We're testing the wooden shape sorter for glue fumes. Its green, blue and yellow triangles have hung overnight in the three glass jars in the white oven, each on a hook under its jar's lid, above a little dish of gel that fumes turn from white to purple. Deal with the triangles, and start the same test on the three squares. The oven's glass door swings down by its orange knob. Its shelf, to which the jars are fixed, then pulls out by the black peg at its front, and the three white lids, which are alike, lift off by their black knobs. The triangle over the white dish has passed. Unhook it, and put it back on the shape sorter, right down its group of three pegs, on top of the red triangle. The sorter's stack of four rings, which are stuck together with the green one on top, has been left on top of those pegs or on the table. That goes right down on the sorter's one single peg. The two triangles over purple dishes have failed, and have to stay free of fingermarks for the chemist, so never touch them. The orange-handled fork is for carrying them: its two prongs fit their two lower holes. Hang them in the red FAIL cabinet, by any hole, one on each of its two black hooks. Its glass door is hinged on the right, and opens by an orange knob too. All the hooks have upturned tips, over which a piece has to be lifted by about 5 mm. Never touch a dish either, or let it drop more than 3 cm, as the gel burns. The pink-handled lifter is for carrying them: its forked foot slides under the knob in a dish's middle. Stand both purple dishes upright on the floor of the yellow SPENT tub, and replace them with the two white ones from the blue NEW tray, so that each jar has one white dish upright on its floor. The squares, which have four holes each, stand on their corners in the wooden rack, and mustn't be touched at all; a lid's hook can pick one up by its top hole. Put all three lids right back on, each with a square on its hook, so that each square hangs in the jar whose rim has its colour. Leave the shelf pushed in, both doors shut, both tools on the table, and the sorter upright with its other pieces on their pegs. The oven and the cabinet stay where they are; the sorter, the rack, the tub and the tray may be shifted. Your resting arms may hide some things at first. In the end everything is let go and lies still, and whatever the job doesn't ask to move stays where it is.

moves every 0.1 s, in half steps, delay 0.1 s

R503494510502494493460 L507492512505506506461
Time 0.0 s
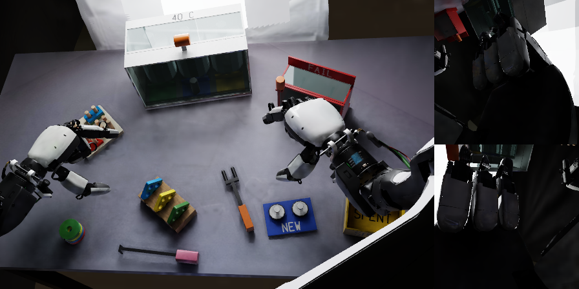C561 R504686351412547499515527405094 L414690350594535498511475596095

R506488521504490486460 L511480527510510510461
R511476540511484478462 L524464542517516515472
R513468551513480472477 L528456554522520521488
R515466557515478470489 L532452559523522523500
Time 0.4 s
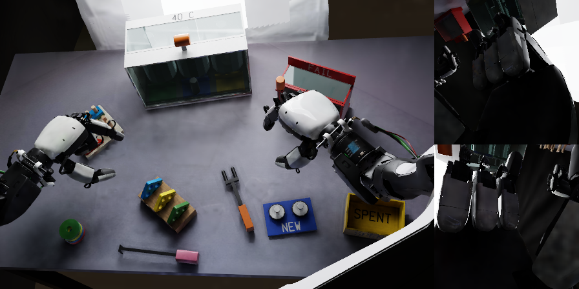C561 R504685354418556491529528408053 L419687354590543492522470593059

R516464562515478470500 L533454558523522523500
R515468560515480470500 L534458555522522521500
R512470560514482473500 L535460557522524521500
R508474555514482476500 L533460558523524523500
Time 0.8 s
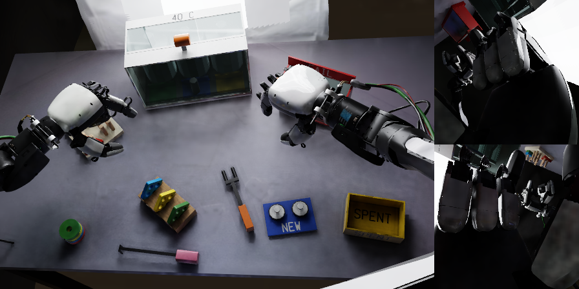C561 R505680362434573482550526418046 L426679364580558486542462582058

R508476555515482478500 L536462558523524523500
R504480553514482479500 L534464555522520521500
R503482552512484480500 L530468553522518521500
R500484551513482477500 L529470549519518521500
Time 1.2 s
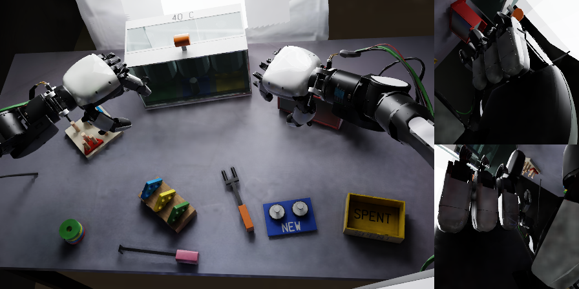C561 R507678370450584479566521428046 L433672373569570482560459568058

R500486551513480477500 L526472546519516521500
R497486554514478476500 L523474545519516518500
R495486555514476476500 L525474544518516516500
R492488547512480480500 L523476545519516518500
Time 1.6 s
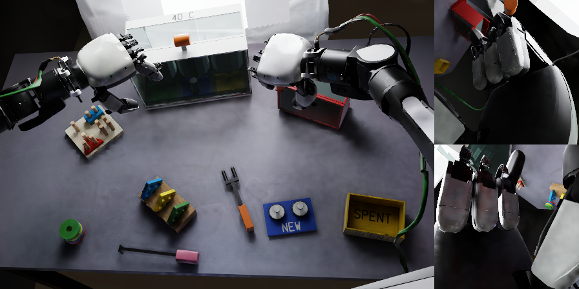C561 R509677377470593479579512440046 L439668379558580482573460556058

R490490542509484485500 L526474546522516518500
R492496535507484487500 L530472550523520520500
R492500532507486487500 L537468552522522521500
R493508526507488487500 L541466557523524523500
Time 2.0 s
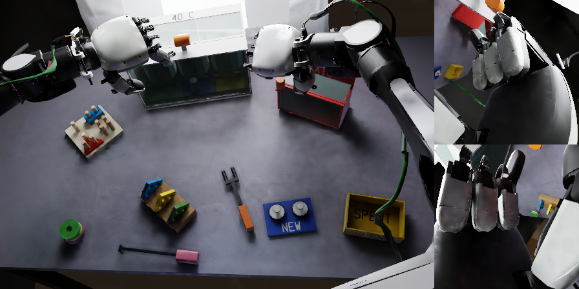C561 R510676384485597482587504450046 L444664387545588485584464542058

R495514522506488488500 L543466558526526523500
R494520512502492493500 L544470555525524521500
R492522506 L543474550522522521500
R494526499 L533482538515518516500
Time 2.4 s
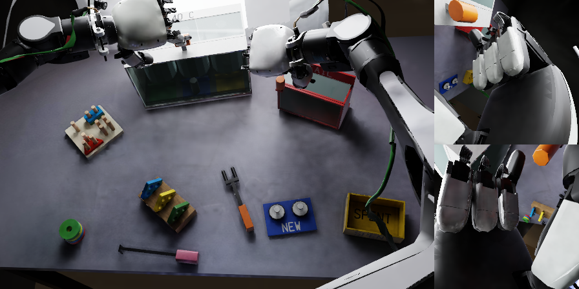C561 R509678387492599485590500456046 L451659397529596494594473522058

R498528497 L525488528510514513500
R499520498500500500462 L519494523507510509500
R502510499500500500462 L516498523509508508500
R501502502500502500474 L515506519508508507500
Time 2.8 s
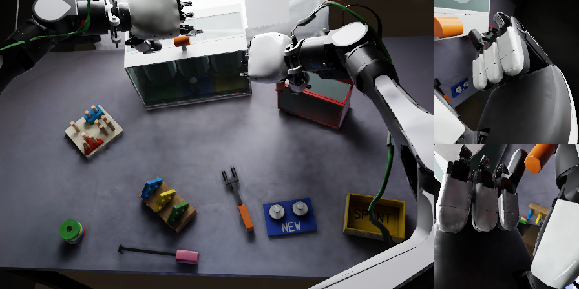C561 R508682387492598484590500457025 L456658402520598499597480511058

R500500503500502500494 L512512516505506506500
R500500503500502500494 L506510511
R500500503502502499494 L502510506
L501510504
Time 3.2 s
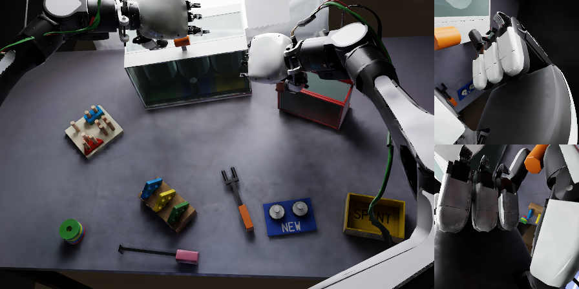C561 R508682387492598484590500457017 L458659405517599502598483507058

R502500503 L498512504
L500512503
L500512503
L499512506
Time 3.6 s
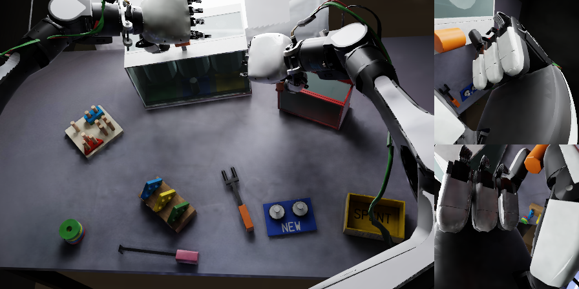C561 R508682387492598484590500456017 L459662404516599502599484506058

L498506504
L498500504499498498460
L498496504499498498460
L498496504499498498471
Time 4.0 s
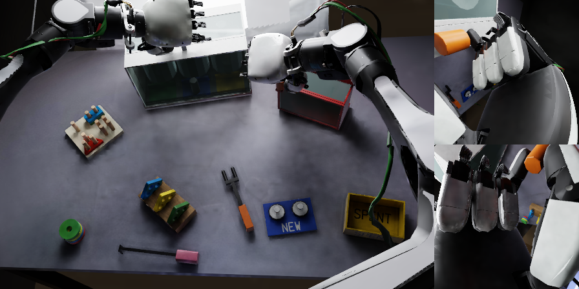C561 R508682387492598484590500456017 L459664405516599502599484506039

L500494503500498497488
L500494503500498497488
L498494504500498497488
L498496504
L500496503
L500496503
L500496503
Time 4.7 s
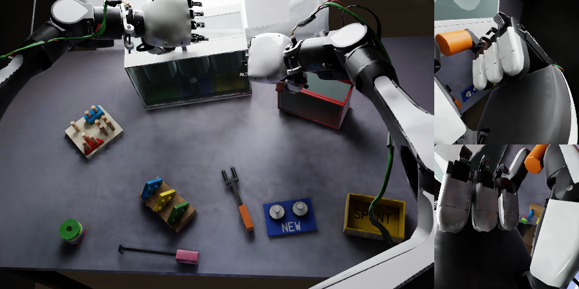C561 R508682387492598484590500456017 L459665405516599501599484506032

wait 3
L501498479497500500490
R501498502 L501498456
L505502432494502499490
L506504421492504499490
R493500478 L505510417490504500490
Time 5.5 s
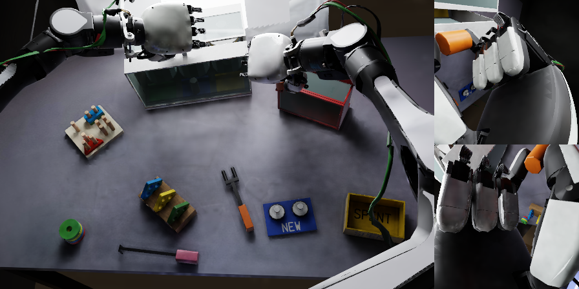C561 R508682387492598484590500456017 L459664398517599501598483509032

R485500456 L505516417490504500490
R483498434 L505524419490506500490
R483498418 L505530419489506499490
R493498414495500504490 L505538417487506500490
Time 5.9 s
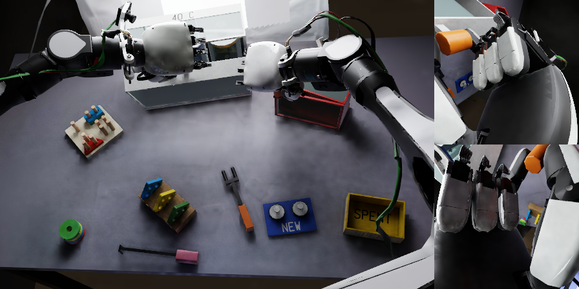C561 R506682381494599487589500455017 L460666386518598498598482510032

R501500412 L507544415486506501490
R511500412494502502490 L505550419487506503490
R520500413494504502490 L503556423487506503490
R528498416494504502490 L501566428488506504490
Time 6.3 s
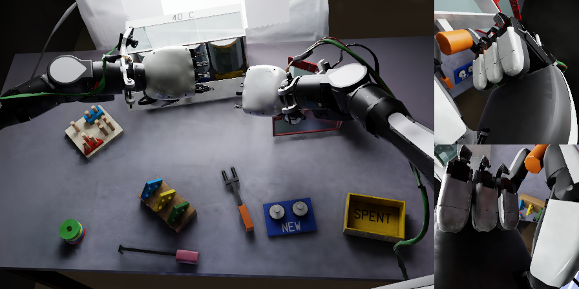C561 R506682367493599487590501456017 L461671374520598492598481511032

R535498416494504502490 L502572432488504504490
R544498421496504501490 L504576438491506505490
R553500425494504499490 L508576443493506503490
R559500433493504501490 L505576455493504503490
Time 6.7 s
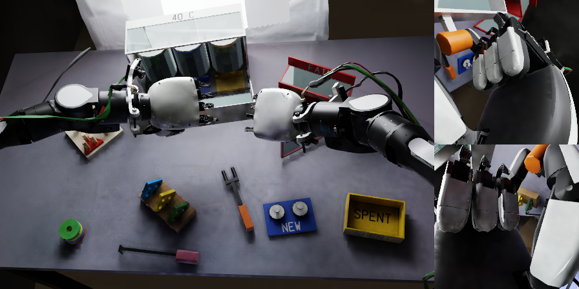C561 R511682353492599488589502455017 L462683361521596483597480511032

R563498437493504501490 L503576465494502505490
R572498445494504499490 L500576472495502504490
R578498453496506498490 L500578477495502504490
R581500461495506497490 L499572486495502504490
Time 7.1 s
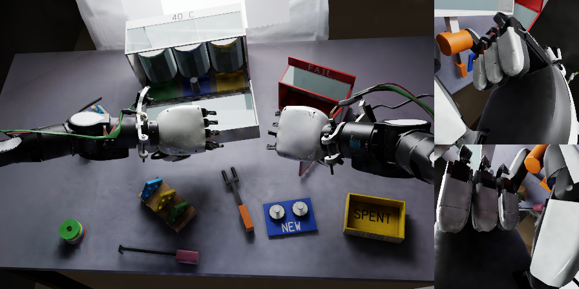C561 R520682344490599487589503454017 L463695355521595478598481512032

R582502468495504497490 L498566494497502502490
R579502478495504497490 L498540501500502503524
R576502486495504497490 L498516507502502503524
R548500493 L496474508504502502515
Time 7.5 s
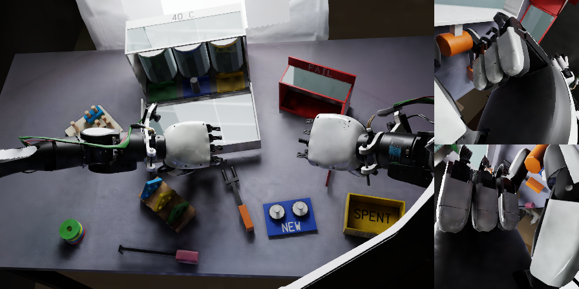C561 R533682339490599486588502452017 L463704353520595475598483513036

R522500495 L496446498503504500511
R506500498500502500529 L478440507504500499523
R502500499500502500529 L462450510504496499522
R494474499498502501521 L441476503498488501517
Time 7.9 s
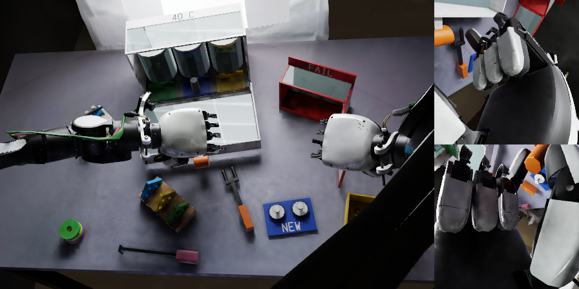C561 R538682339493599486588500452022 L462695355522594475597482516051

R485444504501500504513 L431490494496482501511
R473442524510496503509 L428496481492478499507
R465454536516494500507 L428498473489476499506
R449470546520492502505 L431498471488476497505
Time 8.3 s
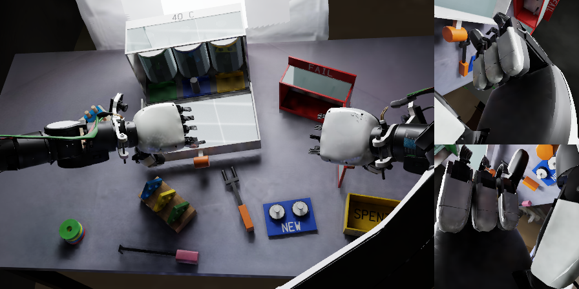C561 R536677340494599486589498454034 L450692355525594476594482530060

R438480547518492503505 L435498470488476497505
R432484552519492505505 L439498469489476496500
R426484554521490507500 L442498469489476496500
R424488553518488506500 L441498465489476496500
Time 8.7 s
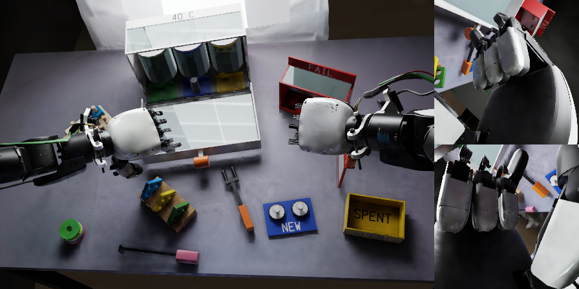C561 R527675348498600496591500459035 L438692351530592475587484547061

R425492550517488505500 L438498465491474495500
R425494550517488505500 L437498463491472495500
R428496547517488505500 L436498462491470495500
R428500545515488503500 L438498460491470495500
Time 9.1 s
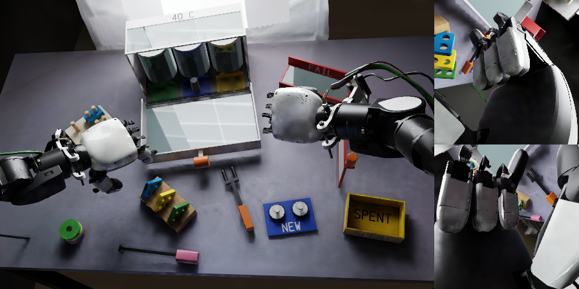C561 R516674357498600507594504466035 L426693344537589475576486563062

R428504545514488502500 L439498462491472495500
R428506545514486502500 L439498462492472496500
R427508543514486502500 L439498462495472497500
R428512542512486503500 L440500461495472497500
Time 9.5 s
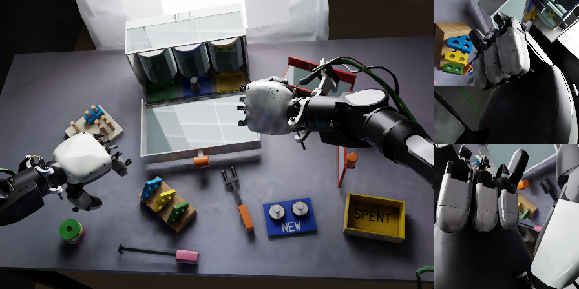C561 R503675367499598519597506475035 L413694336545586477559491580062

R427514540512486503500 L442500459493474498500
R429516539511488501500 L446500461495474497500
R429518539511488501500 L449500462496476498500
R429520539511486501500 L462498469496482498500
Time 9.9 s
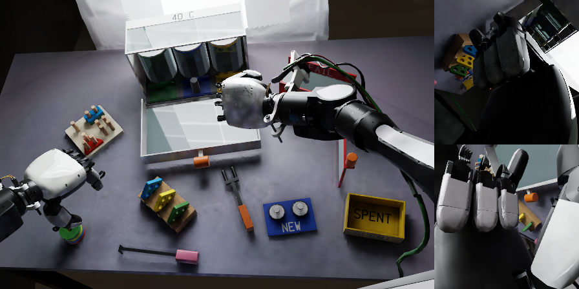C561 R494677375499596528598506482035 L402695329550584480544495590062

R429524539510488503500 L477498477499490498500
R430526538511488501500 L486496486500494497500
R429528536511486501500 L488498484499494496500
R431532535508486501500 L489498483500494497500
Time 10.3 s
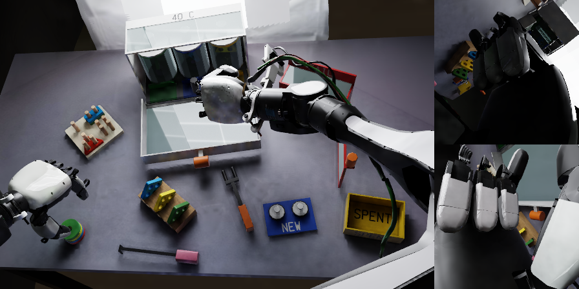C561 R483681383498593538599506490035 L397696324552583483534498594062

R431534535508488501500 L489500483500494497500
R432532534511488501500 L491500482499494496500
R433530531510488503500 L489500483498494497500
R454522516502492503500 L497498487
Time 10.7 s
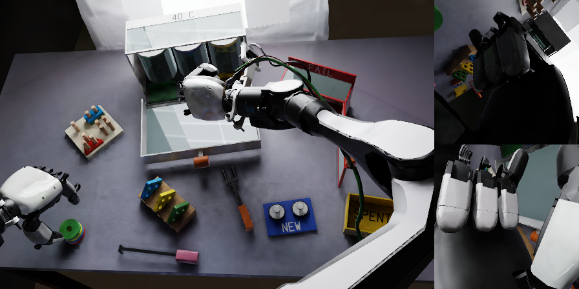C561 R473686392497589546600505498035 L393696322554583485528499596062

R466516509500494503500 L497498487500496497500
R475512507501494502500 L494498487502494496500
R478512510503494500500 L497498490
R478512510503494500500 L505496493
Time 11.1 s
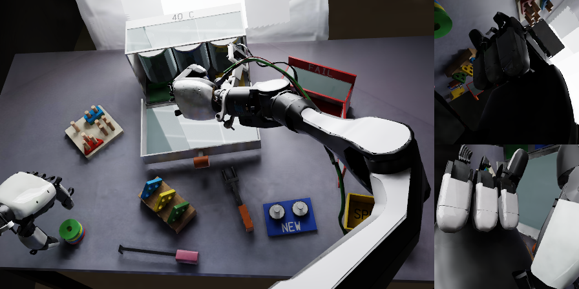C561 R467688395495588548600505501035 L390697320554583487523500597062

R473510508504494502500 L509496498
R473512508504496502500 L510496500
R478512507501496502500 L509496498
R479510506 L509496498
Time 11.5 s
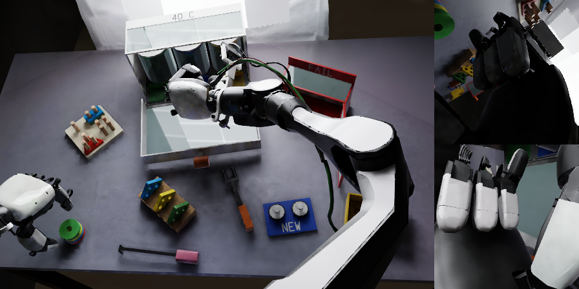C561 R464690397495586552600504504035 L390697319555583487523500597062

R484508505501496502500 L507496499
R484506505 L506498498
R484506505501496504500 L504498499
R484508502501496502500
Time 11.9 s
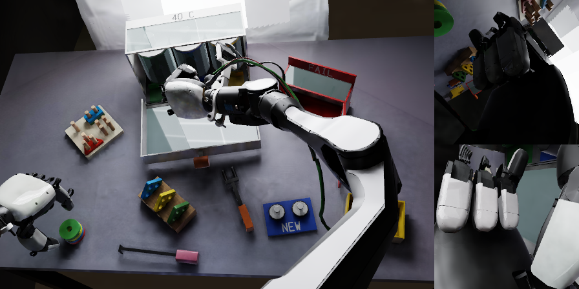C561 R461692399494585553600503506035 L391696319555582487524499597062

R487506500
R492504499
R496500498
hold
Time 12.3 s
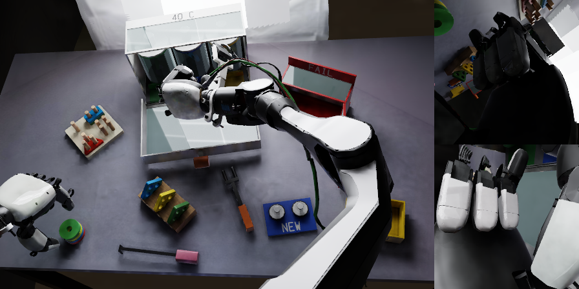C561 R459693400494584554600503507035 L391696319555582487524499597062

hold
hold
hold
hold
hold
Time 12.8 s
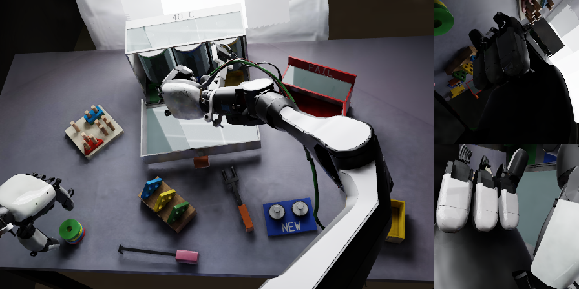C561 R459692400493584554600503508035 L391696319555582487524499597062

hold
R501512507 L501520502
R501524517 L502542503
R500534523500500500500 L506556501
R497538522 L505560496
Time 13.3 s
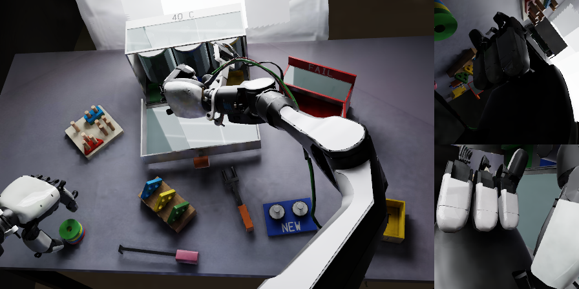C561 R460694402493584553600504507035 L392700319555582487525499597062

R492526512498498501469 L505540496497500500462
R490514503498498501469 L503518498497500500462
R492506499501498502479 L498504501500500500472
R497502500500500500493 L494502505501500502488
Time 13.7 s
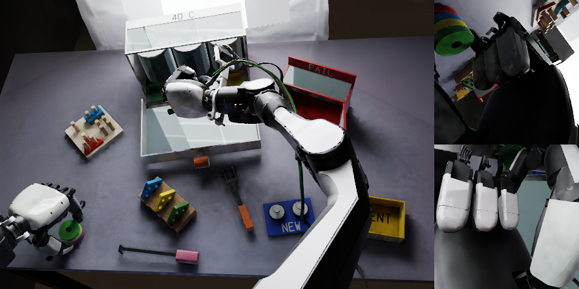C561 R459698404492584553600505508017 L393707318556581485525501597041

R500502500500502500493 L494502505501498502489
R499502498500500500493 L495500504501498502489
hold
hold
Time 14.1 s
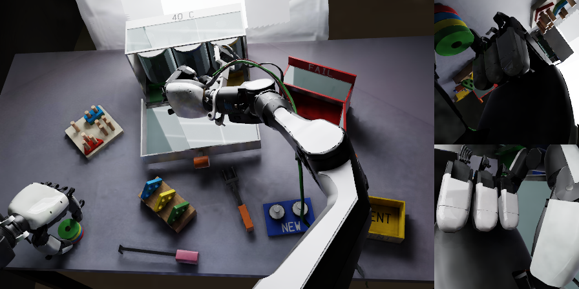C561 R459698404492584553600505508017 L393707318556582486525500597041

R503502478
R505500455
R509502431 L499482511500498500490
R509502421 L499464524499496498490
R510502420 L493458549503492500490
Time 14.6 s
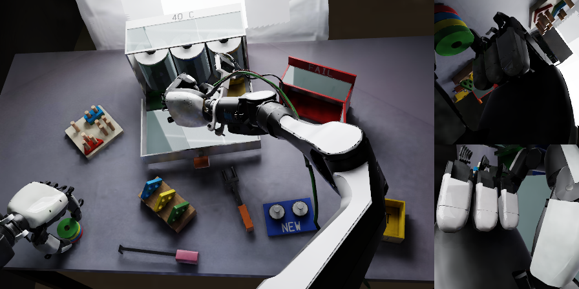C561 R460698397492584554600505507017 L392705319556582486524501597041

R510502420 L488462566504490502490
R512502419 L488468571501488502490
R512502419 L489470570501488502490
R508502424 L486470572501486502490
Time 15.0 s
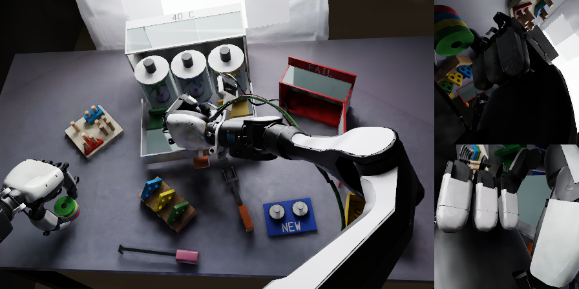C561 R461698383492584554600505507017 L392699330557582490517500598041

R508502430 L488472571502486499490
R506502457497500500528 L491476569502486499490
R504502479497500500528 L494480569500488500490
R504472492500500500520 L497482569498486497490
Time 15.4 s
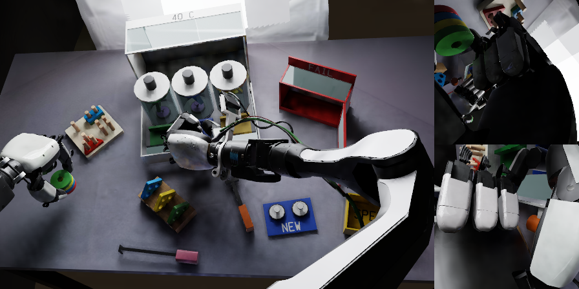C561 R461698373492584554600505508023 L389695344556583495509499600041

R503444490500498500513 L497482569499486496490
R517424496495500504509 L498484568501486494490
R533416507491504505507 L501488566499486496490
R534438514496504501505 L504492543498492494490
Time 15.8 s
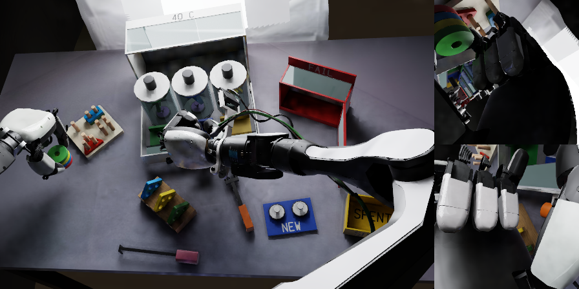C561 R462691369490587548599507508034 L386691357555584501500499600041

R544444523497506500505 L509494547498490491490
R550446524490506503500 L499496557499490498490
R557438526488506504500 L504492569501486494490
R559434529487508506500 L505494567499486493490
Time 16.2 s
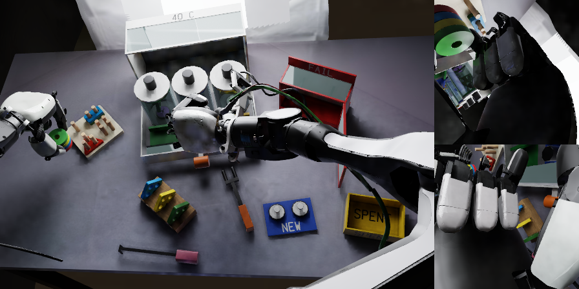C561 R469682371490592539600509504035 L385690368554584504494499600041

R565436530485508504500 L506498549499490493490
R565438530485508504500 L509498534499494493490
R568444530484508505500 L506500526500496497490
R569448532482508507500 L503498526
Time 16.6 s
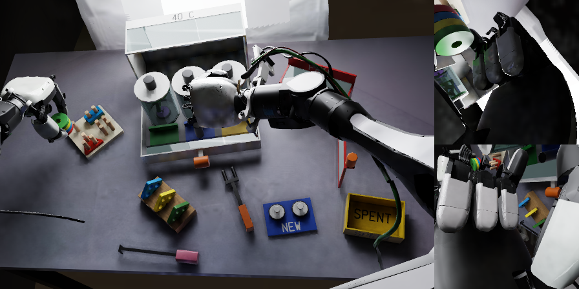C561 R479673375489596525599512498035 L385689376556583508487499599041

R568458530481508508500 L503500526499496498490
R562466530481506508500 L503498526499494498490
R550476524485504504500 L503504523
R536484520491504502500 L502512519
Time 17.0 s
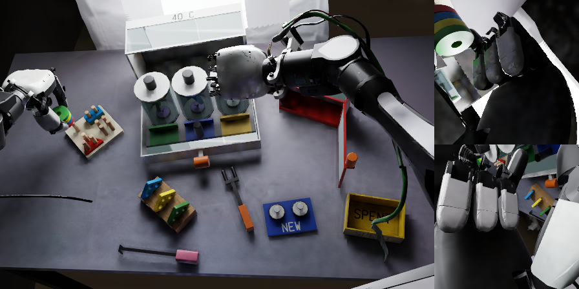C561 R492667379485598510598516490035 L385689381556583509484500599041

R524490514493502503500 L500520510
R520494509493500503500 L501524504
R522494511491502502500 L503518500
R524494511491502502500 L503508500
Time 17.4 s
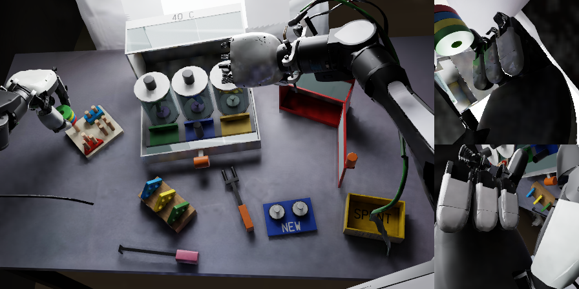C561 R497665381484599504598517488035 L385692383557582510483500598041

R515496509
R512498506496502501500
R511498504494502502500
R513496507496500501500
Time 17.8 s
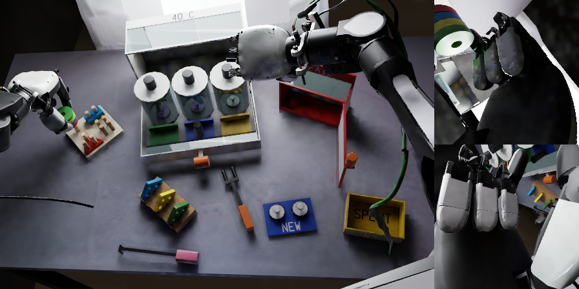C561 R500665382483598500597517485035 L385693383557582509483500599041

R516498508496500501500
R515498506496502501500
R515498506493502501500
R509498505
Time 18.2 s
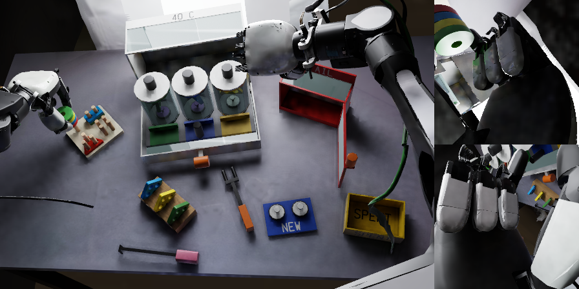C561 R503665383482598496597517483035 L385693383556582509484500599041

R504498505
hold
hold
hold
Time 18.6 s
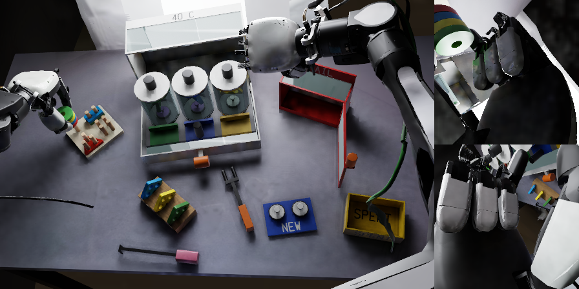C561 R503664384481598495597517483035 L385693383556582509484500599041

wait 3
L506500501
L511500501498498501490
L511500501
L510500500
L506502498
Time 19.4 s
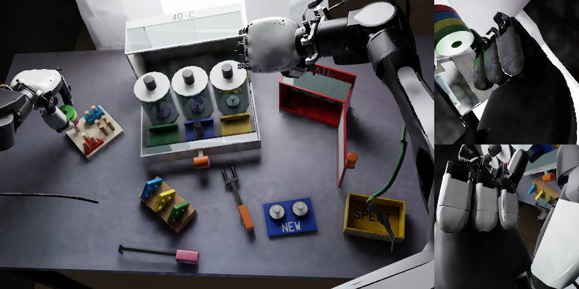C561 R503664383482598495597517483035 L386693383555583509484500599041

hold
hold
L502504496
L501506494
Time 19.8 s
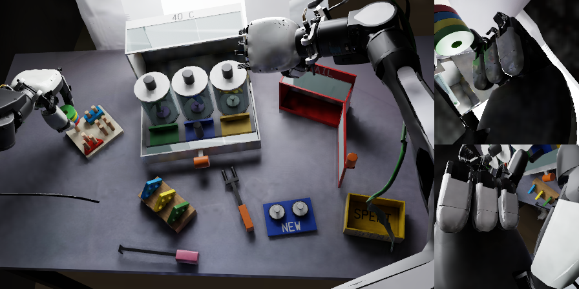C561 R503664383482598495597517483035 L386693384556583509483500599041

L499506496
hold
L500504500
L501506502
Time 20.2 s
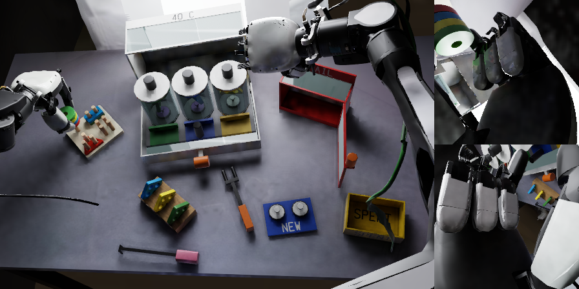C561 R503664383482598495597517483035 L386693383556582510482501598041

L500512500
L500516500
L497518500
L500520497
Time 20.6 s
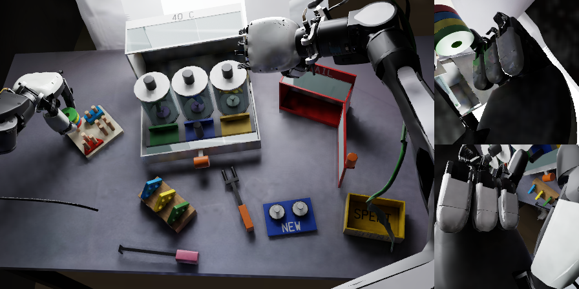C561 R503664383482598495597517483035 L386695383557582510482501598041

L500514500
L498514501
L498516501
L497514500
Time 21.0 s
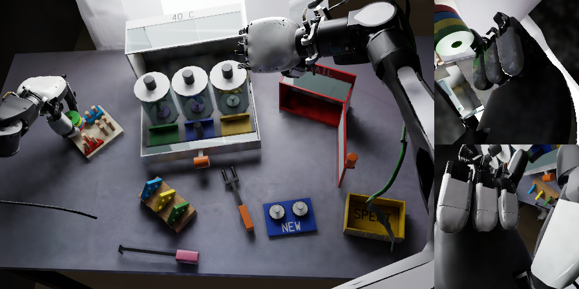C561 R503664383482598495597517483035 L387698383557582509483501598041

L497514500
L498516501
L498514501
L498514501
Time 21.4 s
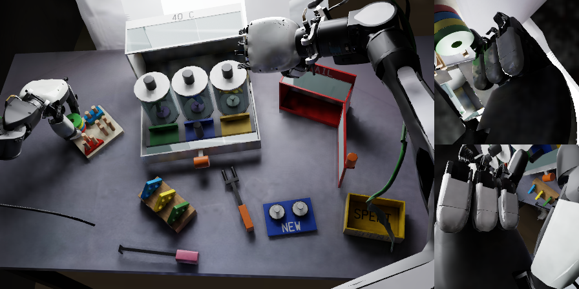C561 R503664383482598495597517483035 L387701383557582509483501598041

L498514501
L500514500
L500510500
L500504500
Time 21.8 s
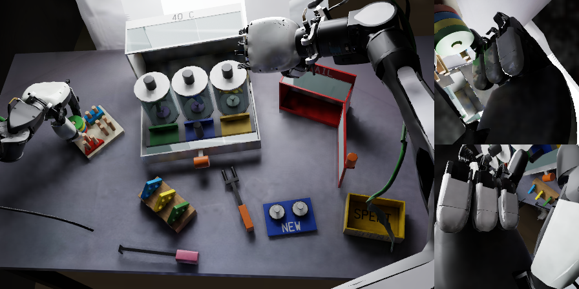C561 R503664383482598495597517483035 L387703383556582509483501598041

hold
hold
R488500504497506500500 L500502500500500500520
R475502507493512498500 L500502500500500500520
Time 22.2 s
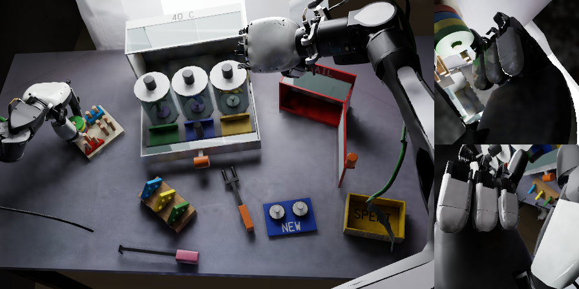C561 R503665384482598494597517482035 L387703383556582509483501598041

R456502515492520496500 L499472498500500500513
R439502520488524494500 L498444497500502497509
R429502526488528494500 L513430484502506483511
R424500530488528494500 L517432473501510476510
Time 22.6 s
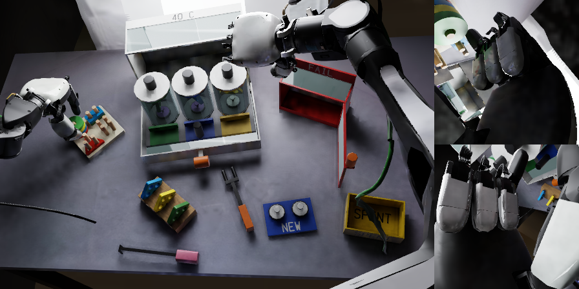C561 R498666386484598488593511465035 L388698383557582508485501599050

R426500529488528494500 L516454469501516479508
R430500531491526495500 L516470472502514483506
R438516524492520496500 L507484474503514490506
R448534518492516496500 L511486476501514489505
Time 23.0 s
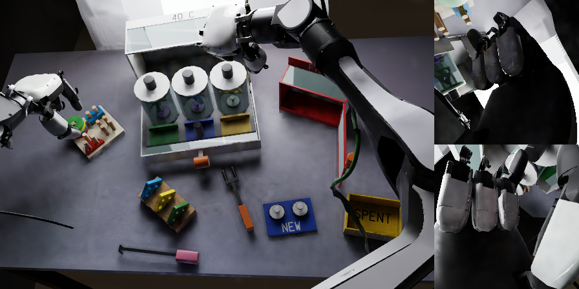C561 R487667392485597481584503445035 L392690378571571504492502600054

R467548506496508498500 L508490478501514494505
R483554501 L505490481502512496500
R498538497499500498471 L509488483501510492500
R503520498499500498471 L509490483502512493500
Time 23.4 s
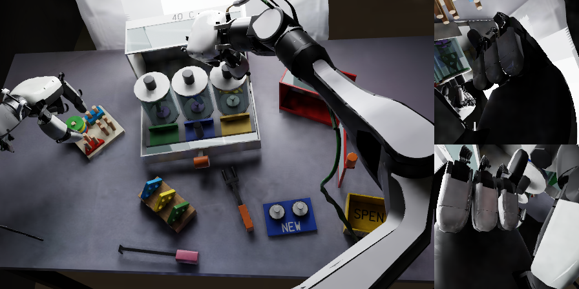C561 R480675393485597480581501442033 L396687374577563499500502600055

R503504500500500500480 L509488483504512492500
R503502500498502501491 L511488481504514492500
R503502500498502501492 L511486481505514491500
R503500500500500500492 L512484480504516489500
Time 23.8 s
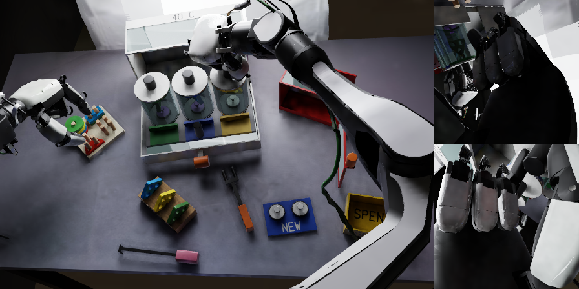C561 R481676393485597479581500442021 L400684370584554493508501600055

R502476499 L521478475505518483500
R502452499 L529474472507522479500
R501428502 L532476472505522478500
R500416503 L531480475505522478500
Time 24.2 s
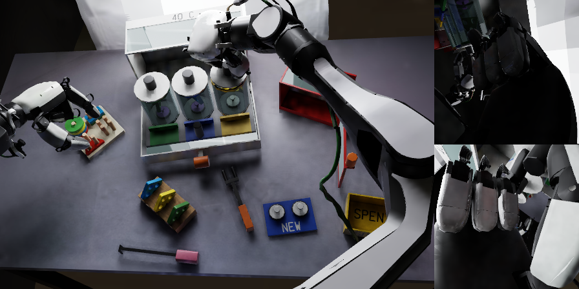C561 R481672392486597478581498442021 L406680365590541484519498598055

R498424504 L528484480503518482500
R493428495504494502490 L535480477503520478500
R490430485501490502490 L544474475503522472500
R478444463501480502490 L548472474505524468500
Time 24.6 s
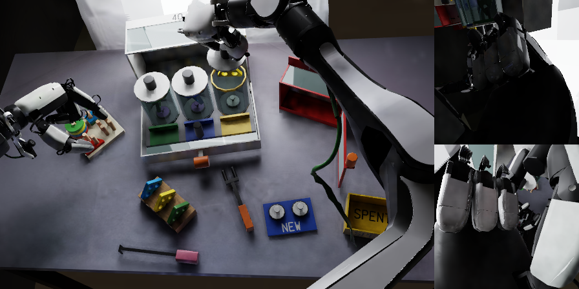C561 R481658392486597479582499443021 L412675360592527473530492595055

R470456450501472502490 L553472473504524466500
R468468438500468503490 L555472476504526466500
R468470438500468503490 L558470479505526468500
R471472438500468500490 L557470482505524468500
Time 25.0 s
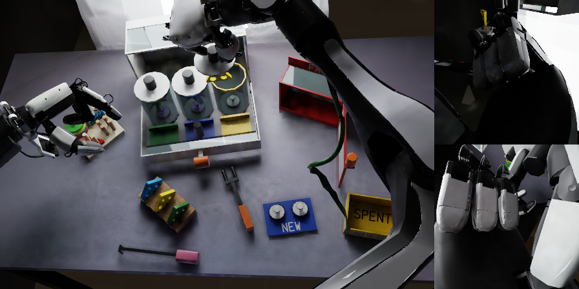C561 R476651382490597477591500459021 L422669356591506458542482589055

R471472438500468500490 L560468483504524466500
R468470438501468502490 L562470484504526466500
R470470440501468502490 L562470484504526466500
R468470438500466500490 L558474487502524468500
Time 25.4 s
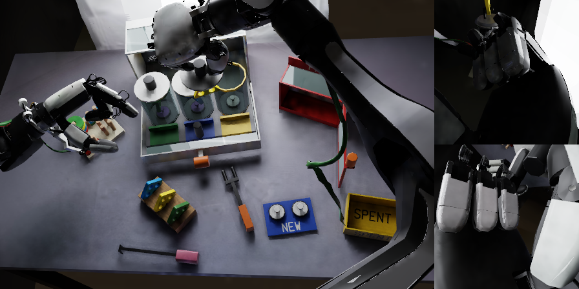C561 R471646371495597475598499479021 L433662352582488444551470581055

R467472437500466500490 L557476488502522470500
R466472438501466502490 L545482492503516478500
R466470438501466502490 L533486494502512483500
R471474444500470500490 L526488494502510486500
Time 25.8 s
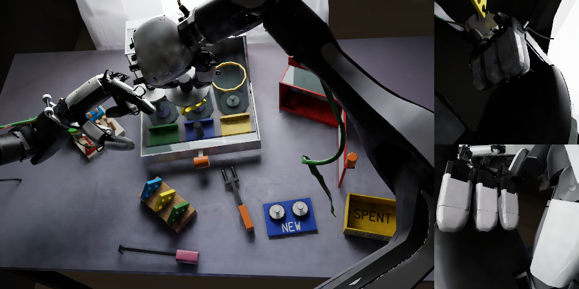C561 R465641360500597474600500501021 L442658350571475434555460574055

R474476452500474500490 L523488497503508488500
R480482465500482500490 L523488497503508488500
R484486474501486502490 L525488496500510487500
R485488478501488502490 L525488496500510487500
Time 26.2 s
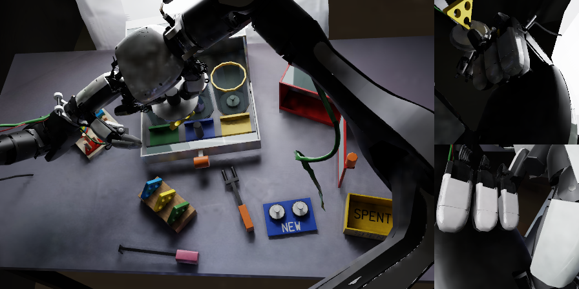C561 R461637351504597475599500516021 L446655350563469429555454570055

R487488477500488500490 L525488496503508488500
R487488477500486500490 L522488495503508488500
R486488476500486500490 L522488495500510487500
R490492485500492500490 L514494499501506492500
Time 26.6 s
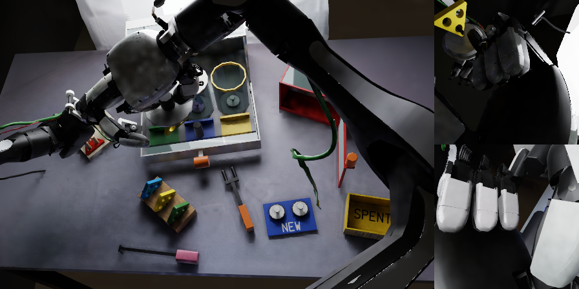C561 R459636348506597475597500523021 L450653349558465426555450567055

R492492486501494502490 L508498501
R492492486501492502490
R490492485500492500490
R490492485500492500490
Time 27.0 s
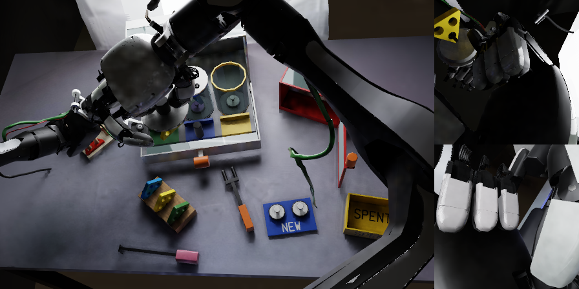C561 R458635346507597476596500527021 L451653349555464425555448566055

R490492485500492500490
R491492482500492500490
R493494488501494502490
R495496494
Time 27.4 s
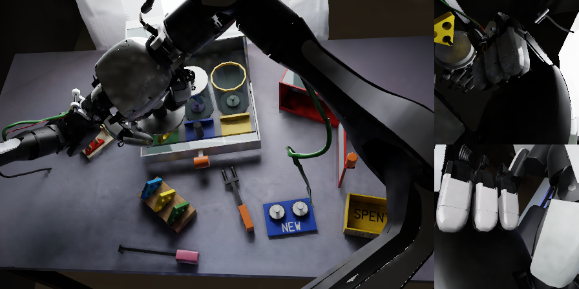C561 R457634343509597476595499531021 L451653349555464425555448565055

R498498497
hold
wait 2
L504496492
L507494487
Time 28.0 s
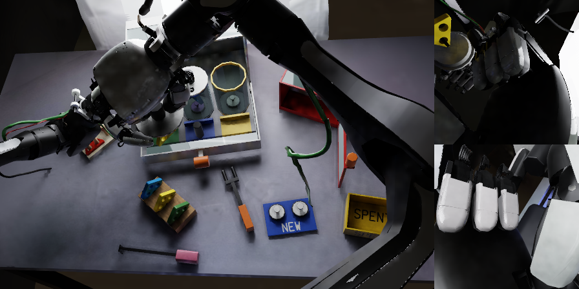C561 R457634343509597476595500532021 L452653349555464425555448565055

L512492483
L512490483
L512490483500502500500
L512490483
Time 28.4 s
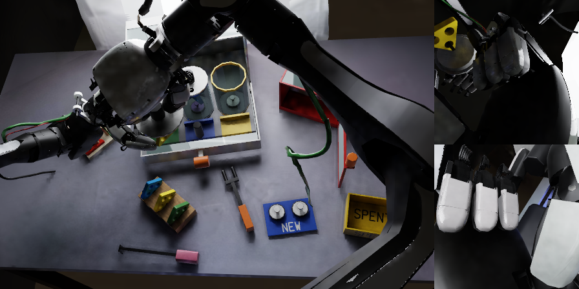C561 R456634342509597476595500533021 L454652346555464424555447565055

L510494490
L508496488
L508496488
L508494488
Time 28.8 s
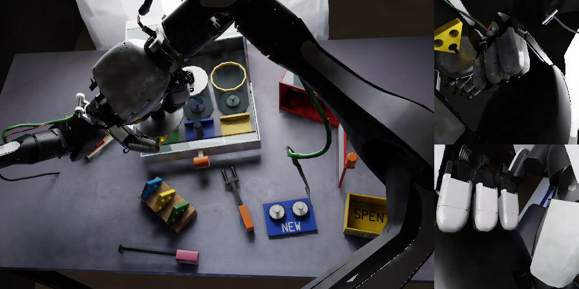C561 R456634342508597476595500533021 L455651344554465424555447564055

L510494490
L510494490
L507494489
L505496493500502500469
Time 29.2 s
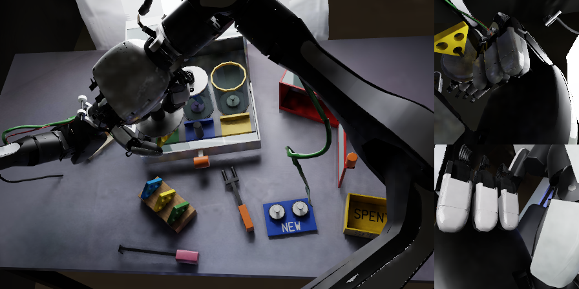C561 R456634342508597476595500533021 L457650341554465424556447564055

L502498499500502500469
L501498502498500501478
L500500500498500501486
L500500500499500498486
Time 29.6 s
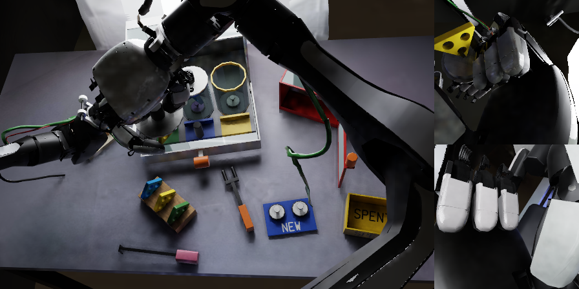C561 R456634343508597476595500533021 L457649341554465423556447564044

L500500500499500498486
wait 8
L498498497
L493496495
L495496494
L498498497
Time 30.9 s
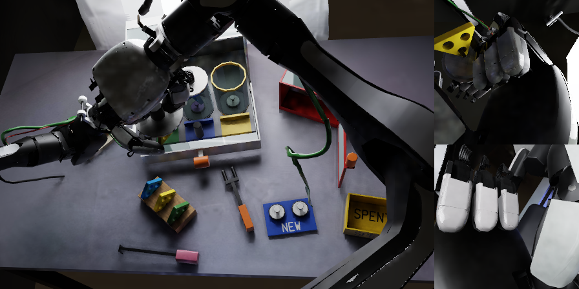C561 R456634342508597476595500533021 L457649340553464424556448564044

L486500511
L472500522
L468502533504492502490
L472502535507486505490
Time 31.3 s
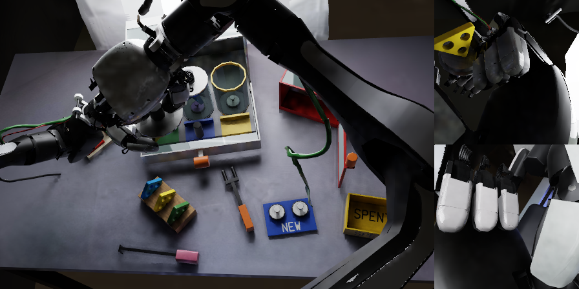C561 R456634342508597476595500533021 L454649342553463424556448564044

R498522494 L479502532508476504490
R494544487500502500490 L485500532509466505490
R492566481 L482500529508464507490
R494572479 L480500529506464508490
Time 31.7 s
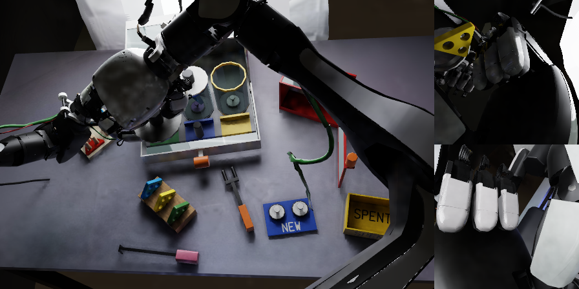C561 R455638342507597478595501532021 L451650349568471433546445570044

R494578477496504498490 L473496534505462506490
R495582471496502495490 L470488537507462505490
R490576478 L465504533504464512490
R490574478 L462508533503464513490
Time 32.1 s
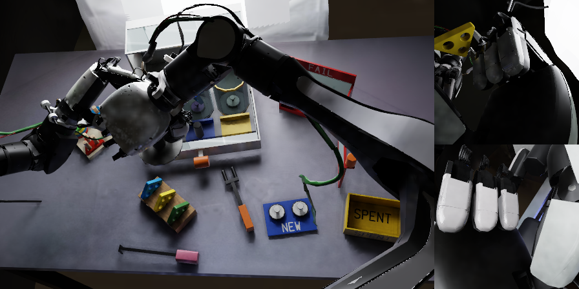C561 R453651338507597478595500531021 L446651356585479452529443576044

R488574476496504498490 L458512534501462514490
R489574473 L457514532501464517490
R488572476 L453518530499466518490
R488570476 L448520528498466520490
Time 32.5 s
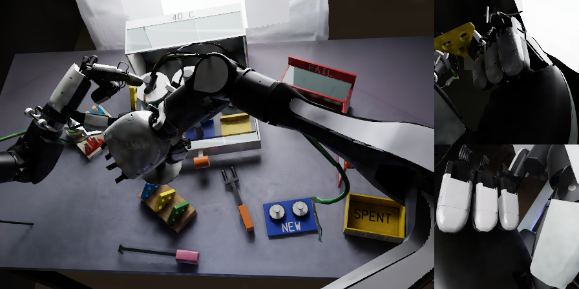C561 R450664334507597477595500530021 L439654363596491475516443581044

R492554481 L444524527496466521490
R493538482 L445526524496466521490
R493530488 L441528522495468522490
R495528491 L441530519492470522490
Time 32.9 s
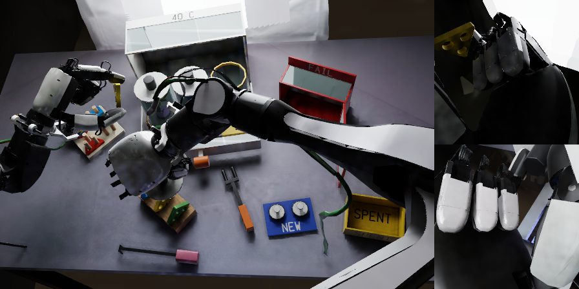C561 R449673332508597477596500529021 L428659369600506499504446584044

R495526491 L440534515490472526490
R495526491499502498490 L442534513489474524490
R494526489 L442536508487478526490
R493526488 L442538508486478527490
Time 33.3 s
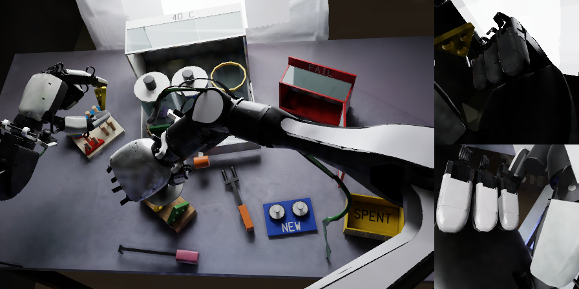C561 R448678331507597477596499528021 L417666373596524517497451587044

R496526488 L443542502484480528490
R494526489 L444542501484482528490
R497518493 L446542497482484529490
R498508494 L451542496481486531490
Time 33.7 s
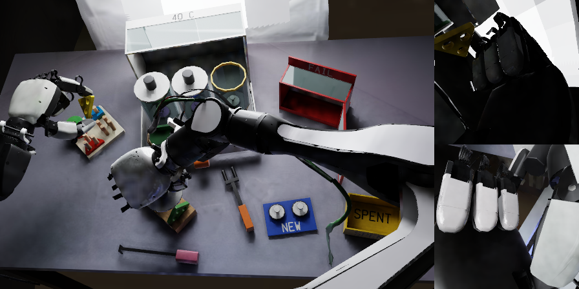C561 R447682329508597476596499528021 L405675374585545526494459591044

L455542492478490530490
L461542490477492529490
L466538489477496529490
L471536490476500527490
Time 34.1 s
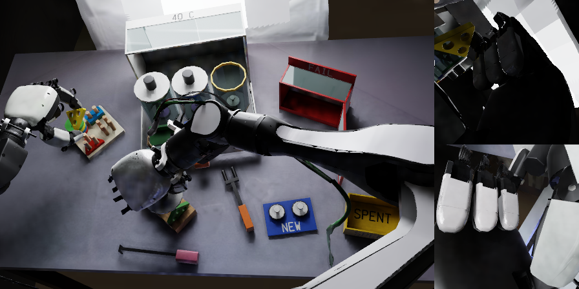C561 R447683329508597476596499529021 L396684372570567523496471596044

L483530491477504523490
L494526492479506519490
L498522494481510518490
L502520496481512518490
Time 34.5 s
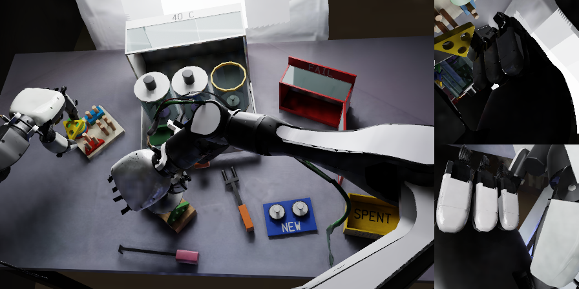C561 R447683329508597476596499529021 L392690370557582511504485599044

L510518497481516518490
L517514499482516512490
L523508500483516508490
L525506503487516506490
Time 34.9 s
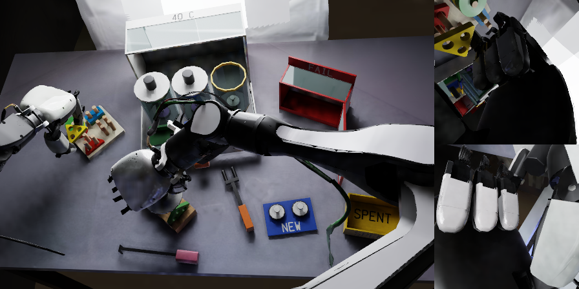C561 R447683329508597476596499529021 L391694370544590495516498599044

L527508504491514502490
L524510504493512501490
L514508504497508502490
L510510503
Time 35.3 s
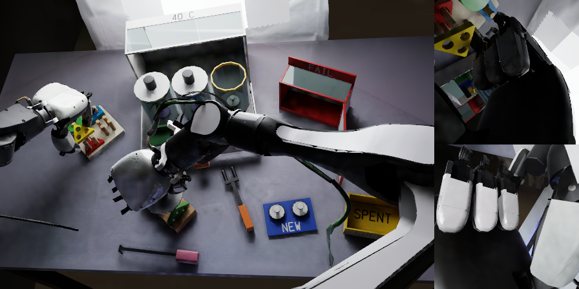C561 R447683329508597476596499529021 L395695370539591486525505597044

L503512500
L498516501
L495514504
L495508504
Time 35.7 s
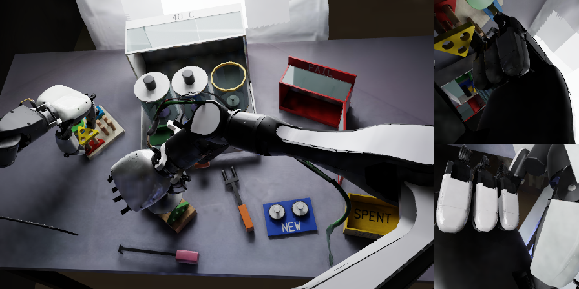C561 R447683329508597476596499529021 L396697370541590485525505597044

L497502502
hold
hold
L498498504500502503490
L497498505
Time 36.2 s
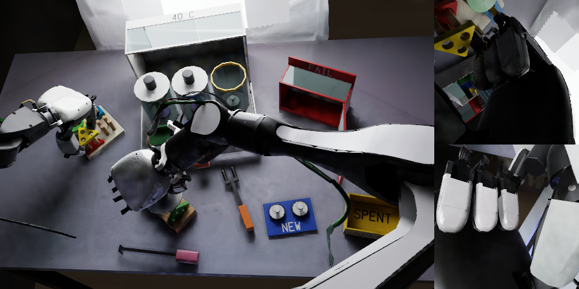C561 R447683329508597476596499529021 L395698370539591485526505596044

hold
hold
hold
hold
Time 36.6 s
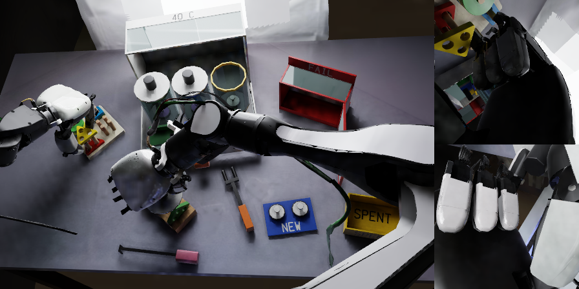C561 R447683329508597476596499529021 L395698371538591485526505597044

hold
hold
hold
L502502496
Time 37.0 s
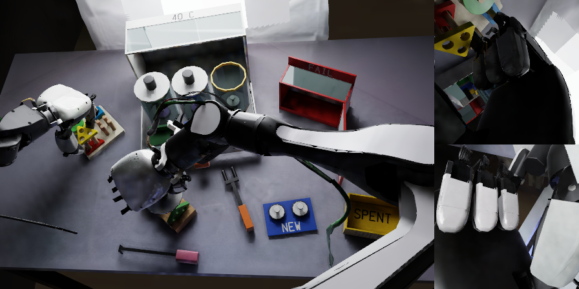C561 R447683329508597476596499529021 L395698371538591485526505596044

L504506492
L502506493
L500504497
L500504500
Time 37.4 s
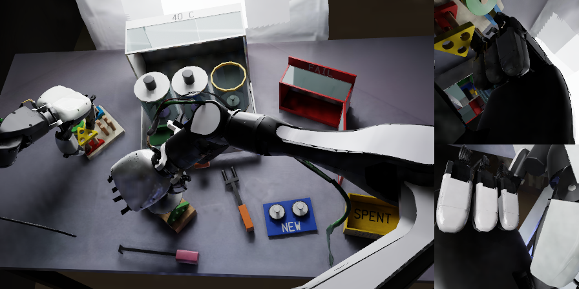C561 R447683329508597476596499529021 L395699370539591485525505597044

L498506501
L497508502
L496510501
L497512500
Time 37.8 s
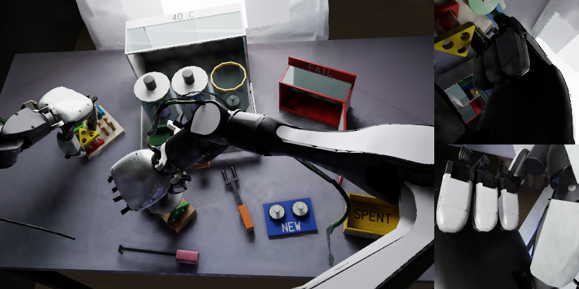C561 R447683329508597476596499529021 L395699370540590484526506597044

L499516498
L498512501
L498512501
L498514501
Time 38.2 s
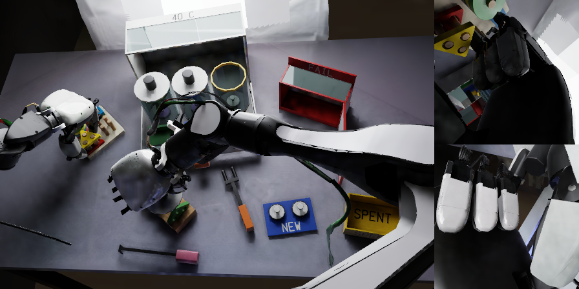C561 R447683329508597476596499529021 L395702370540590484526506596044

L497512500
L497512500
L498514501
L498510501
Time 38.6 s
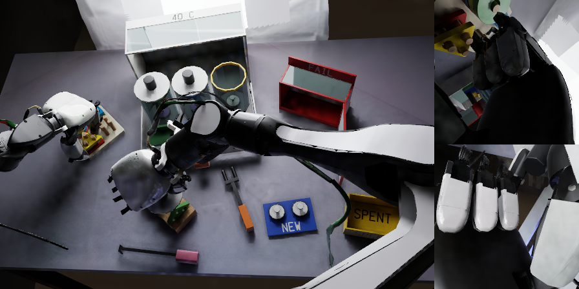C561 R447683329508597476596499529021 L395704370540590484526506597044

L498506501
hold
hold
hold
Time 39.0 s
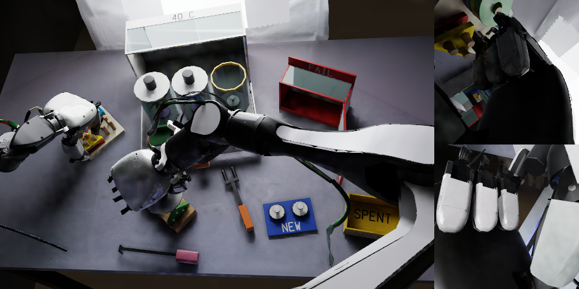C561 R447683329508597476596499529021 L395705370539591485526505596044

hold
R501510502
R501518504500502500490
R502526503 L499500496500500500515
R502526503 L498498491500500500515
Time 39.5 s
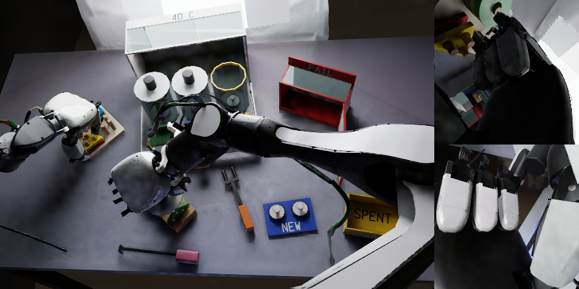C561 R446685329507597476596500529021 L395705370539591485526505597044

R502526503496502498490 L498498491498500501511
R501526502 L498500494498500501507
R501516502 L502500496499498498506
R503508500 L502500496499500498505
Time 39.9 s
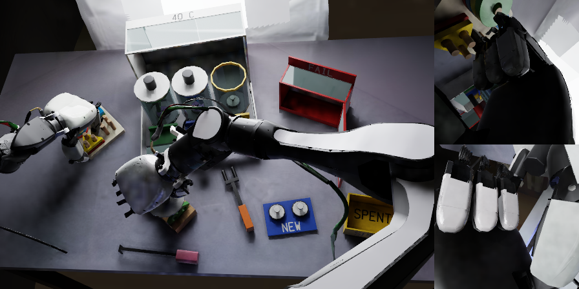C561 R447689329508597475596500528021 L395705370538591485526505596048

R492500509 L503476498
R484498518 L504452499500500497500
R479498522 L517436518507498489490
R477498523 L522432537513498487490
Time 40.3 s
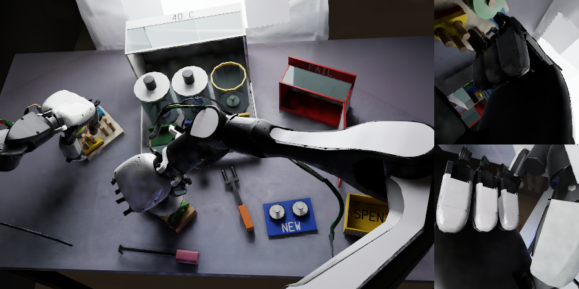C561 R445690331508596475596500527021 L396700370538591485527505596049

R486500514 L514456527509498493494
R494484505 L522468534513500490500
R500468500 L531468545518502488500
R501444504 L532460553524506491500
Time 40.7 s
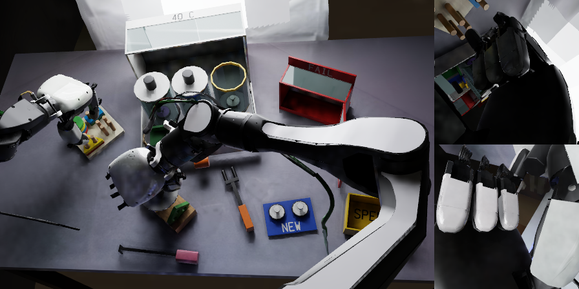C561 R443688333508596474596499527021 L400691377546589493527494596045

R503426507 L534458552524506491500
R502442509 L523470535516506495500
R512448528504506502490 L526468533516508495500
R525448541503512500490 L536460538518508491500
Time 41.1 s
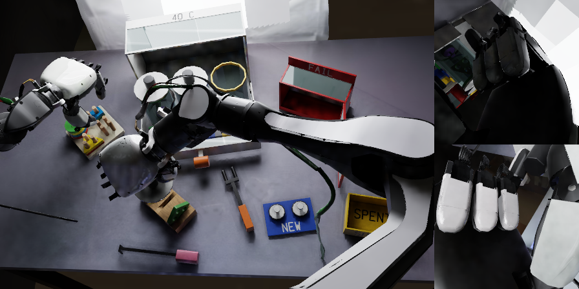C561 R443678333508596474596500527021 L405686383550586500529483594045

R532444553503516500490 L544452542521512488500
R535446559504516502490 L548450541521512488500
R536450558504516502490 L547450537521514491500
R537452555503516500490 L552448530521516488500
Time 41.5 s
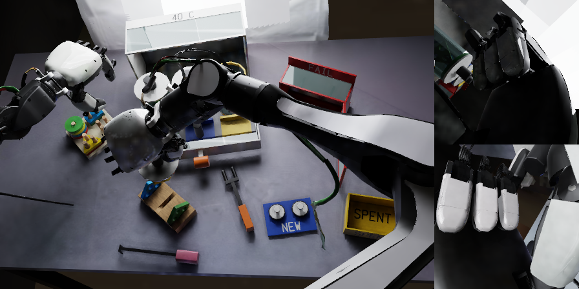C561 R448669341506596474598499519021 L414678390558581506533470589045

R537452555502516499490 L553450524521520491500
R536452558501516502490 L555450520519520492500
R535456559501516502490 L557450516517522492500
R533460558501516502490 L560450511515524490500
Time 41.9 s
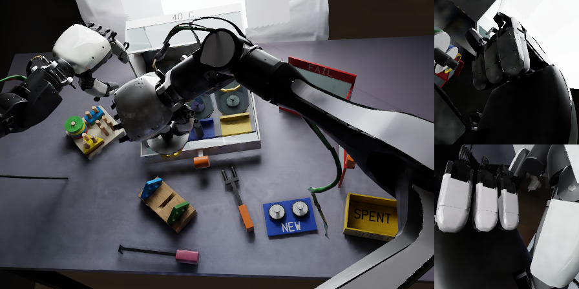C561 R455659352503596473600499509021 L426668394567574505542457580045

R535464559503516500490 L559454504516528495500
R536466561501518502490 L560458498515530496500
R537470562500518500490 L556464493513530500500
R537474562500518500490 L554470490511530501500
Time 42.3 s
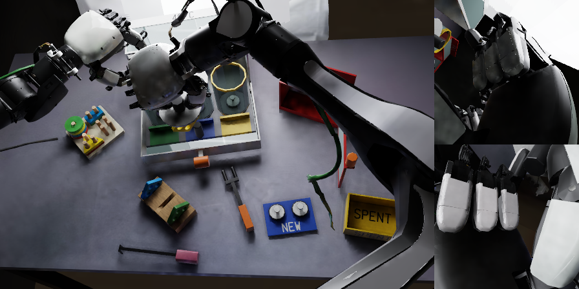C561 R462654362500596474600499498021 L437661392571571496553450568045

R537480562501518502490 L547478485507528505500
R538484564501520502490 L545484482503528507500
R541494564500520500490 L536492484504526512500
R541500564499518498490 L529498485503526513500
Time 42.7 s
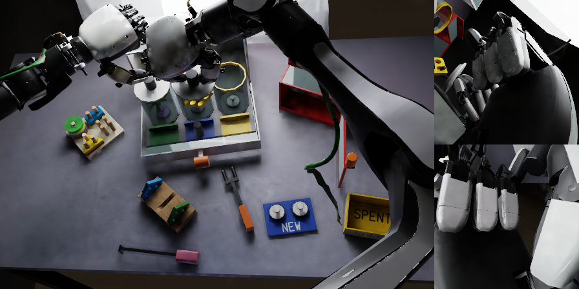C561 R468651372497597474599500487021 L445659389568572484565452559045

R536504558499516498490 L520504487498522517500
R531506552500516500490 L514508489496520521500
R523506538500512500490 L505510493496514524500
R517506527498508501490 L498514497496512524500
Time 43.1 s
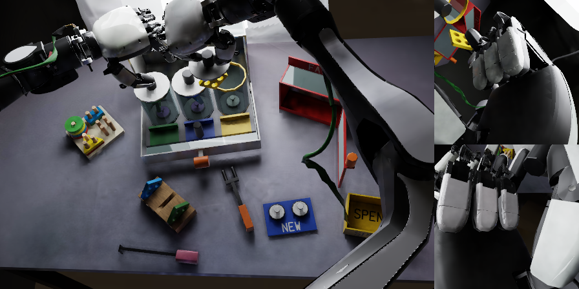C561 R475652382495597475597499477021 L448661385557577471577463551045

R513504523498506501490 L490514503496508524500
R512504521500506500490 L485514507494504525500
R513506520500508500490 L483510511496500524500
R513506520500508500490 L483508514497498522500
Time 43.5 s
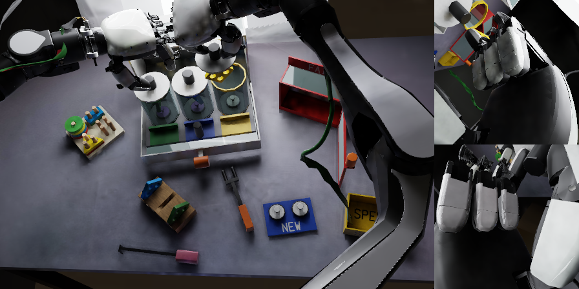C561 R477653387494597475596499473021 L446665385543583463584479551045

R515506522500506500490 L483504514497496518500
R513504523500506500490 L481502515498494517500
R508502514 L489500512500496510500
R506502511500504500490 L490498510500498510500
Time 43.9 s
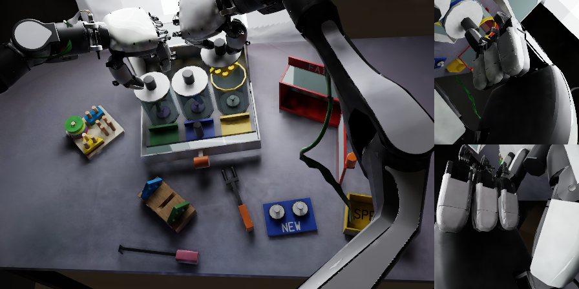C561 R480654390493597475595499469021 L442666387535586462583490554045

R507504512 L489498509497496510500
R508504514498504501490 L487498510499494508500
R507502509 L493498508501498504500
R502502503 L492496509501498504500
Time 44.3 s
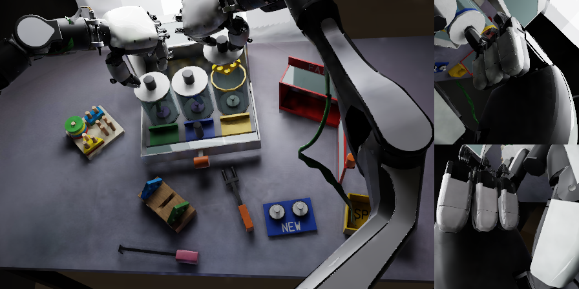C561 R481654392492597475594499467021 L440667388531587461582496557045

L489496509498494507500
L489496509499494508500
L495496507
L500496503
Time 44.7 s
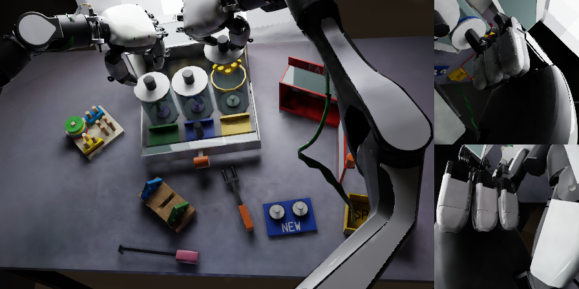C561 R481655393492596475594499467021 L439667389529588461580500560045

L500496500
L498496501
L500496500
hold
hold
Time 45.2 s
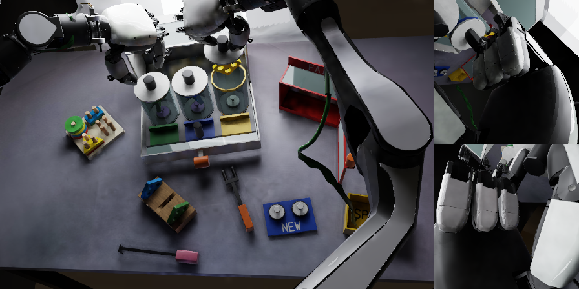C561 R481655393492596475594499467021 L439667390528588462580500560045

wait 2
R500522503 L502518496
R500546503 L505538493
R502570499 L504550492
R503580498 L504550492
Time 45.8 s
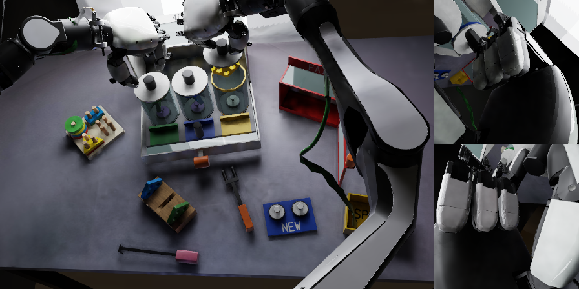C561 R480659393491597476594501467021 L439671390528588463580500560045

R505578496 L505530496498500497466
R505572496 L503512498498498497466
R503556498 L502502499499498498477
R504542499 L502502499497500500491
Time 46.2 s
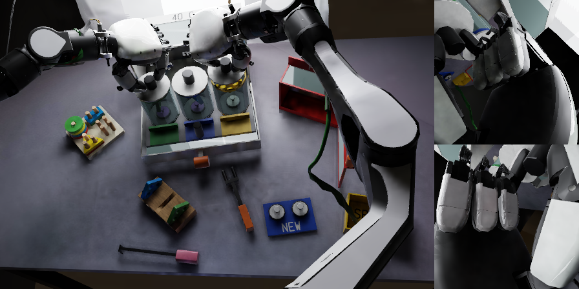C561 R480672393491596475594500467021 L439675389528588462580500559022

R503522500499502498525 L500502500498500501491
R500508500499502498525 L502500499500500500491
R500502500499500498516 L502500499
R500502500500500500511
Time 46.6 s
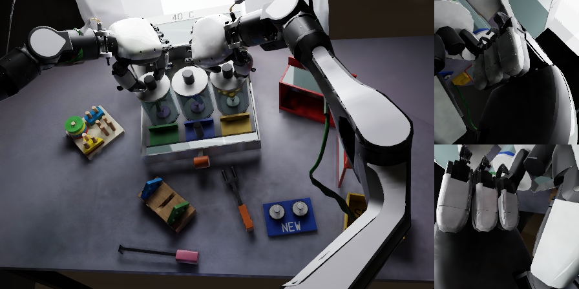C561 R481676393491596475594500466030 L439675389529588461580500560021

R500500500502500499508
R502502499502500499506
R502500499500500500505
R502500499500500500505
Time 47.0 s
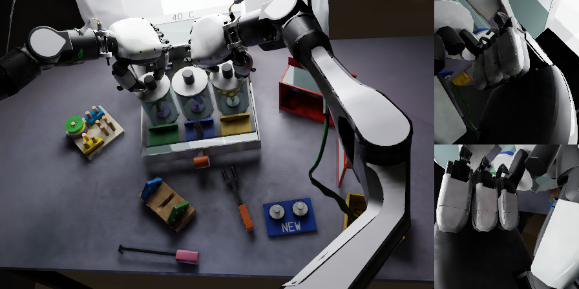C561 R480676393491596475594500466035 L439675389529588461580500560021

R503500500500500500505
R503474500 L500476500
R503448500 L500452500
R502444493506496501500 L501428502
R499454486507492502500 L502416503
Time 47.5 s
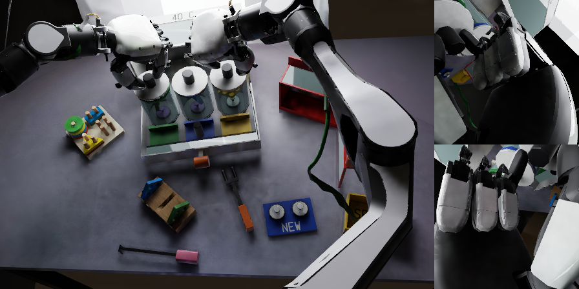C561 R481671393492596475594499466035 L439671388528587460580501560021

R501470479506494501500 L501424504
R506488459508490501500 L502434496503508500490
R507502441513486500500 L503440485503516500490
R510512426513482500500 L505456468502526499490
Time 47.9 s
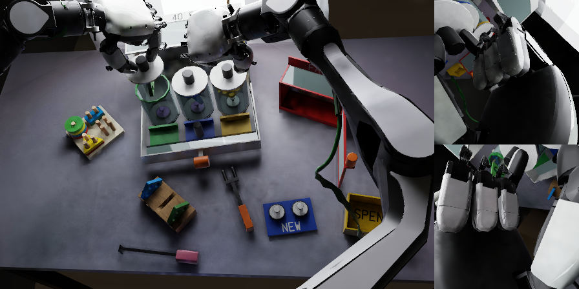C561 R480666388493598480596501472035 L439658388527588460582501557021

R514520422513482500500 L506472457500534497490
R516524423511484501500 L512482444496540498490
R518528424510486500500 L513484443496540498490
R517530425510486497500 L513482446498540497490
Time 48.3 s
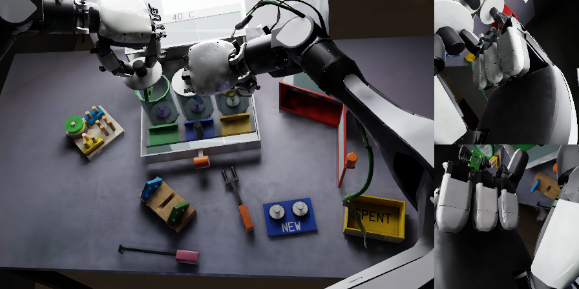C561 R481669374494599490599504486035 L441653380516588456593501536021

R517532425510486497500 L512484447498540497490
R513534426510486500500 L511484453498536497490
R514538425510486500500 L512484457499532498490
R515540426509486498500 L511486466499526498490
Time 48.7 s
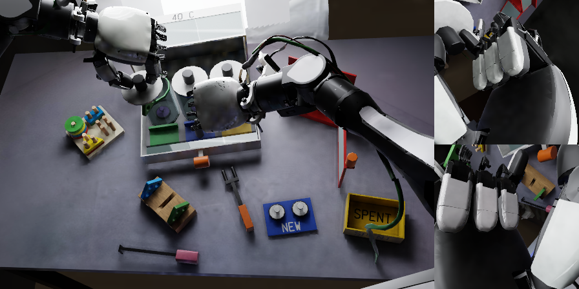C561 R481674362495600500600505498035 L442652370504588453599501511021

R515542426507486497500 L509488473499522498490
R514542428507488497500 L507488474499520498490
R513544426507488497500 L507488477499518498490
R513546426507486497500 L508488475499518498490
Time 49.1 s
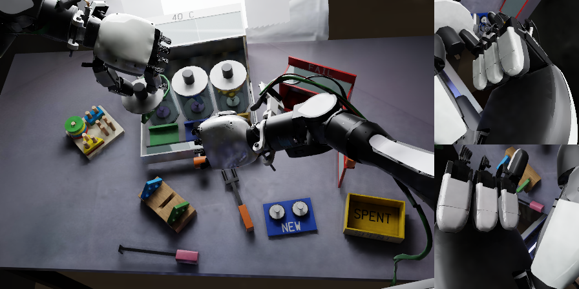C561 R482681350494599509599505509035 L443651365497588452600501496021

R513546426505486496500 L508488475499520498490
R510548426503486498500 L508488475500520497490
R507546428504486499500 L508488475500520497490
R504534448499490498500 L506490482499512498490
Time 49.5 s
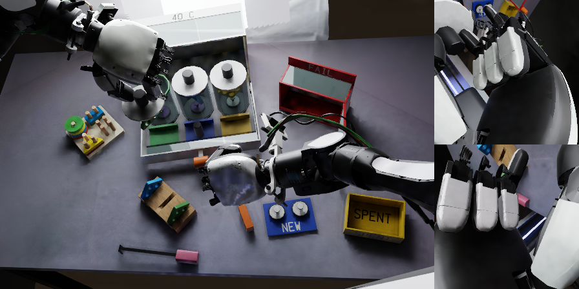C561 R484688338493598517598503519035 L444650360492588453599501483021

R504526461498494497500 L506490482499512498490
R502520473503494500500 L508490481500514500490
R500520472 L506490485500510500490
R500520472500496500500 L507490492
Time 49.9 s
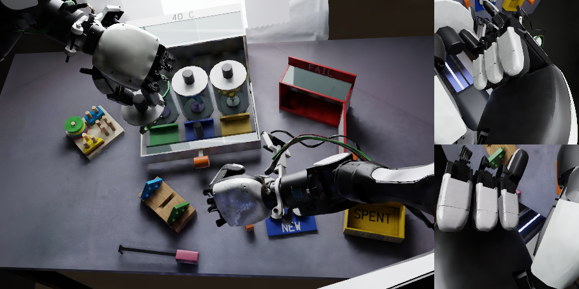C561 R485692332493598519597502524035 L444649357487588453597501476021

R499518473502494499500 L505492496
R498518471500494500500 L503494498
R497518474501494502500 L503494498
R498516478 L502494499
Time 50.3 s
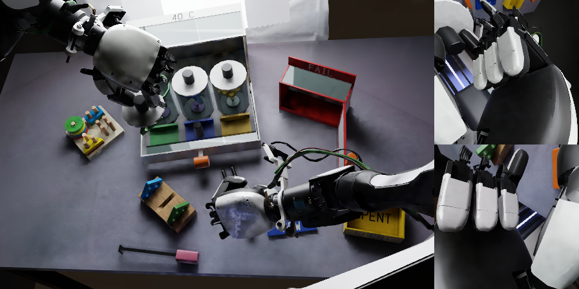C561 R485695328493597522596501527035 L445649357487588454597501475021

R499514480500498500500 L503494500
R499512483500496500500 L502496499
R498512481
R499512483500496500500
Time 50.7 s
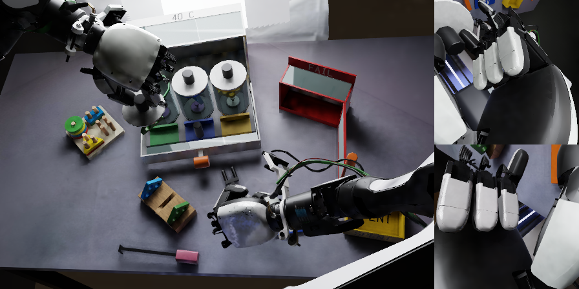C561 R485697325492597523596501529035 L445648356487588454597501474021

R498508488
R498504491
R498502497
R498500497
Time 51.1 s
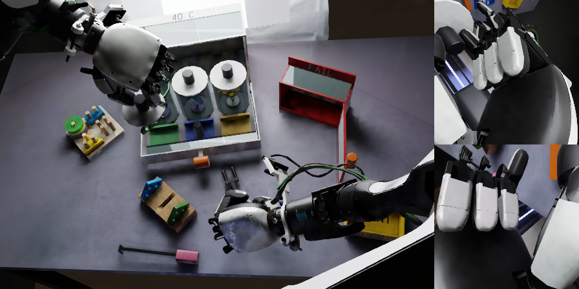C561 R485699324492597523595500531035 L445648357487588454597501474021

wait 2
R501514502500500500489
R502528503502502499489
R501542502500502500493
R500548500
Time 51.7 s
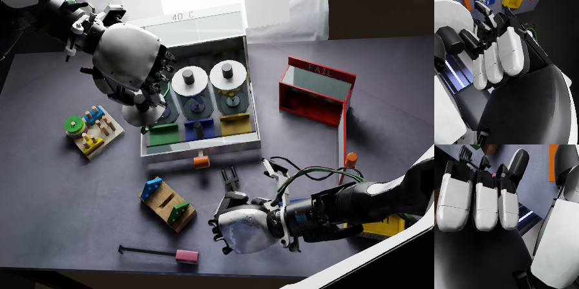C561 R485701324492597524595501531031 L445648357487588454597501474021

R499546498
R498542497
R499528498499500498478
R499514498499500498478
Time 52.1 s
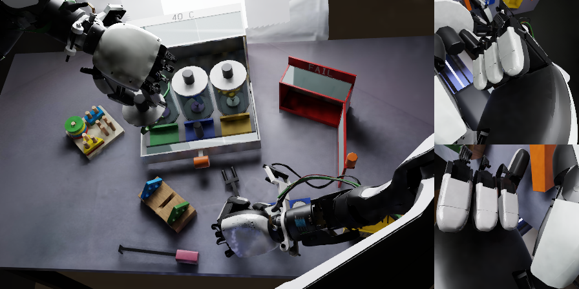C561 R485709324492597523595500530025 L445648357487588454597501474021

R497502500500500500486
R498500501500500500494
R500500500500500500494
R500500500500500500494
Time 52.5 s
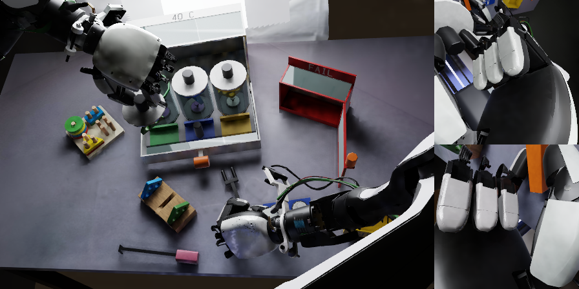C561 R485709324492597523595500530015 L445648357487588454597501474021

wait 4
R497474502500498500490
R494448502501496502490
R483420514504488502490
R473406521504480502490
R468402531507476502490
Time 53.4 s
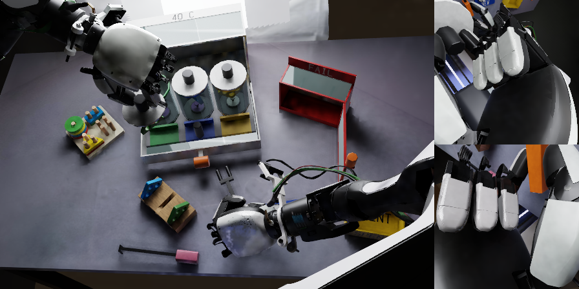C561 R483702323492598519593501536015 L445648357487588454597501474021

R466404535508476504490
R464404539508478504490
R463402540508476507490
R454396539508472507490
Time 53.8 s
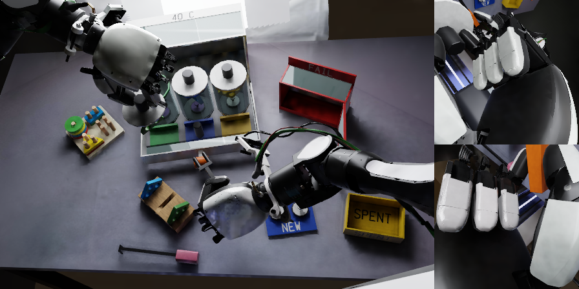C561 R477686327489598517586500552015 L445648357487588454597501474021

R450394537506470508490
R452404533507474509490
R456420525506478508490
R476454514504486505490
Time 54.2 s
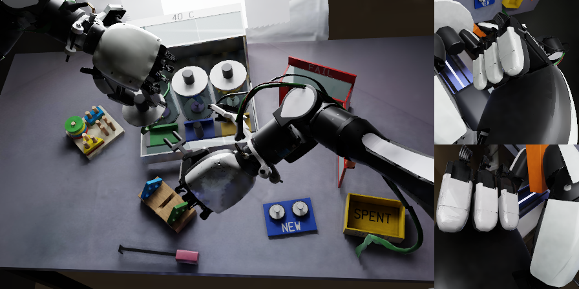C561 R470670332485597516576501565015 L445648357487588454597501474021

R486478508504494505490
R497494502
hold
hold
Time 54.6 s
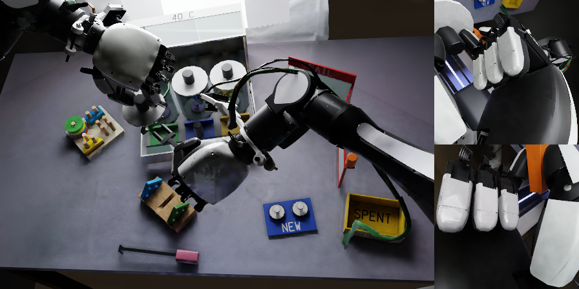C561 R468666333483597517573501568015 L445648356487588454597501474021

R491500502502502503490
R484500505504504505490
R488500504
R493502498
R492500506
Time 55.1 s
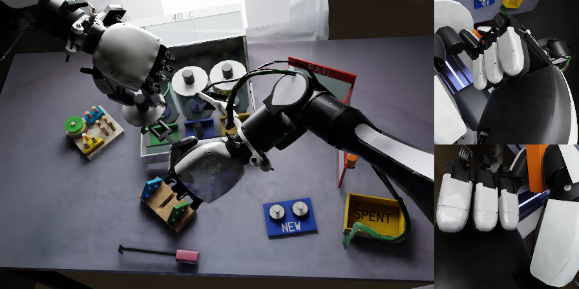C561 R466665334481596519574501567015 L445648356487588454597501474021

R488500517500502500490
R483500521
R482498522
R481498518
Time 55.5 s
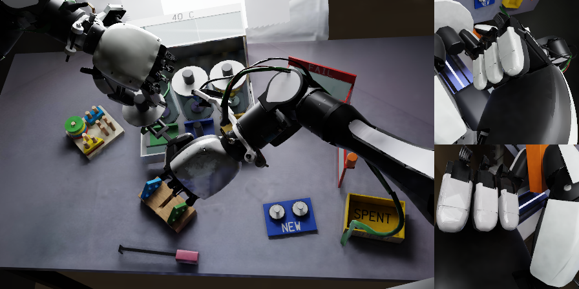C561 R464666337481596519574501567015 L445648356487588454597501474021

R481500518
R487494510
R494490502502500499490
R497486500
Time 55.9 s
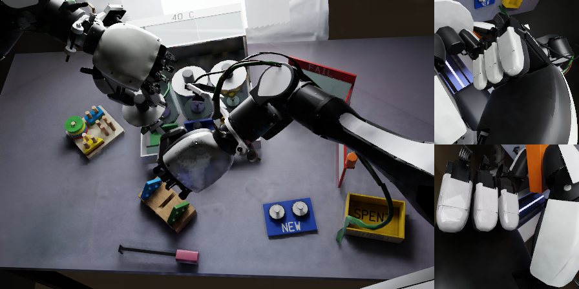C561 R461665339482596519575501567015 L445648356487588454597501474021

R500486500503500498490
R500490500
R500494500
R510498487
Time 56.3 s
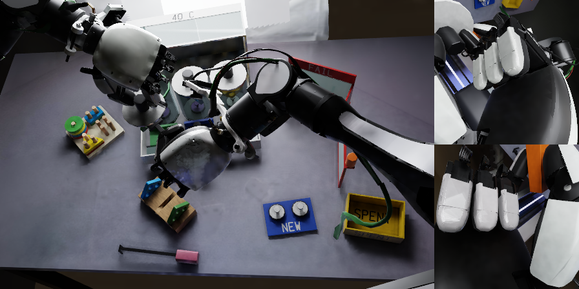C561 R461664339483597520575499566015 L445648356487588454597501474021

R521500475
R531500468
R535500464
R544504465498506501490
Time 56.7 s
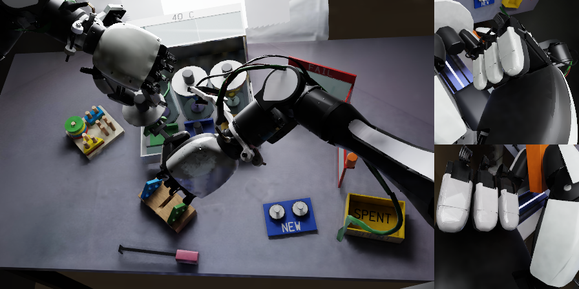C561 R465663334483596521574499567015 L445648356487588454597500474021

R554510465498512501490
R566524480499526498490 L500520487
R572534497498536497490 L499538473500498500490
R576540506496542495490 L498554458498496501490
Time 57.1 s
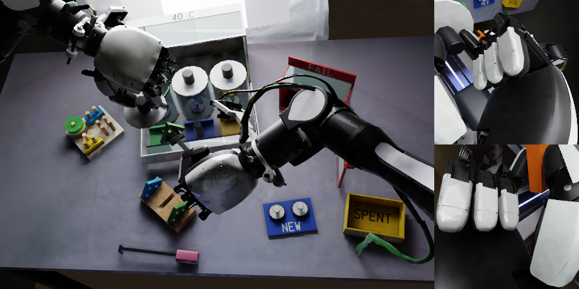C561 R473665330482596522580501560015 L446650355487588454597500474021

R578542504496544495490 L497556454
R576544506496544495490 L499556454499494498490
R578548504495542494490 L501556453
R573548505494540492490 L499556454
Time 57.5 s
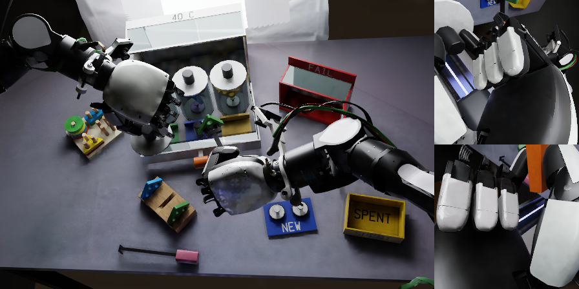C561 R484671333487595527593503536015 L446660346488588454597500476021

R571550505494538492490 L499556454498496501490
R564550510495538494490 L499552454498494501490
R564552513493540495490 L501550456
R559552517493540495490 L499538467
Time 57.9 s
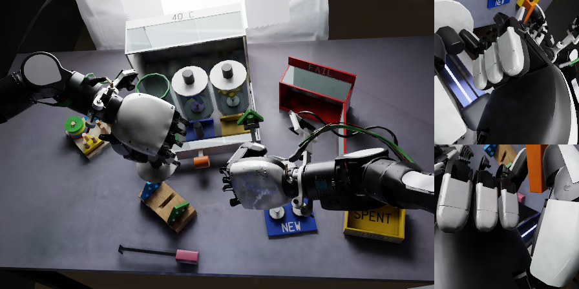C561 R496678338496595530600501509015 L447671338489588454598501478021

R553550519493538498490 L500526477499496498490
R547548524493536498490 L500518484
R545548528496536498490 L500518484
R535540528497532500490 L500520484
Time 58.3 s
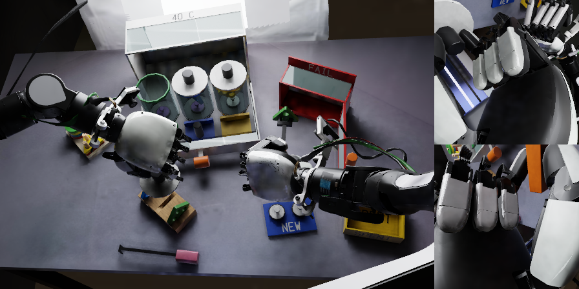C561 R506686343505596527598500481015 L447676333490588453598500479021

R528536526496528501490 L500520484
R519526521498520501490 L499520483498498501490
R512518516500514500490 L499518483
R508514514500512500490 L500518484500498500490
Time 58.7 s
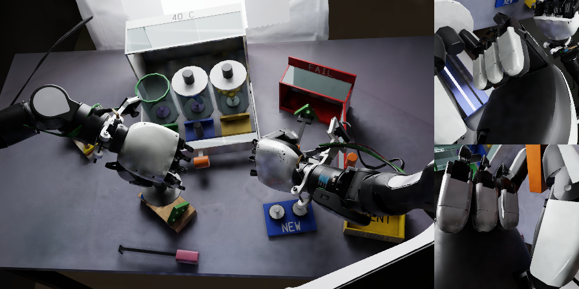C561 R512692349510596525593500463015 L447680330490588453598500480021

R511514514500512500490 L500518484
R511514517500512500490 L500512490
R511514517500512500490 L499506496
R506508511500508500490
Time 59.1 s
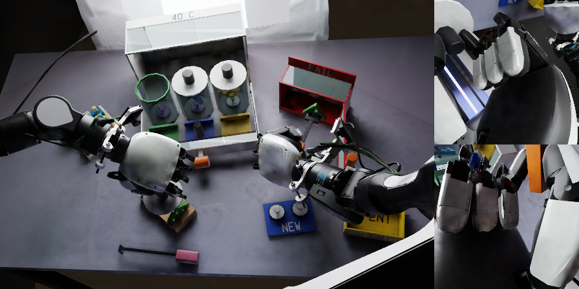C561 R515694351512596524590500456015 L447683328490588453598500480021

R505506509498506501490
R505506509500506500490
R507508512500508500490
R507508509500508500490
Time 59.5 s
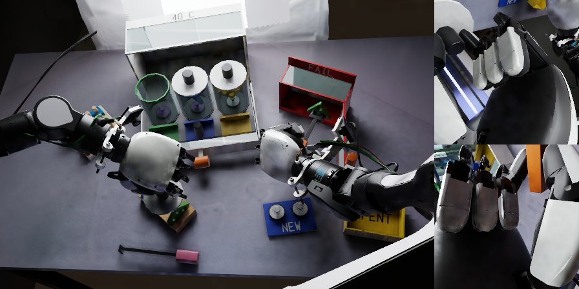C561 R516696353514596524587500451015 L447682328491588453598500480021

R507508509500508500490
R506510508498508501490
R502508506
R498506501
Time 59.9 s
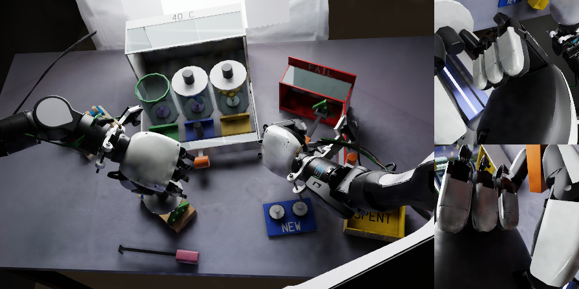C561 R518696355515596524585500447015 L447682328491588453598500480021

R499504498
hold
R498502497
R499502498
hold
R506504511 L501514502
R513504520498496501490 L500528503
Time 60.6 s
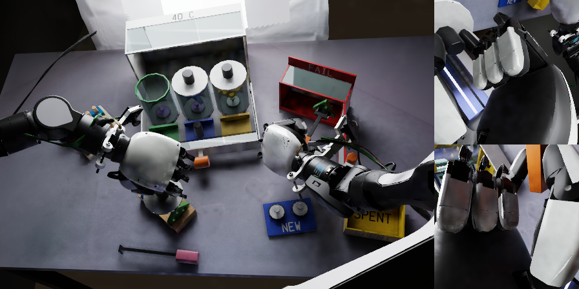C561 R518697356514596523585500447015 L447683328491588453598500480021

R512504518 L500536500
R511498514 L501536502498498501490
R510496515 L503522500
R511494520 L503508500
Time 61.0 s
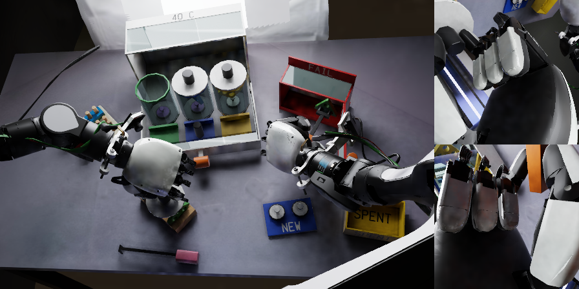C561 R519698358513597521585500448015 L447689328491588453598500481021

R513492526 L511500491
R514492527 L518498483
R515494529 L522498480
R515494529 L524500476
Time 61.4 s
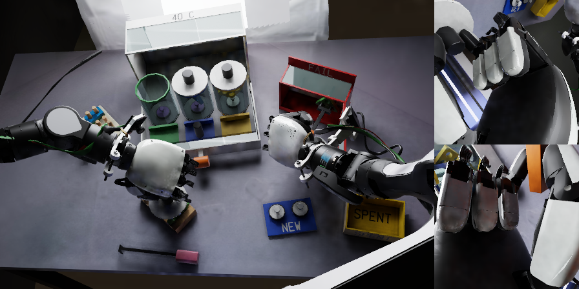C561 R521698361513597521585500448015 L449689327492587452599500483021

R511500520 L514484486
R507504509 L505470496
R502508503 L501444504
R501508502 L496430508
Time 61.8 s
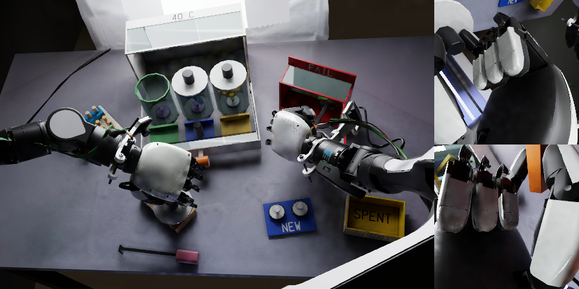C561 R522699364513597521585500448015 L451685324491587451598500482021

R502504503 L499448508
R497498490 L496456527504496499490
R488494476 L488454540503490500490
R488494479 L492462537504492499490
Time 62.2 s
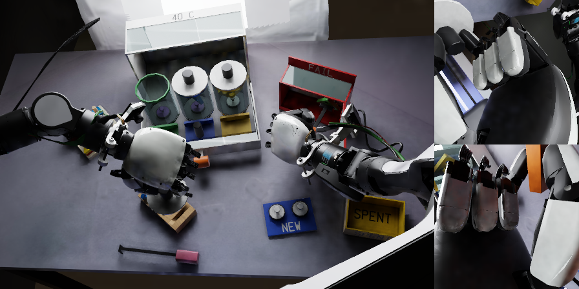C561 R522700363514597522585500447015 L451675326492587451599500483021

R487494480 L492464545504490499490
R489494480 L491460546501490502490
R491492479 L489452557503490500490
R488494476 L489452563503488500490
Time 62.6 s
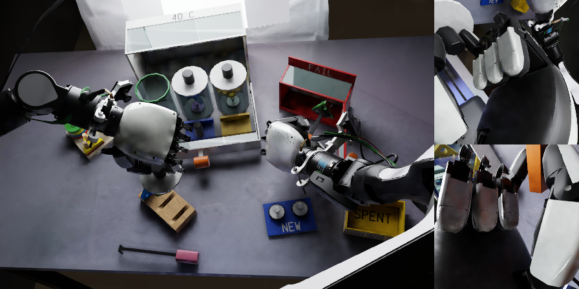C561 R519700359514596523585500448015 L449667334496587451600499490021

R487498474 L489456560501488502490
R486500473 L490458562503486500490
R485502471 L492460563503486500490
R485502471 L490462564503486500490
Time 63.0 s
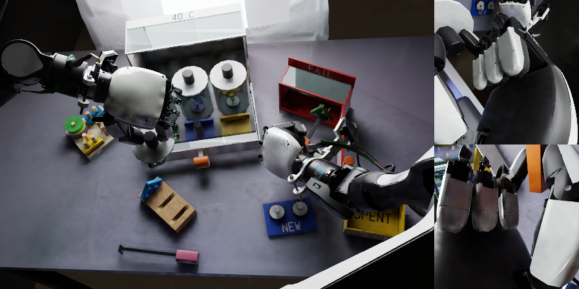C561 R517699355515596524585500448015 L447658345500587451600499500021

R485502471 L490466567503486500490
R483500473 L488470568501486502490
R488500479 L487476570501484502490
R493502485 L488480571501484502490
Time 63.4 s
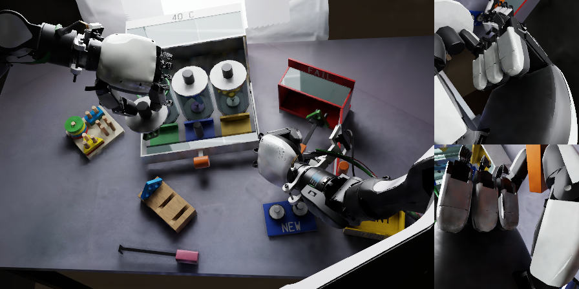C561 R515699352514596525585501448015 L445652358505587452600499510021

R498504491 L488488571501484502490
R498504491 L487494574501484502490
R498504491 L489502570500484500490
R499504493 L490506564500484500490
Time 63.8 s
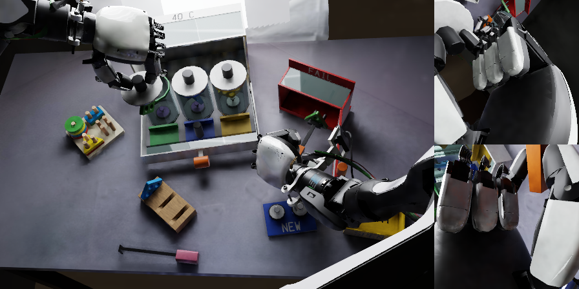C561 R514698351514596525585501448015 L442650371510588453598500521021

R501504494 L493506546500488500490
R499504496 L498504532500492500490
R499504496 L500504526500494500490
R500504497 L500504526500494500490
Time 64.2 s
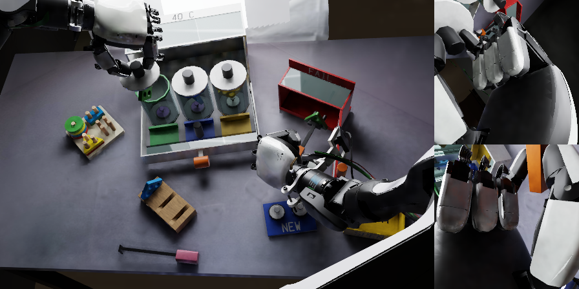C561 R514698351514596524586501448015 L440652379513588454596500528021

R500504497 L497504525
L497504525500494500490
R500504497 L501502514
L502502512
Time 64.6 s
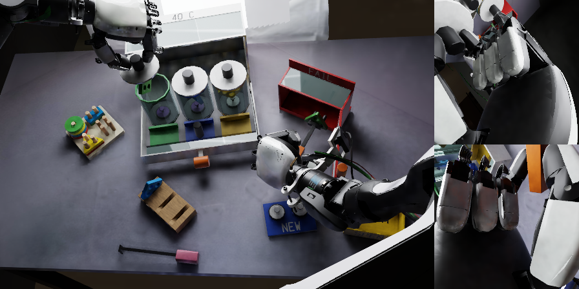C561 R514698351514596524586501448015 L439653384515588455595500531021

L501502514500498500490
R500504497 L500502516500496500490
L500502516
L500502516500496500490
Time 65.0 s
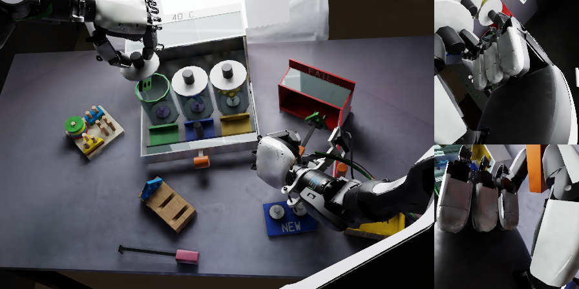C561 R514698351514596524586501448014 L439653386516588455594500533021

L500504516
L500502510
L504500505
L503498500
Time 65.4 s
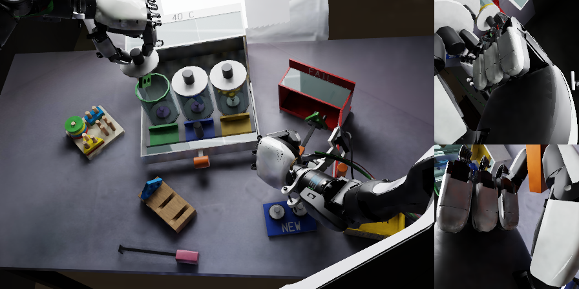C561 R514698351514596524586501448014 L438654389517588455594500535021

hold
R499504498
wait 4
R501502507498504501490 L502524499
R502500516498508501490 L500548497500498500490
R503498523498510501490 L496570498
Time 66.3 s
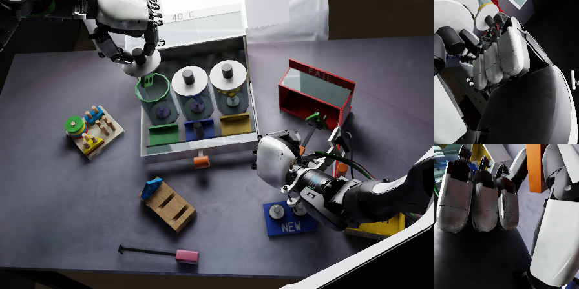C561 R515699351514596523585500447014 L439656389517588456594499534021

R501494527500510500490 L493576498
R501490530503508500490 L496572501
R502486534506508501490 L500566497
R503486536506508501490 L500550500
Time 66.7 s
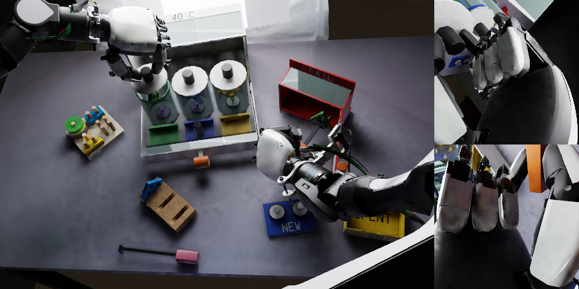C561 R515699353516597519581498441014 L439670389516588455594500534021

R502486534506508501490 L499538498
R502486534506508501490 L500518500500498500524
R502486534506508501490 L500508500500498500524
R502486529507504499490 L500476503501502502517
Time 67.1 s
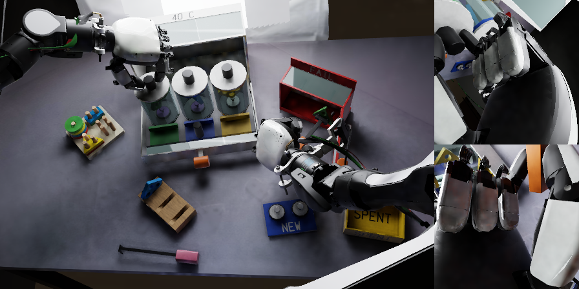C561 R516699357516597517577498436014 L439675389517588455593500535025

R503486523507502499490 L499450506503504500511
R505486519507500499490 L516446508513516500508
R505484519509498498490 L528458506518528501506
R505484519509498498490 L536476500518534503505
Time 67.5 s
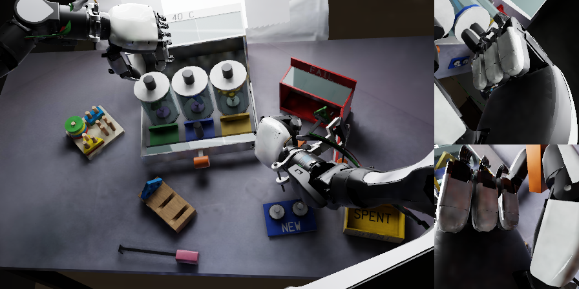C561 R515699357516598516575498434014 L441666390516590459596497529034

R507484518509500498490 L539484497518534503505
R506488513506500498490 L539490497520532502505
R503492510 L536494497517530502505
R502494506 L532500495514528502500
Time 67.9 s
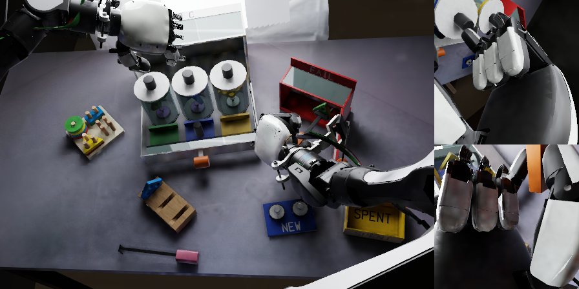C561 R516698359516597518576500435014 L448663391506595470600496506035

R502496503 L527506496511524501500
L526508497510522503500
L524510498510520503500
L523512497511520501500
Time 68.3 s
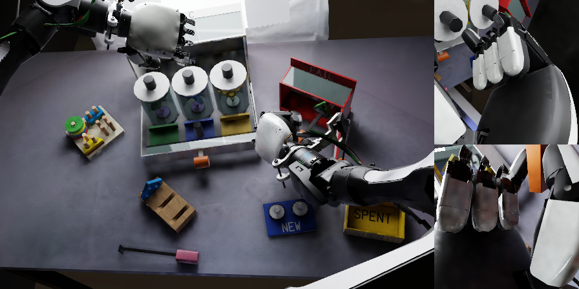C561 R516697360516597519576500435014 L453663391501598479599496489035

L523512497510520503500
L515510496504512502500
L513510497504510502500
L512510498507512502500
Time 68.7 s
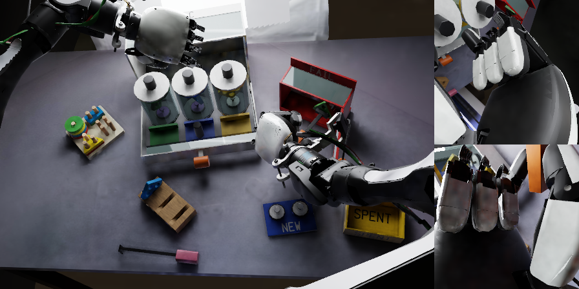C561 R516697360517597519576500435014 L457664391499599486597498478035

L512512498507514502500
L506510498504508502500
L507512497504508502500
L509512498507510502500
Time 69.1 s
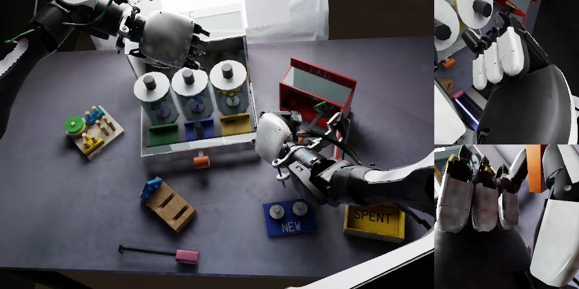C561 R516697360517597519576500435014 L459665391498599490596499472035

L509512498504510502500
L503508498
L499506498
L499506498
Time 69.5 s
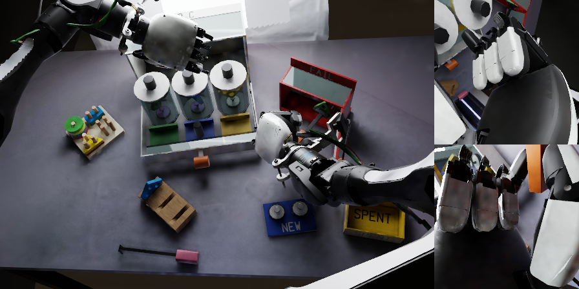C561 R516697360517597519576500435014 L461666391498600493594500467035

L497506500
L497506500
L497504500
hold
hold
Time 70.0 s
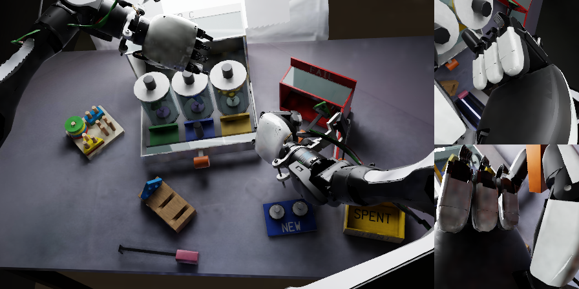C561 R516697360517597519576500435014 L460666391497600492594500467035

hold
R505498503 L500510500
R511496507502498499490 L500518500
R511496507 L500524500
R508498504 L502524499
R506502508 L503522500
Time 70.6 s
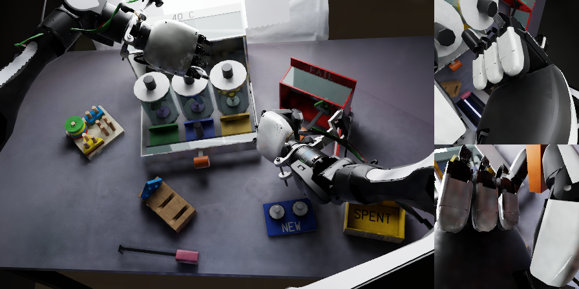C561 R517697361517597520577500436014 L460670390497600492594501466035

R507504515 L503522500
R512500518498502501490 L501524502
R515496519 L500524500
R510492515495500504490 L500514500500498500471
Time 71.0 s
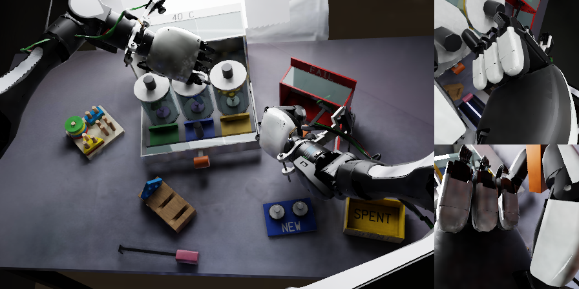C561 R518697363516597519576500435014 L460674390497600492594501466035

R510490513494500505490 L503504500500498500471
R509496508 L501500502500498500480
R507506505500502500490 L500500500500500500490
R503514500 L500498500500500500491
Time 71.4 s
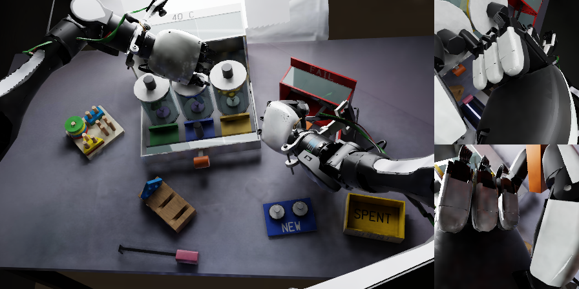C561 R519696364513598516576500436014 L460675390497600492594500467022

R503516500 L500498500500500500491
R493508491 L498496501500492500490
R481502479 L498492501500484500490
R473500473498502501490 L499496498502474499490
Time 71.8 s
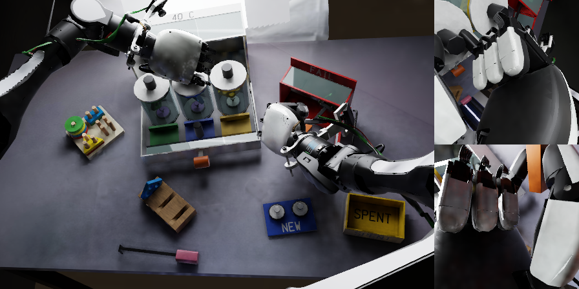C561 R519698364514598516576500435014 L460675390497600492596501470022

R470500472 L499498498502468499490
R470502475497502502490 L499498498502464499490
R473502478 L497498500502462499490
R472500484498504504490 L498498501504462499490
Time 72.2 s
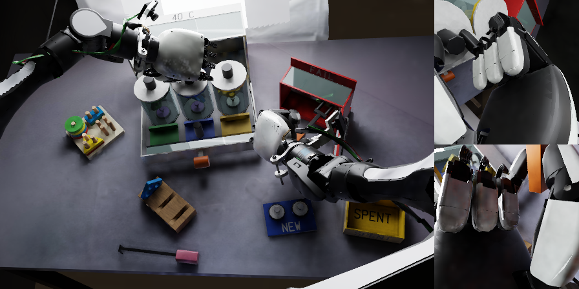C561 R514697360515598516575499434014 L460675390499600490600501493022

R470500488 L500496500503462500490
R470500491498504504490 L500496500503464500490
R470500491498504501490 L500496500504466499490
R468500489497504502490 L500498500504474499490
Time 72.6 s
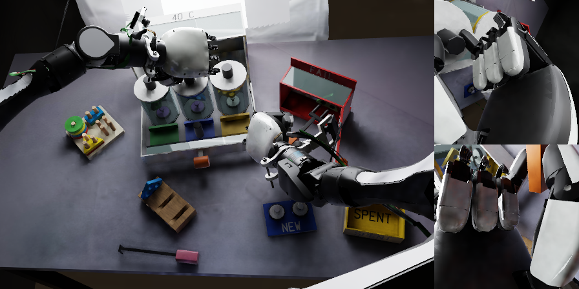C561 R511697358516597516573499432014 L460675390501599490598501521022

R468500489498504504490 L501500502506484501490
R477500493 L501502502504490502490
R478500495 L502502499501496502523
R479500496500502503490 L502500499501500502523
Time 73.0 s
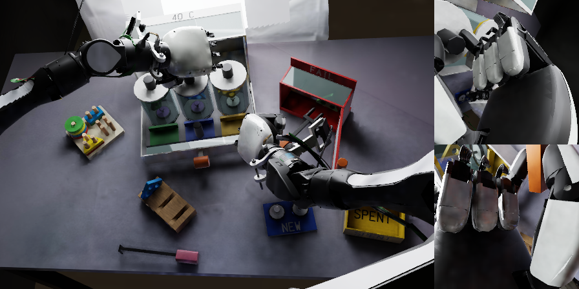C561 R507696357516598515571499430014 L460675390503600492595500532023

R478500495 L502500499500500500516
R482502494 L503498500496506498511
R489502496 L504496502490510497508
R496502498 L501498502478514495506
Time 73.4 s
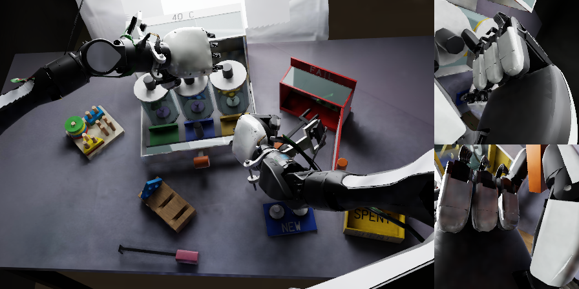C561 R505696357515598515571500429014 L460675390502600491596501529034

R496502498 L501498502472520494505
R496500498 L503498500468522492505
L504498499468522492500
L506498498474518493500
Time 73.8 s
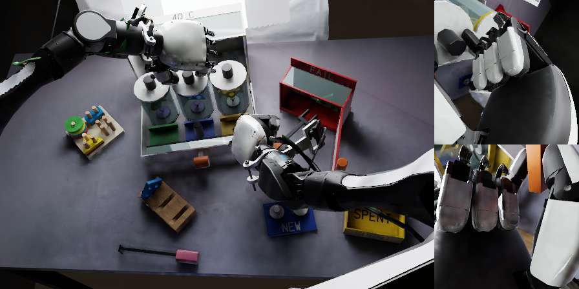C561 R505696356515598515571500429014 L459675391503597474599501516035

L509498498481514495500
L509500498490508497500
L507500497
L506498498
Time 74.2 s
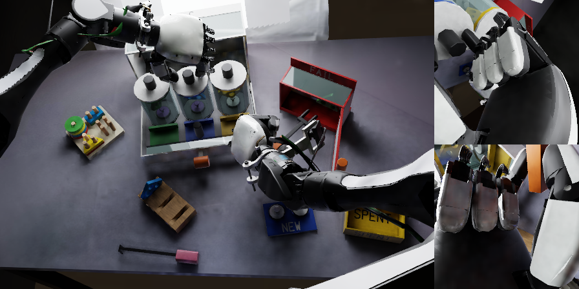C561 R504696356515598515571500429014 L460675391503593464600500509035

L503498498
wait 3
R496488488500492500490 L500502497497500500500
R490474475502484499490 L501506494
R484460461502476496490 L500504497497500500471
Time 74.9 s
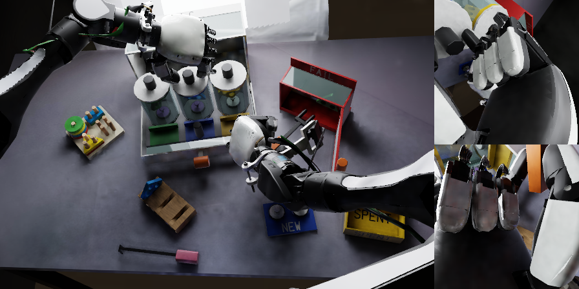C561 R502695355513598516573501432014 L460675390503593463600500508035

R485454456500472497490 L499504498498500501471
R483452457500470497490 L500502500500500500482
R486450463503470495490 L502502499500500500491
R486452470505474496490 L500502500500500500491
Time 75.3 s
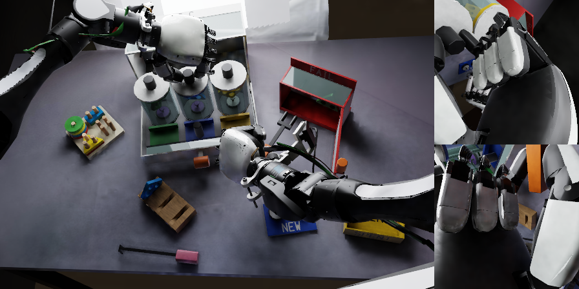C561 R496687347509598518586501449014 L460675390503593463600500508021

R484456474505476496490 L500502500500500500491
R485462478505478496490 L500476500
R485464481505478496490 L498448501
R487470487505482496490 L498424504
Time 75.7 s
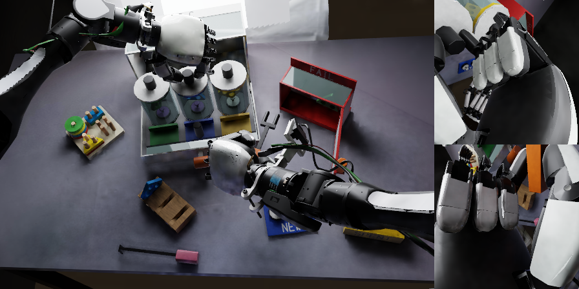C561 R491680341507598521594501465014 L460674390503592462600501509021

R491474492505486496490 L502414503
R491478492503488498490 L500422503
R485478491503486498490 L502436493506498501490
R481476492502482499490 L508442484504494502490
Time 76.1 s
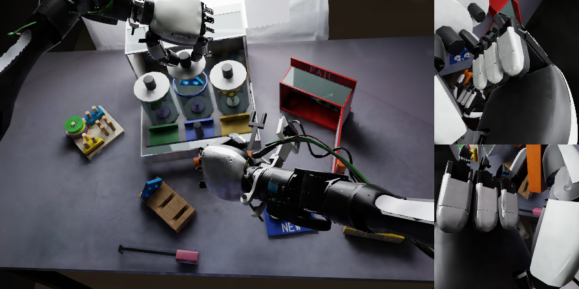C561 R488676338505597523597500476014 L461660389503592462600500509021

R477474493504480499490 L521460463504492499490
R478472497507482499490 L527474453504488499490
R487482500504490499490 L517490466504494499490
R487484503503490500490 L508494481506496501490
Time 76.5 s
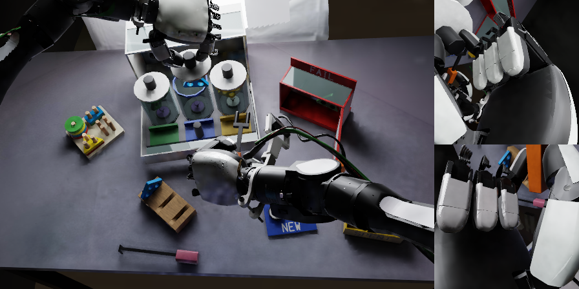C561 R484672336503597524599500489014 L466653381505592461599500514021

R484488502502488499490 L506492488504492499490
R480484503503486500490 L506492485506494501490
R479484506504488502490 L511492481503496500490
R478488505503488500490 L512490483503496500490
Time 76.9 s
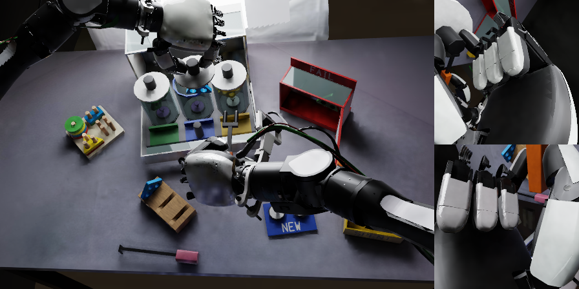C561 R480670335501597524600499497014 L467653378506592462598501518021

R477490506503488500490 L510490484504494499490
R478492510503488500490 L509490485504494499490
R480494511501492502490 L507492487
R483496511503494500490 L505492491504496499490
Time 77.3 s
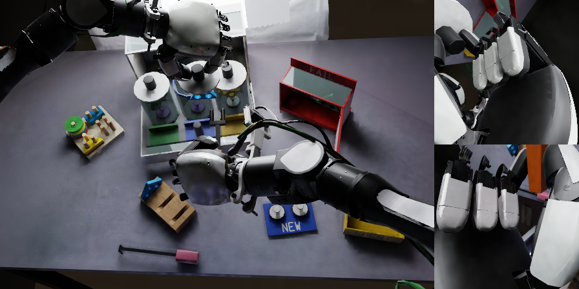C561 R476668335499597525600499505014 L470652373507593463598501521021

R486500511 L507492492
R489504512500496500490 L507492492
R490504513 L507492492503496500490
R493502511 L503492495
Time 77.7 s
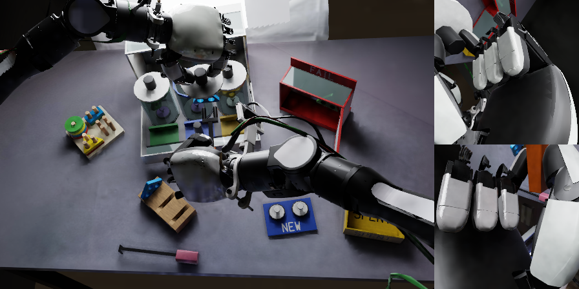C561 R474668337499597526600499508014 L471652371508593463597501523021

R495502507 L501494502
R498502504 L499494506
L498494504
R502500503 L498494504
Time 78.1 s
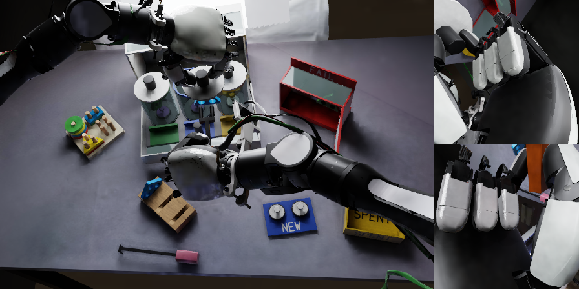C561 R473668338498597525600500509014 L472652370508593463597501524021

R502500503 L498494504
R502500503 L498496504
hold
hold
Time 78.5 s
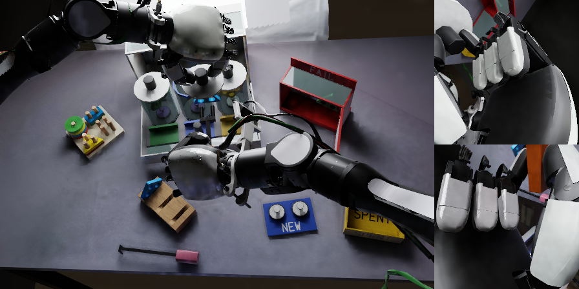C561 R473668338498597525600499509014 L471651371508593464597501524021

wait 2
R499502508500500503490
R497502515499502506490
R497504512
R498504504
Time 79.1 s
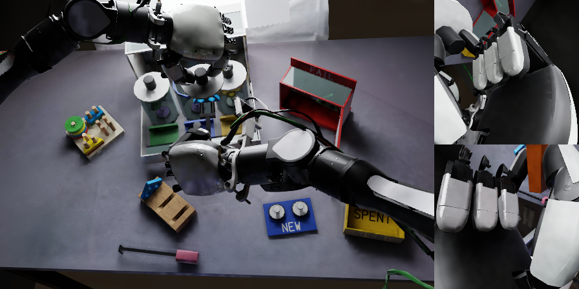C561 R473668340496597526600502508014 L471651371508593464597501524021

R496500508
R497498518
R497498525
R496498527
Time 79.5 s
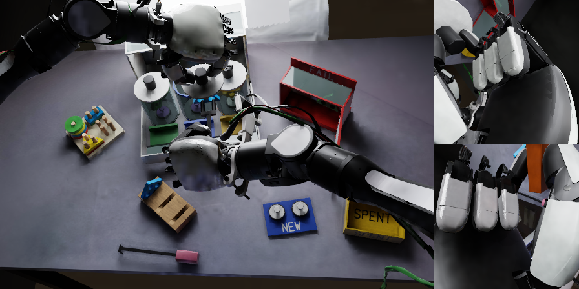C561 R473669342497597525600502507014 L471651371508593464597501524021

R496498524
R496498524
R498494514502498499490
R498490504
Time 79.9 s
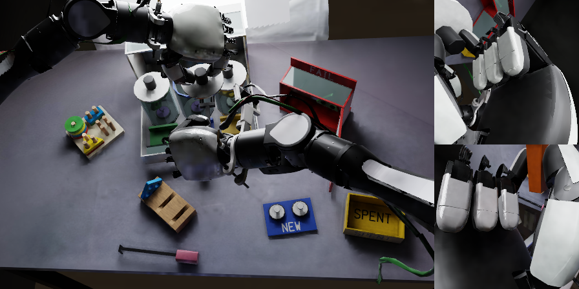C561 R472668347497597525600501508014 L471651371508593465597501524021

R497486500502500496490
R497484500
R497486500
R497492500
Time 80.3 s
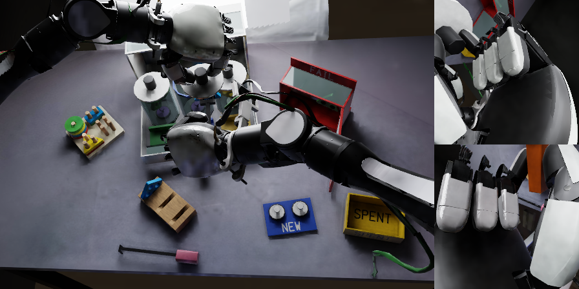C561 R473667347499597525600499507014 L471651371508593465597501524021

R502498483
R503500469
R503502456
R507502454
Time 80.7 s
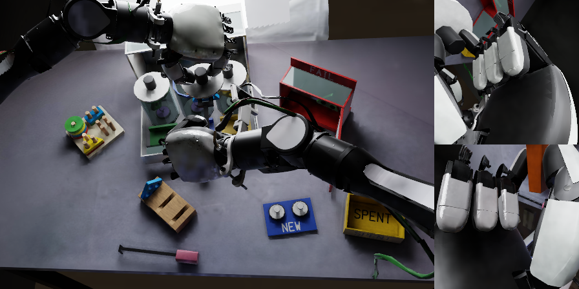C561 R472666344498596526600500508014 L471651371508593465597501524021

R511504453
R513506456499504498490
R529522485498512497490 L490514516
R538534513498516497490 L479526532500498500490
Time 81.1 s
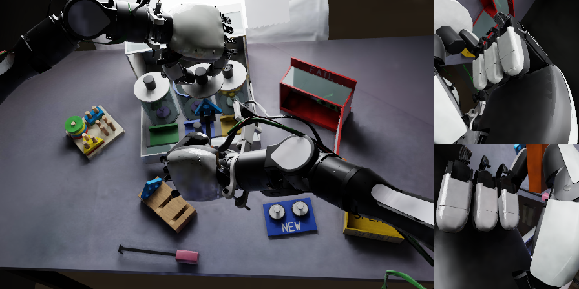C561 R473667336498596527600500507014 L471651371508593465597500524021

R548546531498520497490 L474534541
R550550534498522497490 L472536545
R547554529495522497490 L477532542498496497490
R544552526495520497490 L480526536496496495490
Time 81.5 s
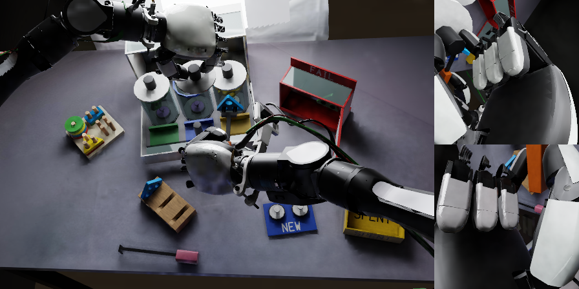C561 R481673342502596528600500494014 L466657379508594466597501524021

R541552529496518498490 L486518524496496498490
R542552530496518501490 L489514519
R542552530496520501490 L494512515
R542552530497520500490 L496512514
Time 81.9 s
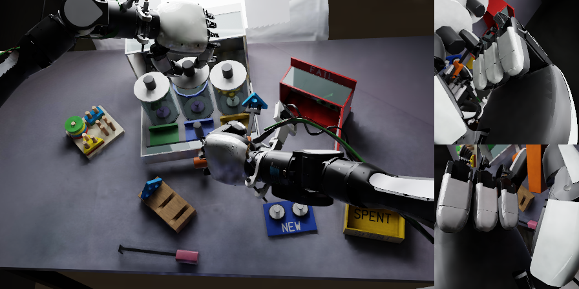C561 R491682350506596526597500478014 L463661384510593466596500526021

R537548527497518500490 L494512515499498498490
R533546525496516501490 L492512516
R522534518497510500490 L492512516
R514524514500506500490 L492512516
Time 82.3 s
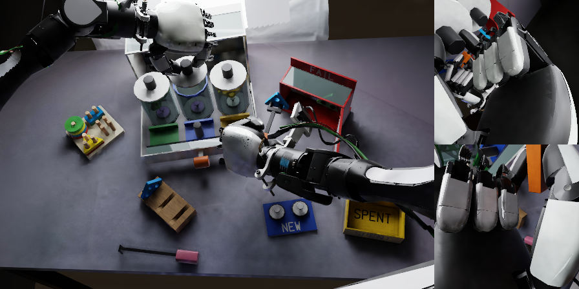C561 R498689355510597524594499467014 L461663387510593466596499527021

R510518513500506500490 L494512515498500497490
R509516511500506503490 L494512515
R512516511498506501490 L497508510
R514516512500506500490 L501502504
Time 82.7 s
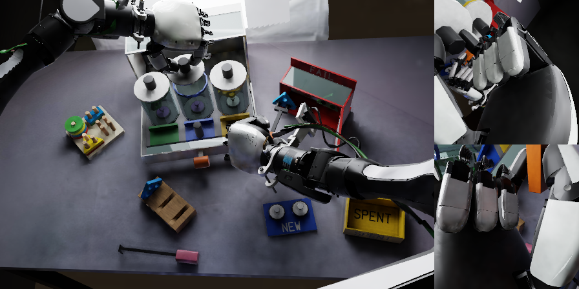C561 R500693358511597523593499462014 L459666390511593465596499527021

R512514511500506500490
R509514508500506500490 L503500498
R506510508
R508510507501502502490
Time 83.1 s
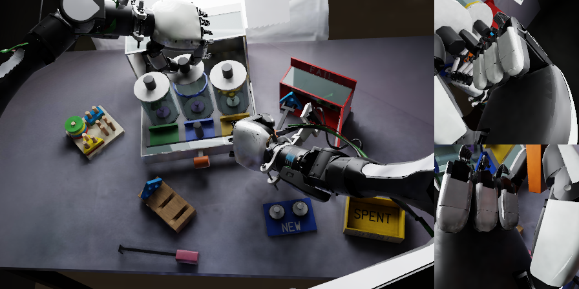C561 R503695360512597523591498459014 L460666390511593465596499527021

R509510508501504502490
R509510508
R504506505
hold
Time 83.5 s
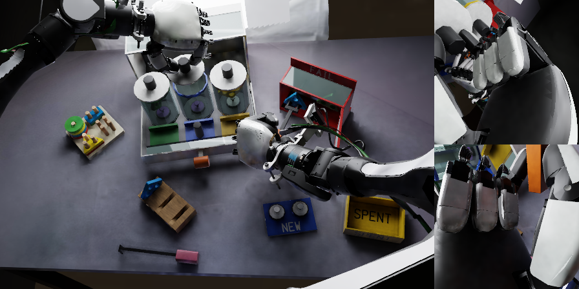C561 R504697361512597522590499457014 L460666390511593465596498527021

hold
hold
hold
hold
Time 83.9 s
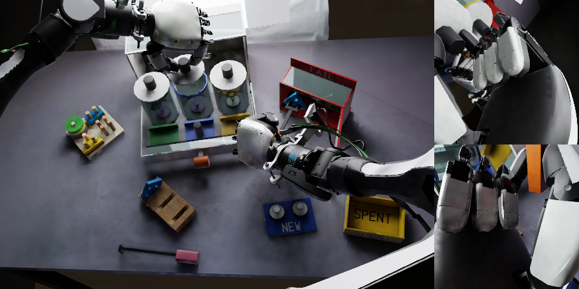C561 R504697361512597523590499457014 L460666390511593465596498527021

R506500511 L501516502
R513498523 L503534500
R512498521 L500544500
R506496513 L499542498
R503498510 L500532500
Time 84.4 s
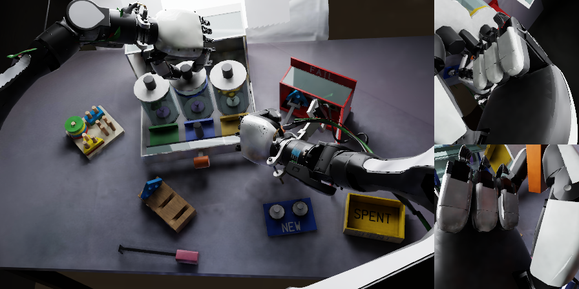C561 R506697364512597522590499457014 L460672390511593465597499526021

R507498515 L501524502
R512498521 L501512502499498498524
R513498523 L501506502499498498524
R513498523 L498476501500500500516
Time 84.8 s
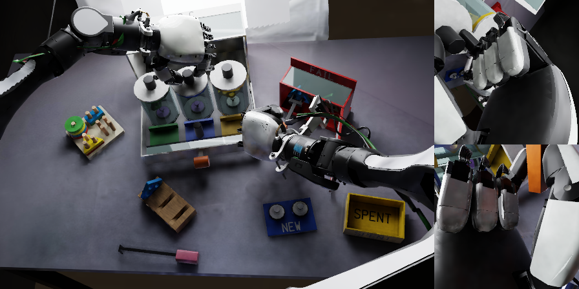C561 R507698366512597522590499457014 L460675390512593465596498527025

R513496523 L494450502500502500511
R508502514 L487446490503510500512
R505508506502500499490 L482460474503518500510
R498514501 L465488453502526503508
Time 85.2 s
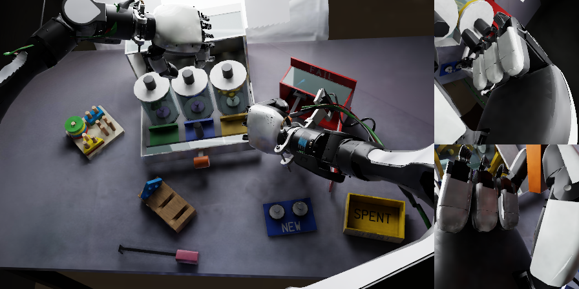C561 R510697369512597523590499457014 L460667389512593464597496523036

R499516498 L459502443502530503506
R492508486 L456508435500530503505
R486502470 L458510434498530501505
R479502458 L456512433498532501505
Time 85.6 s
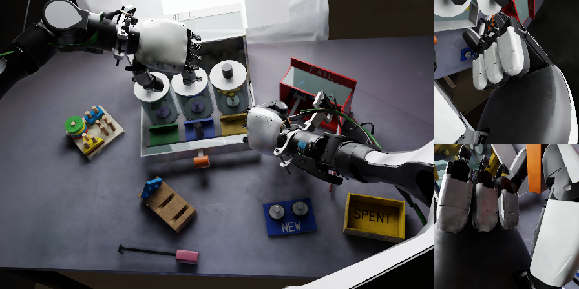C561 R509699368513596524590499457014 L454666378503594465600498503038

R478502456 L458512434498532501505
R473500447 L458514434498532501505
R468498438 L460514434498530501500
R461490432496492501490 L459516433500530503500
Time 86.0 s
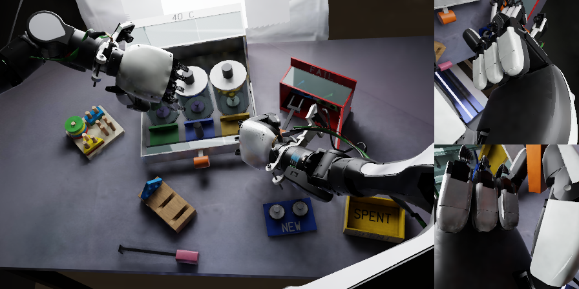C561 R504699359513596525590498457014 L446669364494594466597498478039

R459482433496484501490 L459516433501532502500
R461476439498482501490 L459518433501532502500
R464476442500482500490 L459518433498532501500
R461482442500482500490 L459518436500532503500
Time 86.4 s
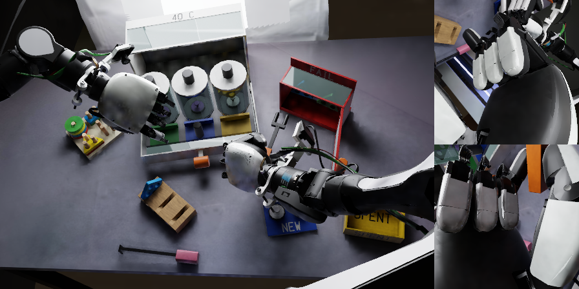C561 R497696349510597524594499466014 L440671354488594469591498459039

R460486440500482500490 L459520436500530503500
R456494438498480501490 L461520439500530503500
R453500435496480501490 L461520442500528503500
R457508440497482500490 L471516457500520503500
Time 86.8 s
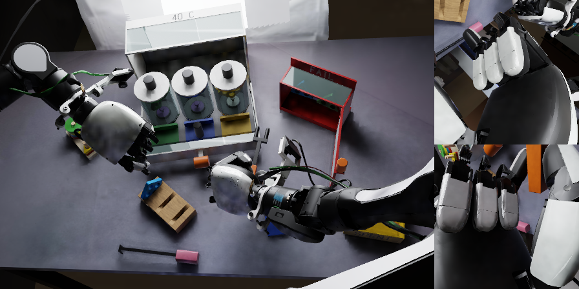C561 R489694338507596526598499479014 L434674342482594472581498441039

R461512444498482501490 L478512469500514503500
R476512463497490502490 L487508487500508503500
R483510475497494502490 L487508487501506504500
R485508478498494501490 L488508484502508503500
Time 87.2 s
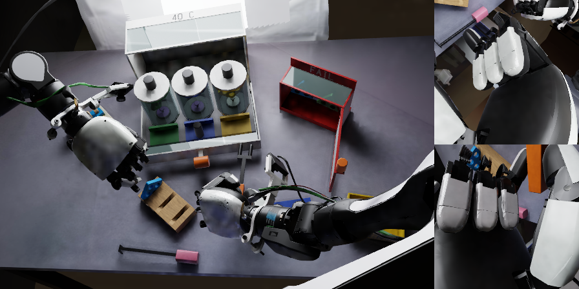C561 R484696330505597526599498488014 L431676336479594473575498434039

R484510480 L485510478501512502500
R484514477497494500490 L483510478501512502500
R485516478497494500490 L483512478500510503500
R488516482 L483510478500510503500
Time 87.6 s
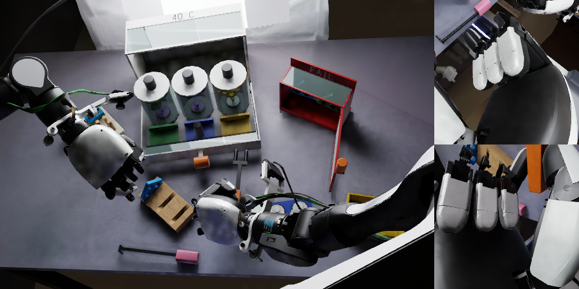C561 R482698327504596526600498492014 L429677333477594476571499429039

R493512488 L489508486501508502500
R491512489498496501490 L488506489501506502500
R493512491 L488508489502506503500
R493514491 L486508486501508504500
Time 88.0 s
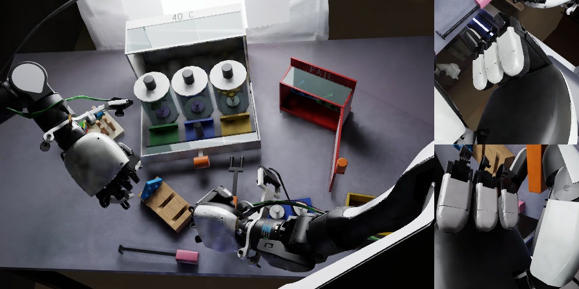C561 R480700325503596526600498494014 L427678330476594477567499426039

R494514492 L490506490500506503500
R494516492498498501490 L495504497
R495516494 L497504500
R496512495 L497504500
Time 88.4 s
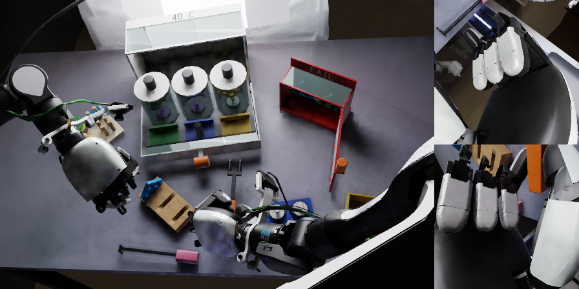C561 R479702324503597526600498495014 L426679329475594477565499424039

R498504497 L497502500
L496502501
hold
hold
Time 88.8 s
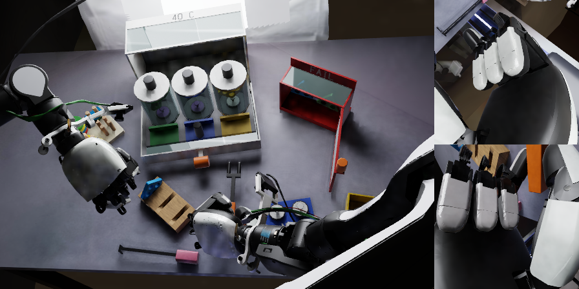C561 R479703323503597526600499496014 L426679329475594478565499424039

hold
hold
R499516498
R499530498500498500490
R500536497
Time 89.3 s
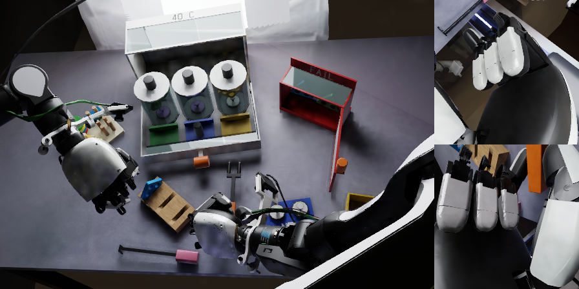C561 R479704323502596526600499496014 L426679329474594478565500424039

R499532498
R497518500498498501519
R496508498498500501519
R497502500500500500514
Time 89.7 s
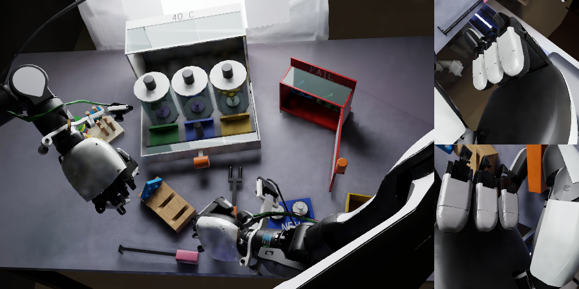C561 R479709323502597525600499496016 L426679329474594478565500424039

R500502500500500500509
R499502498499500498507
R500502500499500498505
R499500498500500500505
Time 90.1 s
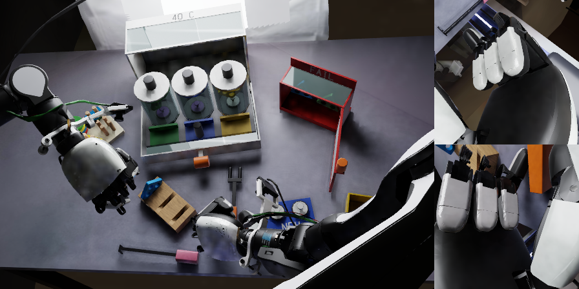C561 R479709323502597525600499496023 L426679329474594478565500424039

hold
R497472500
R493446501500498503500
R480438523497498510516
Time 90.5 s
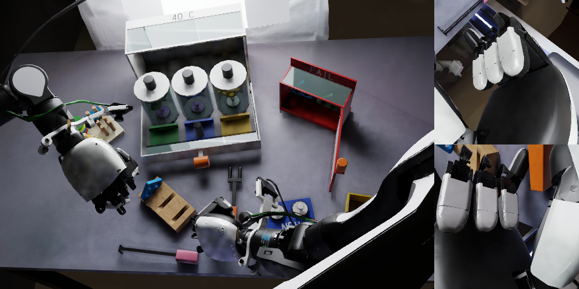C561 R478707323502597524600499497023 L426679329474594478565500424040

R473448547497500515516
R464462564495498517513
R460472565494496518509
R458474567494496515506
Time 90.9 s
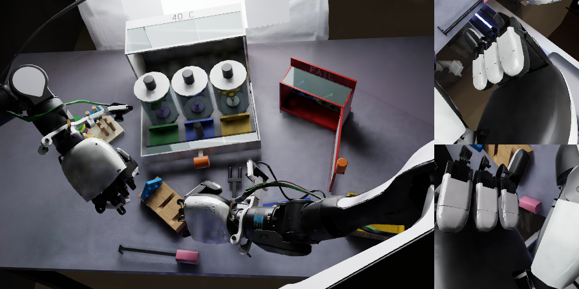C561 R472699328491598516599510498033 L426679329474594478565500424040

R457476562493496513505
R457474562494494512505
R460474562495494509505
R466474563492496506505
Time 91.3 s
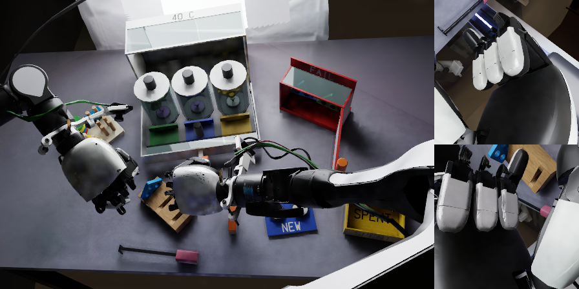C561 R465696338483598507598517500035 L426679329474594478565500424040

R467472565491498505500
R471472567491500502500
R472470568490500500500
R477468570490502497500
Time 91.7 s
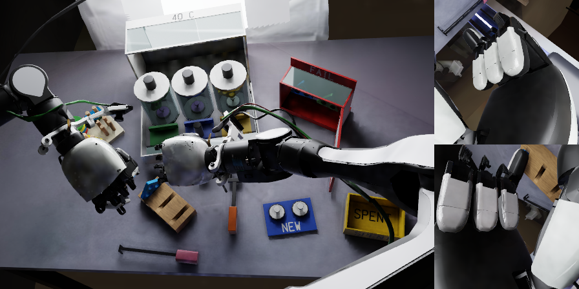C561 R460692348482598496598518499035 L426679329474594478565500424040

R479466573490504497500
R483462575489508496500
R486460575491510495500
R490456577491514495500
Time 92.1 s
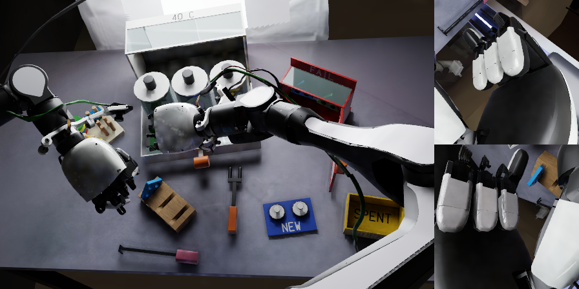C561 R458687360485598486599514492035 L426679329474594478565500424040

R492456576489516493500
R496452575491518495500 L516510488500508500500
R496450572491520495500 L531520475500518500500
R500450567489522496500 L544530462500528500500
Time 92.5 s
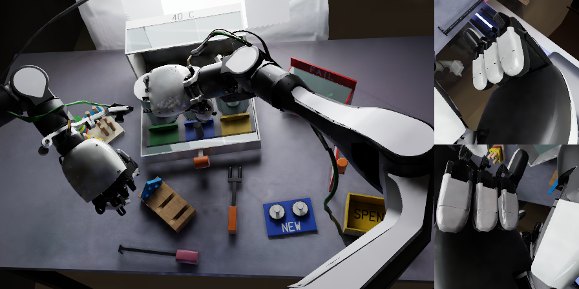C561 R458680373488597477597507478035 L426680328473594478563500422040

R500450567490524497500 L556534455500532500500
R497460551494518499500 L558536454500532500500
R499470537497514500500 L558536454499532498500
R499478524497510500500 L558536454499532498500
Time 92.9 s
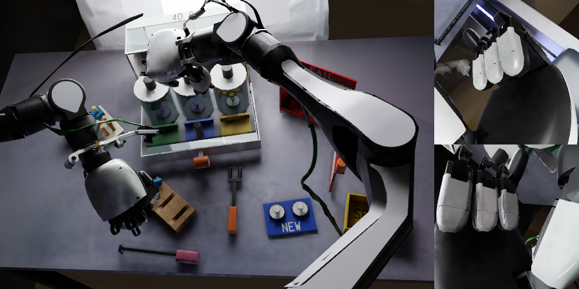C561 R459672384486595472593503463035 L435686320470594484547500412040

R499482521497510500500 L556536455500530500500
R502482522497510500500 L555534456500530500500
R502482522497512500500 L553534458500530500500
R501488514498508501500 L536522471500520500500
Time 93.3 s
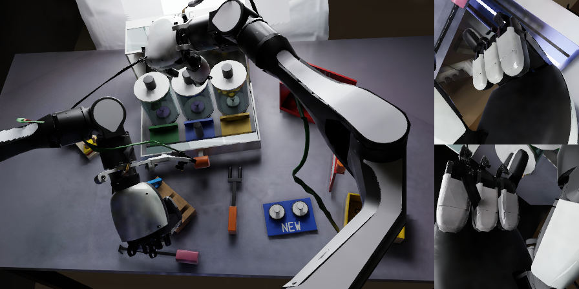C561 R460669387485594470590501457035 L445693312467594490529500404040

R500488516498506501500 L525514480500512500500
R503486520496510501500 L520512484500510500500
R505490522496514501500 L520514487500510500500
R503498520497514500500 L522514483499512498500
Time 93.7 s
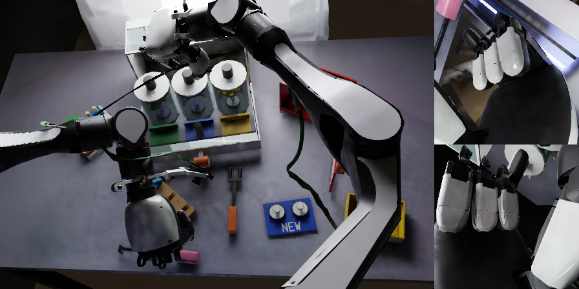C561 R460667390482593468587500451035 L449696308466594493520500402040

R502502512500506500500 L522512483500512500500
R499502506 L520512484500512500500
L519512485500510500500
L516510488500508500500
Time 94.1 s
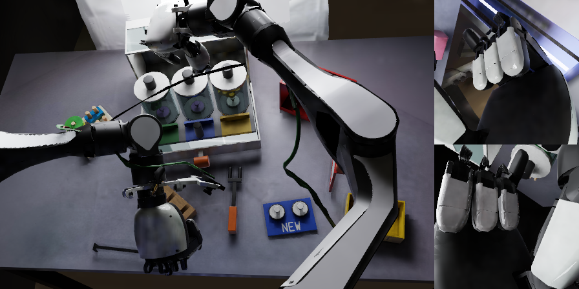C561 R461667392481593469585500447035 L453698306466594496513500401040

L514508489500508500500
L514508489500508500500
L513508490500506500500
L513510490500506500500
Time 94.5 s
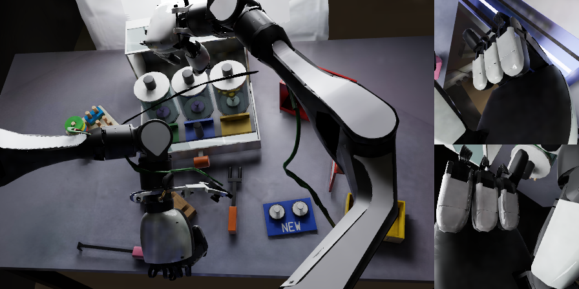C561 R461667392481593469585500447035 L455700304466594498508500400040

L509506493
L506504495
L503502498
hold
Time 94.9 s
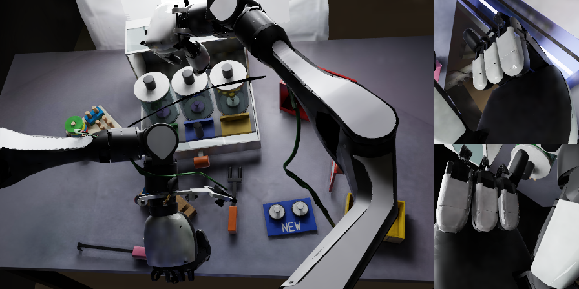C561 R461667392481593469585500447035 L456701303466594498506500400040

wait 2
L477500503
L453500505
L432500508
L423500510
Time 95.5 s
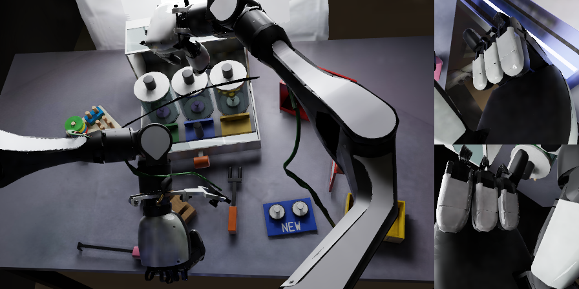C561 R461667392481593469585500447035 L452701303467594498506500400040

L423500510
L422502508
L435518508
L448534508
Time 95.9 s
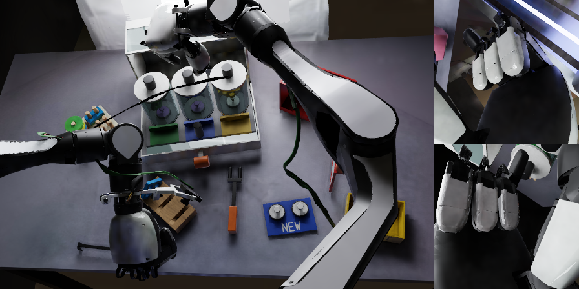C561 R461667392481593469585500447035 L439702305467594498505500400040

L468546505
L487550503
L498532501500498500467
L503512498500500500467
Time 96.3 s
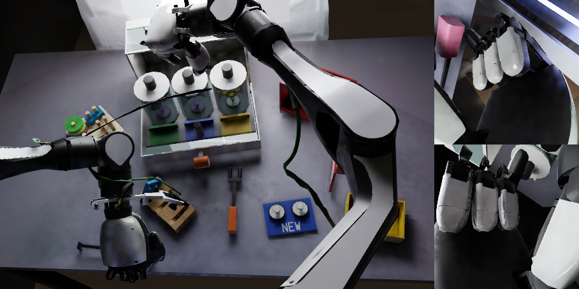C561 R461667392481593469585500447035 L433709305466594498506500400037

L503506500500500500477
L502502506502498499491
L502502506503498500491
L502502506503498500491
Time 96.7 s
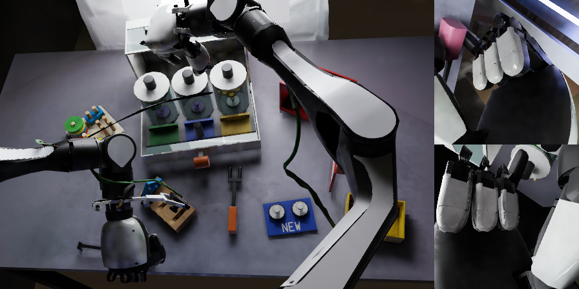C561 R461667392481593469585500447035 L433710304466594497505499400022

L502502503
L502502503
L501502504
L501502504
L501474504
L501446504502498499490
L494430518504494486490
L486428524505490478490
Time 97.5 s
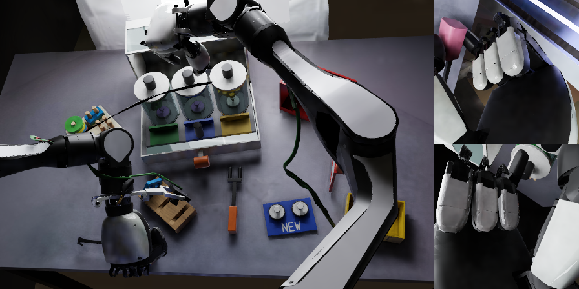C561 R461667392481593469585500447035 L434705307468595501508503400022

L479450522504490486490
L477458526506488485490
L481456533508486478490
L478450543510480474490
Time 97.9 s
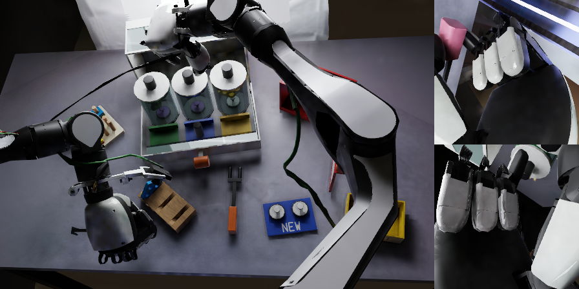C561 R461667392481593469585500447035 L432697314480598506516509402021

L473450547510478474490
L473450547510480474490
L473450547512480473490
L476452547512478473490
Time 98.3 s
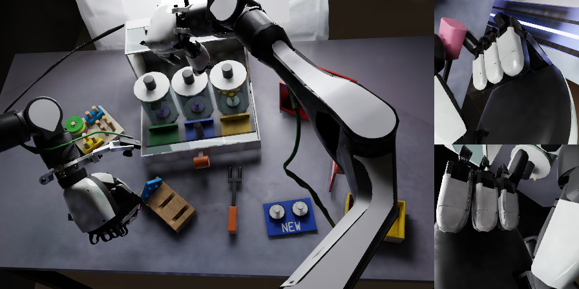C561 R461667392481593469585500447035 L429688325497599515530515406021

L475452546512478473490
R498518497 L478452546512478473490
R495536494 L477454544510478474490
R498548494 L478454546510480471490
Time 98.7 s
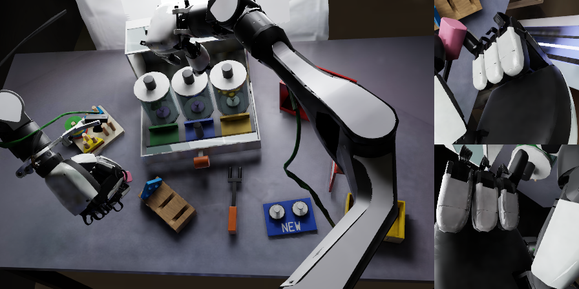C561 R461669392480593469585501447035 L426680335512596527546518413021

R501550494 L478454546510480471490
R499532496497500500471 L478456546510480471490
R500514497497502500471 L479456545510480471490
R500502500500500500482 L481454546510480471490
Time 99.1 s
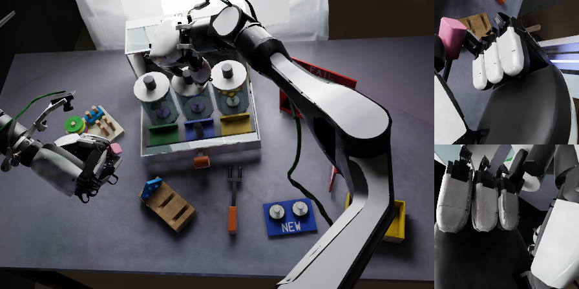C561 R460676391480593468585500447026 L423672346526588540560518422021

R500500500500500500492 L481454546510480471490
R500500500500500500493 L483454547510480471490
R500500500500500500493 L483454547510480471490
R502474499 L486454547511482468490
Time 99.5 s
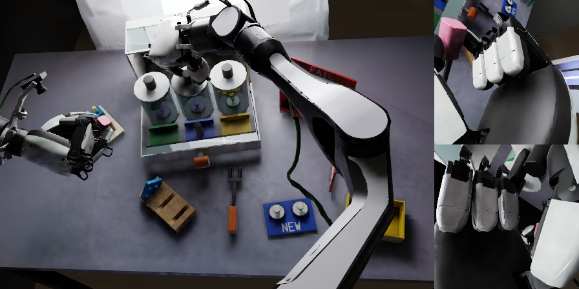C561 R460676391480593469585500447020 L420664357534577553573513433021

R503450500 L489456547511482468490
R499428498501498502490 L487458548511482468490
R493420498502496503490 L487456548511482468490
R480442475502486503490 L489456547511482468490
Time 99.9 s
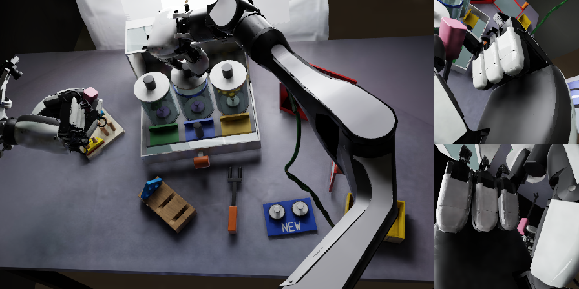C561 R461668391481593468585499447020 L416656368539563566583506445021

R468466454501478502490 L490452549512482467490
R463490438500474500490 L492458545511486468490
R462502433499472498490 L494460541510486471490
R462506433500472500490 L498470527507492477490
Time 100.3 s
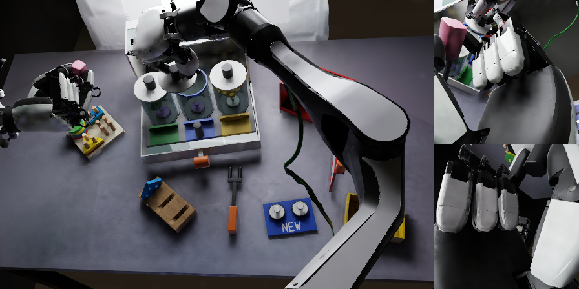C561 R455663383485593466591499459020 L413648378540549578590496456021

R463508435500474500490 L501476517503496482490
R465514433498474501490 L501478514505496483490
R463518435498474501490 L500474516505496483490
R463526435497474500490 L500476516505496483490
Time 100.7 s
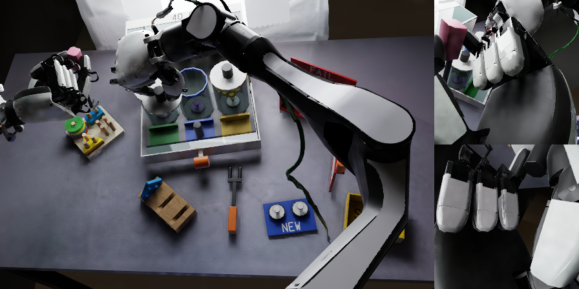C561 R448664371491593464597500475020 L412645383539542582592490461021

R462528436499474498490 L498476514505496483490
R463534438499476498490 L500476513505496483490
R462536436497476500490 L500476513505496483490
R464540439497476500490 L498474514505496483490
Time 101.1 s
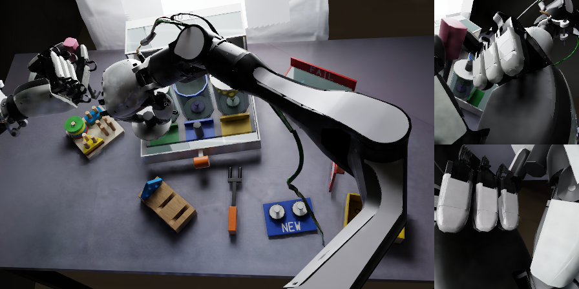C561 R442670360497593463600499491020 L411643386537537585593486465021

R468540444498478501490 L498476514506496485490
R478526463498486501490 L501480507506500488490
R486518473497492500490 L503486500503502490490
R487514480500492500490 L502488496501502492490
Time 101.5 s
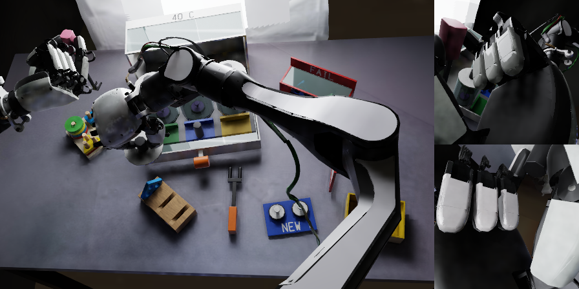C561 R437676352502593462600499503020 L410641389536533587593483468021

R487514480500492500490 L502488496499502493490
R485514478498492501490 L503488495499502493490
R484514477498492501490 L503488495501502494490
R487516477499492498490 L502490496
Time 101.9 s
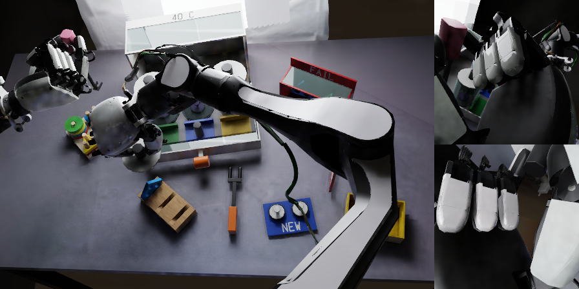C561 R436679349504593463600499508020 L410640389537533587593482468021

R488514479500492500490 L503494498
R488512482500492500490 L502496499
R489510483
R490510485498496501490
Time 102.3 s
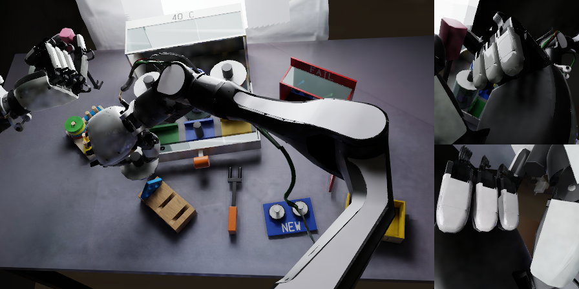C561 R434681346506593463599499512020 L410640389538532587592480467021

R492510486498494501490
R492508486
R491506489
R495502494
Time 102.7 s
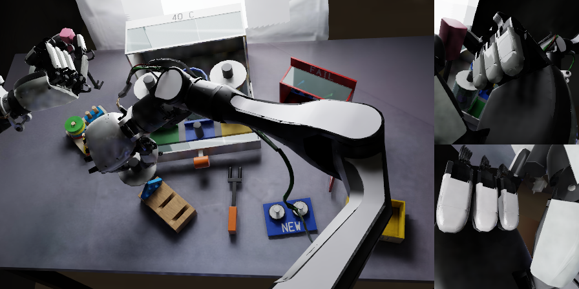C561 R433683344506592463599499514020 L410639389538532587592480467021

R496500495
R498500497
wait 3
R498514501
R500528503
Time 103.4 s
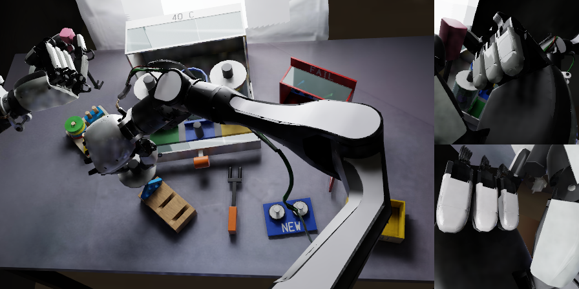C561 R432683343506593463599500515020 L410639389538532587592480467021

R501536502
R502538503
R501524502
R500510500
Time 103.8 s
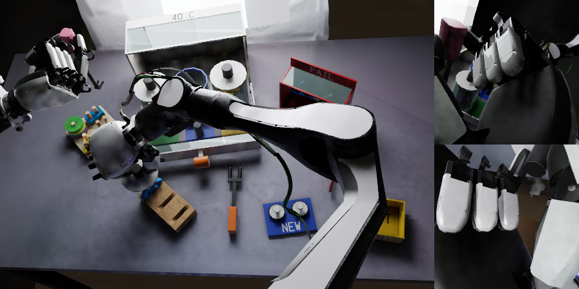C561 R432689343506592462599500515020 L410639389538532587592480467021

R507500492
R516498485
R523500481
R526500482
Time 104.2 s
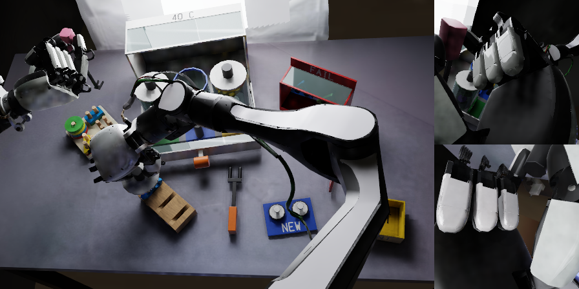C561 R433689342506593463599500515020 L410639389538532587592480467021

R520484489
R512466498502502499490
R508442507
R508424507
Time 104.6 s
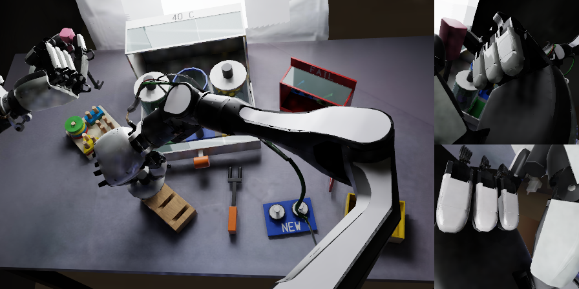C561 R436686339507592462599499515020 L410639389538532587592480467021

R506442508
R527456512504508502490
R551462513501516502490
R569462516501520502490 L516486498
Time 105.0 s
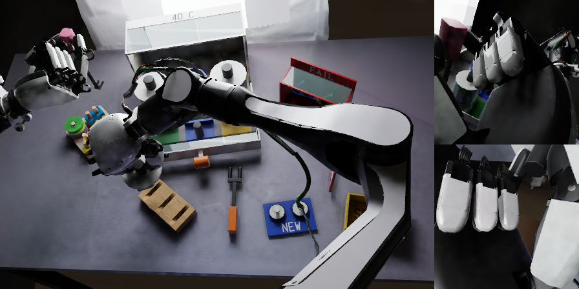C561 R438676340505593462599499512020 L410639389538532587592480467021

R577464523503522500490 L533472497500498500490
R579466522502524499490 L548462493503496500490
R579468522502524499490 L552460492501494502490
R577468523503522500490 L559464491
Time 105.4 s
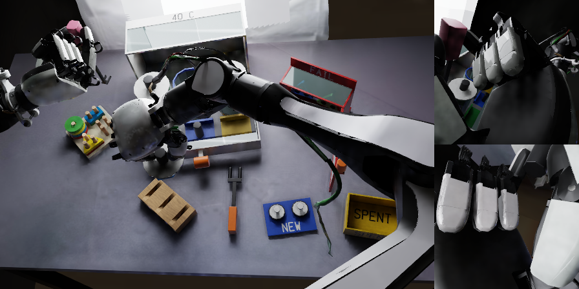C561 R451670343501592462600499499020 L417634388537532588593479469021

R577468523501522502490 L563466493503496500490
R577470523501524502490 L566474493503494500490
R577470526503524500490 L568478492500494500490
R578472527502524499490 L574492490500496500490
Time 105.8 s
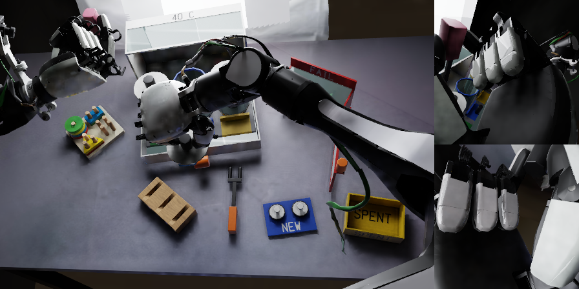C561 R464665346495593463599499485020 L428628387532531589594480473021

R579472529500524500490 L575500488500496500490
R552482520501516502490 L549508494
R552482520501516502490 L549516494497498500490
R560480521500520500490 L555524495500496500490
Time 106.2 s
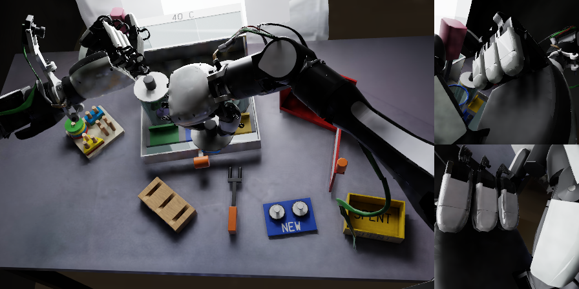C561 R475661350491593464596499474020 L440627386530530590595480475021

R570476526500524500490 L557534495496496501490
R577476533503524500490 L564540490496498501490
R576476534501524502490 L546530494
R573476531501526502490 L532526498
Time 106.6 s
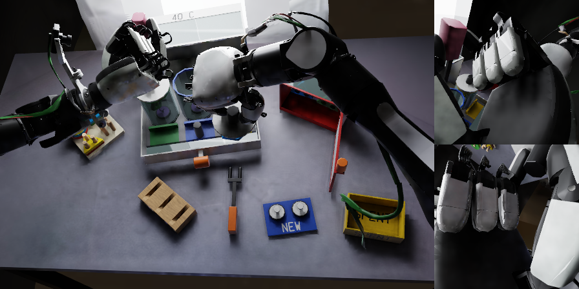C561 R488656355486593465591499460020 L450633385527530591596480479021

R573478534501524502490 L523520500498498501490
R572478532501524502490 L520518499
R572480535500526500490 L520520499
R570482536501524502490 L522520498
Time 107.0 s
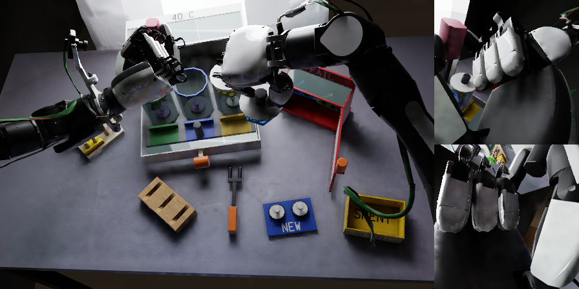C561 R499653360482593467585498448020 L453635385526530592596480479021

R567482539501522502490 L520520499500498500490
R566484537501524502490 L518520501
R565486540501524502490 L520522499
R564486541500524503490 L520520499
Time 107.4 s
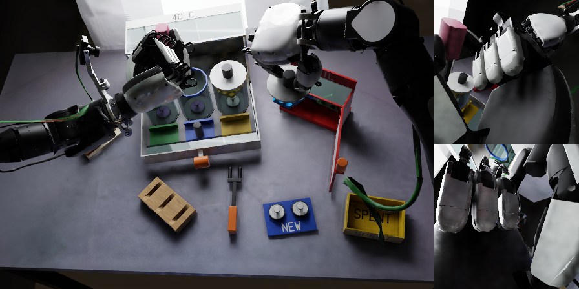C561 R512651366477593471576498435020 L457638384526530592596479480021

R563488544500524500490 L513514500
R562490548500524500490 L506508501
R556492550501522502490 L500504503
R556494550501522502490 L498502504
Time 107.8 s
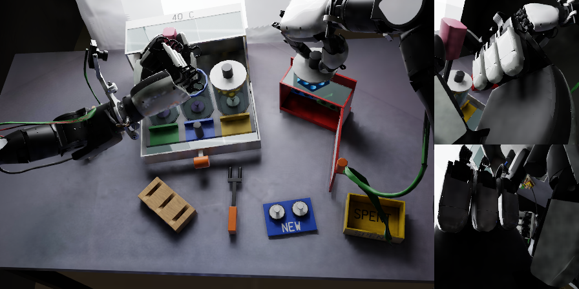C561 R524649374473593475565498424020 L459640384526531592596479480021

R555498553500524500490 L500502503
R552502556500524500490
R546504558500520500490
R539508556500518500490
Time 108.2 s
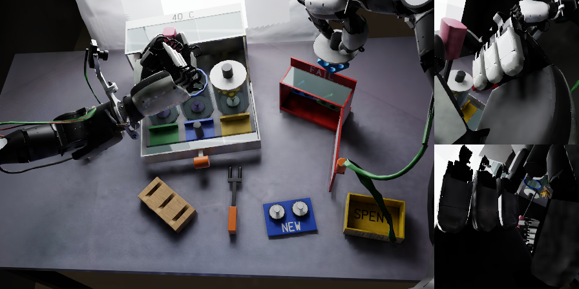C561 R534649384469593479553499415020 L459640384525531592596480480021

R522506537500512500490
R510506525498508501490
R507506522498506501490
R509506524500506500490
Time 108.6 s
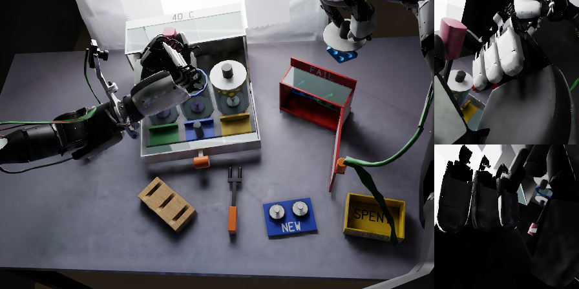C561 R539650390467593482547499412020 L459640384525531592596480480021

R510508525500508500490
R509510524500506500490
R507512525499506498490
R503512523
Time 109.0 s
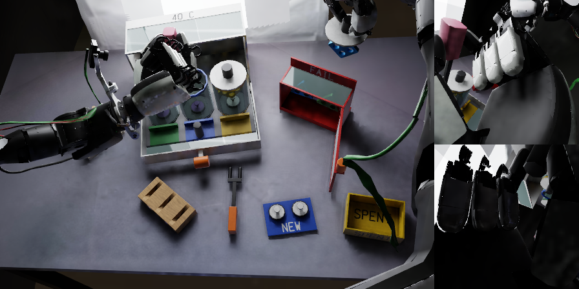C561 R540652395466593483543499410020 L459640384525531592596480480021

R501510520
R497510515500502500490
R496510514
R497510512
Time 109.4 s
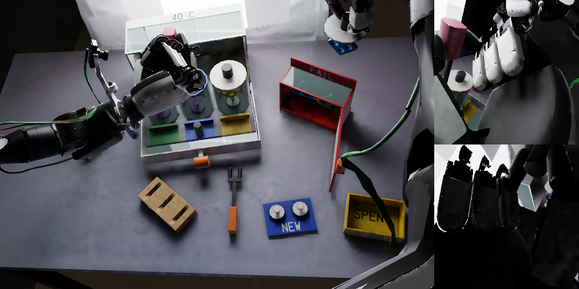C561 R540654398466593483542499409020 L459640384525531592596480480021

R500510513
R499508508
R499504506
hold
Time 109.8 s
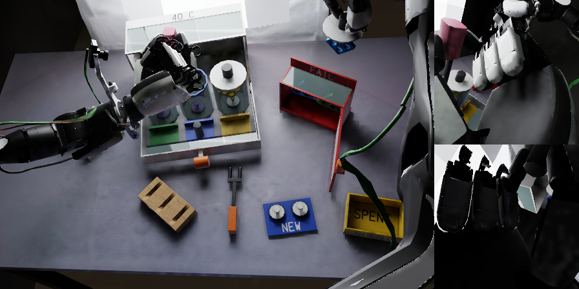C561 R540655400466593483542499409020 L459640384525531592596480480021

hold
hold
hold
L500522500
L498542501
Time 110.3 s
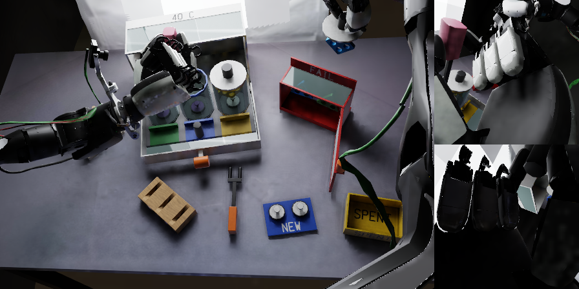C561 R540655400466593483541499409020 L459640384525530592596480480021

L500562500
L501566502
L503540500
L504526499
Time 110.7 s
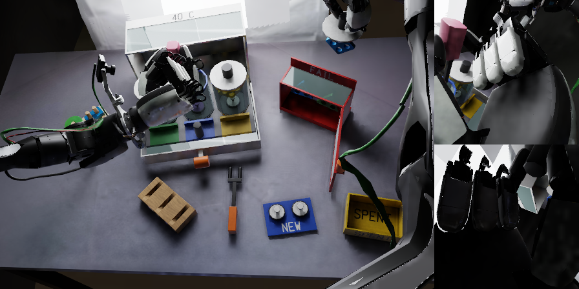C561 R540655400466593483541499409020 L459651384525531592596481480021

L502516499
L500524500
L500528500
L502526499
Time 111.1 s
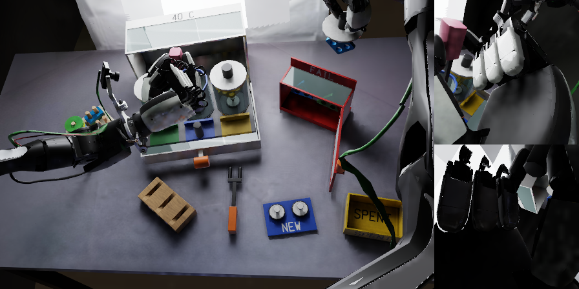C561 R540655400466593483541499409020 L459655384525530592596480480021

L502524499
L502522499
L501520502
L500516500
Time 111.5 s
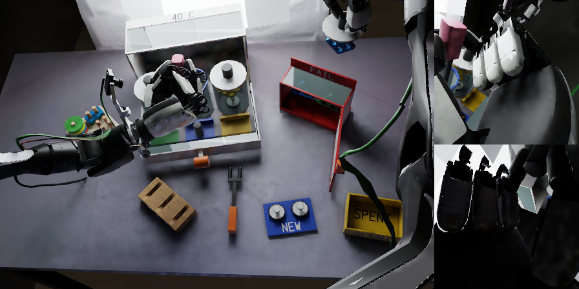C561 R540655400466593483541499409020 L459659384525531592596480480021

L500516500
L502516499
L500516500
L500510500
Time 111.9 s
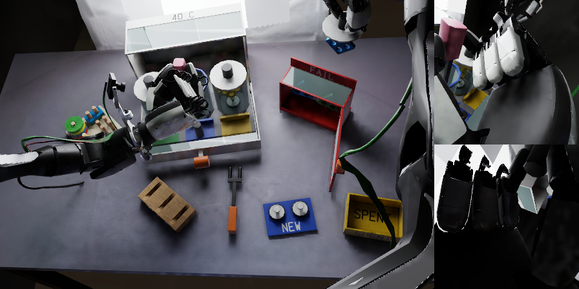C561 R540655400466593483541499409020 L459662384525530592596480480021

L500504500
hold
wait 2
L500506500500502500490
L502512499
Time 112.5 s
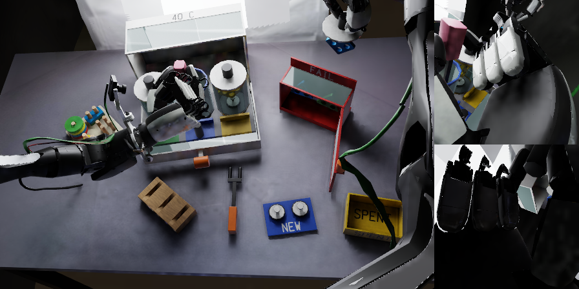C561 R540655400466593483541499409020 L459663384525531592596480480021

L500518500
L502522499
L503512498
L503504498
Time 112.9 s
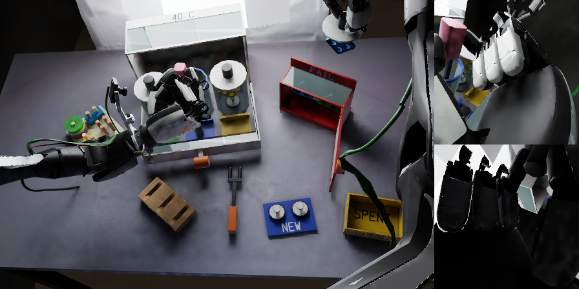C561 R540655400466593483541499409020 L458666385526531592596480480021

L505498506
L506496513
L507496518
L507496518
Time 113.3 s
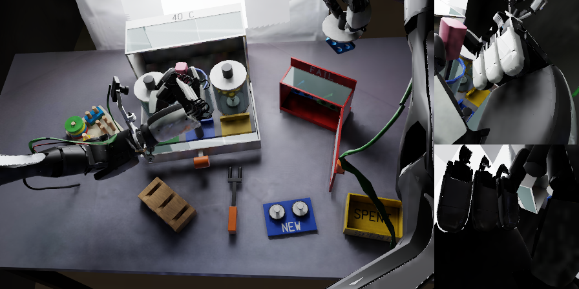C561 R540655400466593483541499409020 L459667386526531591596479480021

L507498518
L507500518
L503488510
L501474502
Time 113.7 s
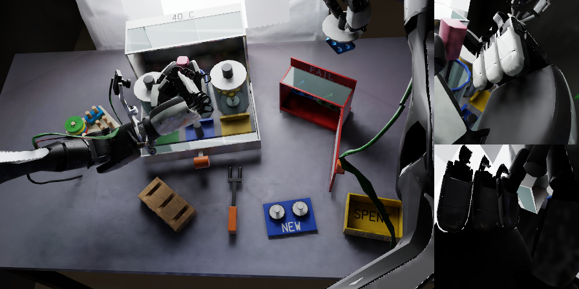C561 R540655400466593483541499409020 L460666390526531591596480480021

L500450497
L500434497
L497418500
L496410498
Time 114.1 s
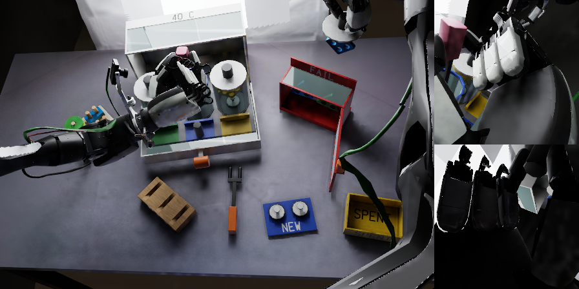C561 R540655400466593483541499409020 L461658390526532591596479480021

L494406499
L493406498
L493422498
L495438497
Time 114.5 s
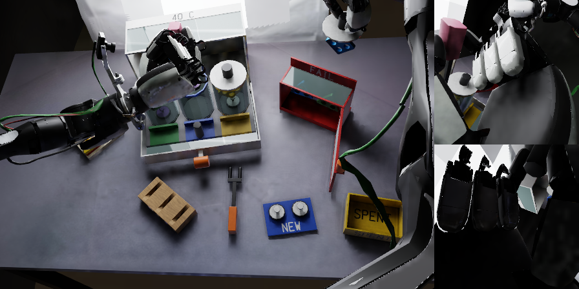C561 R540655400466593483541499409020 L461641390527532591596479479021

L496468498
L497486500
hold
hold
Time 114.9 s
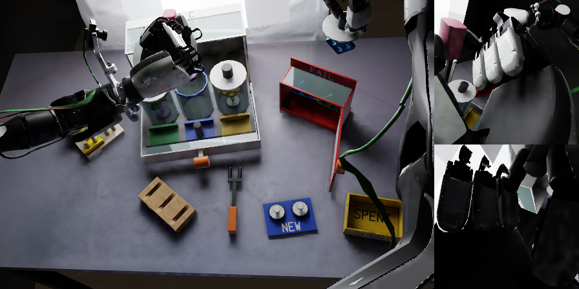C561 R540655400466593483541499409020 L460635390526531591596479480021

hold
hold
hold
hold
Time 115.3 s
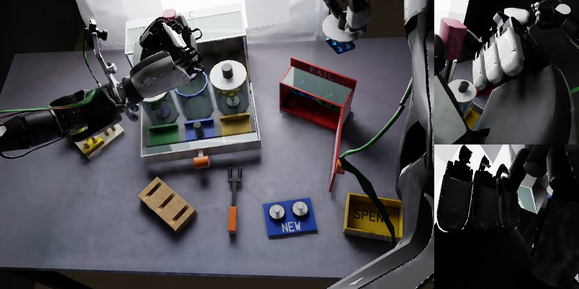C561 R540655400466593483541499409020 L460635390526531591596480480021

hold
L498500478500502500490
L496500457500504500490
L509504441497510500490
L521508437497512500490
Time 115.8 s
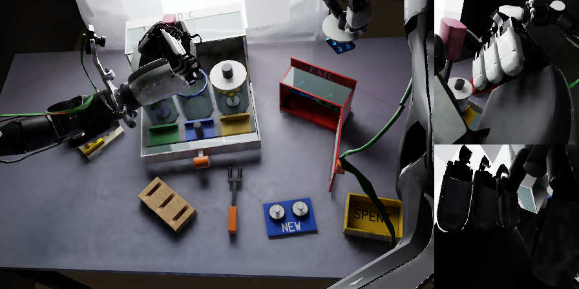C561 R540655400466593483541499409020 L460635384528530591595480477021

L533508435500514500490
L543510435499516498490
L529508459499510498490
L532508459499510498490
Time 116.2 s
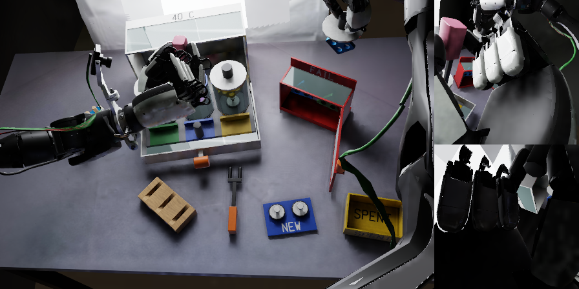C561 R540655400466593483541499409020 L466636373535530589593481469021

L539510453497512500490
L551514442497516500490
L555514441500516500490
L556516442500516500490
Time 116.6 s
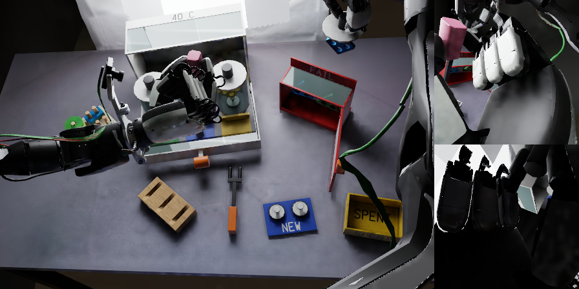C561 R540655400466593483541499409020 L472637365542530586591481463021

L556516442497516500490
L558516444497518500490
L559514445500518500490
L558516448500516500490
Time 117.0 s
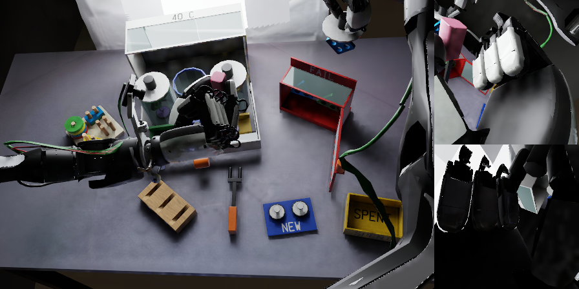C561 R540655400466593483541499409020 L482640355550531581586480454021

L559518453500514500490
L559520453500516500490
L561520451500516500490
L562518453500516500490
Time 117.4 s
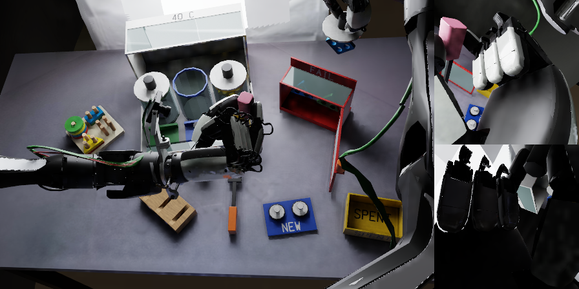C561 R540655400466593483541499409020 L493643345558531575581480445021

L564518452500516500490
L565518453500516500490
L563518454500516500490
L565518456500516500490
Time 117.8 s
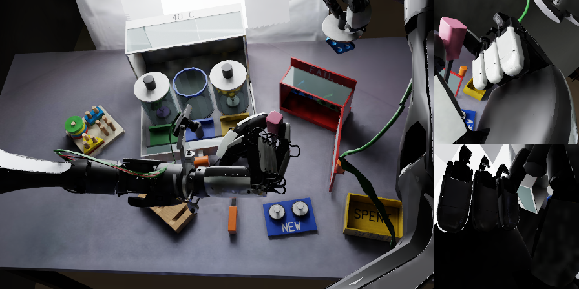C561 R540655400466593483541499409020 L504646337565531569575481437021

L566518455500516500490
L567518456500516500490
L567516456500516500490
L567514459502516499490
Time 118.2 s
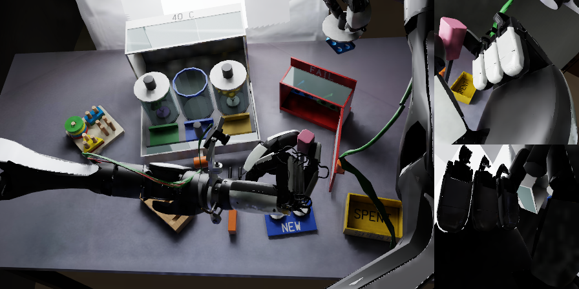C561 R540655400466593483541499409020 L515649330572532562569481430021

L568512461500516497490
L571512461500516497490
L571514461502516499490
L572514463502516499490
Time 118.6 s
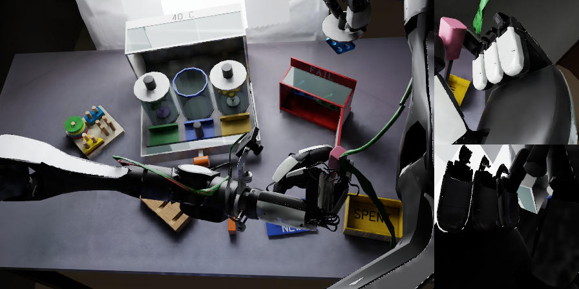C561 R540655400466593483541499409020 L527653323578532555562481424021

L571516464502516499490
L569514468500514497490
L567514472500514497490
L543508481502508499490
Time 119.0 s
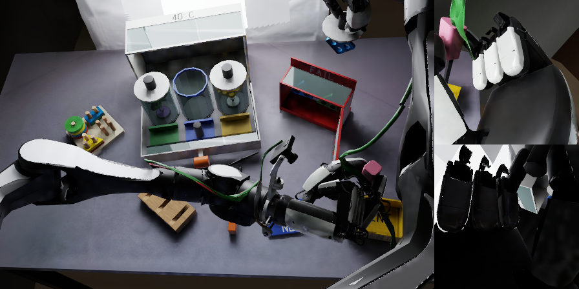C561 R540655400466593483541499409020 L540656318582532547554481418021

L530504486502506499490
L526502487500506497490
L527506496
L528506493500504500490
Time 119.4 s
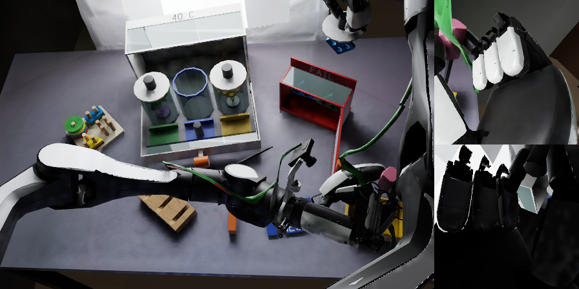C561 R540655400466593483541499409020 L545657316584531544551481416021

L527506492500506500490
L528504493502506499490
L517502496
L516504498
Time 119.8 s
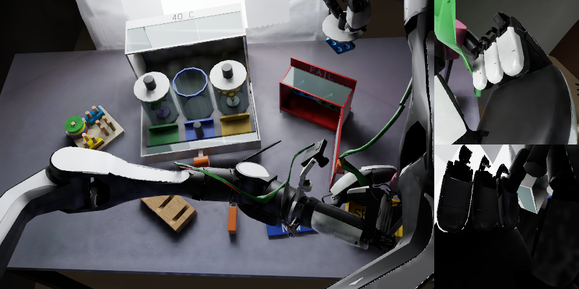C561 R540655400466593483541499409020 L550659316585531542549481415021

L517504499499504498490
L518504501
L517502502
L515502503
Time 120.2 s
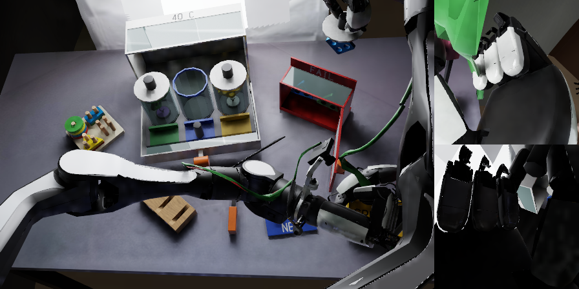C561 R540655400466593483541499409020 L552660316586530541547481414021

L517502505
L512502503
L507500499
L502498496
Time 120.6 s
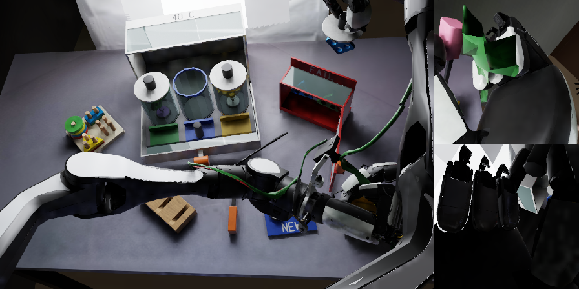C561 R540655400466593483541499409020 L554660318586530541547481414021

hold
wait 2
L500518497
L500536497
L500552497
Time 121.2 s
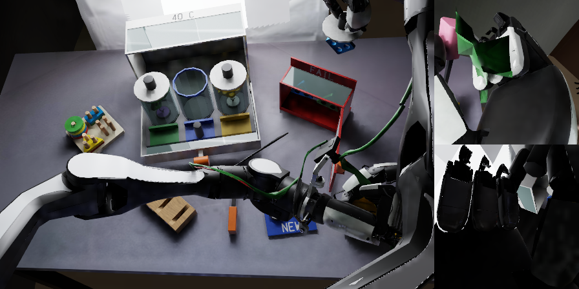C561 R540655400466593483541499409020 L555661317587529540547481414021

L499556498
L500542497
L503526498
L503518498
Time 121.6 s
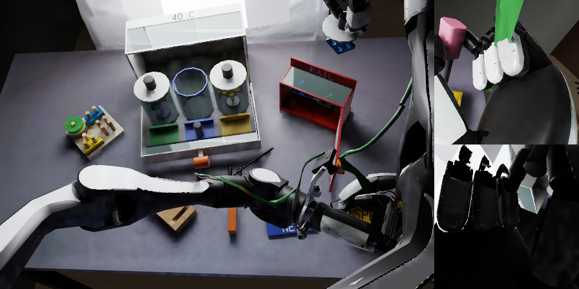C561 R540655400466593483541499409020 L554670317586530540547481414021

L502520499
L491516495
L483508491
L477504487
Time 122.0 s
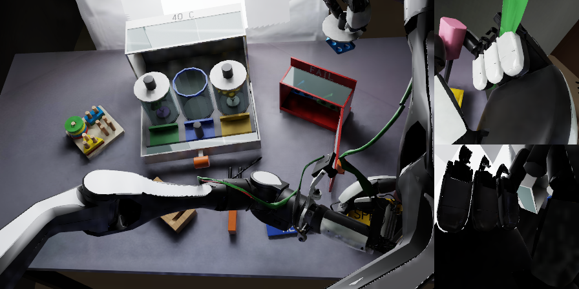C561 R540655400466593483541499409020 L554673316587530540547481414021

L477504490
L483482498
L493460503
L489450509
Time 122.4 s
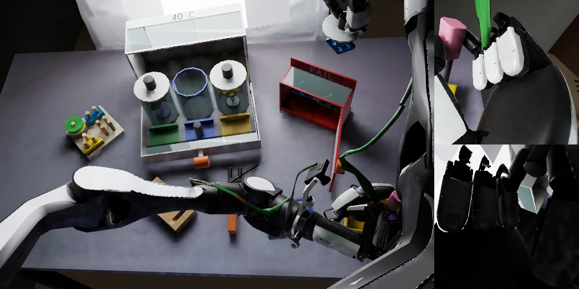C561 R540655400466593483541499409020 L551671314587530540546481413021

L482452509
L456480512498500501490
L436500516
L424510520500500503490
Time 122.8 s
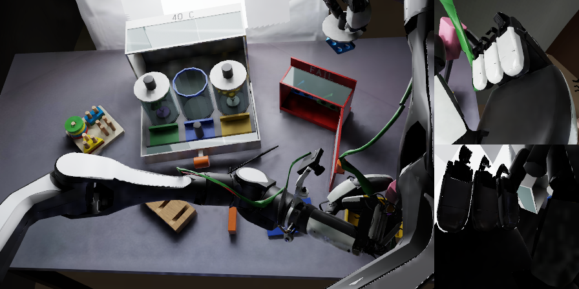C561 R540655400466593483541499409020 L547663314587529539545481413021

L421512522
L422506521501502502490
L423502518
L423504518
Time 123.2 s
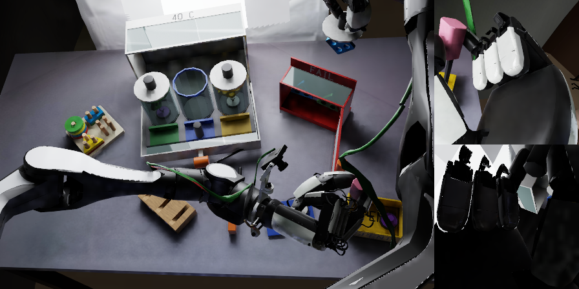C561 R540655400466593483541499409020 L533664317588530538544481412021

L423504518498502501490
L427506517
L431504517
L449504513
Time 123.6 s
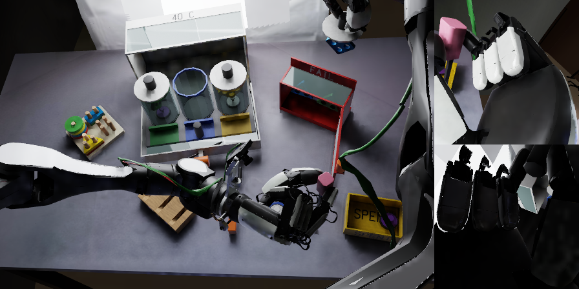C561 R540655400466593483541499409020 L520664319588530536543480412021

L462504507
L469502507
L473502504500502500490
L473502504
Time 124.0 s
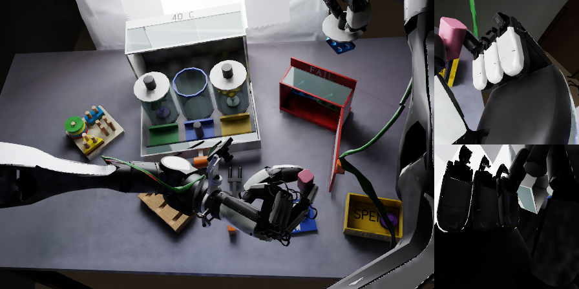C561 R540655400466593483541499409020 L513665321588530536543480412021

L472504507
L475508507
L481512505
L487514506
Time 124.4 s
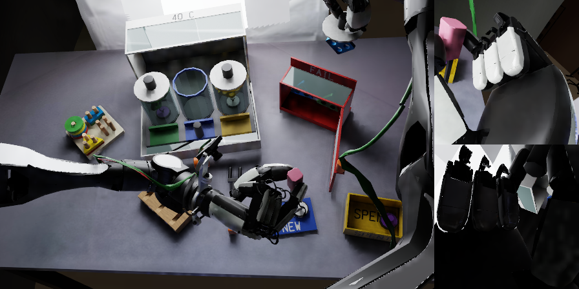C561 R540655400466593483541499409020 L509665322589530535542480411021

L493516503
L497518502
L500518500
L500512497
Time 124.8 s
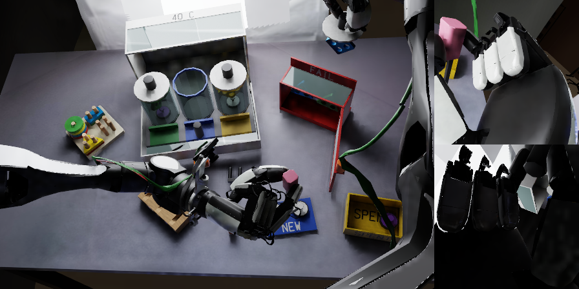C561 R540655400466593483541499409020 L508667322588530536542480412021

L500506497
L499504498
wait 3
L501508502501502502490
L503514500502502503490
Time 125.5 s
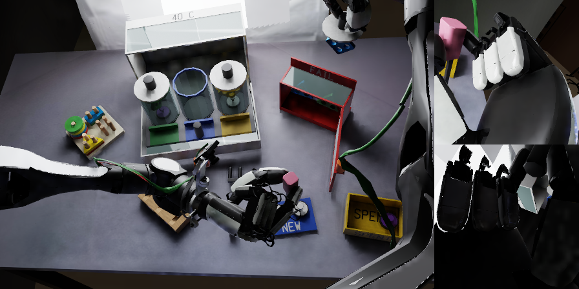C561 R540655400466593483541499409020 L508668322589530535542481411021

L503520500
L501520502
L500514500
L500506500
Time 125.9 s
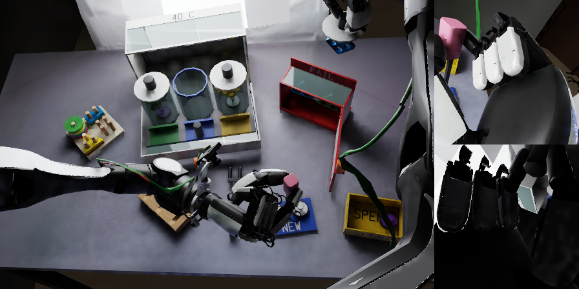C561 R540655400466593483541499409020 L508672322588531535542482411021

L508498501
L515496506
L513496507
L512496506
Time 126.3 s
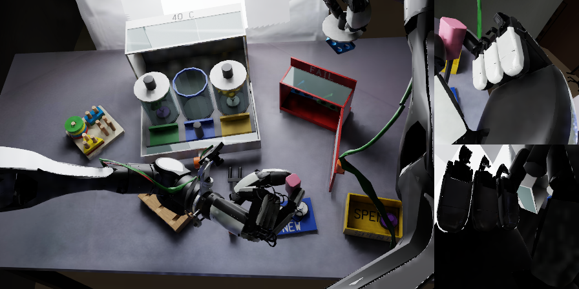C561 R540655400466593483541499409020 L509672323588531535542482411021

L514498504
L514498504
L515498506
L515500506
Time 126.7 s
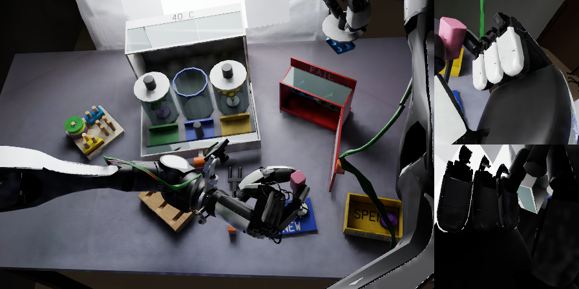C561 R540655400466593483541499409020 L511672324588531535542482411021

L513498507
L508498504
L503498500
hold
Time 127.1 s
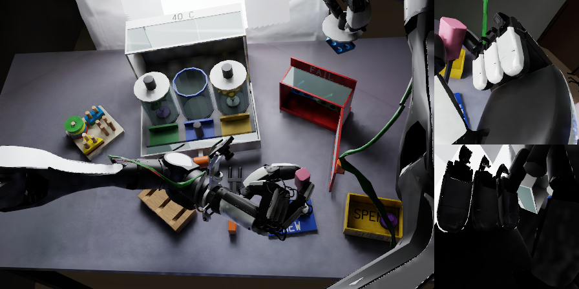C561 R540655400466593483541499409020 L513672325588531535542482411021

hold
L500486500
L498472501
L493450508500496500490
L487438513
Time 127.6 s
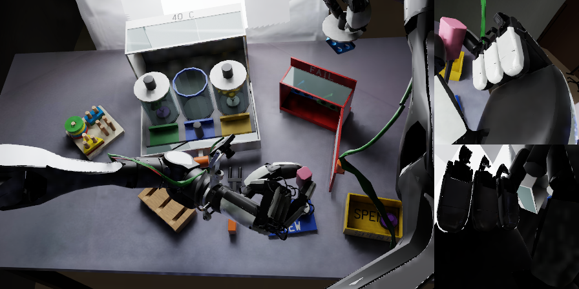C561 R540655400466593483541499409020 L514669325588532535542482411021

L472438530502488499490
L464446544502482499490
L457454552500480500490
L457454552500480500490
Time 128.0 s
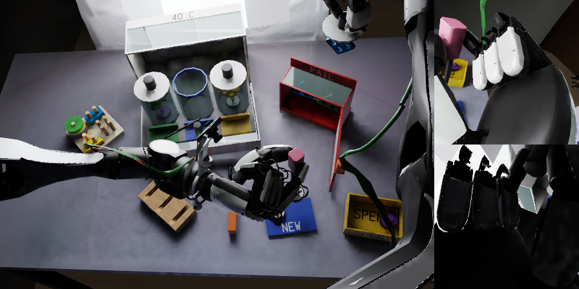C561 R540655400466593483541499409020 L509658329586531541547482414021

L457454552500480500490
L456454551500480500490
L454456552498478501490
L453456553498478501490
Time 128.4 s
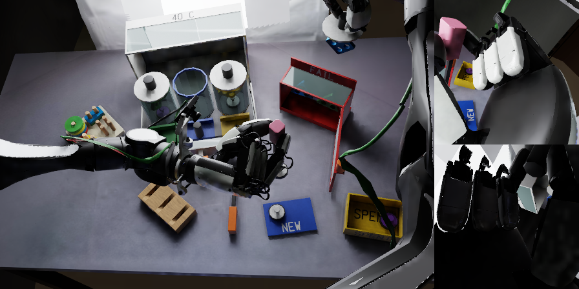C561 R540655400466593483541499409020 L502650339580531551558483420021

L453458553500478500490
L453460553500478500490
L453464553499478498490
L451466554499478498490
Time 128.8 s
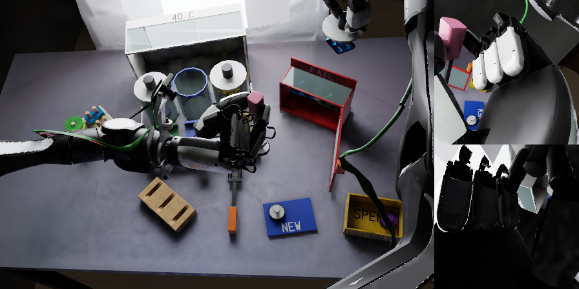C561 R540655400466593483541499409020 L494642348572531562568483429021

L451472557500478500490
L451474557500476500490
L449478558498476501490
L448480557498476501490
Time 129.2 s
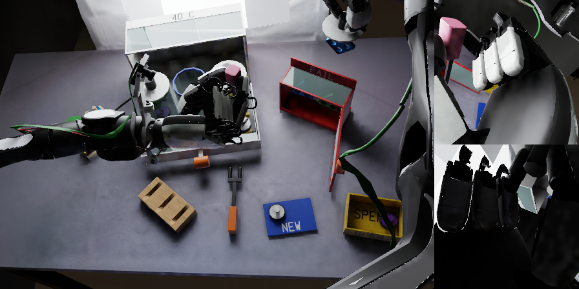C561 R540655400466593483541499409020 L486637358563531571577482439021

L446484561500476500490
L447490562500476500490
L464496542498484501490
L462498543498482501490
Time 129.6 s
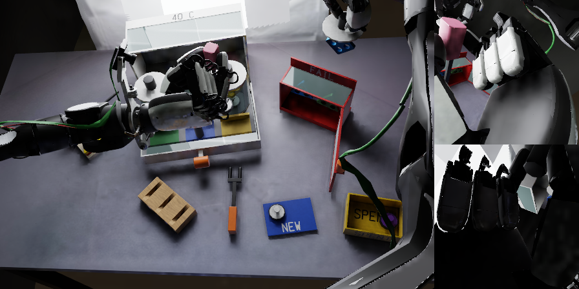C561 R540655400466593483541499409020 L478635368553531579585483450021

L456500551499478498490
L451504557499478498490
L451510554496478501490
L469508535497486502490
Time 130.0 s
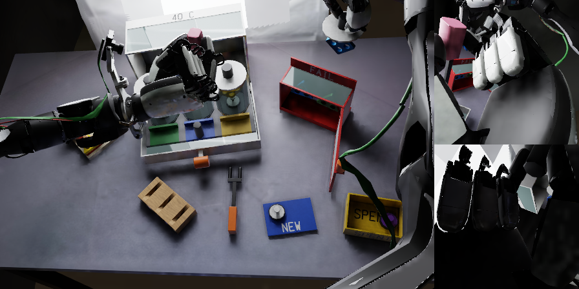C561 R540655400466593483541499409020 L471634377543530585590482461021

L477506523498490501490
L482502519500492500490
L479504522499490498490
L479506525498490501490
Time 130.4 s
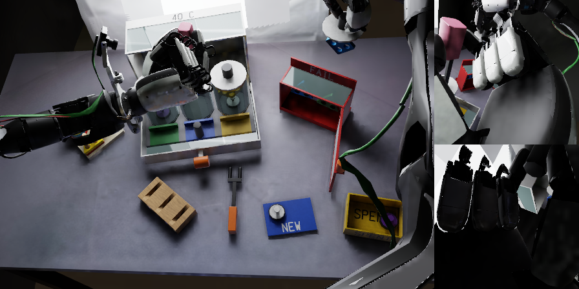C561 R540655400466593483541499409020 L467635382536531588593482468021

L480508523498492501490
L479506522500492500490
L484502515499494498490
L487504513497494500490
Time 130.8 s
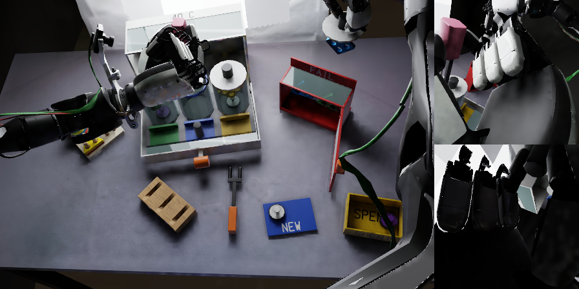C561 R540655400466593483541499409020 L464636385533531589594483472021

L487502513500494500490
L488502514500494500490
L487504516497494500490
L487504516497494500490
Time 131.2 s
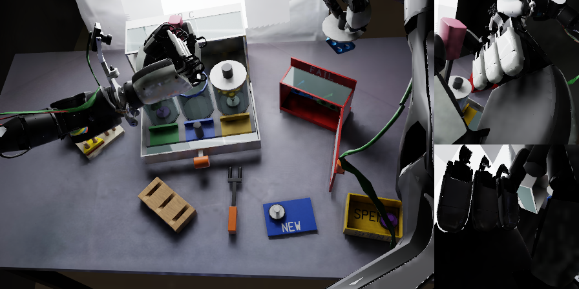C561 R540655400466593483541499409020 L462636387530531590595483474021

L488504514500494500490
L492504509
L494504505
L497502502
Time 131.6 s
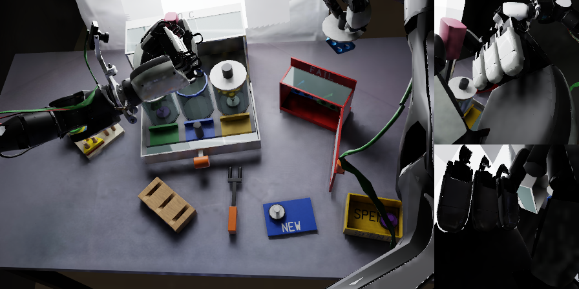C561 R540655400466593483541499409020 L460637389527531591596483477021

hold
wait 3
L497522502
L498542504
L500566503
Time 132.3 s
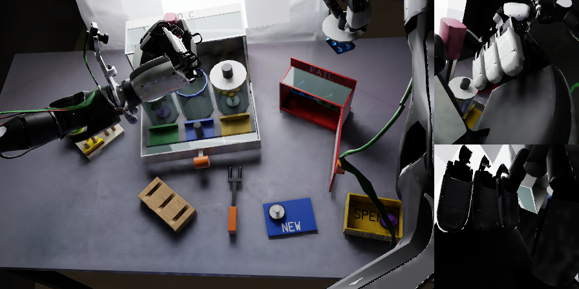C561 R540655400466593483541499409020 L459640390527530591596483478021

L504574499
L506576498
L506576498
L506572498
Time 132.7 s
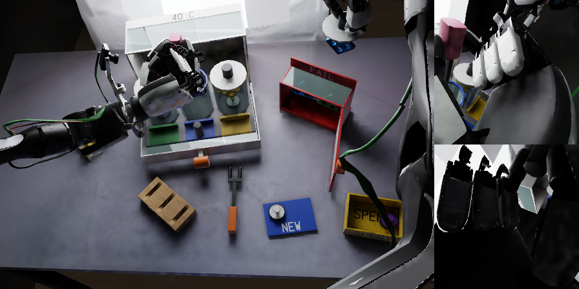C561 R540655400466593483541499409020 L459652390526531591596483478021

L505570496
R493494478 L506552495
R485490456500494500490 L506538498
R466486445501486502490 L506524498
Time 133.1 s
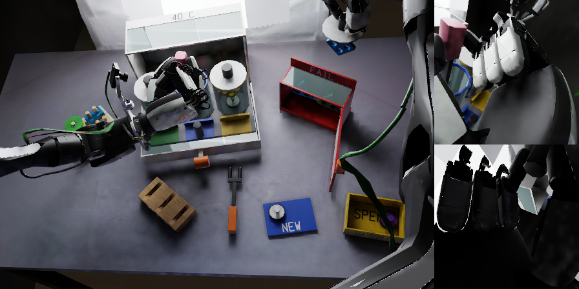C561 R539655398467593483541498409020 L459664390526532591596483478021

R456486445501486502490 L504522499
R446490451500484500490 L501514489
R435490457500480500490 L498506478
R431492465500480500490 L496502473
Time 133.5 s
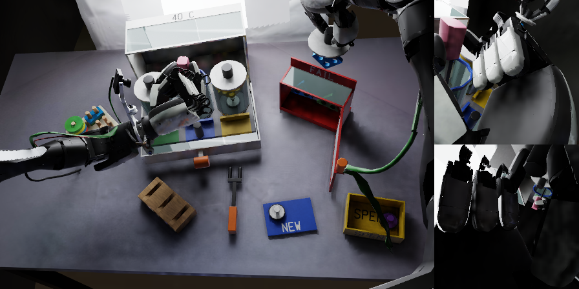C561 R530653389468593480550498413020 L460667389526531591596483478021

R429492469502480499490 L498500471
R426494475502480499490 L498478484
R423496477500480500490 L499456493
R450498486500486500490 L499458498
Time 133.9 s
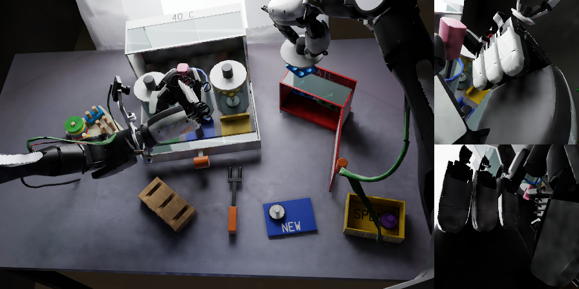C561 R517652384471593476560498420020 L460666385527532591596483478020

R456500489500488500490 L497448500
R454500491500488500490 L497436500
R451500490500488500490 L498426497
R443498492500486500490 L498420497
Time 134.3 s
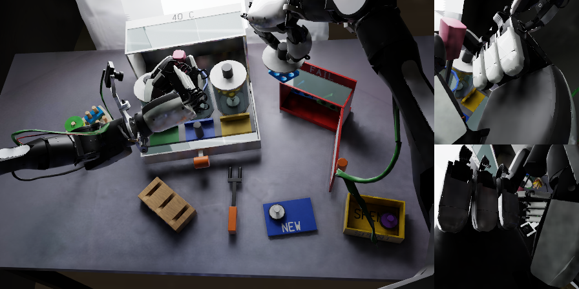C561 R508652382473592473566498425020 L460655385527532591596482478020

R439498495500484500490 L498422497
R444498494500486500490 L496430498
R438500496500484500490 L491440492506504501490
R429500498500482500490 L484452487504506502490
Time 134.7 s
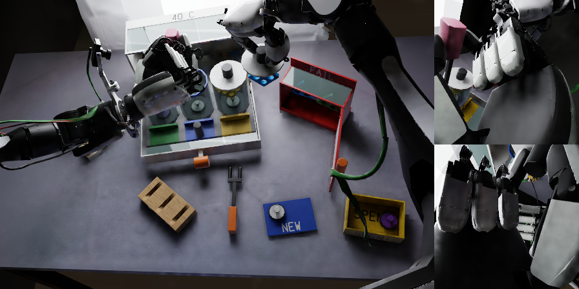C561 R497651380475592471573498432020 L459640385528532590595481477020

R422502501499480498490 L466474473504514502490
R417502502499480498490 L450490460503520500490
R415502506500480500490 L437502456504522502490
R415504509500478500490 L432506457504520505490
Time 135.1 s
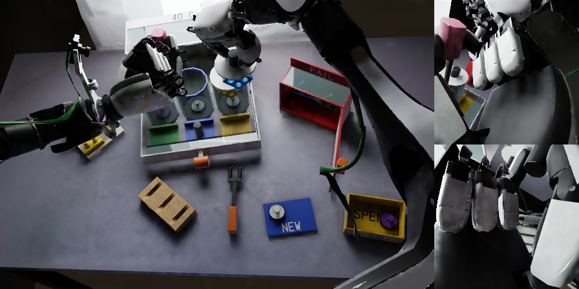C561 R485652381478592468580498440020 L454637379538532587592481467020

R419506514500480500490 L439504459502520503490
R421506517499482498490 L447502463504518502490
R448504511499488498490 L467500478503512500490
R461504508499492498490 L477502487501506502490
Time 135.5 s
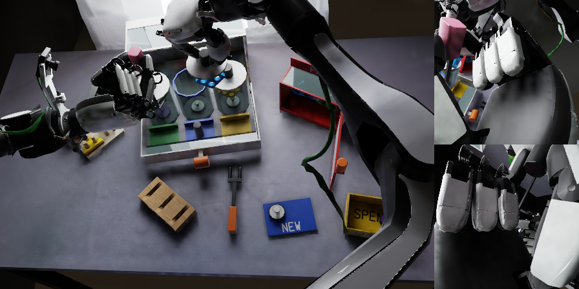C561 R472652383482592466587498450020 L444638372549531582587482455020

R469504509500492500490 L480502488501506502490
R473504514500494500490 L481502482501508502490
R473504511500494500490 L478504485501508502490
R473504511500494500490 L478504485501508502490
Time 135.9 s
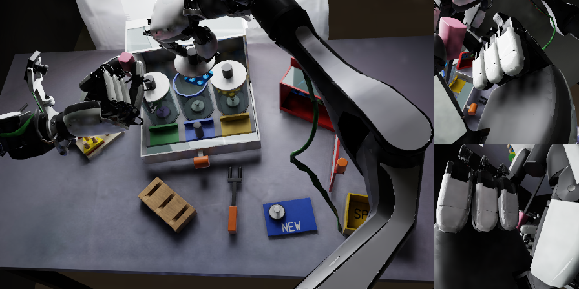C561 R466653386484592465589498454020 L441638369552531579585482451020

R474504513500494500490 L479504483500508500490
R483502508 L486502488
R486502508 L487502490500504503490
R487502510499498498490 L487504490500506503490
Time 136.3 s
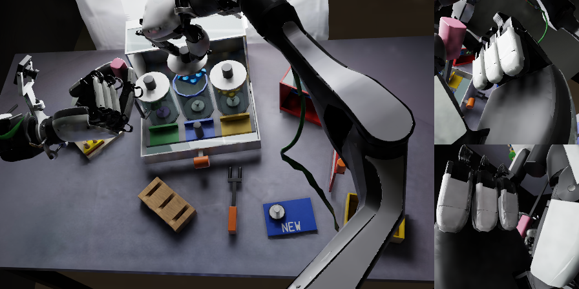C561 R463654387485592465590498456020 L438639367556531577583482448020

R489504512499496498490 L487502490501506502490
R489504512 L485502491
R490504513 L487504490500506500490
R491504515 L486504488500506500490
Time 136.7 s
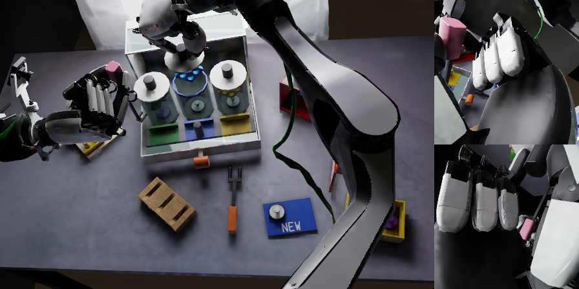C561 R461654390486592464591498458020 L435639365558531575581482445020

R495502509 L491502492
R495500504 L496502495
hold
hold
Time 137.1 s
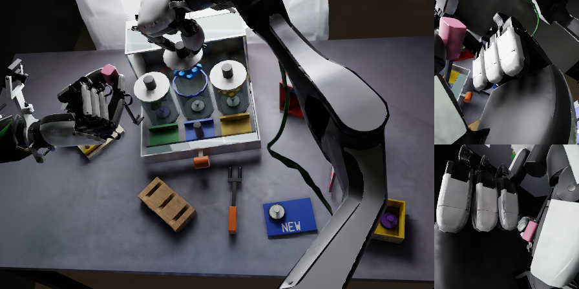C561 R460655392486592464591497458020 L434639364559531574580482444020

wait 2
R499522498501498502490
R500546497504498502490
R503572498
R507582497
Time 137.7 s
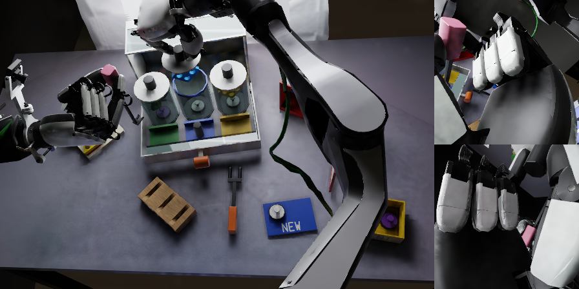C561 R459659392485593466591500459020 L434639364559531574580482443020

R506578498
R506570498
R504554499
R502540499
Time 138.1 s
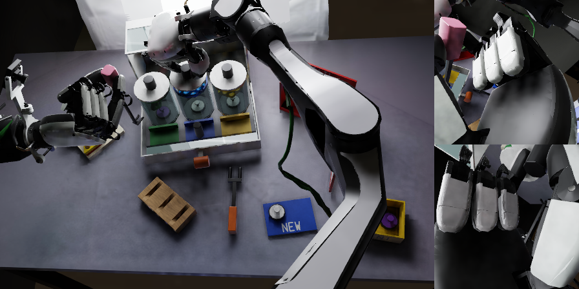C561 R460673391486593466591499459020 L434639364559531574580482443020

R500522500499502498526
R500508500499502498526
R500502500500500500517
R500502500500500500511
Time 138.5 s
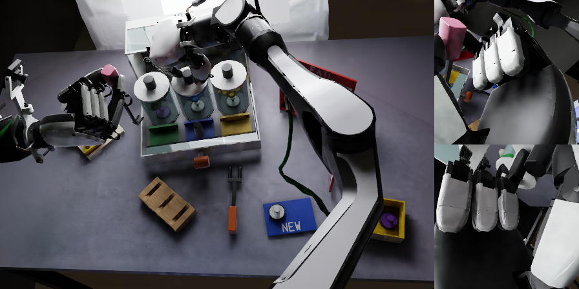C561 R460676391485593466591499458031 L434639364559531574580482443020

R502502499499500498508
R502504499499500498506
R502502499502500499505
R502502499502500499505
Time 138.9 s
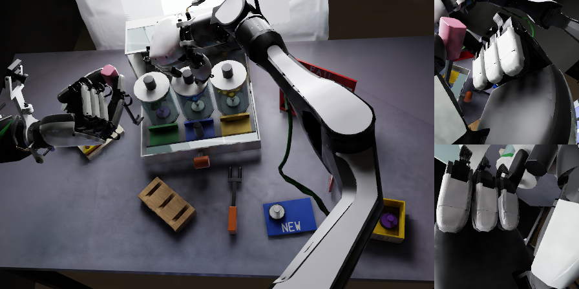C561 R460676391485593465591499458034 L434639364559531574580482443020

R503502500500500500505
R501478502500500500505
R502456503500500500505
R481440505501496502505
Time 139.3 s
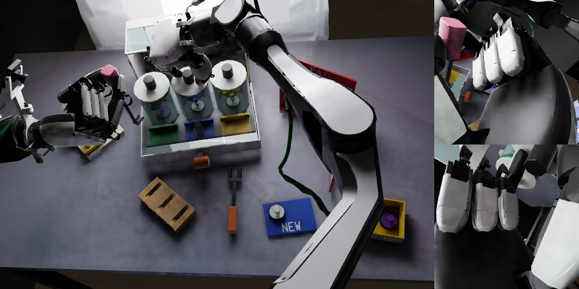C561 R460675391486593465591498458035 L434639364559531574580482443020

R460436504502496503500
R436450500502492503500
R425464496502490503500
R421490491501490502500
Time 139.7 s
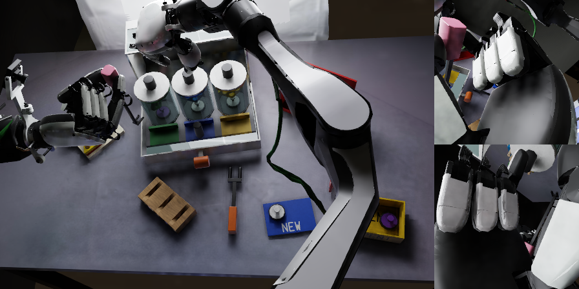C561 R454666392486593466592499460035 L434639364559531574580482443020

R424508492501490502500
R437528492500492503500
R448544490
R471554492
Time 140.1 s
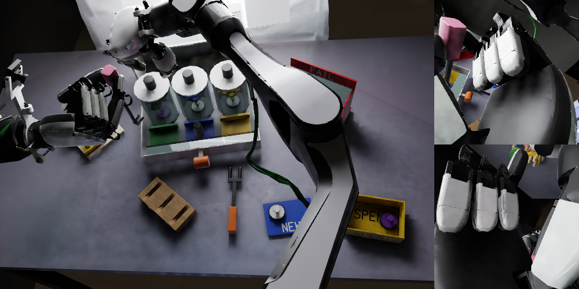C561 R442668391487593465594500465035 L434639364559531574580482443020

R487556493
R496534495500500500471
R502514499500500500471
R501500502500500500480
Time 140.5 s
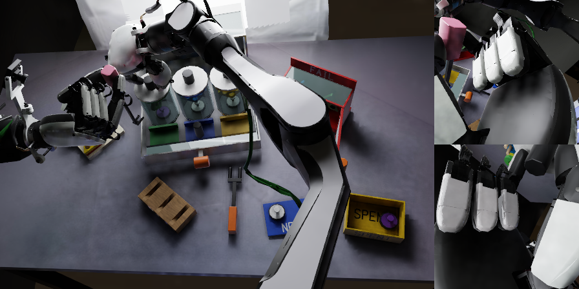C561 R439676389487593465594500466026 L434639364559531574580482443020

R500498500500500500492
R501498502500500500492
R501498502500500500492
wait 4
R501474502
R501448502
R498424501
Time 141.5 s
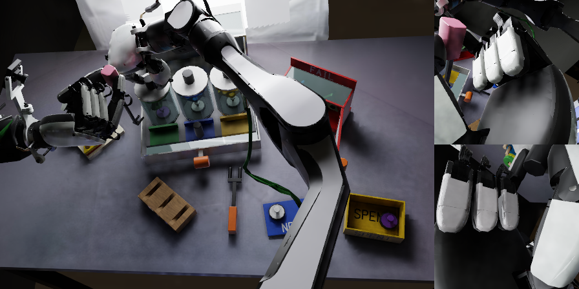C561 R440675389488593464594498466021 L434639364559531574580482443020

R497412502
R496418501
R497418500
R500418497
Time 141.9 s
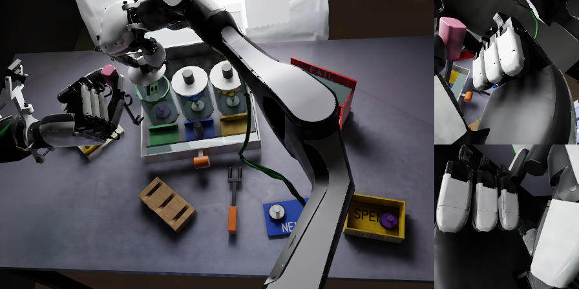C561 R440661390488593464594499465021 L434639364559531574580482443020

R500442497
R519462485502504503490
R539474469501508502490
R558482461501510502490
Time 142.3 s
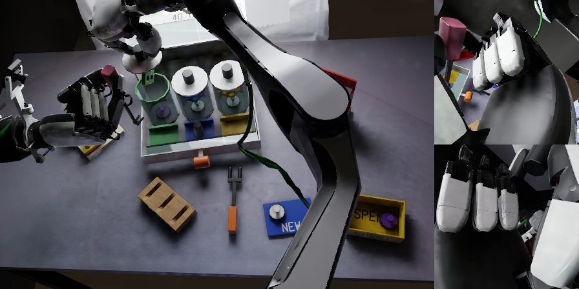C561 R442651388487593465593499464021 L434639364559531574580482443020

R568480463504514502490
R572482463504514502490 L503500520500492500490
R571484461501514502490 L510500541502486499490
R572486463500514503490 L512500544502484499490
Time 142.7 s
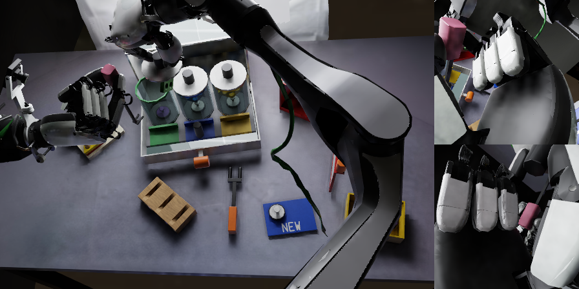C561 R453649380485593466590498456021 L434639366557531576582483445020

R571486464502514503490 L511500540499486498490
R572486465502514503490 L508500529499488498490
R575488466501514502490 L506500526499490498490
R576490470501516502490 L506500523499492498490
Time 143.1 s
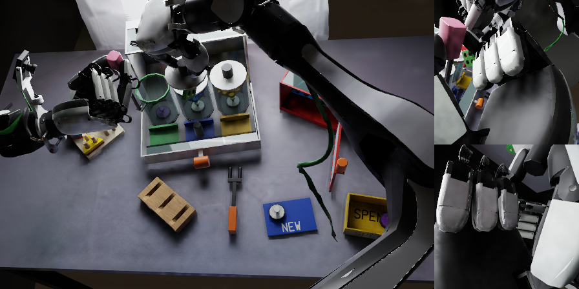C561 R465647373482593468586499448021 L435640372550531581587483453020

R576490473501516502490 L506500526500492500490
R578492476501516502490 L506500526500490500490
R578492479501516502490 L506500526499490498490
R578496486500518503490 L506500523499492498490
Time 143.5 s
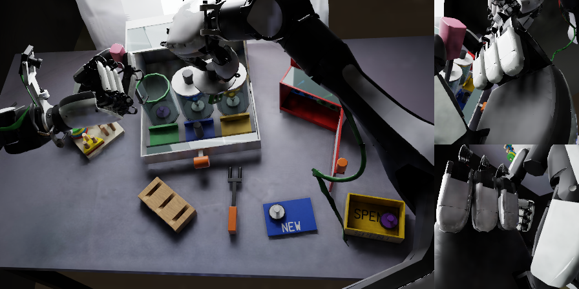C561 R479646369479593470580499440021 L436640377546531584589484458020

R578496492500518503490 L506500523500492500490
R580500500500518503490 L506500523500492500490
R580502508500518503490 L504500525499492498490
R553500506500512503490 L504500517499494498490
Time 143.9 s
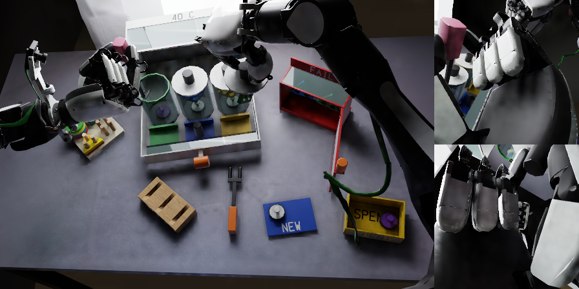C561 R493646368475593472573499432021 L437640381541531586591484462020

R551502513501512502490 L503500507
R557504516501514502490 L502498503
R563506524498516501490
R569510529498518501490
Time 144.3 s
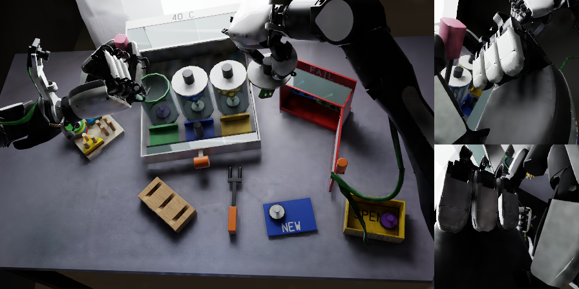C561 R504647371473593475567499426021 L437640382540531587592484464020

R566510537500516503490
R561510541500516503490
R558512543498516501490
R553512547500514500490
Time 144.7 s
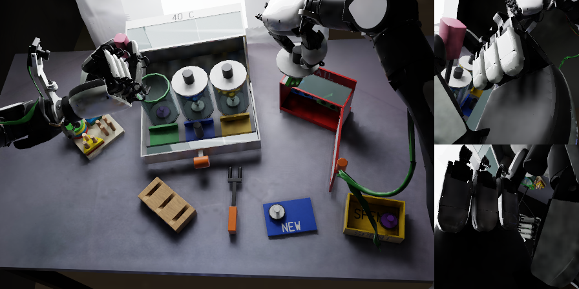C561 R517649377470593478559499419021 L437640382539531587592484464020

R550512550501514502490
R548512551501514502490
R547512549498514501490
R544512549498512501490
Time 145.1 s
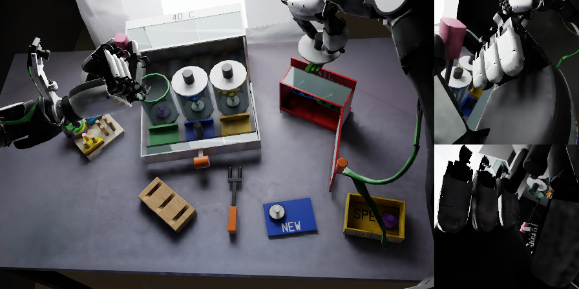C561 R528651386468593481551500414021 L437640382539531587592483464020

R522508534500508500490
R510506522
R507504518498502501490
R508504519498504501490
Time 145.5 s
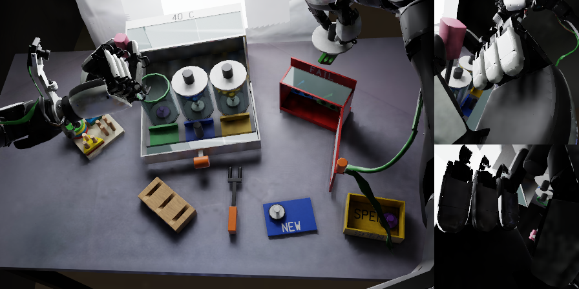C561 R533653392467593482546499411021 L437640382539531587592483464020

R512504521
R512504521501504502490
R509502521
R509504518500504500490
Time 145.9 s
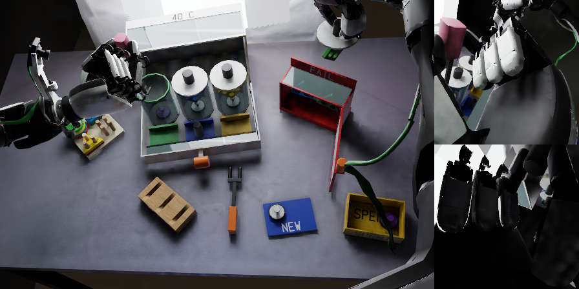C561 R537654396467593483544500410021 L437640382539531587592483464020

R507502515
R504502515500502500490
R503502513
R503502513500502503490
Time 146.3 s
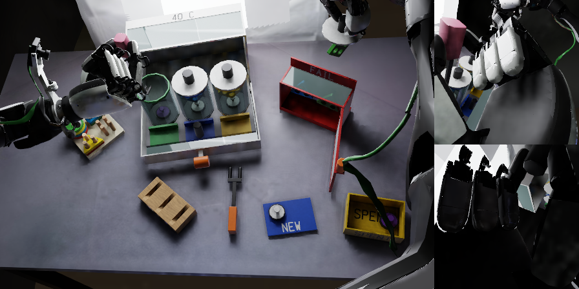C561 R539655398467593484542499409021 L437640382539531587592483464020

R504502512
R502502509
R497500505
R493498503
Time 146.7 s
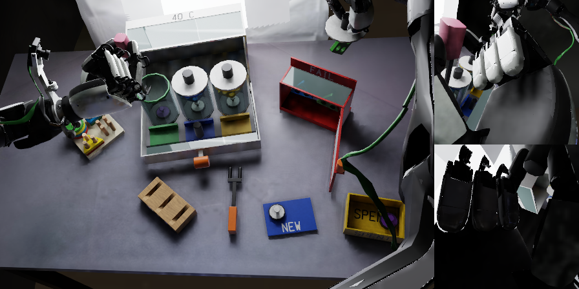C561 R541655400466593484541499409021 L437640382539531587592483464020

R493498503
R494498502
R494498502
hold
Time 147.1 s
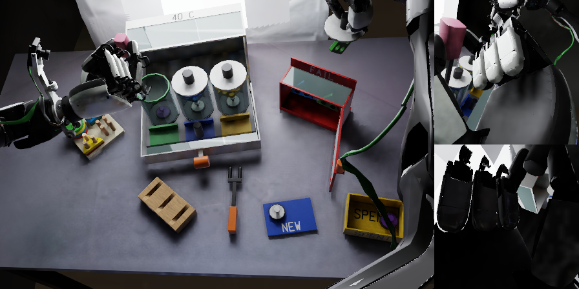C561 R540655400466593484541499409021 L437640382539531587592483464020

hold
hold
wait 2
L500522500
L500542497501502502490
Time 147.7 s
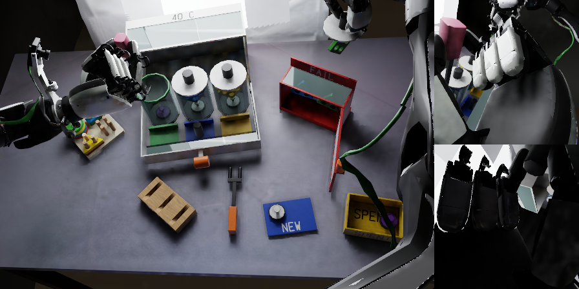C561 R540655400466592484541499409021 L437640382539530587592483464020

L502564499
L502568499
L503546500
L503532498
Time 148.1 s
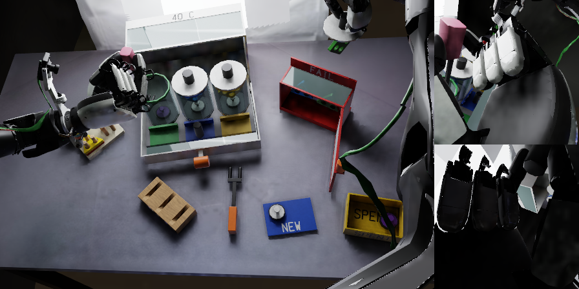C561 R540655400466592484541499409021 L437650382540530587592484463020

L502520499
L500526500
L500528500
L500528500
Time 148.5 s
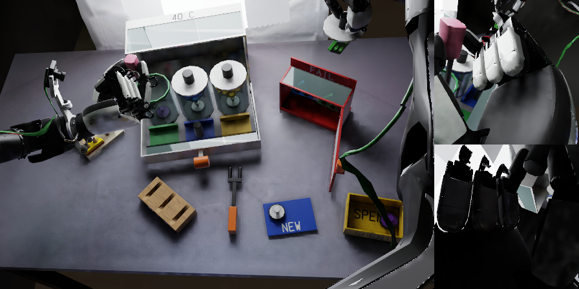C561 R540655400466592484541499409021 L437655382540530586592484463020

L500526500
L500524500
L500522500
L500518500
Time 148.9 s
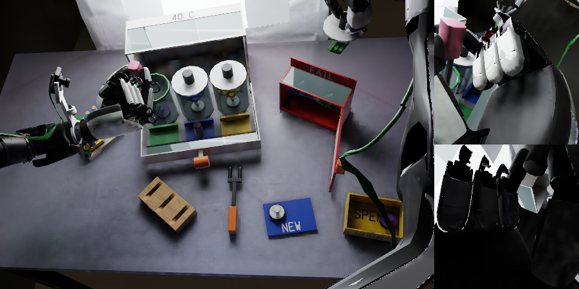C561 R540655400466592484541499409021 L437659382540531586592484463020

L500516500
L499516498
L499516498
L499512498
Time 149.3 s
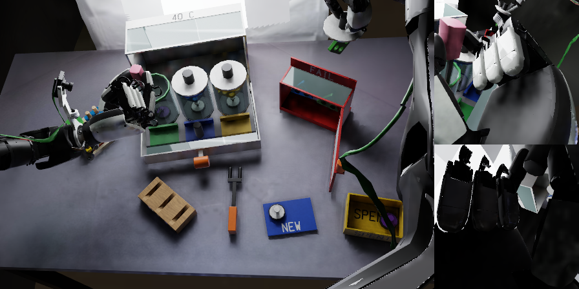C561 R540655400466592484541499409021 L437662382540531586592484463020

L500506500
hold
hold
hold
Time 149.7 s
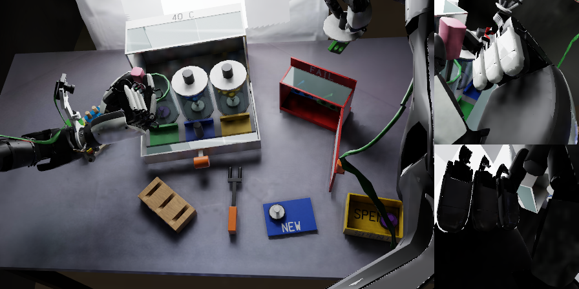C561 R540655400466592484541499409021 L437664382540531586592484463020

L498506501
L498512501
L500518500
L502520499
L502514499
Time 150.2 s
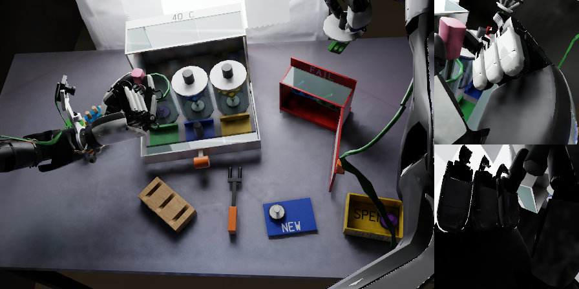C561 R540655400466592484541499409021 L437665382540530586592484463020

L500506500
L502500506
L504498515
L507498518
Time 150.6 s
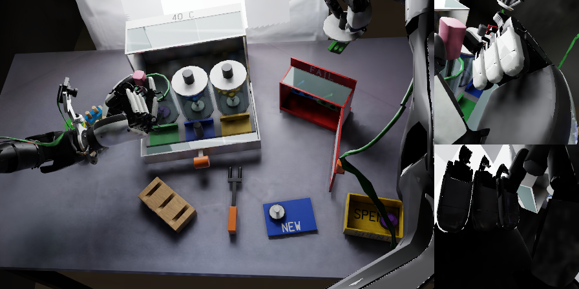C561 R540655400466592484541499409021 L437667383540531586592484463020

L508498517
L508500517
L508500517
L505490509
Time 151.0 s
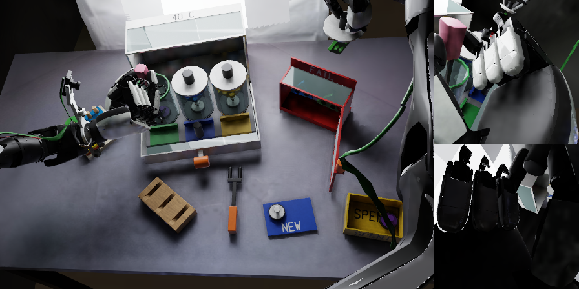C561 R540655400466592484541499409021 L438666387540531586592483464020

L503476500
L500454497
L498436497
L494418499
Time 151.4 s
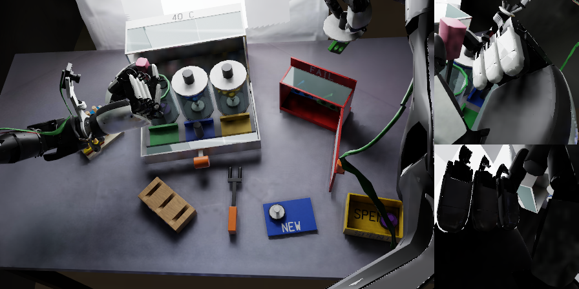C561 R540655400466592484541499409021 L440661387540532586591483463020

L494410499
L493408498
L493408498
L493422498
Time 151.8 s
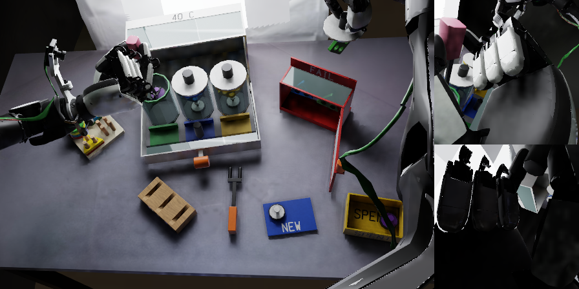C561 R540655400466592484541499409021 L440645388541532586591482463020

L493436498
L495466497
L496486498
hold
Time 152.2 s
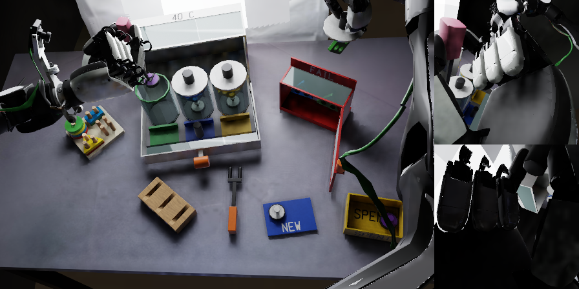C561 R540655400466592484541499409021 L439635387541530586591483463020

hold
hold
hold
hold
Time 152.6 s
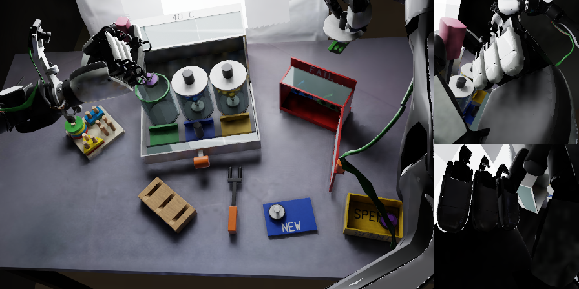C561 R540655400466592484541499409021 L439635387540531586592483463020

hold
hold
L509500483500502500490
L517500463500506500490
L536502448500510500490
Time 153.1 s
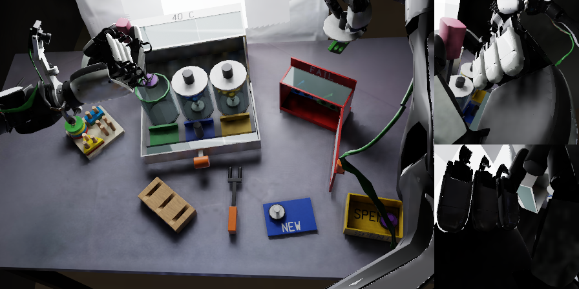C561 R540655400466592484541499409021 L440635385541530586591484462020

L547506447500512500490
L535508464498508501490
L537508466498508501490
L546510461500510500490
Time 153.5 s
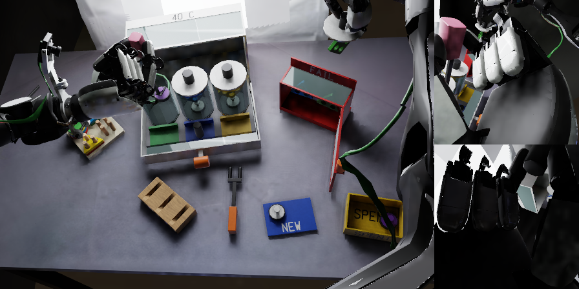C561 R540655400466592484541499409021 L446635377546531584589484457020

L558512451499514498490
L564514449497514500490
L564514449500514500490
L563514450500514500490
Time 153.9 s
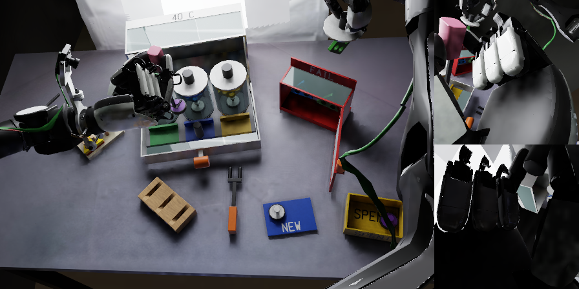C561 R540655400466592484541499409021 L456637369551530580586484451020

L564516452497514500490
L565516453498514501490
L567514452500514500490
L567514452500514500490
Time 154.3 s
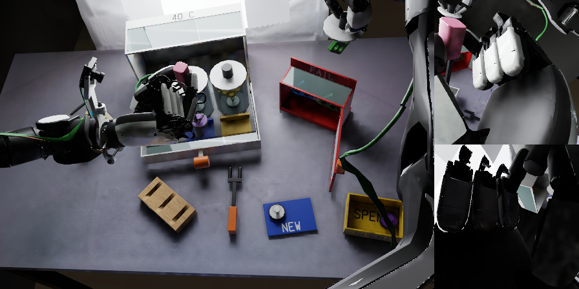C561 R540655400466592484541499409021 L467640361557531576582485444020

L567516452499514498490
L567516452500514500490
L566518455498514501490
L566518458500514500490
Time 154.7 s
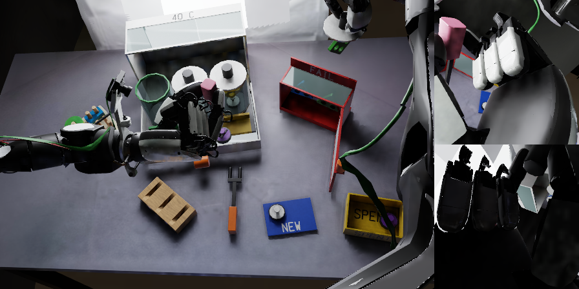C561 R540655400466592484541499409021 L478642353563531571577485438020

L566516458499514498490
L567518456500514500490
L567518459500512500490
L567518459500512500490
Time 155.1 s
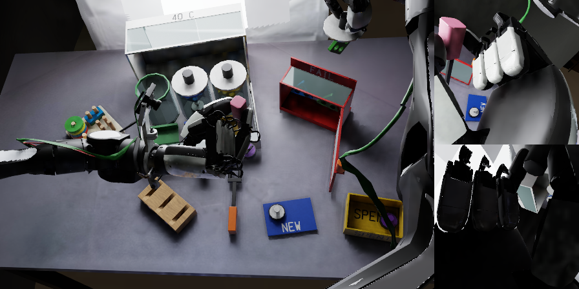C561 R540655400466593484541499409021 L490645345569531565571485432020

L569518458500514500490
L569518458500514500490
L569518458500514500490
L569518458498514501490
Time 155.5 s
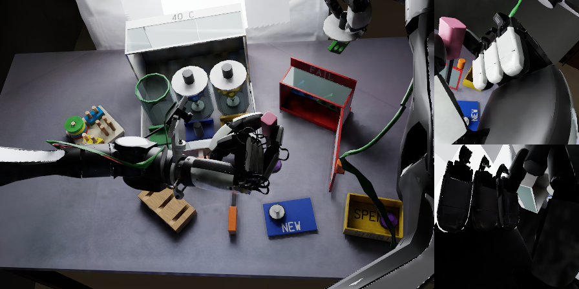C561 R540655400466593484541499409021 L502648338574531560566485426020

L569520458500514500490
L570518459499514498490
L571516461499514498490
L572516458500514500490
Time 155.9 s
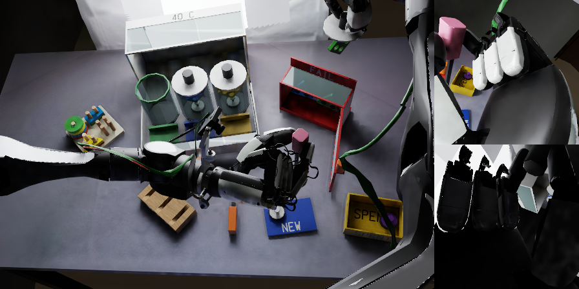C561 R540655400466593484541499409021 L513651332578531553560485421020

L570514459502514499490
L571514461500512497490
L569514465500512497490
L567516465500512500490
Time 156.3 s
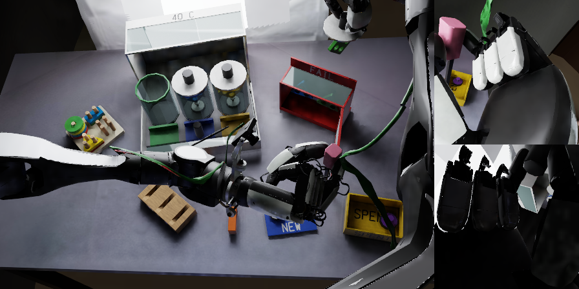C561 R540655400466593484541499409021 L526655326582531547554485417020

L542510476500508500490
L527504483502506499490
L524502486500506497490
L527506492
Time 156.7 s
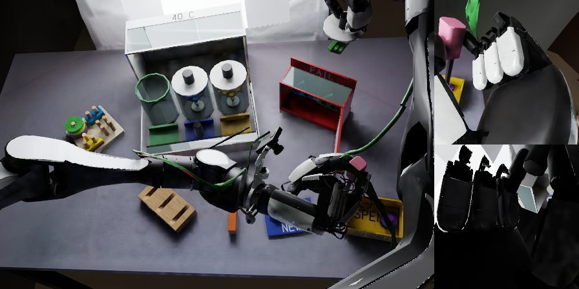C561 R540655400466593484541499409021 L534657322585531543549485414020

L527508492500504500490
L527508486500506500490
L526506487
L518504491
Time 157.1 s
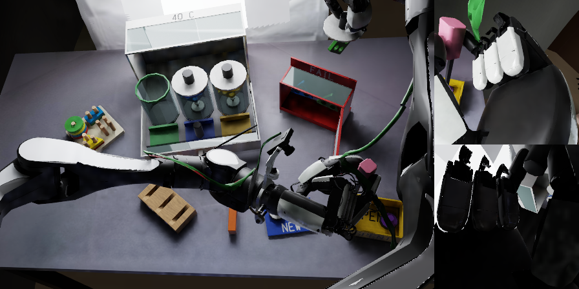C561 R540655400466593484541499409021 L537658321586531542548485413020

L517504492500504500490
L516504495
L517504496500504500490
L517504496
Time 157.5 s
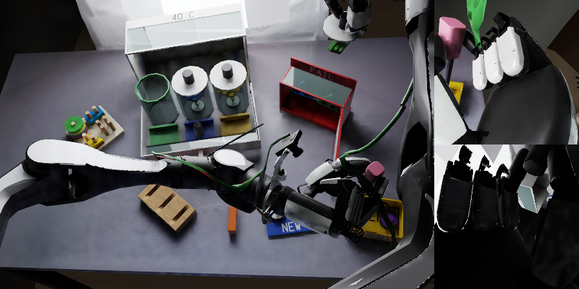C561 R540655400466593484541499409021 L540659320586531540546485413020

L516504498
L517506499
L512504498
L507502497
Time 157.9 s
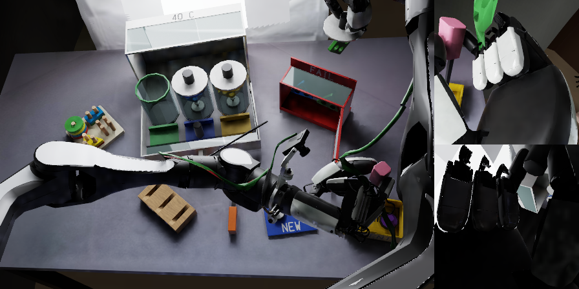C561 R540655400466593484541499409021 L543660320586531539545485412020

L502500496
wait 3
L502518496
L502536496500502500490
L502550496
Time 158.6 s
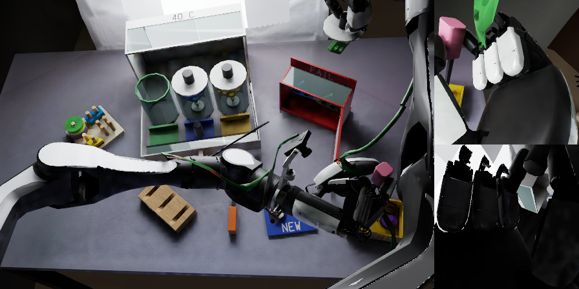C561 R540655400466593484541499409021 L543661320587530539545485412020

L502554499
L502540499
L502526499
L503518498
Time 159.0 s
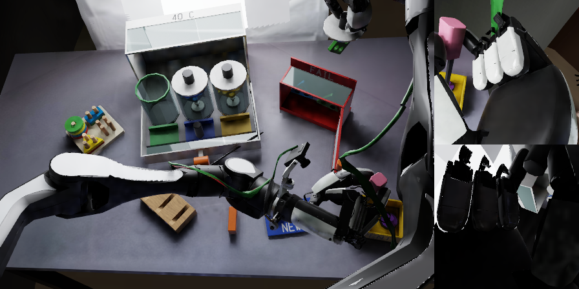C561 R540655400466593484541499409021 L543670320587531539545485412020

L503518498
L492514493
L481506489
L477502487
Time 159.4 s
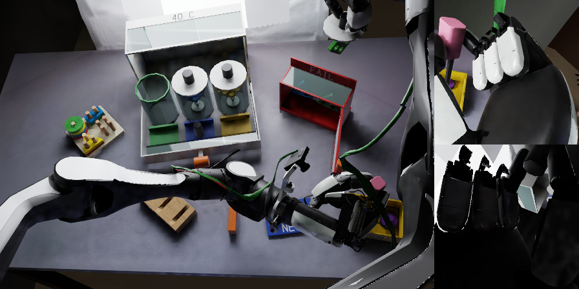C561 R540655400466593484541499409021 L543673319587531538544485412020

L476500489
L485480497
L494458502
L489448506
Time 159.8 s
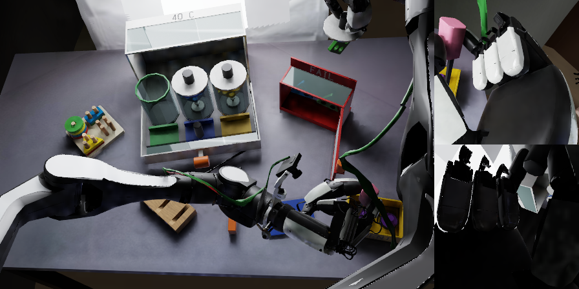C561 R540655400466593484541499409021 L540671316587532538544485411020

L481452505
L457480507500500500490
L436498510
L423506513500500503490
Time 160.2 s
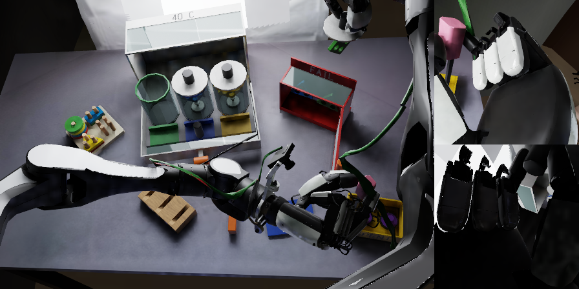C561 R540655400466593484541499409021 L535664316588530537543485411020

L420506512
L422504511500502500490
L422502511
L423502513
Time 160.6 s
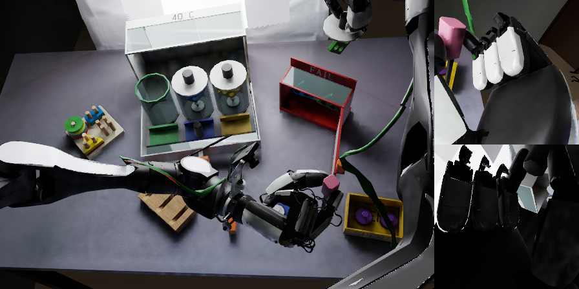C561 R540655400466593484541499409021 L522664318588531536542485410020

L422502511501502502490
L426502510
L431502509
L448502508
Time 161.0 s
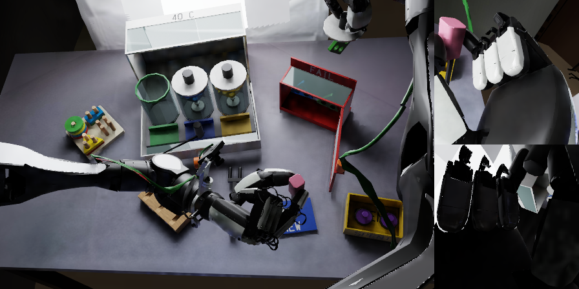C561 R540655400466593484541499409021 L508665319588531535541485410020

L463502504500502500490
L471502505
L474500503
L473500501
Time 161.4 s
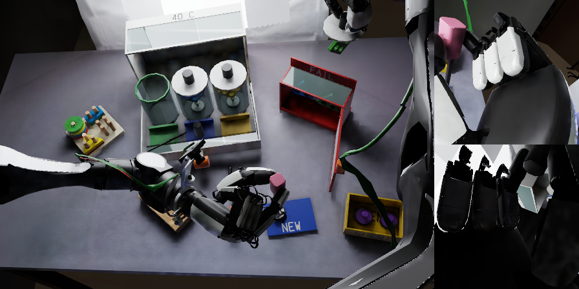C561 R540655400466593484541499409021 L501665320589531534540485409020

L473500501
L477506503
L483510504
L487512506
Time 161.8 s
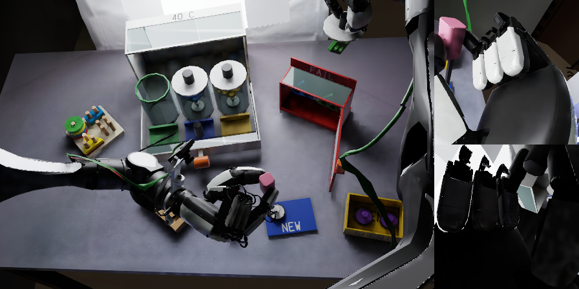C561 R540655400466593484541499409021 L497665320589530534540485409020

L491508505
L495512504
L500514500
L502518499
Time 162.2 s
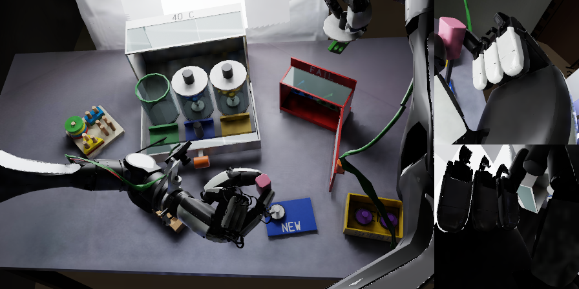C561 R540655400466593484541499409021 L496666321589530534540486409020

L502512499
L502504499
hold
hold
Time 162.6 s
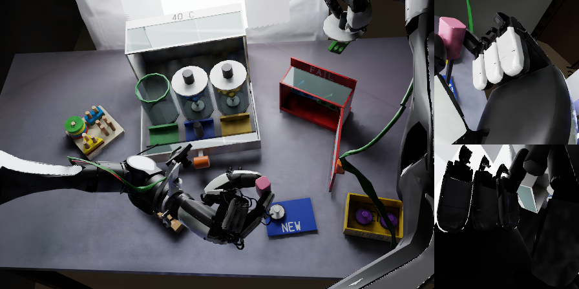C561 R540655400466593484541499409021 L496668321589531534540486409020

hold
L500508500
L500514500498502501490
L502518499
L502520499
L502514499
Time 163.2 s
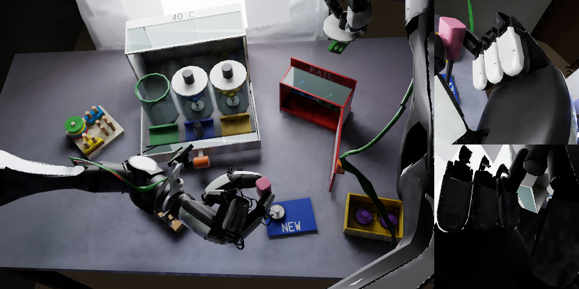C561 R540655400466593484541499409021 L496670321589531534539485409020

L499506498
L507500502
L513498507
L513498507
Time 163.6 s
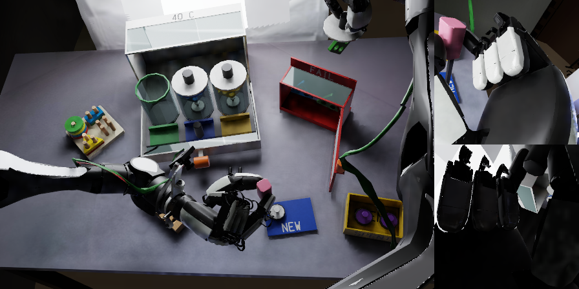C561 R540655400466593484541499409021 L497672321589531533539485409020

L512498506
L512500506
L512498506
L512498506
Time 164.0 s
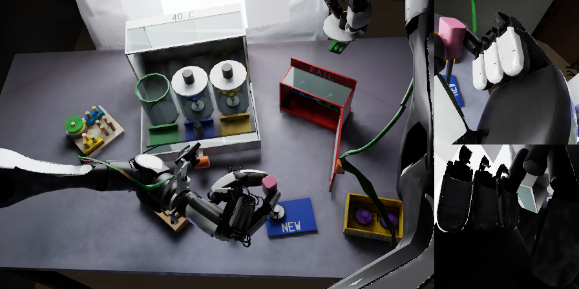C561 R540655400466593484541499409021 L499672323589531533539485409020

L515500506
L514500504
L508500504
hold
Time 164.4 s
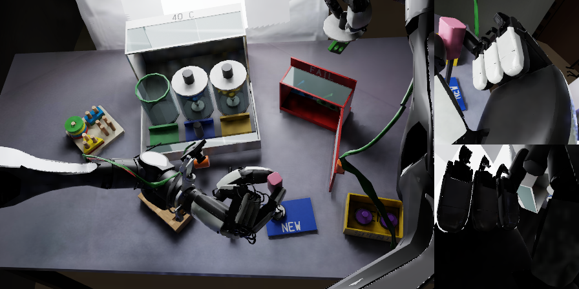C561 R540655400466593484541499409021 L501672324589531533539485409020

hold
hold
hold
L499486498
L499472498
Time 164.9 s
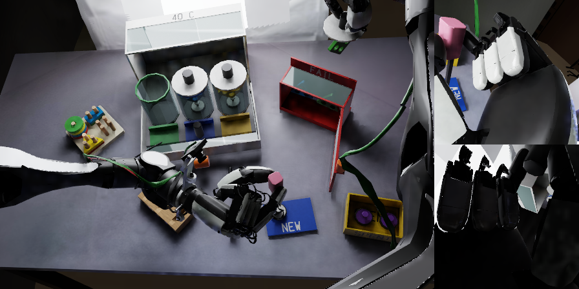C561 R540655400466593484541499409021 L502671324589532533539485409020

L494452505
L487440513502496499490
L473440527502490499490
L462450538500486500490
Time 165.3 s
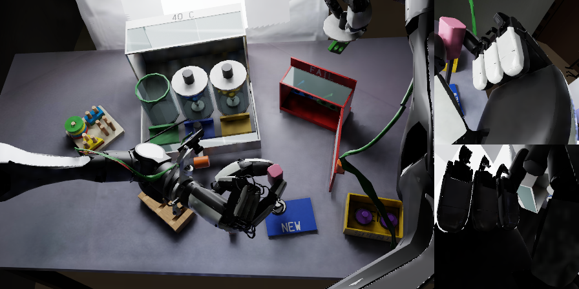C561 R540655400466593484541499409021 L501663324589531534540485409020

L453456547500484500490
L452456552500484500490
L452456549500484500490
L452456549500484500490
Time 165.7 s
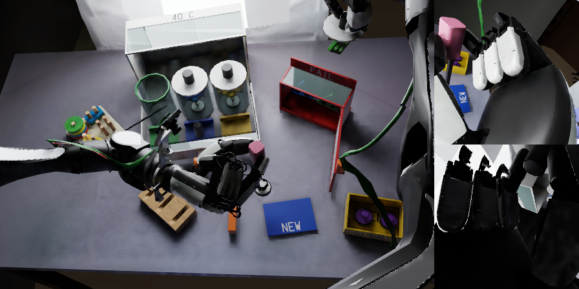C561 R540655400466593484541499409021 L493655332586531541547485413020

L451458547500484500490
L450458550500484500490
L450462550500484500490
L450462550500484500490
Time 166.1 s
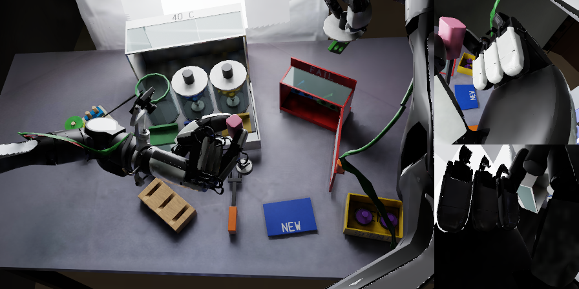C561 R540655400466593484541499409021 L485647341582531549555486418020

L449464548500484500490
L447464550500482500490
L446468554500482500490
L445472556500482500490
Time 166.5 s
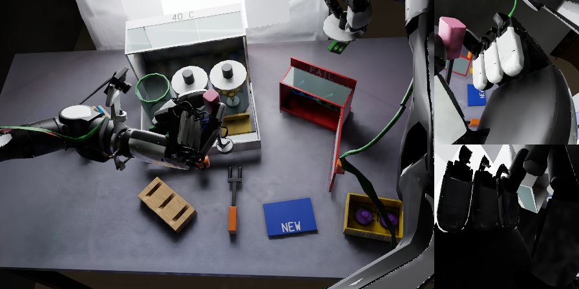C561 R540655400466593484541499409021 L476641349576532556563486423020

L444476558500482500490
L442478556500482500490
L441482557500480500490
L442484556502480499490
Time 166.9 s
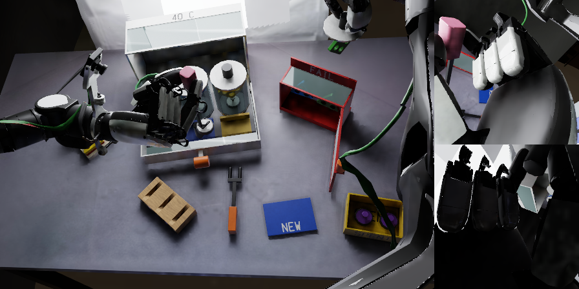C561 R540655400466593484541499409021 L467636358570532564570486430020

L441488557499482498490
L441490557499482498490
L441496557500480500490
L442500556500480500490
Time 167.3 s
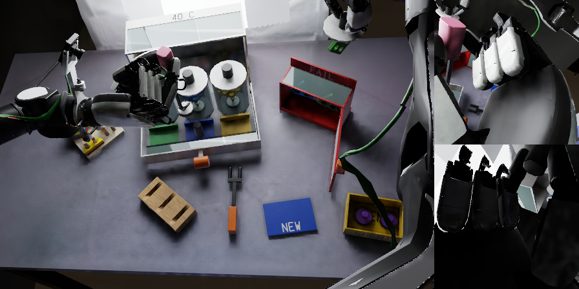C561 R540655400466593484541499409021 L458635369563532571577486438020

L446504554500482500490
L447504550500484500490
L467504532500490500490
L476502522500492500490
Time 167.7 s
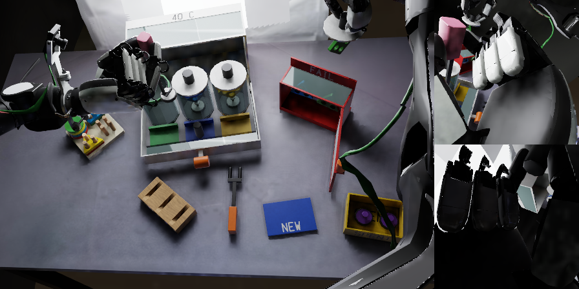C561 R540655400466593484541499409021 L449635378555531577583486446020

L481502518499494498490
L478502520499494498490
L476502522500492500490
L479502519500492500490
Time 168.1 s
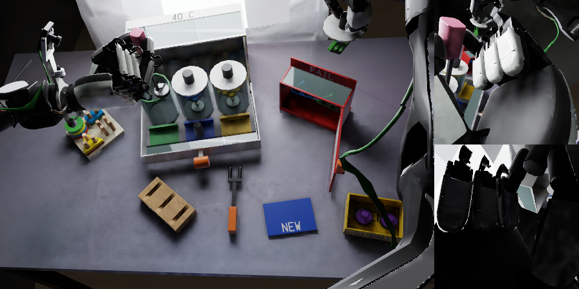C561 R540655400466593484541499409021 L445636381552531579585486449020

L482504519499494498490
L481504521499494498490
L482502519500494500490
L487502513
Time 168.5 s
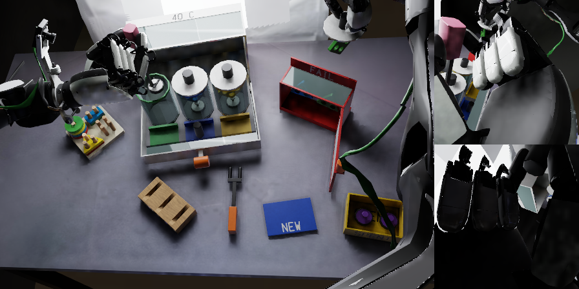C561 R540655400466593484541499409021 L442636384549531581587486452020

L489502512500496500490
L487502513
L487502513499494498490
L490502510
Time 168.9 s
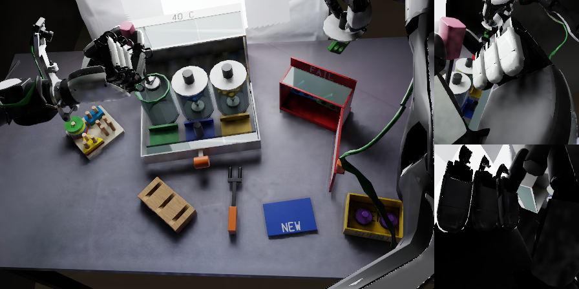C561 R540655400466593484541499409021 L440637386548531582588487454020

L494502505
L497500502
L497498502
L497498502
L497500502
hold
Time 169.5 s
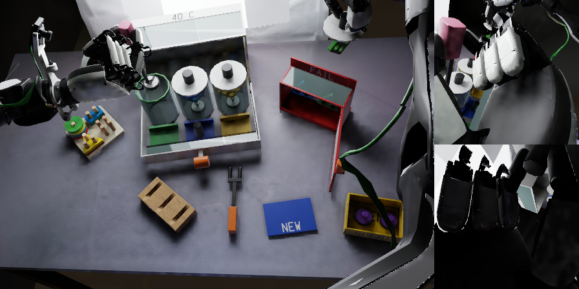C561 R540655400466593484541499409021 L439637387547531583588486455020

hold
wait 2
L498522501
L497542502
L500566503
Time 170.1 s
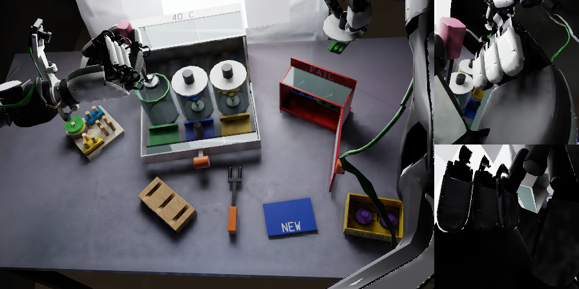C561 R540655400466593484541499409021 L439638387546530583589486456020

L504572499
L507578499
L506578498
L506574498
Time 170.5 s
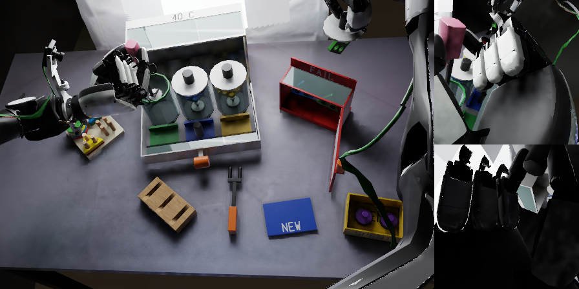C561 R540655400466593484541499409021 L438652388546531583589487456020

L506570498
L507552499
L504538499
L504526499
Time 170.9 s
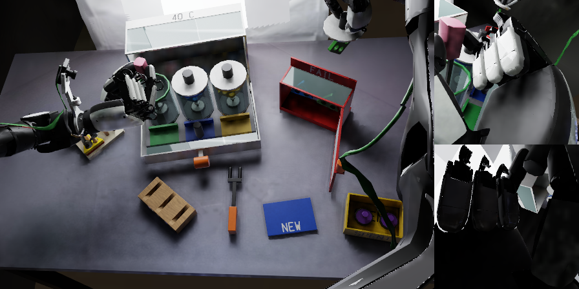C561 R540655400466593484541499409021 L438664388546532583589486456020

L503524500
L498514491
L495504481
L491500476
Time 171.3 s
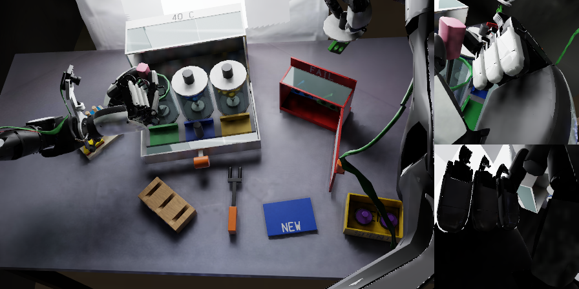C561 R540655400466592484541499409021 L438667387546531583589486456020

L490498475
L493476485
L498456494
L499420498
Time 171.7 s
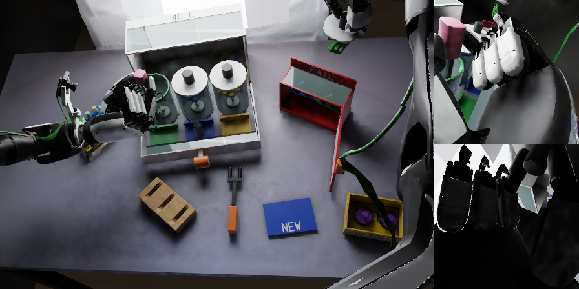C561 R540655400466593484541499409021 L438665383546532583589485456020

L496400498
L493388498
L492388499
L492408499507500502490
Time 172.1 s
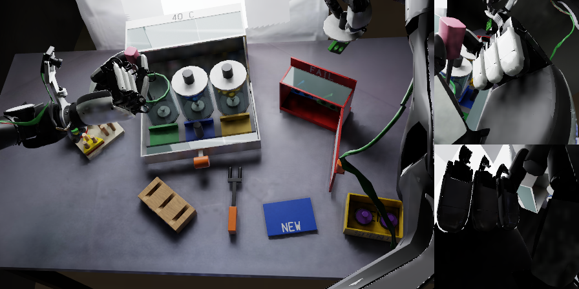C561 R540655400466592484541499409021 L438648383547533582588484456020

L493428498507500502490
L495464497
L498486497
hold
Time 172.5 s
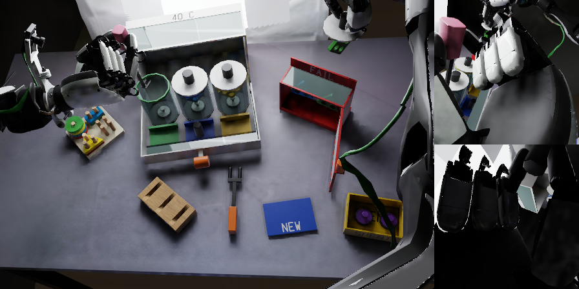C561 R540655400466592484541499409021 L437636383547531583588485455020

hold
hold
hold
hold
hold
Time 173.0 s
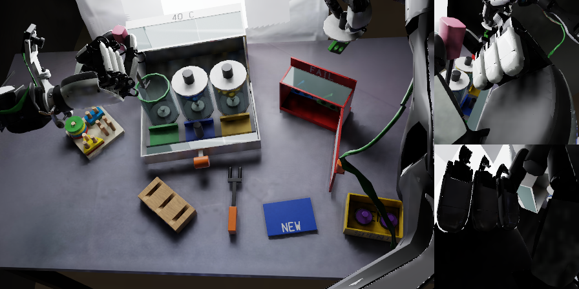C561 R540655400466592484541499409021 L437636383547531583588486455020

hold
R491496479 L497508493493500503490
R482490458500496500490 L492514486487500506490
R462486449503488500490 L484520477478500510490
R452488449503486500490 L479528471470500514490
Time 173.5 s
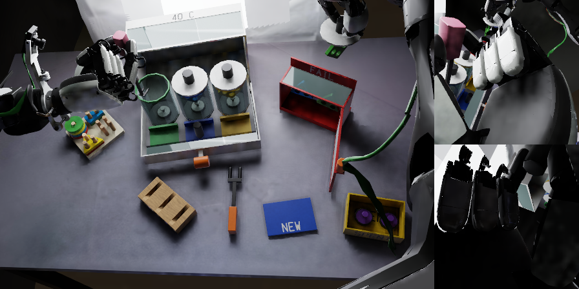C561 R537654396466593483543499410021 L437639381546539580589485456020

R442490457500486500490 L474530467468500515490
R437490463500486500490 L472532468467500516490
R432492470503484500490 L472534468467500516490
R429494472503484500490 L472534471468500515490
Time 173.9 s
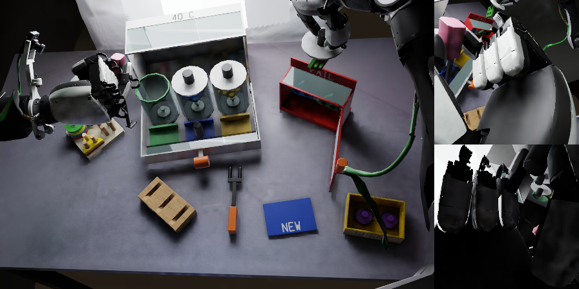C561 R526653388468593480550499414020 L433646375542563566590483459020

R426496475502484499490 L473538470468500515490
R426498477500484497490 L475540469468500515490
R452498485502490499490 L485522481482502509490
R452498487502490499490 L483524482482502509490
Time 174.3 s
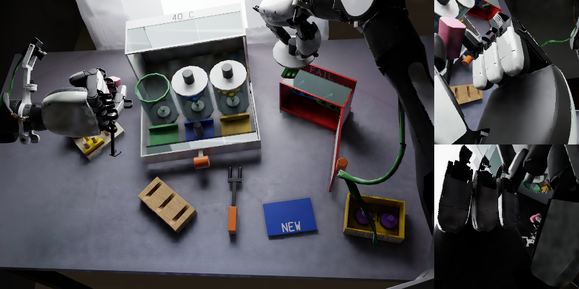C561 R513652384470593477559499419020 L428655369534580549592484463020

R442498488500488500490 L478540479472500512490
R428498486500484500490 L476554473467500516490
R418498487500482500490 L478558472465502517490
R416498488500482500490 L478562472465502517490
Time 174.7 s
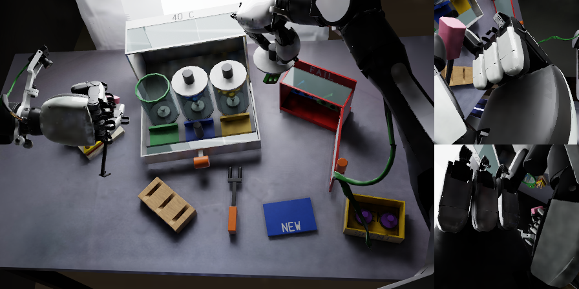C561 R503651381472593475564499423020 L425663363527591530593484466020

R417498489502482499490 L479560473468502515490
R416500491502482499490 L483562473467502513490
R414500492500484500490 L483564473467502513490
R417500495500484500490 L483564475470502514490
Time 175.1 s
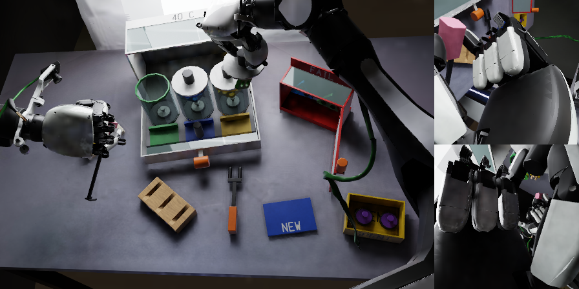C561 R489651380475593472572499430020 L420675357517598507594486469020

R419500498501484502490 L483566475470502514490
R418500499501484502490 L484566474469502512490
R417502502500484500490 L484566474469502512490
R417502505502482499490 L487566474469502512490
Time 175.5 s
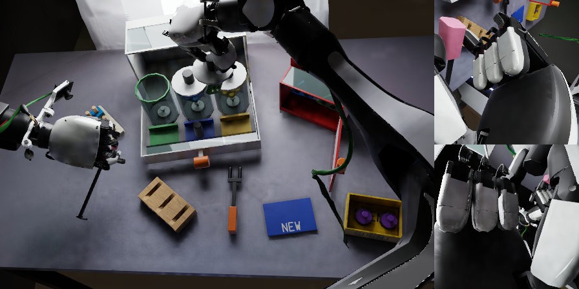C561 R474651379477592470578499438020 L416687352507599486595489471020

R415502506502482499490 L488566476469502512490
R415504506500484500490 L492568481475502510490
R415504509500484500490 L495570484481502508490
R418506512500484500490 L500556490490500503490
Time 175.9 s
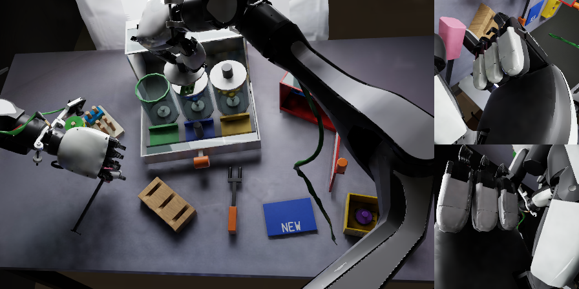C561 R460652380480593468584499446020 L412700348499595468596492473020

R420506515500486500490 L506540498
R438506512499490498490 L507528499
R453506509499492498490 L504526502
R466504509500494500490 L503516500497500500527
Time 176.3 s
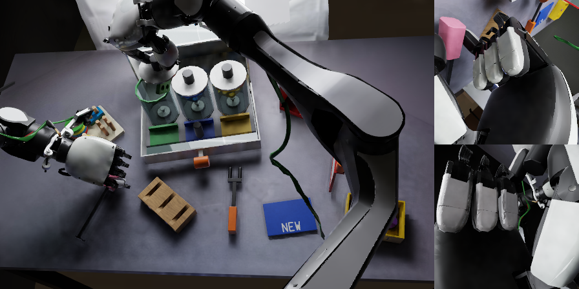C561 R448653383483593466588500453020 L412708347498594466596492472020

R472504510500494500490 L503508500497500500527
R476504512 L504484502499500498518
R476504512 L502470503500500497512
R481502508500496500490 L502474506502500499509
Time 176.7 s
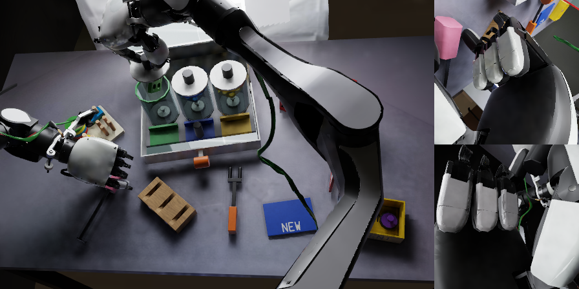C561 R444653385484593466590499456020 L413708347498593464596491473034

R485502507 L498478504500500500507
R488504507 L498480501500500500505
R489504509 L500480503502500499505
R491504507 L498482501500500500505
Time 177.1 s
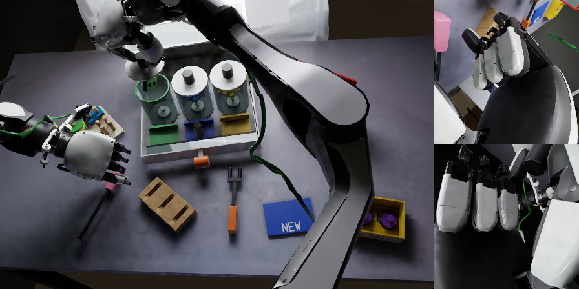C561 R441654386484593466590499457020 L413703347499593464596491473037

R490502510 L498490501
R492504512500498500490 L500496500
R491504515
R493504508
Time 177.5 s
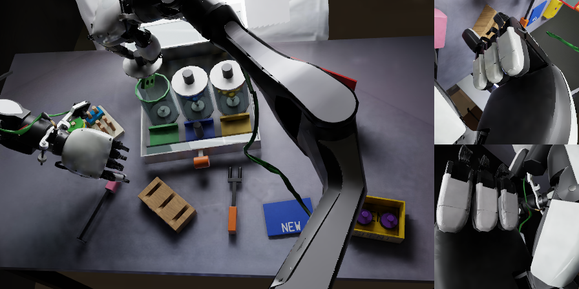C561 R440654388484593466591500458020 L413702348499593464596491473037

R495502504
hold
hold
hold
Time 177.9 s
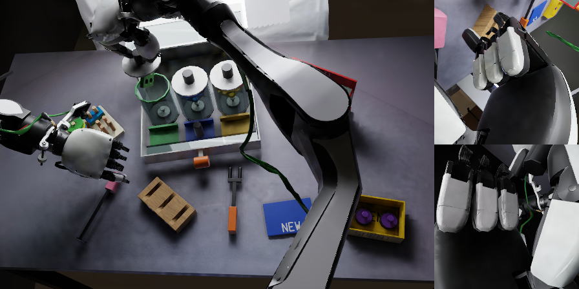C561 R439655389485593466591499458020 L413702347499593464596491473037

hold
R500524500 L515492506509498498469
R500546500503498500490 L529486510516494498469
R502568499 L547478514523490494480
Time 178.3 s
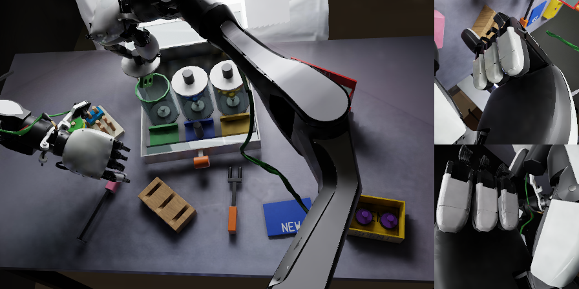C561 R439656390484593467591501459020 L414701348499595467596491473025

R503580498 L555474518529488495493
R503576498 L561472518529488495500
R503570498 L563472518531488493500
R503554500 L566476519531486493500
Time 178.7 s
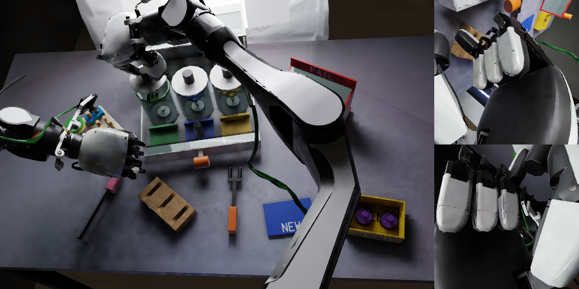C561 R439670389485593467591501459020 L425697352504599487597493477010

R500540500 L568480515529486495500
R500520500499502498525 L567486513529488495500
R500508500500502500525 L565490514528488493500
R504472502500500500517 L562494510523488494500
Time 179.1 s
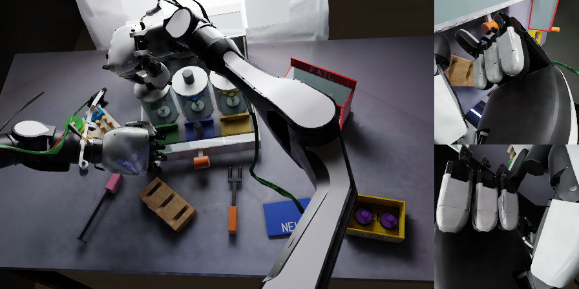C561 R439676389485593467591500459025 L437692357508599512599494484010

R510444503500500500511 L558500505519488495500
R519436498503500500510 L549502504516490495500
R529444492503502500508 L544506501512490496500
R549464478504502499507 L537508501507492497500
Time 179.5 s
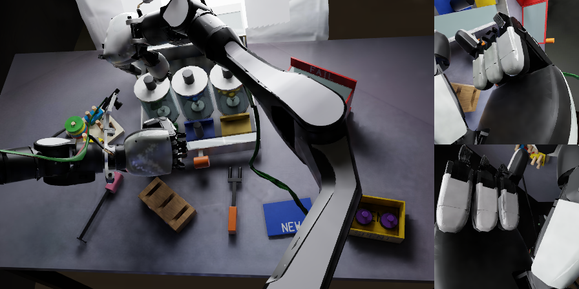C561 R441666389484593467591500458036 L447690360510594533599493490010

R564476472506502498506 L534508498505492496500
R575484466504502499505 L530508502507494497500
R581488466503502498505 L526510500505494496500
R582492465503504498500 L524510501503494498500
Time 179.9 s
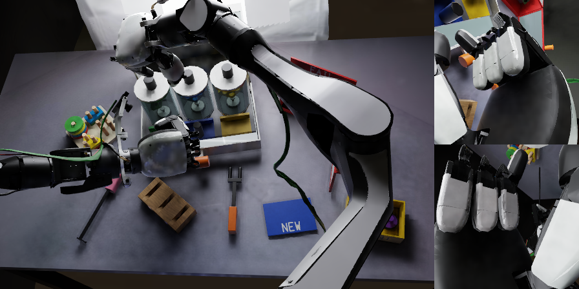C561 R450664383486594469591500459037 L452690362510591540599492492010

R581494466504504499500 L522510503503494498500
R580498462504504499500 L525510503506494498500
R582502462505504496500 L525510503505494496500
R581502461503504498500 L524510501503494495500
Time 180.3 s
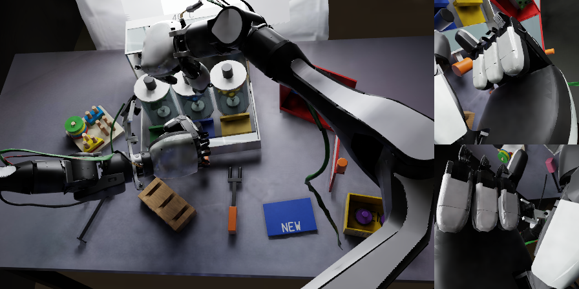C561 R463663376486595471591500458037 L457690363510588547600492494010

R580502462503504498500 L524508504506494498500
R580504462503506498500 L524510504506494498500
R578504460503506498500 L524510501505494496500
R579508458 L516510500
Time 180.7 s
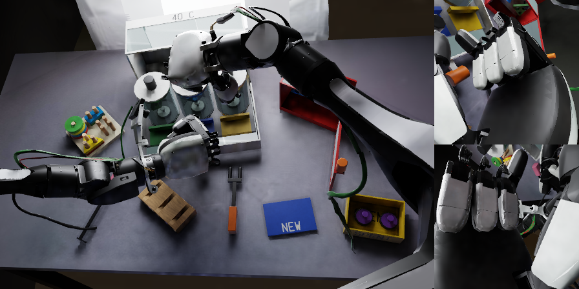C561 R475663369487596474590500456037 L461690364509584554600491497010

R580508459503504498500 L509510498
R580510459502504496500 L500506500
R580510459502506496500 L498504501
R579510458502506499500 L498504501
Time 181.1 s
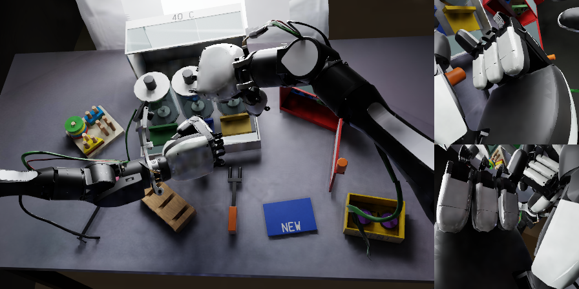C561 R488664362488597477590500456037 L463691364510583554599490497010

R579512458502504499500 L498504501
R580514456502506496500
R579514458502506496500
R577514456500506497500
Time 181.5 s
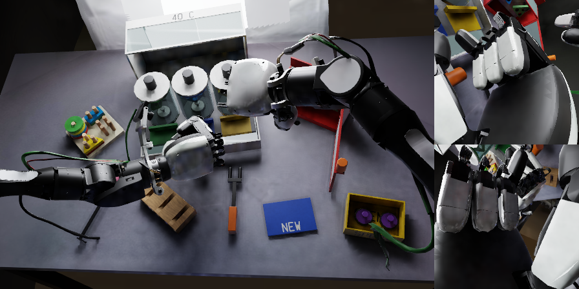C561 R500666356489597480589501455037 L462691364510584554599490498010

R580516456499506496500
R580518456501506494500
R577518456499506496500
R574518459498506494500
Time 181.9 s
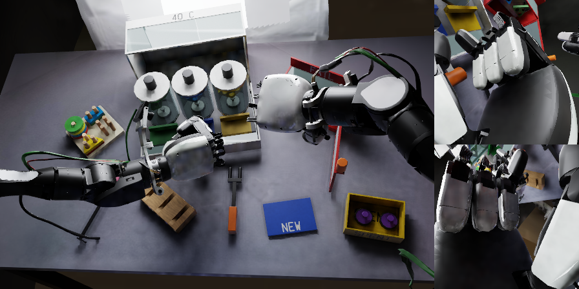C561 R512668349489598483589502454037 L462692364510584554599490498010

R572518463498506494500
R559516468498506494500
R550516470495504494500
R540512476496502495500
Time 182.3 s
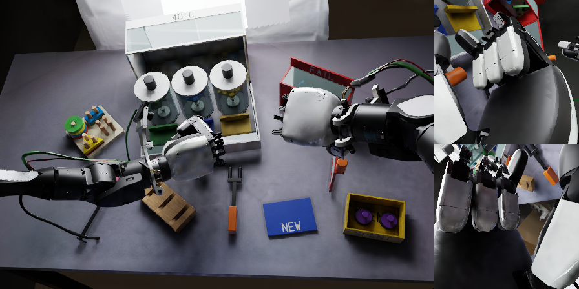C561 R522670344489598486588503452037 L462692364510584554599490498010

R532512477496502495500
R532512477496502495500
R530512476
R521510481495500497500
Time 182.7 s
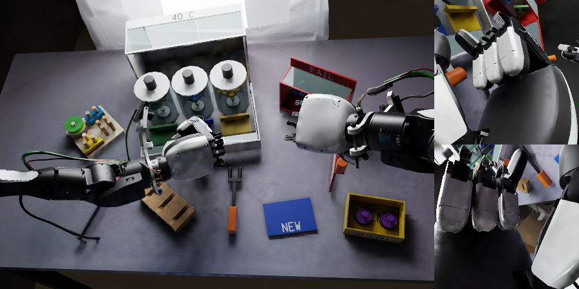C561 R527671342489599487587503451037 L462692364510584554599490498010

R519510482495498497500
R514506489
R516510485
R516510485
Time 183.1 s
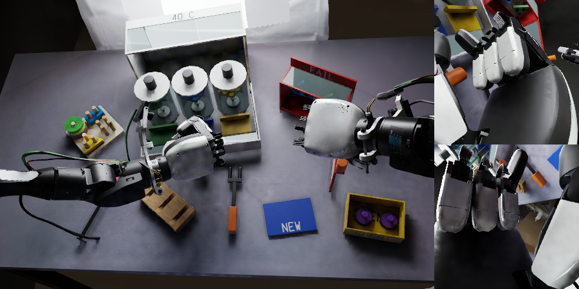C561 R530672340490599486587502451037 L462692364509584554599490498010

R515510483
R514508486
R511508488498500497500
R507506492
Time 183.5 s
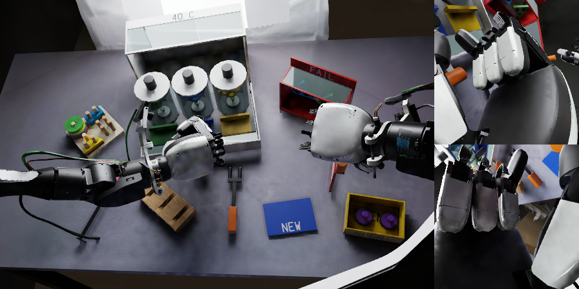C561 R532673338491599486587501451037 L462692364509584554599490498010

R502504493
R499502496
hold
hold
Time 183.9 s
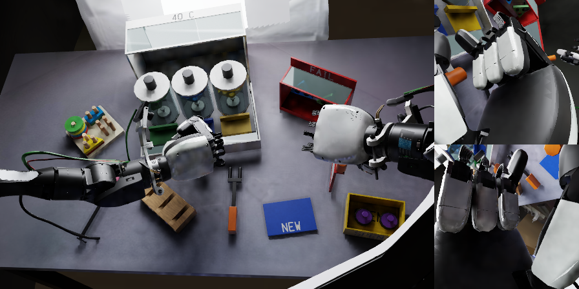C561 R533673338492599486587500451037 L462692364509584554599490498010

R500510497 L500518513
R502518499 L502538524
R499526496 L499534547
R499528496 L500522561
R499528496 L499502575506502501500
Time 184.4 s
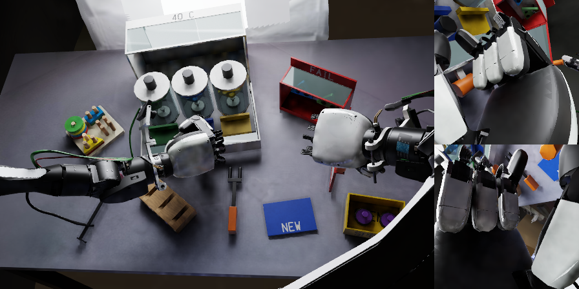C561 R533676337492599486587500451037 L462698369510585551599489499010

R499528496 L497496579506502501500
R496528495 L497494577507502502500
R496526495 L499494575507502502500
R499518496497500500467 L499496575507502502500
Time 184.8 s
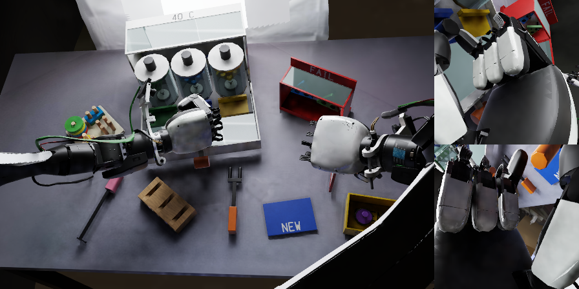C561 R533680337491599486587501451037 L461698383510585552599489499010

R502508499497500500467 L499496575507502502500
R501502502500500500478 L499496562
R501500502500500500494 L502496550
R501500502500502500494 L500496541
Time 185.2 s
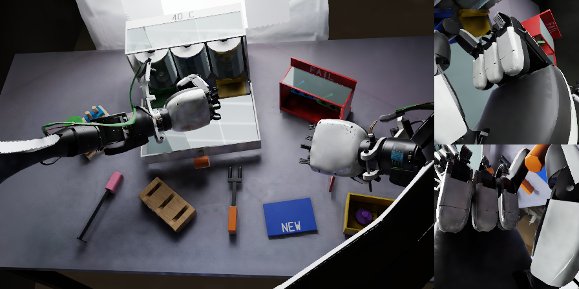C561 R532682336492598485588500452017 L459698396510584553599489499010

R501500502500502500494 L500496538
L503496523
L503496513
L501484489
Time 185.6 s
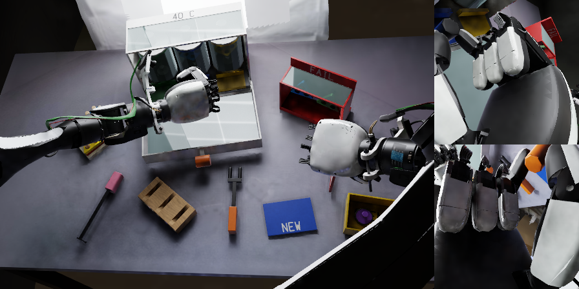C561 R532682336491598485587500452017 L460698401511584553599489497010

L501472466
L503468443492500499540
L500474433483498495540
L498484433473498496534
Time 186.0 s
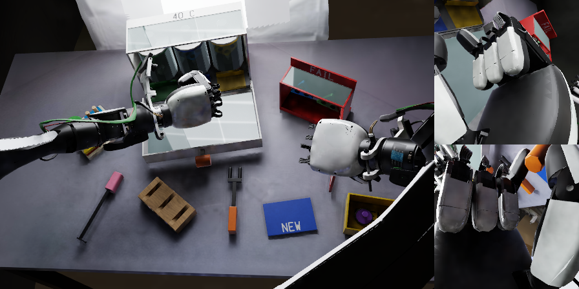C561 R532682336491598484587500451017 L461694394511585551599489497022

L499492429463498496522
L500492433468500498514
L502492435468502498510
L500494433466502496507
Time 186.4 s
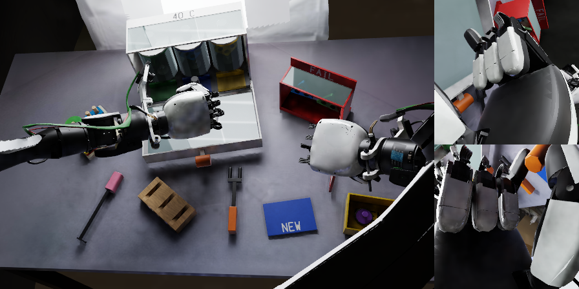C561 R532682336491598484587500451017 L462694379514595527599485503045

L501492438469500497506
L503494436466500496505
L503496433466502496505
L502496442472502497500
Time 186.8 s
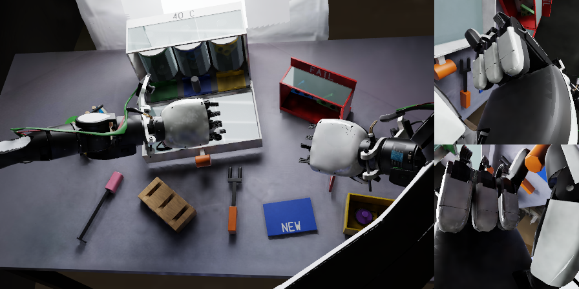C561 R532682336491598484587500451017 L463694365517599500598483508047

L502496448475502497500
L502500460482502499500
L500504472487502500500
L501512482492500499500
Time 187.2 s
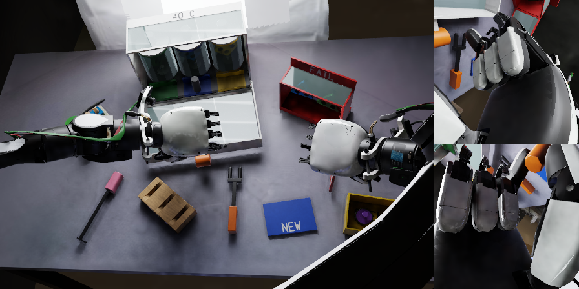C561 R532682336491598484587500451017 L463694356519597482598483511047

L502516483492500499500
L503522485492500499500
L503522490
L502522493
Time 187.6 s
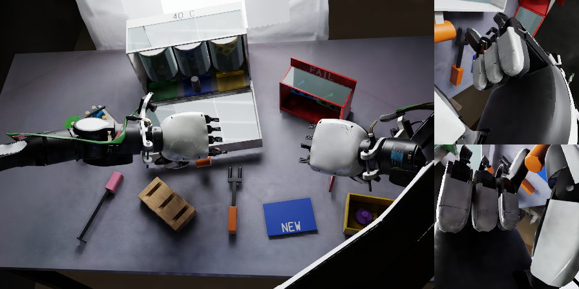C561 R532682336491598484587500451017 L463697354519596479598483512047

L501520494
L502516496
L503514498
L503516498
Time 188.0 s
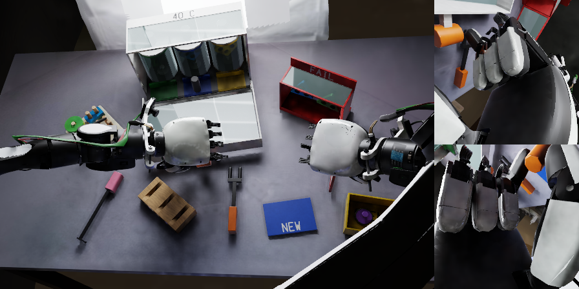C561 R532682336491598484587500451017 L463700353519596478598483512047

L500516497
L500512497
L500506497497500500466
L502500499497500500466
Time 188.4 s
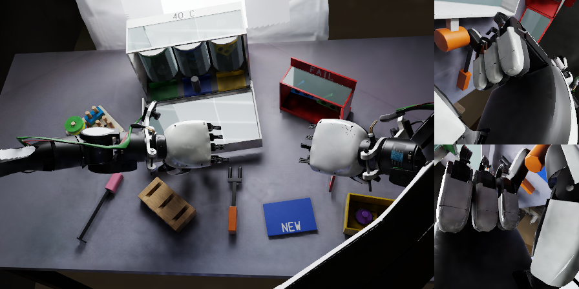C561 R532682336491598484587500451017 L463703353519596478598483512044

L502500499500500500478
L502500499500500500488
L500500500500500500488
L500498500500500500488
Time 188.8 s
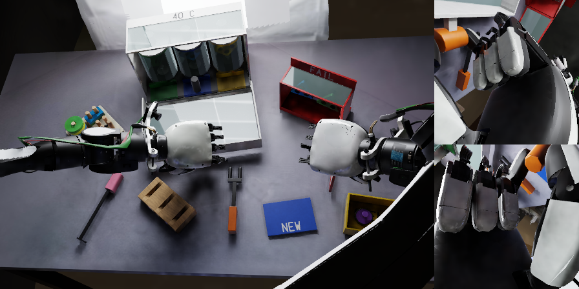C561 R532682336491598484587500451017 L464703353519595477598483512032

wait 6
R478498505 L501474504503500500490
R456498509 L500446510506500501490
R445498521501498502490 L499424521510502500490
R440498525 L498414530513502497490
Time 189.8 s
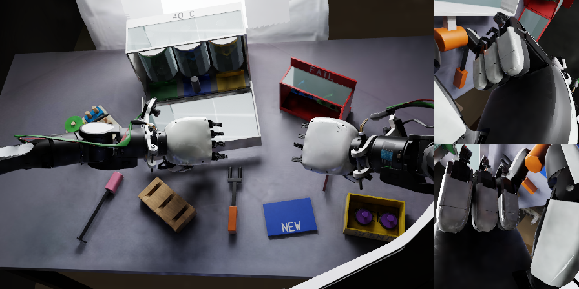C561 R528682337492598483587499451017 L464699353518596477598485513032

R450498524 L498426530513502497490
R453498530 L497428538513502497490
R449498533 L495426548512502498490
R453498535504496502490 L494428551514502499490
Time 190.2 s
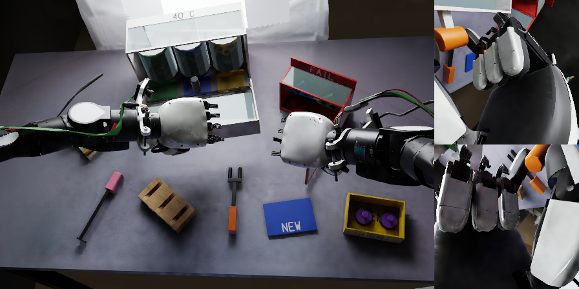C561 R520682341492598483587499452017 L463687358518596481598485512032

R454498542 L498428555516502498490
R453498550 L499428560514502499490
R464498542 L500444548513502500490
R465498549 L500448554514502499490
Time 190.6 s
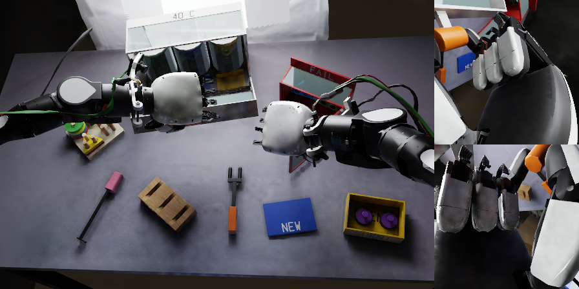C561 R512682348492598483588499453017 L463677365518597484598484511032

R464500554 L499448560514502499490
R464498570503496500490 L497442574514500499490
R469498576503496500490 L496442585516498498490
R476498578506496501490 L496450588516498498490
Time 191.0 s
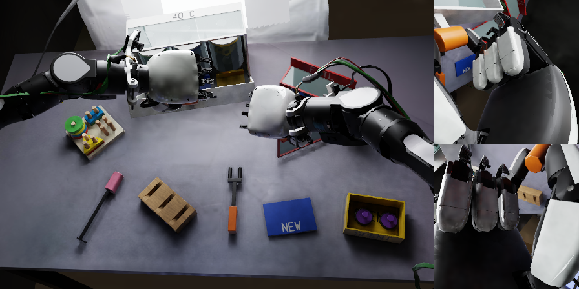C561 R507682357491598482588499453017 L462670374517598487598484508032

R481498579 L496454591516496498490
R491500579 L492464593514494499490
R497500579502496499490 L492470593514494499490
R506500577 L494478595514494499490
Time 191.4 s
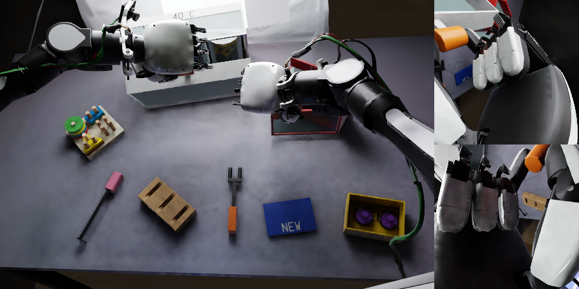C561 R504682371491598483589500454017 L461664388517598494598484506032

R512500575 L494484592512496498490
R518500567 L492494583509496498490
R520500561500496500490 L495500573507496499490
R513500538500496500529 L499500544504496499524
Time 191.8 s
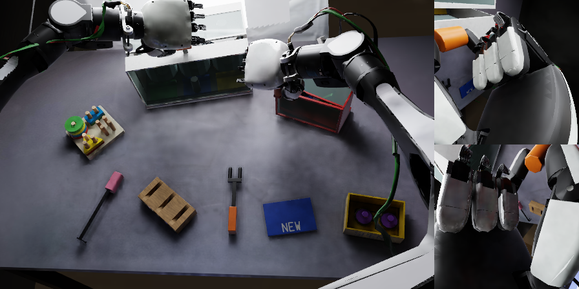C561 R507682384492598484590500455017 L459663403516599500599484505032

R504500517500498500529 L502498522502496499524
R499500506502500499521 L498498514504496499517
R499500498500500500513 L501498504502498499511
R499500496500498500509 L503498500500500500507
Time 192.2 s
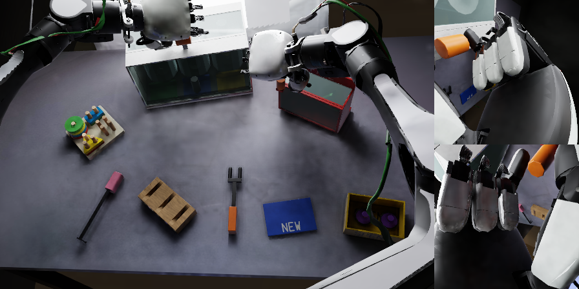C561 R509682388492598485589500455032 L459663407517599503598483507043

R498502494497498500507 L501498502500500500506
R499502496497498500505 L501500502500500500505
R499500498500498500505 L501500502500500500505
R499500498500500500505
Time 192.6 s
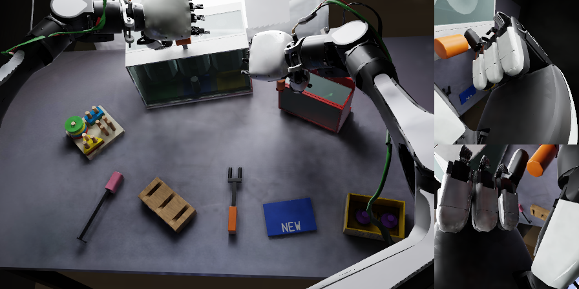C561 R509682388492598484590500456035 L459663407517599502598483507045

R500474497 L499474498
R501448494 L498448497
R506438482 L485440484
R511440468 L472450468
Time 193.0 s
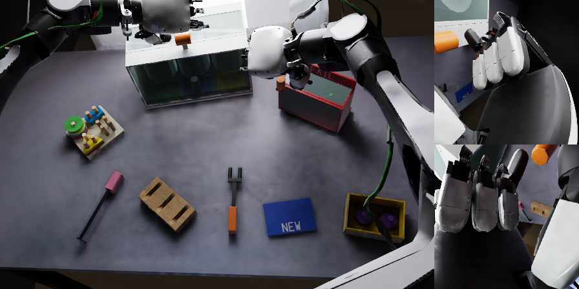C561 R509677387493598483590499456035 L459656407517598502598483508045

R513462464 L459474461
R513476472 L453488463
R513488474 L462496472
R511490476 L471498480
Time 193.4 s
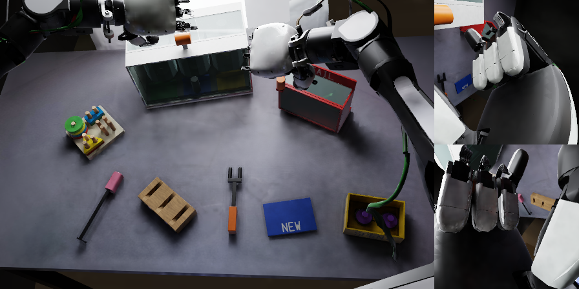C561 R510671381493598484590500456035 L454651399517599502598483507045

R511490478 L478496485
R511488478 L479496483
R510488477 L481496482
R510490477 L481496482
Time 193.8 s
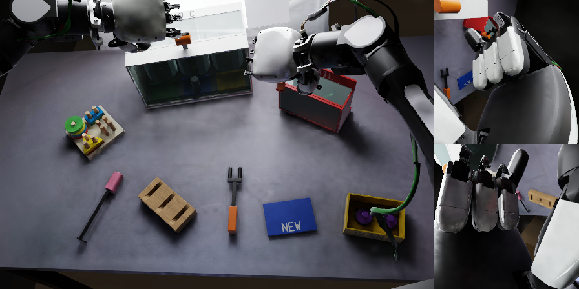C561 R511669377493598484590500456035 L450651396517599502598483507045

R507494487 L487498490
R508494488 L487498493
R506494488 L488498492
R504494486 L488498489
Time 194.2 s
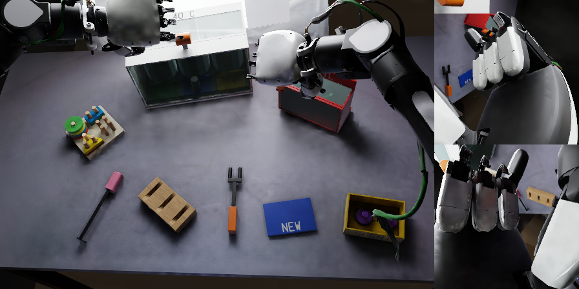C561 R512668374493598484590500456035 L448650393517599502598483507045

R503496490 L487498490
R503498495 L487498490
L487498490
L489498493
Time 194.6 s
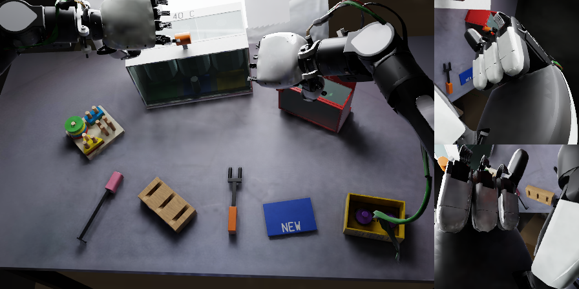C561 R513667372492598484590500456035 L446650391517599502598483507045

L495500497
hold
hold
hold
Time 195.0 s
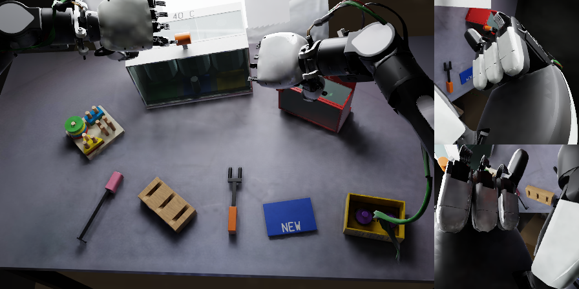C561 R513667372492598484590500456035 L446649391517599502598483507045

hold
hold
hold
hold
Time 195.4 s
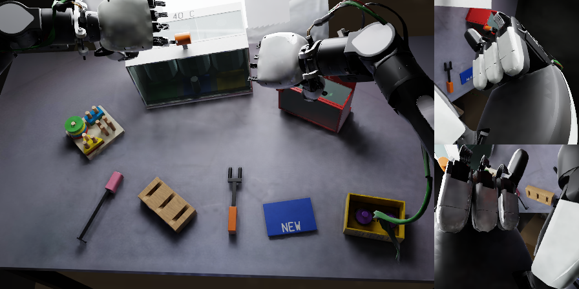C561 R513667372492598484590500456035 L446649391517599502598483507045

hold
hold
hold
hold
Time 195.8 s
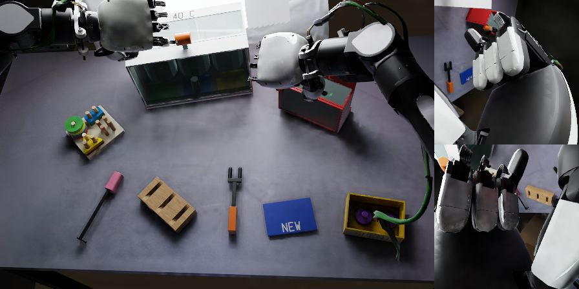C561 R513667372492598484590500456035 L446649391517599502598483507045

hold
hold
hold
hold
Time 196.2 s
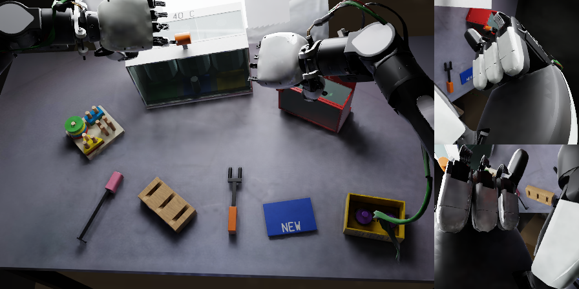C561 R513667372492598484590500456035 L446650391517599502598483507045

done
